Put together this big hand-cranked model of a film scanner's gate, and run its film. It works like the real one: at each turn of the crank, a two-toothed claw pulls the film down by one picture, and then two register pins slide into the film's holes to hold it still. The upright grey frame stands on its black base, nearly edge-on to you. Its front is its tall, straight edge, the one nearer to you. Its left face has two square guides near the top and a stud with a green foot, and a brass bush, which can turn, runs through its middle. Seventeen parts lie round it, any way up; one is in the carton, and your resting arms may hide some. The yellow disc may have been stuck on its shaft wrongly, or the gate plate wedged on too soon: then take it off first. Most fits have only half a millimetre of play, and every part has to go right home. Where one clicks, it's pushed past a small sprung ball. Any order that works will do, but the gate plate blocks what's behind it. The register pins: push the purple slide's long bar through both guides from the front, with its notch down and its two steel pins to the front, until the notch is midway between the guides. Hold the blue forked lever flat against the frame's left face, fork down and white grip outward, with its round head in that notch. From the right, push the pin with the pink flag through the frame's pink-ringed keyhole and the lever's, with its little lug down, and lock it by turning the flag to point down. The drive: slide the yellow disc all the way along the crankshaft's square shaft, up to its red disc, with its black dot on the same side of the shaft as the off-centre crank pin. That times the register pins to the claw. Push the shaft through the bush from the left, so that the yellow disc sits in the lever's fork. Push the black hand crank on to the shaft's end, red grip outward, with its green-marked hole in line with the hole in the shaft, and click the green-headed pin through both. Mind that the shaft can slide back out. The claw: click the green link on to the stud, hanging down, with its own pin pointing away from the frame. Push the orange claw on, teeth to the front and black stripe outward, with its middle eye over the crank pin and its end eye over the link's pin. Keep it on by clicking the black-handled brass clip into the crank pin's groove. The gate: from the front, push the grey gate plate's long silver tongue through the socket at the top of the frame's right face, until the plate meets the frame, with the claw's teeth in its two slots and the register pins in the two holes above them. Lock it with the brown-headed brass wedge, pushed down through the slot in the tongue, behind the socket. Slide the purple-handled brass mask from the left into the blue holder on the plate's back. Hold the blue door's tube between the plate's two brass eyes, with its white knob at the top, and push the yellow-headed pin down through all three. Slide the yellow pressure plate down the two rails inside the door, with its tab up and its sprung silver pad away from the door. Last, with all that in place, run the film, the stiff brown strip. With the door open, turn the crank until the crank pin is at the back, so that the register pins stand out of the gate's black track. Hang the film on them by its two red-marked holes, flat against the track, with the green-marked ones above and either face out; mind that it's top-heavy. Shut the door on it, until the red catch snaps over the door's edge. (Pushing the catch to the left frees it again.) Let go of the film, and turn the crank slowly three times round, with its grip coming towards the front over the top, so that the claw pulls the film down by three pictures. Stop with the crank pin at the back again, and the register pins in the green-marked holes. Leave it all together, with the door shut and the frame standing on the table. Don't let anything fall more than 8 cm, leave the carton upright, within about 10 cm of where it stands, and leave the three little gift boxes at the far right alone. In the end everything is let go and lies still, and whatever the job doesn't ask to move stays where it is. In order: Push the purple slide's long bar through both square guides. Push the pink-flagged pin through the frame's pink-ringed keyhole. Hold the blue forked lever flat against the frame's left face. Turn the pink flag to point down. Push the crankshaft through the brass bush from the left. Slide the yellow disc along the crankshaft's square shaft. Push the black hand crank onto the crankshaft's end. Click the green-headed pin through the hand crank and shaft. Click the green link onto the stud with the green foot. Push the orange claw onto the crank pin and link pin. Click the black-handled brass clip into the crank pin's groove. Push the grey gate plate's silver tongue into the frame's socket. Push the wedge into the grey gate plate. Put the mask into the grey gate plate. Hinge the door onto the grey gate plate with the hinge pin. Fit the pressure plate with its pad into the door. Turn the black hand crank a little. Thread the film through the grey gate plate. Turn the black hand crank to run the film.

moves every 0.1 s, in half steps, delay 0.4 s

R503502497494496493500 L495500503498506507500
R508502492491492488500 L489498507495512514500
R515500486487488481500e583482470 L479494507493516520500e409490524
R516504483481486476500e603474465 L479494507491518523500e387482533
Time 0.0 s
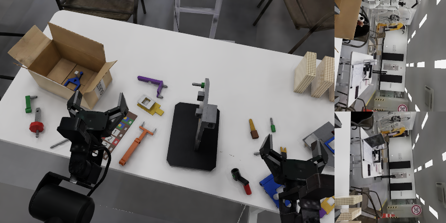C563 R581653319511498599599506489107e548654181 L463649347510492599599493490107e430654211

R514504482480484470500 L484494508491522527500
R514502482480484472500 L486496508489524528500
R517502479478484473500 L484494508491524527500
R519500478478484473500 L484494508491524527500e425468538
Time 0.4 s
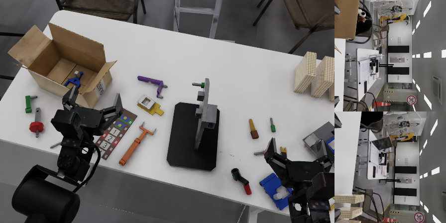C563 R583654317505505600600495495107e557652178 L461649349520498598598502480107e420653214

R521500478480484472500 L486496508489522528500e429466543
R521498478480484470500 L486494508489524528500
R521498478478484471500 L488492509488524526500
R521496478478484473500 L484490510488522526500
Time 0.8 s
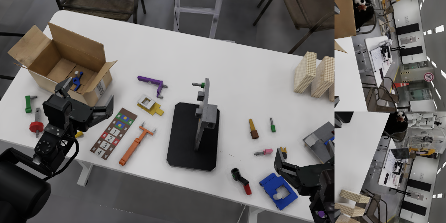C563 R586655313495521598597476510107e573646174 L458649350536512592591519462107e403648221

R525498475480486472500 L487488512488524526500
R525498475480486470500 L487488514488524526500
R522498474478486471500 L487488514486522524500
R522496472478486473500 L488488511486522524500
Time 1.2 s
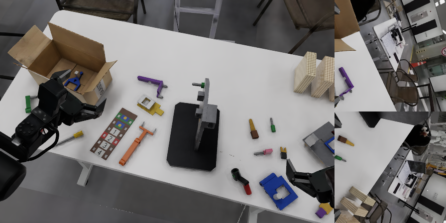C563 R590655308490537592588460526107e586638172 L456650351548530583577530444107e390640231

R521496470478486473500 L488486511486522526500
R523498469478486471500 L490492509484522527500
R521498470478486471500 L487490507486522524500
R521500468476486473500 L483492506484522525500
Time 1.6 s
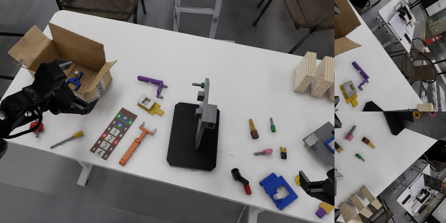C563 R595655303490553584574448542107e597627171 L454649352554548569560536428107e381630243

R521498468476486473500 L477492508482520527500
R523498467476486473500 L471488509484520527500
R523498467476486473500 L463486510484520527500
R523500467476488473500 L457484511485518529500
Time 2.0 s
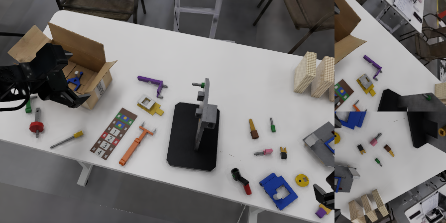C563 R600654296494568573558443558107e606615171 L452648353554566552539535415107e375616256

R521498468476488473500 L458482513486518526500
R517498471479488476500 L464482511490516523500
R513500480486492485500 L474486511494512516500
R512500482488494487500 L485490506493510512500
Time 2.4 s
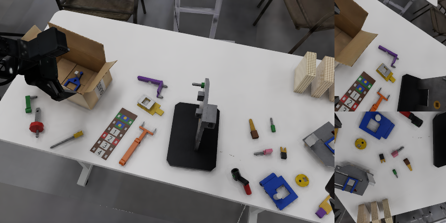C563 R605654290503580560540444573107e611604173 L445646354546582534519529406107e374603266

R512498482488494485500 L486494504493510512500
R509500485489494488500 L489492505495510512500
R509500487489496490500 L489494505496508509500
R506500492494498493500 L497496503499506504500
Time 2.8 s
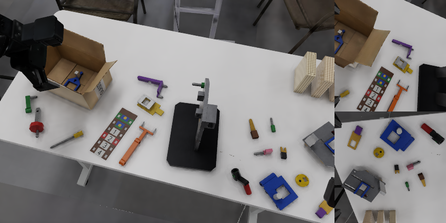C563 R608654284511586549527450582107e614597174 L438643355535591523504523403107e376600271

R506498492494498493500 L497496503498506507500
R508500490492496492500 L494496502496508509500
R510498489491496490500 L497496503496508507500
R506500492495498495500 L499498502497504505500
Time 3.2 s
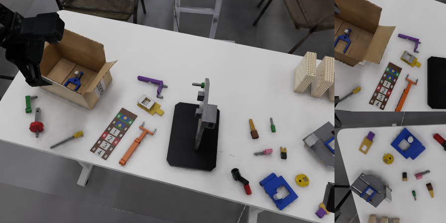C563 R610653281517589543520454587107e615594175 L435642356530594517496519402107e378600274

L501498502
hold
hold
hold
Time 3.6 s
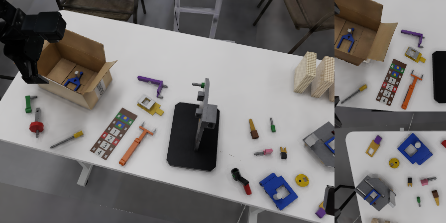C563 R612653280521590539515458589107e615593176 L434642356525596513491516402107e379600276

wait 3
L516508500505508503460
L532516502507514504460
L548526500508522506460
L552528503513528509460
L556530502515530511460
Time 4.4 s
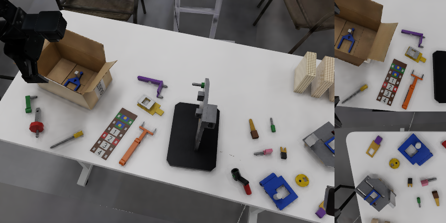C563 R612653279521590539515458589107e615593176 L434641356524596514490517402102e380601277

L556532502515530511470
L556532502518530512486
L552530503518530512495
L550530502517530510500
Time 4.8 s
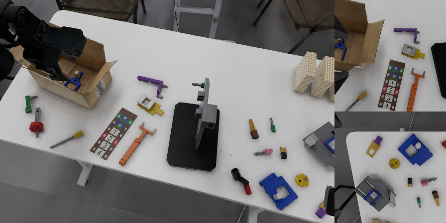C563 R612653279521590539515458589107e615593176 L443647357521596518472523407044e383604279

L546530503519528510500
L544530501520528511500
L543530499518530512500
L542530502518530512500
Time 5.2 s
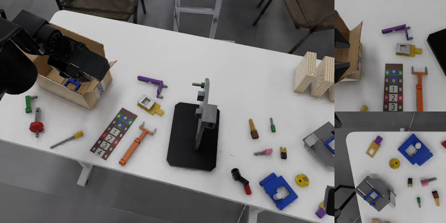C563 R612653279521590539515458589107e615593176 L454653358517595526450531419022e387608281

L538528505520528511500
L538528503518528512500
L538530503518528512500
L536530505518528512500
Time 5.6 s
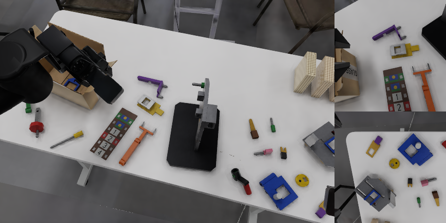C563 R612653279521590539515458589107e615593176 L462659359515592537432537437022e389611282

L534530504518528512500
L534530506518528512500
L534534506518528512500
L535536507518528512500
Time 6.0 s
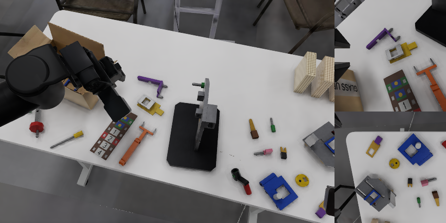C563 R612653279521590539515458589107e615593176 L470664361516587546417537458022e393613284

L533540508516528512500
L534542510516528514500
L534544512516528514500
L538546511516528512500
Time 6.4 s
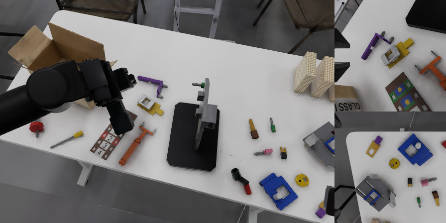C563 R612653279521590539515458589107e615593176 L477671362518582555408533482022e396615285

L534544512516526512500
L522530507508516508500
L520524505506512507500
L520522507508514506500
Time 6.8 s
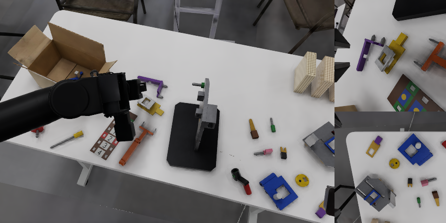C563 R612653279521590539515458589107e615593176 L484679365523576561403524506022e402617288

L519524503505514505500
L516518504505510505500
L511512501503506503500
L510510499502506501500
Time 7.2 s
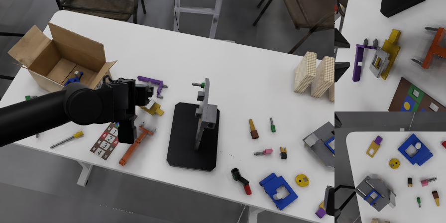C563 R612653279521590539515458589107e615593176 L489686367526573564403517520022e406619289

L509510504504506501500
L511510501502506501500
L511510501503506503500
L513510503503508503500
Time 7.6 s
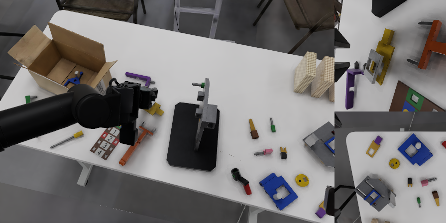C563 R612653279521590539515458589107e615593176 L491689368528572564404513527022e409620290

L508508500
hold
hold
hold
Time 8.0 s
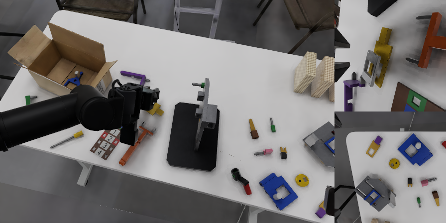C563 R612653279521590539515458589107e615593176 L493691368529570565406511531022e411620291

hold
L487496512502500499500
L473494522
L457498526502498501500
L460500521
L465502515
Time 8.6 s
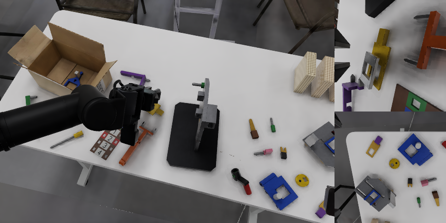C563 R612653279521590539515458589107e615593176 L494692369530570564406510533022e411620291

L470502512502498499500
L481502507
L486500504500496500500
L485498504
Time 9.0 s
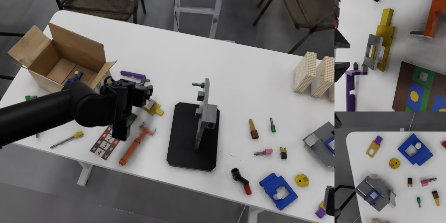C563 R612653279521590539515458589107e615593176 L487692373530570565406510533022e408619290

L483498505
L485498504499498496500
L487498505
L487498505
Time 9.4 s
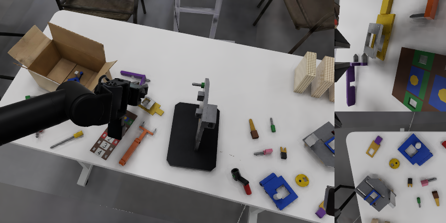C563 R612653279521590539515458589107e615593176 L483692374529569566406509532022e407619290

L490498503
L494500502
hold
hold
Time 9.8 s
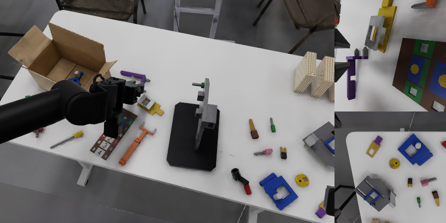C563 R612653279521590539515458589107e615593176 L480692375529569566405510531022e405618289

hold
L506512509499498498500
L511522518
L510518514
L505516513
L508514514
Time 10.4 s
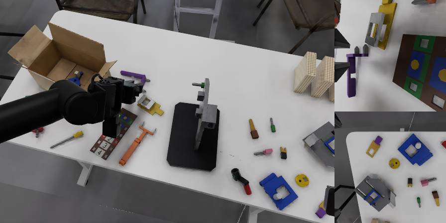C563 R612653279521590539515458589107e615593176 L479692375529569566405510531022e405618289

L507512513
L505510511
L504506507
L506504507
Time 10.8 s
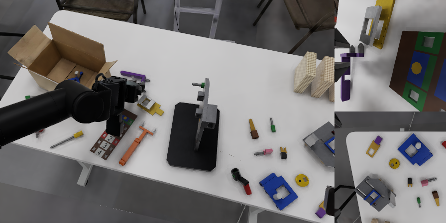C563 R612653279521590539515458589107e615593176 L481696378529569566405511530022e409620290

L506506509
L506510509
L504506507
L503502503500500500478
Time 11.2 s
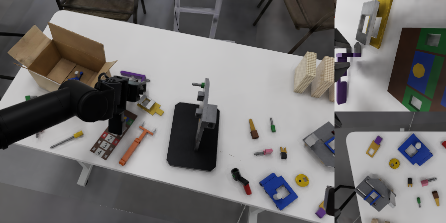C563 R612653279521590539515458589107e615593176 L482698380529569566405511530022e412621291

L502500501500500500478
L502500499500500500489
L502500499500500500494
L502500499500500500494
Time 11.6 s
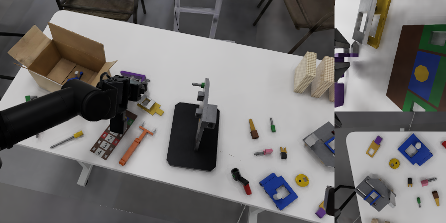C563 R612653279521590539515458589107e615593176 L482700382529569566405511530016e414621291

L502500499500500500494
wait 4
R491500504502498506500 L500484500
R482498511504494514500 L500468500
R475494517508494523500 L494448493
R473494522509494529500 L490438486
R469492523508494531500 L501438473502510501494
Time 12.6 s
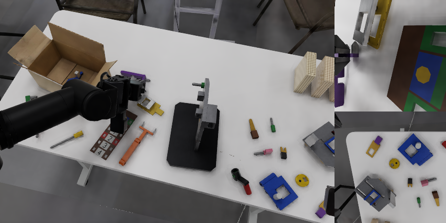C563 R611653279520590539515458590107e615593175 L483699381529569566405511530006e414621291

R467492523509494533500 L513440462502520501494
R469492523509494529500 L517446454505526503494
R474494519507496527500 L518450450507530504494
R479494514506496521500 L515464455505524503494
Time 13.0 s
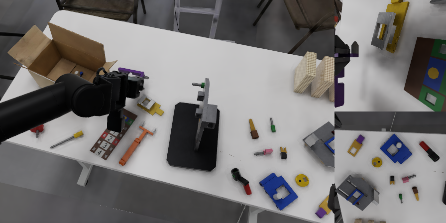C563 R605653282501590543519458589107e614596174 L482690378529570566405510531006e408618291

R483494515505496519500 L513470453505522503494
R475494515506496523500 L512468443505526505494
R479496514506496521500 L511470448503524505494
R479496514506496521500 L513472447505524503494
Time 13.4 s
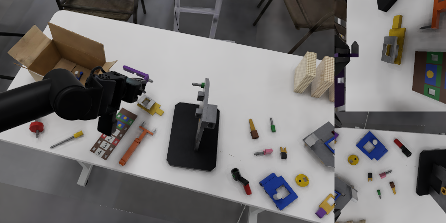C563 R598652286479586547524458588107e614598174 L486680369539568561412507548006e400612290

R477496516506496523500 L515474440505526503494
R479496514506496521500 L511478439503524503494
R479496514505494519500 L514476441503524503494
R475494515506494521500 L516478436503526503494
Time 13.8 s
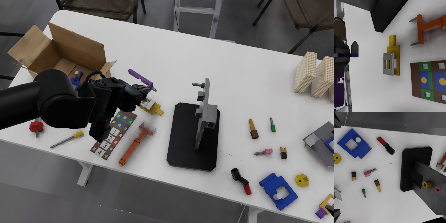C563 R592651289464579549528459587107e614599176 L489674358548568556422503562006e395609288

R477496514506496521500 L517480440502526501494
R477496514506494521500 L517482440502526501494
R475496515506494521500 L516482436502526501494
R477494514505494517500 L517482438500524500494
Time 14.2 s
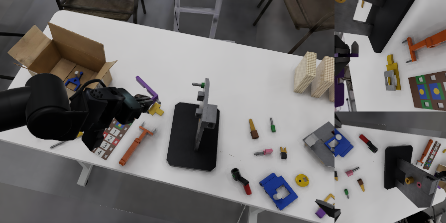C563 R587650291449570550531461586107e615599178 L492670344556568548435501576006e391606286

R476494512504494515500 L517484440500526500494
R478492512506496515500 L521482439500528500494
R484494510503496512500 L517486446500524500494
R493496506 L519484447500526500494
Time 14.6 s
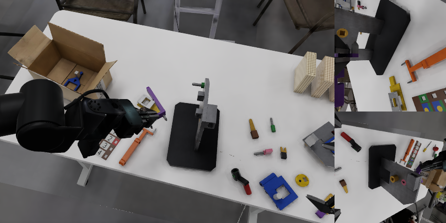C563 R581650294437559550534463586107e615603182 L497666331564568537450500587006e388604285

R499496504 L522482441499530502494
L519482456500522500494
L523480461502524499494
L524480457500530500494
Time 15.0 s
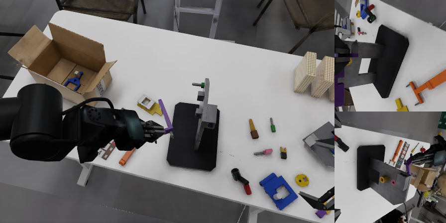C563 R577649295430552549534464587107e613609184 L501663319570568523468500595006e388603284

L521482468500524500494
L518482483501518502494
L521480486501520502494
L521480493502518501494
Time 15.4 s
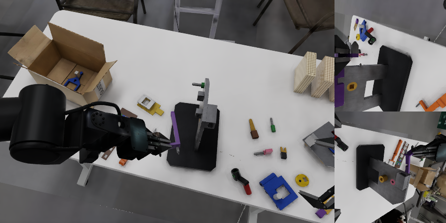C563 R577649295430552549534464587107e613609184 L506660308572568508487501599006e389602286

L515486496502512501494
L512488499502510501494
L509490502502508501494
L509490504502506501494
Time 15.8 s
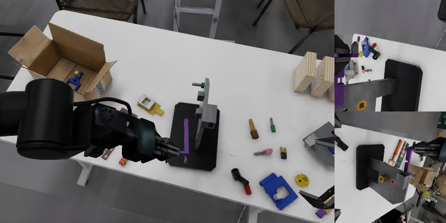C563 R577649296430552549534464587107e613609184 L510656303572569497503502600006e393601290

L509490504501506502494
L509488504501508502494
L507492504
L503496503
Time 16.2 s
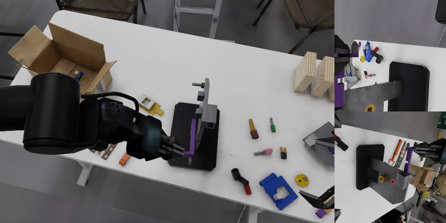C563 R577649296430552549534464587107e613609184 L513654303571570492510501599006e396600292

hold
hold
hold
L500500508501500498494
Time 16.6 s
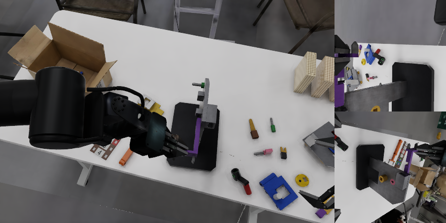C563 R577649296430552549534464587107e613609184 L514652303570570490514501599006e398600294

L499500513501500496494
L497502511
L498504509
L500502508
L500502508
L500502506
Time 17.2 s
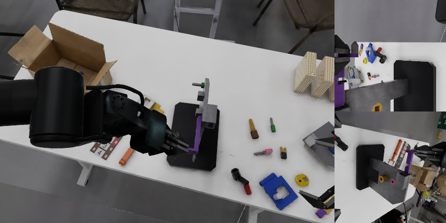C563 R577649296430552549534464587107e613609184 L515652304571569490514500599006e398600293

hold
L497500503
L495500503
L497502503
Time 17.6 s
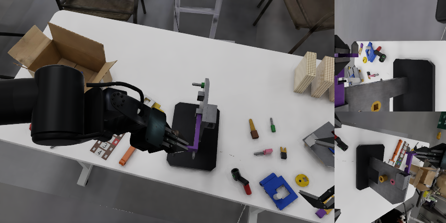C563 R577649296430552549534464587107e613609184 L514652306571569489514500599006e398600293

L501504502
L502504501
L504502501
L502498499
L499496498
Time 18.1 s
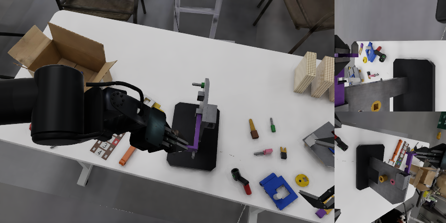C563 R577649296430552549534464587107e613609184 L514652306572569489514500599006e398600293

L498496501
L498498501
L499498504
L500498508
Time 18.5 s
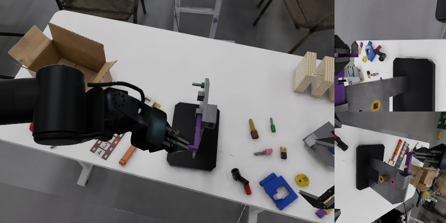C563 R577649296430552549534464587107e613609184 L515652306571569490514500599006e398600294

L501498512
L502500516
L501500510
L499498504
hold
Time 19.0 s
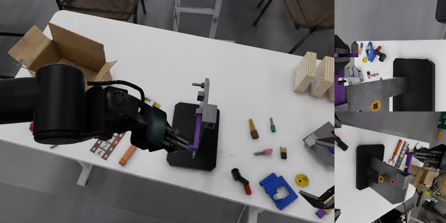C563 R577649296430552549534464587107e613609184 L515652307571569489515500599006e398600294

hold
L502500514
L505500526
L505500534
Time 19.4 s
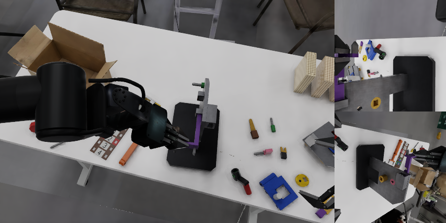C563 R577649296430552549534464587107e613609184 L515652308571569490514500599006e399600294

L504500532
L504500532
L504500532
L506500531
L505500528
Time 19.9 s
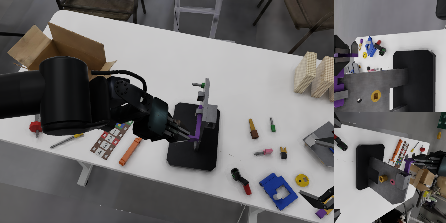C563 R577649296430552549534464587107e613609184 L516652313571569489514500599006e400600295

L503500520
L502500516
L502500514
L502498516
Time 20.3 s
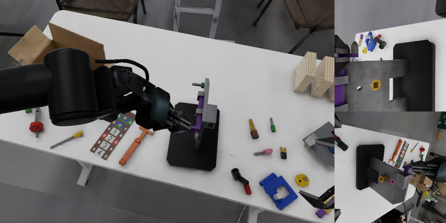C563 R577649296430552549534464587107e613609184 L517652319571569490514500599006e403600296

L503500510
L503500512
L502500514
L501498510
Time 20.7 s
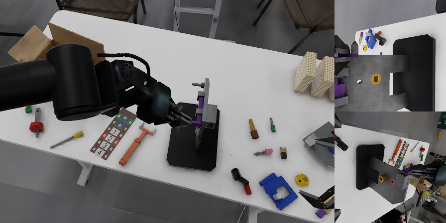C563 R577649296430552549534464587107e613609184 L517652322571569490514500599006e404600297

hold
hold
hold
hold
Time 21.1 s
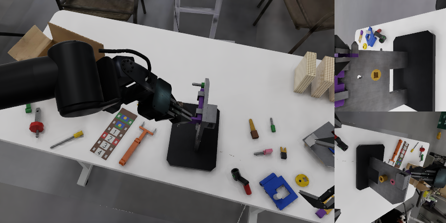C563 R577649296430552549534464587107e613609184 L517652324571569490514500599006e405600297

R504516507498498492460 L501500502502500499514
R510532514494498485460 L501500502502500499511
R511546526489496480460 L499500498500500500508
R510556532485492475460
R505530526492494486460
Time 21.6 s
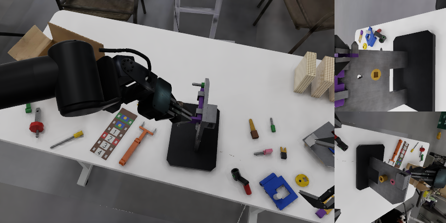C563 R577649296430553549533464587102e613610185 L517652325571569490514500599007e405600297

R501528529494494485473 L487486499
R505550534488492476489 L472472503
R497538530490492484500 L477474506
R501534535489492482500 L476472504498498499500
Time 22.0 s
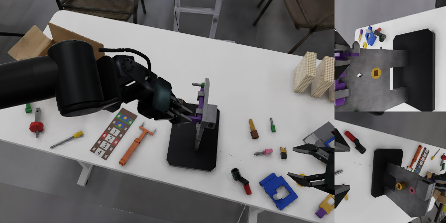C563 R580659300437566541525467591044e612615193 L517652325571569490514499599016e404599297

R504550540485490473500 L467468500
R498530532490494484500 L475474507
R502528531489494482500 L488486501490490501500
R511544534482492472500 L491490498479482499500
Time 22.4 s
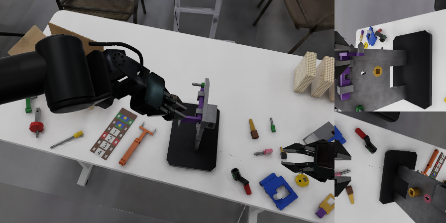C563 R581668306445577532515471595026e609619202 L513648326571569490514500599016e401597296

R502544539480490472500 L488490503477476498500
R508540537482488472500 L485496500473474499500
R509536529484488471500 L485498498473476499500
R508532525484490471500 L485500498473476499500
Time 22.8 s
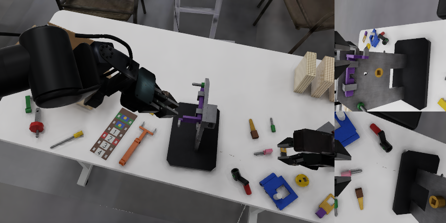C563 R582677312458589521505480598026e605622215 L509644326572568489509506599016e398595295

R506524517486490477500 L484500496473476499500
R504516514490492484500 L486502495473476499500
R506508507496496491500 L486504495473476499500
L486504495473476499500
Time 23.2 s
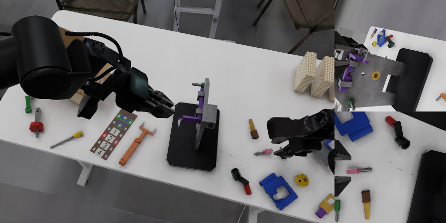C563 R584686318478597505494493600026e599622230 L506642325575565489491526596016e397596293

L485504498473474499500
L485504498473474499500
L487504499473476499500
L488502501473476499500
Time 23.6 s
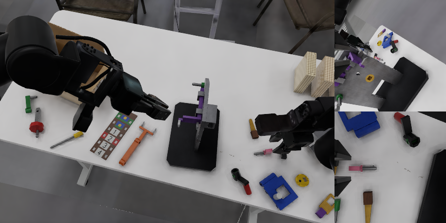C563 R584689321487599499489500599026e596621236 L504642323577562490475545586016e394598292

L488502503473474499500
Re509490502 L486502504473474499500
Re509488502 L487504505473476499500
L485508506473476499500
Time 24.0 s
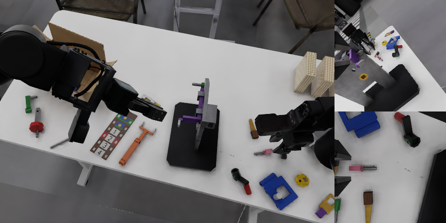C563 R584689321487599499489500599026e596621237 L501643323580560492461561569016e392599289

L485508506473474501500
L485508506473474501500
R496502499 L486506504473478499500
L485506504471478499500
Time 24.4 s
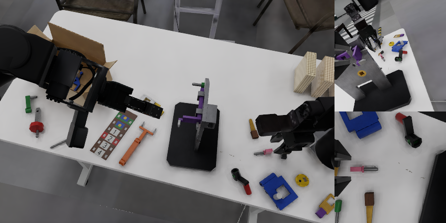C563 R585689320488599499489500599026e597620237 L499642324582557495451574547016e389600287

L482506509471476499500
L481508507471476499500
L480510503471478499500
L478510504470480497500
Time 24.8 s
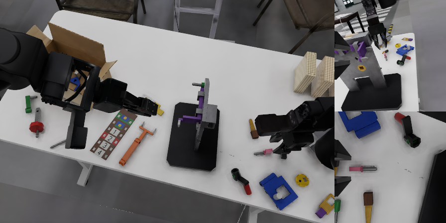C563 R584689320488599499489500599026e597620237 L496642325583556499445581521016e386600283

L476512504468478498500
L472514505469478500500
L471514501469480500500
L469514502469480500500
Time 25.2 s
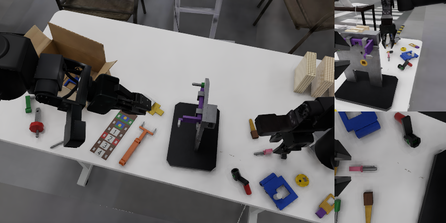C563 R584689320488599499489500599026e597620237 L492642327584555501445584494016e382600280

L469514500469480500500
Re507490502 L467514498469480500500
Re507490502 L464516497469482500500
R504500499 L464516497469482500500
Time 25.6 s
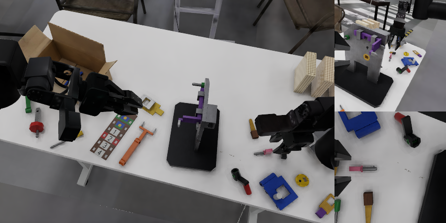C563 R584689320488599499489500599026e597620237 L487644328584554502450580466016e379599277

L465516499469480500500
L464514497467480500500
L466512496469482500500
L468510498475484498500
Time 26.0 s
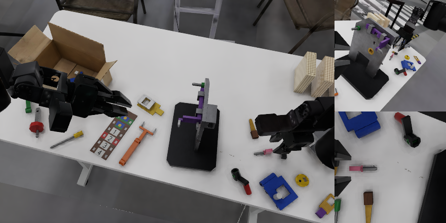C563 R585689321488599499489500599026e597619237 L480645328585553502457570442016e376597273

L479510497481488499500
L483510496484490500500
L485506498484490500500
L483504498485490500500
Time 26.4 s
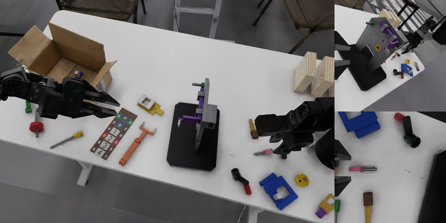C563 R584689320488599499489500599026e597619237 L473647329585552502468555423016e373594269

L487504497487492499500
L487506499485492500500
L487504499485492498500
L489502499489494499500
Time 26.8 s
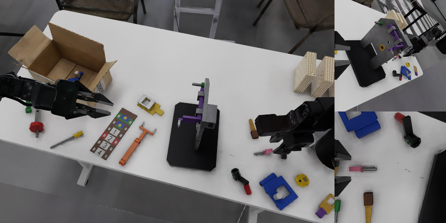C563 R584689320488599499489500599026e598619237 L469648329585552503475545415016e371593267

L494506500
L499504498
L499504498
hold
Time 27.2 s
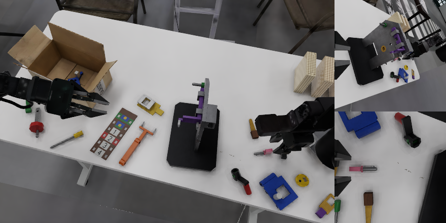C563 R585689320488599499489500599026e598619237 L467648329586551503481538409016e371592266

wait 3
R498518501
R498532501
R497530497499500502500
R497526497
R495524497
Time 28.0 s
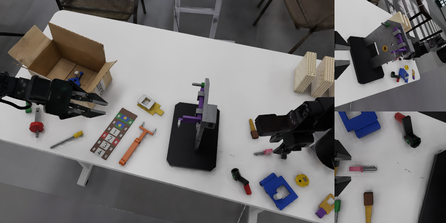C563 R585690321488599499489499599026e597619237 L466648329586551503481536409016e370591265

R495524495
R497522497
R497514497
R497514497
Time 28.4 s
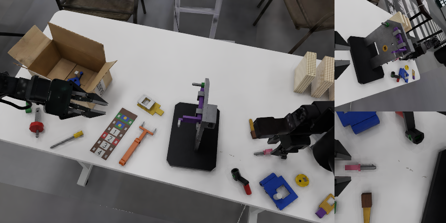C563 R584695321487599500490499599026e596620238 L466648329586551503481536409016e370591265

R497516497
R497520497
R497516497
R497508497498500501475
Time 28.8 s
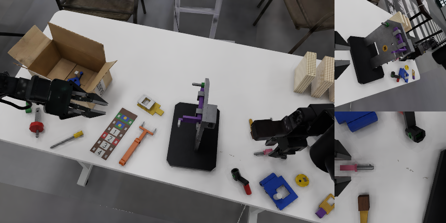C563 R584697321487599499490499599026e595621238 L466648329586551503481536409016e370591265

R497504497498500501475
R497504497500500500486
R498504499500500500492
R499504498498498501492
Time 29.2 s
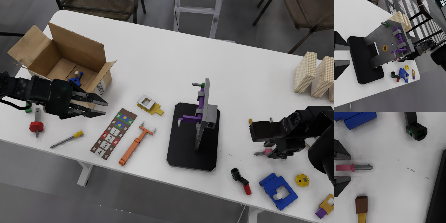C563 R584700321487599499490499599020e594621239 L466648329586551503481536409016e370591265

R501502498498500499492
hold
hold
hold
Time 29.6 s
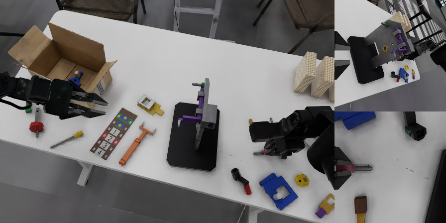C563 R583700321486599499489499599009e594622239 L466648329586551503481536409016e370591265

hold
hold
R499488498
R499472498
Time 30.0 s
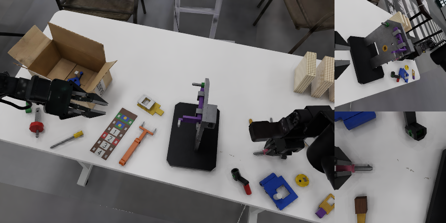C563 R583700321487599499490500599009e594621239 L466648329586551503481536409016e370591265

R501452504
R502440508
R503442512504506499492
R501450512504512499492
R490464509502522499492
R481474507502532499492
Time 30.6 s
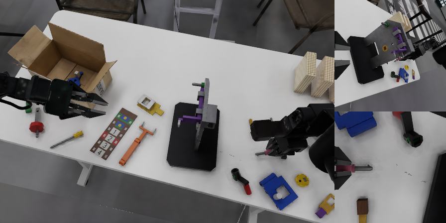C563 R584695319487599497489502599009e596621238 L466648329586551503481536409016e370591265

R465482501501534504492
R454482497502532508492
R451486496504532507492
R451490496504532507492
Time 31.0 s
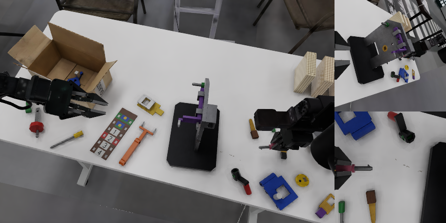C563 R583687320488599499503501600009e598620236 L466648329586551503481536409016e370591265

R457494501504532507492
R464494503505532505492
R473496507504534501492e486508510
R477498508504534499492e481506515
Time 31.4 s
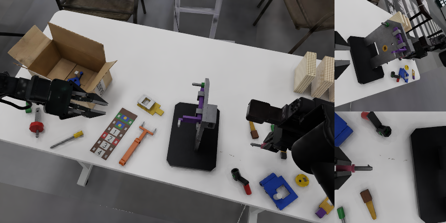C563 R576685319485599503529501596009e596623234 L466648329586551503481536409016e370591265

R483498513503532495492
R479504514500532494492
R475510515499528496492
R475510517498520499492
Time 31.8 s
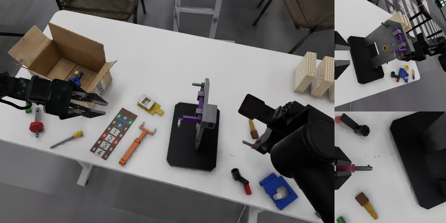C563 R570685318485598509553500585009e592627235 L466648329586551503481536409016e370591265

R481508515498516499492
R489500513499510498492
R490500511502506499492
R490502511502506501492e477512506
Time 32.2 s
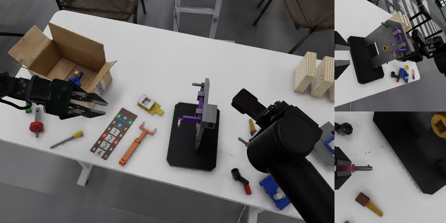C563 R566688320491599510570499571009e586629239 L466648329586551503481536409016e370591265

R488504509501506502492e473514507
R485506506499508502492
R487504507499508502492
R490502509
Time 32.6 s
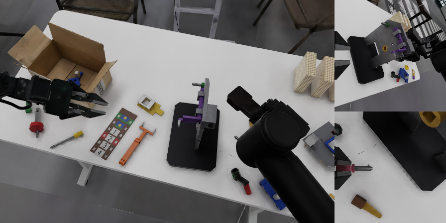C563 R564690322493599510575498566009e581630243 L466648329586551503481536409016e370591265

R496498507
R498494507
R500494506
R500494506
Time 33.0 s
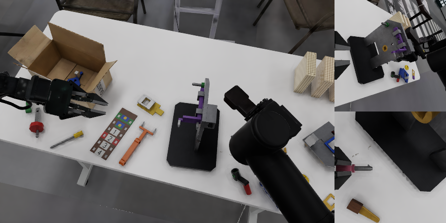C563 R561692322492599509578500563009e577632244 L466648329586551503481536409016e370591265

R500494506
R500494506
R499494504
R499496502
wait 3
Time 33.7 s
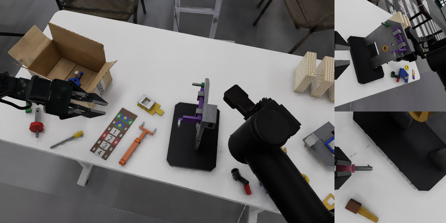C563 R561692323492599510578500563009e576632244 L466648329586551503481536409016e370591265

hold
R500514500
R502524499
R500530494
R501526496498502499492
R501522496
R501518496
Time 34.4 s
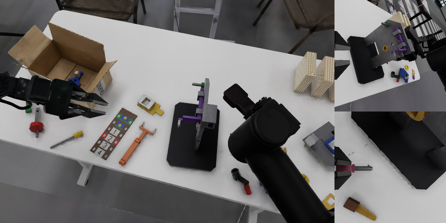C563 R561692324492599511578499563009e576632244 L466648329586551503481536409016e370591265

R501514496
R499516496e486514493
R501518498e485514491
R498518494
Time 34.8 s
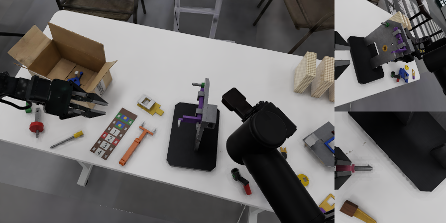C563 R561697324493599510578499562009e573634244 L466648329586551503481536409016e370591265

R501508496500502500516
R501504496500500500516
R501504498500500500513
R501504498
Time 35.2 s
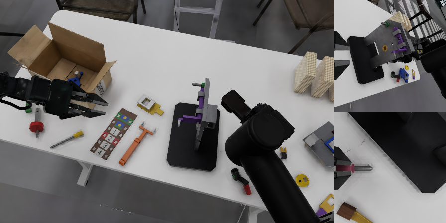C563 R561699324493599510578500562009e571636243 L466648329586551503481536409016e370591265

R501504498
R501504498
hold
hold
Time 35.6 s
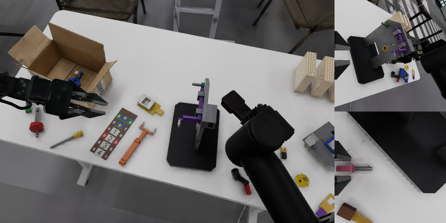C563 R561699323493599510579499562023e571636243 L466648329586551503481536409016e370591265

hold
hold
hold
R501476498
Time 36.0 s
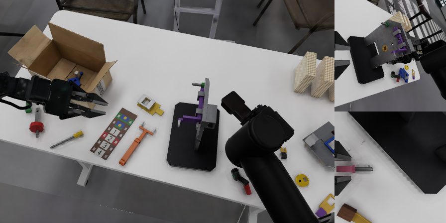C563 R561700323493599510579500562024e572636242 L466648329586551503481536409016e370591265

R503454495
R506440500502498501500
R506440500
R509454504505492513500
R510468506508484525500
R524476496509486529500
R529478492512486530500
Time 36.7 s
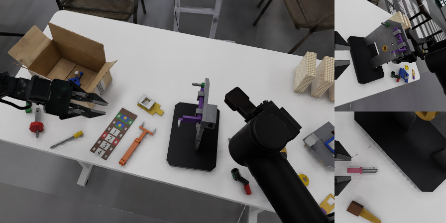C563 R561692322491599509579501562024e576634242 L466648329586551503481536409016e370591265

R536486487518488530500
R543492483520492530500
R542504479522498527500
R541510481525500526500
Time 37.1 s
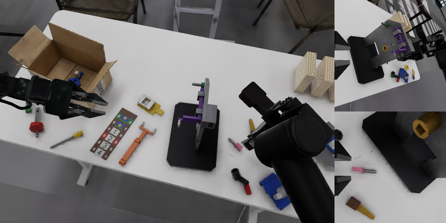C563 R564685322473595513570510571024e583634236 L466648329586551503481536409016e370591265

R525518485527504524500
R519520493528510522500
R498522499528512522500
R494524502526514522500
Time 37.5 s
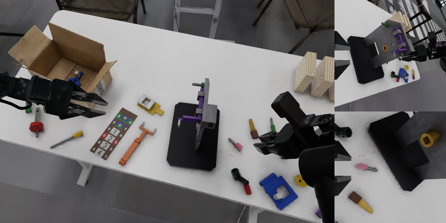C563 R571683320452584526563512577024e587638223 L466648329586551503481536409016e370591265

R485526500526514522500
R486528495526518520500
R484530486521516517500
R487528481514512515500
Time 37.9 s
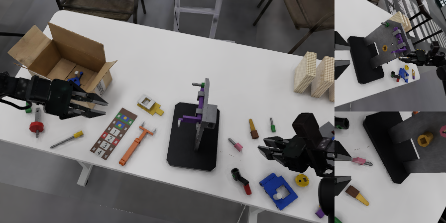C563 R573686320443567547566504575024e583644212 L466648329586551503481536409016e370591265

R489522482511510512500
R493514489508506506500
R493512489505504505500e504500483
R496508491505504505500e506498484
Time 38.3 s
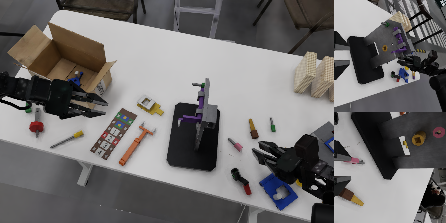C563 R571691319441550564574500568024e575649204 L466648329586551503481536409016e370591265

R494514485
R493510487503502503500
R493506489505504505500
R495508489503504503500
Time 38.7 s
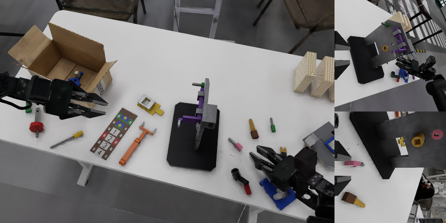C563 R569694317442542570577500564024e572651200 L466648329586551503481536409016e370591265

R497504495
hold
Re508496500
Re508496500
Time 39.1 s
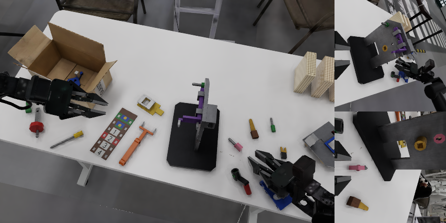C563 R568696315443540572578500562024e571651197 L466648329586551503481536409016e370591265

hold
hold
hold
hold
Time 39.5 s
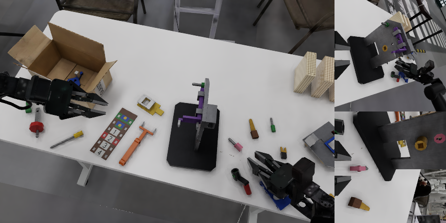C563 R568696314443539572579500562024e571651196 L466648329586551503481536409016e370591265

hold
hold
hold
R491508515502500501500
R482514525
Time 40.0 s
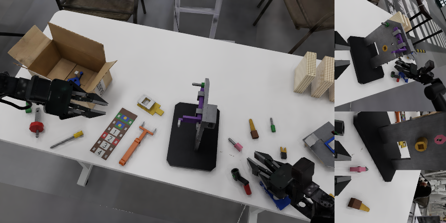C563 R568696314443539572578500562024e571651197 L466648329586551503481536409016e370591265

R483512521502500501500
R486508518
R488510518
R486508516e510496514
R489506513e513494509
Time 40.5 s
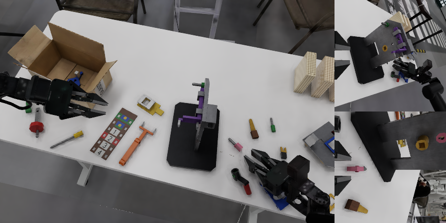C563 R566697317443538573578500562024e571651199 L466648329586551503481536409016e370591265

R495506505
R496504507
R494506510
R491506513
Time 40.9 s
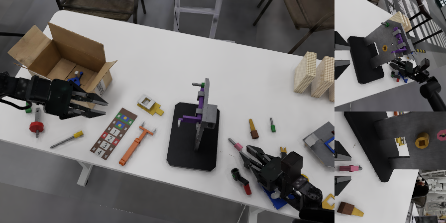C563 R563699320443537573579499562024e571651202 L466648329586551503481536409016e370591265

R492506510
R495502505500500500476
R499502502498500501476e510496499
R499500502498500501488e510496499
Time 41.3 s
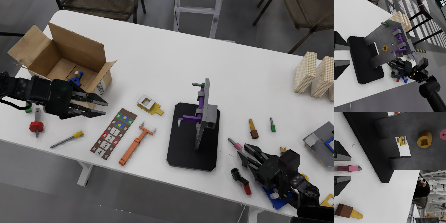C563 R562700322443537573578499562024e571651203 L466648329586551503481536409016e370591265

R500500500500500500492
R500500500500500500492
R500502500500500500492
hold
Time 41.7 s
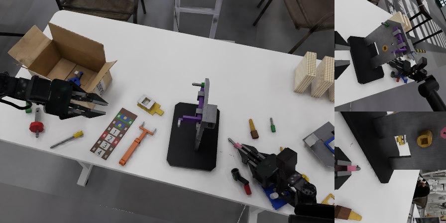C563 R561700323443537573579500562008e571651204 L466648329586551503481536409016e370591265

hold
hold
hold
L499500511498490499511
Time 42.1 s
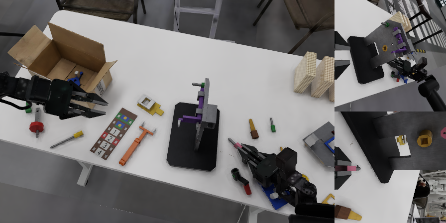C563 R561700323443537573578500562008e572651205 L466648329586551503481536409016e370591265

L495498522493482498511
L490500532489476497507
L488500540489470497500
L484502541487466497500
L482500542487466497500
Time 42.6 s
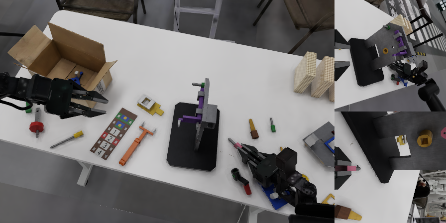C563 R561700323443537573578500562008e572651205 L466648331586551506486535407022e370591265

L479502540487466497500
L479502540489466497500
L475504540489464497500
L474504536487464497500
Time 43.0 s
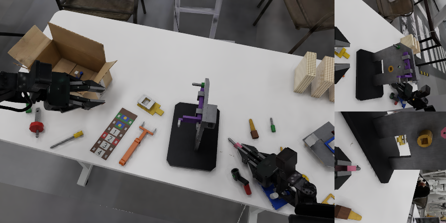C563 R561700323443537573578500562008e572651205 L464649339584549521509526404026e370590264

L474504534487466499500
L474502534489466499500
L472500534489466497500
L473500530489466497500
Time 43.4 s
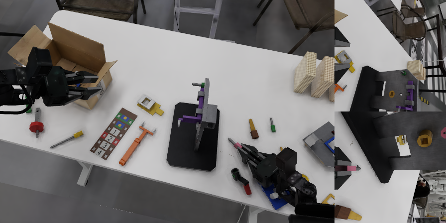C563 R561700323443537573578500562008e572651205 L459650348578550538535516408026e369589263

L473498530489464499500
L475496529489464499500
L476492529491466496500
L480490528491466496500
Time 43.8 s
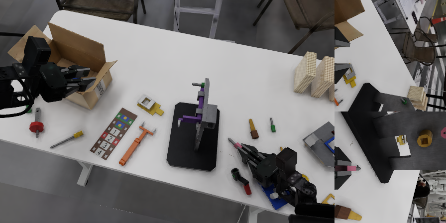C563 R561700323443537573579500562009e572651205 L453651356567553553559507419026e369588263

L480490528491466496500
L485486529493466496500
L485488529493466496500
L485488529492466494500
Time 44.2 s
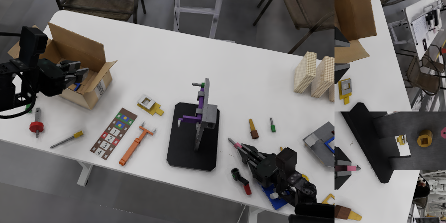C563 R561700323443537573578500562009e572651205 L447651362551557565579500438026e369588264

L483492529492464494500
L485494529490464494500
L486498526490466492500
L486500526490466492500
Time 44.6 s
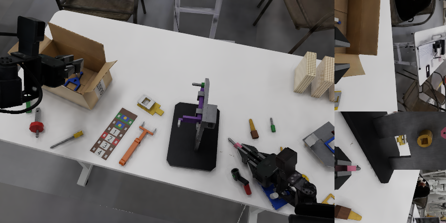C563 R561700323443537573578500562009e572651205 L443650367534560572592493461026e371590266

L485508522490466492500
L485510522489466490500
L484518519485466491500
L484522517484468494500
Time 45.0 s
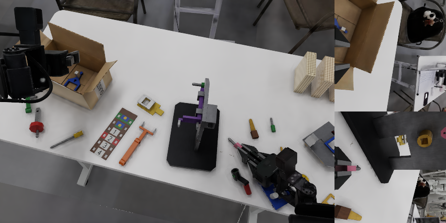C563 R561700323443537573578500562009e572651205 L439650372517565574598487488026e374594270

L486524516486468493500
L484526519485466491500
L488532516483466492500
L486534516483466492500
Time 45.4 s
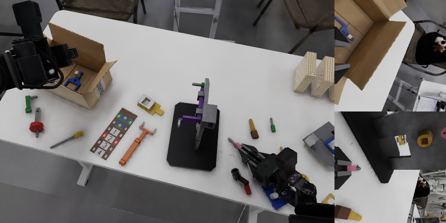C563 R561700323443537573578500562009e572651205 L435654376502572569597482515026e378599275

L489536515483468490500
L488538516483468492500
L490540517483468492500
L492542519483468490500
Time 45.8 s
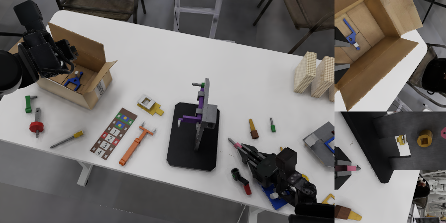C563 R561700323443537573578500562009e572651205 L432661379490580559589481541026e385606280

L491546521482466488500
L493544520485468489500
L495526514492480494500
L497520513495484495500
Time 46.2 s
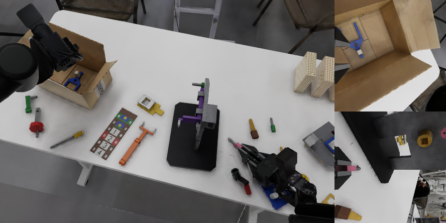C563 R561700323443537573578500562009e572651205 L429670381483588544576483563026e393611285

L495524514494482493500
L499524513494484493500e527496518
L497516511497488495500e522492515
L496506507498494499500
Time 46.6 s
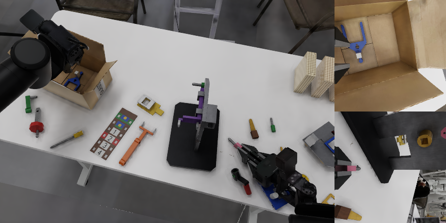C563 R561700323443537573578500562009e572651205 L428678384481593533562485577026e402615290

L497508505498494499500
L500510506499494498500
L500512506499494498500
L498512507497492497500
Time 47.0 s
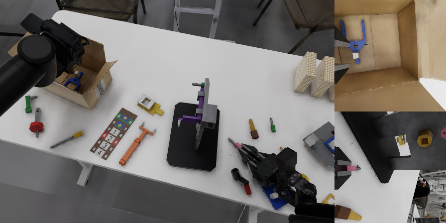C563 R561700323443537573578500562009e572651205 L428683386482595527553486584026e408615292

L500512506497492497500
L502506506
hold
hold
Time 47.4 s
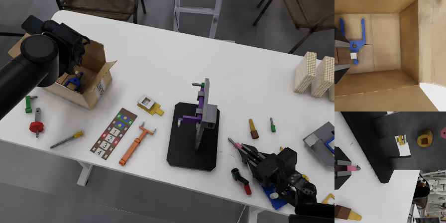C563 R561700323443537573578500562009e572651205 L427685387482595525549487586026e411615294

hold
hold
L501516502
L499530502
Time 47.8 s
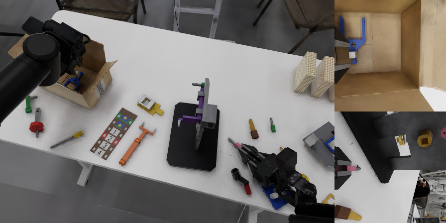C563 R561700323443537573578500562009e572651205 L427687388482596524546487588026e413615295

L498526501
L494520502
L495518505
L495518503
L497514505
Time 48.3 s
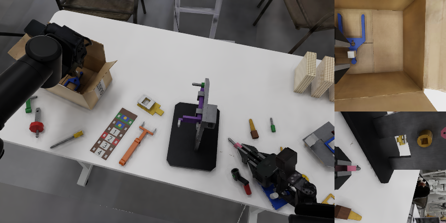C563 R561700323443537573578500562009e572651205 L427690388483596524547487587026e415616295

L497508503
L497508503
L495510503
L495512503
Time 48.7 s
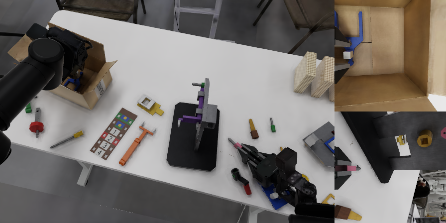C563 R561700323443537573578500562009e572651205 L427694389483596524547487587026e418616296

L497508503
L498502501500500500474
L498500501500500500474
L498500501500500500486
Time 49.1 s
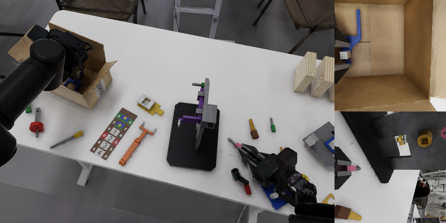C563 R561700323443537573578500562009e572651205 L426696390483596524547487587026e421616297

L498500501500500500488
L500500500500500500488
L500500500500500500488
hold
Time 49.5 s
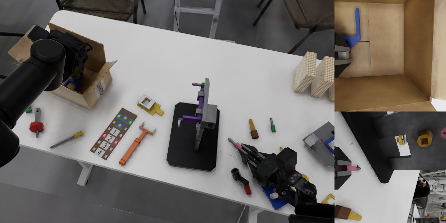C563 R561700323443537573578500562009e572651205 L426697390483596524547487587013e422616297

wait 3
R500484500 L500484500
R500470500 L500468500
R512454489 L499450498
R519448477 L502440493
R520456480505498495492 L499434502506500492490
R513466488510494489492 L494432510509498487490
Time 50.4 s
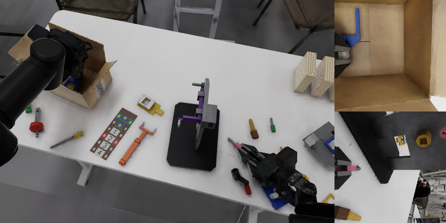C563 R561699323443538573579500562009e572650204 L426695390483596523547487587013e420616297

R510476491510494491492 L487444507508498490490
R505482497512494489492 L492442508510500489490
R502484499513492486492 L489434505511498487490
R499482502515490486492 L486428508511498487490
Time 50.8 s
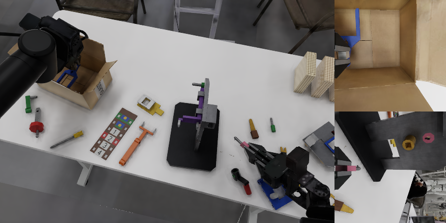C563 R564690320443537573578497563009e575650198 L427682390486596526546483587013e411614295

R501488502510492491492 L489454505508500492490
R499488502510492491492 L491452498508500492490
R495486503515490488492 L494440493510502489490
R493484504517490487492 L489426497510502489490
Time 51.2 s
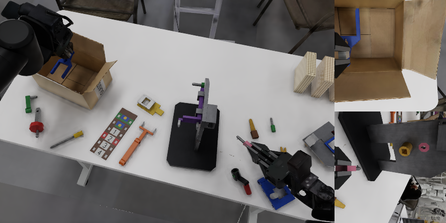C563 R565686319442536573574485566009e577649197 L425669392494594533544473586013e403611292

R497490503510494491492 L491452498506500492490
R496488501510494491492 L494452493507502494490
R492484502515492488492 L498442484509504494490
R490484503517490487492 L494428483511504493490
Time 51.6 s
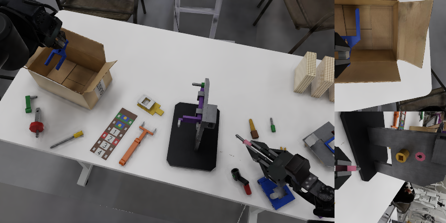C563 R564684319440533572567473569009e578648198 L424658392501592539542464583013e396609289

R494490502513494493492 L495454489507502494490
R497490503513494493492 L498456484507502496490
R492488502516492490492 L503444472507506496490
R491484504518490489492 L503432470509508496490
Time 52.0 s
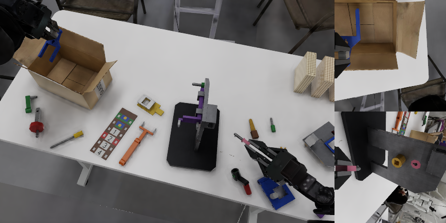C563 R562682320438531572561461569009e579648199 L423646390507589544542457580013e390605285

R494490502513494493492 L501456479505504497490
R497490503513496493492 L506462474505504497490
R494486502516492490492 L512454460507508496490
R494484502520490489492 L513444453508510498490
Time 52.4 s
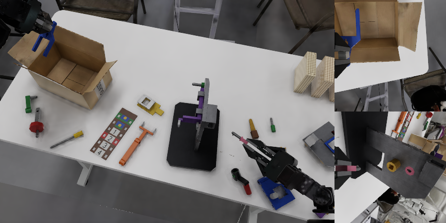C563 R560680320436528572554450568009e580647201 L423635386512587549543451576013e384602281

R499488502513494493492 L507466469504506501490
R499488502513496495492 L514474465504508501490
R497482503518494491492 L522472449504512501490
R497482503518492491492 L524466442504512501490
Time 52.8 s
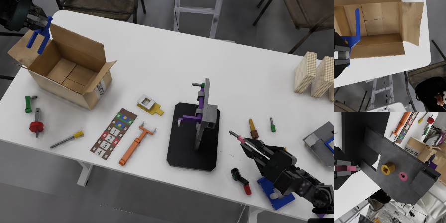C563 R559677320434524571547439564009e580647203 L425625379517584552545446572013e378597276

R497486503513494495492 L515480461502508501490
R499486504513494495492 L519490460502510501490
R497480505518492491492 L529494445502512501490
R498478507520492491492 L533494438503514503490
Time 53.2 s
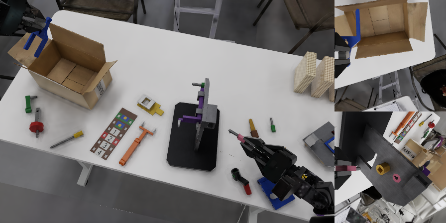C563 R558675320432520571540430559009e581646206 L429618370521582553550444566013e373591270

R499484504513494495492 L522498457501510502490
R499484504514494496492 L525508460501512502490
R495480505519490493492 L539514451500516500490
R496478507519490493492 L545518443500518500490
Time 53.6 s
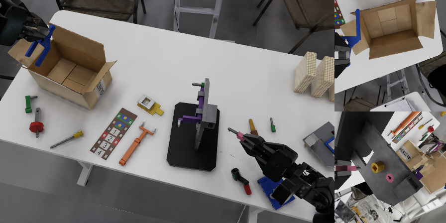C563 R557672320429516569533421552009e582645210 L435616360525581554555442560013e369583264

R500482508513494495492 L527514462501512502490
R498486509513494495492 L533520467500514500490
R494484508517490494492 L549524465501518496490
R495478512519490495492 L555528459501522496490
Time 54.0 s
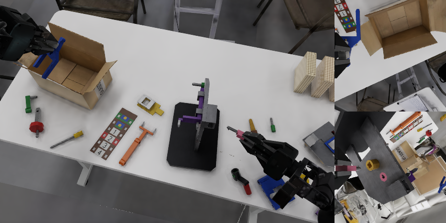C563 R556669321426511566527414544009e583643216 L442616351531580552561441554012e367577260

R499482511514494496492 L536520472501514498490
R495484514515492494492e517470535 L540520479502514493490
R489488515519488493492e523458548 L557524479505520488490
R492486517518486491492 L559530474503522489490
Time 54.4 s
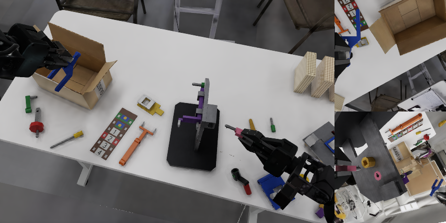C563 R555667321422508562520409536009e585640223 L451619344538578549566439545012e367576258

R487486520520486491492 L561528480503522487490
R479486524524484490492 L567526487506522482490
R480488520518486491492 L551522491505516486490
R476490519516486492492 L550524493504516484490
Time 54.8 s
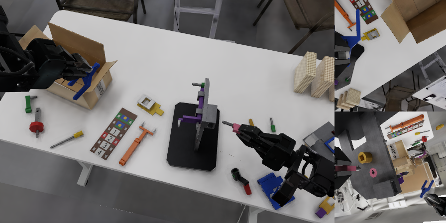C563 R553666324418504557514405526009e587633232 L461623340549573547567434534012e367579260

R474494519520484491492 L561524497507520478490
R475492515514488492492 L543524497502514485490
R480492511511490495492 L543524499504514484490
R481494507514490496492 L561522503508518475490
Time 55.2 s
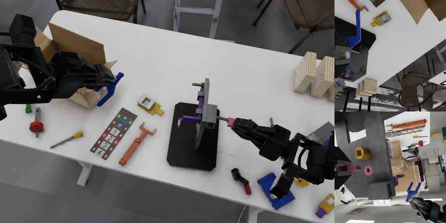C563 R549664327413501549506401513009e587626242 L474627338564565542563425521012e369586264

R483494506509492496492 L541524500502512483490
R494498502e502488508 L538526503504510483490
R501498502 L553530505509514473490
R503506497 L535530499502510483490
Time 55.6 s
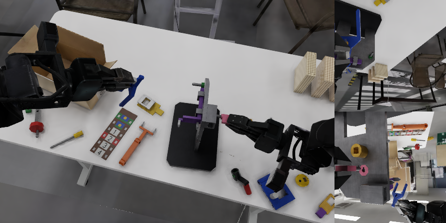C563 R545664330409500542501400502009e584621248 L485630338578552536552415508012e373595268

L532534502500508484490
L545538507506512474490
L533540500502508483490
L527542501500506484490e533550502
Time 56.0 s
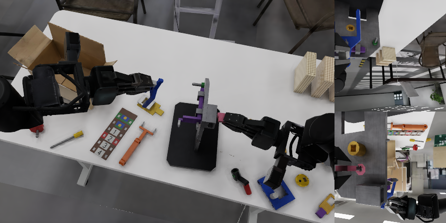C563 R544663330408500540500400500009e584620250 L495635338588537530539408500012e378606271

L537548501502510475490e549562504
L533550500499506480490
L526548497498504484490
L527546493497506482490
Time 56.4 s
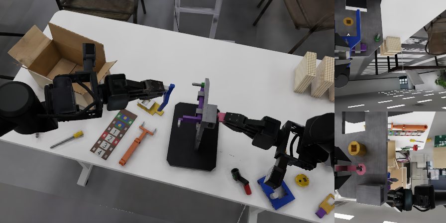C563 R544663330408500540500400500009e584620250 L502641339594522525524403494012e384615274

L525548492496506485490
L517540495497504488490
L510524499498502494490
L510518497497502497490
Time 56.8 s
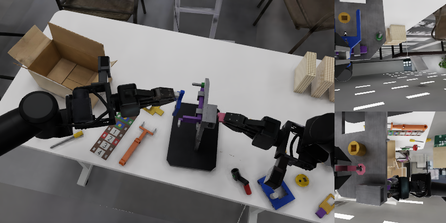C563 R544663330408500540500400500009e584620250 L509649338598506520508401492012e393625274

L509516496497502495490
L509518494497502495490
L507516496
L507514496499500496490
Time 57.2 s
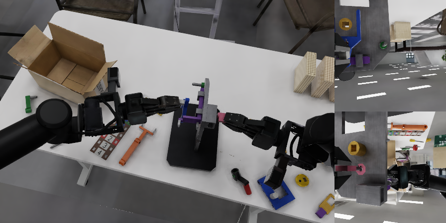C563 R544663330408500540500400500009e584620250 L512656338598499517500400494012e399630275

L507512496498502494490
L507518494
L505512497499500498490
L503504497
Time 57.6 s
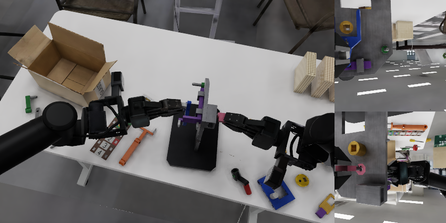C563 R544663330408500540500400500009e584620250 L514658337599496517497400495012e401631275

hold
hold
hold
hold
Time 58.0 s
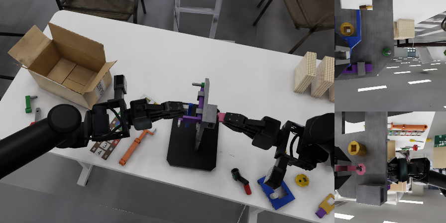C563 R544663330408500540500400500009e584620250 L515660336598493516494400496012e403633276

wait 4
L510500499498506501490
L518500499498510499490
L521496501499506498490
L519500501
L518500499
L516500500
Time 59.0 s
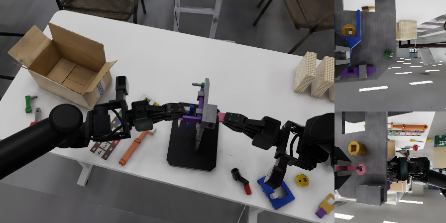C563 R544663330408500540500400500009e584620250 L516661335599493513494400497012e404633276

L510498499
L504492501
L501484502
L500480500
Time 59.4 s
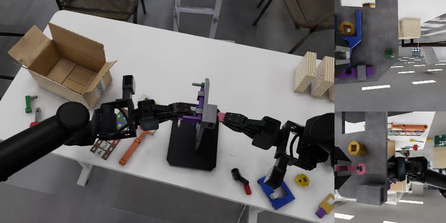C563 R544663330408500540500400500009e584620250 L520661335599493512493400498012e408633278

L499480498
L500486500
L500490500
L501494502
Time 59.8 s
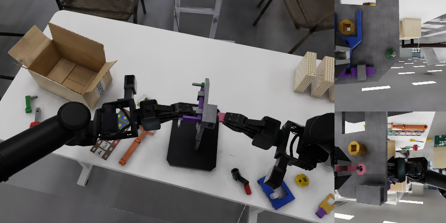C563 R544663330408500540500400500009e584620250 L521660335599494512494400498012e408634278

L501494502
L501494502
L501494502
L501494502
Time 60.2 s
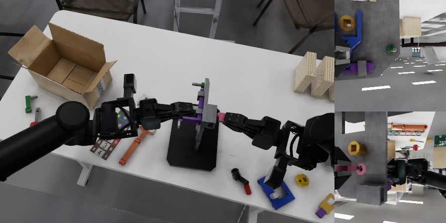C563 R544663330408500540500400500009e584620250 L521659335599493512494400498012e407633278

L500496500
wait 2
R499498502498502501492
R499498502498504501492
R496500499
R493504498
R489502499
R489500499
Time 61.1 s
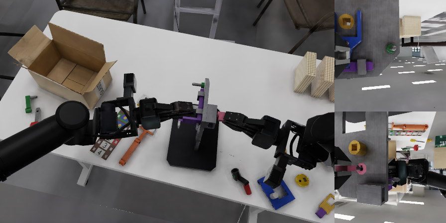C563 R543662331409500541500400500009e584620250 L521658335599493512493400498012e407633278

R493500498
R498502499
R499502496
R498504494
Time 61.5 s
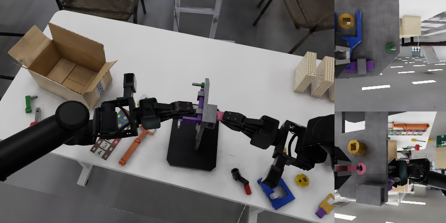C563 R542663331409500541500400500009e585621248 L521658335599493512493400498012e407633278

R499504498
R501504504
R500500506
R498496507
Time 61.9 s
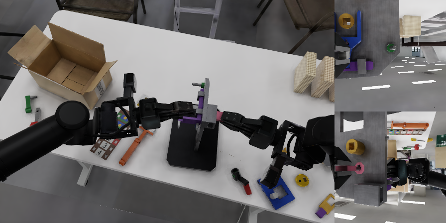C563 R542663331409500541500400500009e585621248 L521658335599493512493400498012e407633278

R498496501
R497496497
R496498499
R498502499
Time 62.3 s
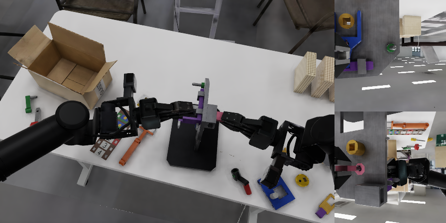C563 R542663331409500541500400501009e584621249 L521658335599493512493400498012e407633278

R492502502
R488502501
R492500500
hold
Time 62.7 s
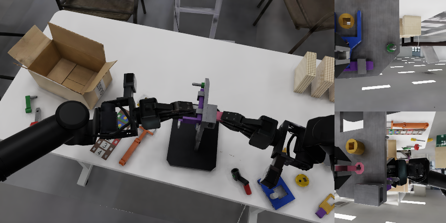C563 R542662331409500541500400500009e585622248 L521658335599493512493400498012e407633278

hold
hold
R488500503
R480500503500498500492
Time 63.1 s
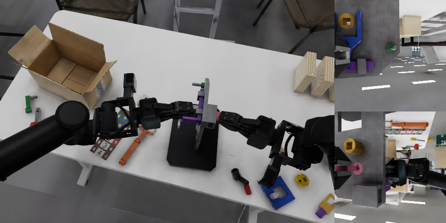C563 R540663331409500541500400500009e584622248 L521658335599493512493400498012e407633278

R480500503
R484500502
R484500502
R488500501
R488500503
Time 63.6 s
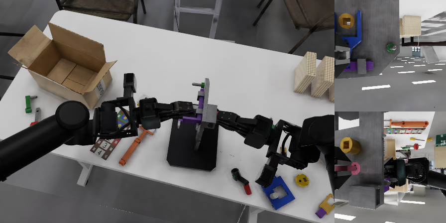C563 R538663332409500541500400501009e584623248 L521658335599493512493400498012e407633278

R486500504
R488500501
R492500500
R492500502
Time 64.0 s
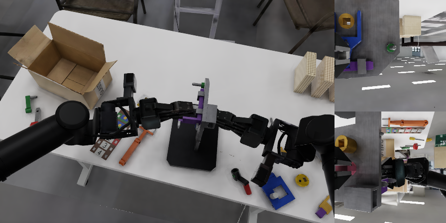C563 R536663332409500541500400501009e583623248 L521658335599493512493400498012e407633278

R492500502e498494507
R492500502
R492500500
R492500502
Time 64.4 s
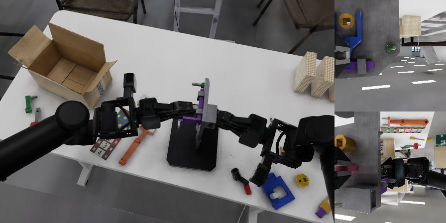C563 R535663332409500541500400501009e583624247 L521658335599493512493400498012e407633278

R492500502
R492500502
R492500502
R492500502
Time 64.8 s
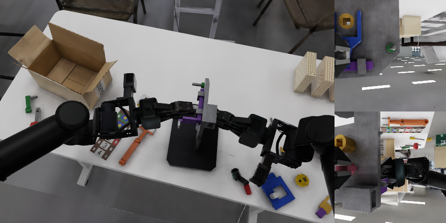C563 R535663332409500541500400501009e583623247 L521658335599493512493400498012e407633278

R492500502
R492500502
R492500502
R496502499510500499492 L502500499
R499502498516500498492 L506500500
R499502498518500497492 L506500498
R499502498518500497492 L506500498
R499502498518500497492 L506500498
R499504498518500497492 L506500498
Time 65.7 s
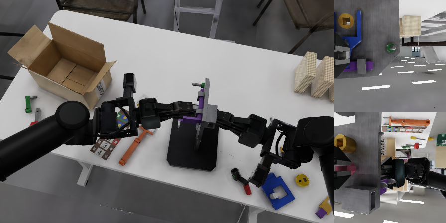C563 R535663332409498541500400496009e584624247 L521658335599493512493400498012e407633278

R499504498518500497514 L504500499
R499504498518500497500 L504500499
R499504498517500495500 L506500498
R501504498517500495491 L506500498
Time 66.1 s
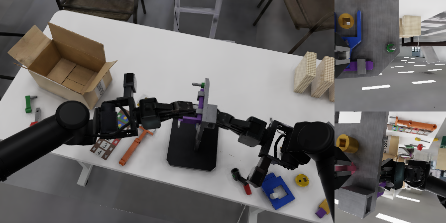C563 R535663332409495541498402483009e585626244 L521658335599493512493400498012e407633278

R501504498518500497489 L504500499
R499506498517500495493 L504500499
R499506496517500494500 L504500499
R501504498517500494500 L504500499
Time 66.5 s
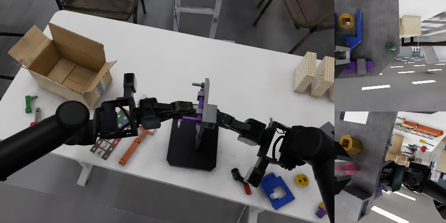C563 R535663332409491540496405469019e585627242 L521658335599493512493400498012e407633278

R501504498517500494500 L504500499
R499504498517500494500 L504500499
R499504498516500492500 L504500499
R499504498516500490500 L504500499
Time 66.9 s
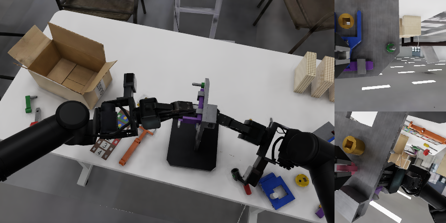C563 R536663332409489539492410456011e585629241 L521658335599493512493400498012e407633278

R499504498516502490500 L504500499
R499504498514502490500 L504500499
R499504498514502490500 L504500499
R500502500515502488500 L504500499
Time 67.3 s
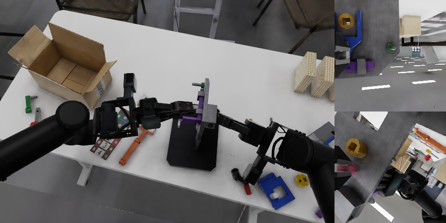C563 R536664333408489538487417445011e586630239 L521658335599493512493400498012e407633278

R499504498513502488500 L504500499
R501502498513502488500 L504500499
R499502498513502488500 L504500499
R500502500515502488500 L504500499
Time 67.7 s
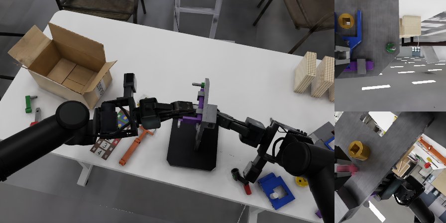C563 R536664333408492538480426436011e587630237 L521658335599493512493400498012e407633278

R500502500515502488500 L504500499
R500502500513504488500 L504500499
R499504498514502490500 L504500499
R499504498514502490500 L504500499
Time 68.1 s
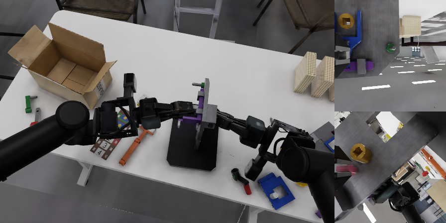C563 R536664333408495539473435429011e588631234 L521658335599493512493400498012e407633278

R498504501516502490500 L504500499
R498502501516500490500 L504500499
R498504499516500492500 L504500499
R498504501516500492500 L504500499
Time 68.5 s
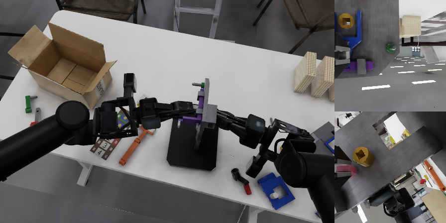C563 R536664333409498541467446423011e589632232 L521658335599493512493400498012e407633278

R498504499514500492500 L504500499
R498504501514500492500 L504500499
R498504501516500492500 L504500499
R498504501516500492500 L504500499
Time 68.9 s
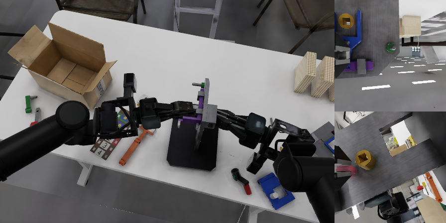C563 R536664333409499541463459417011e589632231 L521658335599493512493400498012e407633278

R498504501517500494500 L504500499
R498504501517500494500 L504500499
R498504501514500492500 L504500499
R498504501514500492500 L504500499
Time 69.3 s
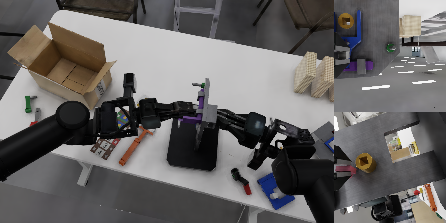C563 R536664334409500541461472413011e588633230 L521658335599493512493400498012e407633278

R498504501516500492500 L504500499
R498504501516502492500 L504500499
R498504501507502496500 L504500499
R498504501 L504500499
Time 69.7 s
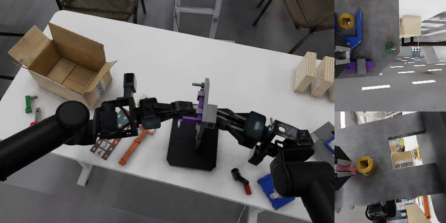C563 R535664334409500541459485410011e587634231 L521658335599493512493400498012e407633278

L504500499
L504500499
L504500499
L504500499
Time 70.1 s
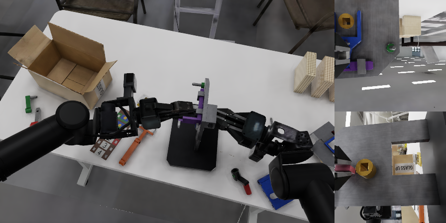C563 R535664334409500542458495409011e586635231 L521658335599493512493400498012e407633278

L504500499
L504500499
L504500499
L504500499
L504500499
L504500499
L504500499
R500500500500500500508 L502500499
R502500499500500500508 L500500500
R500500500500498500505 L500500500500500500514
L500500500500500500511
R500496500 L500500500500500500508
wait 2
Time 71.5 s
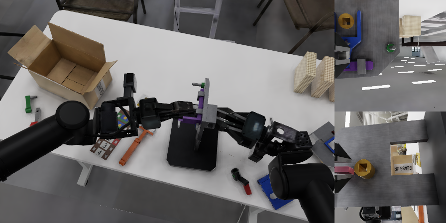C563 R535665334409500542458494409018e586635231 L521658335599493512493400498013e407633278

hold
hold
hold
hold
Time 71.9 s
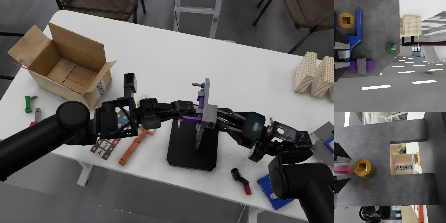C563 R535664334409500541459494409018e586635231 L521658335599493512493400498021e406633277

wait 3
R520500491 L477502498
R541500481 L453504496
R554502478 L443500496501498502500
R552502476498502499500 L448492497502498501500
R544498487489504490500 L468464502506496509534
R531494494483506484500 L486440508511492518534
R520488497488504487500 L494436508511494512522
R520492491483504484533 L484452502511492518506
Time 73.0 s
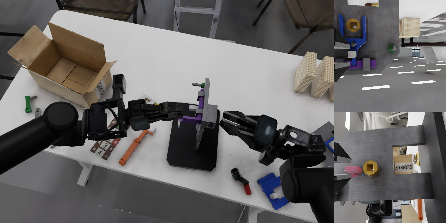C563 R544664330409500541459494409018e590633228 L512658334599493512493400497021e401631276

R524496490476508477533 L474460503511486528500
R529492486477510475522 L463474499510484530500
R525494483477510477506 L458498496508484531500
R524502479475510475500 L451522496504484532500e462472473
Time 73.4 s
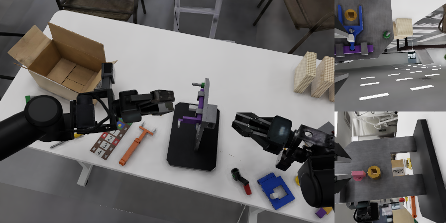C563 R551663329411514544454489412024e598628223 L509649335598503517505401491054e392625274

R526504479477512475500 L448536497504482532500e468476473
R526508481480510478500 L446544500503484528500
R526512481482510480500 L448548499501486527500
R521510486485508483500 L457540501499488521500
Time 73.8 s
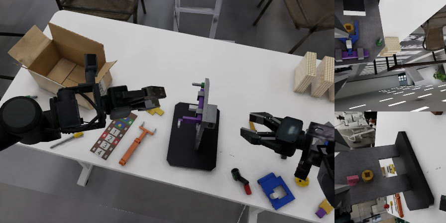C563 R557664326420537547444481419051e606619218 L501646336592524530529405487055e383617270

R521510484486506485500 L458540496501490518500
R525514485485508483500 L452548498502488522500
R527514485487510483500 L450552497500488523500
R529516484488510485500 L450548497499488521500
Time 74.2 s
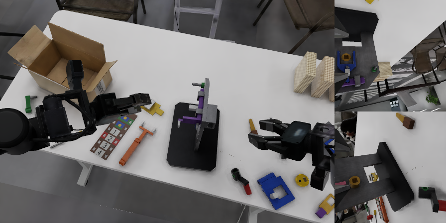C563 R563666322431556546434479427051e610613216 L490655337582541540549413491055e377612266

R532520481485508483500 L444548498500488523500
R535520483483508484500 L443548496502488522500
R537518484485510483500 L441544497502488522500
R539522484485510483500 L439542495502490522500
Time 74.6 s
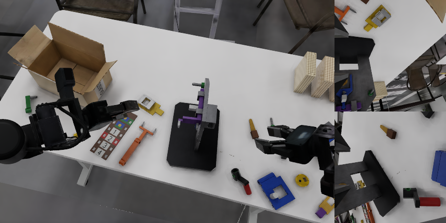C563 R569669319442569544427480434051e612610217 L480664337570553548562422495055e374608263

R535522483485508483500 L440536499504490522500
R537522484485510483500 L437534498504488524500
R539522482483510484500 L435530496504490524500
R539522482484510486500 L437528496504490522500
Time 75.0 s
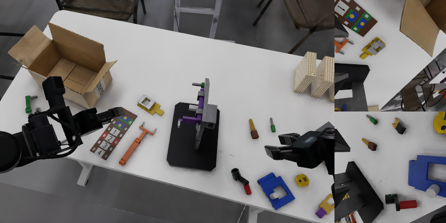C563 R577674315454580539420482442051e612608218 L468673337556562554574433500055e372605262

R537522484486510485500 L435526498504490522500
R541524481483510484500 L435526496504490524500
R536524480483508484500 L433522497506490523500
R535524483483508484500 L433522495504492522500
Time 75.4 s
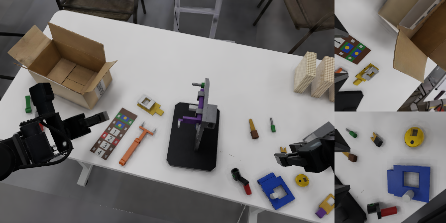C563 R585678311467589532414486450051e612607220 L454680338541568561584446505055e370602260

R534526481481510484500 L428522494504492524500
R534524481484510486500 L429520496506490523500
R530522482484508488500e492490527 L429522489504490522500
R528524480484508488500e491488529 L427520488504492524500
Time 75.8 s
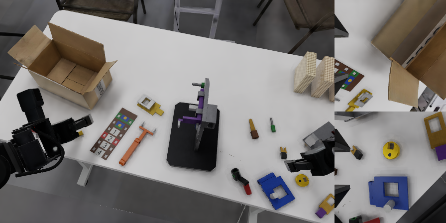C563 R594683307480595522410491458051e611607224 L441684338525571566591460509055e369599259

R528522482484508486500 L427518488504492524500
R516512490489504490500 L456512491502496514500
R509510494492502494500 L460510488504496514500
R510510491492502494500 L449510488505494517500
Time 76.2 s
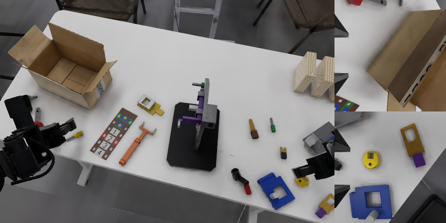C563 R600688302490599511406495465051e609607229 L426688337508571570596475514055e368597258

R508512492492502494500e496488516 L448516484502496516500
R507508494495502495500e498484515 L460510488501496512500
R510504497 L473506491500496508500
R504502499 L480504493502500508500
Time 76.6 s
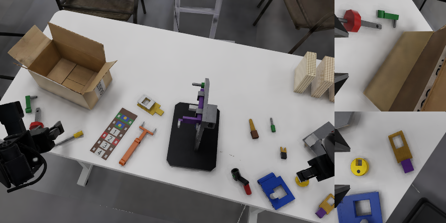C563 R604691300497600504405498469051e607606233 L415690335497569572597486518055e368596258

L478504493502500508500
L479506491500498506500
Re502484508 L482504494502498506500
Re502482508 L484502494
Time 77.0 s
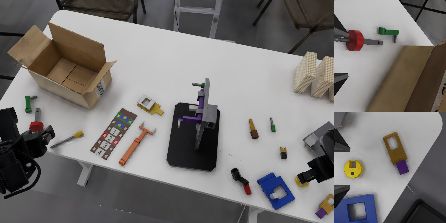C563 R605693299500600501405500470051e606604235 L409692333490568573598493520055e368596257

R508498500 L486504493501498504500
L486504493500500506500
R497502497 L488502495
L493502498
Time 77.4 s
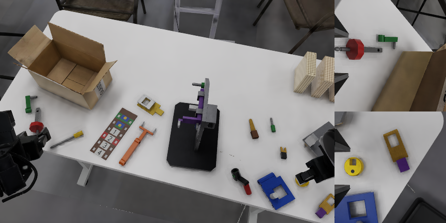C563 R605693299499600501405499470051e607603235 L405693332487567573598497521055e367595257

Re500486508
Re500488506
R504498501
hold
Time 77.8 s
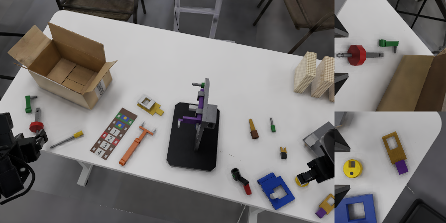C563 R605693298500600500405500470051e607603236 L403694331485567573598499521055e367595257

hold
hold
hold
hold
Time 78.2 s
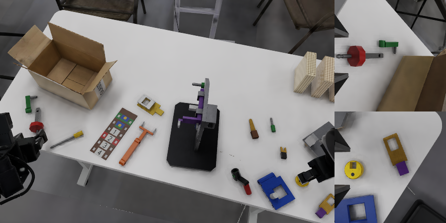C563 R606692299500600501405500470051e607601236 L402694331484567573598500521055e367595257

hold
hold
L499512511502498499500
L499522521502496501500
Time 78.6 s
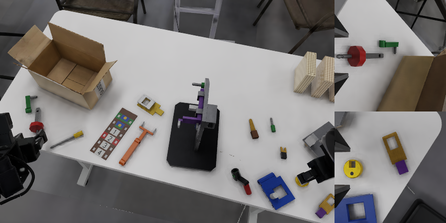C563 R605693298500600500405500470051e607601236 L402694331484567573598500521055e367596257

L501516520
L499510521
L497510519
L498510517
L498508515
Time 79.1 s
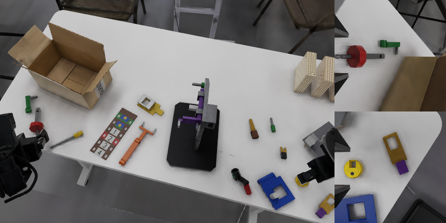C563 R605693299500600501405500470051e607601236 L402697333483566573598500522055e368599256

L501504510
L499504511
L499506511
L499506513
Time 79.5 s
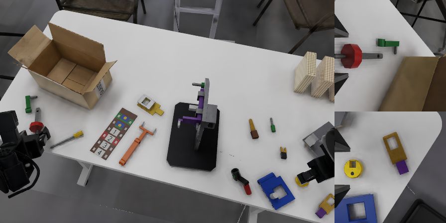C563 R605693299500600501405500470051e607601236 L401699336483566573597501522055e369602256

L501504510
L500500506499498498460
L501500504499498498460
L501498504500500500460
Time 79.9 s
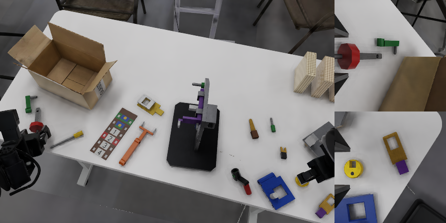C563 R605693299500600501405500470051e607601236 L401701337483566573597501522055e369604256

L501498504500500500461
L501498502502500499461
L501498502502500499461
hold
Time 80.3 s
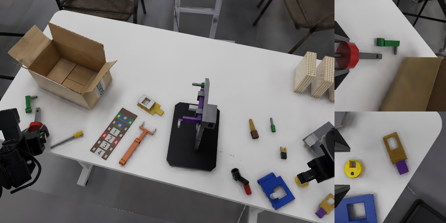C563 R605693299500600501405500470051e607601236 L401701338483566573597500523040e370605256

hold
hold
hold
R501518502498500501500
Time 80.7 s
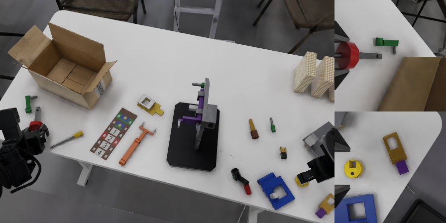C563 R605693299500600501405500470051e607601236 L401701338483566573597500523040e370605256

R501532504498498501500
R499528498
R498526494
R499524498
R501522496e494498510
R501520496e496494509
R506510498
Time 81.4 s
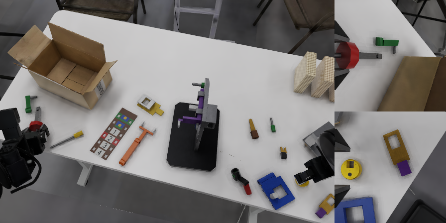C563 R605697300500600500405500469051e606602238 L401701338483566573597500523040e370605256

R502508499
R500512500
R499516498
R498514494
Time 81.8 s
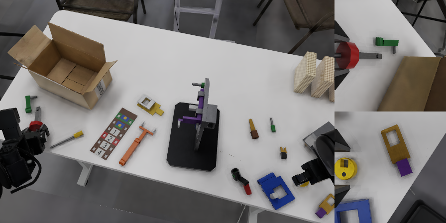C563 R605701299499600500405499469051e605603239 L401701338483566573597500523040e370605256

R499508496498500501460
R501504498498500501460
R501502498499498498461
R501502498499498498464
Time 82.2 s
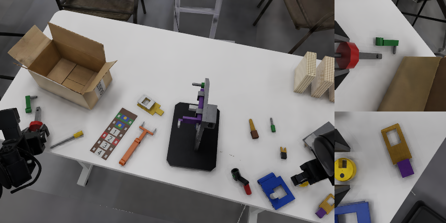C563 R605703300500600500405500469051e604603240 L401701338483566573597500523040e370605256

R501502496500500500464
R501502496500500500464
hold
hold
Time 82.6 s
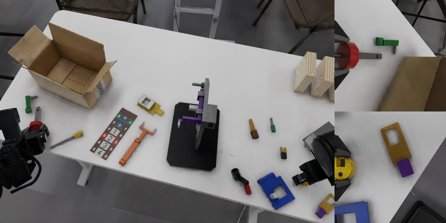C563 R605704300500600500405500468036e604604240 L401701338483566573597500523040e370605256

hold
hold
R499486498 L500484500
R499470498 L500468500
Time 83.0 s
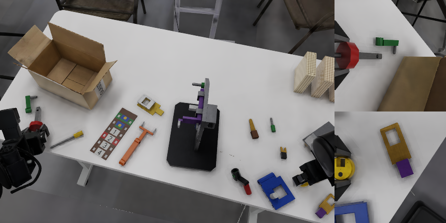C563 R605704299500600500405500468036e604603239 L401701338483566573597500523040e369604256

R500446508 L502452491
R501432512 L504444483
R493422512510496506490 L509450479494506493490
R486418510516492512490 L512458476487512489490
R472424503517488518490e537450451 L516466481486514487490
R457434501518484520490e533456450 L522474482486516485490
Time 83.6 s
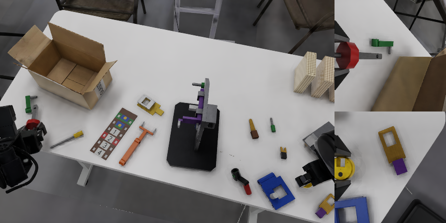C563 R605697298500600498405499468036e606600237 L401694337483566574597500523040e368598257

R467450498514486513490 L517480487489514488490
R458458498512486513490 L520482491491514488490
R442458499513484519490 L530484488488516485490
R442460499513486517490 L528482489490514486490
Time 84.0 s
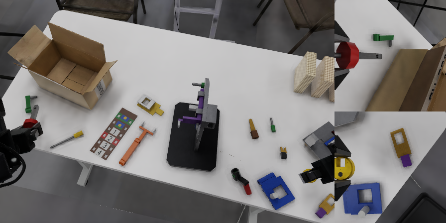C563 R600683298489599507408493462036e612593230 L405686333496573569599492515040e367583259

R442462499510486516490 L530480494492514486490
R436462500511484518490 L535482491491514482490
R436464500511484518490 L535480493492514484490
R436466500511484518490 L535482493492514484490
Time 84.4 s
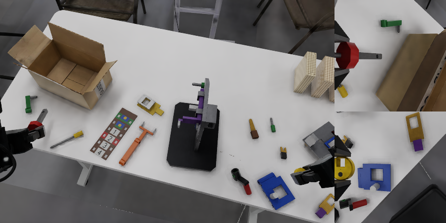C563 R590676296476596513414486451036e616589223 L410684330511578562598482505040e368573260

R432466501509484518490 L538480496493514481490
R432466499509484518490 L536480495494514483490
R435464503511484518490 L536480495494514483490
R436462502511484518490 L538480494493512481490
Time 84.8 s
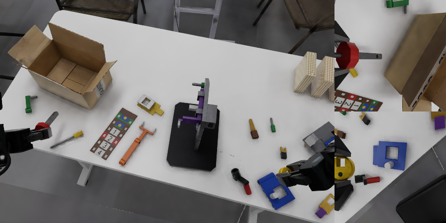C563 R577669295463591516422479441036e617588219 L417681327528580554595470496040e368568259

R436460502511484518490 L538480496494512483490
R437458504511484518490 L540480494494514483490
R439456505511484518490 L542478493495514481490
R439456505513484517490 L539478492495512481490
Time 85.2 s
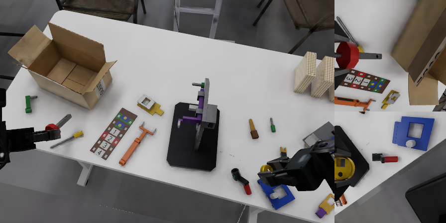C563 R563663295449584516433473431036e618588217 L426678324544578545589456489040e369566259

R439454503513484517490 L539478490493512479490
R441450503512482515490 L541476489493514479490
R443452504512484515490 L537476492493512481490
R446450506515484517490 L539474490493512481490
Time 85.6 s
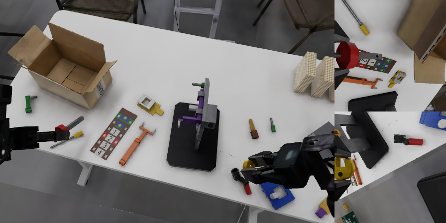C563 R550655295437576516445471422036e617588217 L434674322558573536581444482040e369567260

R443448504515482517490 L542472487494514479490
R449456503512484513490 L538474488495512481490
R449454501514482515490e493514514 L536474487493512479490
R445450502515480517490e492518517 L539470484492514477490
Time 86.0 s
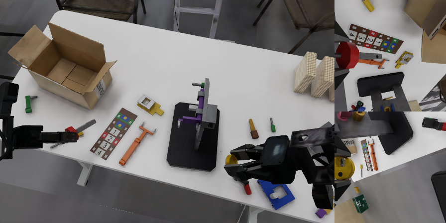C563 R538646295426566514458472414036e617588219 L442670318572565525570431479040e368569260

R453458502512484515490 L532474490495512481490
R452462504514482515490 L536472487493512479490
R445458504515480519490 L540466479492516475490
R459468502512486513490 L529474486495512483490
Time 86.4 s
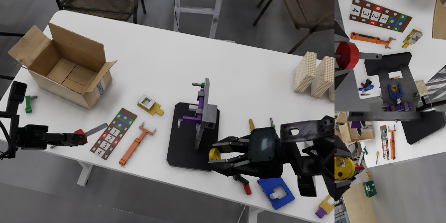C563 R528637295418556510473476407036e616590221 L450665314583554514556420477040e368574260

R460478504512484513490 L530472488495512481490
R445474504515478517490 L540462479491516471490
R447486503512480515490 L544458478490518470490
R458496507509484512490 L542460479490518470490
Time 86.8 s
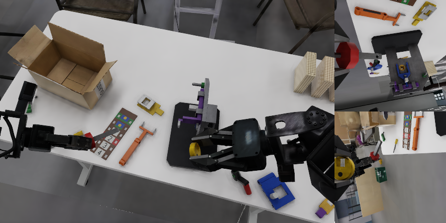C563 R517629295411545503488483402036e614593226 L457660310591541503541412477040e368581261

R479502506504492507490 L541458481490516470490
R492498502 L541458481490516470490
L539458484490518470490
R501496502 L539458484490518468490e534580512
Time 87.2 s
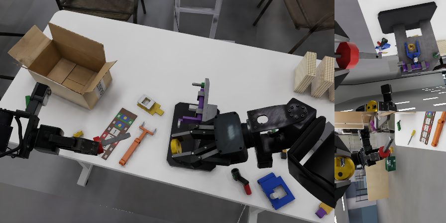C563 R508626296407536494503492400036e611597231 L465653304597523488520404480040e369592261

R501496502 L540458486488518468490e541576514
R501496502 L536462489489518472490
R501496502 L523474494495510483490
L519478495496508486490
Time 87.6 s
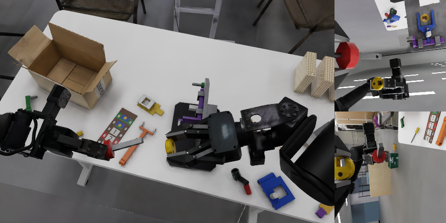C563 R506627296406534493505492400036e610598233 L473646299597500475496401488040e373606263

L519478493495510487490
L519480493495510487490
L514484496495508489490
L510488497496506493490
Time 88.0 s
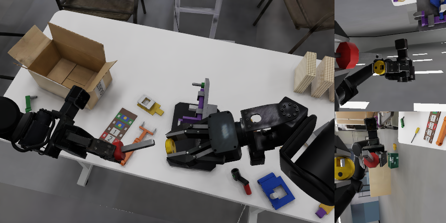C563 R506626296406534493505492400036e610598233 L479640297592482465479402495040e380617266

L508490498497504495490
L509488496497504495490
L511488495496506493490
L510486497496506491490
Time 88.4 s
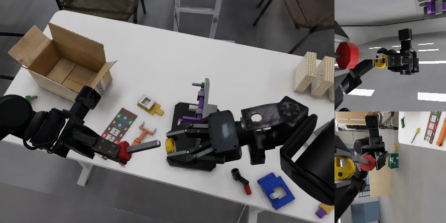C563 R506626296406534493505493400036e610598233 L482637296588473461471404501040e384621268

L508490498498504494490
L504494499
L500496500
L499496498
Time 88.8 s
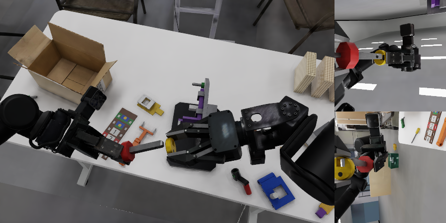C563 R506626296406534493505493400036e610598233 L484635295585468459467406504040e386623269

L499496498
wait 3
R496498501502500501490
R493498504503498503490
R494502502
R498504501
R496504499
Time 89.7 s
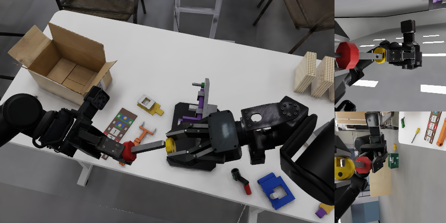C563 R506626296406534493505493400036e610598233 L485634295584467458465406505040e388624270

R493506498
R493508498
R491508496
R493506498
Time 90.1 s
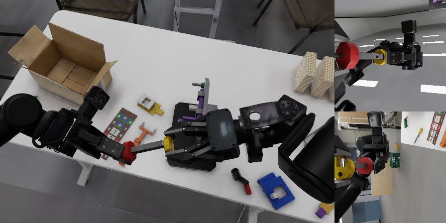C563 R505625297406533492506494400036e609599234 L485634295584467458465406505040e388624270

R495506497
R495508497
R497508497
R495506497
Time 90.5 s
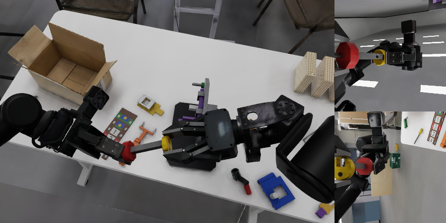C563 R504626297406533493506495400036e609599234 L484634295584467458466406505040e387624270

R493502498
R495502495
R494500493
R494502491
R496504491
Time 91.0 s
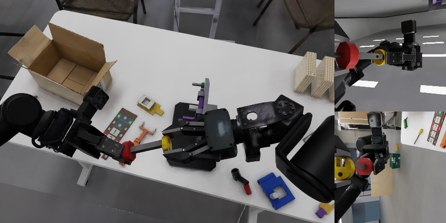C563 R504626297406533493506495400036e609599234 L484634295585467458466406505040e387624270

R494504493
R490506494
R486506495
R484508494
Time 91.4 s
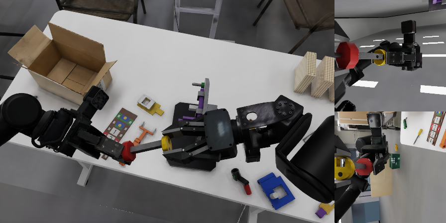C563 R504626297406533493505494400036e609599234 L484634295584467458466406505040e387624270

R483508492 L504498499
R485506489 L504496499
R486504487 L506496498
R486504487 L506496498
R486504487 L506496498
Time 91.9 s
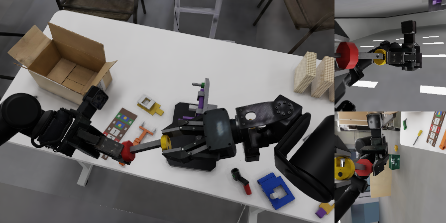C563 R503626298406533494505495400036e608599235 L484635295585467458466406505040e387623270

R486504487 L506496498
R486504487 L506496498
R486504487 L506496498
R486504487 L506496498
R486504487 L506496498
R486504487 L506496498
R486504487 L506496498
R486504487 L506496498
R492502492498498501490 L506496498
R495502497 L506496498
R498500499500500500490 L506496498
R502498499 L506496498
R508498500 L504496499
R511496501 L504496499
R509498502
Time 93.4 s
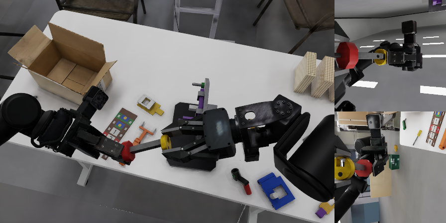C563 R503627298406533494505495400036e608599235 L484635295585468458466406505040e387624270

R504500501
hold
hold
hold
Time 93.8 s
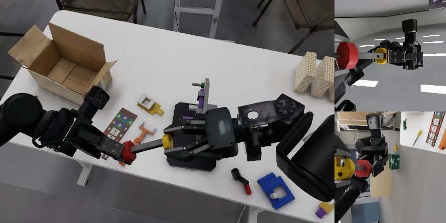C563 R505626298406533494505495400036e609599235 L485634295584467458465406505040e388624270

R502502499499498502490
R501500498499496502490
R499502496499496502490
R498502494499494504490
R499504496497494505490
R499504498497494505490
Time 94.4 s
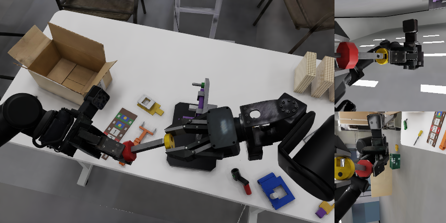C563 R505626298406533493506495400036e609599234 L485634295584467458465406505040e388624270

hold
hold
R497502497
R493502498
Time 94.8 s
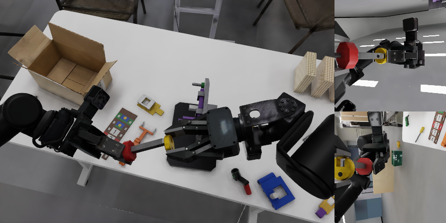C563 R505626298405530490509494401036e608600235 L485634295584467458465406505040e388624270

R491502498
R491504496
R495504497
R497502497
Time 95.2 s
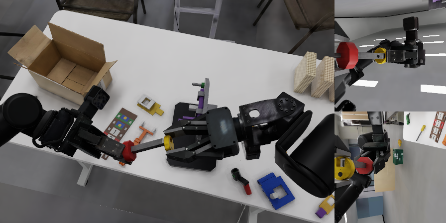C563 R505626298405529489510494401036e608600235 L485634295584467458465406505040e388624270

R499502498
R502504499
R500502500
R499498502
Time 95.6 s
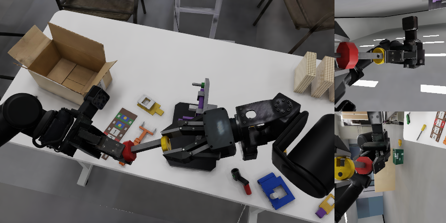C563 R504627297405529489510494401036e607601236 L485634295584467458465406505040e388624270

R498496499
R499494498
R501498496
R501500496
R499502498
R496502499
R491504498
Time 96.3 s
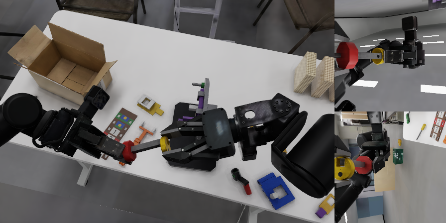C563 R503627297405529488510493401036e607601236 L485634295584467458465406505040e388624270

R489504499
R494502500
hold
hold
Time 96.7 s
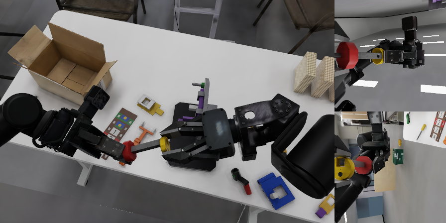C563 R503627297405529489510494401036e607601236 L485634295584467458465406505040e388624270

hold
R487506497
R474510496
R470512495501498502490
R470512495
R470512495
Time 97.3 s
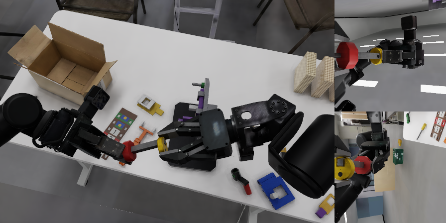C563 R501627297405529488510494401036e606602237 L485634295584467458465406505040e388624270

R470512495
R483506498
R485506498
R483508498
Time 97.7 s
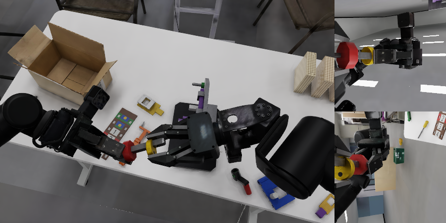C563 R495629296405529488511494401036e604604239 L485634295584467458465406505040e388624270

R481508497
R487504499
R489502499
R485504498
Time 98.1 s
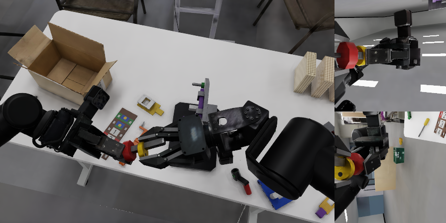C563 R491631296405529488511494401036e603605241 L485634295584467458465406505040e388624270

R485504500
R487504499
R485504500
R489504499
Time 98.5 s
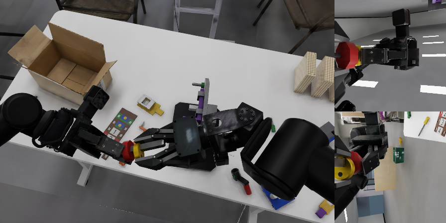C563 R489632296405529488511494401036e602606242 L484634295584467458466406505040e388624270

R494502500
R494502500
R494500500
R494500500
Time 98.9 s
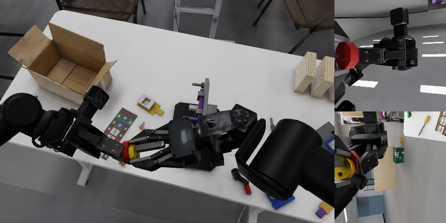C563 R487633295405529488511494401036e601606243 L484634295585467458466406505040e388624270

R494500500
R494500500
R494500500
R494500500
R494500500
R494500500
R494500500
R494500500
R494500500
R498500501
R501500502
R501500502500500500514
R501500502500500500511
R499500502500500500509
R500500500
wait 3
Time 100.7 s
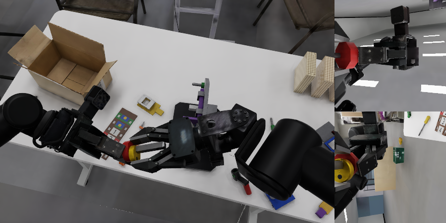C563 R487633296405529488511494401046e601606243 L485634294584467457465406505040e388624270

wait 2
R523492502
R544486503
R551480507
R543482505
R534484506
R524490504
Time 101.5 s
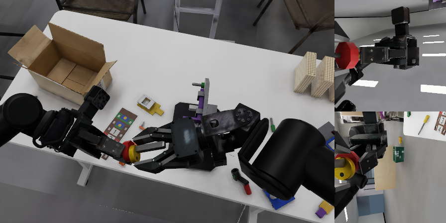C563 R490632295405529487512493401046e602606242 L485634295584467458465406505040e388624270

R520490505
R519492503
R518492506
R516494504
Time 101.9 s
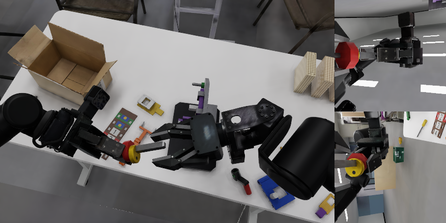C563 R498629296405529487512493401046e605603238 L485634295584467458465406505040e388624270

R516492504
R516492504
R516492504
R509496504
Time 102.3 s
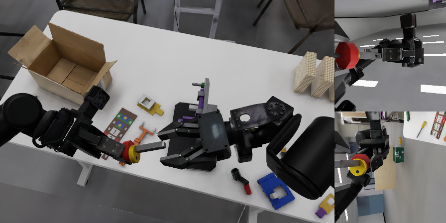C563 R502628296405529487512493401046e607602236 L485634295584467458465406505040e388624270

R505498503
hold
hold
hold
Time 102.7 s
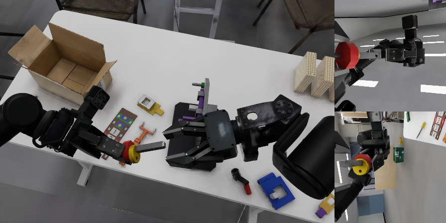C563 R504627296405529487512493401046e608601235 L485634295584467458465406505040e388624270

hold
R514502507499510502491 L495500505509500502490
R530506511499520502491 L489498513517498504490
R544510509497528503494 L487494520528498503490
R550508510495532505500 L485494522532498504490
R556510510493534506500 L486496524535498507490
R556510510491534506500 L486500524537500509490
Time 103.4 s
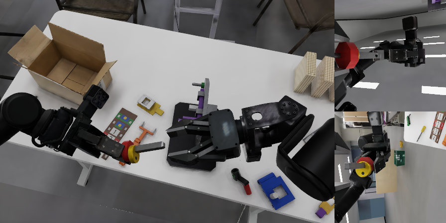C563 R507627298404528492506494400041e609601232 L484635295585469457466406501040e387623270

R556506508491536506500 L490502525539500506490
R556504508491536506500 L492504525539500506490
R555504506489534507500 L492510525537502509490
R555504504489534507500 L495512528537502509490
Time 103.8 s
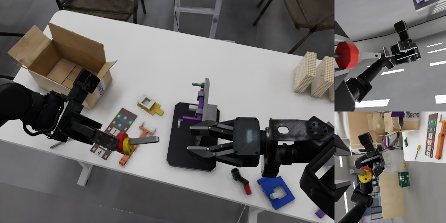C563 R518628301404524515482490402038e614600220 L481635300586484452471407479040e385619271

R553504505487536507500 L497518530535502509490
R552504503486536508500 L499522529535502509490
R550502502486532508500 L504526530535502509490
R548502502486532508500 L504530532536502511490
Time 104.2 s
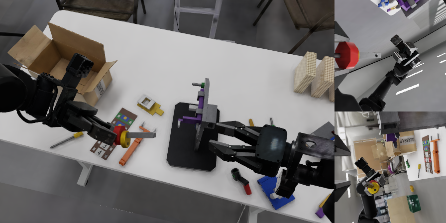C563 R530629304410521539458482411038e618596208 L479638305587503450477414454040e384615273

R544502501484532508500 L511536536537502509490
R539504498482532509500 L516538539537502509490
R533506500482530509500 L521544542535500507490
R528506497482526509500 L524548545534500506490
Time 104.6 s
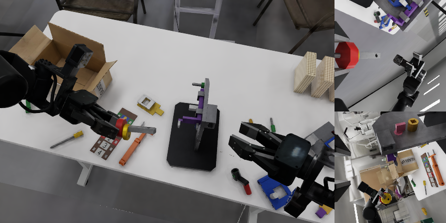C563 R541629305422521559437470428038e619592198 L478643312585523453482428433040e384614275

R515506496489516507500 L517532527519500503490
R509506496489514507500 L521530526517498502490
R511510495484520510500 L529542540528498503490
R511506495486516508500 L529540532523500502490
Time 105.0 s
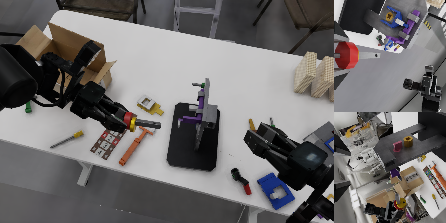C563 R550629306436525573425457449038e619588192 L481652321583541461486448416040e387616276

R505510495486514508500 L535536530522498498490
R505508497484516510500 L542542535524498498490
R502508493484516510500 L542544528522500498490
R500510492482516511500 L548542525523500494490
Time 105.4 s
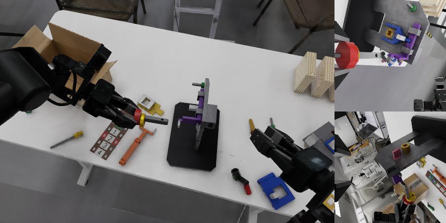C563 R553630306445528578422449464038e619586189 L486660328582548469488463408040e391619278

R494512491481516515500 L556538523525500492490e545542497
R494510491485512512500 L547534513517502494490
R489512488481512515500 L542522510514502490490
R486514487476516521500 L540518510516502490490
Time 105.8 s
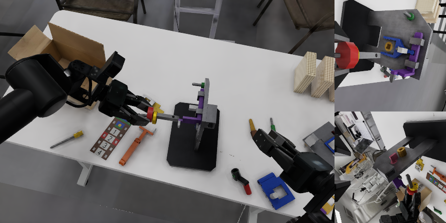C563 R555631305452534581423440480038e619585188 L494669335583552479488480403040e398625279

R477514483474516521500 L527514501507502494490
R472514480475514523500 L510506499
R468512481475512525500
R470514481475512525500 L504498501
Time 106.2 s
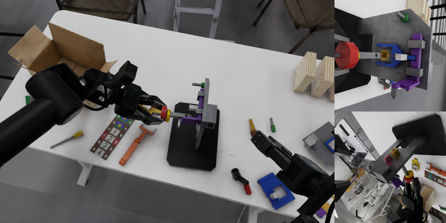C563 R554633304457540581429429498038e619585188 L503674338586549485486495401040e405631279

R468510479475512525500
R468510479475512525500
R468508481478512526500
R470508481476512527500
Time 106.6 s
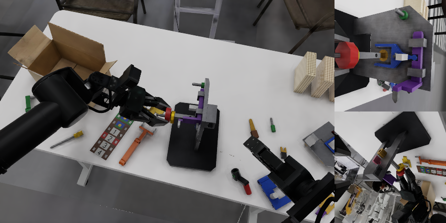C563 R549636301459548578444420520038e619586189 L505676338587548485485496401040e407632279

R475510482476510527500
R478506487478510526500
R483506490478514528500
R483506492480514528500
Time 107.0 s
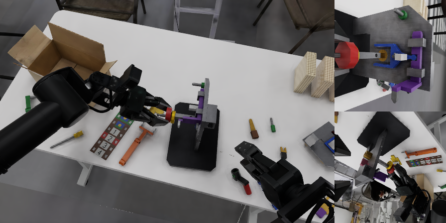C563 R544637297457553573463416539038e619587190 L505676338587548485485496401040e407632279

R490510494480514526500
R496510499480514526500
R503514503480516526500
R510520506480518526500
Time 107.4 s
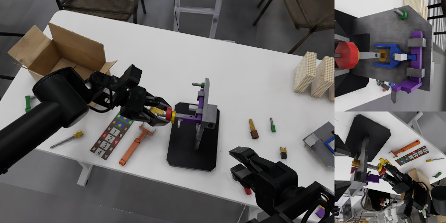C563 R540639294452555568486419556038e619588191 L505676338587548485485496401040e407632279

R515526509482520525500
R519528510481520523500
R523536509479520524500
R526540512481522523500e498520499
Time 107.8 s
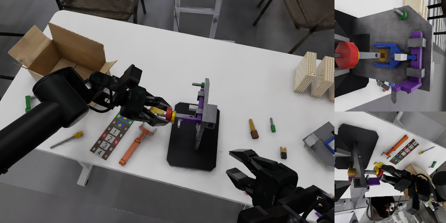C563 R540641294449556566509428568038e619589192 L505676338587548485485496401040e407632279

R530550511479524522500e496524501
R531554507479524522500
R533560506478524520500
R533566506478524520500
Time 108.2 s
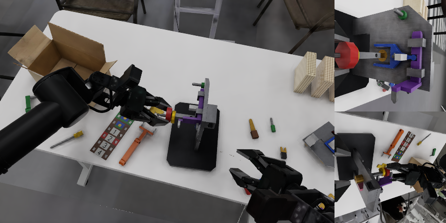C563 R544647297449555566532441574038e619590193 L505676338587548485485496401040e407632279

R517542502488514511500
R514544498488514509500
R520558499481518515500
R517550495484514510500
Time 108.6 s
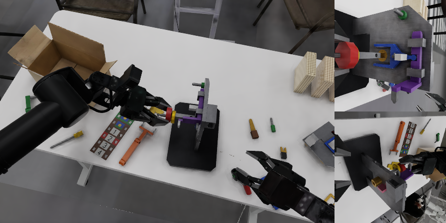C563 R551658299452558566554460574038e619594193 L505676338587548485485496401040e407632279

R515550494486514508500
R514564492483518513500
R514560492484516510500
R510554489486512508500
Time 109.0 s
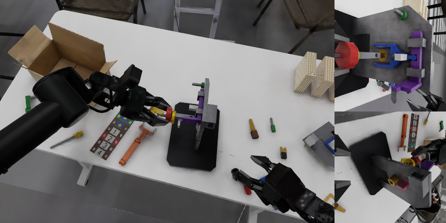C563 R556668299455561566566473570038e618598194 L505676338587548485485496401040e407632279

R508552490486512508500
R505550488486512508500
R504538491489508507500
R500522494495504503500
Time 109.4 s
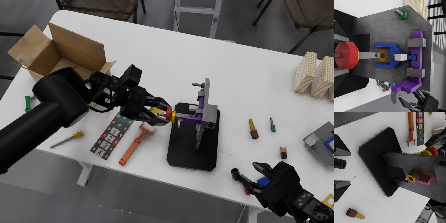C563 R559678298458564564575485564038e617602196 L505676338587548485485496401040e407632279

R498520494495504503500
R498522492495504503500
R500522492494504502500
R498518494495504503500
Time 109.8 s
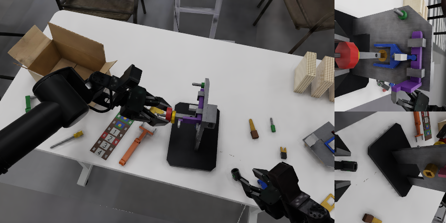C563 R561687297460568562580493560038e616605197 L505676338587548485485496401040e407632279

R498516494495504503500e495514495
R498518494495502503500
R498516494497502503500
R499512496
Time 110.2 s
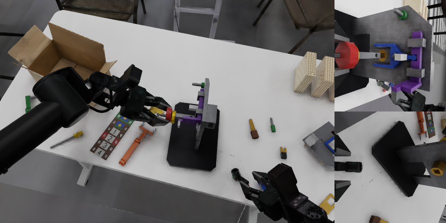C563 R561690296460569561582497557038e616606197 L505676338587548485485496401040e407632279

R497506497
R498502499
hold
hold
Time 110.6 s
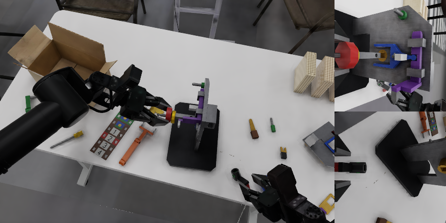C563 R561693295460570560583499556038e615608197 L505676338587548485485496401040e407632279

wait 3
L504500499501500498490
L510498497501500496490
L510500497
L508500498
L508500498
L508502498
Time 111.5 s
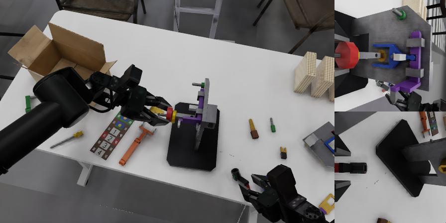C563 R561693295460570559583500556038e615608197 L506675338587547485485497401040e407632279

L505500497
hold
L502498499
L500496500
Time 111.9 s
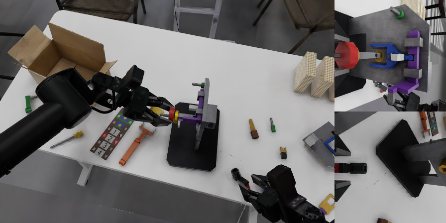C563 R561693295460570559583500556038e615608197 L508675338588546485485497401040e408633279

L500500500
L501502502
L502504499
L501506498
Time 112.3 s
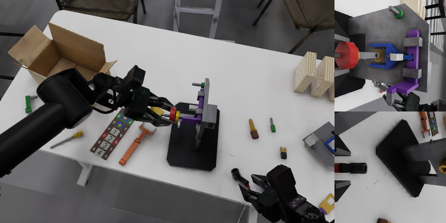C563 R561693295460570559583500556038e615608197 L508675338587546485485497401040e409633279

L499502496
L499500496
L499500498
L500500500
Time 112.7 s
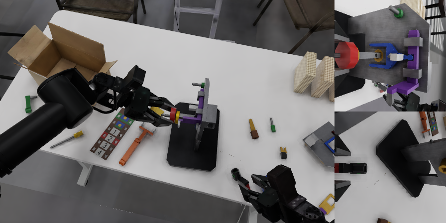C563 R561693295460570559583500556038e615608197 L508675338587546485485497401040e409633279

L502500499
L508500498
L510500497
L512500497
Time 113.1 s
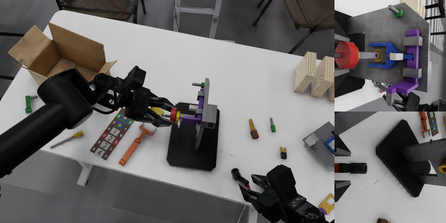C563 R561693295460570559583500556038e615608197 L509675337587546485485497401040e409633279

L508500498
hold
hold
hold
hold
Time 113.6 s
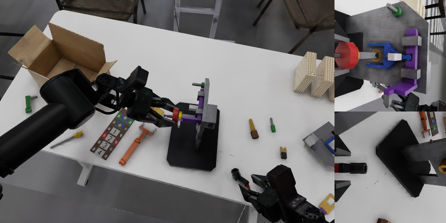C563 R561693295460570559583500556038e615608197 L510675337587546485485497401040e410633279

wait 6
L512500499501500498490
L526502495
L530502496505500497490
L528500497510500497490
L526500495508500500490
L524502496
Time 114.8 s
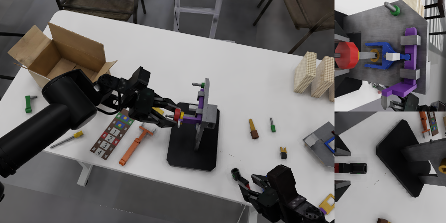C563 R561693295460570559583500556038e615608197 L512675337588546486485498401040e411634279

L520502497
L516502498
L514502498
L510502497
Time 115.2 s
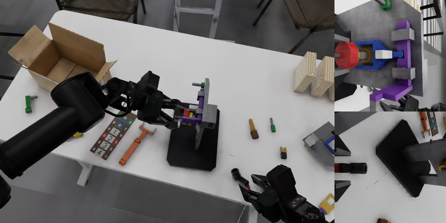C563 R561693295460570559583500556038e615608197 L518675336588545488485503401040e413635279

L510502497
L512502499
L510502497
L506502498
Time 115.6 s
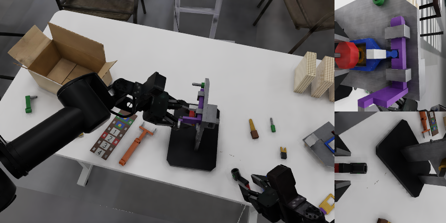C563 R561693295460570559583500556038e615608197 L521675336588545488485503401040e416636280

L506502498
L506502498
L506502498
L506502498
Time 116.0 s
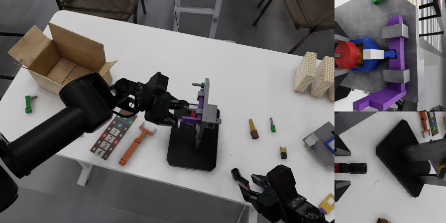C563 R561693295460570559583500556038e615609197 L523675335588545488485503401040e416636280

L506502498
L506502498
L506502498
L506502498
L506502498
L506502498
L506502498
L506502498
R492512510 L506502498
R486524518 L506502498
R488520516 L506502498
R494514516 L506502498
R494512516 L506502498
R493512514 L506502498
R495510512 L506502498
R498506509 L506502498
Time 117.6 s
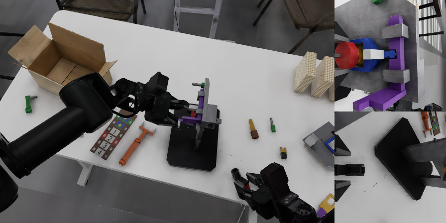C563 R559697298460570559583500556038e613613199 L523675335588545488485503401040e416636280

R498504507 L506502498
R498506509 L506502498
R497510511 L506502498
R496508509 L506502498
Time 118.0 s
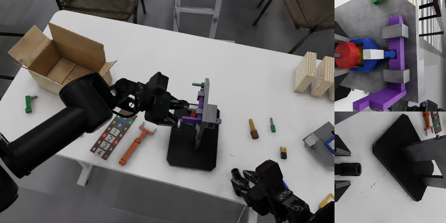C563 R557700300460570559583500556038e611615201 L523675335588545488485503401040e416636280

R499502504500502500462 L506502498
R503498503500502500462 L506502498
R502498501500500500476 L506502498
R500498500500500500479 L506502498
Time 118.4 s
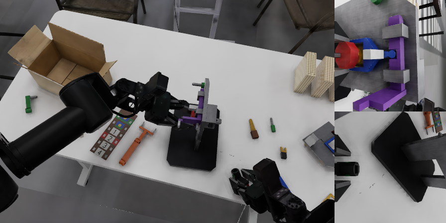C563 R556701301460570559583500556038e611617203 L523675335588545488485503401040e416636280

R502498501500500500479 L506502498
R502498501500500500479 L506502498
L506502498
L506502498
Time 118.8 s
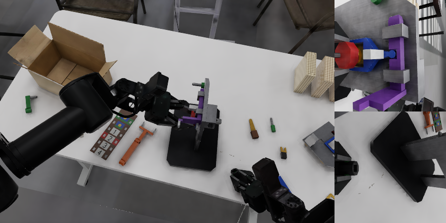C563 R556701302460570560583500555022e611617203 L523675335588545488485503401040e416636280

L506502498
L506502498
L506502498
L506502498
L506502498
L506502498
L506502498
L506502498
L506502498
L506502498
L506502498
R500486500 L506502498
R500470500 L506502498
R504452493 L506502498
R509444485 L506502498
R511452487504500491490 L506502498
R508460492506500482490 L506502498
R497474495510494475490 L506502498
R492482500515490469490 L506502498
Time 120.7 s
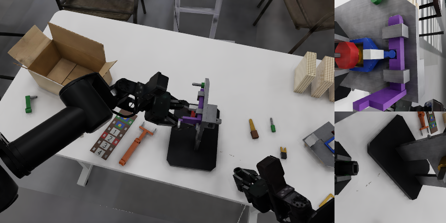C563 R557695300460570559583501555022e613613201 L523675335588545488485503401040e416636280

R482492503515490471490 L506502498
R478492510518488473490 L506502498
R477492514520488472490 L506502498
R478490520520490474490 L506502498
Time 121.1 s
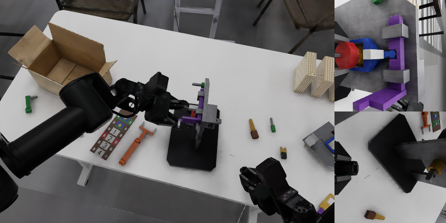C563 R560688299471572563581484556022e615609200 L523675335588545488485503401040e416636280

R477488524523492476490 L506502498
R481486530525494475490 L506502498
R481484530523496476490 L506502498
R486480533525496477490 L506502498
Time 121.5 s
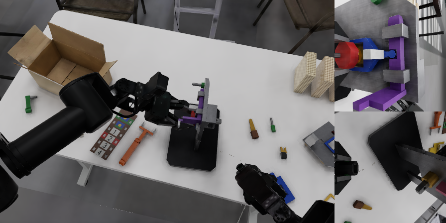C563 R558686302482568571571459557022e613611202 L523675335588545488485503401040e416636280

R488478532525496477490 L506502498
R495480530525500475490e479530516 L506502498
R496478532525500475490e479530516 L506502498
R497484528523500476490 L506502498
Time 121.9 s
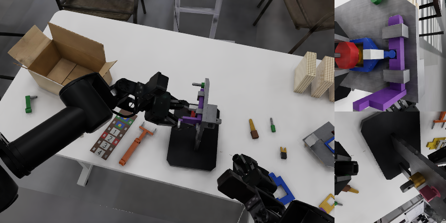C563 R555682309492556582558436550022e611616206 L523675335588545488485503401040e416636280

R497486528522500474490 L506502498
R497484530522502474490 L506502498
R495486528524502473490 L506502498
R493488529524502473490 L506502498
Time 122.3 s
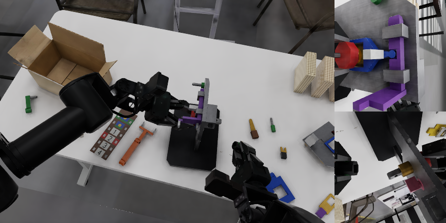C563 R556677316501540592544418536022e607622210 L523675335588545488485503401040e416636280

R489494528522502474490 L506502498
R487494530522502474490 L506502498
R488500518512500484490 L506502498
R487504514510500489490 L506502498
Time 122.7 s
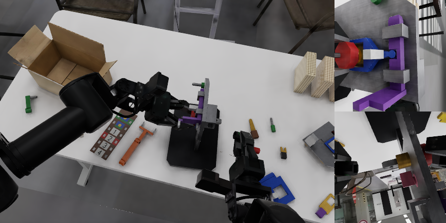C563 R556673323509522597526405519022e602626216 L523675335588545488485503401040e416636280

R488500516513502486490 L506502498
R485504514512502489490 L506502498
R488504509508500492490 L506502498
R489506507506500492490 L506502498
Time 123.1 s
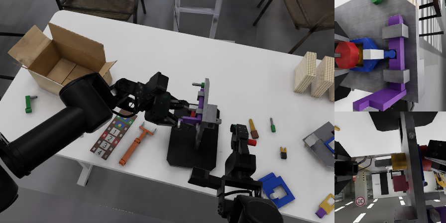C563 R555672328513507599511401506022e597630221 L523675335588545488485503401040e416636280

R487506505507500494490 L506502498
R486506508507500494490 L506502498
R487508505507500494490 L506502498
R490506501 L506502498
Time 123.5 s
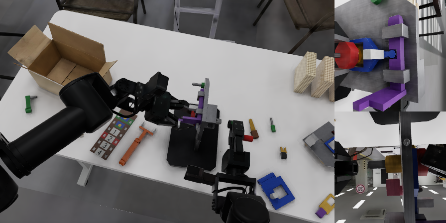C563 R553672331514499599503400498022e592633224 L523675335588545488485503401040e416636280

R493504498 L506502498
R495502497 L506502498
R495502497 L506502498
R495502497 L506502498
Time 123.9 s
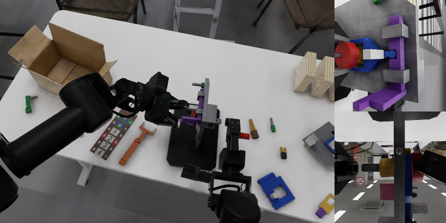C563 R551673332515493599499400493022e589635226 L523675335588545488485503401040e416636280

R495502497 L506502498
R496502499 L506502498
L506502498
L506502498
L506502498
L506502498
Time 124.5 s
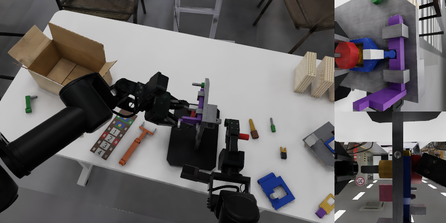C563 R551673332515493599499400493022e589635226 L523675335588545488485503401040e416636280

L506502498
L506502498
R494498502496498501490 L506502498
R488496501494498502490 L506502498
R494492502 L506502498
R499496502 L506502498
R499498502 L506502498
R495498503 L506502498
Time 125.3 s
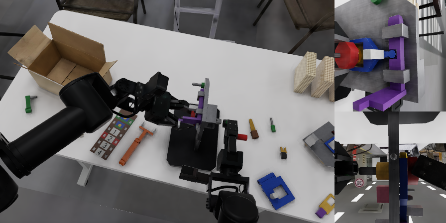C563 R550674332514495599500400495022e589635226 L523675335588545488485503401040e416636280

R493498504 L506502498
R493498504 L506502498
R495498503 L506502498
L506502498
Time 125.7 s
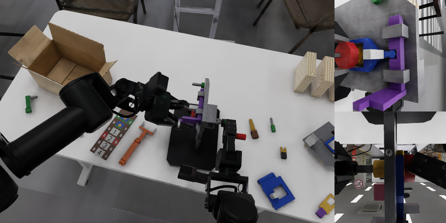C563 R549673332514496599500400496022e589635227 L523675335588545488485503401040e416636280

R498500499 L506502498
R499500496 L506502498
R499502498 L506502498
R498504501 L506502498
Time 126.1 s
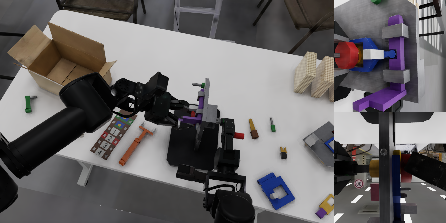C563 R548673332514496599500400496022e588635227 L523675335588545488485503401040e416636280

R499502502 L506502498
R500500506 L506502498
R499498504 L506502498
R500496500 L506502498
R499498498 L506502498
R499498496 L506502498
R499500498 L506502498
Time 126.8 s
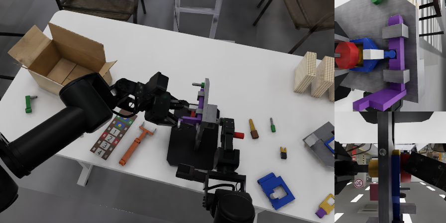C563 R548673333514495599500400495022e588636227 L523675335588545488485503401040e416636280

R498502501 L506502498
R494502502 L506502498
R490500501 L506502498
R494500500 L506502498
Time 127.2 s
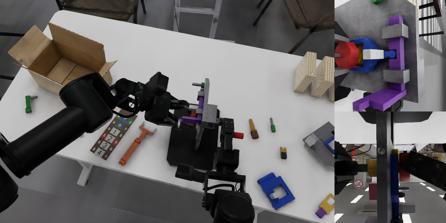C563 R547673333514496599500400496022e588635228 L523675335588545488485503401040e417636280

L506502498
L506502498
L506502498
L506502498
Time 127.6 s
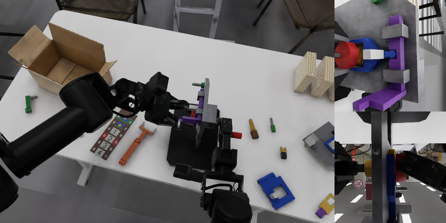C563 R546673333514496599500400496022e587636228 L523675335588545488485503401040e417636280

L506502498
L506502498
L506502498
L506502498
L506502498
L506502498
L506502498
L506502498
R492500502 L506502498
R485500504 L506502498
R485500504 L506502498
R488500503 L506502498
R488500503 L506502498
R490500503 L506502498
R492500502 L506502498
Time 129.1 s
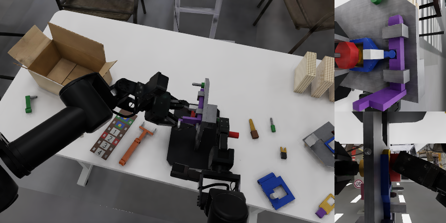C563 R544673333514496599500400496022e585637229 L523675335588545488485503401040e417636280

R488500503 L506502498
R488500501 L506502498
R488500501 L506502498
R488500503 L506502498
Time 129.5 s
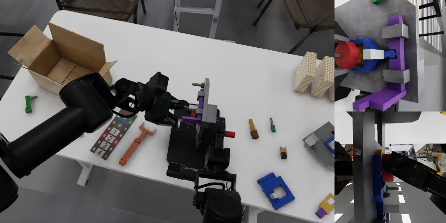C563 R542673333514496599500400496022e584637230 L523675335588545488485503401040e417636280

R488500503 L506502498
R488500501 L506502498
R488500501 L506502498
R488500501 L506502498
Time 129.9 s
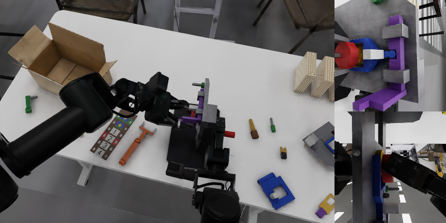C563 R542673334515495599499400495022e583638230 L523675335588545488485503401040e417636280

R488500501 L506502498
R488500501 L506502498
R488500501 L506502498
R488500501 L506502498
R488500501 L506502498
R488500501 L506502498
R488500501 L506502498
R494500502 L504502499
R500500500500500500490 L500500500
R500500500500502500514 L500500500500500500514
R500500500500500500511 L500500500500500500511
R501500502500500500508 L500500500500500500509
R505498503
R505498503
R505498503
R503498503
R502498501
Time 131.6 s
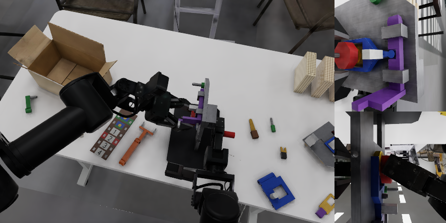C563 R541673333515495599499400496031e583638230 L523675335588545488485503401049e416635280

hold
R497500480 L480492503
R493500456 L460482504
R489506441 L445474510
R488508437497500503500 L442472509502500501500
R489508449495502514500 L438470510508504500500
R490506463495502522500 L434470509513508501500
R495502474497504519500 L444476508513506501500
R500500475495504520500 L446474508513506501500
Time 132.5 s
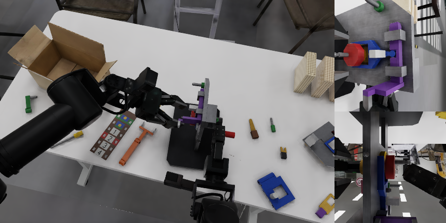C563 R541673325516495599499400495031e584639226 L515671336588545488484503401049e410633279

R500500475495506522500 L439472505513508501500
R504498474496506524500e497514457 L432470509515508500500
R500500484496504516500 L458482505508504500500
R508500483497506513500 L458482505509504502500
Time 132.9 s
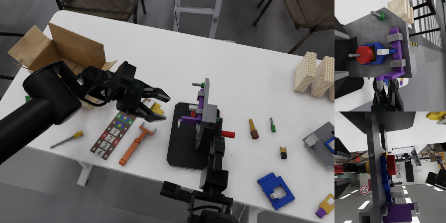C563 R539673318518500598511401498031e585641220 L503665338588546487480511403049e402629278

R510496481497506519500 L445474504513508503500
R513496478496506524500 L431468512515508502500
R509498485497504513500 L458482507509504502500
R513498486497506513500 L458482507509504502500
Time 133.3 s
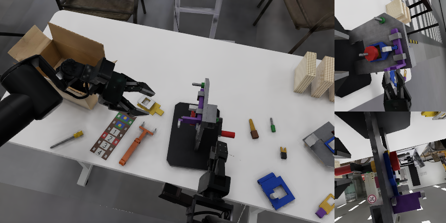C563 R540673315522505598525403500031e585643213 L493660339587547486475519405049e395625277

R521496484495508522500 L445472502513508501500
R523494484495508522500 L440472509513506503500
R531492486496510526500 L448476507511506503500
R540492486494512533500 L450476505511506501500
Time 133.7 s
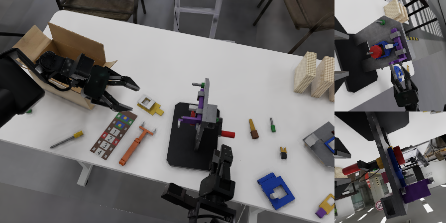C563 R542672312524510596537407501031e585643208 L483655339586549486469527409049e390621276

R551492491494512533500 L467484507506502500500
R555492496494512534500 L486498504
R559496503493512535500
R560496509494510533500
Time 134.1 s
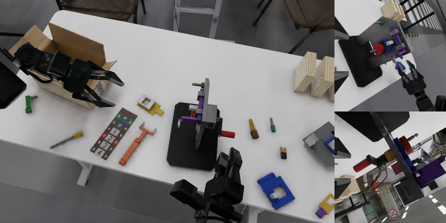C563 R547671309528519594553415501031e587643201 L473649340585551485464535414049e386617275

R558504516494508533500
R556512518492508533500
R558522524492508531500
R556530531490508532500
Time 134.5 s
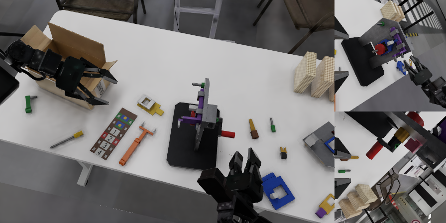C563 R558670309528531591574432501031e589641194 L470648340584552486463536414049e385616274

R554538533490506532500e487510507
R551536538493506529500e487512514
R540532525495506520500
R538530527494506518500
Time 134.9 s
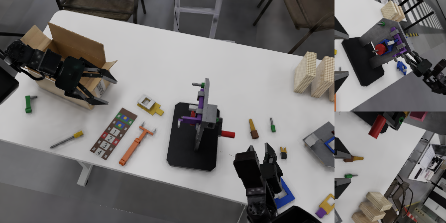C563 R568674314522544587588453501031e591640191 L470648340584552486463536414049e385616274

R542538533494506524500
R542534533495506522500
R539530529496504517500
R532526527498504515500
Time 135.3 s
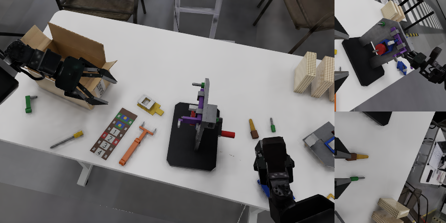C563 R576681320516553584596471500031e589641194 L470648340584552486463536414049e385616274

R528522522497504513500
R519518518497502513500
R516510512498502509500
R513508511500502506500
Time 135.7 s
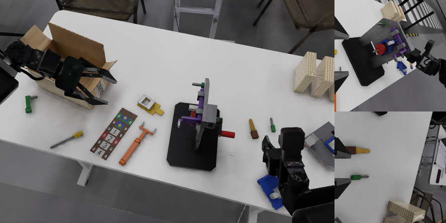C563 R584688326510558581599486498031e588642199 L470648340584552486463536414049e385616274

R511510510500502506500
R510510508
R508508508500500506500
R508508508500500506500
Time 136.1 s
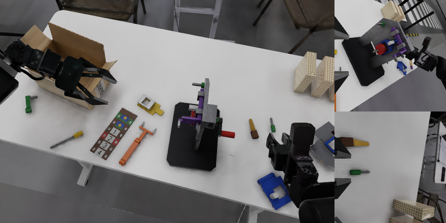C563 R588692330506560580600494497031e588642203 L470648340584552486463536414049e385616274

R511508510500502506500
R506504507
R503500503
hold
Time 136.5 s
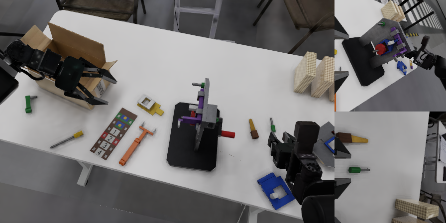C563 R590694331504560580600498497031e588642204 L470648340584552486463536414049e385616274

hold
hold
R498512515
R498520525504500499500
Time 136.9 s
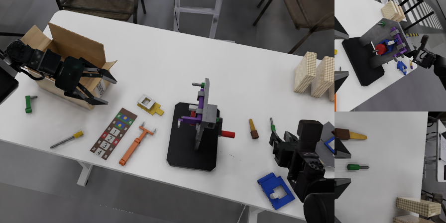C563 R591694332503561580600500496031e587642206 L470648340584552486463536414049e385616274

R495518520
R498518515
R500514516
R500510516
R499510513
R500506508
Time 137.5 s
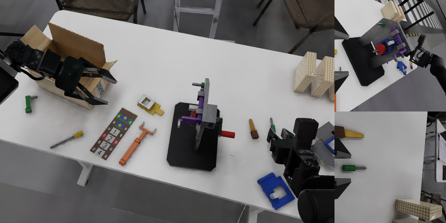C563 R591697336503559581600500496031e585643209 L470648340584552486463536414049e385616274

R500506506
R501508510
R499510513
R500508508
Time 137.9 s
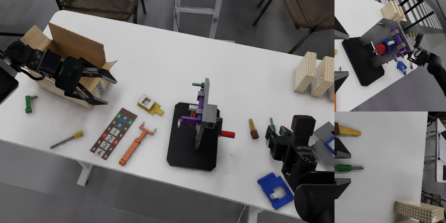C563 R591699339503559581600500496031e584643213 L470648340584552486463536414049e385616274

R499502504500498500469
R498500501499498498469
R500502500499500498482
R501502498500500500490
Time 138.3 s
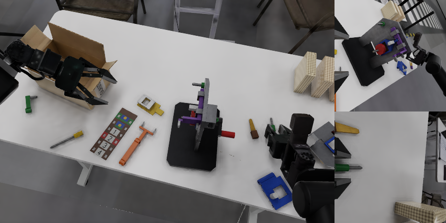C563 R591701341503559581600500496031e583643215 L470648340584552486463536414049e385616274

R501502498500500500490
R501502498498500501490
hold
hold
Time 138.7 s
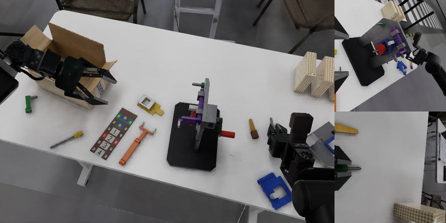C563 R591701341503559581600500496011e583643215 L470648340584552486463536414049e385616274

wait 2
R499486498 L488502503500492500479
R499470498 L477506508498484499479
R500450492 L465510509495474497487
R499442480 L461512510495468497500
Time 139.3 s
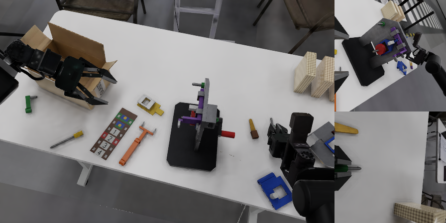C563 R591701341503559581600500496011e584643215 L470648340584552486463536414049e384615273

R508436492508498490490 L463514508496466499500
R514432507512494482490 L470512506496464501500
R517430518515492479490 L484512500494466502500
R517430525519490477490 L495510495494470500500
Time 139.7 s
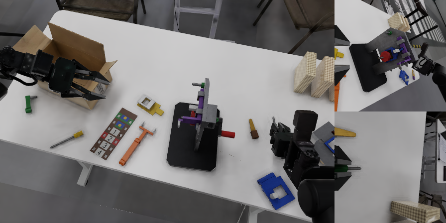C563 R591695339503560580600500496011e586642213 L464649343587550498478536409030e379612269

R510446522514492482490 L498510494496480501500
R507444521514490482490 L500508494496480501500
R506430523517488477490 L501502496495472497500
R505444517512492482490 L502504491496480499500
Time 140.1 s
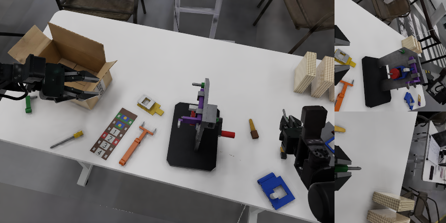C563 R594681340507553585599487500011e590639210 L459650346585549521504533406030e372601263

R496444517512490482490 L492508492496478499500
R497432519516488475490 L481506497495470497500
R496444516514490482490 L485510489496480501500
R491446513512488482490 L475512492496480501500
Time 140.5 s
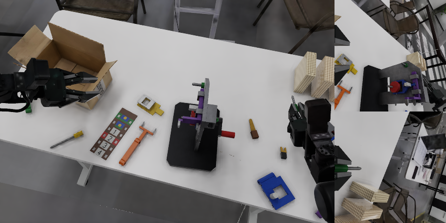C563 R597670344508543590596473504011e594636210 L459650346580548535521531407030e369592262

R487432514514486476490 L462510497495470497500
R490446511512490482490e506494500 L472510495496480499500
R484450508512488482490e506494498 L469514492496480499500
R477436508517486477490 L452514498496468499500
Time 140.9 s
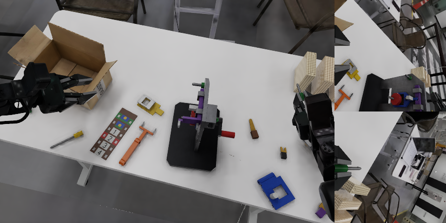C563 R597660347507534594591459508011e597634210 L455651346573548548539529412030e368583262

R483452506511490485490 L467516494496480499500
R478454504510488483490 L467518494496478499500
R471440501514484474490 L452520498498466499500
R463430499517482471490 L445528494497464497500
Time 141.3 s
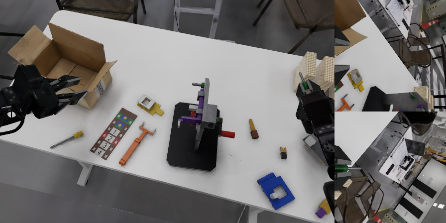C563 R595648349504524597582444511011e600631209 L447652347563548561556526421030e368575261

R458434498517480471490 L445532494495464497500
R455442495515480471490 L443534496495464497500
R454444491513482472490 L446534500497464497500
R449448488513480470490 L443540502497462497500
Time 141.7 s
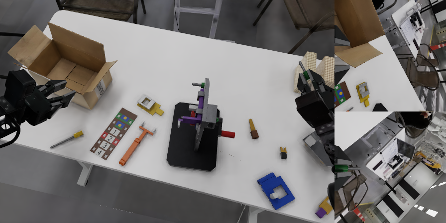C563 R590637349498515599571431512011e603627209 L438655347549548573572524435030e368572261

R448452484513480470490 L441542505499462496500
R450460482513480472490 L444546506499464498500
R447464481511480472490 L444550508498466499500
R466478488506488482490 L466534505498478499500
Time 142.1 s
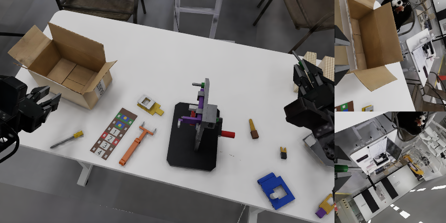C563 R582626348487507599552416513011e607623208 L425661348528549583588522457030e368575260

R465480486508488483490 L466534505499478498500
R456480481509484477490 L453542510499470498500
R464482482506486482490 L463536508498476499500
R466484482508486483490 L466536511500478500500
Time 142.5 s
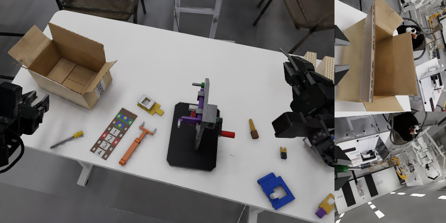C563 R573619344475503597532406511011e610618207 L414669350508548587596520480030e367584259

R459488478509486477490 L456544515500472500500
R464490480506488482490 L466542511499476498500
R466492480506486484490 L470536512500480500500
R470494481506488482490 L470536512500480500500
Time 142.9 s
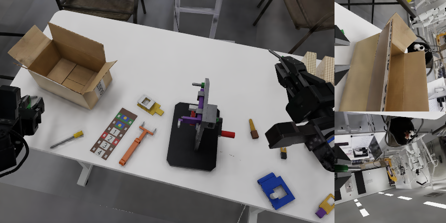C563 R566616341467502594518402509011e611615207 L405677352492549587598520498030e368592259

R473494482504490484490 L473532509500482500500
R475494484505490486490 L481526507500486500500
R483496492502494493490 L491514504500492500500
R485498491502494493490e498504499 L493512504500494500500
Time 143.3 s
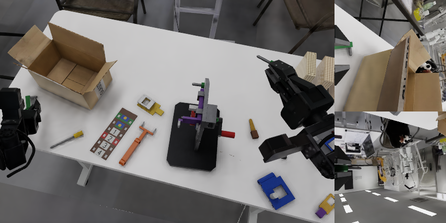C563 R559615337459504591503400505011e612613206 L397685354478549584597520514030e370602258

R482498488504492491490 L491512504500492500500
R482500488504494491490 L493514504498494501500
R482500488502494491490 L495510505498494501500e506522492
R482502488502494493490 L495510503e506522492
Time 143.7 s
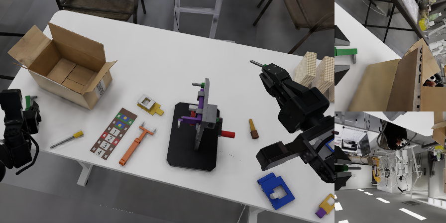C563 R556615334455505589495400503011e613611205 L394690355470549582595520522030e372608258

R485500489502494493490 L494512500500494500500
R485500489502494493490 L494514502
R490498492502496493490 L499508502500496500500
R493496496
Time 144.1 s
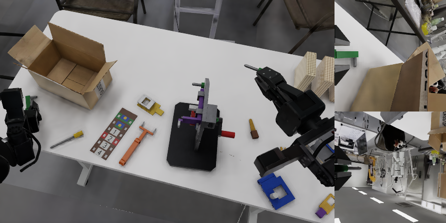C563 R553615332452506587488401501011e613611205 L392692356467550580594521526030e373611257

R495496497
R496498499
R496498499
R496498499
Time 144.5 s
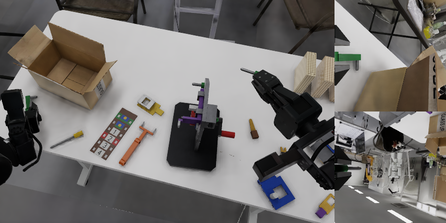C563 R551615331450508586484401499011e614610204 L390694356464550579593521529030e374614257

R498498499
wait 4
R481506484503492487490
R465512468508484473490
R465516460508482469490
R467520459507482469490
R469524460507482469490
R473526459507482469490
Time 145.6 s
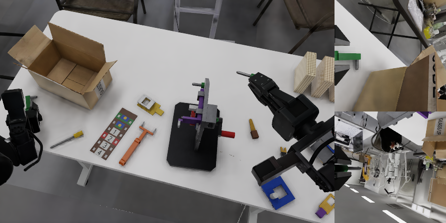C563 R548616328446509584477403496011e614609204 L391694356464550579593521530030e374614257

R477528460507482469490
R480530462508484469490
R484532463508484469490
R486534460507482469490
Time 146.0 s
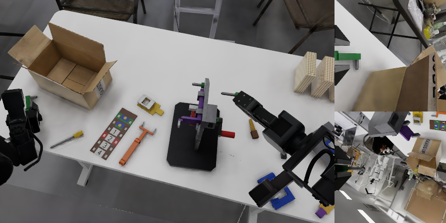C563 R541620319439518577456411486011e616606202 L391694356464550579593521530030e374614257

R490532463508482469490
R493534465508484469490
R496534468509484471490
R498534469509482471490
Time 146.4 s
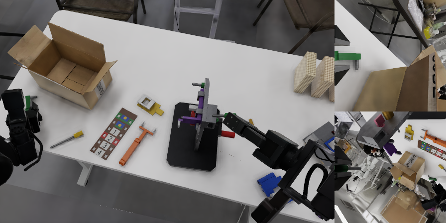C563 R537627311435529570439425474011e617603201 L391694356464550579593521530030e374614257

R503534472511482470490
R504532476511484470490
R507532480511484470490
R508528483513482470490
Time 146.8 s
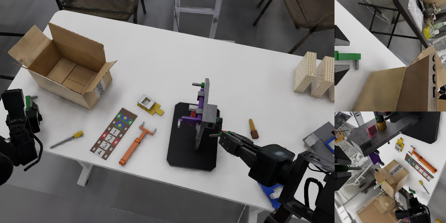C563 R535635304434540564428443461011e618600199 L391694356464550579593521530030e374614257

R510526489511482472490
R511524493511480472490
R513522503514480474490
R514518507514480474490
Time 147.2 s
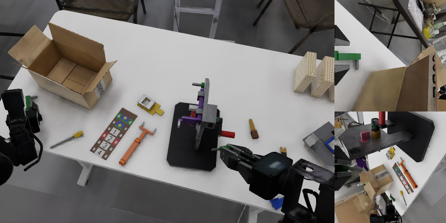C563 R537642299436549559423464447011e618599199 L391694356464550579593521530030e374614257

R518518514514480474490
R521514524514480474490
R527512534510480475490
R534508543510478475490
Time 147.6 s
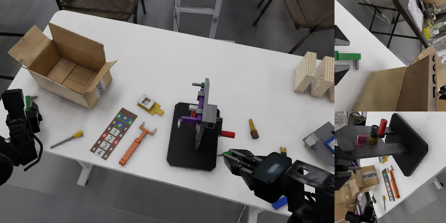C563 R540647299439557555427487433011e618599201 L391694356464550579593521530030e374614257

R540504552508480475490
R543504555504482476490
R532500545502488483490
R527500549496488486490
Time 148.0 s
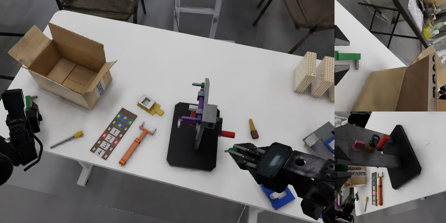C563 R545650304442564551439507421011e617600206 L391694356464550579593521530030e374614257

R530502558492482484490
R527500557494486485490
R503504559489482488490
R483512562480476489490
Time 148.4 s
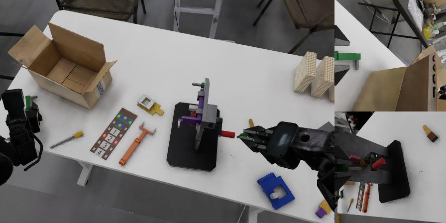C563 R552651313447572545451517414011e615601215 L391694356464550579593521530030e374614257

R484506543490486492490
R477508524495490495490
R467516517490488494490
R459516519491486496490
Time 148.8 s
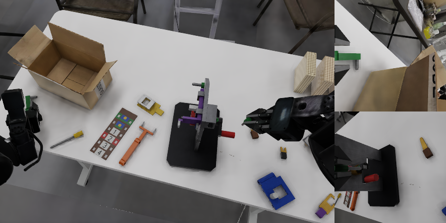C563 R555653325449581530467513407011e611601229 L391694356464550579593521530030e374614257

R471512516493490498490
R486508510495496497490
R487506505498496499490
R486506504498496499490
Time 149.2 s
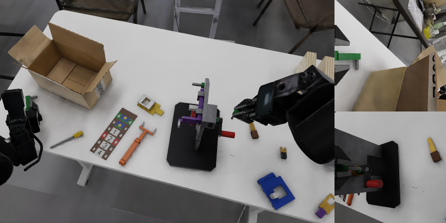C563 R549655330450584519476508403011e604601241 L391694356464550579593521530030e374614257

R484508502498496499490
R486506504498496499490
R488506503
R488506503499496498490
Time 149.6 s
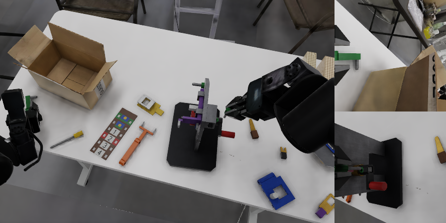C563 R545656332451586514481505402011e600601246 L391694356464550579593521530030e374614257

R488508503498496499490
R490504503
hold
hold
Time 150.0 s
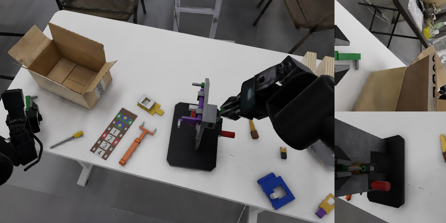C563 R542658332451586512484504401011e598601248 L391694356464550579593521530030e374614257

hold
hold
hold
hold
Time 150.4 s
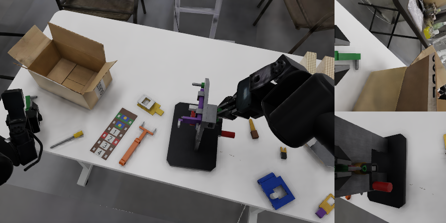C563 R540658332451587510485503401011e597601249 L391694356464550579593521530030e374614257

R500504500502500499490
R502506499504500499490
R501508498504500499490
R501508496504500501490
R499506498
hold
R500504500
R500508500
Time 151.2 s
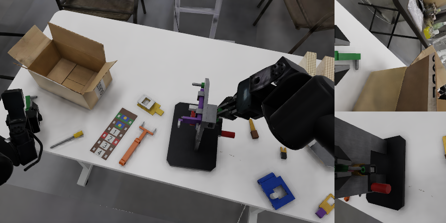C563 R540659333452587513485506401011e598601249 L391694356464550579593521530030e374614257

R500510500
R500512500
R500508500
R502506499e502492501
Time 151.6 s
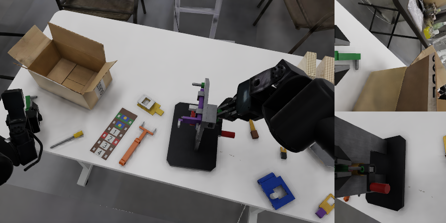C563 R540660332451586513485507401011e598602248 L391694356464550579593521530030e374614257

R502502499e502490501
R508498500
R503498503
R499500504
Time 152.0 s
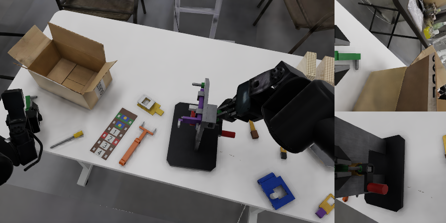C563 R540661332451586513485507401011e598602248 L391694356464550579593521530030e374614257

R494500502
R493500498
R497500497
R503500495
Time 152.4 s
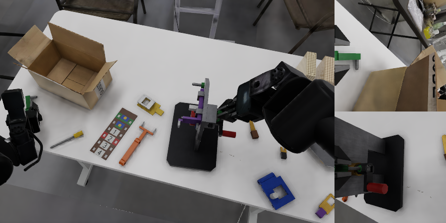C563 R541661332451586513485506401011e598601248 L391694356464550579593521530030e374614257

R504502499
R501504502
R501508502
R500512500
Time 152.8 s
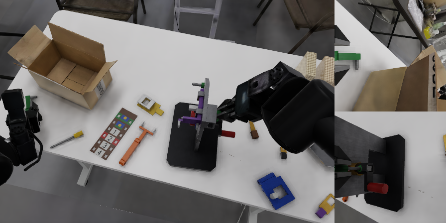C563 R540661332451586513485507401011e598601248 L391694356464550579593521530030e374614257

R500516500
R500516500
R502512499
R502506499
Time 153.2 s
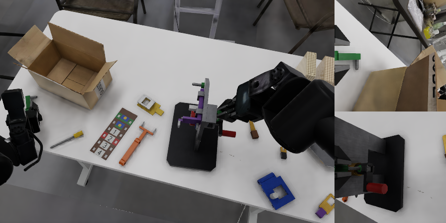C563 R540662333451586513485507401011e598601248 L391694356464550579593521530030e374614257

hold
hold
hold
hold
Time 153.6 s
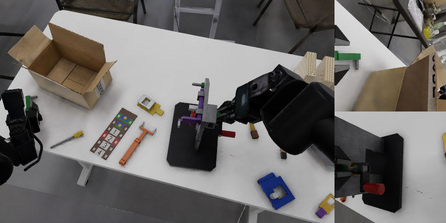C563 R540664332451586513485507401011e598602248 L391694356464550579593521530030e374614257

hold
R501510502499500498490
R501516502499500496490
R501514502
R501512502
R501514502
R502510499
R502510499
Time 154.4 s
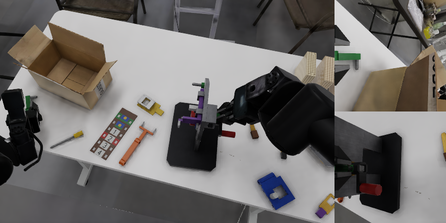C563 R540666333452587513485506401011e597603249 L391694356464550579593521530030e374614257

R501512502
R502512501
R502512499
R502512499e501494502
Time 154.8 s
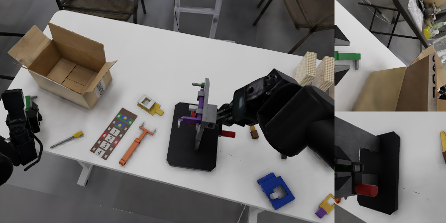C563 R540668333452587513485507401011e597603249 L391694356464550579593521530030e374614257

R502512499e501494502
R502512499
R502512499
R502512499
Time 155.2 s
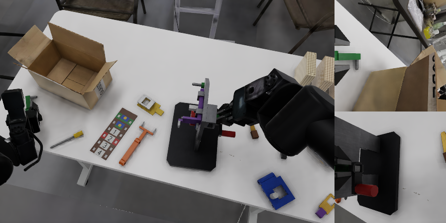C563 R540668333452587513486506401011e597603249 L391694356464550579593521530030e374614257

R502512499
R502512499
R502512499
R502512499
R502512499
R502512499
R502512499
R502506499 L496508516
R500502500 L492514527
L491510523
R500502500500500500514 L492508519
R500502500500500500511 L492508517
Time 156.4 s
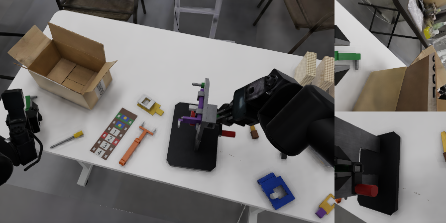C563 R540668333452587513486506401011e597602249 L391695356464550579593521530030e374614257

R500502500500500500508 L492508517
L493506514
L496504509
L496504509
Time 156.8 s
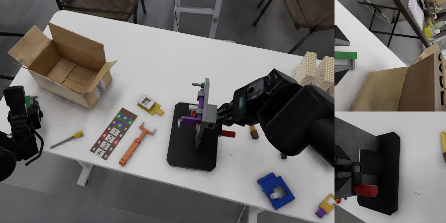C563 R540668333452587513485507401017e597602249 L389697361464550579593521530030e376618258

L496506509
L495506512
L496504509
L499502504498500501470
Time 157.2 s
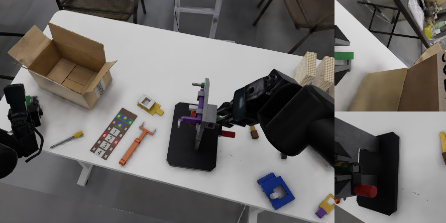C563 R540668333452587513485507401021e597602249 L388698363464550579593521530030e378619259

L500502500498500501470
L500500500500500500483
L500500500500500500487
L500500500500500500487
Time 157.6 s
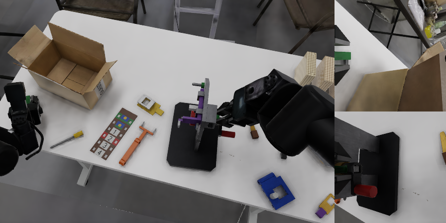C563 R540668333452587513485507401021e597602249 L387699365464550579593521530023e379621259

L499500498500500500487
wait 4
R512480497 L500484500
R523460494 L500470500
R532446498500502500500 L504456491
R530444496499504502500 L511448479
R522460498494514508500 L513458480501510498490
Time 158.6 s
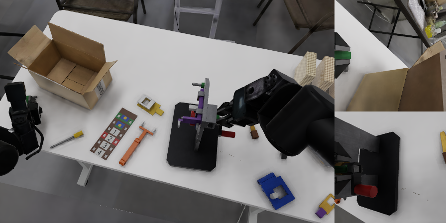C563 R540668333452587512486506401021e597602249 L387699365464550578593521530013e378620259

R515474500488524511500 L512470484501520496490
R513484501485528514500 L507488488501526496490
R515488500484528517500 L510500491500534494490
R516492500484530517500 L512510489498536494490
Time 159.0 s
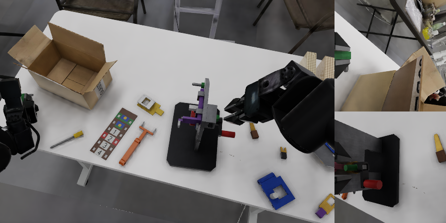C563 R545659331450586512483503402021e600598247 L389690362465550579594521529013e374612259

R516496500483530515500 L508510490500534494490
R518498499485530514500 L513512488500534494490
R516500500486532516500 L517512485498534494490
R518502497484530517500 L521510484498534494490
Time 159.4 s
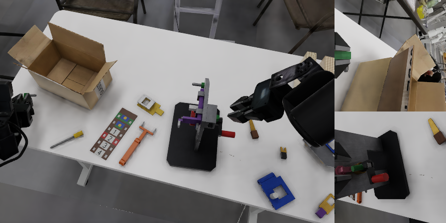C563 R547656331443581512464489407021e601599246 L392688360485551585599515508013e370604258

R517504495483530515500 L523508484499534496490
R515504496483532515500 L526508479497536497490
R513504495484530517500 L526506479497536497490
R515506494483530515500 L521504478499534496490
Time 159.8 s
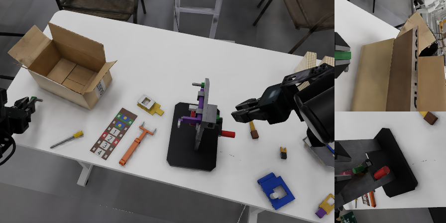C563 R550656330437576516447473420021e601601244 L397690357511551585598509482013e369601257

R515508494481530515500 L521502478499534496490
R509506494482530517500 L517504477497532497490
R507506494484530517500 L513500480497530497490
R505506495484528517500 L509498487499524496490
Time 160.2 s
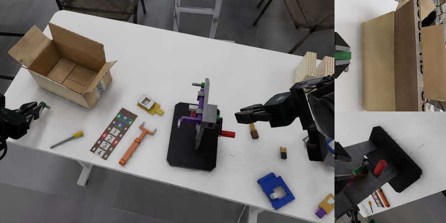C563 R552656329433571521435457437021e601605242 L403691353536551578589505456013e368600257

R504506493482528517500e501514489 L506498490501520496490
R502502493482530517500e503510487 L501498498501510498490
R509504494481530515500 L499498504
R505502495482528517500 L501496504
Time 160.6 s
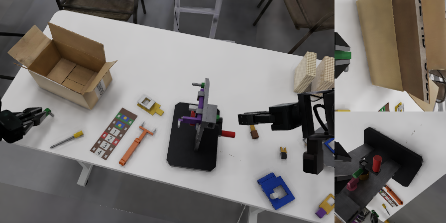C563 R554658327430566527429443459021e601609240 L407691348555552566577501436013e369601257

R499500498482528517500 L501498504
R499498498482528517500 L503498503
R502496499482528519500e509510473 L503498503
R504496499482528519500e515506469
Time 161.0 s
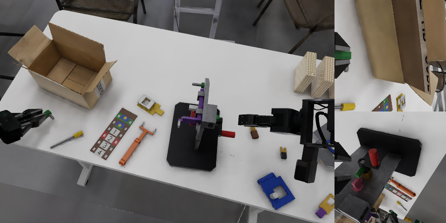C563 R553658326429562534431430483021e601613237 L407691347559551562572500431013e369603256

R509502496479526516500
R506500492479524516500
R511498493479524516500
R513498488477524516500
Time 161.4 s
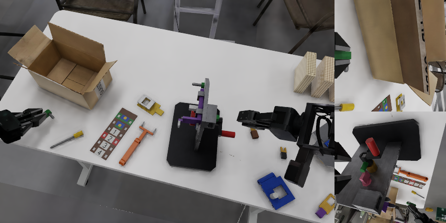C563 R553656327428556541441420506021e601617233 L407691347560550563572500431013e369603256

R517498485477524516500
R520500480475522517500
R521500478475520517500
R524502473475518517500
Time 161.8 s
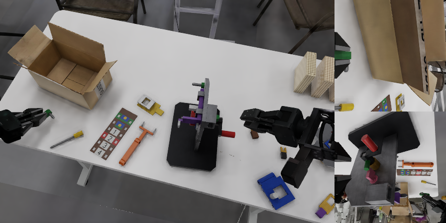C563 R554655326430554546455416530021e603619226 L408691347560550563572500431013e369603257

R525502469473518517500
R526502464472518518500
R525500460473516517500
R526500456473514517500
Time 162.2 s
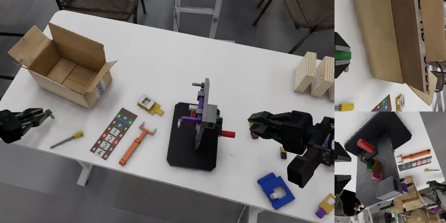C563 R558654322430553548473418551021e606620218 L408691347560550563572500431013e369603257

R525500452472514518500
R526498450472514518500
R528496447472514518500
R528494449473516515500
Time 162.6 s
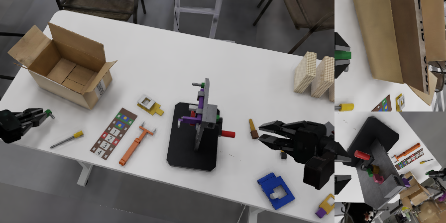C563 R563653315428552546492428569021e609617209 L408691347560550563572500431013e369603257

R523492455478516512500
R516494467486510508500
R516496475487510505500
R518492481489512505500
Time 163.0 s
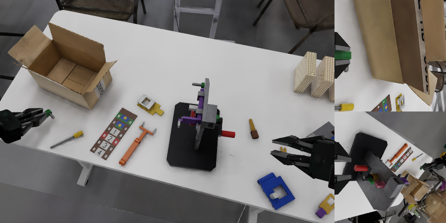C563 R569652305426551544510445583021e613611200 L408691347560550563572500431013e369603257

R516492483491510504500
R511494487493508504500
R508496490495506503500
R508494492496506501500
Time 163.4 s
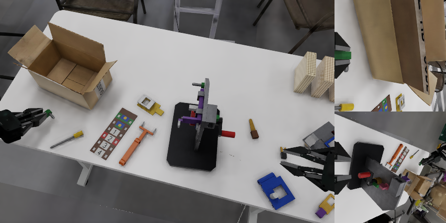C563 R573650299427551545522456587021e616603193 L408691347560550563572500431013e369603257

R511494493496508501500
R513492493496510501500
R511494493496508501500
R505498495
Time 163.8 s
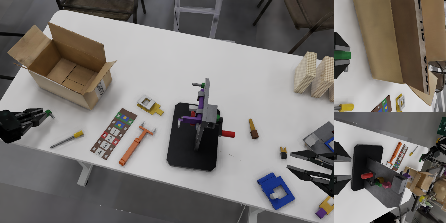C563 R575649297428551547529461587021e618598190 L408691347560550563572500431013e369603257

hold
hold
hold
L500512500
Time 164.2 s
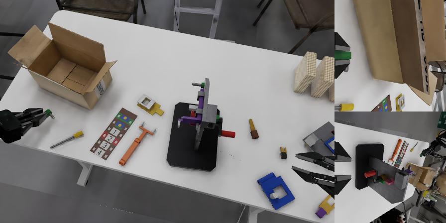C563 R577648296430551549534464587021e618593188 L408691347560550563572500431013e369603256

L499524498
L499526498
L500520500
L500516500502498499490
L500514500
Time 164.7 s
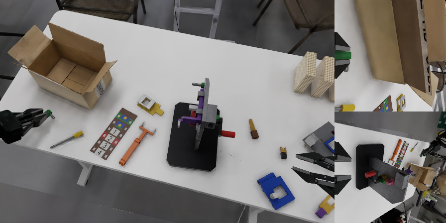C563 R577648296430551549534464587021e618593188 L408693347559550563572500431013e370604256

L499512498
L499512498
L501514498
L501510498
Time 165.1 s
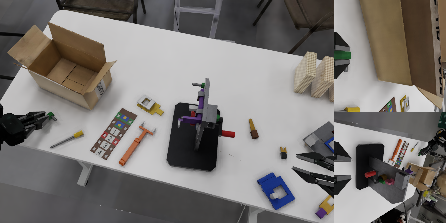C563 R577648296430551549534464587021e618593188 L408697347559550563573501432013e371609256

L501504498500502500516
L501502498500502500516
L502502499500500500513
hold
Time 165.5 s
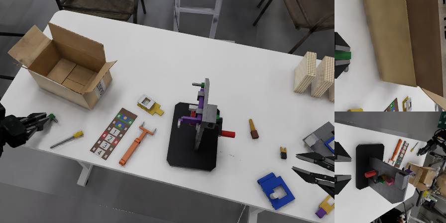C563 R577648296430551549534464587021e618593188 L407699347559550564573501432013e372612255

hold
hold
hold
hold
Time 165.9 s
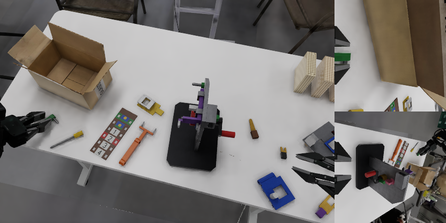C563 R577648296430551549534464587021e618593188 L407699347559550564573501431028e372612255

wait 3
L486488485
L472476470
L461476461
L462478458498496501500
L474486470498484499500
L484496479497474497500
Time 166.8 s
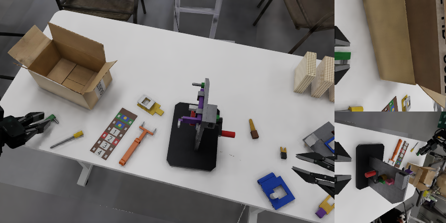C563 R577648296430551549534464587021e618593188 L406697346559549564573501431028e371610255

L498502484497468495500
L501506487495466497500
L510510489495466495500
L512512491495466495500
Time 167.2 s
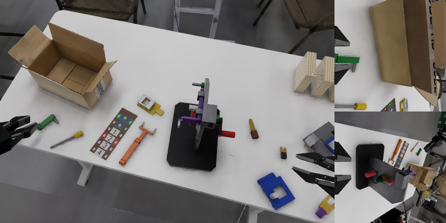C563 R577648296430551549534464587021e618593188 L400693340554548569579500438028e368601254

L514512492495466495500
L513510493495464497500
L507506494496464499500
L503500497498466499500
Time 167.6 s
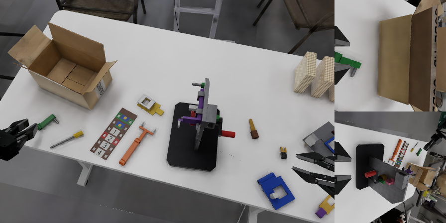C563 R577648296430551549534464587021e618593188 L400694339535549580592497461028e367598254

L494492502498466501500
L490490501498464501500
L490488501498464501500
L489490499498464501500
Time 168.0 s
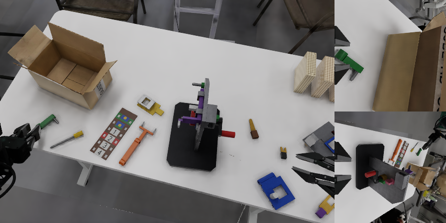C563 R577648296430551549534464587021e618593188 L401696338512551585599496488028e367600253

L496490499498464501500
L504492499498466501500
L518494506499466498500
L530496511501464498500
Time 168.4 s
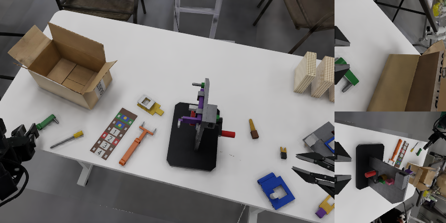C563 R577648296430551549534464587021e618593188 L397694337488552584599498515028e368603253

L540498519503466497500e539582490
L539500523503472497500
L528500520501478498500
L523500517502482499540
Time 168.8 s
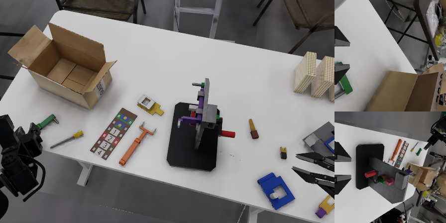C563 R577648296430551549534464587021e618593188 L398693336465554577591500542028e371611252

L518502514502482501540
L515504511501486502540
L514504507501490502521
L512504505501490502510e528530495
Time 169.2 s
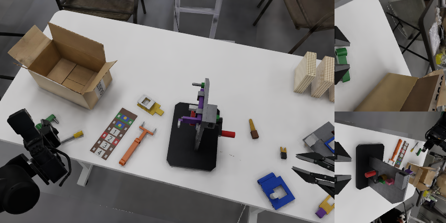C563 R577648296430551549534464587021e618593188 L405694339451553569581498558035e379625251

L511506503501488504500e533536493
L507506502501484504500
L505508503499488504500
L501502504
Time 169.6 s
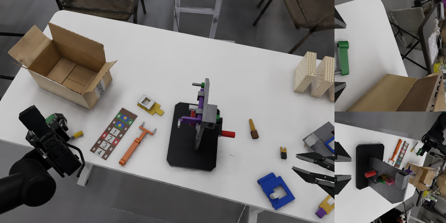C563 R577648296430551549534464587021e618593188 L409694340444552565575499566079e385632253

hold
Le504506493
Le504506493
hold
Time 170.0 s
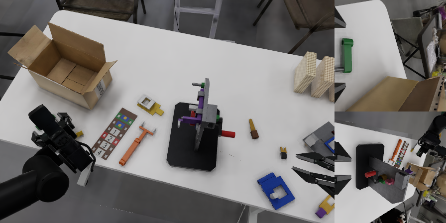C563 R577648296430551549534464587021e618593188 L410696341438550560569501572080e391637252

hold
hold
L490510509
L482518517502502499500
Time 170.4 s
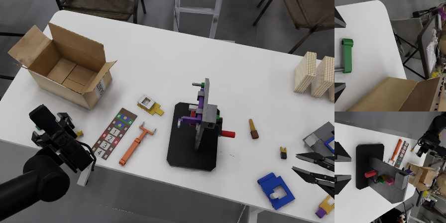C563 R577648296430551549534464587021e618593188 L410696341437550559569501572080e391638252

L483514513
L485510512
L487510514e510512489
L487506512e512512489
L487508507
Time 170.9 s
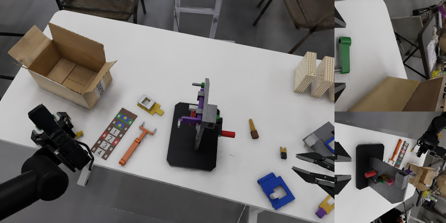C563 R577648296430551549534464587021e618593188 L408698343438550561570501571080e392638252

L491506504
L493504506
L492506508
L490506511
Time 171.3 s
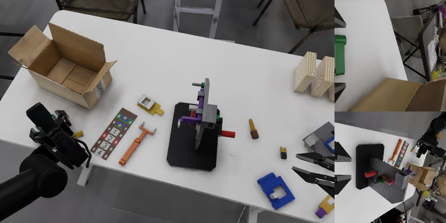C563 R577648296430551549534463587021e618593188 L406700345438550561570500571080e393640251

L493504506e510510491
L497500503501500502460e508510490
L498502499500500500460
L498502501500500500460
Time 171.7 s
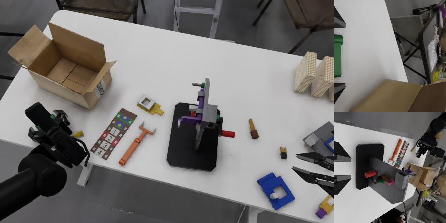C563 R577648296430551549534463587021e618593188 L404701346438550561570500571080e393640251

L498502499500500500460
L499502498500500500460
L499502498500500500460
hold
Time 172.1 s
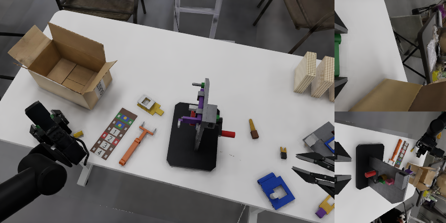C563 R577648296430551549534463587021e618593188 L404701347438549561570500571066e394641250

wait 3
L500486500
L501470498
L509448494
L517440487
L520450489502508508490e487496483
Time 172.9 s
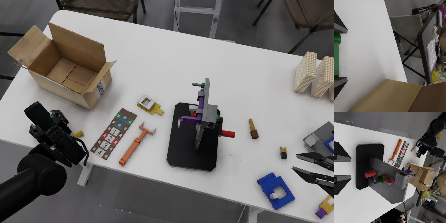C563 R577648296430551549534463587021e618593188 L404701347438549561570500571066e394641249

L515464494505514517490e493500479
L515476494507518521490
L520478497508524525490
L527482499509526527490
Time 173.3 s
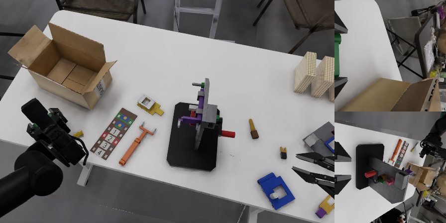C563 R577648296430551549534463587021e618593188 L406692345438549561571502570066e390638249

L533482500509526527490e499504482
L539480500508528525490e503506479
L543480499510526522490
L548476502512528522490
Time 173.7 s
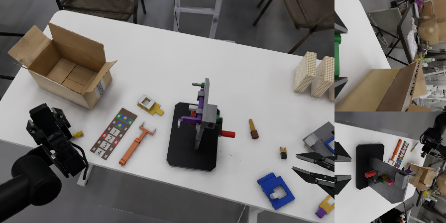C563 R577648296430551549534463587021e618593188 L410687344441535573579510560066e389638246

L554478502512530522490
L559474503514528523490e504506491
L561474503514528523490e507510488
L558478499511526520490
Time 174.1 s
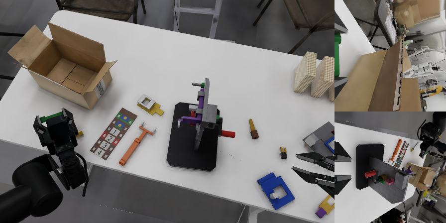C563 R577648296430551549534463587021e618593188 L418683344452519585587522544066e389638243

L562476500514528521490
L566474501516528521490
L565476502516526523490
L563476502516526523490
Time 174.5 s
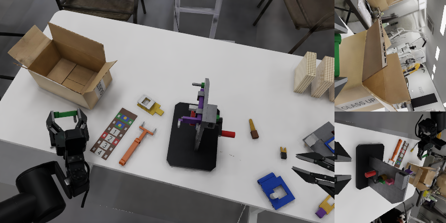C563 R577648296430551549534463587021e618593188 L431678344469504595590533528066e389639243

L560476501514526523490e503500510
L556478502515526525490e503500510
L552482501517524525490
L548486500517524525490
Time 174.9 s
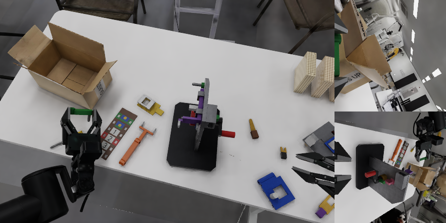C563 R577648296430551549534463587021e618593188 L444674343489490599588545514066e390639245

L546488501517524525490
L546488503517524527490
L547490504515524527490
L547494506515522525490
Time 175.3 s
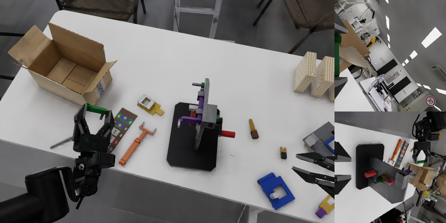C563 R577648296430551549534463587021e618593188 L456671343511479597580560504066e390638247

L547496506515524525490
L550496510515524525490
L551496514515524525490
L558496516515526525490
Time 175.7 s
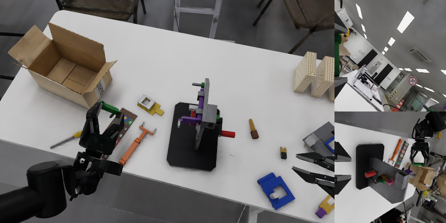C563 R577648296430551549534463587021e618593188 L466670343532473591567574498066e390637252

L563496519515526525490
L568496522512526524490
L570494521510526522490
L543490516507516513490
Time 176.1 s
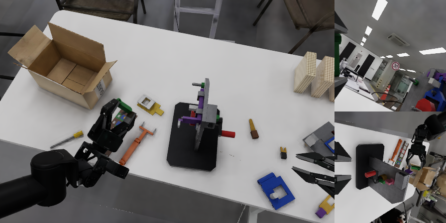C563 R577648296430551549534463587021e618593188 L477670344553473580551586495066e392636258

L543490516507516513490
L562496515509522520490
L550488516510516514490
L550486516507516513490
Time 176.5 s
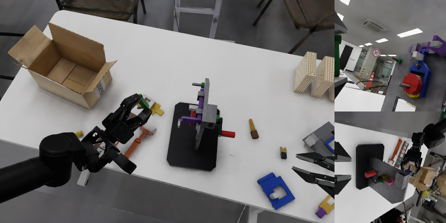C563 R577648296430551549534463587021e618593188 L490671348571478567535593493066e397636266

L562490515507520519490
L554482517508516514490
L545484515507514513490
L542488512505514513490
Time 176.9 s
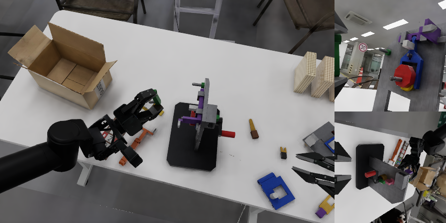C563 R577648296430551549534463587021e618593188 L500671350581484557523597494066e402635272

L538484511507510511490
L529488509506508509490e520498513
L520492505503506505490
L515488509503504503490
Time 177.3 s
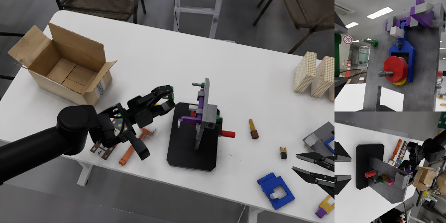C563 R577648296430551549534463587021e618593188 L511670353588492546511599495066e407633278

L514488507503506505490
L516488504503506505490
L516492504503504503490
L516492504503504503490
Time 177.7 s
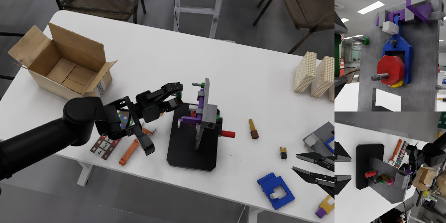C563 R577648296430551549534463587021e618593188 L516669354591497542505600497066e411632281

L515494502503504505490
L509492502
L504494501
L502496501
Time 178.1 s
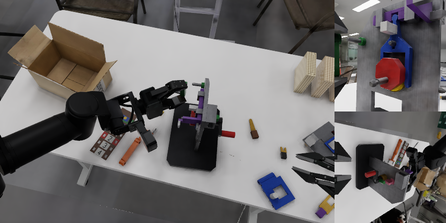C563 R577648296430551549534463587021e618593188 L519668355592499539502600498066e413631283

L502496499
L502496499
L502496499
hold
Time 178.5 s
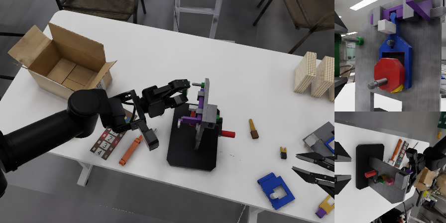C563 R577648296430551549534463587021e618593188 L521667355593500538500600499066e414631283

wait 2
L500498500500498500504
L500498500500494500500
L498502501500492500500
L499500498500492500500
L500500500500490500500
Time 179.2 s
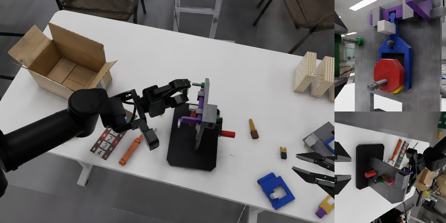C563 R577648296430551549534463587021e618593188 L521667355593500538500600500066e414631283

L500500500500490500500
L500500500500492500500
L498498501500492500500
L498500501500490500500
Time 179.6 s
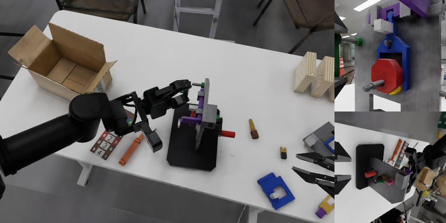C563 R577648296430551549534463587021e618593188 L521667355591500542500600500066e412632282

L500500500502490499500
hold
hold
L504498501
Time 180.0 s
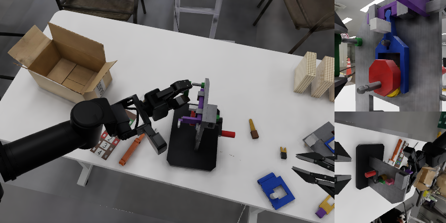C563 R577648296430551549534463587021e618593188 L521667355588500548499600501066e411634280

L506500500
L508500500
L508500500
L506500498
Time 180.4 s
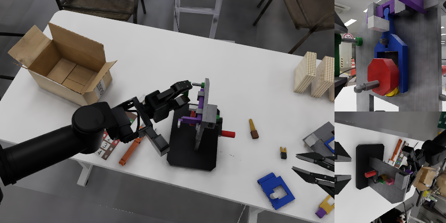C563 R577648296430551549534463587021e618593188 L522667355586500550499600501066e411635279

L506498498
L503498495
L502500493
L503498495
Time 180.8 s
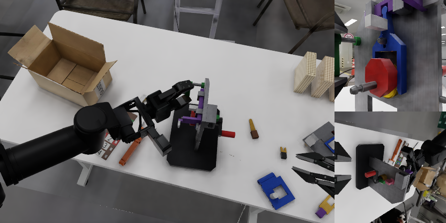C563 R577648296430551549534463587021e618593188 L523667355586500551500600501066e412635279

L503496497
L504498499
L504498501
L504500501
L502502499
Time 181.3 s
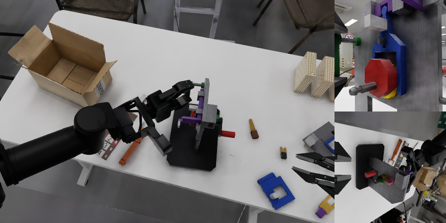C563 R577648296430551549534463587021e618593188 L523667355586500551499600501066e412635279

L501504496
L500504494
L503500495
L507498496
L511500495
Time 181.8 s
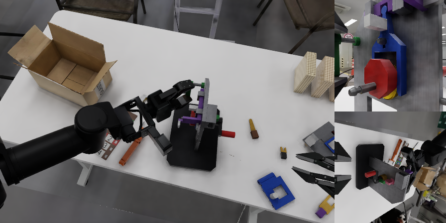C563 R577648296430551549534463587021e618593188 L523667355586500551500600501066e412635279

L515500494
L511500495
L507500494
L505500495
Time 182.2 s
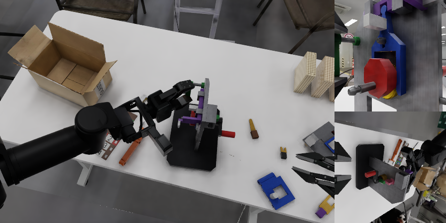C563 R577648296430551549534463587021e618593188 L523667355586500551499600501066e413635279

L505500495
L505500495
L505500495
L505500495
L505500495
L503500495
L503500495
L503500497
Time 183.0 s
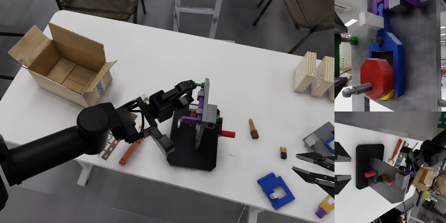C563 R577648296430551549534463587021e618593188 L524667355586500551499600501066e413636279

L503500497
L503500497
L503500495
L503500495
L503500497
L503500497
L503500497
L509500496498498501500
L515500496499494502500
L512500497
L510500497
L512500497
L512500497
L512500497
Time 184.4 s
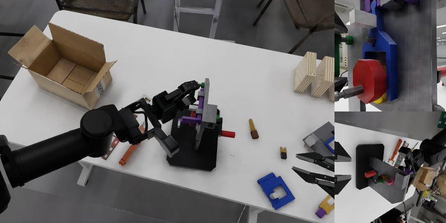C563 R577648296430551549534463587021e618593188 L526667354585501553498600501066e414636278

L514500496
L512500497
L508500498
L508498498
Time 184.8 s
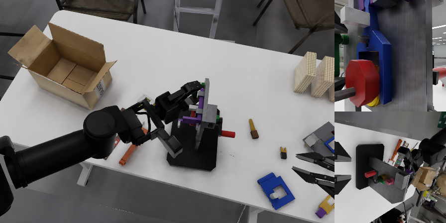C563 R577648296430551549534463587021e618593188 L528667354584501554498600501066e416637278

L507498496
L507500496
L507498496
L505498497
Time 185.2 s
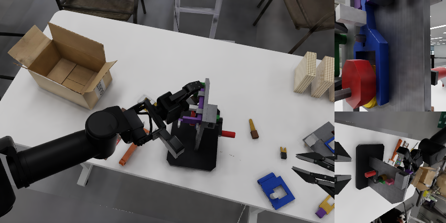C563 R577648296430551549534463587021e618593188 L529667354584501554498600501066e416637278

L505500497
L505500497
L505498497
L505498497
L505500497
L505500497
L505498497
L504498499
L500500500
L500500500500500500514
L500500500500500500511
L497500503500498500507
L493500506
L494500508
L494502508
L494502508
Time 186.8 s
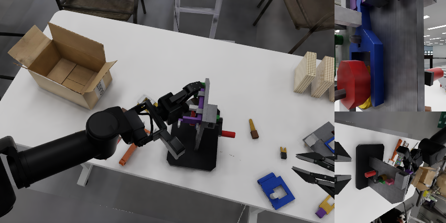C563 R577648296430551549534463587021e618593188 L530667353585501553499600501076e417637278

L494500508
L476498494
L460500479
L447504472
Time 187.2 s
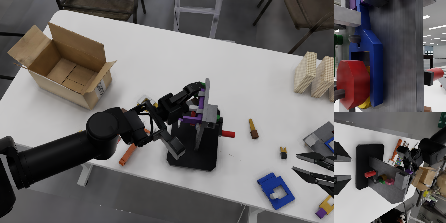C563 R577648296430551549534463587021e618593188 L530667353585501553499600501076e416637278

L445502471501500502500
L436508484505500513494
L432514491512500522494
L454510497508500516489
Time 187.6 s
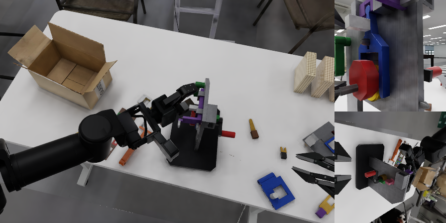C563 R577648296430551549534463587021e618593188 L524667351584501554498600501076e411636276

L456512491507502519489
L442512484513504528489
L454510491509502518489
L467510484507504519489
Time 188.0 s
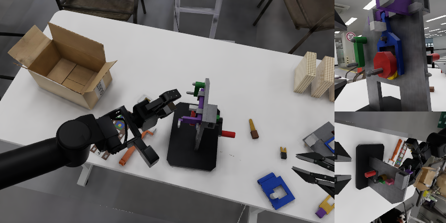C563 R577648296430551549534463587021e618593188 L512668348584506554489599506070e400632273

L460512475509508529489
L459512471512510532489
L473508468512512532489
L485510465510514530489
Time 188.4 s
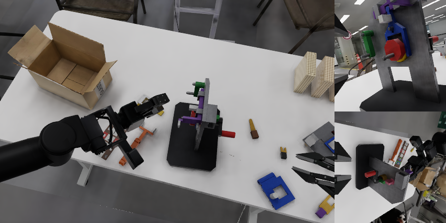C563 R577648296430551549534463587021e618593188 L503670346583515553474596513055e392626272

L489510466508514531490
L490510468508514531493
L490508470510516530500
L487512472510514530500
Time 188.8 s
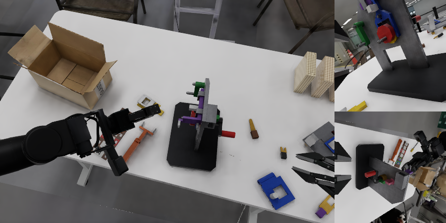C563 R577648296430551549534463587021e618593188 L496673340582531549454585524040e385620271

L483512475510514530500
L481516476509512533500
L478518481509510533500
L478520481507510533500
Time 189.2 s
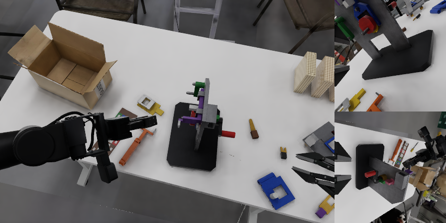C563 R577648296430551549534463587021e618593188 L493675334577547543438570535032e383615272

L475524482505508534500
L477526483505506534500
L477530483505504534500e512512505
L481526482504506532500
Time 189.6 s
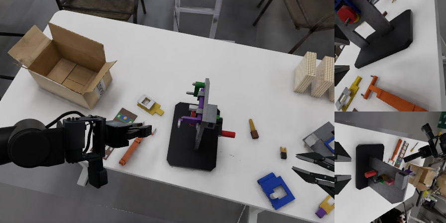C563 R577648296430551549534463587021e618593188 L489680329567563540426551544032e382612273

L484522486503504526500
L492514492503502520500
L493514489503504518500
L493512489502504516500
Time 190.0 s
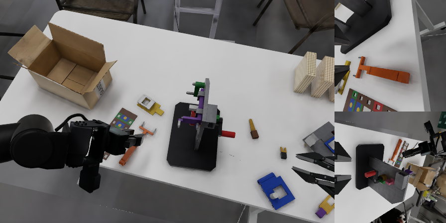C563 R577648296430551549534463587021e618593188 L483686326549577541417528548032e383612275

L494510491502502514500
L496510491501502512500
L500506494500502506500
L498506494500502508500
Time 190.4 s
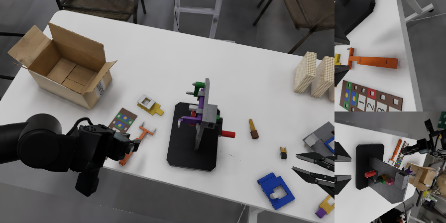C563 R577648296430551549534463587021e618593188 L479689324537583542415513550032e386614276

L492510494502502514500
L496508493501502510500
L499504496
hold
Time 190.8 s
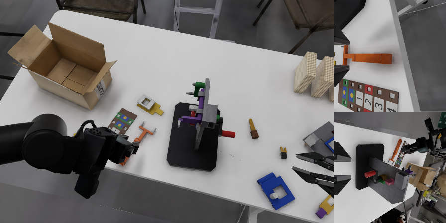C563 R577648296430551549534463587021e618593188 L478691323531585542414506551032e387615278

hold
hold
hold
hold
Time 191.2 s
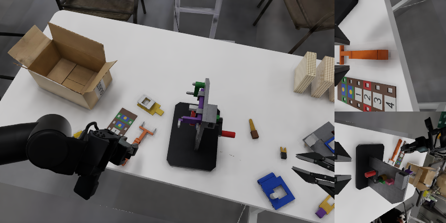C563 R577648296430551549534463587021e618593188 L477692322526586543415500552032e389616279

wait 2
L506516507
L511528512
L508524508
L506520507
L504520509
L504518507
L503516505
L503510503
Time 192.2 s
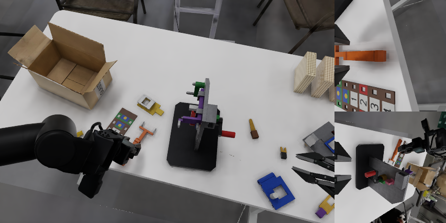C563 R577648296430551549534463587021e618593188 L479696324526587543415500552032e391618279

L501510504
L503512505
L503514505
L503510503
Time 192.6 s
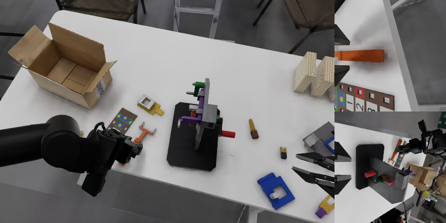C563 R577648296430551549534463587021e618593188 L480699326526587543415500552032e393619280

L501506502500500500468
L501502502500500500468
L500500500500500500481
L500500500500500500484
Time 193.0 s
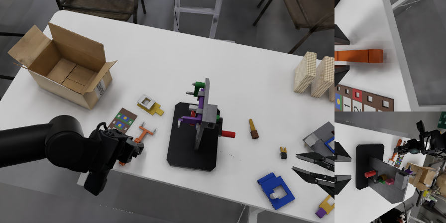C563 R577648296430551549534463587021e618593188 L480701327526587543415500552032e394620280

L500500500500500500484
L500500500500500500484
hold
hold
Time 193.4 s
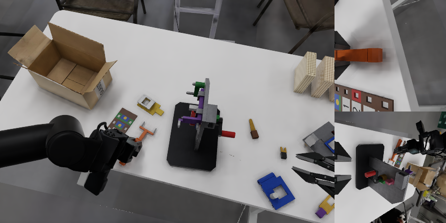C563 R577648296430551549534463587021e618593188 L480702327526587542415501552016e394620280

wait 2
R480486511505502505511 L500484500
R460474521510504508511 L500468500
R436458531517504510507 L496446499
R423446539522504513500 L492436494
R412440543524504514500 L497432495495492497490
R411436546524506514500 L503430497488484495490
R408432544526506514500 L514422505485478491490
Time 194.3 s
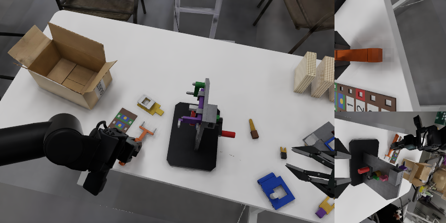C563 R572645299430546554538460584030e618594189 L480698326526587542415501552016e393619281

R408432544526506514500 L522418507482474488490
R412434542524506512500 L530416511483472484490
R415438539522506513500 L534420512485472481490
R431448528519504510500e472562534 L536426513485472483490
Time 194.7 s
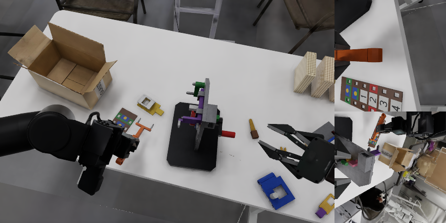C563 R555633308429529564546451574031e617602192 L480685323525590537411506545016e391615281

R446460522514502507500e472552528 L537430515485472483490
R471476514507502504500 L525454510493484487490
R488490503 L524456512493484487490e513512503
R498496501 L535446514485476483490e520516505
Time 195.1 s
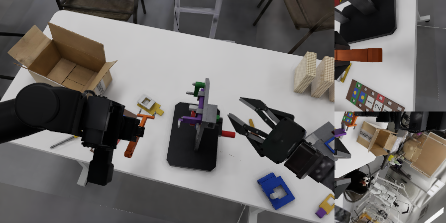C563 R538621317431512572554443562031e613613199 L486669324528591530405521523016e392613283

L526462512491484488490
L524464512491484488490
L535450516485474481490
L544440519484472477490
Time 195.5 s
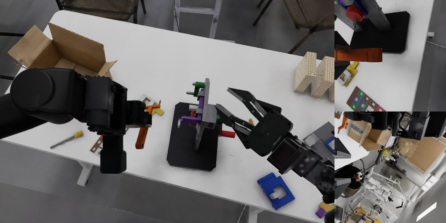C563 R533617319432507573556442559031e610619202 L492659326533591526405532506016e395614285

L544444518482476480490
L546444519482476480490
L549444522482474478490
L551448522481476476490
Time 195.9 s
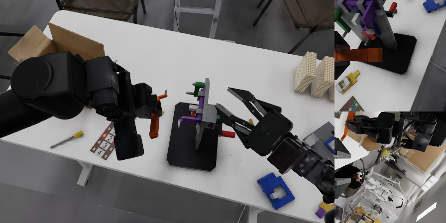C563 R533617319432507573556442559031e610619202 L499650329539589522410543487016e399616287

L549452520482478478490
L531468515490486486490
L528474511491490490490
L530474513491488488490
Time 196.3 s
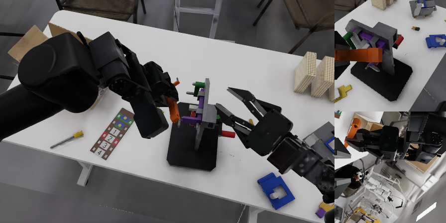C563 R533617319432507573556442559031e610619202 L509640332549585518422552465016e406619290

L530474511491490488490
L523478510494492491490
L513484509497494495490
L510488508497496495490
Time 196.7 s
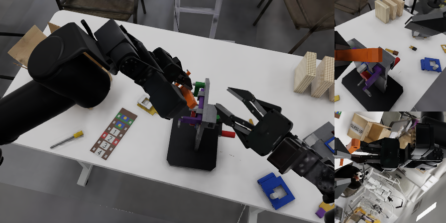C563 R533617319432507573556442559031e610619202 L516634335556581516432556452016e413620292

L512488507497494495490
L512488505497494497490
L512488505499496496490
L512490507499496496490
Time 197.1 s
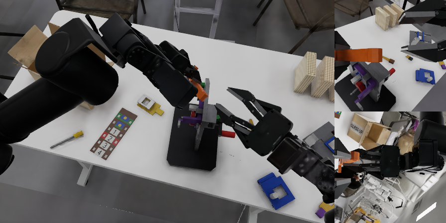C563 R533617319432507573556442559031e610619202 L520630336560579515438557446016e417621293

L512488507497496495490
L508490506
L503494505
L501496502
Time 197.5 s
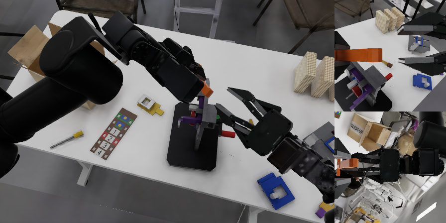C563 R533617319432507573556442559031e610619202 L523629337561578515441558443016e420621293

L501496502
L501496502
L501496502
hold
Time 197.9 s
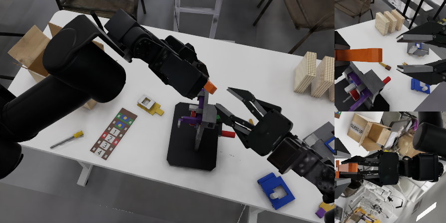C563 R533617319432507573556442559031e610619202 L524628338562577515443558442016e421621294

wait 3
R489504513
R479506524
R485504521502500501500
R488500518
R488502516
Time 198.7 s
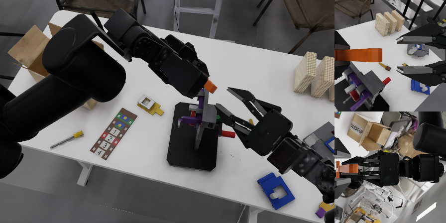C563 R532617320432507573556442559031e609619203 L524628338562577515443558442016e421621294

R489502513
R491504513
R496502507
R496502507
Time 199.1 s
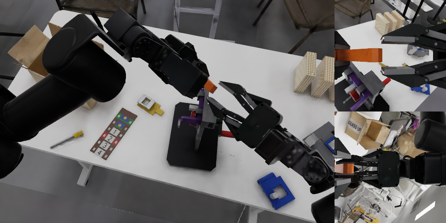C563 R529617323432506573557441558031e606623207 L524628338562577515443558442016e421621294

R492502510
R490502511
R494502508
R499502504498500501469
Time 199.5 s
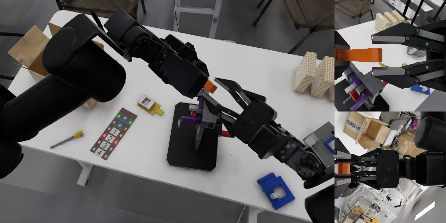C563 R527617325432506573557441558031e605624210 L524628338562577515443558442016e421621294

R502502501498500499469
R502502501500500500481
R502502499500500500485
R500502500500500500485
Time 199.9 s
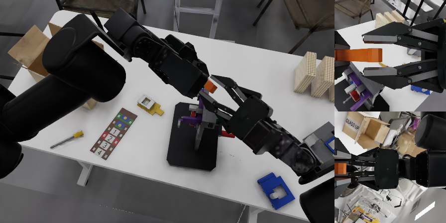C563 R525617327432506573557441558025e604625211 L524628338562577515443558442016e421621294

R500502500500500500485
hold
hold
hold
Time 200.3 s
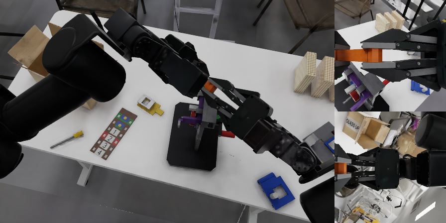C563 R525617327432506573557441558016e604625212 L524627338563576515443558442016e421621294

hold
L499500498500500500514
L499500498500500500512
L500500500500500500509
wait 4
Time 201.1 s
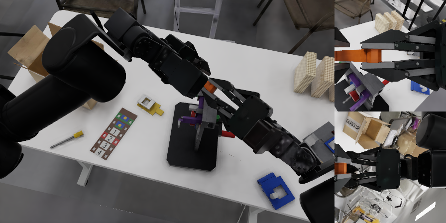C563 R526618327432506573557441558016e604626211 L524627338563576515443558442026e421621294

L487488497
L478474495
L474466494
L474464494
L483476498
L494490500
hold
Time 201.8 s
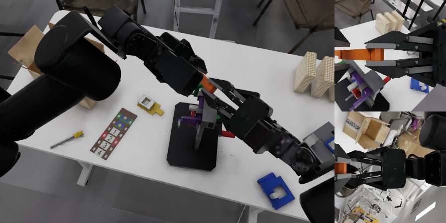C563 R526618327432506573557441558016e604626211 L521625337562577515443558441026e419621294

hold
hold
R510500489499500502490 L485482498
R519502477497498503490 L472464495
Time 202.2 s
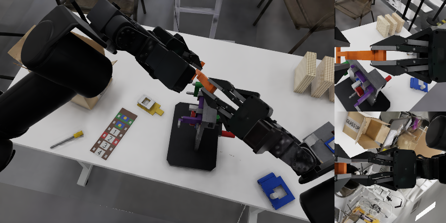C563 R526618327432506573557442558016e604625211 L519621337563577515443558442026e417619294

R511510480492498510490 L462450487497500490500
R497516490489498520490 L457448478493502481500
R495516495492500517490 L465464486494500483500
R495516495489502521490 L468484473491502480500
R492518494485500529490 L464498449485506473500
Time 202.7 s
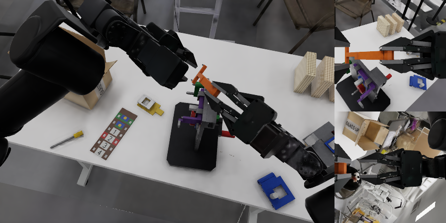C563 R527618325431506572557444560016e605625209 L515616335563576514444558441026e415619293

R493522496483500531490 L464514458480504470500
R495520497484502533490 L469522469480500470500
R497518497486504533490 L476526479480498472500e469538438
R497518497486504533490 L484526486481500474500e480534445
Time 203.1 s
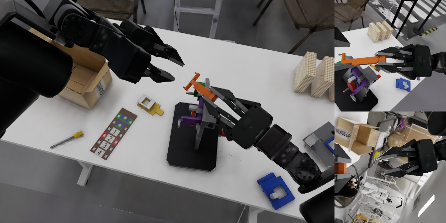C563 R526620323430500571565459564016e603628207 L508610329575566507451561438026e407622288

R499516498486506533490 L489528490485502481500
R502514499486508533490 L496524493490502484500
R502514501486508533490 L501514496495500489500
R502514501486508533490 L500506500
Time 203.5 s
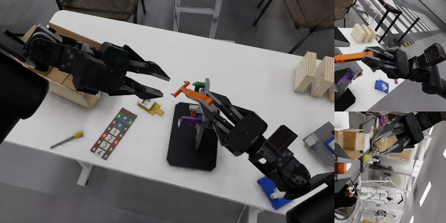C563 R524623322431491572572483567016e598633204 L503613323587549498464562430026e400631275

R502514499485510531490
R500514500485512531490
R498510499486510533490e457530476
R497510497485510531490e457528476
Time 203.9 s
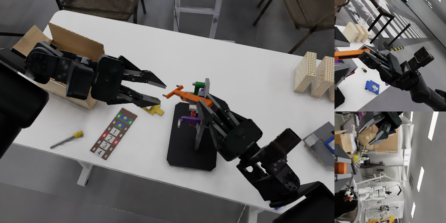C563 R524625322438483577576509564016e593638201 L502617321591540494469560427026e399635269

R495508495483512529490
R490506492483512529490
R483498490483512529490
R476492488481512530490
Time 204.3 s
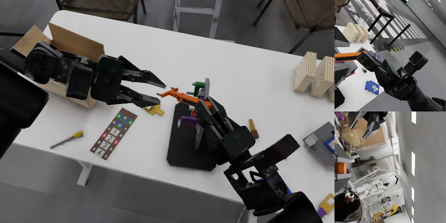C563 R524628323449478583576533556016e585644198 L502617321591540494469561427026e399635269

R471476485484510525490
R473468484488508518490
R478468487491508513490
R485478491494506508490
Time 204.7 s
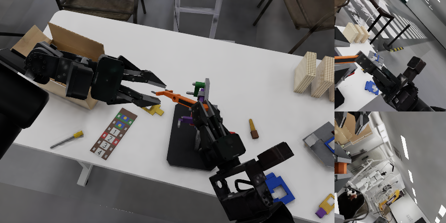C563 R522628322462480590571556543016e578648194 L502617321592540494469561427026e400635269

R490480492
R495482495499504502490
R495482497
R495484495
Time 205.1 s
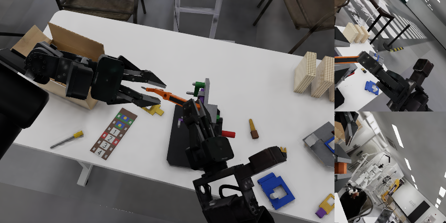C563 R517622319470484594567567532016e572651193 L502617321592540494469561427026e400635269

R497486497498502501490
R497486497498504501490
R497482497
R498490499
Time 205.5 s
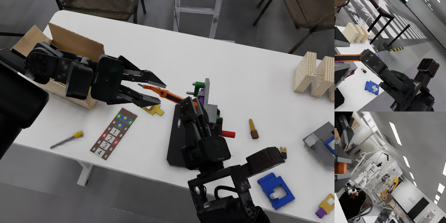C563 R516619319472485595566569530016e570651193 L502617321592540494469561427026e400635269

R500496500
hold
hold
L516508500499498502500
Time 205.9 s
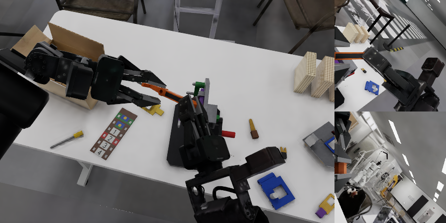C563 R515616318474486595566569529016e569652194 L502617321592540494469561427026e400635269

L529514501
L526510495
L520510497
L518510499
L518510499
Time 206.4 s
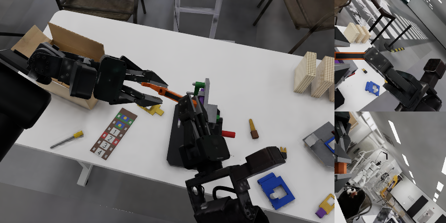C563 R515616318474486595566569529016e569652194 L503618322591540495470560426026e400635269

L516508500
L510506499
L510504499
L513506501
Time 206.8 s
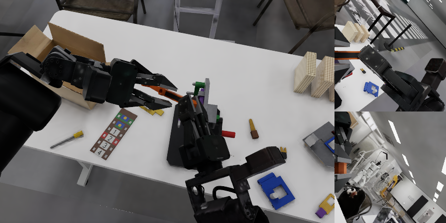C563 R515616318474486595566569529016e569652194 L508620321591540495469560426026e403636270

L514508498
L510506499
L504502499501500502473
L502500501501498502473
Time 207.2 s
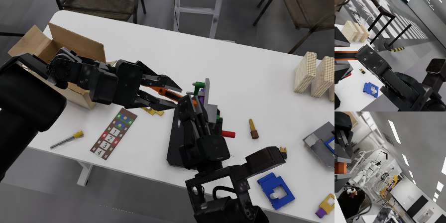C563 R515616318474486595566569529016e569652194 L510621321591540495469560426026e404637271

L502500499500500500486
L502502499500500500486
L500502500500500500486
hold
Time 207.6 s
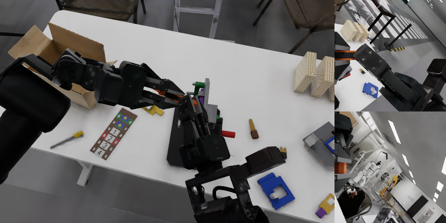C563 R515616318474486595566569529016e569652194 L511621321591541495469560426014e405637271

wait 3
R499500498500500500514
R499500498500500500512
R500500500500500500509
hold
hold
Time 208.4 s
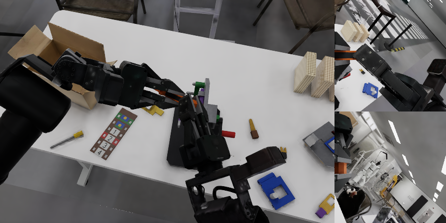C563 R515616318474486595566569529017e569652194 L512621321591540495470560426014e405637271

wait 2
R503502487
R506504476
R508504473
R505502486
R503500489
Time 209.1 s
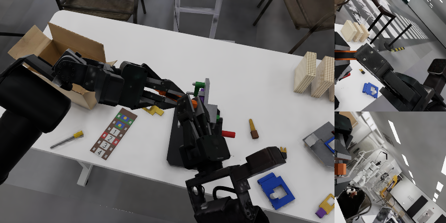C563 R515616318474486595566569529026e569651193 L512621321591540495469560426014e405637271

R505498486
R506500484
R507500486
R505502486
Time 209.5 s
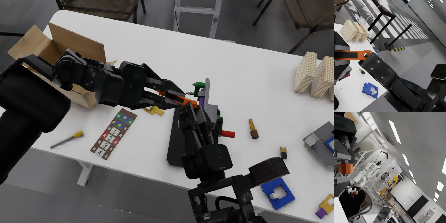C563 R516617314474486595566569528026e571650189 L512621321591540495469560426014e405637271

R503500489
R502500493
R501498498
hold
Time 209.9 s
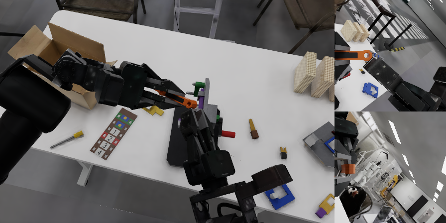C563 R517617311474486595566569529026e572649186 L512621321591540495469560426014e405637271

R502496499
R502496499
hold
hold
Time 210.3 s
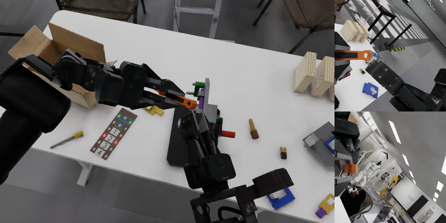C563 R517618310474486595566569528026e573649185 L512621321591540495469560426014e405637271

hold
R505504480 L485496500498500501490
R510506460 L470494497496500501490
R511514462498488494500 L473508491484502500490
R511516470497478488500 L481526484473504499490
R521524478497476480500 L483536484467502498490
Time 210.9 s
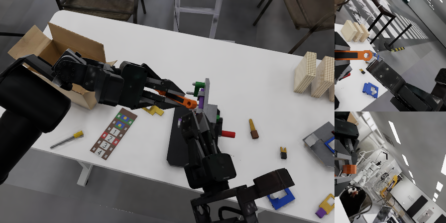C563 R518617309474485595566569529026e574648184 L511621321591541495469559426014e405637271

R526532479496474476500 L481538482462500497490
R539540484493476475500 L481534484462498497490
R549546489491478473500 L481530484462498497490
R559548495489482474500 L484524486466498496490
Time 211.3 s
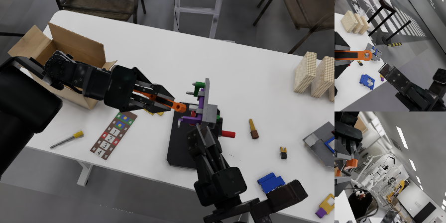C563 R520620302463488592566566535026e584641178 L506624319591539488468549419014e402637268

R562544498491484473500 L485522489468498496490
R549534500493490479500 L490516492476498496490
R551530499492490484500 L490512494478496495490
R559534497491488482500 L490512494474496494490
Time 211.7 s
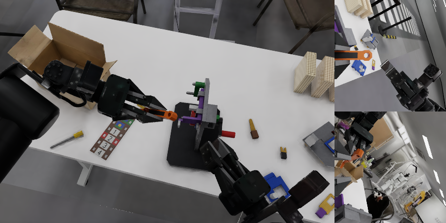C563 R528628298446501584570557544026e601626178 L502631315592533478469526409014e401640264

R565532502493490479500e526444506 L490512494474498496490
R564530498489488482500 L490510494476498496490
R569528496487488483500 L491508496476496494490
R565526497489490482500 L491510496476496494490
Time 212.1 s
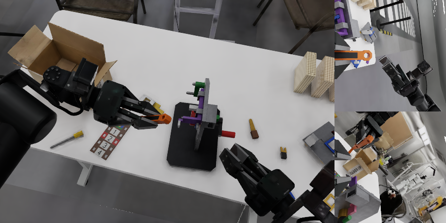C563 R538635298439513578572549548026e610611179 L499634314593526475471509405014e401641260

R565524496489488482500 L491510498476496494490
R569522495488486485500 L491508498474494494490
R569520496488488485500 L494508500476494494490
R570516500490486484500 L492506500475494492490
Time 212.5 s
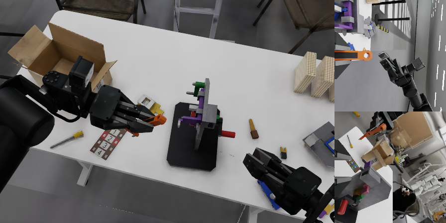C563 R551641297434527570574543552026e616598181 L497636313594519473473493404014e401643257

R573514502490484484500 L490508503471494491490
R556504508496492491500 L492506502478496493490
R544500511498494492500 L493506504475494492490
R543508505495490489500 L491506506468492490490
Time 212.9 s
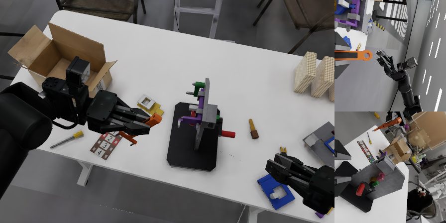C563 R564646295431541559572540556026e618590184 L495638313596510473476477406014e402644254

R527500508498494494500 L490512509466490488490
R508494508 L490510511465490486490
L489512513465490486490
L489512515467490486490
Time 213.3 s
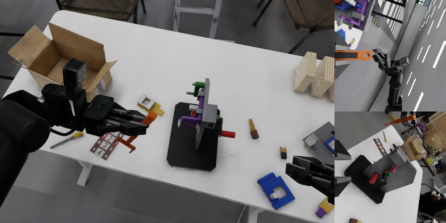C563 R575648294430550550570537561026e618594186 L493639313597499476478461411014e404646251

L489514515467488486490
L490516517465488486490
L489518520465488486490
L489520521467486486490
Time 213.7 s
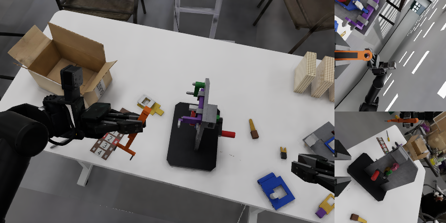C563 R577648295429551549570536562026e618596187 L491641316598485485479442421014e407649247

L489526521467486486490
L490530523467486486490e515508486
L492534525467486486490e511506487
L493540522466486488490
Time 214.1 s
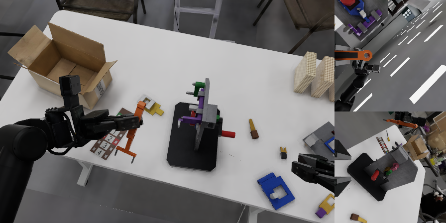C563 R577648296429551549570537562026e618596187 L488645320596473499479426435014e412652243

L497544521466486490490
L498546523466486490490
L505554526465488493490e514504496
L511558526465488493490e510502499
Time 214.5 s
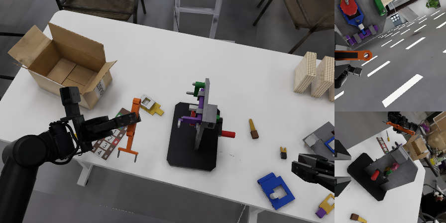C563 R577648296429551549570537562026e618596187 L486651325593466517477415452014e415653240

L526562522468492498490
L539558523471494501490
L534540520479496499490
L545526521486500504490e502498524
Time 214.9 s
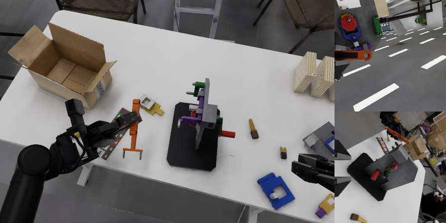C563 R577648296429551549570537562026e618596187 L486662331588467535476407472014e420655238

L558524526488504509490e499494535
L568526524489508513490
L543512516493504506490
L539494517502504506490
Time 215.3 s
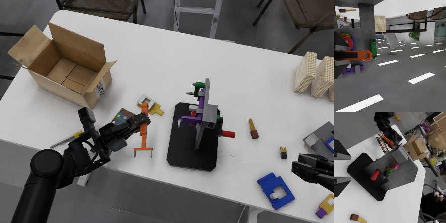C563 R577648296429551549570537562026e618596187 L492673336586476544479403489014e425656240

L545494521503506512490e495490538
L547486523504508509490e493488543
L538496513503508510490
L530496511502506508490
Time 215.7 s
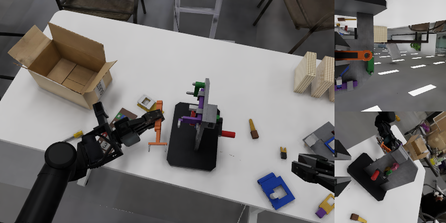C563 R577648296429551549570537562026e618596187 L501677340589485543486401495014e427655247

L523492510503504505490
L521490509503504505490
L519492508e489492520
L516492506503502503490e485490521
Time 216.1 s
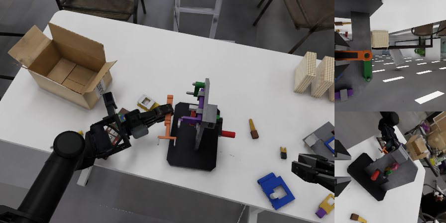C563 R577648296429551549570537562026e618596187 L508676344591491540493400493014e426653253

L517498502504504507490
L517492504503504503490
L514492507503504503490
L509498502
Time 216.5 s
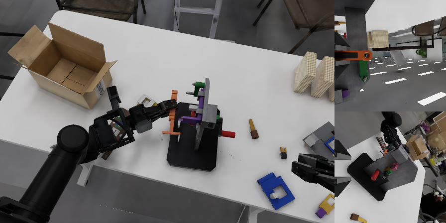C563 R577648296429551549570537562026e618596187 L511675347592493539496400492014e426652257

L506498498
L505500497
L505500497
L505500497
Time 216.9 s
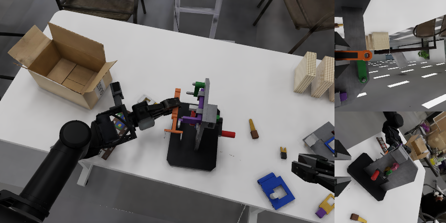C563 R577648296429551549570537562026e618596187 L513674348593495537499401490014e426651259

L503498497
hold
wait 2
L510498497
L515500496499502498490
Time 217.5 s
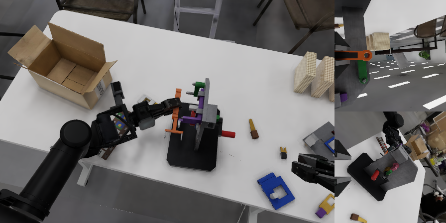C563 R577648296429551549570537562026e618596187 L514674348593495536499401490014e426651260

L517500495
L514500498
L508500500e495496505
Le493496506
hold
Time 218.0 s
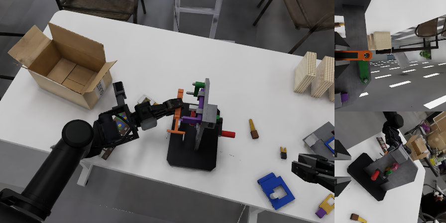C563 R577648296429551549570537562026e618596187 L516674347593495535498401490014e427651260

L501502504
L499504502
L499504498
L499502496
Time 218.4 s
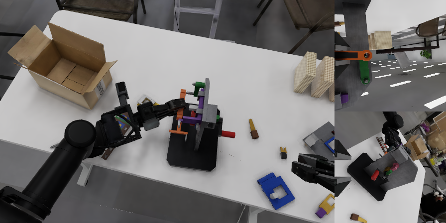C563 R577648296429551549570537562026e618596187 L517674347593495535498401490014e426650261

L498498494e484496502
L500498500e485494506
L502500499
L503500503
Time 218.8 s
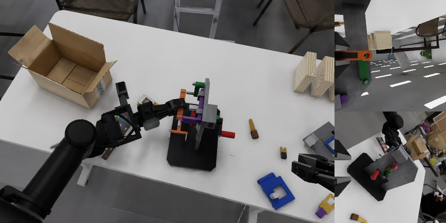C563 R577648296429551549570537562026e618596187 L517674347593495535498401490014e426650261

L504502501
L508502500
L510500499
L506500500
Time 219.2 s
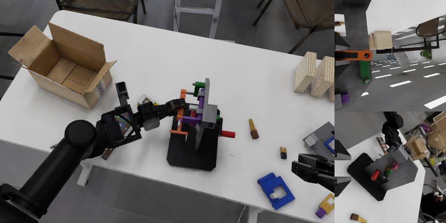C563 R577648296429551549570537562026e618596187 L517674347593495535498401490014e425650261

hold
hold
hold
L510500497
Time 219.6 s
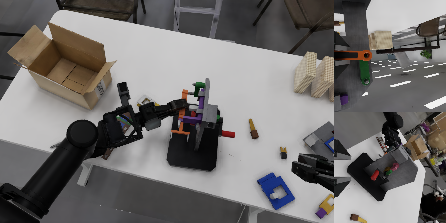C563 R577648296429551549570537562026e618596187 L518674347594495535498401490014e425650262

L516500498
L515500496
L514500496
L514500498
L514500498e498496507
L514500498e496496509
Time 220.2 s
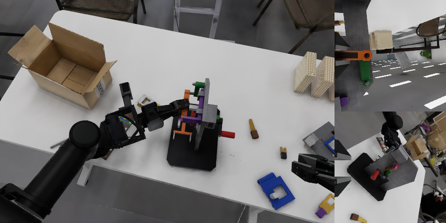C563 R577648296429551549570537562026e618596187 L520674347593495535498401490014e427650262

L508500498
L505500497
L505500497
L505500497
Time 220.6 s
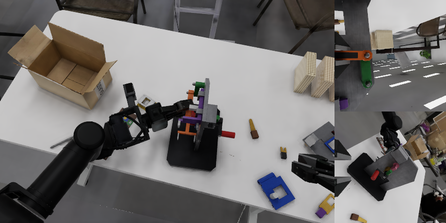C563 R577648296429551549570537562026e618596187 L523674347593495536498401490014e427650262

L505500497
L505500497
L505500497
L505500497
L505500497
L505500497
L505500497
L505500497
L505500497
R506512507498508494506 L501500498
R512526513497516490506 L500500500
R513544517495522489500 L500500500500500500514
R516558523493526487500 L500500500500500500511
R512562524493528487500 L500500500500500500508
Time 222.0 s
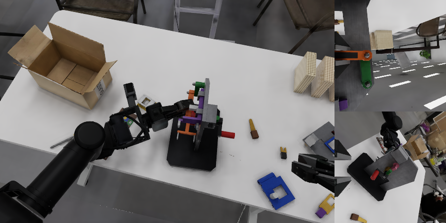C563 R578649296431552550571536561027e617597187 L523674347593495536498401490014e427650262

R515558527495528487500
R506540517496518493500
R511542520498520492500 L479502491e472496497
R522554527496528486500 L461502483e455498487
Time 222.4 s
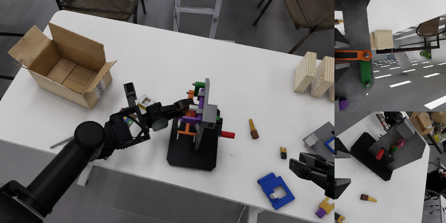C563 R582659301447560559584530545032e616601187 L523674347593495536498401490023e427650263

R508542516496520493500 L467508484
R509538520496520493500 L467506486500498500500
R524552527494530485500 L453502485
R508534516496518493500 L465504491
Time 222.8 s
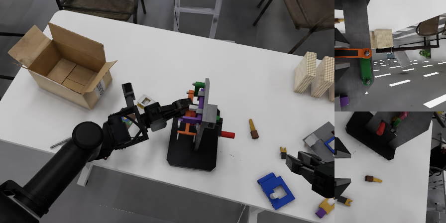C563 R586669306464566566593523528032e614609189 L521674346593494536498401490023e424649262

R509530518498518492500 L478502502505486495500
R525546526496530485500 L481498507510474491500
R513554526495530487500 L471506501511468493500
R513548526495528487500 L463502499513466493500
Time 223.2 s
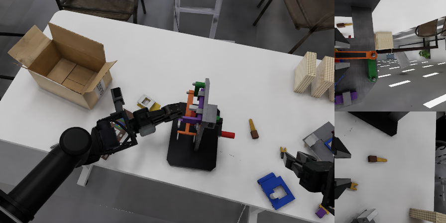C563 R589679310481571568598516510032e609619193 L513675343593495536498401489023e418650258

R509538520497522488500 L453498496515468496500
R504530515497518490500e464540520 L449494495518470499500
R502516508499510496500e476526510 L446484491524472504500
R497504505 L449478486526476506500
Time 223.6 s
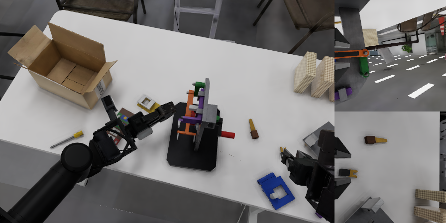C563 R594688315503574568599506489032e604627197 L508674345584487553497402481023e418652249

L456468481529482507500
L461464479530486511500e475494475
L477458475532494510500e469492492
L494458469533504514500
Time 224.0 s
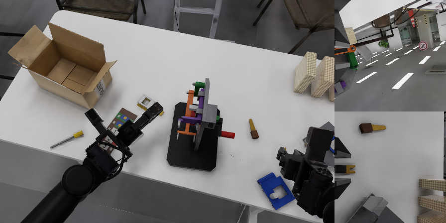C563 R594693317514574566598500479032e598634201 L498671344571477566503406465023e418654238

L508458469533512514500
L513458472531514515500
L522462474528518513500
L525464471526522514500
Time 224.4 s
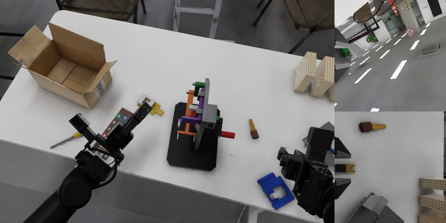C563 R595693317514574566598500479032e598634201 L492663339568467565513418445023e414653234

L528474474523524517500
L528478474523526517500
L525482477519528518500
L524486479517528518500
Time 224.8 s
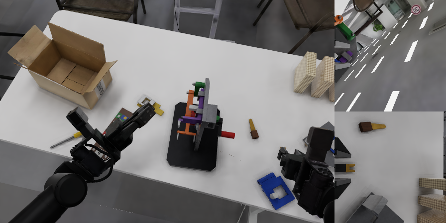C563 R595693317514574566598500479032e598634201 L495655333579462548513433427023e409651237

L516490483518528520500
L512496484516526523500
L506500490515526525500
L502502491513526526500
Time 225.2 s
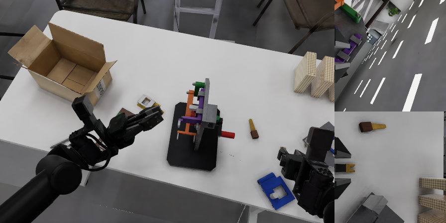C563 R595693317514574566598500479032e598634201 L501651328591467527505446416023e404648245

L490504501511522526500
L484506502509522529500
L476506510510520530500
L467502517510518532500
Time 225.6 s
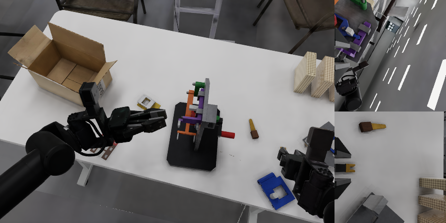C563 R595693317514574566598500479032e598634201 L503651324598481505496456411023e399642254

L457502524509514535500
L448498530507512535500
L443494533505508534500
L437490537506504531500
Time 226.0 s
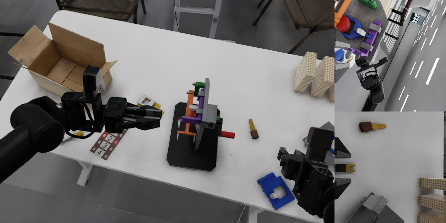C563 R595693317514574566598500479032e598634201 L499653325599503489491460409023e394634264

L453492527504502522500
L457488524503498518500
L454490522501498520500
L457486524503498518500e490478509
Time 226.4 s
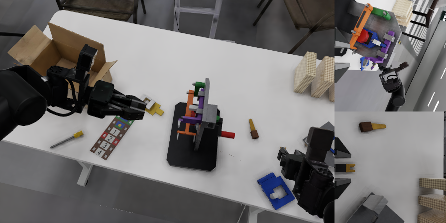C563 R595693317514574566598500479032e598634201 L488653331594528482494461408023e389624271

L468488519504498514500e495486505
L480492511502500508500
L482492511502500506500
L480494511500498506500
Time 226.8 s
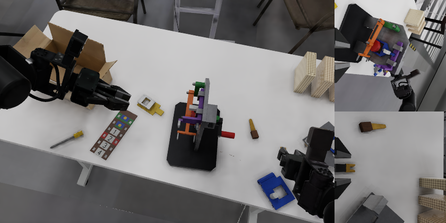C563 R595693317514574566598500479032e598634201 L479651336589542483500462407023e386617274

L480494509500498506500
L483496506502498506500
L485498506502498506500
L486496508502498506500
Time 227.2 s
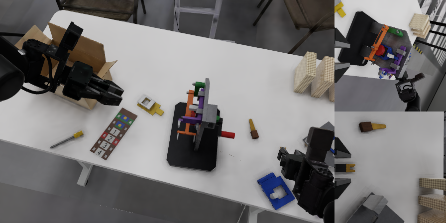C563 R595693317514574566598500479032e598634201 L474650338587547484502463407023e385615275

L486494508
L489496505499498504500
L493500504
hold
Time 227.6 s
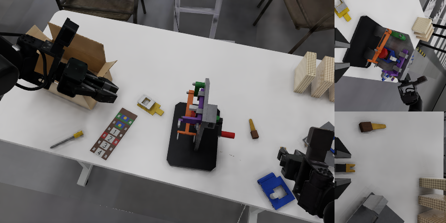C563 R595693317514574566598500479032e598634201 L471649340585550485505464407023e384613275

hold
hold
R501512510
R503524520
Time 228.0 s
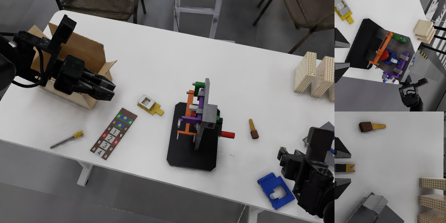C563 R595693317514574566598500479032e598634201 L470648341584552486507463407023e384612275

R500518516
R502514516
R502514516
R502512514
R502508514
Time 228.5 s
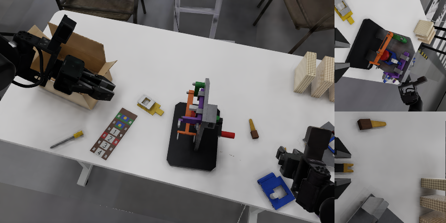C563 R595696319514574566598500479032e597635203 L470648341584552486507464407023e384612275

R501504510
R500504508
R503508510
R501508512
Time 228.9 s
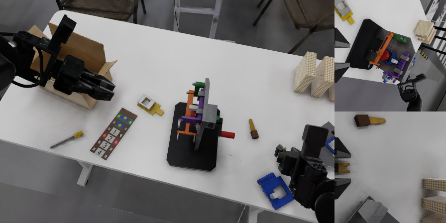C563 R596699322514574566598500479032e595636205 L470648341584552486507464407023e384612275

R500504508
R500500506501500498468
R501498504501500498468
R498500501500500500481
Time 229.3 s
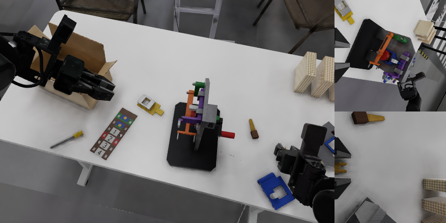C563 R596701323514574566598500479032e595636207 L470648341584552486507464407023e384612275

R498500501500500500484
R498500501500500500484
R498500501500498500484
hold
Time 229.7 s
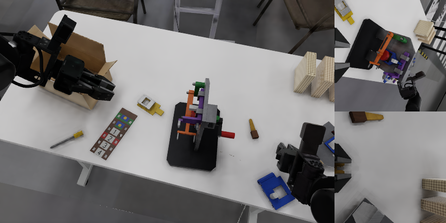C563 R596701324515574566598500479016e594637208 L470648341584552486507464407023e384612275

hold
hold
hold
R502484499 L508492498508502498507
R502470499 L516484498516504498507
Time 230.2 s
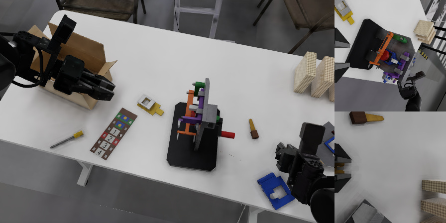C563 R596701324514574566598500479016e594636208 L470648341584552486507464407023e384612275

R498450494 L522474498526506497500
R496442486 L526468497532506496500
R496444485502506506490 L531466494534506495500
R492448486501512512490 L533468491534506497500
R480444495506514521490 L532466490534508497500
R468438504509516527490 L532466490534508495500
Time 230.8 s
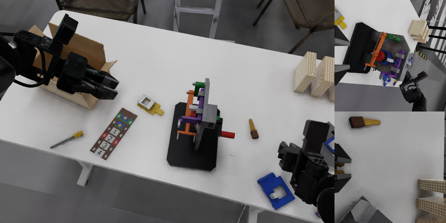C563 R596695323514574566598500480017e596635207 L473644341584553491504477403030e383612274

R478462504506510517490 L519480493520504497500
R473464507508508514490 L516484492516504498500
R459452511509510520490 L521478494524504498500
R460450512509508520490 L523478492524506496500
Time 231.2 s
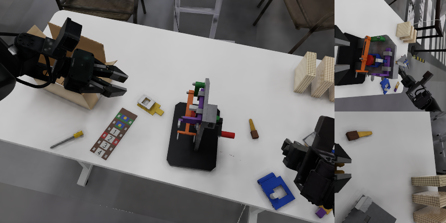C563 R592683321511574566595511471017e596635204 L480637340585552501499503400030e381611272

R462452512509508520490 L520480491522506496500
R454448514510510522490e464528505 L521480493522504496500
R452448513512510522490e460528506 L520480491522504496500
R452448513512508522490 L518480491524506496500
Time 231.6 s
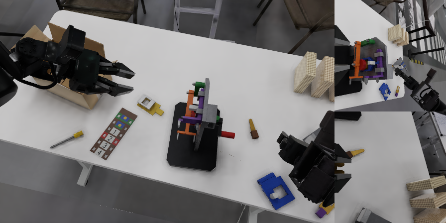C563 R586675322506572569591525466017e593638203 L484633338586550507496520402030e380610271

R451450511510508522490 L518478491524506498500
R451450511510508522490 L518480491522504498500
R449452509510506522490 L518478489524506496500
R447450510508508523490 L518480489524506496500
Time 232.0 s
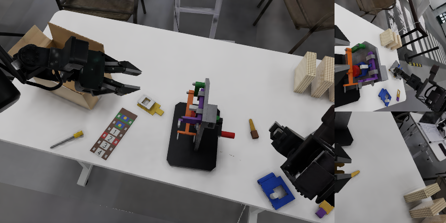C563 R576664325500567574583541462017e586643205 L489629337588546512494536407030e379611270

R451454509507508521490 L516482490522504496500
R447452510508506523490 L515482488524506496500
R445452510508508525490 L515482488524506496500
R449456509508506523490 L514482490522506496500
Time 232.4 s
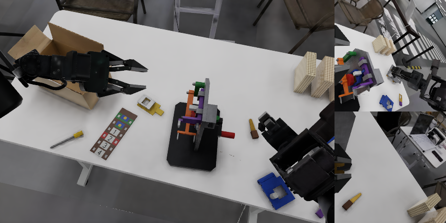C563 R566654327495562578573556461017e579647207 L492625336589542517491552415030e379611270

R446458508506506523490e480506509 L513482488522506496500
R444456508507508525490e484504510 L513482488524506496500
R448460507506504521490 L512486489522506496500e505514495
R446460508506504523490 L512486489522506496500e505516495
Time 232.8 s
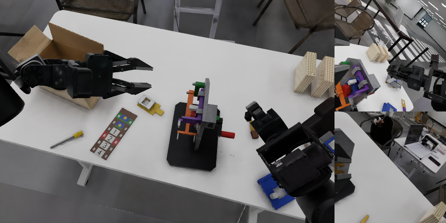C563 R556645329489557582560569460017e571650209 L496620334591536521490567427030e379611269

R445454510507508527490e477504516 L513480488525508493500
R450462507504506522490e495498514 L510482489521506494500
R448462505503502520490 L507486494519506495500
R442456509507504527490 L508484492524508496500
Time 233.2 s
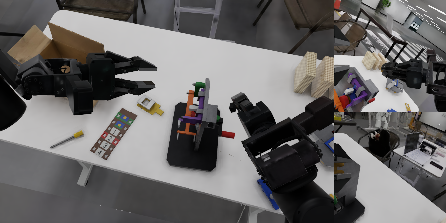C563 R546637331484551584546579460017e566652212 L498617332592530523489579440030e379612269

R453464508506504523490e483500515 L507488494517504495500
R452468506504506524490e493498514 L505492495514504496500
R451462509506506523490 L504496493514504496500
R452466506506502521490 L503496497510504497500
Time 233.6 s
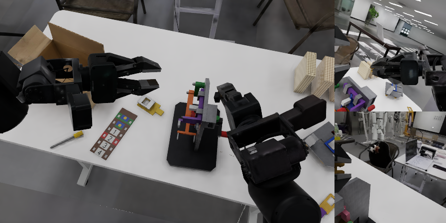C563 R535629332480546587529587461017e561652215 L500613330595523523489589455030e380614268

R466472505505504519490e493498514
R472478505505504517490e507496513
R470480504503502512490
R476482504503502512490
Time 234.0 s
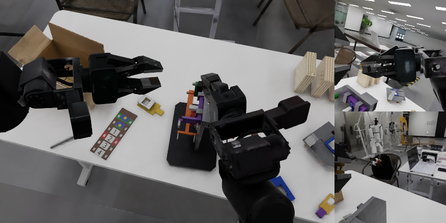C563 R525623334476539589512592463017e555653218 L501611329596518523490594466030e380614268

R483486505503500510490e516494512
R488492503502502508490e533492514
R488490503503502505490
R486490502502502506490
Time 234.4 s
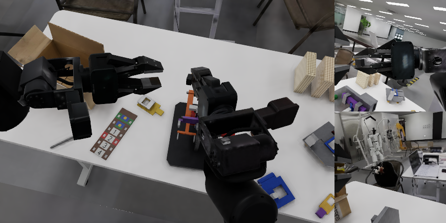C563 R520618335475534591500594465017e554652220 L501611329596518522490594467030e380615269

R488490503502502508490e514492513
R488490503502502508490e527490516
R494494502
R496494499
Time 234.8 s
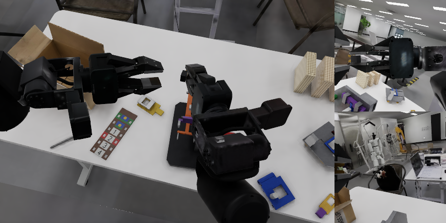C563 R517617336474531591494594466017e556651222 L501611329596518522490594467030e380615269

hold
hold
hold
hold
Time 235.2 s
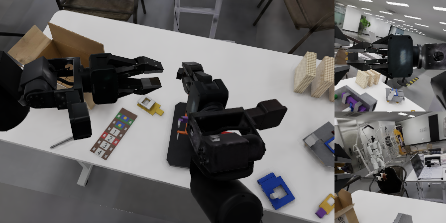C563 R515616336474530592491594467017e558650224 L501611329596518522490594467030e380615269

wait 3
L516504506501500498500
L531508508
L526506506499500496500
L520502505
L520502507
L520502505
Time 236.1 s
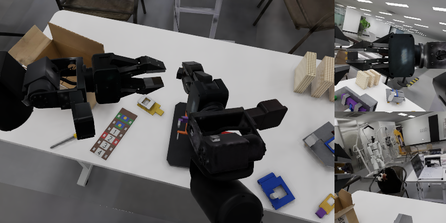C563 R515615336474530592490594467017e558650224 L503612329596517522491594468030e382617269

L516500504
L507500504
L507500504
L512502505
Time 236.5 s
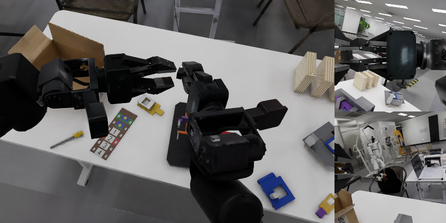C563 R515615336474529592490594467017e558650224 L508613330596516522492594467030e386621271

L514502505
L511502503
L505500503500500500470
L501500502500500500470
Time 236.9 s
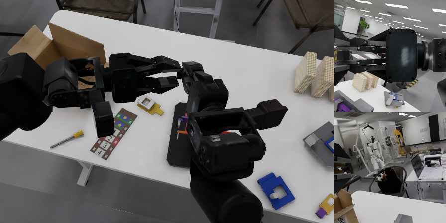C563 R515615336474529592490594467017e558650224 L510613331596516522492594467030e388622273

L500500500500500500483
L500500500500500500486
L500500500500500500486
L500500500500500500486
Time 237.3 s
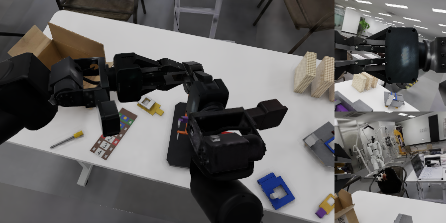C563 R515615336474530592490594467017e558650224 L512614331596516522492594467016e390623273

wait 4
R500500500500500500514
R500500500500500500512
R500500500500500500509
hold
hold
hold
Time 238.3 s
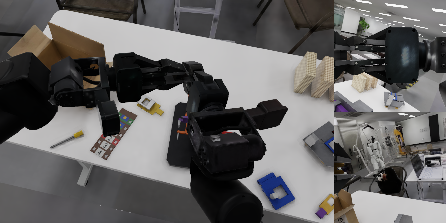C563 R515615336474530592490594467022e558650224 L512614331596516522492594467015e390623274

hold
R503496489
R507494478
R508496475e538494496
R505500486e543488505
R499496490
R498496486
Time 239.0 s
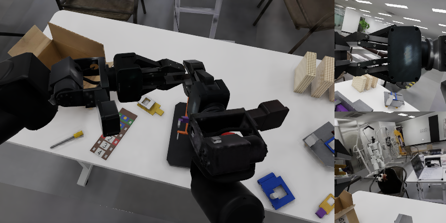C563 R516614334474529592490594467027e559650224 L512614331596516522492594467015e390623274

R500496485
R502500485e529490501
R502500485e533488502
R501496487
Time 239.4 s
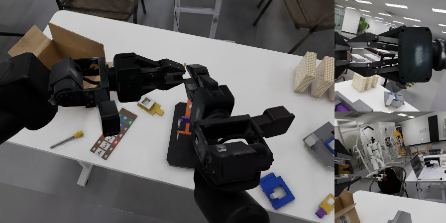C563 R517613331474529592490594467027e564649224 L512614331596516522492594467015e390623274

R498498494
hold
hold
hold
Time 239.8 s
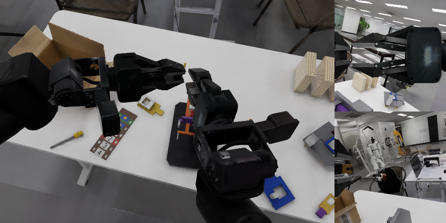C563 R518613329474529592490594467027e568648223 L512614331596516522492594467015e390623273

R503496481 L480496495498500501490
R508490461502498499500 L461494492496500499490
R507494465508488492500 L448504483485498500490
R507502478514480484500 L444516475475498500490
R516510483517480479500 L450530476469498502490
R520516480517480477500 L457540478466496503490
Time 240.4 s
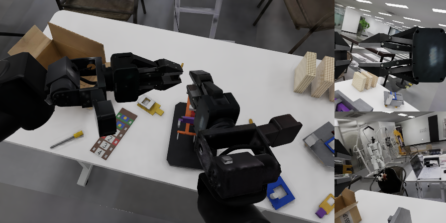C563 R518612326474529592491594468027e571647222 L510613331596516521492594466015e388621272

R526524481518480475500 L464552487466494505490
R530532482518480475500 L470560495466492505490
R540542486514484474500 L478566510466490505490
R545544488514486474500 L481570522469490506490
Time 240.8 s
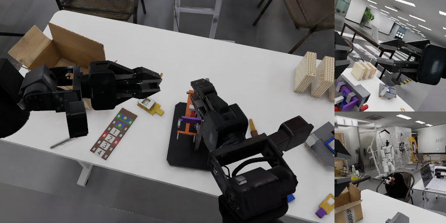C563 R520612321464522590506597478027e583643213 L499616326596519519493586449015e379614266

R531532492508490483500 L489550515478494504490
R529532492506492484500 L500548516480494503490
R532532490510488481500 L504560524476494504490
R535536493508490481500 L506556521478494504490
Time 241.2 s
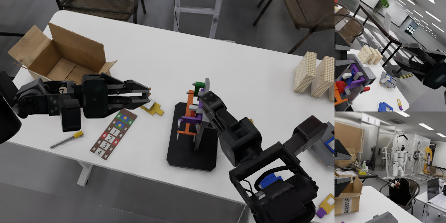C563 R525617317454517587525597495027e598633202 L493628327594527520494571430015e375611263

R535534493507490480500 L515554519478496504490
R535534491507486480500 L525560518474498505490
R537532490507488480500 L527558518476498502490
R537532490507488480500 L536552513478502504490
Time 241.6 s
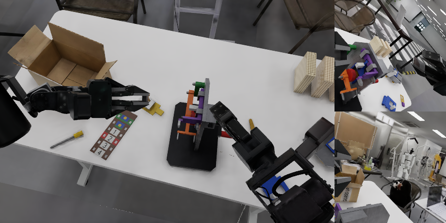C563 R531623315449517584537593504027e606624197 L493639331592533519496559419015e379617264

R534532487505486480500 L546554509475504507490
R534530489505488480500 L548546508477504506490
R536528489507486480500 L552540503479504506490
R537532484507484478500 L560538499477506508490
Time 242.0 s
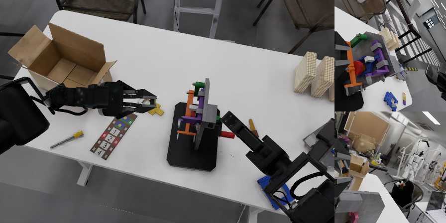C563 R537629313443519580549586515027e611615193 L497651335591539514495544410015e386625267

R532526490503488481500 L548528496483506506490
R538530486503484479500 L543518497487506505490
R548536479506478474500 L544520493486508508490
R563538480505480472500 L531510494491506504490
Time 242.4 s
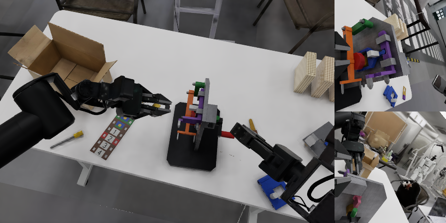C563 R544635309438524574559577525027e614608192 L507661336589545505491528404015e397631273

R565534479503480472500 L510502499
R542522487502488483500
R545516488502490483500 Le502508493
R553518480503484479500 L501502496e502508493
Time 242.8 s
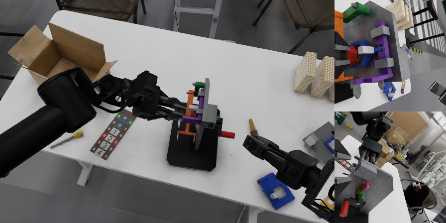C563 R552641305432532566567565537027e617602191 L516665335587549495485517403015e406633277

R550514487504488483500
R540508488505490486500
R538506486503488487500
R536504489501490489500
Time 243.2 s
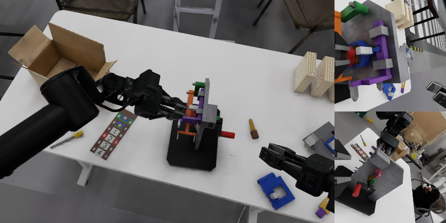C563 R562646302430541559571553547027e618597190 L516665335587550495485517403015e408633278

R529502492502494491500
R521502494502496493500
R517502494503496495500
R514502492501496496500
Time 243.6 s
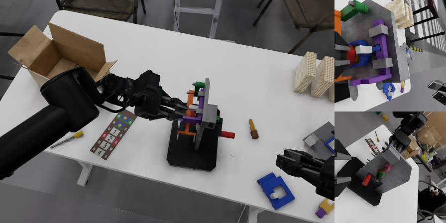C563 R570648298430547553571544555027e618593189 L517665335587550495485516403015e408634278

R514504490501494496500
R514502492501494496500
R516502492500496494500
R511502495
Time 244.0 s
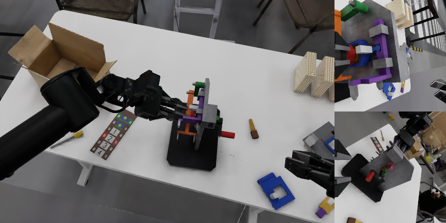C563 R574648297430549552571540558027e619591189 L516665335587550495485516403015e408634277

R506500498
hold
hold
hold
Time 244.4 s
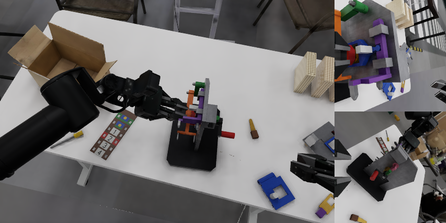C563 R577648296430551550570537561027e619590189 L516665335587550495485516403015e408634277

L499504502498500499490
L497510505495500497490
L497512505493500498490
L499510504494502500490
L503506503
L507506502
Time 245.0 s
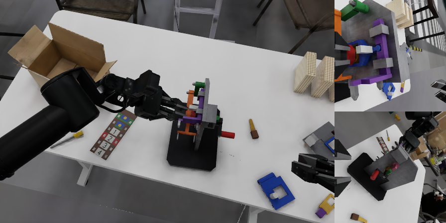C563 R577648296430551550570536561027e619589188 L516666335587549494484515402015e408634278

L506508500
L502510501
L501510502
L501514502
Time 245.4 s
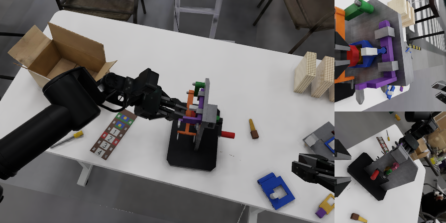C563 R577648296430551550570536561027e619589188 L516668336587548492484512402015e410634278

L501518502
L500518500
L500512500
L500508500
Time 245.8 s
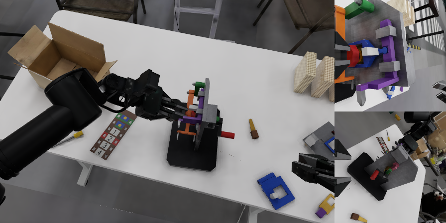C563 R577648296430551550570536561027e619589188 L517669336587548491484512402015e411635278

L500508500
L500508500
L500508500
L500508500
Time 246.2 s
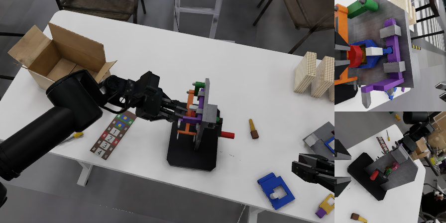C563 R577648296430551550570536561027e619589188 L517671336587548492483513402015e411635278

L500508500
L500508500
L500508500
L500508500
L500508500
L500508500
L500508500
R515506500502500493500 L500504500
R530510503504502484500 L500500500
R546520494505504480500 L500500500500500500514
R557530481503504479500 L500500500502500499511
R544530480500502484500 L500502500500500500508
R539534498502504485500 L498502501
R545544513504506484500
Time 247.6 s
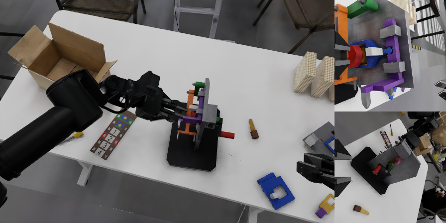C563 R582649296435555552573529562027e619588188 L517671336587548491484513402016e411635278

R545550515504508484500
R543550524506508484500 L486492502
R540550527506506482500 L472484503
R539546531508506483500 L464482505
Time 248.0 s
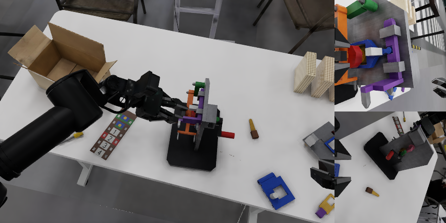C563 R592656295444563555578517560027e619585187 L517671337587548492484513402024e411635278

R536544536508506483500 L462482506
R535546539508506481500 L458478505
R533544539510504481500 L458476505
R529542540510504483500 L448474507498500501500
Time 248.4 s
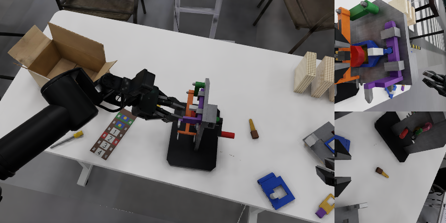C563 R602666299456567560582503557027e618593189 L513669337587548491483513402024e408634278

R526540543508504483500 L438472508497500503500
R521536540508502483500 L437472510497498503500
R513526534507502488500 L438472508495500503500
R508520529506502492500 L436472506495500503500
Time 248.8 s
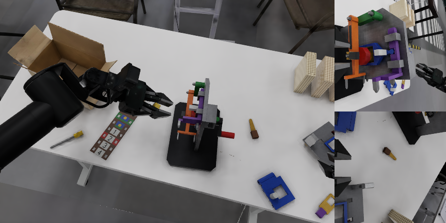C563 R610676307468569565583487554027e616603193 L505664337587548491483512402024e402631276

R508516529506500492500 L434468509495498503500
R505512517503500495500 L454480506
R500504508 L458480505497500503500
Re496510499 L455478501
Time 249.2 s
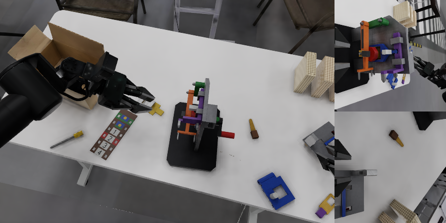C563 R614683314477569569582475551027e614611197 L492659339586549489483508402024e395626275

Re495510497 L453476508497498503500
R496502499 L462482504
R496502499 L474488503
L480490501499500502500
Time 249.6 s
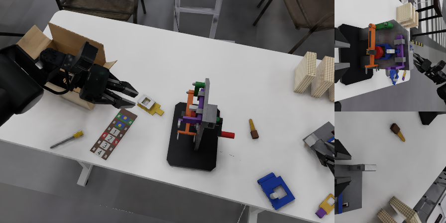C563 R616685317480568570581472551027e613613200 L482654339585551487482504402024e389621274

L482490501
L483488505
L485490504
L484492502498498501500
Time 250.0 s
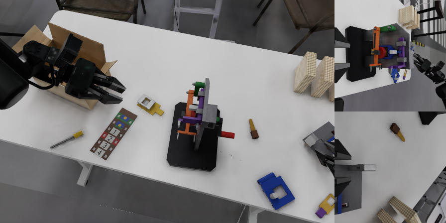C563 R615685317479568570581472551027e612614200 L475651340585552486483502401024e386618273

L484494502
L486492502e499502496
L490494501
hold
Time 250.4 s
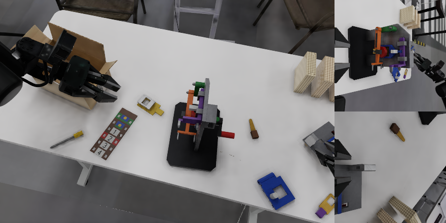C563 R615685317479568571581472551027e612614200 L472649340584552486483501401024e384616273

hold
hold
hold
hold
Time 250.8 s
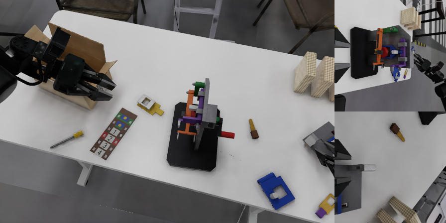C563 R615685317479568570581472551027e612615200 L470648341584552486484500401024e384616272

hold
R495512512
R491522523
R495518520
R498510517
R500510516
R498512515
R499510513
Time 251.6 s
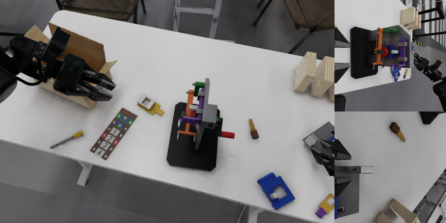C563 R614688320479568570581472551027e610617202 L470648341584552486484501401024e384616272

R500504508
R500504508
R501506510
R497508513
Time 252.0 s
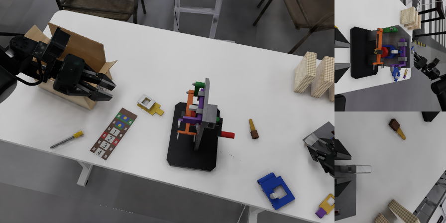C563 R613690322479568570581472551027e609620205 L470648341584552486484501401024e384616272

R499504511
R501500504502500499473
R502498501502500499473
R504502499500500500485
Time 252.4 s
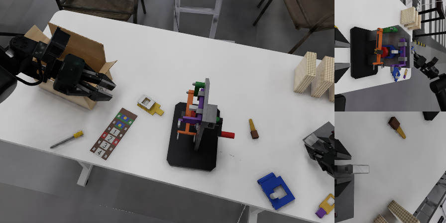C563 R613692324479568570581472551027e608621207 L470648341584552486484501401024e384616272

R504502499500500500489
R504502499500500500489
R504502499500500500489
hold
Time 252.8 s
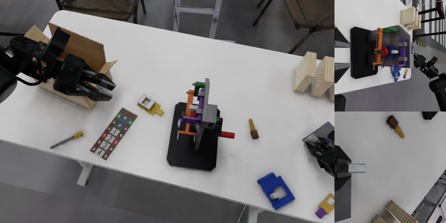C563 R612692325479567571581472551012e607622208 L470648341584552486484501401024e384616272

hold
hold
hold
R499486498 L503500497508502498500
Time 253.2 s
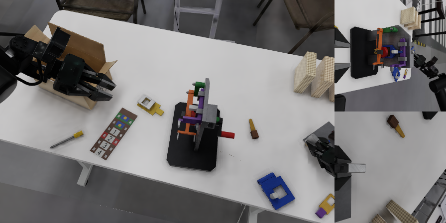C563 R613692325479567571581472551012e607621208 L470648341584552486484501401024e384616272

R499470498 L507498494516502498500
R502446491 L512496491524500496500
R505430486 L513494488531502494500
R504436483496502507490 L519492485533502493500
R498444484489502515490 L523490484535502491500
R486442487485502522490 L526486481534502489500
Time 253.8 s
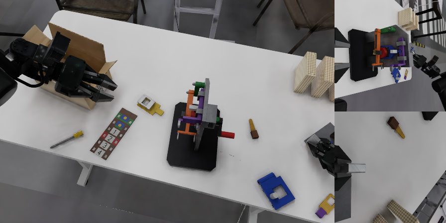C563 R613689324479568570581473551012e609619206 L471648340585552490483509402024e383616270

R480438489484502527490 L527486483534500489500
R468440490485500531490 L528484482534500489500
R462444487485498531490 L530484480534502489500
R455446487487496530490 L530482480534502487500
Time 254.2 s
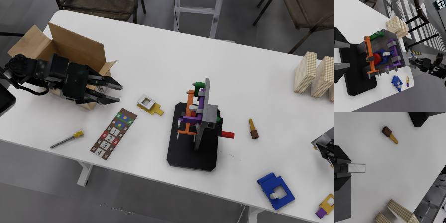C563 R612680318474572565584484551012e613613202 L476645337588547502484535408024e379616266

R451446486488496532490 L532480479533500485500
R447448485490496532490 L531482477531500486500
R445448485490496532490 L529482478531500486500
R467464494494496518490 L517490487518500491500
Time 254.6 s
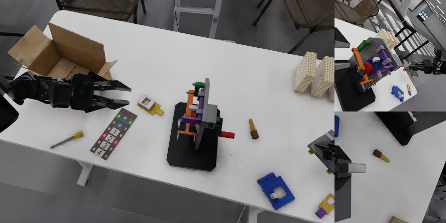C563 R605671314457572554585512552012e614609203 L482641334592537514487560421024e378617262

R464466497496496517490 L515490488518500491500
R446458489491494529490 L519484487530500488500
R459466494495496520490 L515492486518502491500
R464466497497496519490 L513492488518500491500e513524486
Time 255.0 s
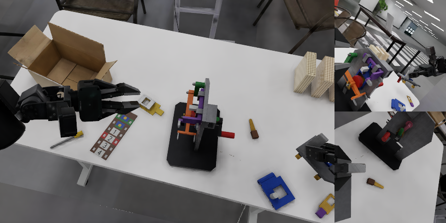C563 R594663309440566546578536551012e615608204 L488638331595525521494577436024e379621258

R447458487493492529490 L515488488529498486500
R462468495495494520490 L512492489518498489500
R464468497495496520490e493514512 L509496494518498491500
R448460489491494529490e491518513 L510490491530498488500
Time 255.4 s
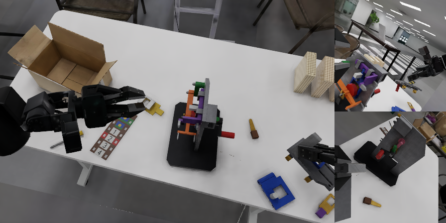C563 R586658307429558540570551550012e614608206 L491636328596515524499587450024e380624257

R461470494495494522490 L506496492519500493500
R464470495495494522490 L505494495519500493500
R448460491491492529490 L507490494530498488500
R439454489490490534490 L508490492534498487500
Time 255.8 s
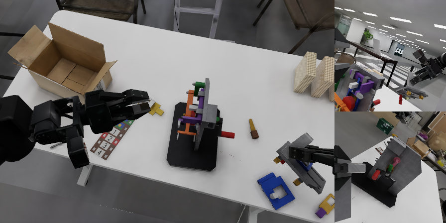C563 R576652304418547533557566549012e613610208 L494634326596502527507594468024e383629254

R444454490490490534490 L506490492534498487500
R447456493489490536490 L504488493534498487500
R447456493489488536490 L504488493534498487500
R449456495488488534490 L506486490534500487500
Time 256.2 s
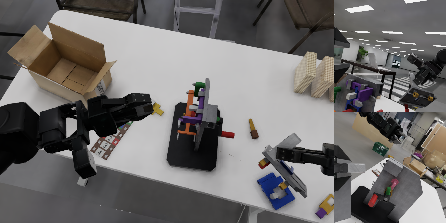C563 R566646301408532525540579546012e612613211 L496632324596490527514598487024e386633252

R451456494488490534490 L505484488534502487500
R453458496488490534490 L507484486534502487500
R456460497488488534490 L508484483534502487500
R457460501488488534490 L511486480533502485500
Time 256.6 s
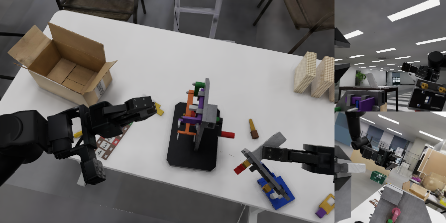C563 R555638298402509515514591539012e608617216 L497630322594475523523596513024e390638251

R459460502488490534490e487504528 L514486476533504485500
R462462504486490535490e489500528 L519488470534504487500
R464470505485490531490 L521488470533504485500
R465470509486490533490 L524488465531506484500
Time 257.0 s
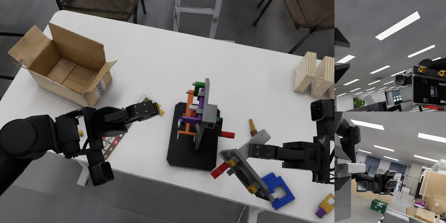C563 R545631297401486507488595529012e604621221 L498627318591461513532587537024e395641251

R466470511486490535490 L524492465529506486500
R467472515484490535490 L523494469524506490500
R471476514485492531490e479500530 L519496477516504492500
R482484511492496519490e497488519 L513496486509504494500
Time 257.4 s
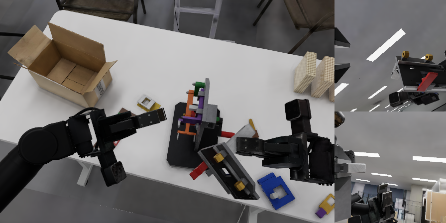C563 R537624298407462503463592517012e600624227 L502624312586450499542571557024e400644251

R486494510493496512490 L507500494
R487488512492496517490
R484488510492496517490
R490490511493498514490e494494516
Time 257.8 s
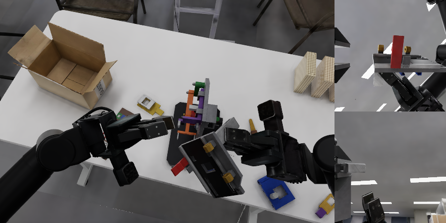C563 R531620300418443503443582504012e594627233 L506623306582444488548558566024e404646252

R496492507498500509490e505486511
R493496506499498504490
R494492508496498509490
R488492509495498512490
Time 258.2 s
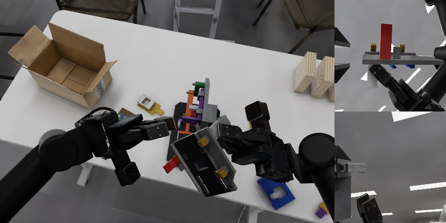C563 R528619302424435505435576497012e591627236 L506623306582444487549557566024e405647252

R494492508496500509490
R499494502e503492505
R501496502e509490502
R500494500
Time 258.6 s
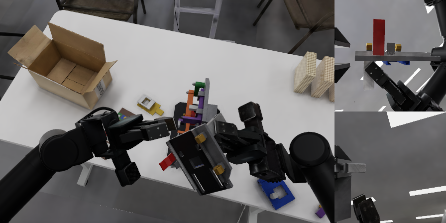C563 R526619303428431506431572494012e590626238 L506623306582444487550557566024e405646252

R502492501
R502492501
R500494500
R500496500
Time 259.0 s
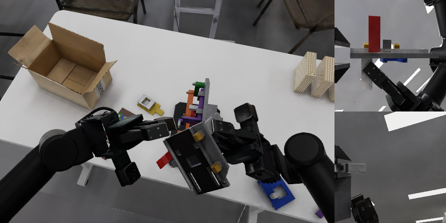C563 R525620304429429507429570493012e589626239 L506623306582444487550557566024e405646252

hold
hold
hold
L513490495
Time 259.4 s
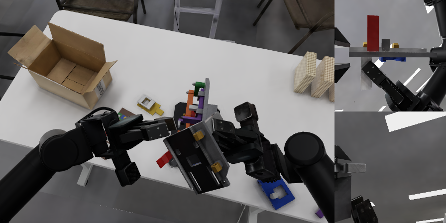C563 R525619304430429507429570493012e589626239 L506623306582444487550557566024e405647252

L527480491
L532474490
L533474491
L527478493
L521482494
L512490497500500500475
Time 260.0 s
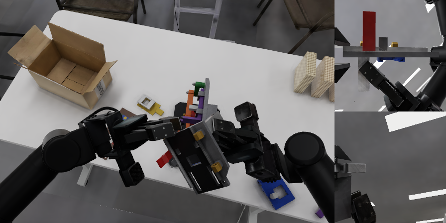C563 R526619304430429507429570493012e589626239 L510621305582444487549557566024e406647253

L503496497500500500475
L499498498500500500487
L499500498500500500493
L499500498500500500493
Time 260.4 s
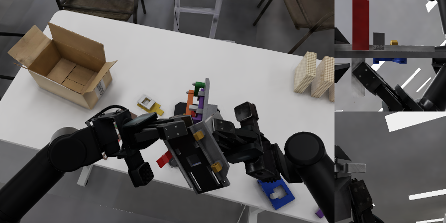C563 R526619304430429507429570493012e589626239 L515617304582444487549557566019e409648254

L499500498500500500492
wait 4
R500500500500500500514
R500500500500500500512
R500500500500500500509
hold
hold
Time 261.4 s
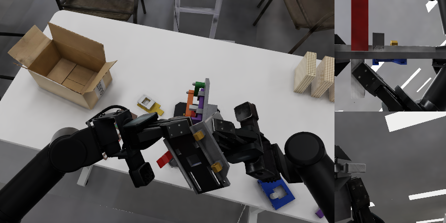C563 R526619304430429507429570493013e589626239 L515617304582444487549557566008e409648254

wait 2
R510510499
R518518497
R518520499
R510512499
R506510500
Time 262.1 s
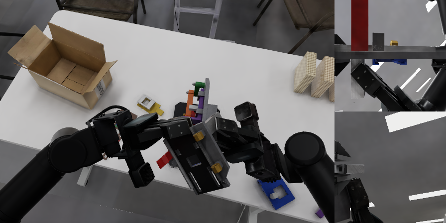C563 R526619304430429507428570493022e589626239 L515617304582444487549557566008e409648254

R510512499e507488504
R510512499e508488506
R510512499
R510514499
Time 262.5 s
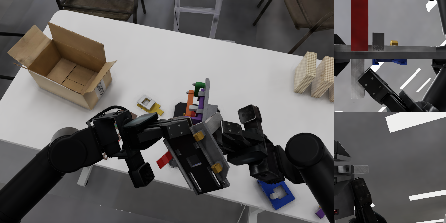C563 R529621304430429507428569494022e590625240 L515617304582444487549557566008e409648254

R510512499
R504506501
hold
hold
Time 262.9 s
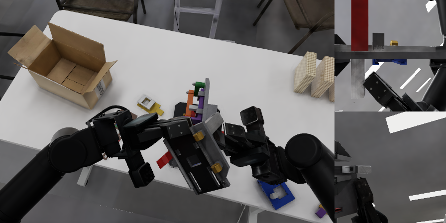C563 R531623303430429506428569493022e590624240 L515617304582444487549557566008e409648254

hold
R516518498 L486508504501498502492
R530534496498502499500 L474518505503498503492
R534538497489514497500 L480518503509498512492
R536536497480522495500 L492514502516496521492
R540540496476526496512 L498508494523496525492
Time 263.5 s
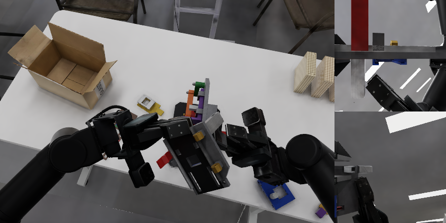C563 R533625303430429507428569493022e591624240 L515617304582444487549557566008e409648254

R539538498476528496512 L504508491525496526492
R534536504476528496507 L509510485527498526492
R531532508474528496500 L511512480527500526492
R526530514474526496500 L517516477527502526492
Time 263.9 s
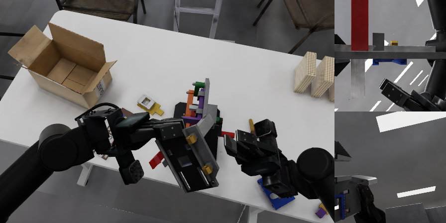C563 R539632303430432521430571495024e594626234 L512621304588454484542556572008e403645255

R523530517474526494500 L521520476529502524492
R517528525472524495500 L521528478531500523492
R513528526468520498500 L521532478529500524492
R506526530469518500500 L518536483528500522492
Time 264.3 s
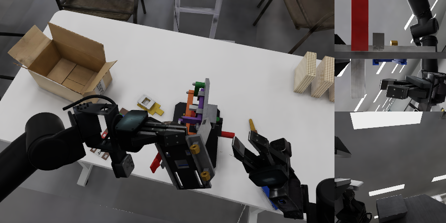C563 R546638306435440547431572497033e599627221 L514624301595476479531548582008e398640259

R502526532468516498500 L517540487530500521492
R498524533467514500500 L515544494530498519492
R498520533465512501500 L512544499532498519492
R495520528465510501500e505498472 L510542506531496517492
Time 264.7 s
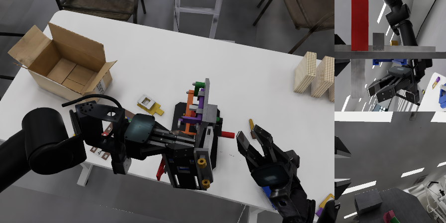C563 R550643313444455570432573493033e604626212 L518631297597498476523534591008e396637262

R496516526465510501500e468548440 L509536510530496513493
R504518522466510503500 L505526511525496508492
R519518518467514507500 L503518510520496505492
R530522511466516505500e436558446 L502510506511498503492
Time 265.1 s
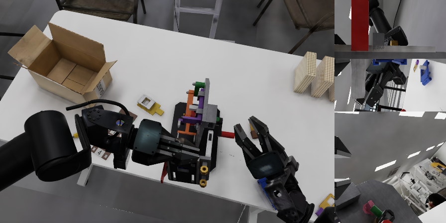C563 R551649322452476584432571482033e605625207 L521640297596517479518516597008e396635265

R528522505466514503500e449542462
R531526500468514502500
R532530498467514500500
R531536494467514500500e473520492
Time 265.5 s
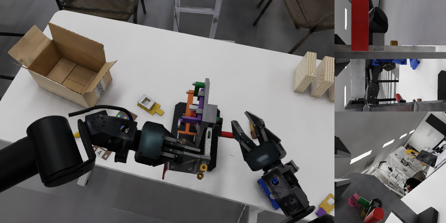C563 R552654327458500591430565468033e596635196 L521646299595526485515501599008e395634266

R531536492469514502500e468522498
R532540490468516502500
R534540489468518502500
R533534491470518504500e466522519
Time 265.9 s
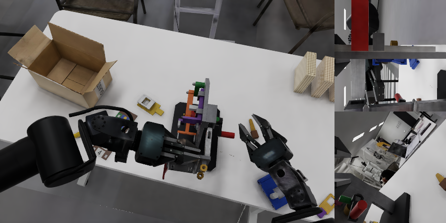C563 R558662327468524592427555460033e590641192 L522646299595526485515500599008e395634266

R533534493472518505500e455530524
R530534496473520509500
R532534498473522507500
R527532501473522507500e464516551
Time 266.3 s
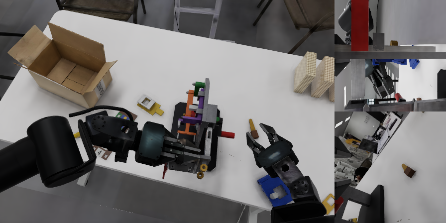C563 R566672325479547586421543457033e585644193 L522646299595526486515500599008e395634266

R522532505473520509500e455518559
R515528511474522511500
R516526514474522511500
R507522521474520511500
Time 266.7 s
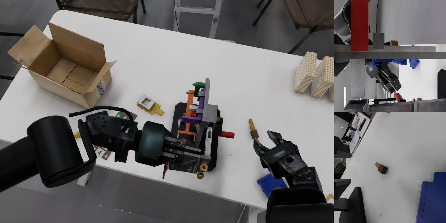C563 R573680323489564576413530462033e579647201 L522646299595527486515500599008e395634266

R504520522474518511500e476488583
R501508520485512506500e477492556
R496506517489508505500
R497508513487508505500
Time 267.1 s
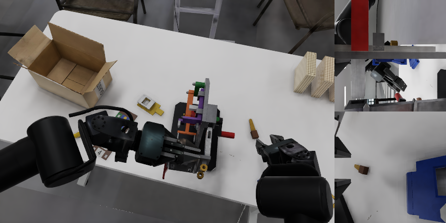C563 R577687324494578563405516472033e573649214 L522646299595527486515500599008e395634266

R496504516487508505500
R495506514489506505500
R493504514489506505500
R493506512487506505500
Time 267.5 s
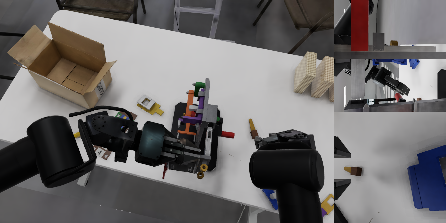C563 R577690327496585552403508479033e570646226 L522646299595527486515500599008e395634266

R493502514489504505500
R498500507
hold
hold
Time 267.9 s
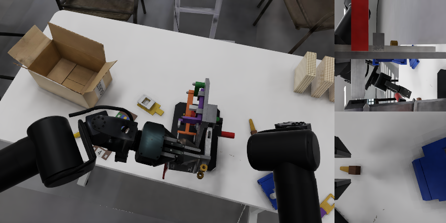C563 R576692329495589545401503484033e569643234 L522646299595527486515500599008e395634266

hold
L502498508
L504498515499500498492
L504500515
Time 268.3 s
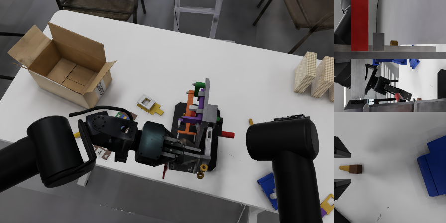C563 R576692331494591541401501485033e568641238 L522646299595527486515500599008e395634266

L503502512
L502500506
hold
L498502501
L494504502
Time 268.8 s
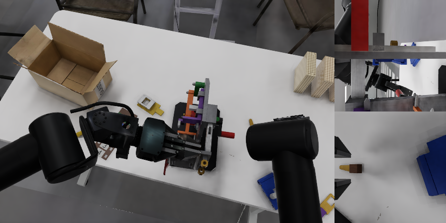C563 R576692331494591541401500485033e568641238 L522646302596526486515500599008e396634267

L498504501
L501506502
L504504501
L506502500
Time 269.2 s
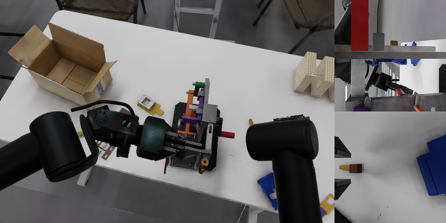C563 R576692331494591541401500485033e568641238 L522645302596526486515500599008e397634267

L502498499
L498496501
L498498499
L496498501
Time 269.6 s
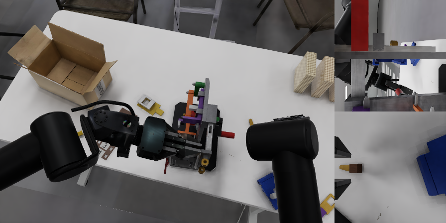C563 R576692331494591541401500485033e568641238 L523646302596526486515500599008e397635267

L497500503
L499502504
L500502508
L501502512
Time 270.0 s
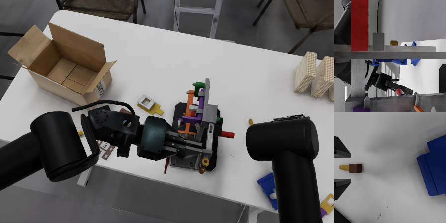C563 R576692331494591541401500485033e568641238 L523646302596526486515500599008e397634267

L502502514
L502502514
L501502510
L499500504
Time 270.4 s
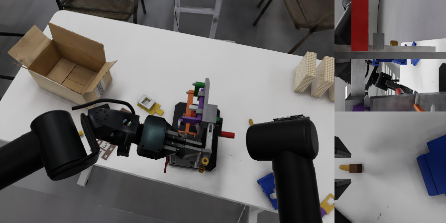C563 R576692331494591541401500485033e568641238 L523646303596526485515500599008e397634268

hold
hold
L502500514
L505500528
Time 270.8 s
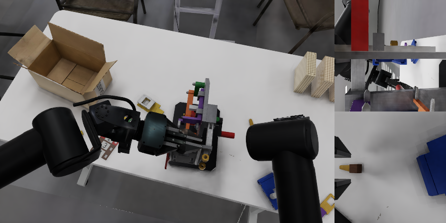C563 R576692331494591541401500485033e568641238 L523646305596526486515500599008e398635269

L505500534
L504500532
L505500534
L505500534
L503500520
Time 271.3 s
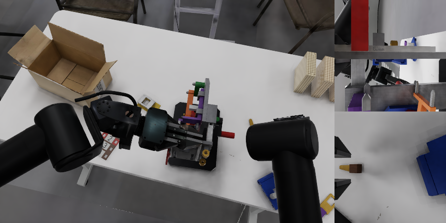C563 R576692331494591541401500485033e568641238 L523646308596526485515500599008e400635270

L503500518
L503500520
L503500520
L502500516
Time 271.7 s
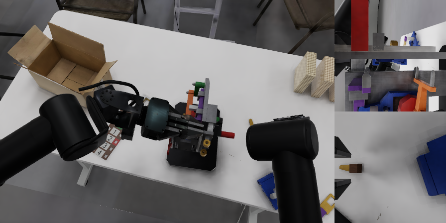C563 R576692331494591541401500485033e568641238 L524646314596526485515500599008e403634273

L502500516
L501500512
L501500512
L502500514
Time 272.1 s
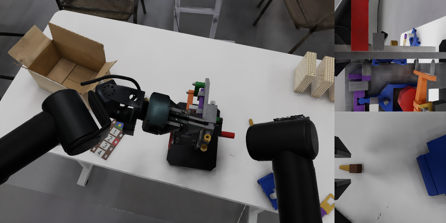C563 R576692331494591541401500485033e568641238 L525646317596526486515500599008e404634275

L501500512
L501500510
L503500510
L503500510
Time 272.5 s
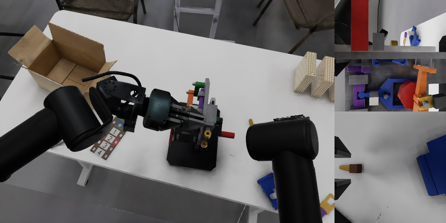C563 R576692331494591541401500485033e568641238 L525646319595526485515500599008e405634276

L501500510
L501500510
L501500510
L501500510
L503500510
L503500510
L501500510
L501500510
L501500510
L501500510
R500516508504500501500 L502500506
R498530515 L501500502500500500492
R496528507502500501500 L500500500
R496520507 L501500502500500500514
R498520509 L501500502500500500511
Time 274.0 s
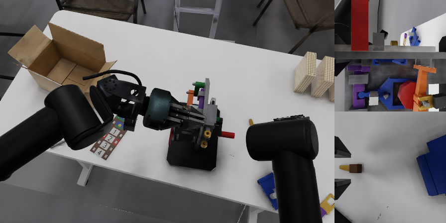C563 R576692331494590542401501485033e568641238 L525646319595526484516501599008e406634276

R496518509 L500500500500500500508
R498512509
R498504509
R498504509
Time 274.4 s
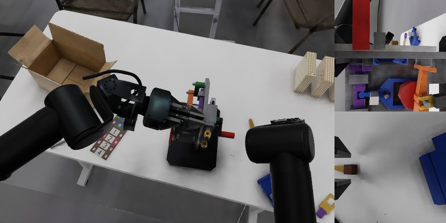C563 R576698333494590544401501485033e566642237 L525645320595526484516500599013e406634276

R498506509
R498508509
R498506509
R500500506500500500467
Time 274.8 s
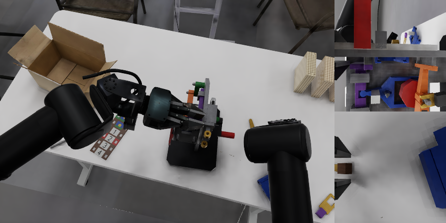C563 R575701334494590543401501485033e564642238 L525645320595526484516500599017e406634276

R499496504500500500467
R501498502500500500480
R501500502500500500483
R499498502500500500483
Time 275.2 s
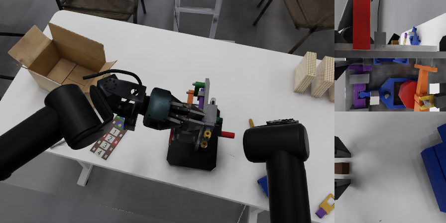C563 R575702335494590543401500485027e564642239 L525645320595526484516500599017e406634276

R499498502500500500483
hold
hold
hold
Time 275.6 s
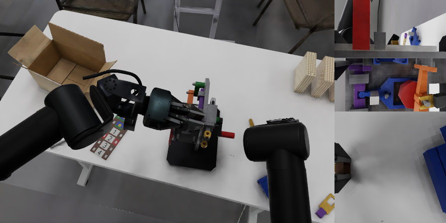C563 R575702335494590543401500485018e564641239 L525645320595526484516500599017e405633276

hold
R500484500 L478494504
R500468500 L456488507
R505450497 L444484515500498500500
R506440492 L446482514498496501500
R507452494506496490490 L457482519487490499500
R506466498508492481490 L469480525479484499500
R501484496508488475490 L473482524475480500500
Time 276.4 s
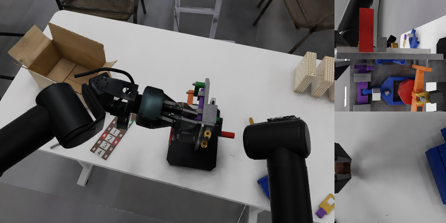C563 R575698335493590543401500485018e565641239 L519644320595526484516501599017e402632275

R502486499513484470490 L473482522473478499500
R501488502513484470490 L472488518471480499500
R501488502513484470490 L471492516471480501500
R500482506515484469490 L472494513471480501500
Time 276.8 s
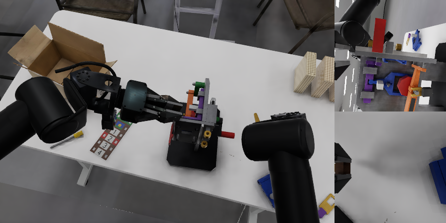C563 R576689334500589546402510481018e568641237 L512641324597524489508513599017e396629273

R500480506515484469490 L474496511469482502500
R498476509513484472490 L475498508469482502500
R500474508515484471490 L475500507469480502500
R501468510517484469490e506508476 L476502504470482504500
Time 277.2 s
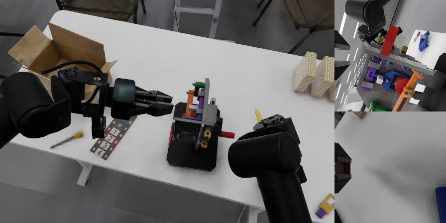C563 R577685336514582556410534473018e569644232 L506639327597523499493535594017e393628271

R498470509515484469490e507506478 L478502502470484504500
R495470512513484472490 L478502504469482502500
R499466513515486471490 L478504502469482502500
R498462515517484471490 L480504501469482500500
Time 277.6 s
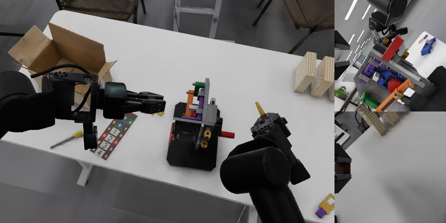C563 R577679338524570568424557469018e572645227 L502639327597525507480556581017e390627269

R495462514515484471490 L482504503469482500500e498510486
R495462514515484471490 L482504503468482502500e498508486
R492458517517484471490 L484500502469482500500
R494456516517484471490 L483500506468482498500
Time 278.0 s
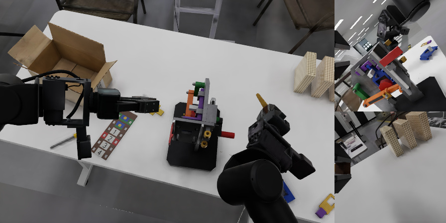C563 R577671342530555578442575470018e575645224 L498639327595528512470572562017e389628267

R491456515515484471490 L481502507469482500500
R493456514515484471490 L481502507469482500500
R489454515517484471490e516492492 L483500505469482500500
R489456513517484471490e516494490 L481500505469482500500
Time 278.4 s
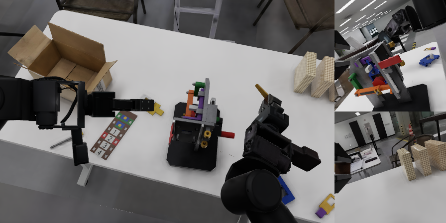C563 R576662345530538587463589474018e579644221 L495639327593532517463585539017e388629264

R490466509514484474490 L481500505471484499500
R497484503506492484490 L487502505484490500500
R497482505506492484490 L487502505485492500500
R491476506510490481490 L485500504479490499500
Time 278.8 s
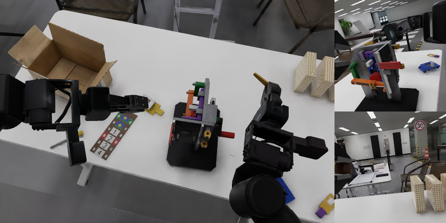C563 R573652349526520595486598484018e583642220 L491640328591537521460591512017e385628261

R495476505510490481490 L485500504482490501500
R495488503505494488490 L492500502490494501500
R499490502504496491490 L492500502492496500500
R495488503504494491490 L490500503489494499500
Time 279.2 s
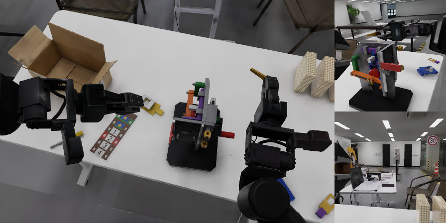C563 R571647350520510598501599490018e586640219 L488640328589540522460592494017e384627259

R497486503505494488490 L489500505487494499500
R497486503505494488490 L488502503487494499500
R497488503505494488490 L489502505490494501500
R499488502504496491490 L492502502492496500500
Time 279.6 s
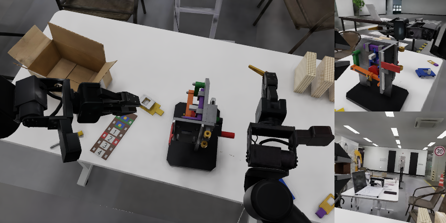C563 R570644351515504599510599495018e589638219 L486641328588542522461590483017e382626258

R500496500 L495498503
L497498505
L497498505
L499498504
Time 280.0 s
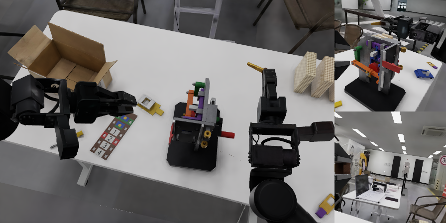C563 R569641352511499599518598499018e590637219 L484641328587544521462588474017e381625257

L499498504
L499498502
hold
hold
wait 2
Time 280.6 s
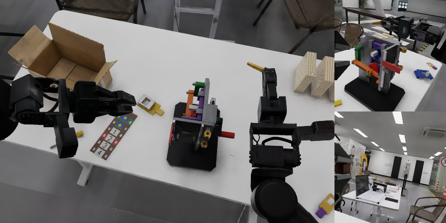C563 R569641352511499599519598499018e591636219 L484641329587544521462588472017e381625257

R492486502507492488490 L489504499485494500500
R485474504512484476490 L477508500471488501500
R487474505511482470490 L470512497467488500500
R486474504511482470490 L470512495467490500500
R486476504513482470490 L470516495465490501500
R486478502511482470490 L470514497465490501500
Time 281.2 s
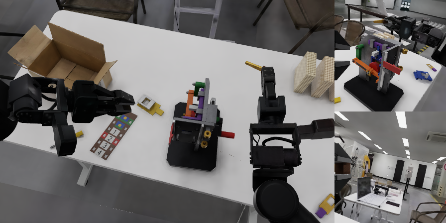C563 R567639352506495600525597504018e592635219 L482642329587546521463586465017e380624257

R488482501509482471490 L470514497465490499500
R490480501511482470490 L470514497467490498500
R489482499510482468490 L471516499465490499500
R491484498508480469490 L471514501465490499500
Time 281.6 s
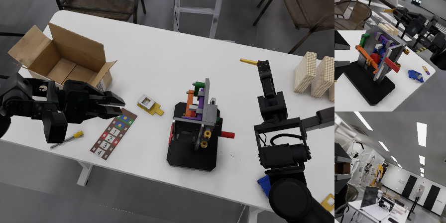C563 R563633352490486598544588517018e597630220 L477644328585550515467574441017e378622255

R493486496509480471490 L474510505467490498500
R495484495509482471490 L477508506468490498500
R494486493507480471490 L482506509477490498500
R497486495507480471490 L484504510481492499500
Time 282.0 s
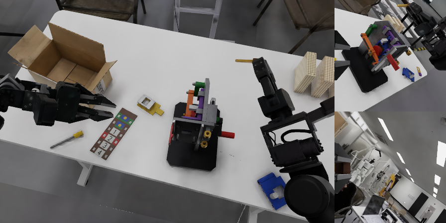C563 R559630351472483594559574531018e602625220 L471646327585551508473556421017e376620254

R498486494507480469490e513478503 L491504506490496501500
R497486490507478471490 L497500505
R502484491508480473490
R500488492507480471490
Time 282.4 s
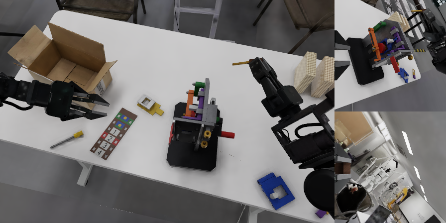C563 R557627350454486588568558545018e606618221 L467648328586551503480539410017e375619254

R496488491507478471490
R493490489506476474490
R491490488506476474490
R491492488506476474490
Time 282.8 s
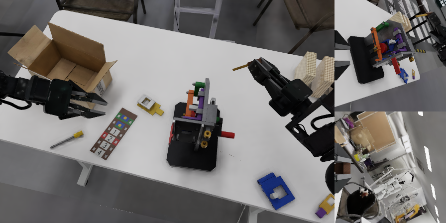C563 R555625347438494578570541559018e609613222 L466648329586551503481536409017e375618254

R487494489504476474490
R483496490504476474490
R475498490504474476490
R474500488502474477490
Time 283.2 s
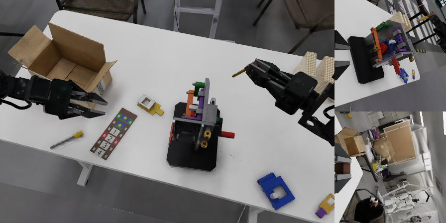C563 R552624344424505565564524573018e610608224 L466648329586551503481536409017e375618254

R470504487500472477490
R468506490502472477490
R466508490500472477490
R466508490499474480490
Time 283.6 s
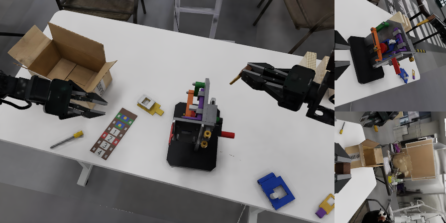C563 R548625340415520549552511585018e610603229 L466648329586551503481536409017e375618254

R478504495501486487490
R483506496501488489490
R481508492499486488490
R480504495499488490490
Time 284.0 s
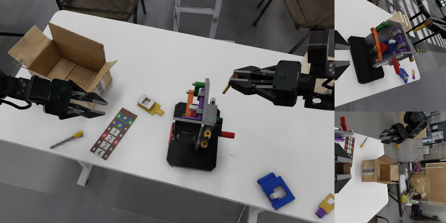C563 R541627337411535531534504594018e608600236 L466648329586551503481536409017e375618254

R486504495500490492490
R491504498499494496490
R491502498499494496490
R489504497500492494490
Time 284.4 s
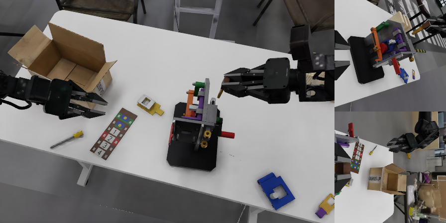C563 R537629336412543522525501597018e606598240 L466648329586551503481536409017e375618254

R487504497500490494490e489504513
R489504497498492494490
R492500500
hold
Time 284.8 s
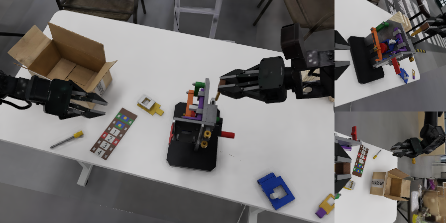C563 R535630335413547517519500598018e604597242 L466648329586551503481536409017e375618254

hold
hold
hold
hold
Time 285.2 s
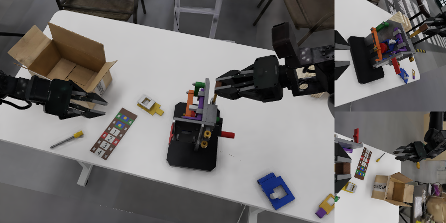C563 R534631334414550513515500599018e603597244 L466648329586551503481536409017e375618254

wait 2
R500508500502500499504
R500516500
R500518500
R500516500
R500512500
R499514498
R499510498
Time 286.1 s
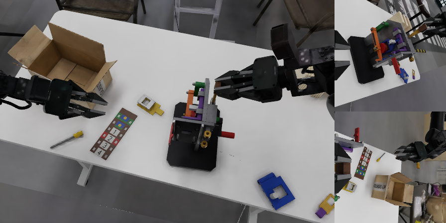C563 R534632334414550513515499599018e603598244 L466648329586551503481536409017e375618254

R499506498
R502504499
R504504501
R501504502
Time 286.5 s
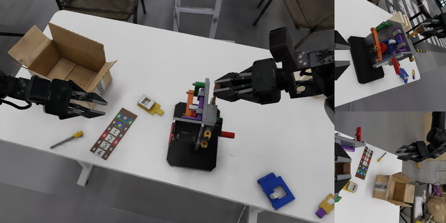C563 R534634334414550513515499599018e603598244 L466648329586551503481536409017e375618254

R494502502
R495502497
R497502495
R498500494
R501500498
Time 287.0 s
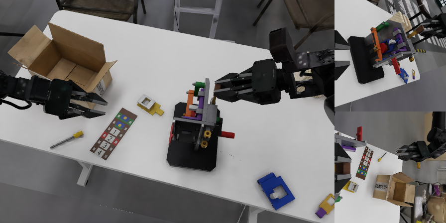C563 R534634335414550513515499599018e602599244 L466648329586551503481536409017e375618254

R500506500
R500510500
R500512500
R500512500
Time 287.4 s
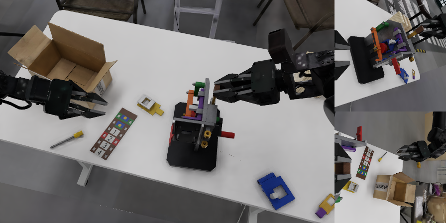C563 R534634334415550514515499599018e603599244 L466648329586551503481536409017e375618254

R500508500
R500504500
hold
hold
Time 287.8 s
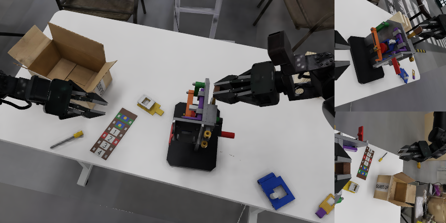C563 R534636334414550513515499599018e602599244 L466648329586551503481536409017e375618254

R499512498
R499524498498500499500
R499520498
R498514501
R500514500
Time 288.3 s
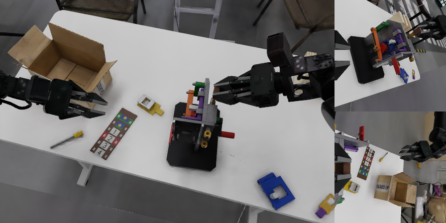C563 R534637334414550513515499599018e602600244 L466648329586551503481536409017e375618254

R499512498
R500512500
R500514500
R500510500
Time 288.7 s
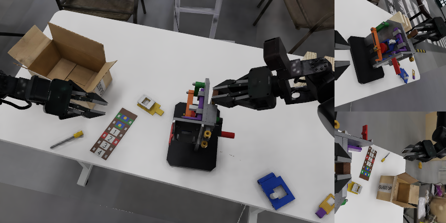C563 R534641334415551513515500599018e602601244 L466648329586551503481536409017e375618254

R500510500
R500516500
R500514500
R500514500
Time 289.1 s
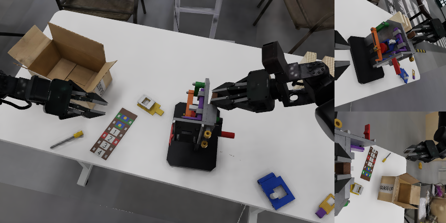C563 R533643334415550513515500599018e601602244 L466648329586551503481536409017e375618254

R500512500
R500512500
R500512500
R500512500
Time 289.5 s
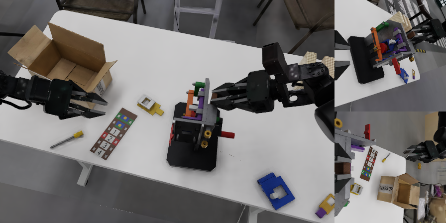C563 R533643334414550513514500599018e601603244 L466648329586551503481536409017e375618254

R500512500
R500512500
R500512500
R500512500
R500512500
R500512500
R500512500
R500512500
R500506500499500498500
R500500500500500500500
R500502500500500500514
R500502500500500500511
R500500500500500500507
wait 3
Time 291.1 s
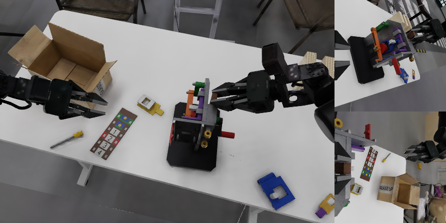C563 R533643334414550513514500599024e601603244 L466648329586551503481536409017e375618254

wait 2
R520488497
R538478494
R552468495
R554468492504500499500
R556480485512500489500
R556490475517500479500
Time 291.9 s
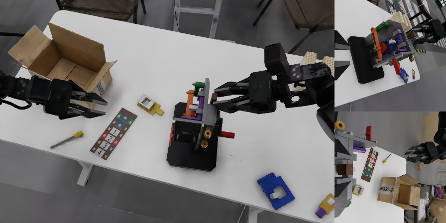C563 R536642333414550512514500599028e602602243 L466648329586551503481536409017e375618254

R553504464520498474506
R551516458519496470506
R546530453513494470500
R542534454511494470500
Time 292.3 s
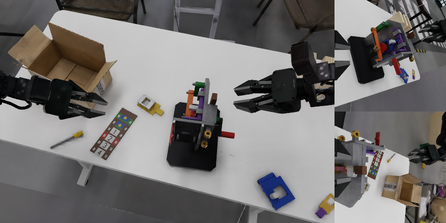C563 R547638330417554515514494599028e607599238 L466648329586551503481536409017e375618254

R525524471507496480500
R521526470505494480500e509502473
R530540463506494474500e512502466
R524534467504496483500
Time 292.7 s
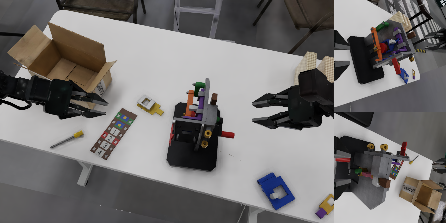C563 R557643322430569520508479598033e613595228 L466648329586551503481536409017e375618254

R523536467503496481500
R527546462504494474500
R520538466501494481500
R522538465501494479500
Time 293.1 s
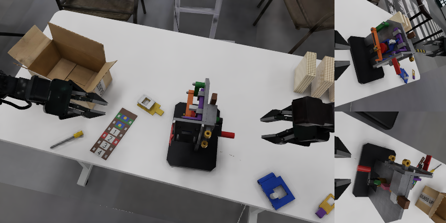C563 R563649316442579521500474597033e616594221 L466648329586551503481536409017e375618254

R529546461503494472500
R521536468501496481500
R521538468501494479500
R532546465505492470500
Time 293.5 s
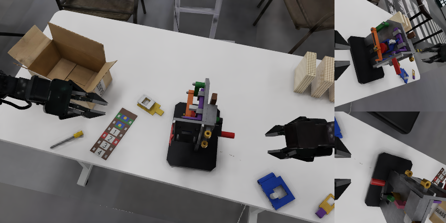C563 R569657309455587522492472596033e617593216 L466648329586551503481536409017e375618254

R519534470501496481500
R522532472501496481500
R537540468505492470500
R541546460502492467500
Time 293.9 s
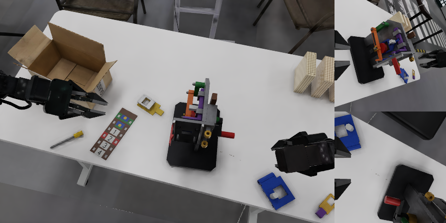C563 R575666303472593523482471594033e618593212 L466648329586551503481536409017e375618254

R540544463502492468500
R542542464504490468500
R544540462504492468500
R544538462502492468500
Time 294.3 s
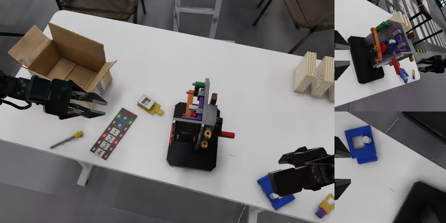C563 R582673298490596525473473592033e619593208 L466648329586551503481536409018e375618254

R544538462502492467500
R545538459502492467500
R542538456502490468500
R540534455500490469500
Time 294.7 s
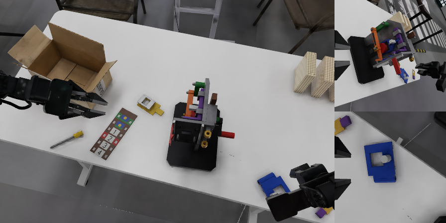C563 R592681292513595529460478589033e619594204 L466648329586551503481536409018e375618254

R530530457499492473500
R518522466499494482500e497514480
R515518469500494485500e497512480
R516514473500494485500
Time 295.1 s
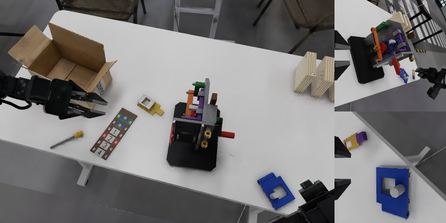C563 R602687285534587535449486585033e619596201 L466648329586551503481536409018e375618254

R514514474499494488500
R511512479499496490500
R511508485500498492500
R507508486500498494500
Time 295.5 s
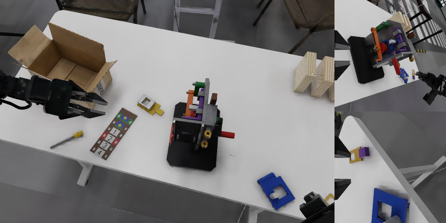C563 R607690280545581538443493582033e618598198 L466648329586551503481536409018e375618254

R506508484500496494500
R508508481498496492500
R508506483500496492500
R505506488
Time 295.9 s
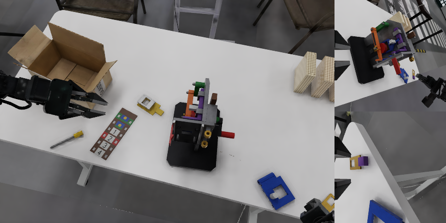C563 R609692277549577540440496580033e618599196 L466648329586551503481536409018e375618254

R504506491
R503502497
hold
hold
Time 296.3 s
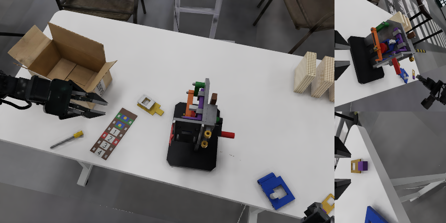C563 R610693274552574543437499578033e618599196 L466648329586551503481536409018e375618254

hold
R510512506
R518522512498500501500
R513518511
R511514512
R509514512
R509512510
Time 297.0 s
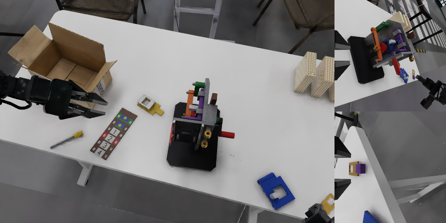C563 R611695274552575542437499578033e618599196 L466648329586551503481536409018e375618254

R506512509
R503508505
R503508505
R504510507
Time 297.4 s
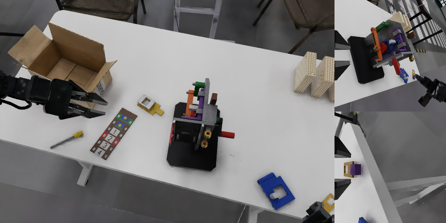C563 R614698276552575542437500578033e617601198 L466648329586551503481536409018e375618254

R504510507
R503508505
R501504504498500501467
R499500502498500501467
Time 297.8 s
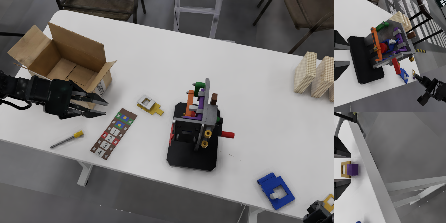C563 R615700277552575542437500578033e617602199 L466648329586551503481536409018e375618254

R499498504500500500480
R499498504502500499483
R499498504502500499483
R498498501500500500483
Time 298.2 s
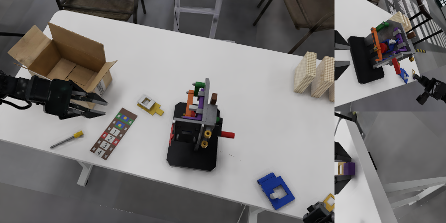C563 R616701278552575541437500578019e617603200 L466648329586551503481536409018e375618254

R500500500
hold
hold
hold
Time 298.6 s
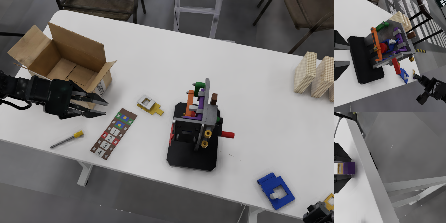C563 R616701278552575541437500578018e617602200 L466648329586551503481536409018e375618254

R500484500 L517486504499498498516
R500468500 L535472507499494498516
R495454495 L559456497503494497510
R485446491 L573448485506496498500
R475438492500504506490 L581440469508494498500
R470434495497510513490 L585438459509492496500
R455424510499514521490 L587438453510492491500
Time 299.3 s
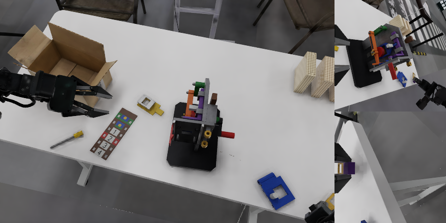C563 R616697278552575541438500578018e617600198 L471644330586551506485536408032e376618256

R439414520501514527490 L587436455511492487500
R441424526502510522490 L572448461509494487500
R449438528503506518490 L557460467508496490500
R451446525502506516490 L550468470508496492500
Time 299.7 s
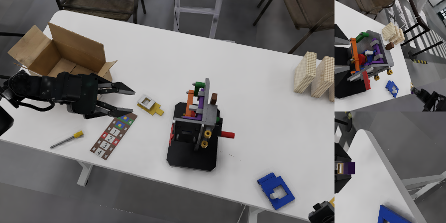C563 R610685276549580536442498582018e619595194 L487633325586549515492542410033e378619259

R470464518502502508490 L532480479505498495500
R468468519504502509490 L522486482503498497500
R456462520502504516490 L525486483503496497500
R445452529503504518490 L529484478505496495500
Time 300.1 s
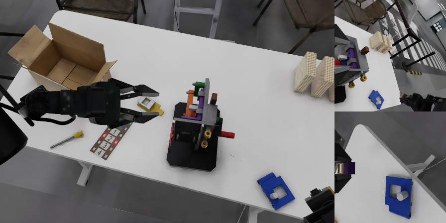C563 R599671279538587532450490586018e619591194 L500623318588541523501548412033e383624262

R468468521502502508490 L519490485
R466472519504500509490 L508496492
R454466520502504516490
R445456529505504517490
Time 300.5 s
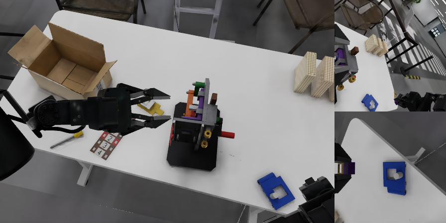C563 R590664283530590532454484588018e619591197 L505620315589538527504551414033e386626264

R466470521504500509490e496512517
R465474517503500510490e497516519
R451472519500504516490
R441462526503504518490
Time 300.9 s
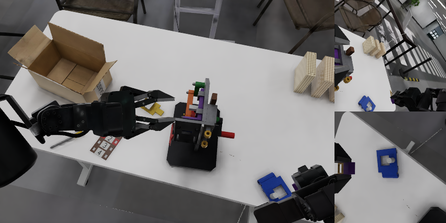C563 R582658287522592532459479589018e619591202 L507619314589537528505551414033e387628264

R463474518503500510490
R463476518503500512490
R452470521502504516490
R441460528505502519490
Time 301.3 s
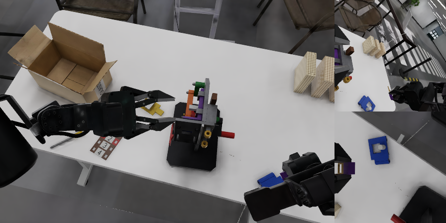C563 R573651292514593533463474589018e619593207 L507619314589537528505551414033e387628264

R463476516503500512490
R465476515503502512490 Le495490503
R449470519503502518490 Le493490504
R439462526505502519490
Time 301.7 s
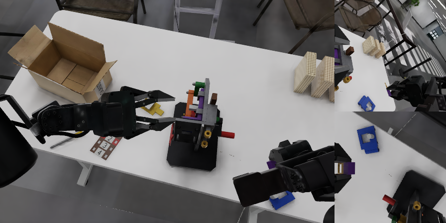C563 R564645296505594535468469589018e617595213 L507619314589537528505551414033e387628264

R465476517503502512490
R463478516504500514490
R448472524503502520490
R439470526504502522490
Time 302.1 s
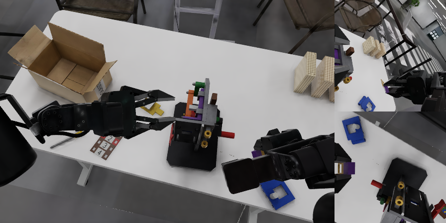C563 R555640300495593536473463589018e616596219 L507619314589537528506551414033e387627265

R465482515502502514490e485522522
R463484516502502514490e483526521
R446482524502502522490
R437478529502502524490
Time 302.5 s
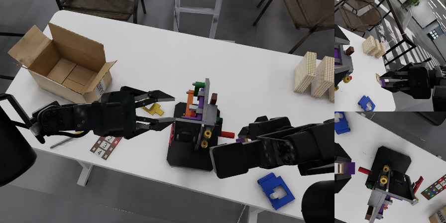C563 R545634304484591539479458588018e613599226 L507619314589537528505551414033e387627265

R446482531504502522490
R451490527503498520490
R460496523502498516490
R470496520501500512490
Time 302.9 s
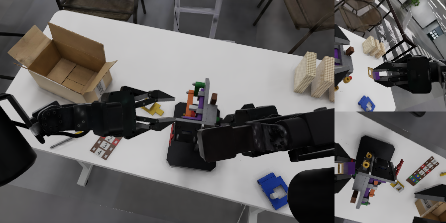C563 R535630309472587541486454588018e608604232 L507619314589537528505551414033e386626265

R478498512500500508490
R484502510502500506490
R484504510501498504490
R486504508501498504490 Le495490503
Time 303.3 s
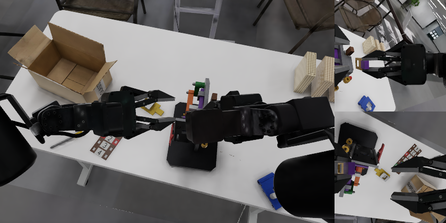C563 R526627314461582543492451587018e604608237 L507619314589537528505551414033e386626265

R486504508501500504490 Le493490504
R487504507499498504490
R487504507499498504490
R488504509501500504490
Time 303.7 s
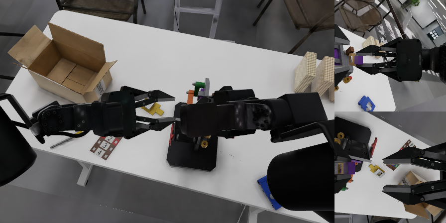C563 R522627317458579544494449586018e602610239 L507619314589537528506551414033e386626265

R491502504
hold
hold
hold
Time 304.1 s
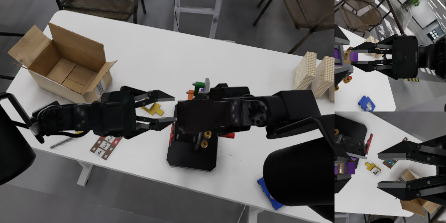C563 R520627319455578544495449586018e600611240 L507619314589537528505551414033e386625265

hold
L516504504
L529508507500502500500
L526506504
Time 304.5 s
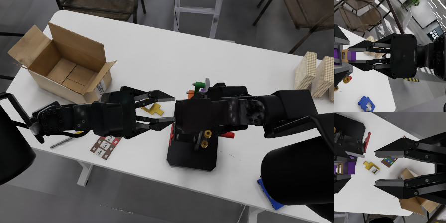C563 R519627319455578544495448586018e600612240 L507619314589537528505551414033e386625266

L520506505
L518506506
L518508506
L516506504
L509504502
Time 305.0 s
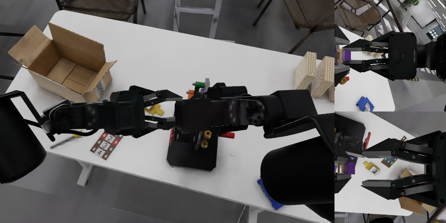C563 R519627319455578544495448586018e600612240 L511621315589537527505551414033e389627268

L509502504
L512504505
L514504505
L509504504
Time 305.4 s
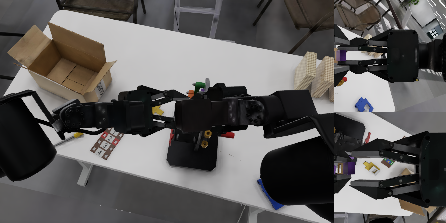C563 R519627319455578544495449586018e600612240 L515622316589537527504551414033e392628270

L504500501500500500467
L502500499500500500467
L500500500500500500480
L501498502502500499483
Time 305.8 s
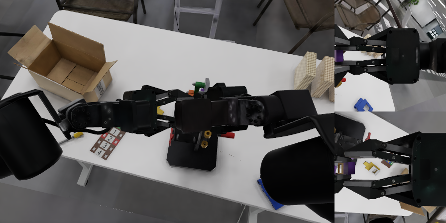C563 R519627319455578544495449586018e600612240 L517623316589537527504551414033e394629271

L500498500502500499483
L500498500500500500483
hold
hold
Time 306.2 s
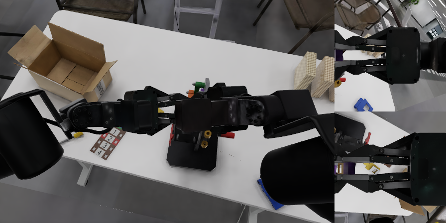C563 R519627319455578544495448586018e600612240 L517623316589537526504551414018e394629272

hold
hold
R500500500501500502514
R500500500501500502512
R502502499500500500509
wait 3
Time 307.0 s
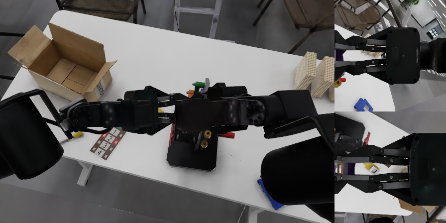C563 R519627319454577544495449586023e600612240 L517623316589537527504551414018e395629272

hold
R509484494
R517472485
R520464482
R518464483
R512478491
R504492499
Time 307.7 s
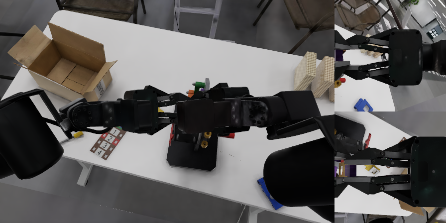C563 R520626318454577544495449586028e600612239 L517623316589537527504551414018e395629272

hold
hold
R510484489 L486496495
R519466478499500502500 L473490491497500497490
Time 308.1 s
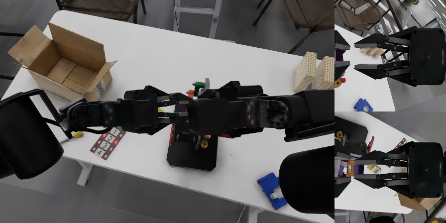C563 R523621315455577544495448585028e603609237 L517623316589537527504551414018e394629272

R541474481493500512500 L473490499489498488490
R556492484487502522500 L481496505481496482490
R568518491483508523500 L484500508479494483490
R567530495482508519500 L486498508479494483490
R565536496482508517500 L486496510481494484490
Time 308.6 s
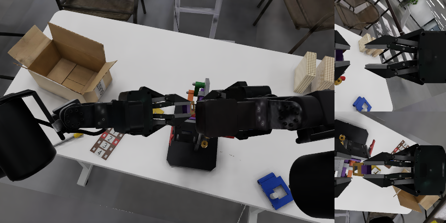C563 R526617312452577542495450586028e605609235 L514621315590535525505549413018e392629269

R563538494484508517500 L484496510481494484490
R564542494484508517500 L484496510481494484490
R564544494482508517500 L485498512481494484490
R540528496488506509500 L490500509489496490490
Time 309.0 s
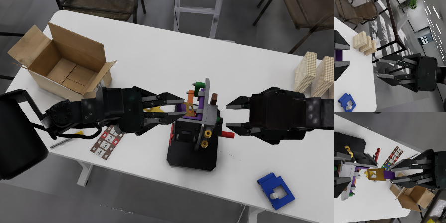C563 R538620310442574535505460591028e609612223 L512620315594526523513535407018e391633262

R539526498490506511500 L488500509489494490490
R551534497488508518500 L486498510484494486490
R562544498484512519500 L485500512482494486490
R560544499486512518500 L483500515480492487490
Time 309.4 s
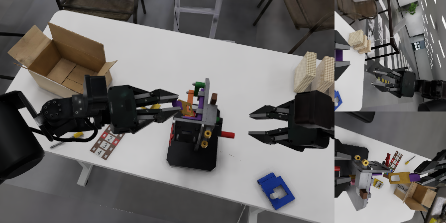C563 R549627308435570530513471595028e610614215 L509619316596519523519521404018e392637257

R562544500488514518500 L481502515480492487490
R560542499488514516500 L483504513480494487490
R559542497488514518500 L483506515479492485490
R559544497488516518500 L481508515478492485490
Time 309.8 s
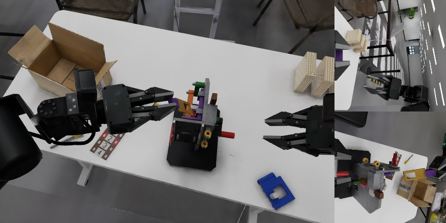C563 R559633308429565528520481596028e611615210 L507618318596512525524508403018e394640252

R551540497489514515500 L483510513480494489490
R543534497493512514500 L481512515478492487490
R544534495493512514500 L479516516471490483490
R528524495494508508500 L476522519466490482490
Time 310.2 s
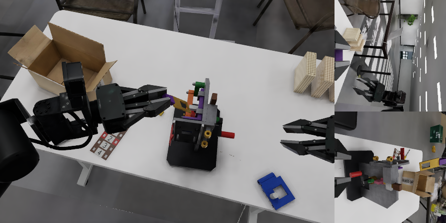C563 R571641308424558531531491595028e610617206 L504618320596505528528490404018e397643247

R508510498 L476526519467490484490
L476528519469490483490
L475530517469490483490
L473534517467490484490
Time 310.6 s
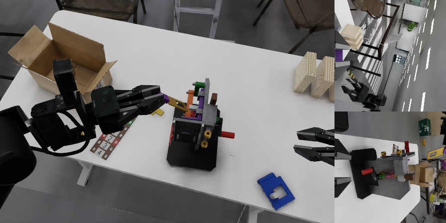C563 R580647307422552534540499592028e609619204 L501620322595499532530469410018e400647242

L473534517467490484490
L472538518469488483490
L470540518469488483490
L470544518467488484490
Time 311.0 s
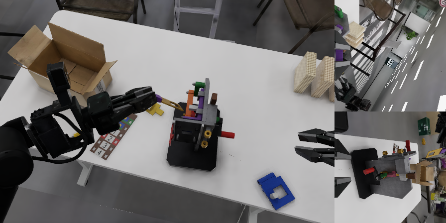C563 R581648307422552534540500592028e609619203 L497625325592496539530445422018e405650235

L468546519467488484490
L469552516467488484490e494496477
L471554514467488486490e488494478
L477562506467490486490
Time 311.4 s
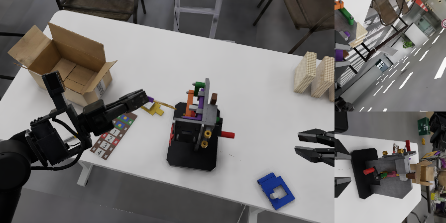C563 R580648307422552534540500592028e609619203 L491631329588494547527425440018e409652229

L479562506469490483490
L482564503467492484490e495496481
L487562499467492484490e486492485
L497544495481498490490
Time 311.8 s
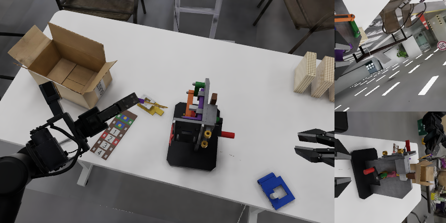C563 R580648307422552534540500592028e609619203 L486641332583496556521410461018e409651225

L507536488486500493490
L509534487483500492490
L511536487483500490490e489494497
L508528490488502493490e480492501
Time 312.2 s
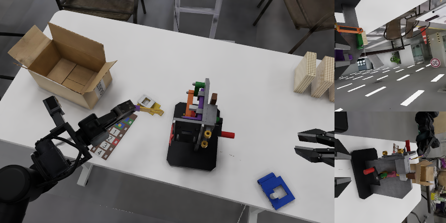C563 R580648307422552534540500592028e609619203 L483652333579499561512402483018e410651221

L512522489493504496490
L510516491495502495490
L510512491495502495490
L510510491495502495490e485494504
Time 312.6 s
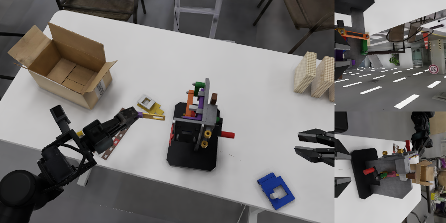C563 R580648307422552534540500592028e609619203 L484658331579500561505400493018e410651220

L510512491495502495490e483494505
L510516489495502497490
L506510492
L501504498
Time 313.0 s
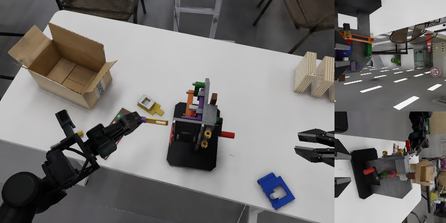C563 R580648307422552534540500592028e609619203 L486661329580500560502400497018e409651220

Le491496504
hold
L501502498
hold
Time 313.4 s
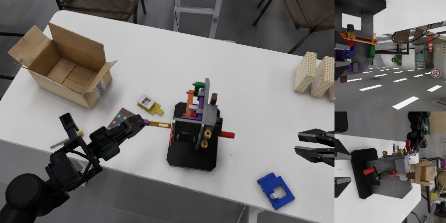C563 R580648307422552534540500592028e609619203 L488662328580499560500400499018e407650220

hold
L503502497498502501506
L505504497496504501500
L508502498
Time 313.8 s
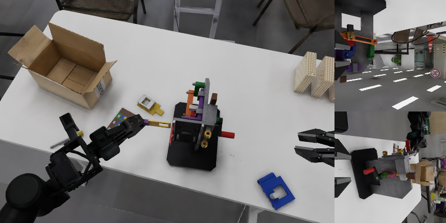C563 R580648307422552534540500592028e609619203 L488662328580499560500400500018e406650221

L508500500
L508500500
L508500500
L504500501
L502498501e491498506
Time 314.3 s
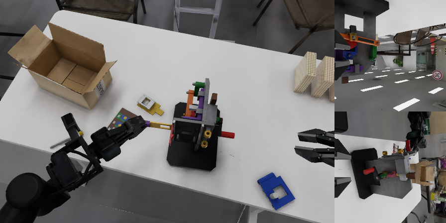C563 R580648307422552534540500592028e609619203 L489663327581501558500400501018e406650221

L502498499e489496505
L501496498
L501498502
L501498504
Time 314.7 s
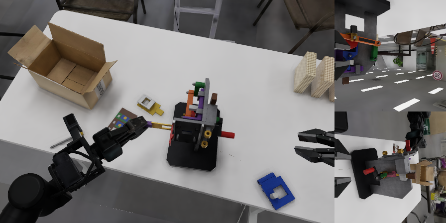C563 R580648307422552534540500592028e609619203 L490663327581501559500400502018e407650221

L501502504
L501506502
L502504499
L501500498
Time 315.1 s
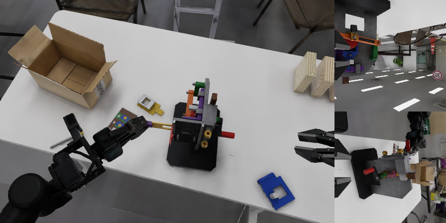C563 R580648307422552534540500592028e609619203 L490663327581501558500400501018e406650222

L506500498
L510500497
L512500499
L512500499
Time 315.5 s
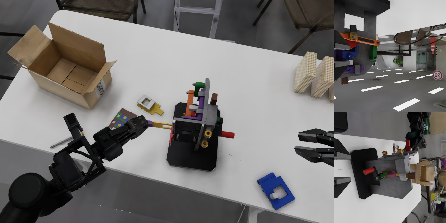C563 R580648307422552534540500592028e609619203 L490663327581501558500400501018e406650222

L512502499
L512502499e494498508
L512502499e494498508
L512500499
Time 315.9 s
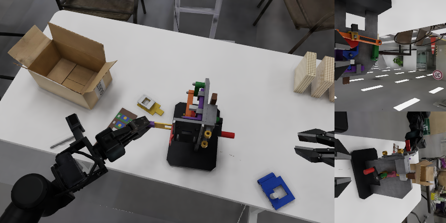C563 R580648307422552534540500592028e609619203 L492663327581500558500400501018e407650222

L508500500
hold
hold
hold
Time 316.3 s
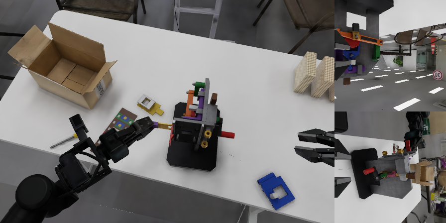C563 R580648307422552534540500592028e609619203 L494663327581500558500400501018e407650222

hold
hold
hold
L510502499
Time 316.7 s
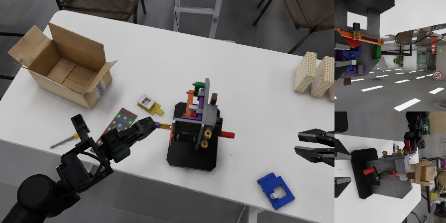C563 R580648307422552534540500592028e609619203 L495663326581501558500400501018e407650223

L524500496
L521500494
L526500489
L523502492
L521502493e498500507
L517502495e494498508
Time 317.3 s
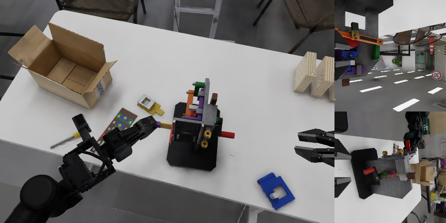C563 R580648307422552534540500592028e609619203 L497663327581501559500400501018e408651223

L517502494
L511502495
L512502497
L515502496
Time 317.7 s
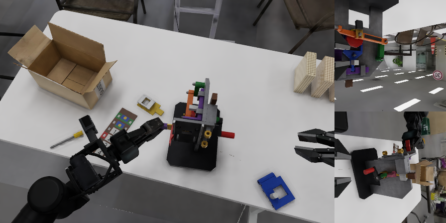C563 R580648307422552534540500592028e609619203 L501663326581501559500400501018e410651223

L512502497
L505502497e493498506
L503502497e491498506
L503502497
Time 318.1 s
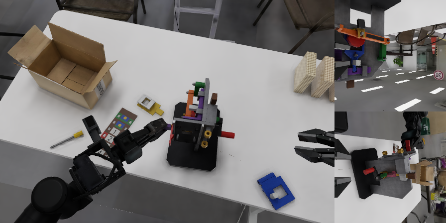C563 R580648307422552534540500592028e609619203 L503662325581501559500400501018e410652224

L503502497
L503502497
L503502497
L503502497
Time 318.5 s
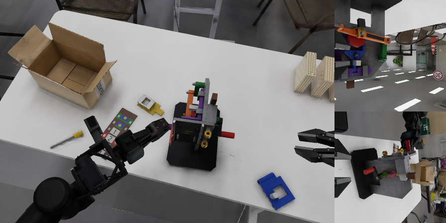C563 R580648307422552534540500592028e609619203 L504663325581501559500400501018e410652225

L503502497
L503502497
L503502495
L503502495
L503502497
L503502497
R503522489498498492500 L501502498
R507544478496496486500 L500502500
R508560469495494483500 L500502500500500500514
R509566465495492481500 L500500500501500502511
R507562465495492481500 L499500502501500502507
R509560465495492481500 L497498503
R509562463495492481500 L497498503
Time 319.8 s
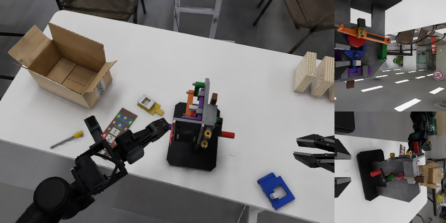C563 R581654304425557532539499592028e609619202 L504663325581501559500400501020e409652225

R508566461493492481500 L495498503
R505544472495494487500 L495498503
R506542474496494486500 L484498494
R510554468495492483500 L471498485e469486485
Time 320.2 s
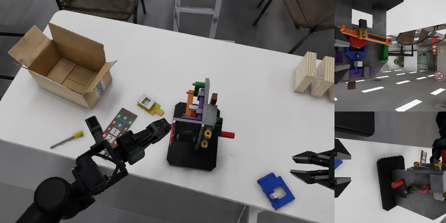C563 R583666298432569526533496594028e610618198 L504663325581501558500400501028e409651225

R507560463494490483500 L468500479e466482482
R508556467495492483500 L462500475
R510554466496492485500 L457500470501502502500
R503530479496494493500 L469504477504510514500
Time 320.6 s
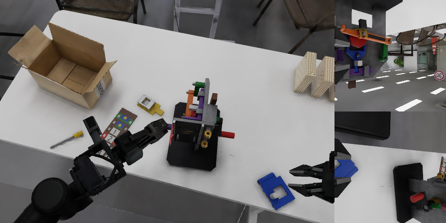C563 R585677292440577521528495596028e610617196 L502663324581501558501400501028e408651224

R502510491 L484504488504518524500
L488500495507522525500
L489498499509524527500
L487504499509524529500
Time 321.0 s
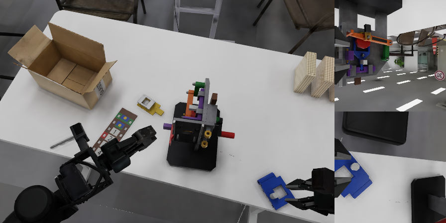C563 R586688285447584515521495598028e610617194 L495663319582503557503400500028e400646221

L487504499511524526500
L484508500509522529500
L480510501509522529500
L478510504511522528500
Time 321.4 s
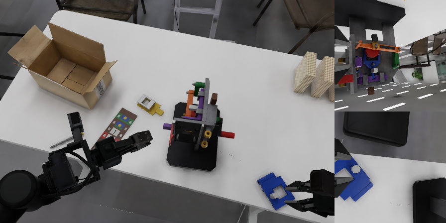C563 R586688285448584515521496598028e610617194 L493664317589517543522403494028e391641229

L475514507511522528500
L470516506509522529500
L465518509510522530500
L462520514512520530500
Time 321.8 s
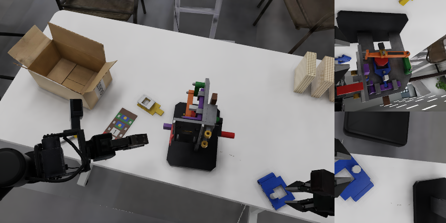C563 R586688285448584515521496598028e610617194 L489666316590533529539410482028e384635240

L459520517512520530500
L455522516512520530500
L452522521512520530500
L450524521510518530500
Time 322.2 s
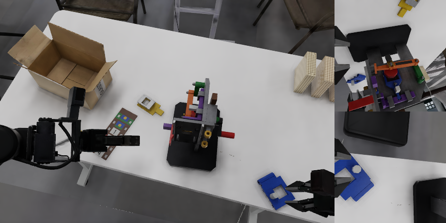C563 R586688285448584515521496598028e610617194 L483670317585550518553422468028e380627250

L448522524512518530500
L448524522510518530500
L446524524510518530500
L445524527510518530500
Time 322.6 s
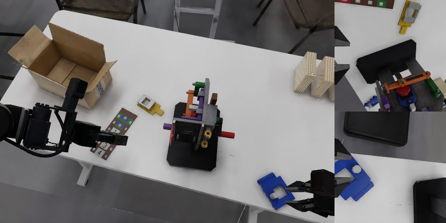C563 R586688285448584515521496598028e610617194 L473675320573567511563438454028e379621258

L445524527508518531500
L449524526508518531500
L451522525508518529500
L454522522504520530500
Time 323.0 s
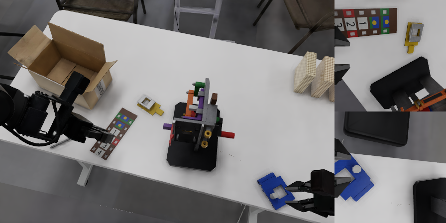C563 R586688285448584515521496598028e610617194 L461681325557581508568458440028e380617265

L458520521504520530500
L481510515502512516500
L484508510502512514500
L476512512503514518500e509478527
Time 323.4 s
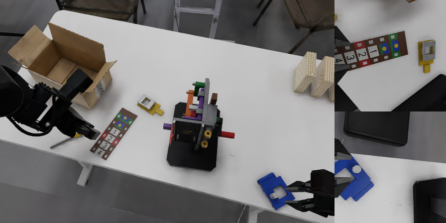C563 R586688285448584515521496598028e610617194 L449687330538592506567477429028e382615271

L480510511501514518500e509476527
L484506510501508512500
L491504506501508510500
L489506505499510511500
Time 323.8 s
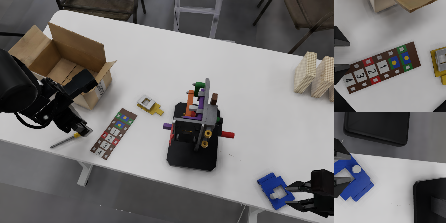C563 R586688285448584515521496598028e610617194 L443689333524597505561488422028e385613276

L491504506499510511500
L489506507501510512500
L495504503500508506500
L494504502498508507500e506482515
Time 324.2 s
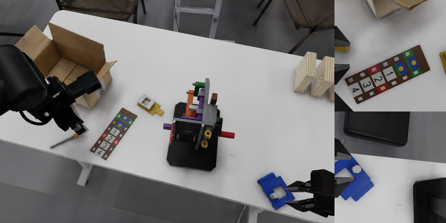C563 R586688285448584515521496598028e610617194 L440691335515599504556495418028e386610280

L489504507499512513500e509478520
L491502504501508510500
hold
hold
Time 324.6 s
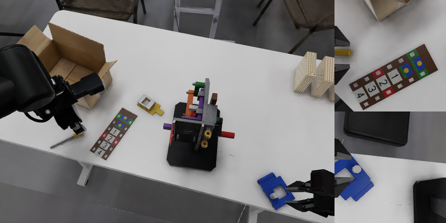C563 R586688285448584515521496598028e610617194 L438692336509600502551498414028e388608282

hold
hold
hold
hold
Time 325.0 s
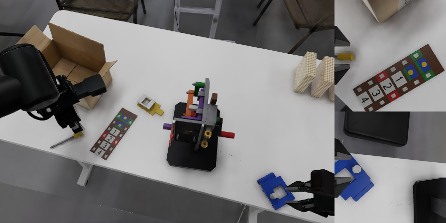C563 R586688285448584515521496598028e610617194 L437692337504600502547500412028e389606284

hold
L502518499
L504532501
L501530498
L498524501
L499524502
L498522499
L498518499
L498512501
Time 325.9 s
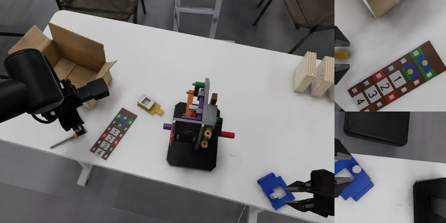C563 R586688285448584515521496598028e610617194 L438697337504600502547500412028e391608285

L498512501e502492506
L499516502e502492506
L495514503
L499510502
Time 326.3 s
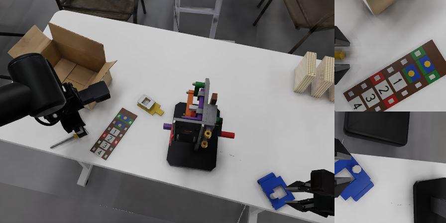C563 R586688285448584515521496598028e610617194 L438700337504600502547500412028e391609285

L500506500499500498472
L498504501499500498472
L496502499500500500484
L494502500501500502487
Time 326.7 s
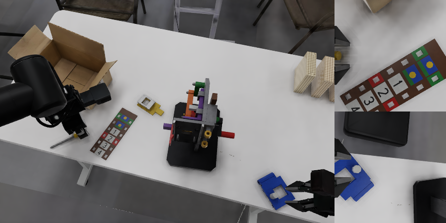C563 R586688285448584515521496598028e610617194 L438703337504600502547500412028e392609285

L494502500501500502487
L496502499500500500487
L496502499
hold
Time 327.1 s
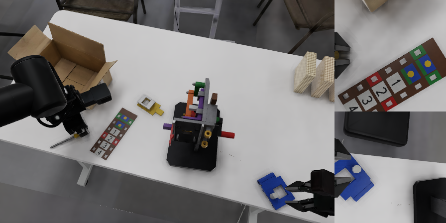C563 R586688285448584515521496598028e610617194 L438703337505600502547500412014e392609285

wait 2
R487512505500504500500
R475522508501506502500
R470520506
R480520501
R484520502
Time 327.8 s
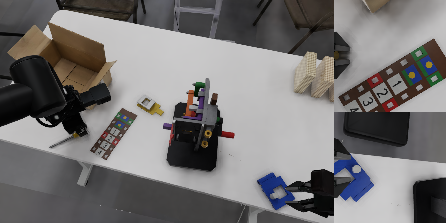C563 R586689285448584515522496597028e610618194 L438703337505600503547500412014e392609285

R486518504
R489514505
R494508502
R494508502
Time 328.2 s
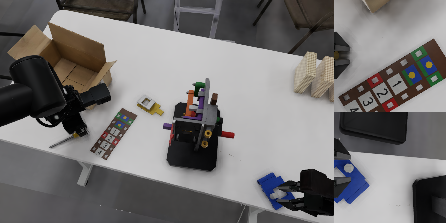C563 R582693286448584516524496597028e609620195 L438703337505600503547500412014e392609285

R492512502
R488514503
R491510504
R495504503500500500472
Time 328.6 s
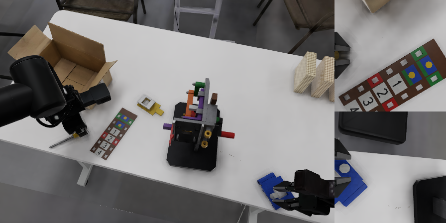C563 R581695286448584516524496597028e607622196 L438703337505600503547500412014e392609285

R496500501500500500472
R498500501500500500484
R498502501500500500486
R498500501500500500486
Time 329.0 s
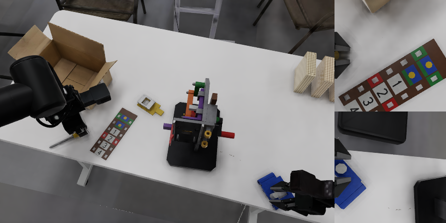C563 R580697287448584516524496597022e607623196 L438703337505600503547500412014e392609285

R498500501501500502486
hold
hold
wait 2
R500486500 L499486498
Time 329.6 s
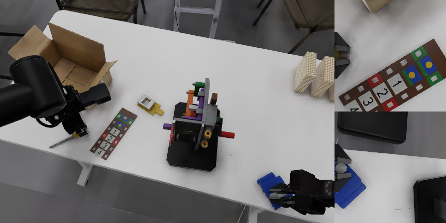C563 R579697287448584516524496597015e607623197 L438703337505600503547500412014e392609285

R499470498 L499470498
R510450497 L505446505
R515442496 L506430509
R515446496500504506490 L510426506505500488490
R511454495502508514490 L514426498509500479490
R503466495503510520490 L511424495514502476490
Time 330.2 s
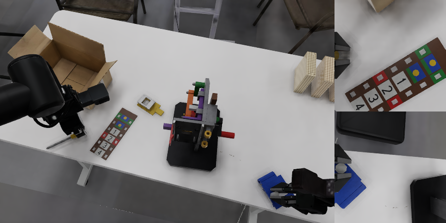C563 R579693287447583516524497597015e608622196 L437700336504600501547499412014e390607285

R493472498504510524490 L513424493516502473490
R493482498503510520490 L511434493515502478490
R489484499503508518490 L510434491514502482490
R483482498504508522490 L517428487513502480490
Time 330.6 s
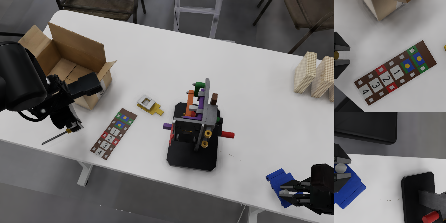C563 R581683286441579519528498596015e610617193 L438686335513599505547498412014e384601281

R480480501506508521490 L516422490518500481490
R487490499504504514490 L511448493512500489490
R481490499504504514490 L514450490510502489490
R473484499503506520490 L523436486512502484490
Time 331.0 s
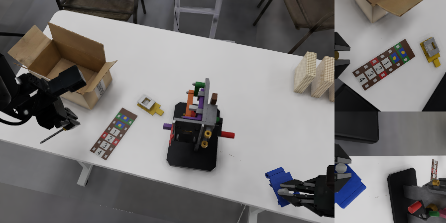C563 R578678286431568525534501594015e610617190 L440673332528595514545499411014e374593271

R467482498504506522490 L522424488517500485490
R479488499504504514490 L517448494512500491490
R477490498504504514490 L522450490512502489490
R467484500503506520490e482522486 L533438483513502486490
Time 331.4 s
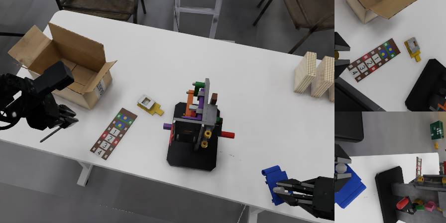C563 R574675286424557530539503592015e609618188 L443662329538590521545502411014e369585264

R460484498504506522490e479526483 L534430481515500486490
R475488498504504515490 L524450490512500491490
R474488496502504516490 L528454489510500491490
R468484498501506520490 L543444481509500487490
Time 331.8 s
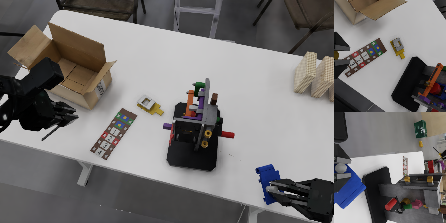C563 R569672286419547535542506591015e607621186 L446652326545585528546505411014e366579257

R462484495502506522490 L548438479512502484490
R474490496502504514490 L532456488510502489490
R474490496500504515490 L535464483506502490490
R469484500501506520490 L550458477507502486490
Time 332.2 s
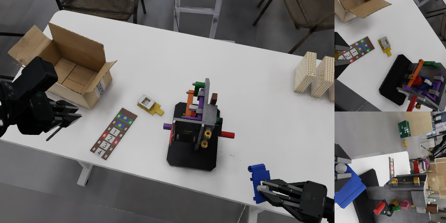C563 R562670286415535539544510589015e604625183 L452642322551579534547508412014e365575252

R464484497500506523490 L559452472508502483490
R476490496500504515490 L539466482506502490490
R479490497499504513490 L540470479505504488490
R473484499499508519490 L554466469504506484490e501496504
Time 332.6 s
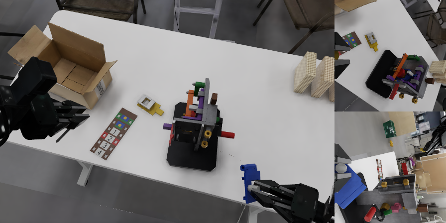C563 R556667286412523542546516587015e601627181 L460634318557573537547508412014e364574249

R468484496498508523490 L560468462504508483490
R478492495498504515490 L541478475503504489490
R479492499497504513490 L542482472501506487490
R475486500497506519490 L557476467502510483490
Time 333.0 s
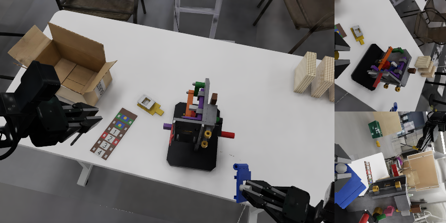C563 R551665285412512546548523585015e597630179 L469628313564566539547506412014e364574249

R470486497496506524490 L564476461503512481490
R481492497496504516490 L542482472503508487490
R479492499496504516490 L543486476502508485490
R476486502495506520490 L559478474505512478490
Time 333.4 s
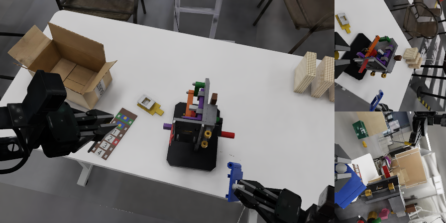C563 R546662285413502550548531582015e594633177 L479623307572559537544503410014e365574251

R471488501493506522490 L562482467505512478490
R472488503494508524490 L565482479508510475490
R468486504493510529490 L571480486509510471490
R476490502493506522490 L552488493505506478490
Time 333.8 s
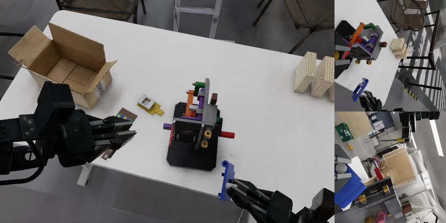C563 R542660285416492554546540579015e590636175 L489620301581549534538501407014e366578255

R477490506493506520490 L551492505507500480490
R474488513492510525490 L563490519514496474490
R475490508495506520490 L551496512507498480490
R481492513494506518490 L547502521504490483490
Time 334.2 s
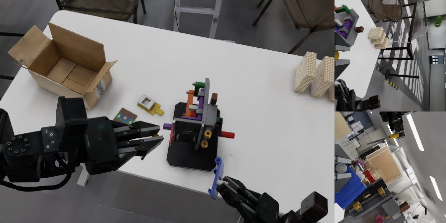C563 R536658286422480559543552574015e584639173 L502616298590531530532501405014e369587264

R481490522493510520490 L555500535510482481490
R480492520495510520490 L552504526506486482490
R486494518497508513490 L544506526503486487490e552570517
R492498517498506509490 L538508527502486491490e549562512
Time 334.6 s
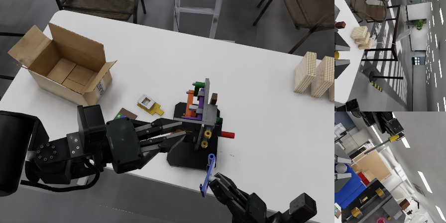C563 R532656289429472565538562569015e578643172 L512615302592515535535503406014e377599272

R496496516500506506490 L533504524502486491490
R497496513500504506490 L526502522500488494490
R498496509499502504490 L520502513499492496490
R500496506 L515500511501494496490
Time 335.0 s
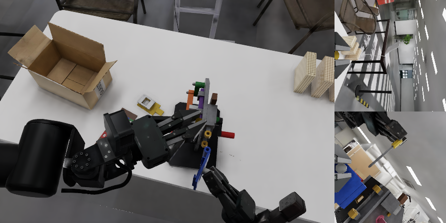C563 R528655293437467570535569564015e572646173 L522617308588505547546503411014e387613278

R499496502 L513500509501494496490
R499496502 L513500509499494498490
R501496502 L513498509499494498490
L513496509499494498490
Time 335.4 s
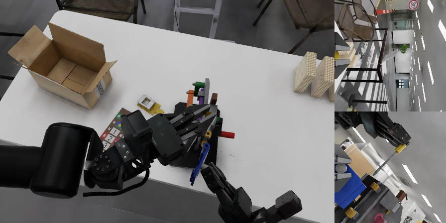C563 R528655295440466572534571562015e570647173 L527619312584501553553502415014e394620280

L513498509501494498490
L510496508
L505496503
L502494501
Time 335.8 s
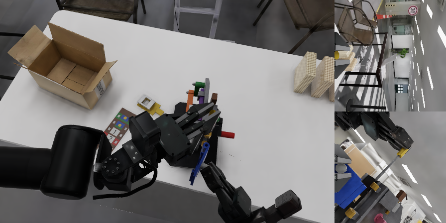C563 R528655295440465572534571562015e570647174 L529620313582501557557501418014e397623281

L502492501
L501492502
L501492502
L501494502
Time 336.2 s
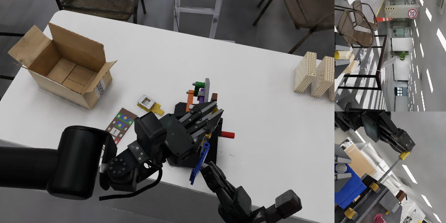C563 R528655295440465572534571562015e570647174 L530620314581500559559501419014e400624281

L501494502
L501496502
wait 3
R500500500504502499490
R499502498506502498490
R498506499506500498490
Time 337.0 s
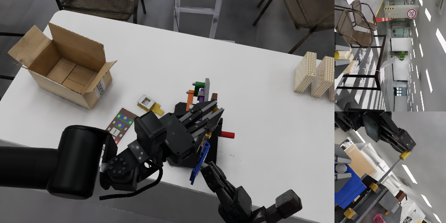C563 R528655295440465572534571562015e570647174 L530620314581500559559501419014e400624281

R498504501508500498490
R499504502508502498490
R498504501508500500490
R498504499508500500490
R498504501508502498490
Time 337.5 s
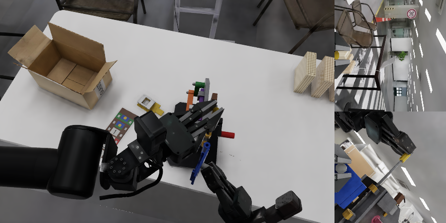C563 R528655295440463571535568565015e569648174 L530620315581500559559501419014e400624281

R496504501506502498490
R496504501506500498490
R498504501508500498490
R498504501508500498490
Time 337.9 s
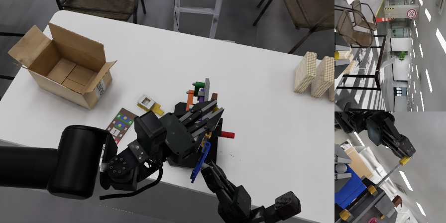C563 R528655295440459569536563569015e567649176 L530620315581500559559501419014e400624281

R498504501508500498490
R498504501508502498490
R498504507
R499504511
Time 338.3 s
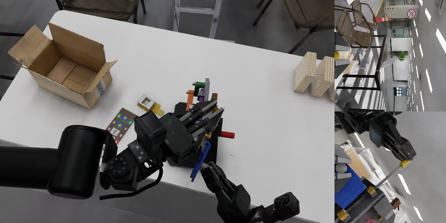C563 R528655295440456567537559572015e566650178 L530620315581500559559501419014e400624281

R499502511
R498502509
R497504505
R499504504496500501490
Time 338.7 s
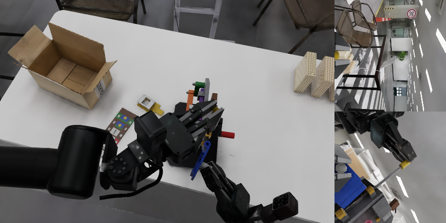C563 R528656296440454566538556574015e564651179 L530620315581500559559501419014e400624281

R499504504e513496501
R501504504496500499490e513496501
R501502504496500499490
R503498505
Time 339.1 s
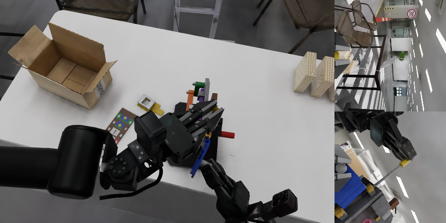C563 R528656297440454565537557574015e564651181 L530620315581500559559501419014e400624281

R501496502498500501490
R501496502496502501490
R501496502
R502496501496500501490
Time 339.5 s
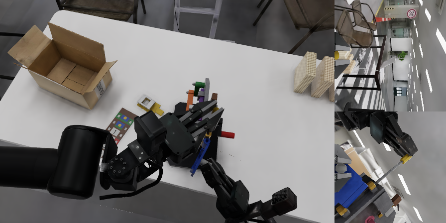C563 R528657298440456567537559572015e566650181 L530620315581500559559501419014e400624281

R503496503
R502498501498500499490
R501498504496502501490
R503496503
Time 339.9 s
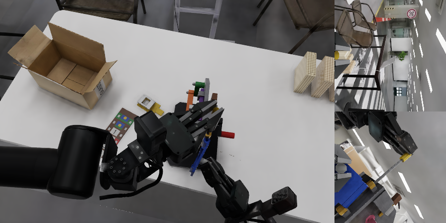C563 R528656298440458568537561570015e566650180 L530620315581500559559501419014e400624281

R503496505496500501490
R502496506
R502496508496500499490
R500496508
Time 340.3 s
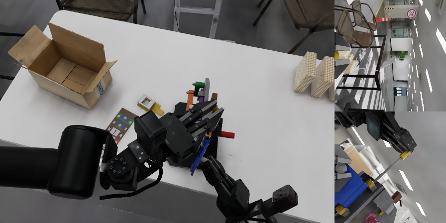C563 R528656299440460569536563568015e567650180 L530620315581500559559501419014e400624281

R501496504
hold
hold
hold
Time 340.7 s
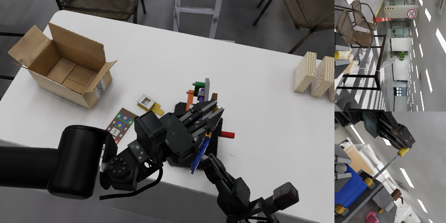C563 R528655300440462571536566566015e568649180 L530620315581500559559501419014e400624281

L498502499499498498490
L497504497499496498490
L497510497
L499512496
L499512498
L499514498
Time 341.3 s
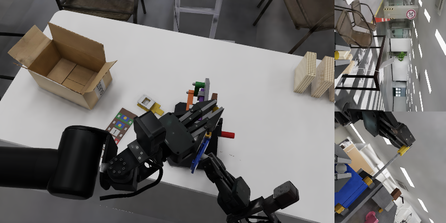C563 R528655301440462571536566566015e569649180 L530619315580499560560500420014e400625281

L499510498
L501508498
L499506496
L497506495
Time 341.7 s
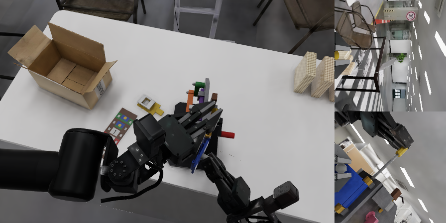C563 R528655301440462571536566566015e569649180 L530621315580499561561500420014e400625280

L499506496
L504506499
L502504501
L501504504
L499504502
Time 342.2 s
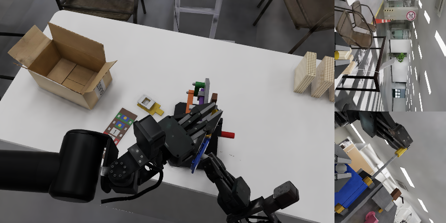C563 R528655301440462571536566566015e569649180 L530621314580499560560500420014e400626280

L494504502
L496504499
L499506496
L499510498
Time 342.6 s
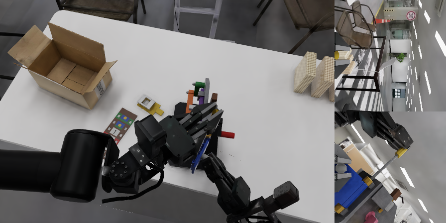C563 R528655301440462571536566566015e569649180 L530621314580499560560500420014e400626280

L499514498
L499516498
L500518500
L499516498
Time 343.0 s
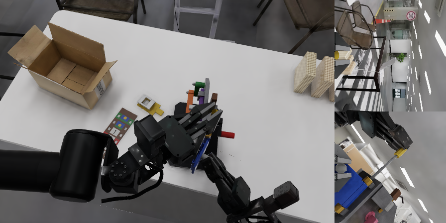C563 R528655301440462571536566566015e569649180 L530622314580499560560500420014e400626280

L498516499
L499516498
L500518500
L500516500
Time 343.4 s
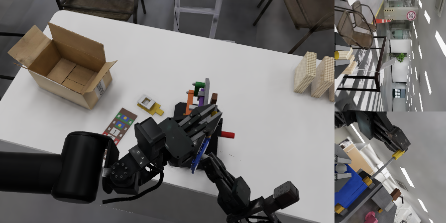C563 R528655301440462571536566566015e569649180 L530624314580499560560500420014e400626279

L498514499
L498514499
L498514499
L498514499
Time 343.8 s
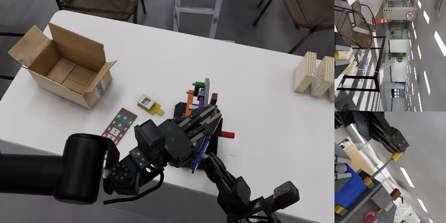C563 R528655301440462571536566566015e569649180 L530625314580498560560500420014e400627279

L498514499
L498512499
L498512501
L500510500
L500510500
L500510500
L500510500
L498508501
hold
L500494500
L500494500
L500494500
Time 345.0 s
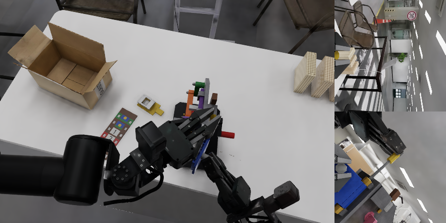C563 R528655301441462571536566566015e569649180 L530627314580499560560500420014e400627279

L500494500
L500494500
L500496500
L501496502
L501496502
L500496500
R500502500498500501514 L500508500
R500502500498500501511 L500522500
R500506500498500499508 L500536500
R500510500 L500542500
R500508500 L502544499
R500506500 L502542499
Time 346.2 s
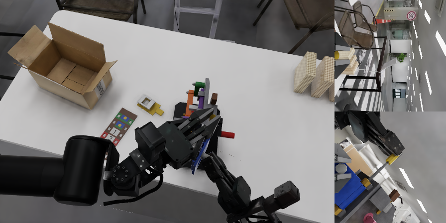C563 R528654301441461570536566566020e569649180 L530627314580498560560500420014e400628278

R500504500 L500530500
L500526500
L499526498
L500528500
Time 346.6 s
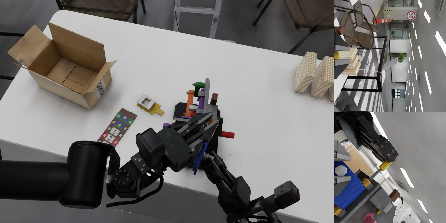C563 R528654301440462571536566566025e569649180 L530633314580498560560500420014e400630277

L500526500
L500526500
L500520500
L500522500
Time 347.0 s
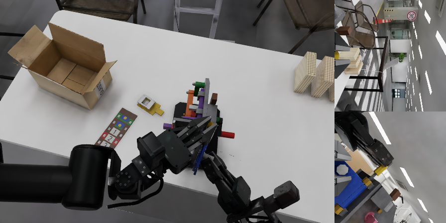C563 R528655301440462571536566566025e569649180 L530637314580498560560500420014e401631275

L500526500
L500524500
L500518500
L500512500
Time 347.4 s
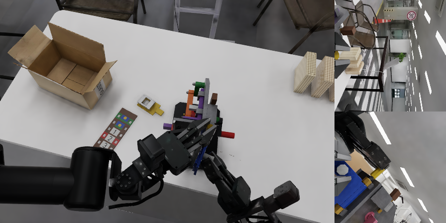C563 R528655301440462571536566566025e569649180 L530639314580498560560500420014e401632275

L500512500
L500512500
L500512500
L500510500
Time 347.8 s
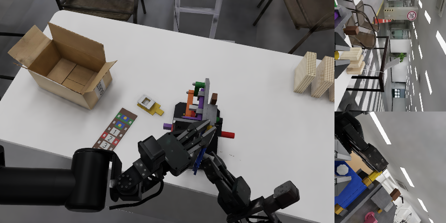C563 R528655301440462571536566566025e569649180 L530641314580498560560500420014e401632274

L500510500
L500510500
L500510500
L500510500
L500508500
L500508500
L500508500
L500508500
L500508500
R512508484 L500504500
R525518471 L502500499
R536522462 L502500499500500500514
R535522460 L500502500500500500511
R528518472498496486500 L500500500500500500508
R519512485498492476500 L501498498
R523500492502490468500 L483498484
R523498494502490467500 L465498470
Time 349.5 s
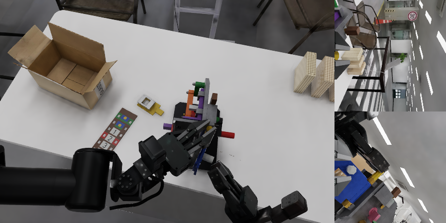C563 R533658295440462571536566566025e571647176 L530642314579499561561500421019e401632274

R531490500502490467500 L453502463
R536488503504490466500 L451504461499502502500
R541484508506492466500 L445506465496506516528
R544482509504492466500 L440504468496510526528
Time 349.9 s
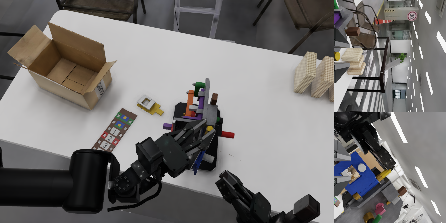C563 R538661291430475567544560567025e579642174 L527641313579498561561500421023e399631274

R546480511503492464500 L443502473499514529517
R549476512505494464500 L448508476502514532500
R549474512506492466500 L454516489504516532500
R550476510504492466500 L458520498504518532500
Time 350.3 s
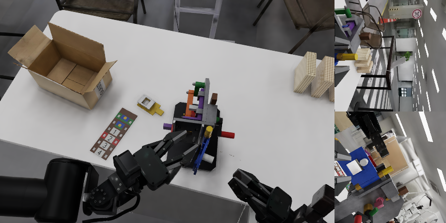C563 R546660291422493562553547571025e591635175 L517643306581506558558503419040e388624270

R550476510503492464500 L457528519506516531500
R550476508503492464500 L459528533508516529500
R547476506502492468500e530460511 L459532550508514529500
R543478507501492473500e523464510 L461530558508514525500
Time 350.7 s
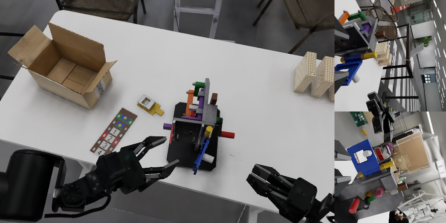C563 R556657293420513558559531575025e601626178 L506647301584526549546516413050e378610269

R531480507503494479500 L469522549507510519500
R528480505503496481500 L472524553505508519500
R528482505501496479500 L473524557505512519500
R528482505501494479500 L473526565505512519500
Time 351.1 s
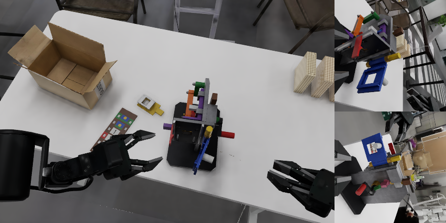C563 R566654294422533554560516578025e608616180 L498654307582542539529528409050e374601268

R522480505502494483500 L480530565505512517500
R520484505501496487500 L486532564505512517500
R517484504501498487500 L487534563503512518500
R511490503500498492500 L495518543501508510500e516522512
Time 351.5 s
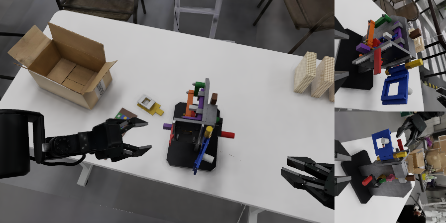C563 R573651295426544551560506580025e612610182 L492660318578553533516534407050e375600270

R501494502 L498524540501508510500e522526515
L501540545498514517500
L501542553499514519500
L505542552499514519500
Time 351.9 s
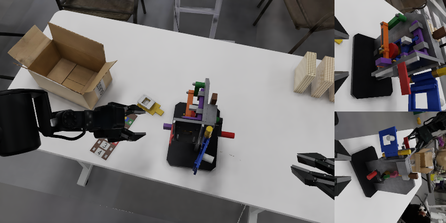C563 R577649295430551550558500581025e614605183 L489667329574562526503536407050e379603274

L507550550498516523500
L508536537498512517500
L509532535499514519500
L506544540497518528500
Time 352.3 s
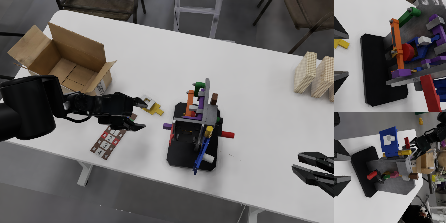C563 R577648295430552549558500582025e614605183 L488675338567571518489535407050e386608280

L511542543497518530500
L507536542498518532500
L504526538498518532500
L501520537500516531500
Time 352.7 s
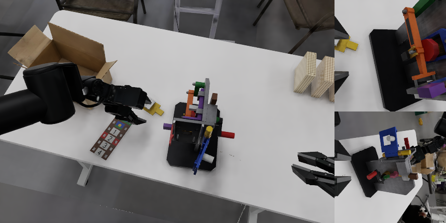C563 R577648296430552549557500582025e614605184 L489685346556582510473529408050e397612287

L499512535500514533500
L498506532500512533500
L500500523501508520500
L497498519502506516500
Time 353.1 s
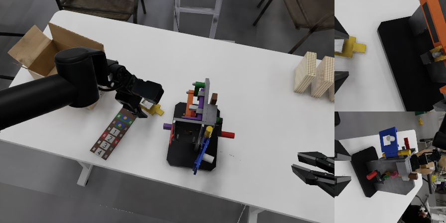C563 R577648296430552549557500582025e614605184 L490692354536593501455518412050e412612296

L492496519503504518500
L500492515502506516500
L497494513502504514500
L497494513501504512500
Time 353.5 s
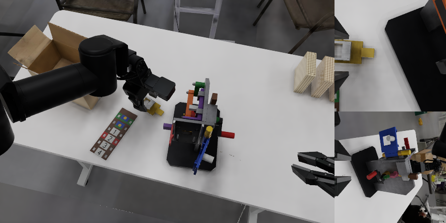C563 R577648296430552549557500582025e614605184 L489694359518598499447509416050e425610300

L495492512501504512500
L495492514502504514500
L498494509500502508500
L502496501
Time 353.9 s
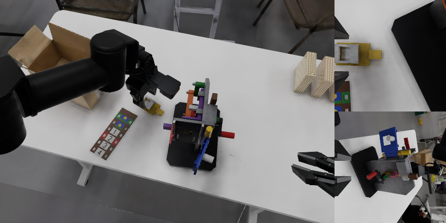C563 R577648296430552549557500582025e614605184 L488693362507600499443503418050e431608302

hold
hold
hold
hold
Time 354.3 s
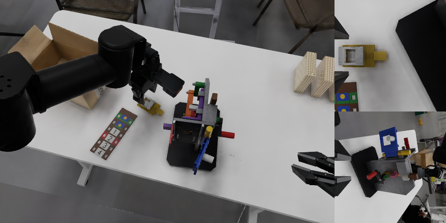C563 R577648296430552549557500582025e614605184 L488692364500600500442500419050e435607302

L498518501
L496532501
L497532497
L501526498
L502524499
L501522498
L501520498
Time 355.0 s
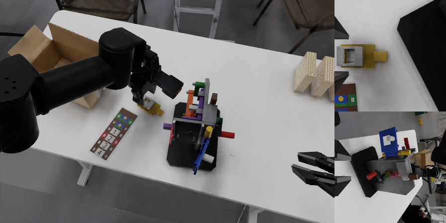C563 R577648296430552549557500582025e614605184 L487695364500600500442500419050e437609302

L503512497
L501512498
L501516498
L501518498
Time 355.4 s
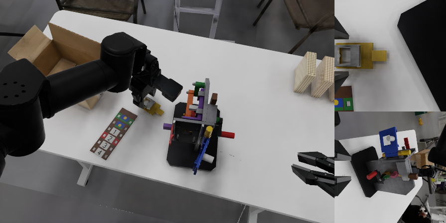C563 R577648296430552549557500582025e614605184 L487699364500600500442500418050e439610301

L501514498
L501508498500500500460
L501504498500500500460
L502502499500500500462
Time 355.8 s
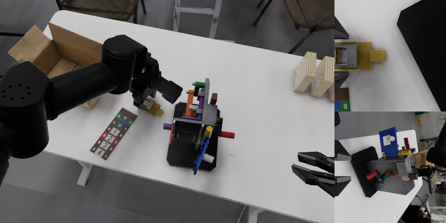C563 R577648296430552549557500582025e614605184 L487701364500600500442500418050e441611301

L502502499500500500465
L504502499500500500465
L502502499500502500465
hold
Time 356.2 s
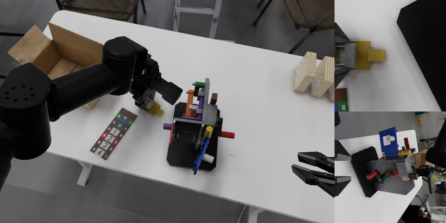C563 R577648296430552549557500582025e614605184 L487703364500600499442499418036e442612300

hold
hold
hold
R479488506504500501509 L500486500
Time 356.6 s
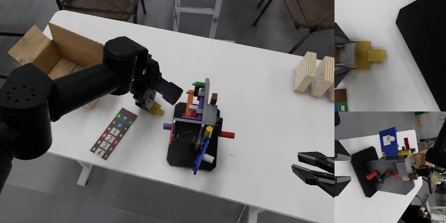C563 R577648296430552549557500582025e614605184 L487703364500600499442499419036e442612300

R458478513507498502509 L500470500
R444468516509494502506 L499458502
R441464519511494501500 L501454504
R445464518511496501500 L503456503
R429456521513494503500 L502444501497498490490
R411446525516492504500 L501430498494498485490
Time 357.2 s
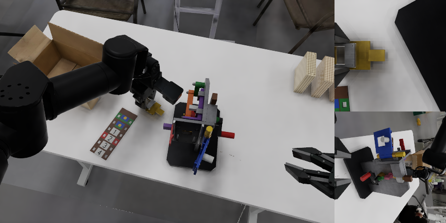C563 R572645297429549550557498582033e614606184 L487700363499600499442499419036e439611301

R404440527517492504500 L504420493492500475490
R406438527519492503500 L514418482490502468490
R406436527519492503500 L514420474489502466490
R406438528517494504500 L521422468489502466490
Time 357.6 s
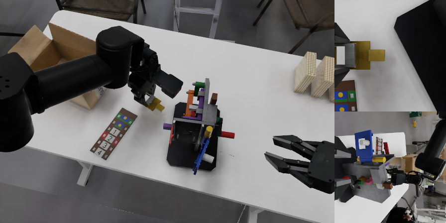C563 R558637301426544551554493584033e613611189 L487690362503600497442499419036e433607302

R417446524515494502500 L519436468491502471490
R431454520513494503500 L515448471492502475490
R439460520513496501500 L516454473492502477490e470510487
R462474512508498500500 L509470485496502486490e483510492
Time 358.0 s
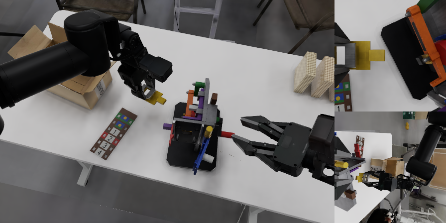C563 R539626307423536553550484585033e610619198 L490675357524596489442506419036e420603302

R461472510509496502500 L511468480494502485490
R448468515511498501500 L515456471492504477490
R444466515511496501500 L513454472492502477490
R449468509511496501500 L512450468492502475490
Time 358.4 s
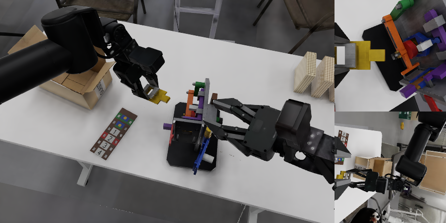C563 R525617311421530553548477585033e605624209 L493666352539590483442510419036e413603299

R454472512511498501500 L515440461490502470490
R469482506506496500500 L508458475494502479490
R490492501 L506458476494502479490
L512442466490502470490
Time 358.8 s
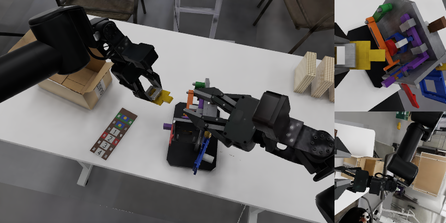C563 R515611314419526553546472584033e602626217 L496658346552582477442514420036e408604297

Re494508500 L503460481495500481490
Re494508500 L503460481495500481490
L508442469490500470490
L506438467490500468490
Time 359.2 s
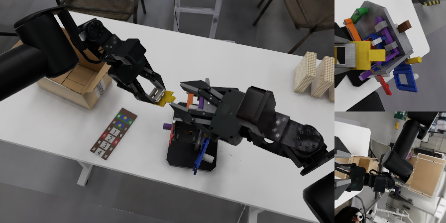C563 R510608315418523552545469584033e599627221 L499648339566570471444519420036e403605294

L505448472491500471490
L503462481494500479490
L502468485495500483490
L503468487495500483490
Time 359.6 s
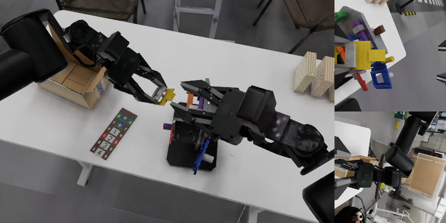C563 R510608315418523553545469584033e599628222 L500638333577554467448524418036e398606291

L501472489496500486490
L501476489497502488490
L500480494497502490490e498512494
L501484496498500492490e500512494
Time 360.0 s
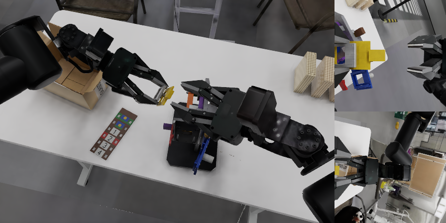C563 R510608315418523553545469584033e599628221 L502631328585540464452528417036e395607288

L502484493498500492490
L504482491497502490490
L502482493497502490490
L501484496498500492490
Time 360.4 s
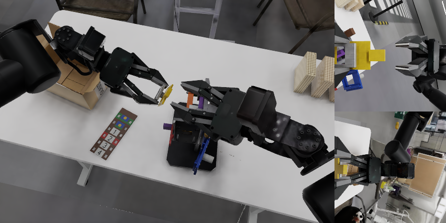C563 R510608315418523553545469584033e598628221 L502628327587532463454529416036e394609287

L500490500
L500492500
L499494502
L499494502
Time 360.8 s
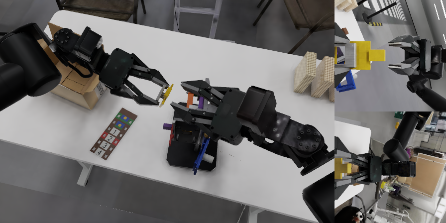C563 R510608315418523553545469584033e598628221 L503625325588527462455530416036e394610286

L499494502
L499494502
L500494500
hold
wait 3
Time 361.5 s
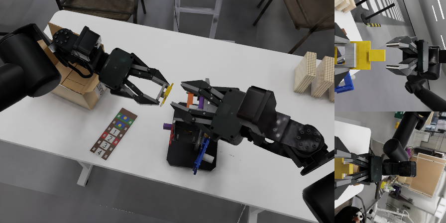C563 R510608315418523553545469584033e598628222 L503624325589526462455531416036e394610286

R487504512
R474508519498500499500
R479506516
R485502512
R485504512
R484504510
R487504512
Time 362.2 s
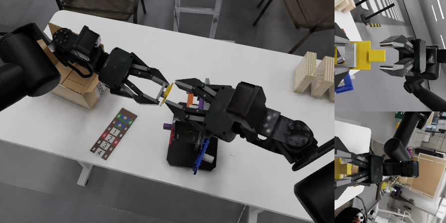C563 R507609317418524552545470584033e596629224 L503624325589526462455531416036e394610286

R494502508
R493502506
R490504509
R488504509
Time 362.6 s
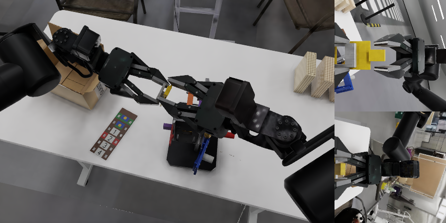C563 R504610319418524552545470584033e594630227 L503624325589526462455531416036e394610286

R494502508
R497500505499500498467
R501500502499500498467
R501498502500500500480
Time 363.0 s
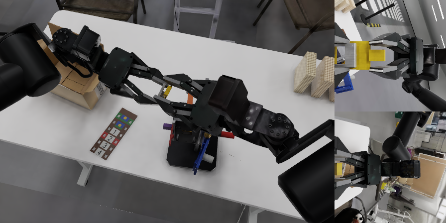C563 R502611320418524552545470584033e593630229 L503624325589525462455531416036e394610286

R500500500500500500483
R500500500500500500483
R500500500500500500483
hold
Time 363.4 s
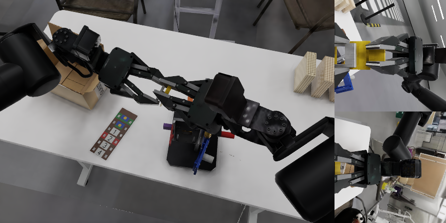C563 R501611321419525552545470584018e593630230 L503624325589525462455531416036e394610286

hold
hold
hold
L500502500500500500514
L500502500500500500512
L500502500500500500510
L500502500
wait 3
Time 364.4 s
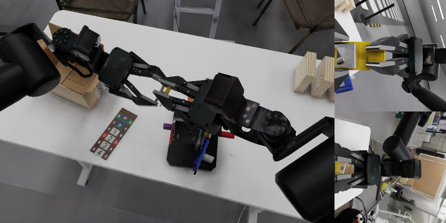C563 R501611321418525552545470584018e593630230 L503624325589525462455531416045e394610286

L487496505
L478494510
L474492513
L486494508
L489494505
L487494505
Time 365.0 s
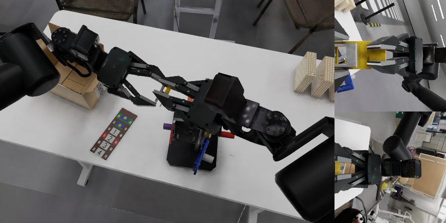C563 R501611321419525552545470584018e593630230 L501624325589526462455531416046e394610286

L486494508
L486494508
L485492506
L487494505
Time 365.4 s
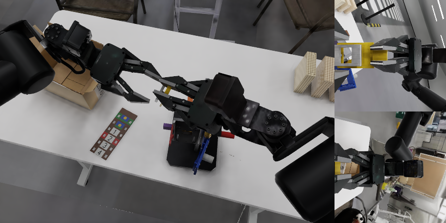C563 R501611321419525552545470584018e593630230 L498623327589526462455531416046e392609286

L493496504
L497496503
L498496501
L498496501
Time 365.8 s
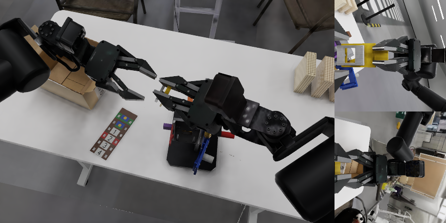C563 R501611321419525552545470584018e593630230 L496622328589526462455531416046e392609285

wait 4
R517496487 L481494507
R537492476498502501490 L461488516
R546506461492504500490 L453512527506494507500
R545520451485506498490 L457538526509488512500
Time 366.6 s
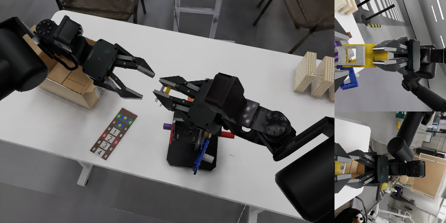C563 R501611321419525552545470584018e593630229 L495622328589525462455531416046e391608285

R538522455485506498490 L464542520509488510500
R532526457485504498490 L465550517507490513500
R533538450478504495490 L464560520506490515500
R532542448476506494490 L462562520506488515500
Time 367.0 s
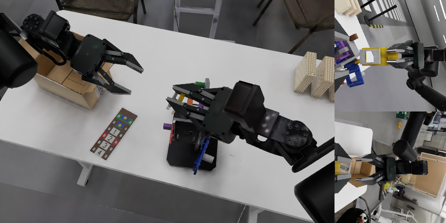C563 R509611315420528553546473584018e597628223 L488623332589529464456532416046e389607284

R519524468487504497490 L476540510504492509500
R511524485487498499490 L477536508504494509500
R510532491483496498490 L474544513507492511500
R511530495484496496490 L472544513504492509500
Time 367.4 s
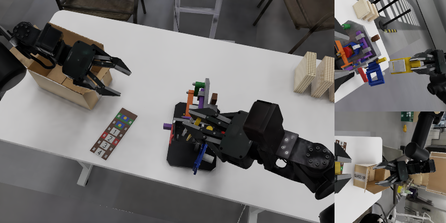C563 R516617305423537551549484586018e602627215 L480632336588539474460534415046e386606281

R507524496487496497490 L477536508504494507500
R505516497491498498490 L487526505502496506500
R502514501494498500490 L490522503501498504500
R500516506496496499490 L490522503501498504500
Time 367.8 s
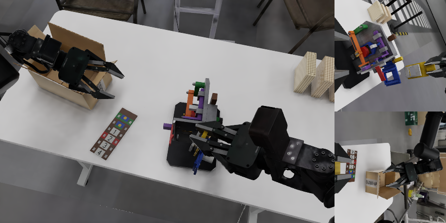C563 R519623302423544546548492587018e604626212 L475639339587546480462535414046e384605279

R498516509496496499490 L490520501501498504500
R498514507496494499490 L490518501
R498512507496494499490 L490518503501498504500
R498514507 L492520502
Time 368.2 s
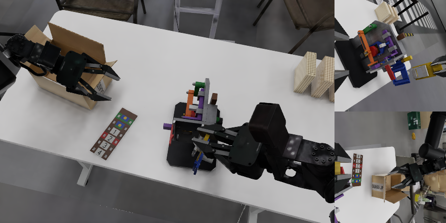C563 R520626302423548542546496589018e604624214 L472644340586549483463536414046e383605278

R498512507498496499490 L492518500501498504500
R497508503 L494514500
R497502503 L498508499
L499506498
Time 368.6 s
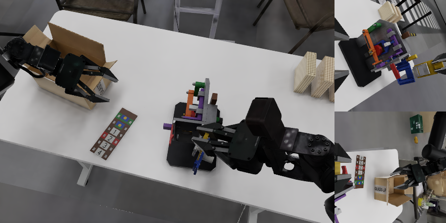C563 R520629304422550538543498590018e604624216 L471646340585551485463536414046e383605278

L499506498
L499506498
L499504498
hold
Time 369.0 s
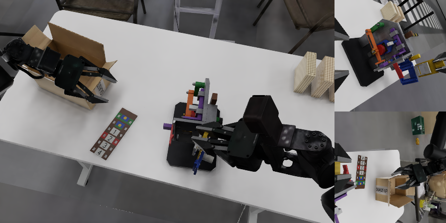C563 R520630304422551537542499591018e604623217 L470647341584552486463536414046e382605278

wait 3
R500508500500502500505
R500514500
R499518496
R499516498
R502512499
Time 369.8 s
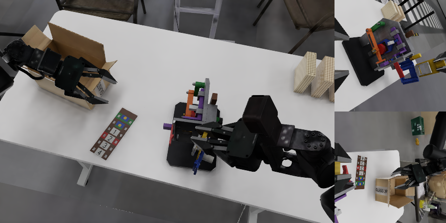C563 R520631304422550537542499591018e604624217 L470648341584552486463536414046e382605278

R501506498
R504504499
R506502498
R502504499
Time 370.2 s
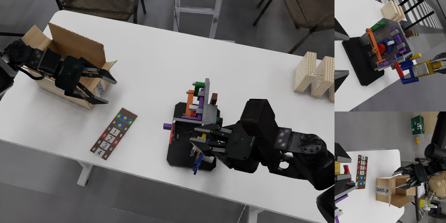C563 R520633304422550537542498591018e604624216 L470648340584552486463536414046e382605278

R497504503
R496502499
R499500496
R501500496
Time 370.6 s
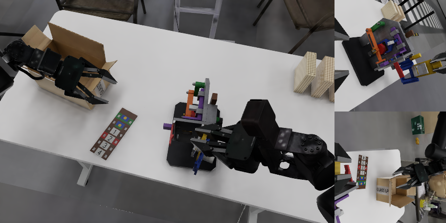C563 R520633304422550537542499591018e604624216 L470648340584552486463536414046e382605278

R504502499
R504506499
R504512499
R503516497
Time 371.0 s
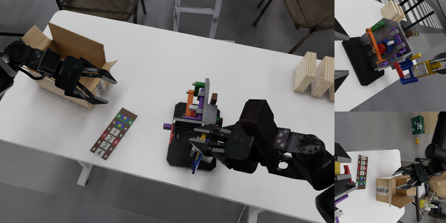C563 R520633304422550537542499591018e604625216 L470648340584552486463536414046e382605278

R503516497
R504514499
R502510499
R501504498
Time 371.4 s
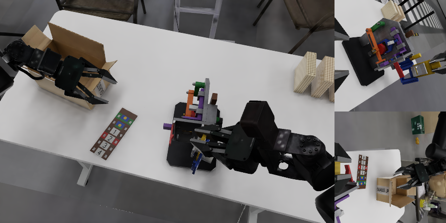C563 R520634304422550537542498591018e604625215 L470648340584552486463536414046e382605278

hold
hold
hold
hold
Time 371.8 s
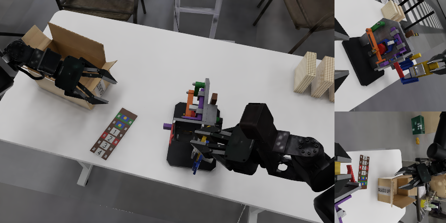C563 R520636304422550537542499591018e604625214 L470648340584552486463536414046e382605278

hold
R500514500
R500528500500498500500
R499536498
R500538500
R500536500
R499530498
R501524498
R500520500
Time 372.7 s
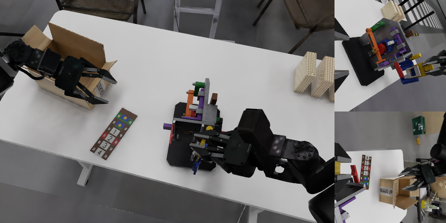C563 R520641304422550537542498591018e604626212 L470648340584552486463536414046e382605278

R500518500
R500514500
R499516498
R499516498
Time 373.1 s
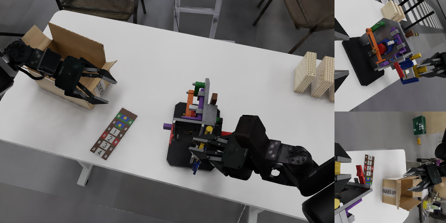C563 R520646304422550537542498591018e603627211 L470648340584552486463536414046e382605278

R500514500
R500508500
R500506500
R500506500
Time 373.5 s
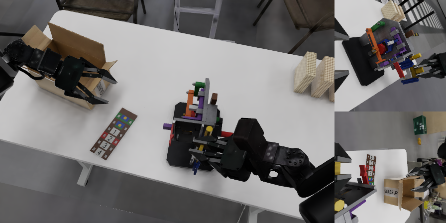C563 R520649304422550537542498591018e603627210 L470648340584552486463536414046e382605278

R500508500
R500506500
R502506499
R502506499
R502506499
R502506499
R502506499
R502506499
R502506499
R502506499
R500504500 L498514499503506505531
R500500500 L497528495508512508531
R500500500500500500514 L498536492513518509520
R500502500500500500511 L495542489514522513505
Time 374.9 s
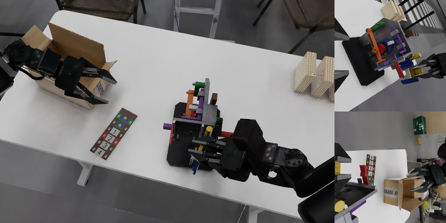C563 R520649304421550537541498591018e603628210 L470648340584552486463536414046e383605278

R500500500501500502507 L496544491516524514500
L496542491518526514500
R516486492 L498538492518528514500
R533476485 L498534494519528516500
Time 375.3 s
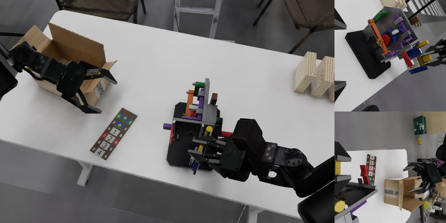C563 R520649304422550537542499591024e603628210 L468655339579559481452539421076e385607280

R543470481 L501528496518526514500
R544470478501500498500 L499526496518526514500
R540482486505494486500 L499526496518528514500
R531492494509490477500 L501524498518528514500
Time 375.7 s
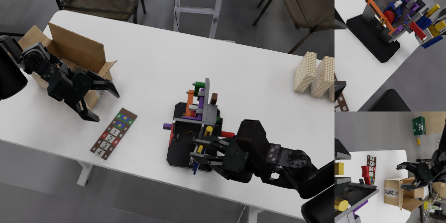C563 R522648303421550537542499591028e604626208 L467664336566570475433542439077e390610283

R533504508513492472508 L502522499518526514500
R539516515515494471508 L502520499518528514500
R542530520515494471505 L501518502518528512500
R548540525515494471500 L502518501518526512500
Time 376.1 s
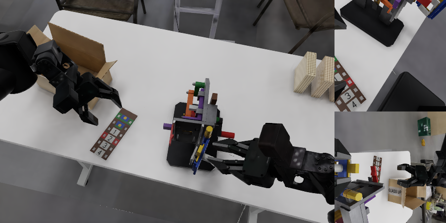C563 R531644300424554536539495592028e609620204 L466670335552581473418540460077e395611287

R529528515510496483500 L502510501510516508500
R525530518509498487500 L504508501508514506500
R536542528514496482500 L499516502513518509500
R536546528512496482500 L502514499512520507500
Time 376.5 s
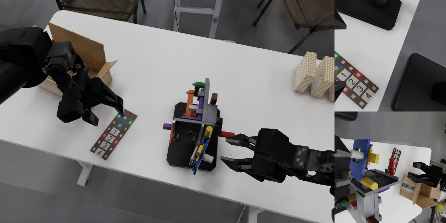C563 R540649303436566539532476592035e611616205 L465675334538589475408535483077e400612290

R527546532512494484500 L504514499510520508500
R523548542515492486500 L501518502513522511500
R517540535512494489500 L502514501511518510500
R509532533510494491500 L502518499513520509500
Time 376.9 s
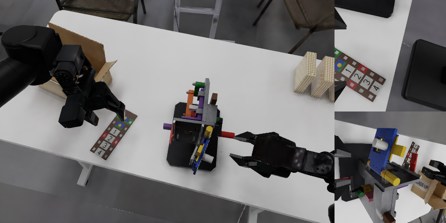C563 R547657308444570544526464590035e611615205 L465678334529593478404530498077e403612292

R501530537513492493500 L498526499516528512500
R499520521507494496500 L497530497516530512500
R497506505 L497530497515528511500
R499496502 L499518498508516506500
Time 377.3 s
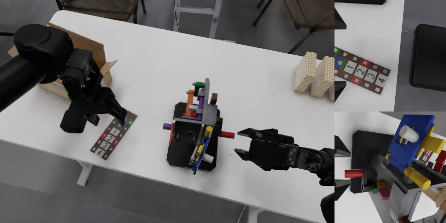C563 R552666315449571548517454587035e609618208 L464682334519597483403521514077e406612293

L501514498507512504500
L496516499509514504500
L499514496507514502500
L498512499505510505500
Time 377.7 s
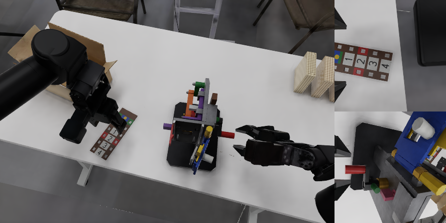C563 R552669319449571549513450585035e608620210 L462689334507599491407510535077e409614294

L502506499502506501500
L503508497502506501500
L498510501505508503500e497488505
L499512498505510503500e495486505
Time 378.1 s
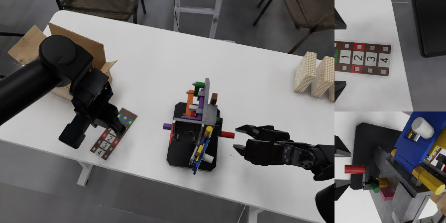C563 R552669319449571549513450585035e608620210 L460692333503600496410504544077e409615293

L495506503505508505500
hold
hold
hold
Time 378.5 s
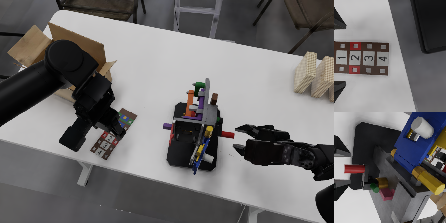C563 R552669319449571549513450585035e608620211 L460695333501600498413502549077e409615293

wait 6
R492514508
R487524514
R488520509500502500500
R492514510
R490516509
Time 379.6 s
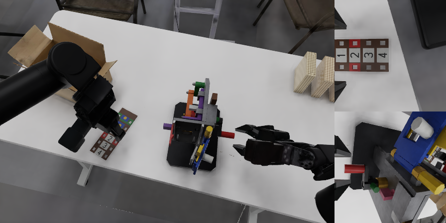C563 R552669319449571549513450585035e607621211 L460695333499600500414500551077e409614294

R490516509
R491512506
R495506503
R495508505
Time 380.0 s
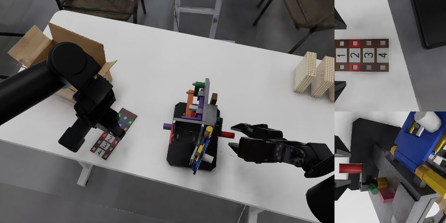C563 R550673322450570550514449585035e605623213 L460695333499600500414500551077e409614294

R496510507
R493512506
R497508503500500500495
R498504501500500500495
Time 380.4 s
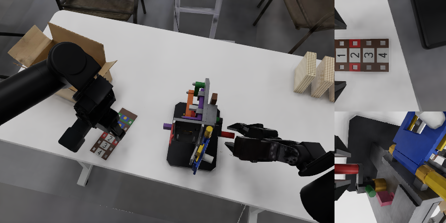C563 R548675323449570550514450585035e604624215 L460695333499600500414500551077e409614294

R500502500499500498492
R500500500499500498492
R498500499500500500492
R498500499500500500492
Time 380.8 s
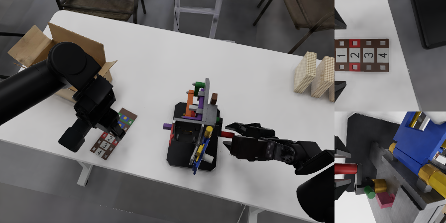C563 R547677324449570550514450585033e603625216 L460695333499600500414500551077e409614294

R499502498500500500492
R500502500500500500492
R500502500498500501492
R500502500500500500493
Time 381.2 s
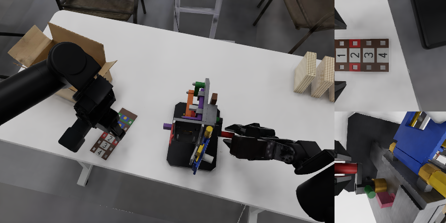C563 R547676324450571550514449585022e603625216 L460695333499600500414500551077e409614294

R500500500500500500495
R502500499500500500495
R502500499500500500506
hold
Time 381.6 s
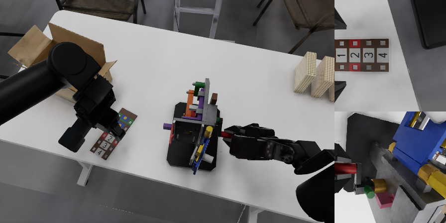C563 R547677324450571550514450585017e603625216 L460695333499600500414500551077e409614294

hold
hold
R501512504
R503522510
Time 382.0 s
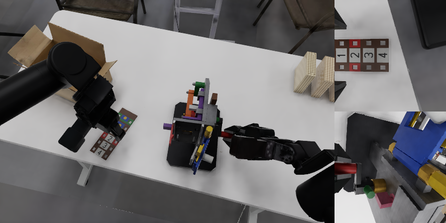C563 R547677324450571550514450585017e603625216 L460695333499600500414500551077e409614294

R502526516
R503524520
R503514512
R503510512
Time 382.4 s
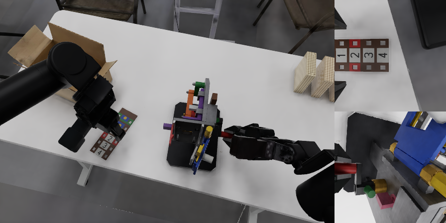C563 R547678325449570550514449585017e603626216 L460695333499600500414500551077e409614294

R502510516
R504510515
R503506510
R503504510
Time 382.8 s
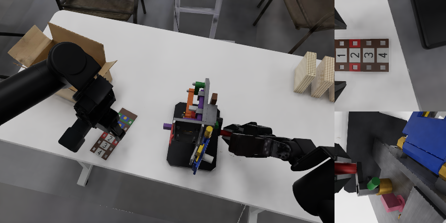C563 R547681328449570550514449585017e601627219 L460695333499600500414500551077e409614294

R503504512
R504504514
R504504515
R503504510
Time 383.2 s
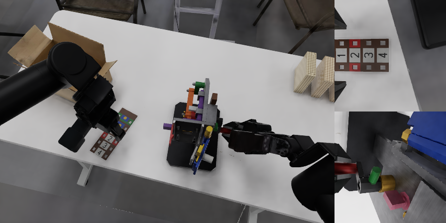C563 R548682330449570550514449585017e599628221 L460695333499600500414500551077e409614294

R501504504
hold
hold
hold
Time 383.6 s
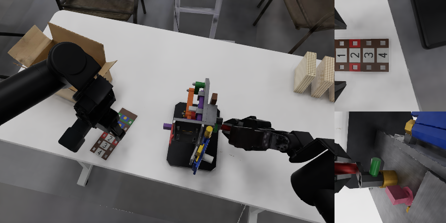C563 R548683333449570550514449585017e598628223 L460695333499600500414500551077e409614294

R502502499499500498516 L490500484
R502502499499500498516 L481500468
R498498501500500500511 L481502476
L494502491
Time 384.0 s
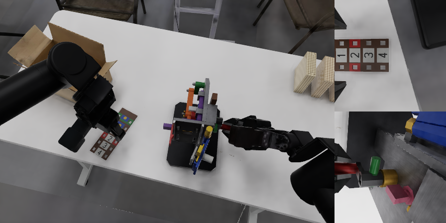C563 R548683333449570550514449585017e598628223 L460695333499600500414500551077e409614293

R508482492
R520468480
R530462474
R529460470
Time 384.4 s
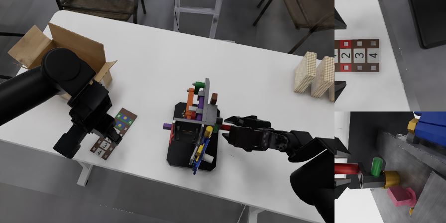C563 R549683333450571550514450585032e599627223 L458695329499600500414500551077e405614292

R533456469498496509500 Le492488502
R537452466494492518500 Le493488504
R532472479495496512500
R534474481496498509500
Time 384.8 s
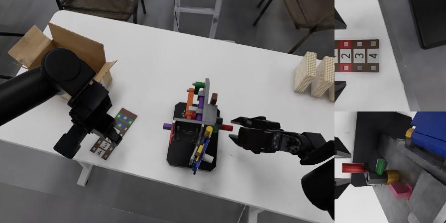C563 R553677329450571550513450585032e602625219 L458695329499600500414500551077e405614291

R538464470494494516500
R550462470495496514500
R548462471495496514500
R545458468496496516500
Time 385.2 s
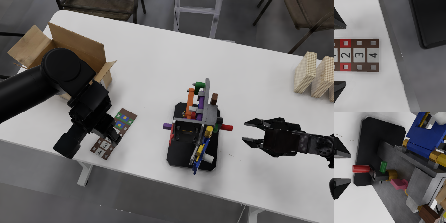C563 R559669323441567545514454588032e607620214 L458695329499600500414499551077e404613292

R546460471497496513500
R541468475497496511500
R534474481499498511500
R528478482498500509500 Le495488503
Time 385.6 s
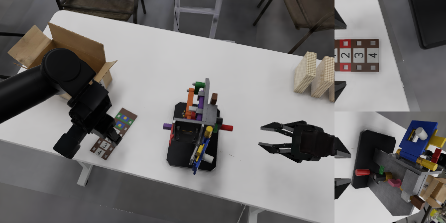C563 R567660316431561539515459590032e610616210 L458695329499600500414500551077e404613292

R525482485498500507500 Le495488503
R516488490
R513492493
R512492491499498502500
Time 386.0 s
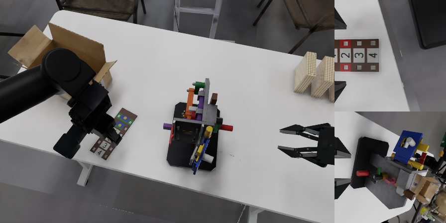C563 R574653311425556536516462591032e612613208 L458695329500600500414500551077e404612292

R510490491e497504497
R511492495501500504500
R509492494
R510494491499500504500
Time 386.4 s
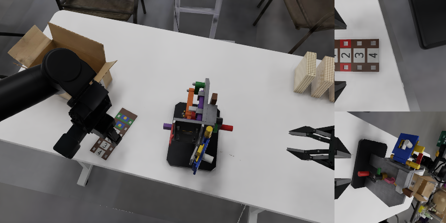C563 R578651309424554536517463591032e613612206 L458695329499600500414500551077e404611292

R509494494
R503500497
R502500499
hold
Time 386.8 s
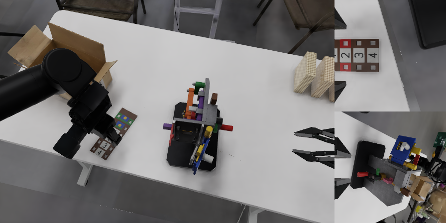C563 R580649308422552535517463592032e613612206 L458695329499600500414500551077e404611293

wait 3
L500516500
L500530500501500498500
L499528498
L501522498
L502520501
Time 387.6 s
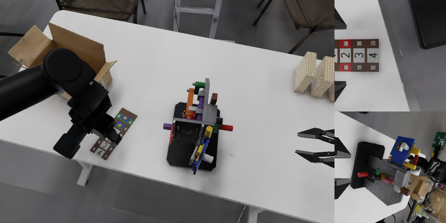C563 R581648307422552535517464592032e613612205 L458696329500600500414500551077e404611292

L502520499
L502518499
L501512498
L499512498
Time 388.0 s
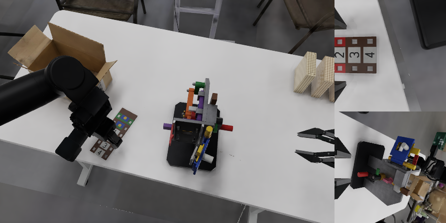C563 R581648307422552535517464592032e613612205 L457701329501600501414500551077e404613292

L499516498
L499518498
L499512498
L499506498499500502460
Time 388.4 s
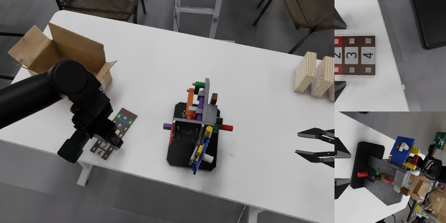C563 R581648307422552535517464592032e613612205 L458703329501600501414500551077e405614292

L502504499501500502460
L502502499500500500460
L500502500500500500460
L499502498500500500460
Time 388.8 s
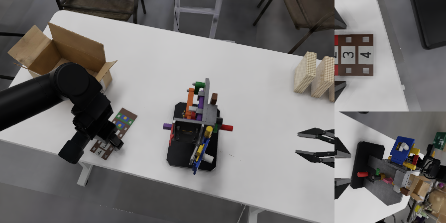C563 R581648307422552535517464592032e613612205 L457705329501600500414500551071e406615292

L499502498500500500460
hold
hold
hold
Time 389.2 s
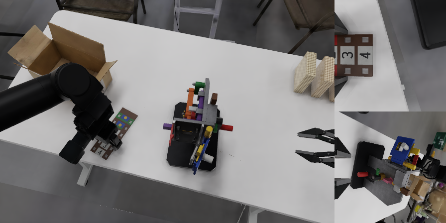C563 R581648307422552535517464592032e613612205 L458706329500600501414500550062e406615292

hold
R490490503505496495495 L500486500
R481482507512494489495 L500470500
R472468513519490485492 L499450504
R469462514522488482492 L502438508
R465460515526488481493 L508430508501502498490
R464460513526488481500 L514426507502504493490
R477472508515492488500 L510446508503502495490
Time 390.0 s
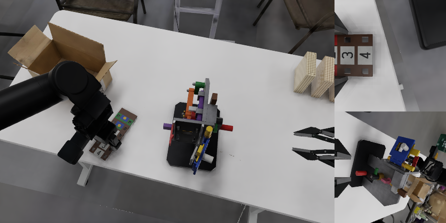C563 R578646308423554535512458590027e613611205 L457702328500600500414500550062e405614292

R481476507513494488500 L519448508502504493490
R480476509517492485500 L534440504503506487490
R475470508519492485500 L539432506505506486490
R474470511519492485500 L541434506505504486490
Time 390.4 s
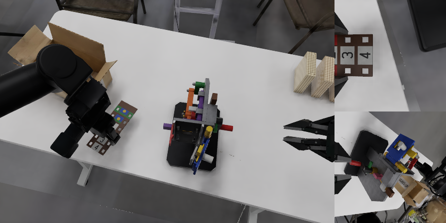C563 R571640311428557538499443582019e614610206 L459690328502600500414502551062e402609292

R475472508519492485500 L547436506504506484490
R475470508519492487500 L549438506506506484490
R475472508519492485500 L552438503506506482490
R476472510519492485500 L554438502504506483490
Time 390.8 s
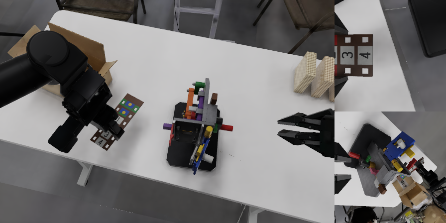C563 R567635312432560541488435575019e614609207 L465679328510600500417508555062e401606293

R473472509519490487500 L555440504504504483490
R475472508519490487500 L559440503506504482490
R475472508519492485500 L556440502506506482490
R475472508519492485500 L556440502505506480490
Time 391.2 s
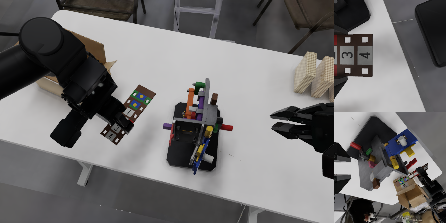C563 R562631314436562545477428565019e614608208 L475668328521598502420516558062e401604294

R475472508519492487500 L555438504505504480490
R476472510519492487500 L555438504507504480490
R475472508519492485500 L556438502507504480490
R473470509519492485500 L555440504505504480490
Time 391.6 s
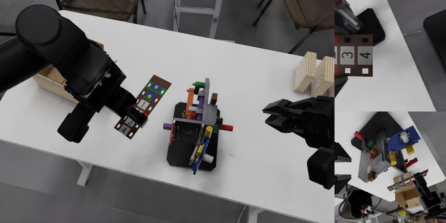C563 R557626315440562550465423554019e614608210 L486657328533594504425524561062e403602296

R473470509519492487500 L555438504505504480490
R473472509519492487500 L554438509505502480490
R475474508519492485500 L555440506505504478490
R473472509519492485500 L555442504505504478490
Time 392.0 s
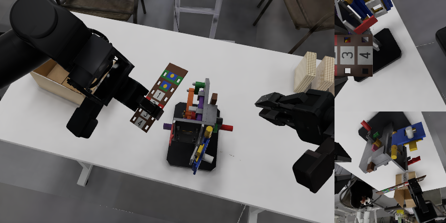C563 R552621317444562555454421541019e614608213 L497646328546589506430532564062e405601297

R473472509519492487500 L555442504505504478490
R473472507521490486500 L556444502505504478490
R473472507519490485500 L552448501503504481490
R477476506515492488500e491508521 L543458499502504485490
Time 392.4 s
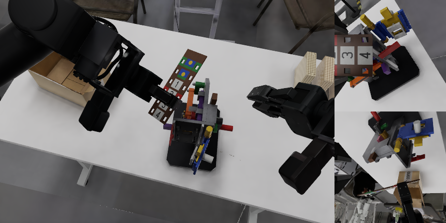C563 R548616319447560560443422528019e613608216 L508635329559581506437540567062e409601299

R485482504511496493500e493508512 L528470503501502489490
R479478506516494490500 L531466500501502487490
R471472509523492484500 L541458498500504485490
R472474505517492487500 L528472497499504490490
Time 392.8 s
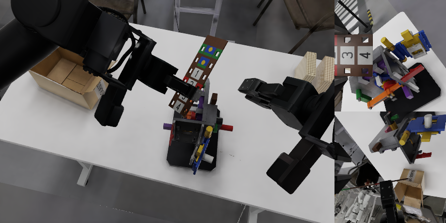C563 R543611321449557565434426514019e612608220 L518626328569572506445547569062e413601300

R482482503511494493500 L509486502
R486488504509496494500 L501492504
R488488503509496494500 L501494502
R492492500505498497500 L501494502
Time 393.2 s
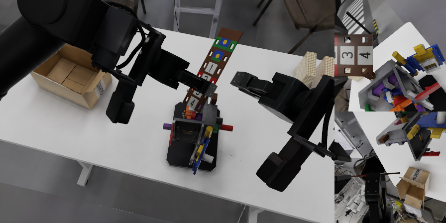C563 R538607323451554569428431502019e610609223 L525620328575566504451552570062e416602301

R496496499 L501494502
L500496500
hold
hold
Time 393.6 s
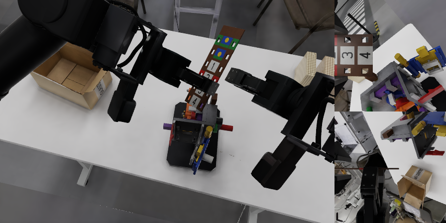C563 R536605323452552571425434497019e610609225 L525619328576565504452552570062e417602301

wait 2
R491508515
R486514526498500499500
R489510521
R492506517
R492508517
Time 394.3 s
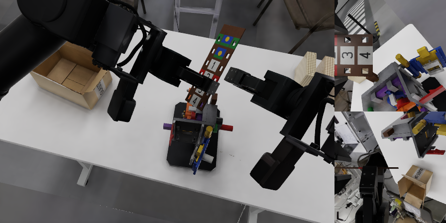C563 R535605324452551571425434496019e609609226 L525619328576565504452552571062e417601301

R491508515
R493506512
R496504507
R496504507
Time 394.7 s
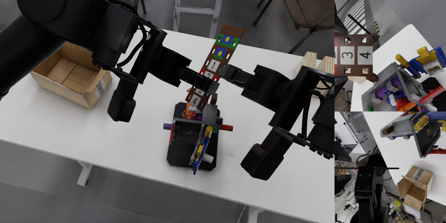C563 R533607328452552570424435497019e607610230 L525619328576565504452552571062e417601301

R494504510
R493506512
R496502509
R499500504500502500481
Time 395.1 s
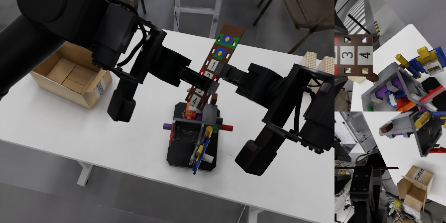C563 R532609330452552570424435497019e606611232 L525619328576565504452552571062e417601301

R501498502500502500481
R498498501500500500491
hold
hold
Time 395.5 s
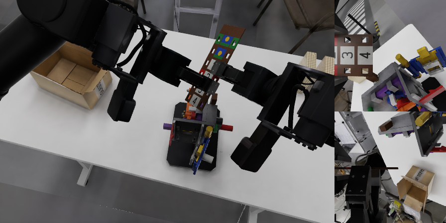C563 R531610331452553571424435497014e604612233 L525619328576565504452552571062e417601301

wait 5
L500500500500500500514
L500500500500500500512
L500500500500500500510
hold
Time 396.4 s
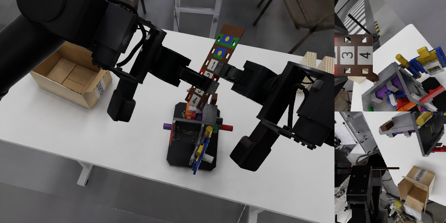C563 R531610331453553571424435498003e604612233 L525619328576565504452552571062e417601301

hold
hold
hold
L487488499
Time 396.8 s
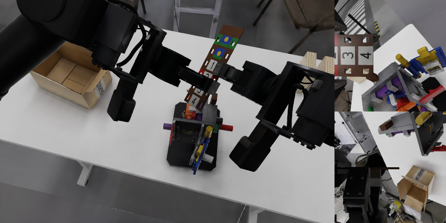C563 R530610331452553570424435498003e604612233 L525619328576565504452552571072e416601301

L475478498
L467470500
L467470500
L480482501
L492494502
hold
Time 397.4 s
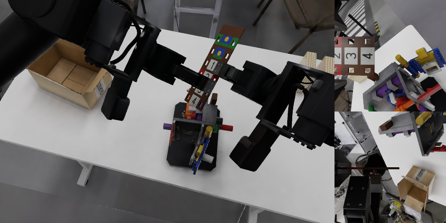C563 R530610331453553571424435498003e604612233 L522616328576565504452552570073e414600301

hold
R511490485502498501498 L483486498
R521480470 L467472498
R529482453505496503498 L468472498508508492500
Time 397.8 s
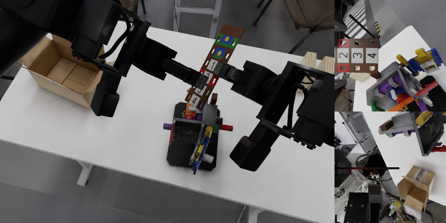C563 R530610331453553571424435498003e605611232 L519613328576565504452552570073e412598301

R530484441512492505498 L478480495512514482500
R524494457507494504498 L486490495505510486500
R515502453506492500498 L486496493503510489500
R508500436508488500498 L483496490504514484500
R513502432509488496498 L480496489504514483500
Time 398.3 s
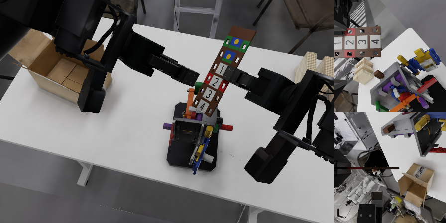C563 R535605324449548571426433492003e609609225 L514609327579561503457552574073e408597299

R503512433507486494498 L484500486504514483460
R495522431506484492498 L485504483501514481460e472520478
R489526433506482490498 L485504483499514482460e469514477
R484536438505480488498 L487508483499512482477
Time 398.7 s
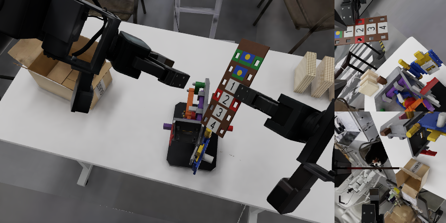C563 R538604313443543571427434482003e614606212 L511607325585552497471553580073e405602297

R481544441505480488498 L493510479499512480489
R481540451501482489498e501492471 L493512481499512482500
R478544456504480491498e498506484 L491514480501512479500
R471548458510474491498 L487516472499514473500
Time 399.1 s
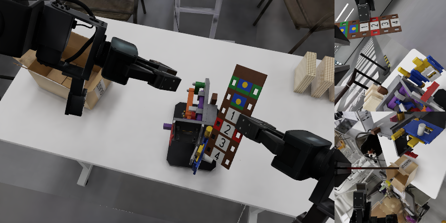C563 R537607300437542566427440468003e618600199 L508607322591540488487555583026e400606292

R479538468505482495498 L491518480498510484500
R477530477508482498498 L483526475500510484500
R471536475515476496498 L474524465501516473500
R464538474514474498498 L468544455502518477500
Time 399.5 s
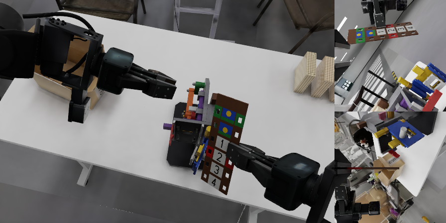C563 R532615290431544558428448454003e618598193 L507608317595524478505555583020e396613287

R464534480511474501498 L467550453503516479500
R472526487507482502498 L475540461502512485500
R478520493507486502498 L484538463503510487500
R478520493507486502498 L490532461505508486500
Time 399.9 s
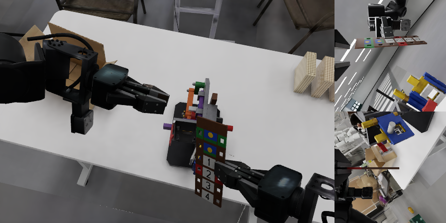C563 R527623285424542550435457438003e617601192 L503613311594508468523551583020e391618279

R480520493505488503498 L493534465501506489500
R484514496503490503498 L492526471502506491500
R489510497501494502498 L495518481501504496500
R491508498501494502498 L502514483501502496500
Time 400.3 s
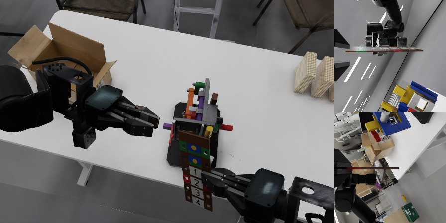C563 R522628282418538542445461426003e615608194 L499620303592498460537544582020e387622271

R491508496501494502498 L504512483500502494500
R491508498501496502498 L506512482498502494500
R491508498501494502498 L504510484501500496500
R493508498 L504508483501502496500
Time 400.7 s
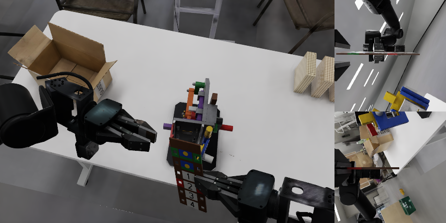C563 R519631282415536537450463422003e613611195 L497624298590494457542541581020e385624266

R493508498501496502498 L502510485501502496500
R493506498 L503508487
R496504499 L504506491
L503502495
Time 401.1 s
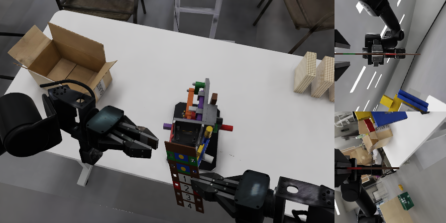C563 R518632281413536534454463420003e612613196 L498626295590490457544538581020e385626264

hold
hold
hold
hold
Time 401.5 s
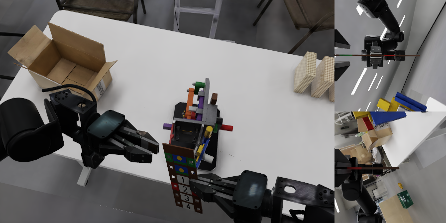C563 R517633281412535533455463419003e612614196 L498627294589489456545537581020e386627263

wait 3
L517500494
L530498488498502499500
L524496488
L520496491
L520496491
L516496490
L513498493
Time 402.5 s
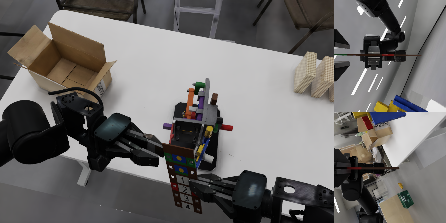C563 R517633281412535533455463419003e612614196 L502627292589488456545538581020e388629264

L509498496
L509498496
L511498495
L513498493
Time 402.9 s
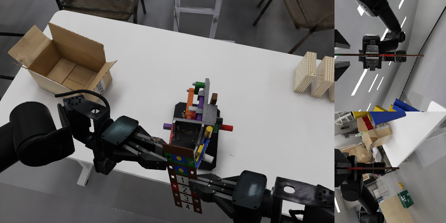C563 R517633281412535533455463419003e612614196 L506627290589488456546538581020e390630264

L509498496
L504498499500500500480
L502500499500500500480
L500500500500500500491
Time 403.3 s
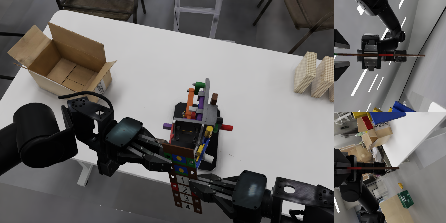C563 R517633281412535533455463419003e612614196 L508627289589488456546538581020e391631265

hold
hold
hold
hold
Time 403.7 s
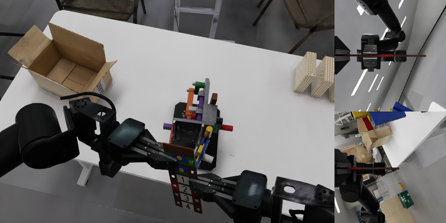C563 R517633281412535533455463419003e612614196 L509626289589488456545538581003e391632265

hold
hold
hold
R498500499502498499514
R498500499502498499512
R501500502500500500509
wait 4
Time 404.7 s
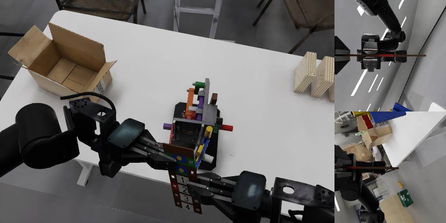C563 R517633280412534532456463418013e612614196 L509626288589488455546538580003e391632265

R514496496
R523492492
R524492490
R513496493
R509498494
R511496493
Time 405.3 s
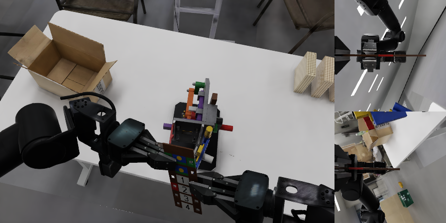C563 R519632280412534532456463418014e613613195 L509626288589488455546538580003e391632265

R513494493
R513494493
R513496493
R511498493
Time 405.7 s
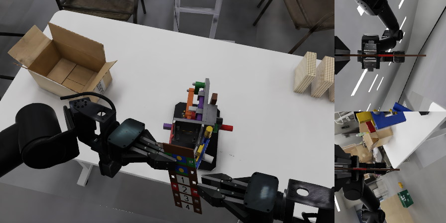C563 R522631279412535532456463418014e614609192 L509626288589488455546538581003e391632265

R505498495
hold
hold
hold
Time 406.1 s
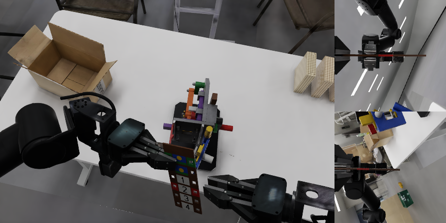C563 R524630278412535532455463418014e616605190 L509626288589488455546538581003e391632265

R516492492 L486502508503500503497
R536486487498502501500 L471504514503498505497
R530494490485508506500 L463496518512496513497
R517504494474512511500 L462488514518494520497
R515506500472514513500 L463464518524490521497
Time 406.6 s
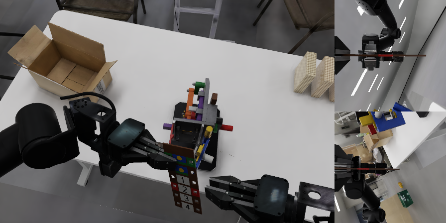C563 R525629278412534532456463418014e616602189 L508627289589488455545538581003e391631265

R515506502472516513500 L464448522528488520497
R511504503483510506500 L477460514520494511497
R512506505483512506500 L498464523523492509497
R514504507474518513500 L513460536529484509497
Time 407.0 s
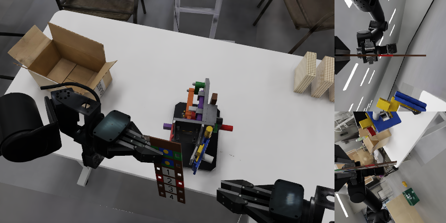C563 R530628276412532534454451426014e618592186 L501625292591502459538535586003e384623266

R516510504474516511500 L529462546530486505497
R514512505479514507500e500492500 L540476550525488502497
R512508505481512507500e501490502 L546482550520488499497
R514508505480512509500 L549488545519492501497
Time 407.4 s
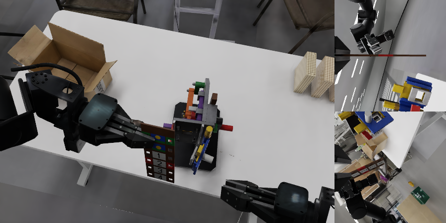C563 R532628277412531537452436440014e619588186 L499617298594517469527523593003e380614268

R516510506477514508500 L555498544515494502497
R514512507481514507500e503456512 L551498536513496501497
R516512506479516507500e504448514 L531524517506498500497
R518516506472520511500e503438518 L514548507
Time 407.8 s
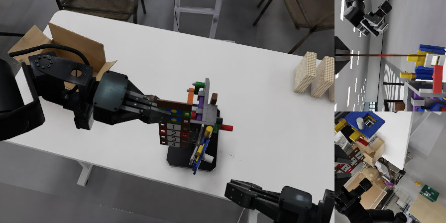C563 R534629278414531541452424456014e619585186 L507613309596523482517506598003e386616275

R522522507462522514500e504430522 L504568499
R525526508459526517500e503428526 L501572496
R527526509457528517500e503426526 L501574496
R531528508455528518500e503422528 L501574496
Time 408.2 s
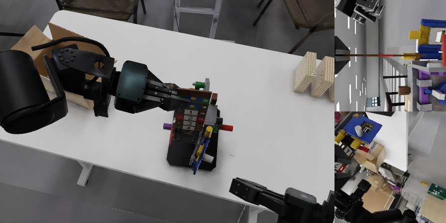C563 R537630279417531545453417471014e619584185 L515615315596525487514498599003e393620279

R535528509455530518500e502418531 L501570496
R538530511455530518500e502414532 L500566494
R540528512453532518500e501412535 L501538496
R542528512454532520500e501410537 L501514496
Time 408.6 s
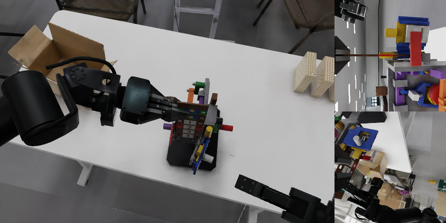C563 R540632281420534550458410493014e619583185 L515629315596525487514498599003e393624276

R545528513454530520500e500410541
R545528513454530520500e501416543
R545528513456530520500e501426543
R542528510463524516500e499440537
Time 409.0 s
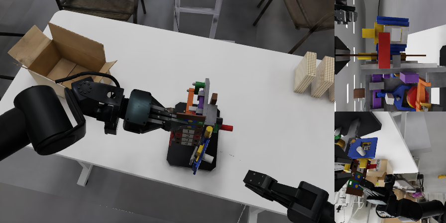C563 R546634283424537554467407518014e619581185 L515639315596525487514499599003e393627273

R539520508469518514500e498454533
R540514510473518515500e500456533
R540516510473518515500e501458535
R539520508471516516500e501462535
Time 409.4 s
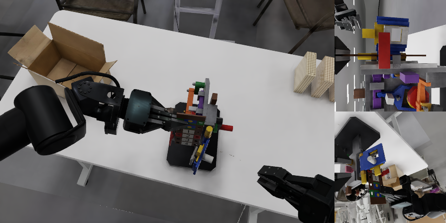C563 R554638286430543557487413548014e619576187 L515639315596525487514499599003e393627273

R538518511472516518500e503470534
R538518513472516518500e503474536
R539520515472514518500e504476538
R535518516473512517500e505460550
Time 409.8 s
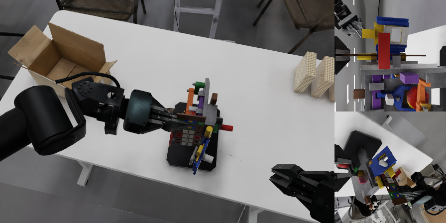C563 R562641288432547556504426567014e619577187 L515639315596525487514499599003e393627273

R524510512486510510500e506438556
R521504517486508510500e506418571
R524502521484508510500e507410581
R526504520484508510500e506404587
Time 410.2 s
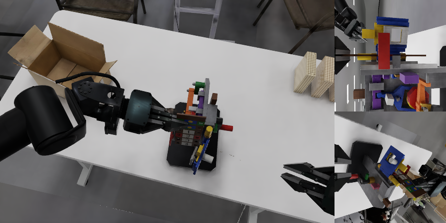C563 R569645290431550553520443580014e619583186 L515639315596525486514499599003e393627273

R523502519486506510500e505400592
R521500515491504504500e506398585
R521498515491504504500e504398586
R522498515491506504500e501398584
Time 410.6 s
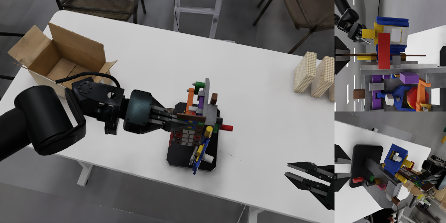C563 R572647292430550551527452584014e619586188 L515639315596525486514499599003e393627273

R527498516490506503500e500404581
R535500514488508501500e498412571
R545500505491508496500e496434542
R533500502497504495500e497470511
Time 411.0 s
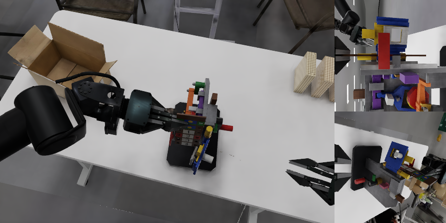C563 R573648293429550550531459586014e620583192 L515639315596525486514499599003e393627273

R511500501
hold
hold
hold
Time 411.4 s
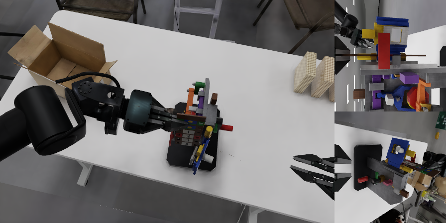C563 R576648295429551549534464587014e620573202 L515639315596525486514499599003e393627273

hold
L497500505
L493500512
L494500510
L497498505
L500498506
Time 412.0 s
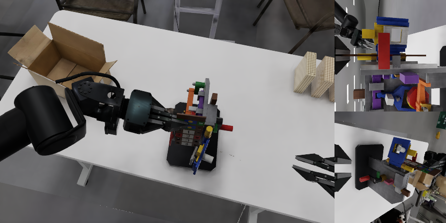C563 R577648295429551549534464587014e620573202 L515639315596525486514499599003e393627273

L501498510
L501500510
L500500508
L500500506
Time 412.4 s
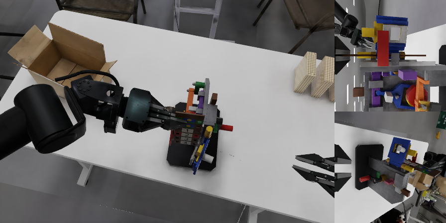C563 R577648295429551549534464587014e620573202 L514639316596525486514499599003e393627273

hold
L498500501
L496500499
L498502501
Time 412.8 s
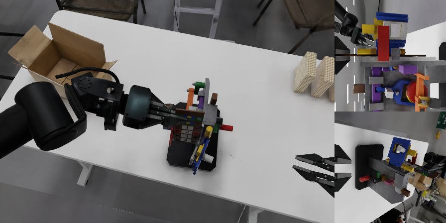C563 R577648295429551549534464587014e620573202 L514639318596525486514499599003e394627274

L502504499
L504502499
L506498498
L502496501
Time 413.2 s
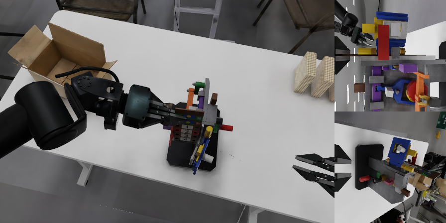C563 R577648295429551549534464587014e620573202 L514639318596525486514499599003e394627274

L498494501
L496498501
L497500503
L498500509
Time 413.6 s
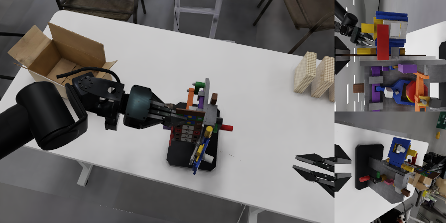C563 R577648295429551549534464587014e620573202 L515639318596525486514499599003e394627274

L500500515
L501498512
L500500506
L499500504
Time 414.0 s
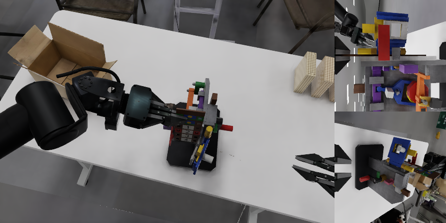C563 R577648295429551549534464587014e620573202 L515639318596525486514499599003e394627274

L499500504
L499500504
L499500504
hold
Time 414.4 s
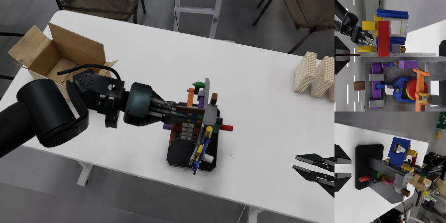C563 R577648295429551549534464587014e620573202 L515639319596525486515500599003e395627275

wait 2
R490504484502504506486
R479506468503508512486
R470514456505512519494
R464514458506516523500
R455526462505520526500
R447530472507522527500
R439544479503518526500
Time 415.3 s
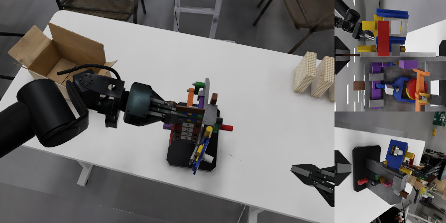C563 R575649291429546553540465585000e620576197 L515639319596525486515500599003e395627275

R434552486500516523500
R449542486498508515500
R449536495498510517500
R443532511501516518500
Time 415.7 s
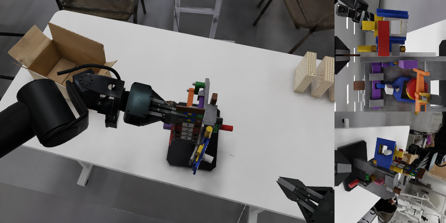C563 R566653286431529567559468574000e620583194 L515639319596525486515500599003e395627275

R441532503498510517500
R442524507499510519500
R436518517499514521500
R438516514499510519500
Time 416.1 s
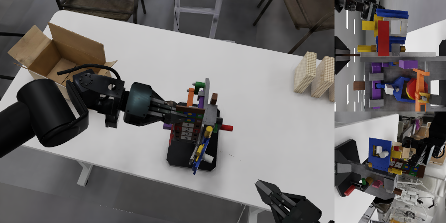C563 R555660287436519575571476566000e619587209 L515639319596525486515500599003e395627275

R447508512500508515500
R456502513501510512500
R459498511501508512500
R467498507501506510500
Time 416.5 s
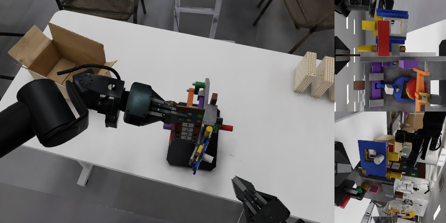C563 R543664290442510581579486559000e615597220 L515639320596525486515500599003e395627275

R478500504500502508500
R483498505500502506500
R485498506499504504500
R485496504501502504500
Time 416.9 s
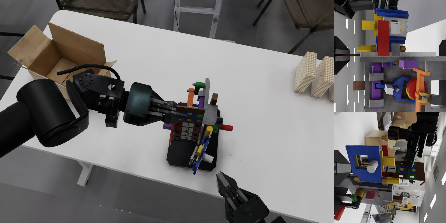C563 R535664293447505584584493553000e611604225 L515639320596525486515499599003e395627275

R486496504501502504500
R487496505502504506500
R485496506500504506500
R488498503
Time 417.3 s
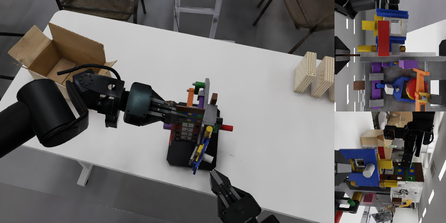C563 R532664294448502586585497552000e609607228 L515639320596525486515499599003e395627275

R496498501
hold
hold
hold
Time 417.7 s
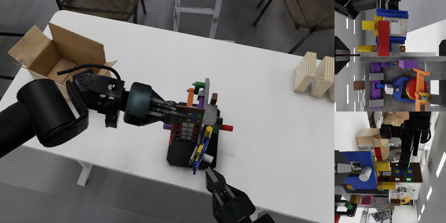C563 R529663295450500587587500550000e608609229 L515639320596525486515499599003e395627275

R488500501
R476500504
R465498507502498499500
R463498510502496499500
R456498522501494502500
R452500531500492500500
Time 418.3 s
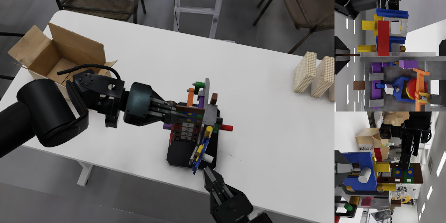C563 R527663296451500587587500549000e607610230 L515639320596525486515499599003e395627275

R451500533500492500500
R457498534502492499500
R470496528502494499500
R486498524
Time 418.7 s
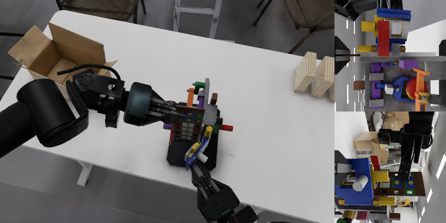C563 R519663299448500585585500552000e603611235 L515639320596525486515499599003e395627275

R491498523502496499500
R493498520
R497498521
R497498519500496500500
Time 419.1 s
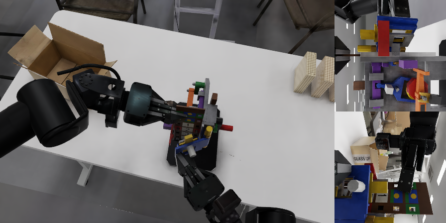C563 R512663305444500583583500556000e599613241 L515639320596525486515499599003e395627275

R497496521
R499496521
R499498521
R500498523502498499500
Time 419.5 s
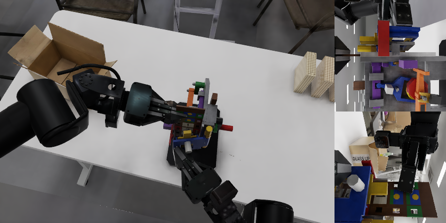C563 R510663309442500582582500558000e597613243 L515639320596525486515499599003e395627275

R502496514
R502496501
R502496493
R503498489
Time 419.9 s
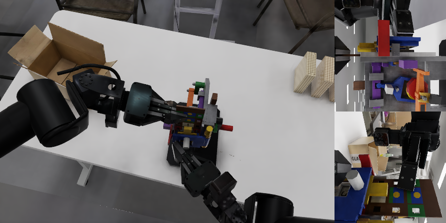C563 R510663313441500581581501559000e596612244 L515639320596525486515499599003e395627275

R502500485500502500500
R502500485
R501502489
R503502495
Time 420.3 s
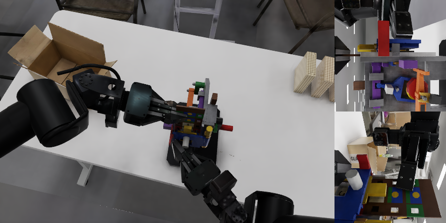C563 R510663313441500581581500559000e596612244 L515639320596525486515499599003e395627275

hold
hold
hold
R513502480 L500500500500500500514
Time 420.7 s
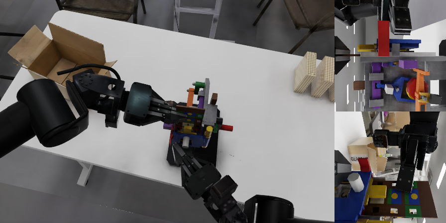C563 R510663311441499581581500559000e597612243 L515639320596525486515499599003e395627275

R527502462 L500500500500500500514
R540498455492498500500 L499500498498502501510
R546494453484496502500 L502500491
R551484456481496505536 L486496493
R551478456477494508536 L470492495
R550476460479494506527 L463490501
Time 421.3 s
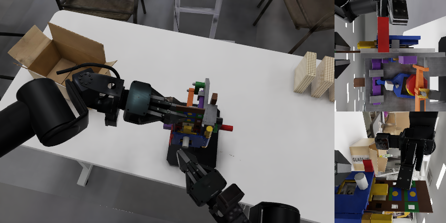C563 R513663305441500581581501559000e600611240 L514639321596525488513499599015e395627275

R552474462481498507508 L467492500
R552472460480502509500 L467492500496500501500
R553474457478502510500 L465492499
R554474461479506514500 L473496499486494502500
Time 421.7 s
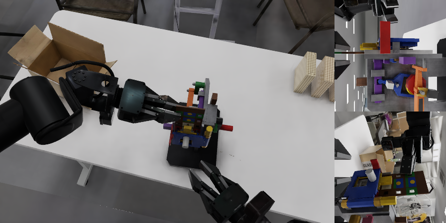C563 R523660295437510577578513562031e610601231 L510638321596525487514499599016e392625274

R556474463479512516500 L483500498476490502500
R542480471485508512500e515474405 L489502497482492503500
R542480479486512516500e507486399 L489502497478490504500
R550480477483518521500 L487506497468486504500
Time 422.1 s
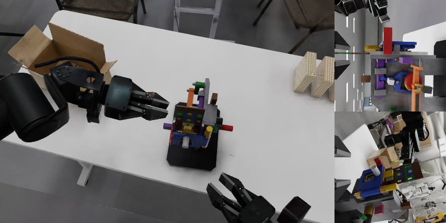C563 R534656286436518575576529558035e617591217 L504636322596525487512503599016e388621272

R544488480484520525500 L485508500468484502500
R539486492489522528500 L485510498468482502500
R532496496488520526500 L487512497466482503500
R523510492486516524500e503492520 L489512497468484502500
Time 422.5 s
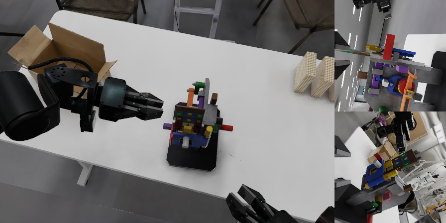C563 R543653279440522577576546546035e620586198 L501636322596525492503520598016e385620271

R517510502489518530500e494526469 L489514499468484502500
R510518506489516530500 L489514499466482503500
R513510528494520533500e511514590 L489514499466482503500
R512514530495518530500e525494659 L491514498467484500500
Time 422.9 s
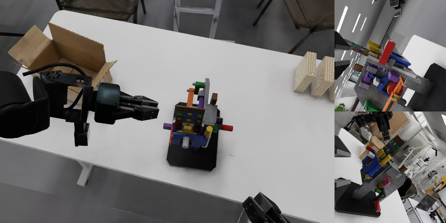C563 R551652277448519583570565529035e619585188 L498638323597526499490544589016e384619270

R509526541493520535500e524496696 L492512500467482500500
R506536554490522542500e520504714 L492512500465482501500
R500544570488522542500e517506733 L494510500467484500500
R494552582486520543500e511506743 L492510502469484502500
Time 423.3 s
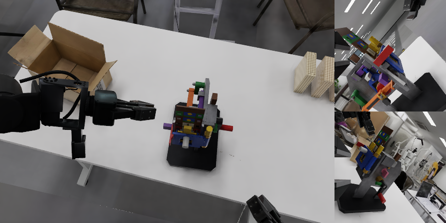C563 R553655278454516587559579516035e616594178 L496640323596528506477564574016e383619268

R493542568490514532500e511490726 L496506499480490501500
R492544574490512525500e505482718 L496504499483492498500
R501552582487512520500e496482699 L494504502477488500500
R508552580485510512500e490482660 L494506502477488500500
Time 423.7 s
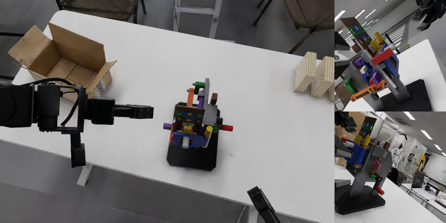C563 R555661284463512592542591505035e616601185 L495643324594531512468579552016e382619267

R509536584487508507500e483492603 L494504502479490499500
R499522577493508512500 L494504502477490500500
R495524569492510517500 L495504503477488500500
R493524568488512518500 L492506502475488500500
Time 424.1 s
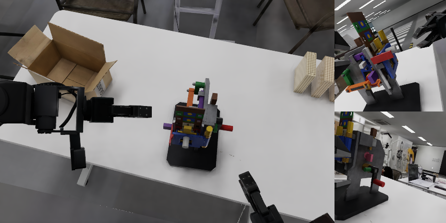C563 R553669295470513594522597494035e615605207 L494643324593533515464586537016e381619266

R493518570488512518500 L492506500473488499500
R492512558491510515500e484534502 L494506502479490499500
R494510549493508512500e486536493 L490508501475488500500
R497512544491510515500 L486506502467486500500
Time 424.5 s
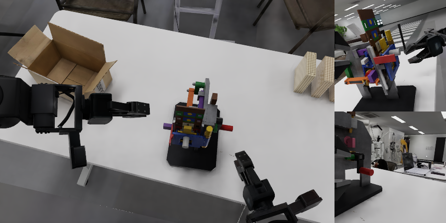C563 R553676310475519595511598483035e612607222 L492644326592536517461590519016e381619265

R497504530496506507500 L484506502465486499500
R499498511 L483506505465486499500
Re500520475 L478510504463486501500
Re498524469 L478510502465486501500
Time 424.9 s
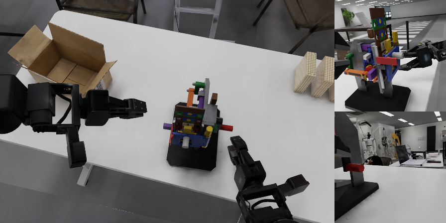C563 R551680321479524595499597475035e608612224 L490644327590539519461592497016e379618264

R508504498 L475510500465488501500e492494492
L475508500463488501500e494494491
R501496504 L472508503465488499500
Re497522474 L471508499465488499500
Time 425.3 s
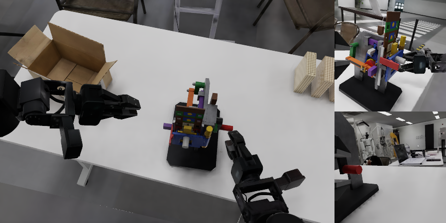C563 R550679324479524595497597475035e607615224 L486645328588544518463587469016e378616263

Re496524470 L468510502463488501500
R505506495 L467508500465490501500
L465506501465488499500
L467504500467488500500
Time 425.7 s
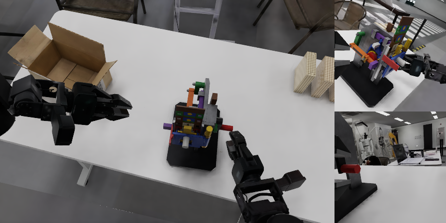C563 R551679324480524595497597475035e607616222 L480647328587548513466575444016e376613262

L480504501480492501500
Re497514482 L484502502484494500500
Re497514482 L484500500483492498500
L482500503485492500500
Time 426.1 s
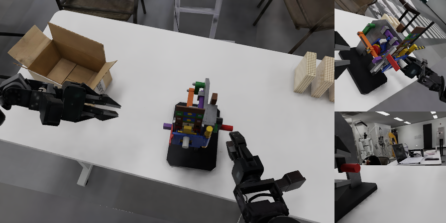C563 R551680324480524595496597475035e607618220 L473648328586551506472557423016e373609261

L485502500485494500500
L488500501487494499500
L486500504487494499500
L486500504487494499500
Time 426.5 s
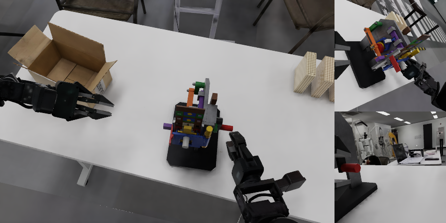C563 R551680324480524595496597474035e606620218 L470648329586551504476547415016e372606261

L490500503492496500500
Re497508490
Re497508490
hold
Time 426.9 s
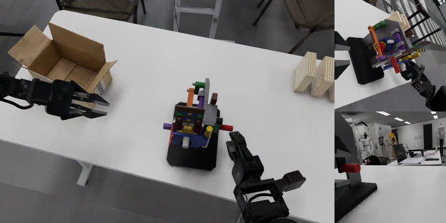C563 R551680324480524595497597475035e606620217 L467648329586551503480538410016e371603260

hold
hold
hold
hold
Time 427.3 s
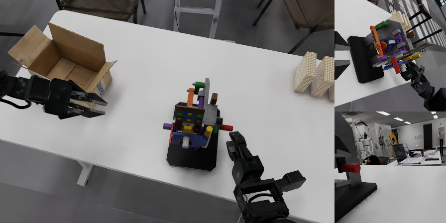C563 R551680324480524595497597474035e606621216 L466648329586551502480536409016e371602260

hold
hold
R496504516
R493506529
R492502525
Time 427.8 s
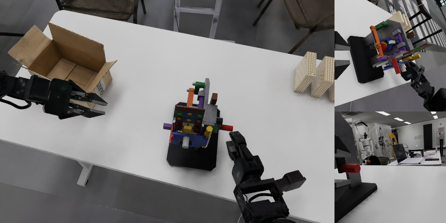C563 R551680324480524595497597475035e606621216 L466648329586551502481536409016e371602260

R495500522
R495502520
R495500520e488516503
R494500518e487516499
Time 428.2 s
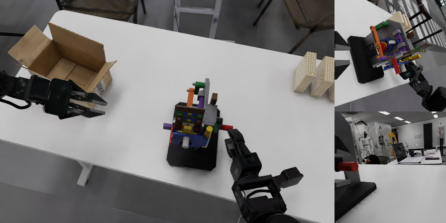C563 R550681327480525595497597474035e604622218 L466648329586551502481536409016e371602260

R496502509
R496502507
R495502512
R493502514
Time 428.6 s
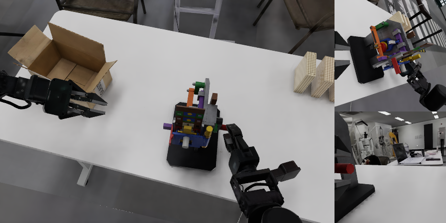C563 R550681331480524595497597475035e603624220 L466648329586551502481536409016e371602260

R497500511501500502495
R499498504501500502495
R499496502502500501492
R499496502502500499492
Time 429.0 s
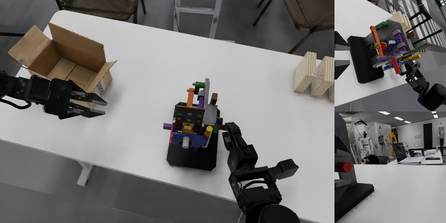C563 R549682332480525595497597474035e601625220 L466648329586551502481536409016e371602260

R498500501500500500492
R496500501500500500492
R498498501500500500492
R500498500500500500492
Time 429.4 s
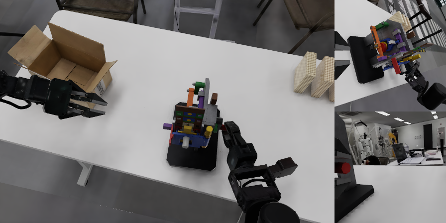C563 R549682333480524595496597475028e601626221 L466648329586551502481536409016e371602260

R500500500500500500492
R500500500500500500493
R500500500500500500495
R500500500500500500495
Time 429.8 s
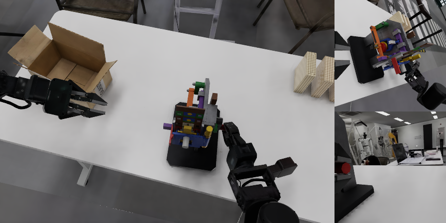C563 R549682333480524595496597475018e601626221 L466648329586551502481536409016e371602260

R500500500500500500506
hold
hold
hold
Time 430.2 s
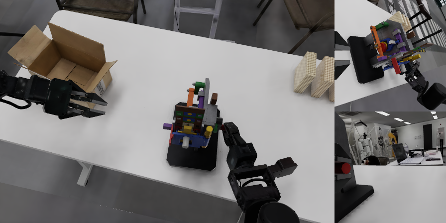C563 R549682333480524595496597475017e601626221 L466648329586551502481536409016e371602260

R501498512
R503494526
R504488532
R504482530
R504476524
R504470522
R503464518e501500496
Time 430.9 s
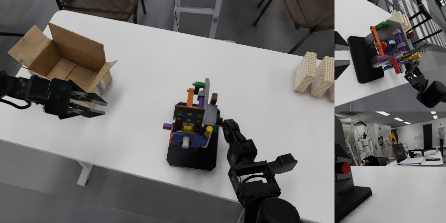C563 R549681336480524595496597475017e600625223 L466648329586551502481536409016e371602260

R502458514e504500491
R501464502
R499464496
R497466490
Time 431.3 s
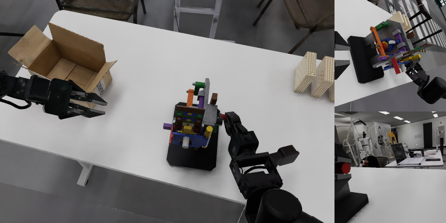C563 R550677341480525595497596474017e601624225 L466648329586551502481536409016e371602260

R496468485
R494472479
R493476475
R494484470
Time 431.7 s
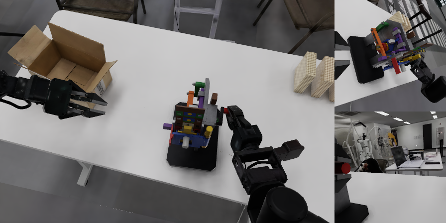C563 R550670341480524595496597475017e602623223 L466648329586551502481536409016e371602260

R494490469
R494496469
R494502469
R494510469e499510473
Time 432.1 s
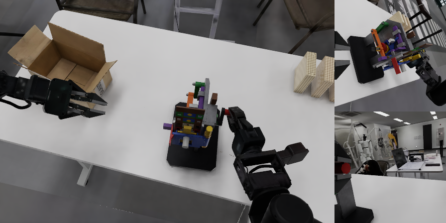C563 R549665337480524595496597475017e605621220 L466648329586551502481536409016e371602260

R494516470e497512474
R495522472
R496526476
R497532482
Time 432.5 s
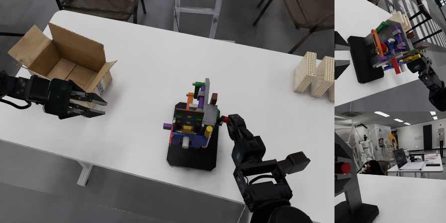C563 R548665330480524595496597475017e606621216 L466648329586551502481536409016e371602260

R497534488
R498538494
R500536500
R500534508
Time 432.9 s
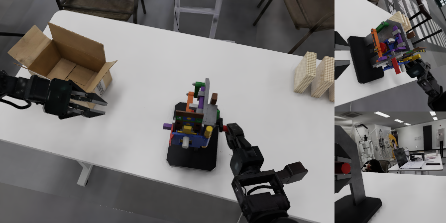C563 R548669326480523595496597476017e605623213 L466648329586551502481536409016e371602260

R502532514
R503526520
R502522522
R503516528
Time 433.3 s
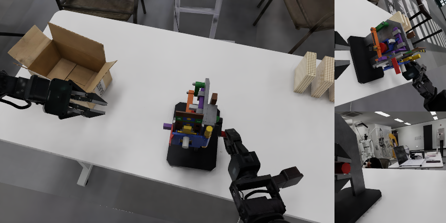C563 R548676325480524595496597475017e604625213 L466648329586551502481536409016e371602260

R504512530
R504504532e487512512
R504498532e488510511
R504492530
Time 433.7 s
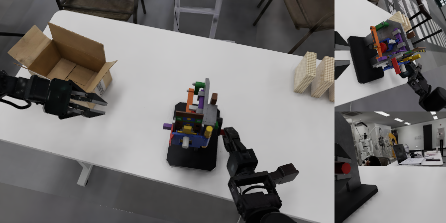C563 R548681330480524595496597475017e601627216 L466648329586551502481536409016e371602260

R504486530
R503480526
R504474524
R503468518
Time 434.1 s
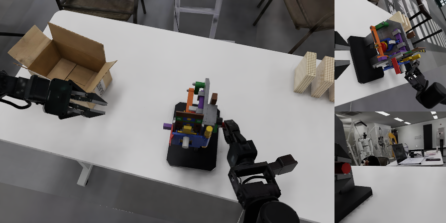C563 R549681336480524595496597475017e599629219 L466648329586551502481536409016e371602260

R502462516
R500460508
R499460502
R497462495
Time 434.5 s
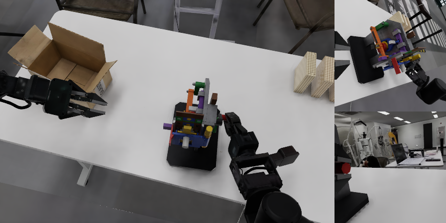C563 R550678340480525595496597474017e599628221 L466648329586551502481536409016e371602260

R497466488
R495470481
R494474477e509500477
R495484481e505504478
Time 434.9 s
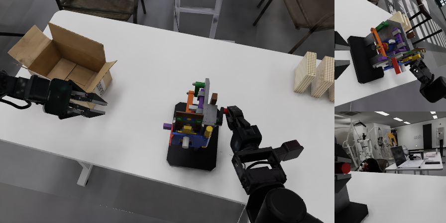C563 R550671341481524595496597474017e601626221 L466648329586551502481536409016e371602260

R496492485
R496494485
R496494485
R497496488
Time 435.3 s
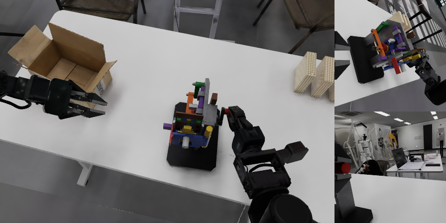C563 R550666338480524595497597475017e603624218 L466648329586551502481536409016e371602260

R498496494
hold
hold
hold
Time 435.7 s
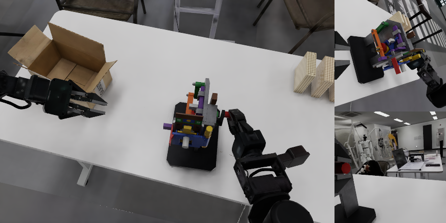C563 R549665335480524595496597475017e604624216 L466648329586551502481536409016e371602260

R496498486
R495500472
R494508469
R494512470
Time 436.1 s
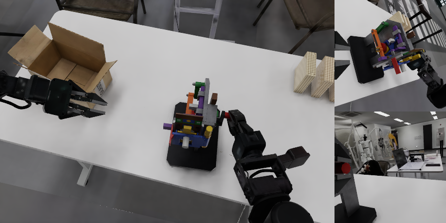C563 R549665334480524595496597475017e604624215 L466648329586551502481536409016e371602260

R495518472
R496524476
R497530480
R498534484
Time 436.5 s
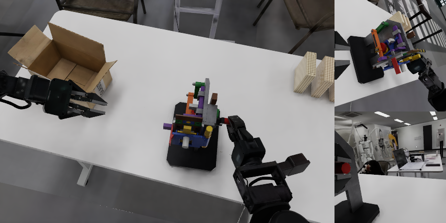C563 R548665330480524595496597475017e604624213 L466648329586551502481536409016e371602260

R498538492
R499540498
R502536506
R501534510
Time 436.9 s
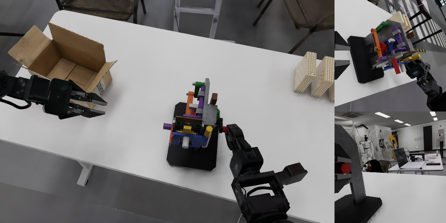C563 R548670325480523595496597476017e604625211 L466648329586551502481536409016e371602260

R502528516e483518505
R504526522e483518506
R503520526
R504516530
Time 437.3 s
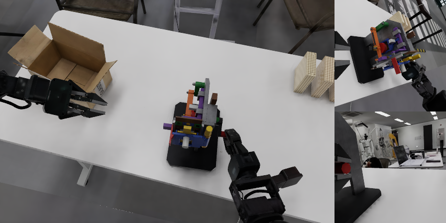C563 R548677326480524595496597475017e602628211 L466648329586551502481536409016e371602260

R504508532
R504502532
R504494532
R504490532
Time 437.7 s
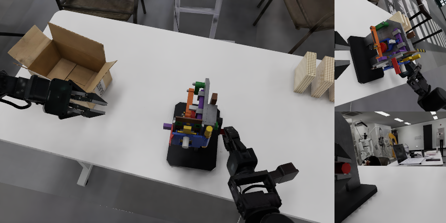C563 R548681330480524595496597475017e599630213 L466648329586551502481536409016e371602260

R504482530
R503478528
R502472522
R503466518
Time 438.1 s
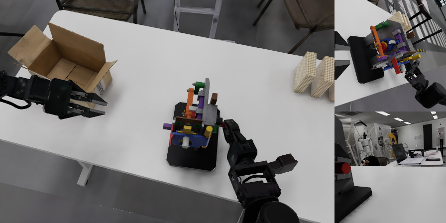C563 R549681336480524595496597475017e598631217 L466648329586551502481536409016e371602260

R501462510
R500460506
R497464497e505498488
R496466491e506498484
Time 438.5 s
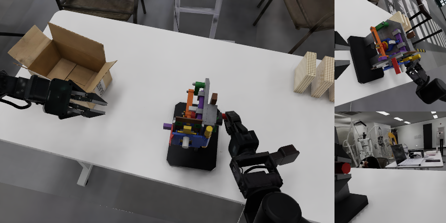C563 R550677341480525595496597474017e598630219 L466648329586551502481536409016e371602260

R496470485
R495474481
R493480475
R494484470
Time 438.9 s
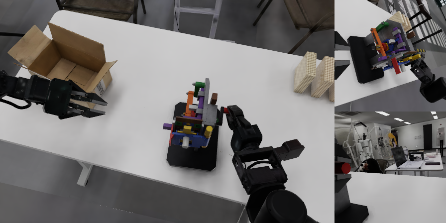C563 R550670341480524595497597475017e600628219 L466648329586551502481536409016e371602260

R494490469
R494496469
R494504469
R494510469
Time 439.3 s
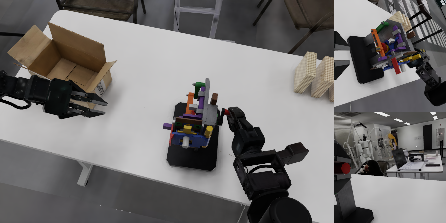C563 R549665337480524595496597475017e602627215 L466648329586551502481536409016e371602260

R495516472
R495520474
R496526478
R495532483
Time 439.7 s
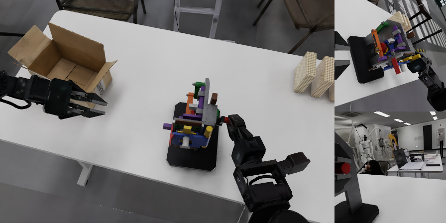C563 R548665330480524595496597475017e603626211 L466648329586551502481536409016e371602260

R497536488e489516488
R498540494e485518491
R501538502
R500534508
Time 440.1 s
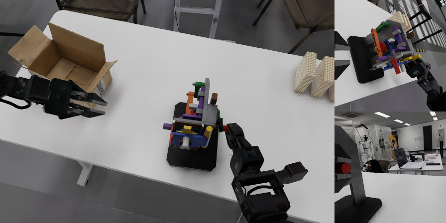C563 R548669326480523595496597476017e603627209 L466648329586551502481536409016e371602260

R502530514
R503528520
R502516514
R502510514
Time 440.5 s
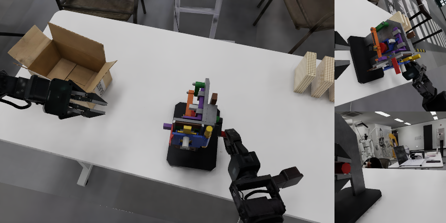C563 R548676325480524595496597475017e601630208 L466648329586551502481536409016e371602260

R503512518
R503510518
R501506510
R501504510
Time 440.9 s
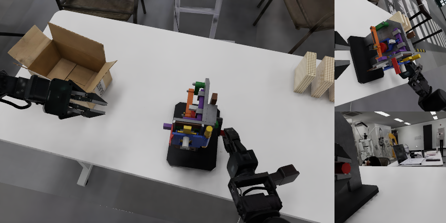C563 R548680328480524595496597475017e599632210 L466648329586551502481536409016e371602260

R502504514
R502502516
R502502516
R502502514
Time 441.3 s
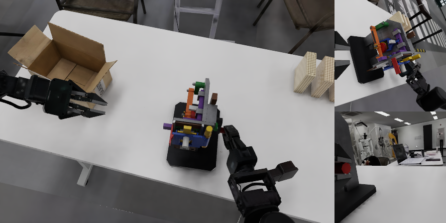C563 R548681331480524595496597475017e598632212 L466648329586551502481536409016e371602260

R500502508
hold
hold
hold
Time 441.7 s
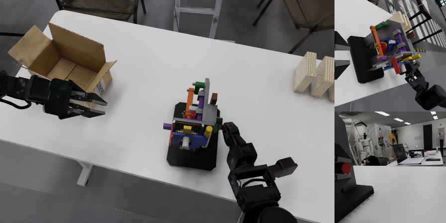C563 R549682334480523595496597475017e597633214 L466648329586551502481536409016e371602260

hold
hold
hold
R499500498500500500518
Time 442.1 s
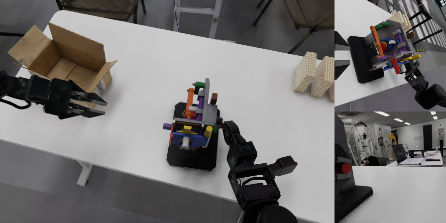C563 R549682334480523595496597475017e597633214 L466648329586551502481536409016e371602260

R499500498500500500518
R500498500500500500512
hold
hold
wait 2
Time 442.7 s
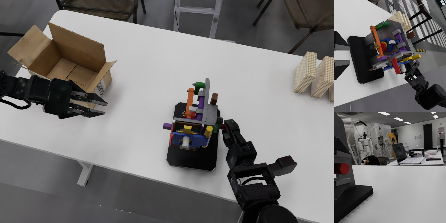C563 R549682334480524595496597475032e597633214 L466648329586551502481536409016e371602260

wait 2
R506496482
R509492465
R510494458
R505492464
R505494470
R503496479
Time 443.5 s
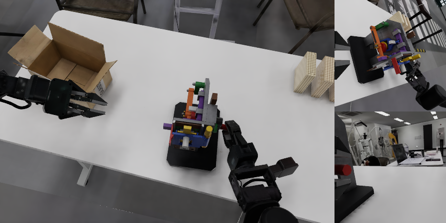C563 R549681332480524595496597475033e598632213 L466648329586551502481536409016e371602260

R504496483
R502496485
R504498484
R502498485
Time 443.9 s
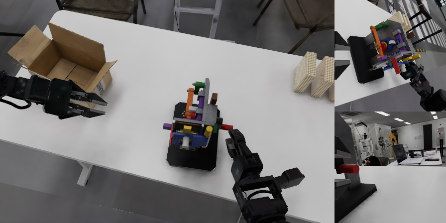C563 R551680325480524595496597475033e601630207 L466648329586551502481536409016e371602260

R503498487
R503496487
R502498491
hold
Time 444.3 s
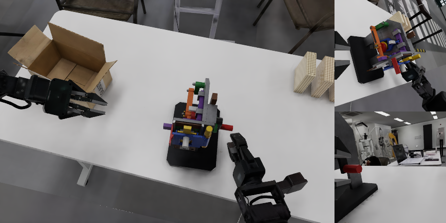C563 R551679322480524595496597475033e602629205 L466648329586551502481536409016e371602260

hold
hold
hold
hold
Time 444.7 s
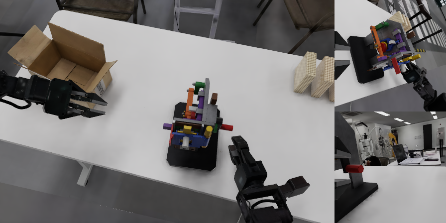C563 R552678320480524595496597475033e603628204 L466648329586551502481536409016e371602260

hold
hold
hold
hold
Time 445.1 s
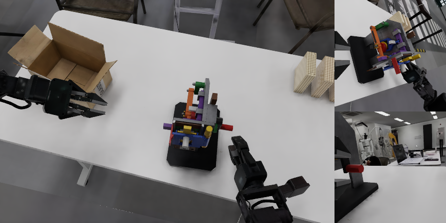C563 R552678320480524595496597475033e603628204 L466648329586551502481536409016e371602260

hold
hold
hold
hold
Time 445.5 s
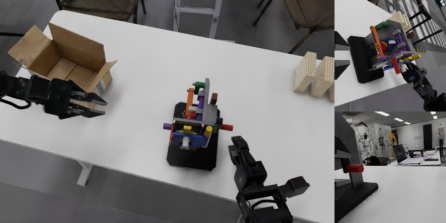C563 R552678320480524595496597475033e603628204 L466648329586551502481536409016e371602260

done
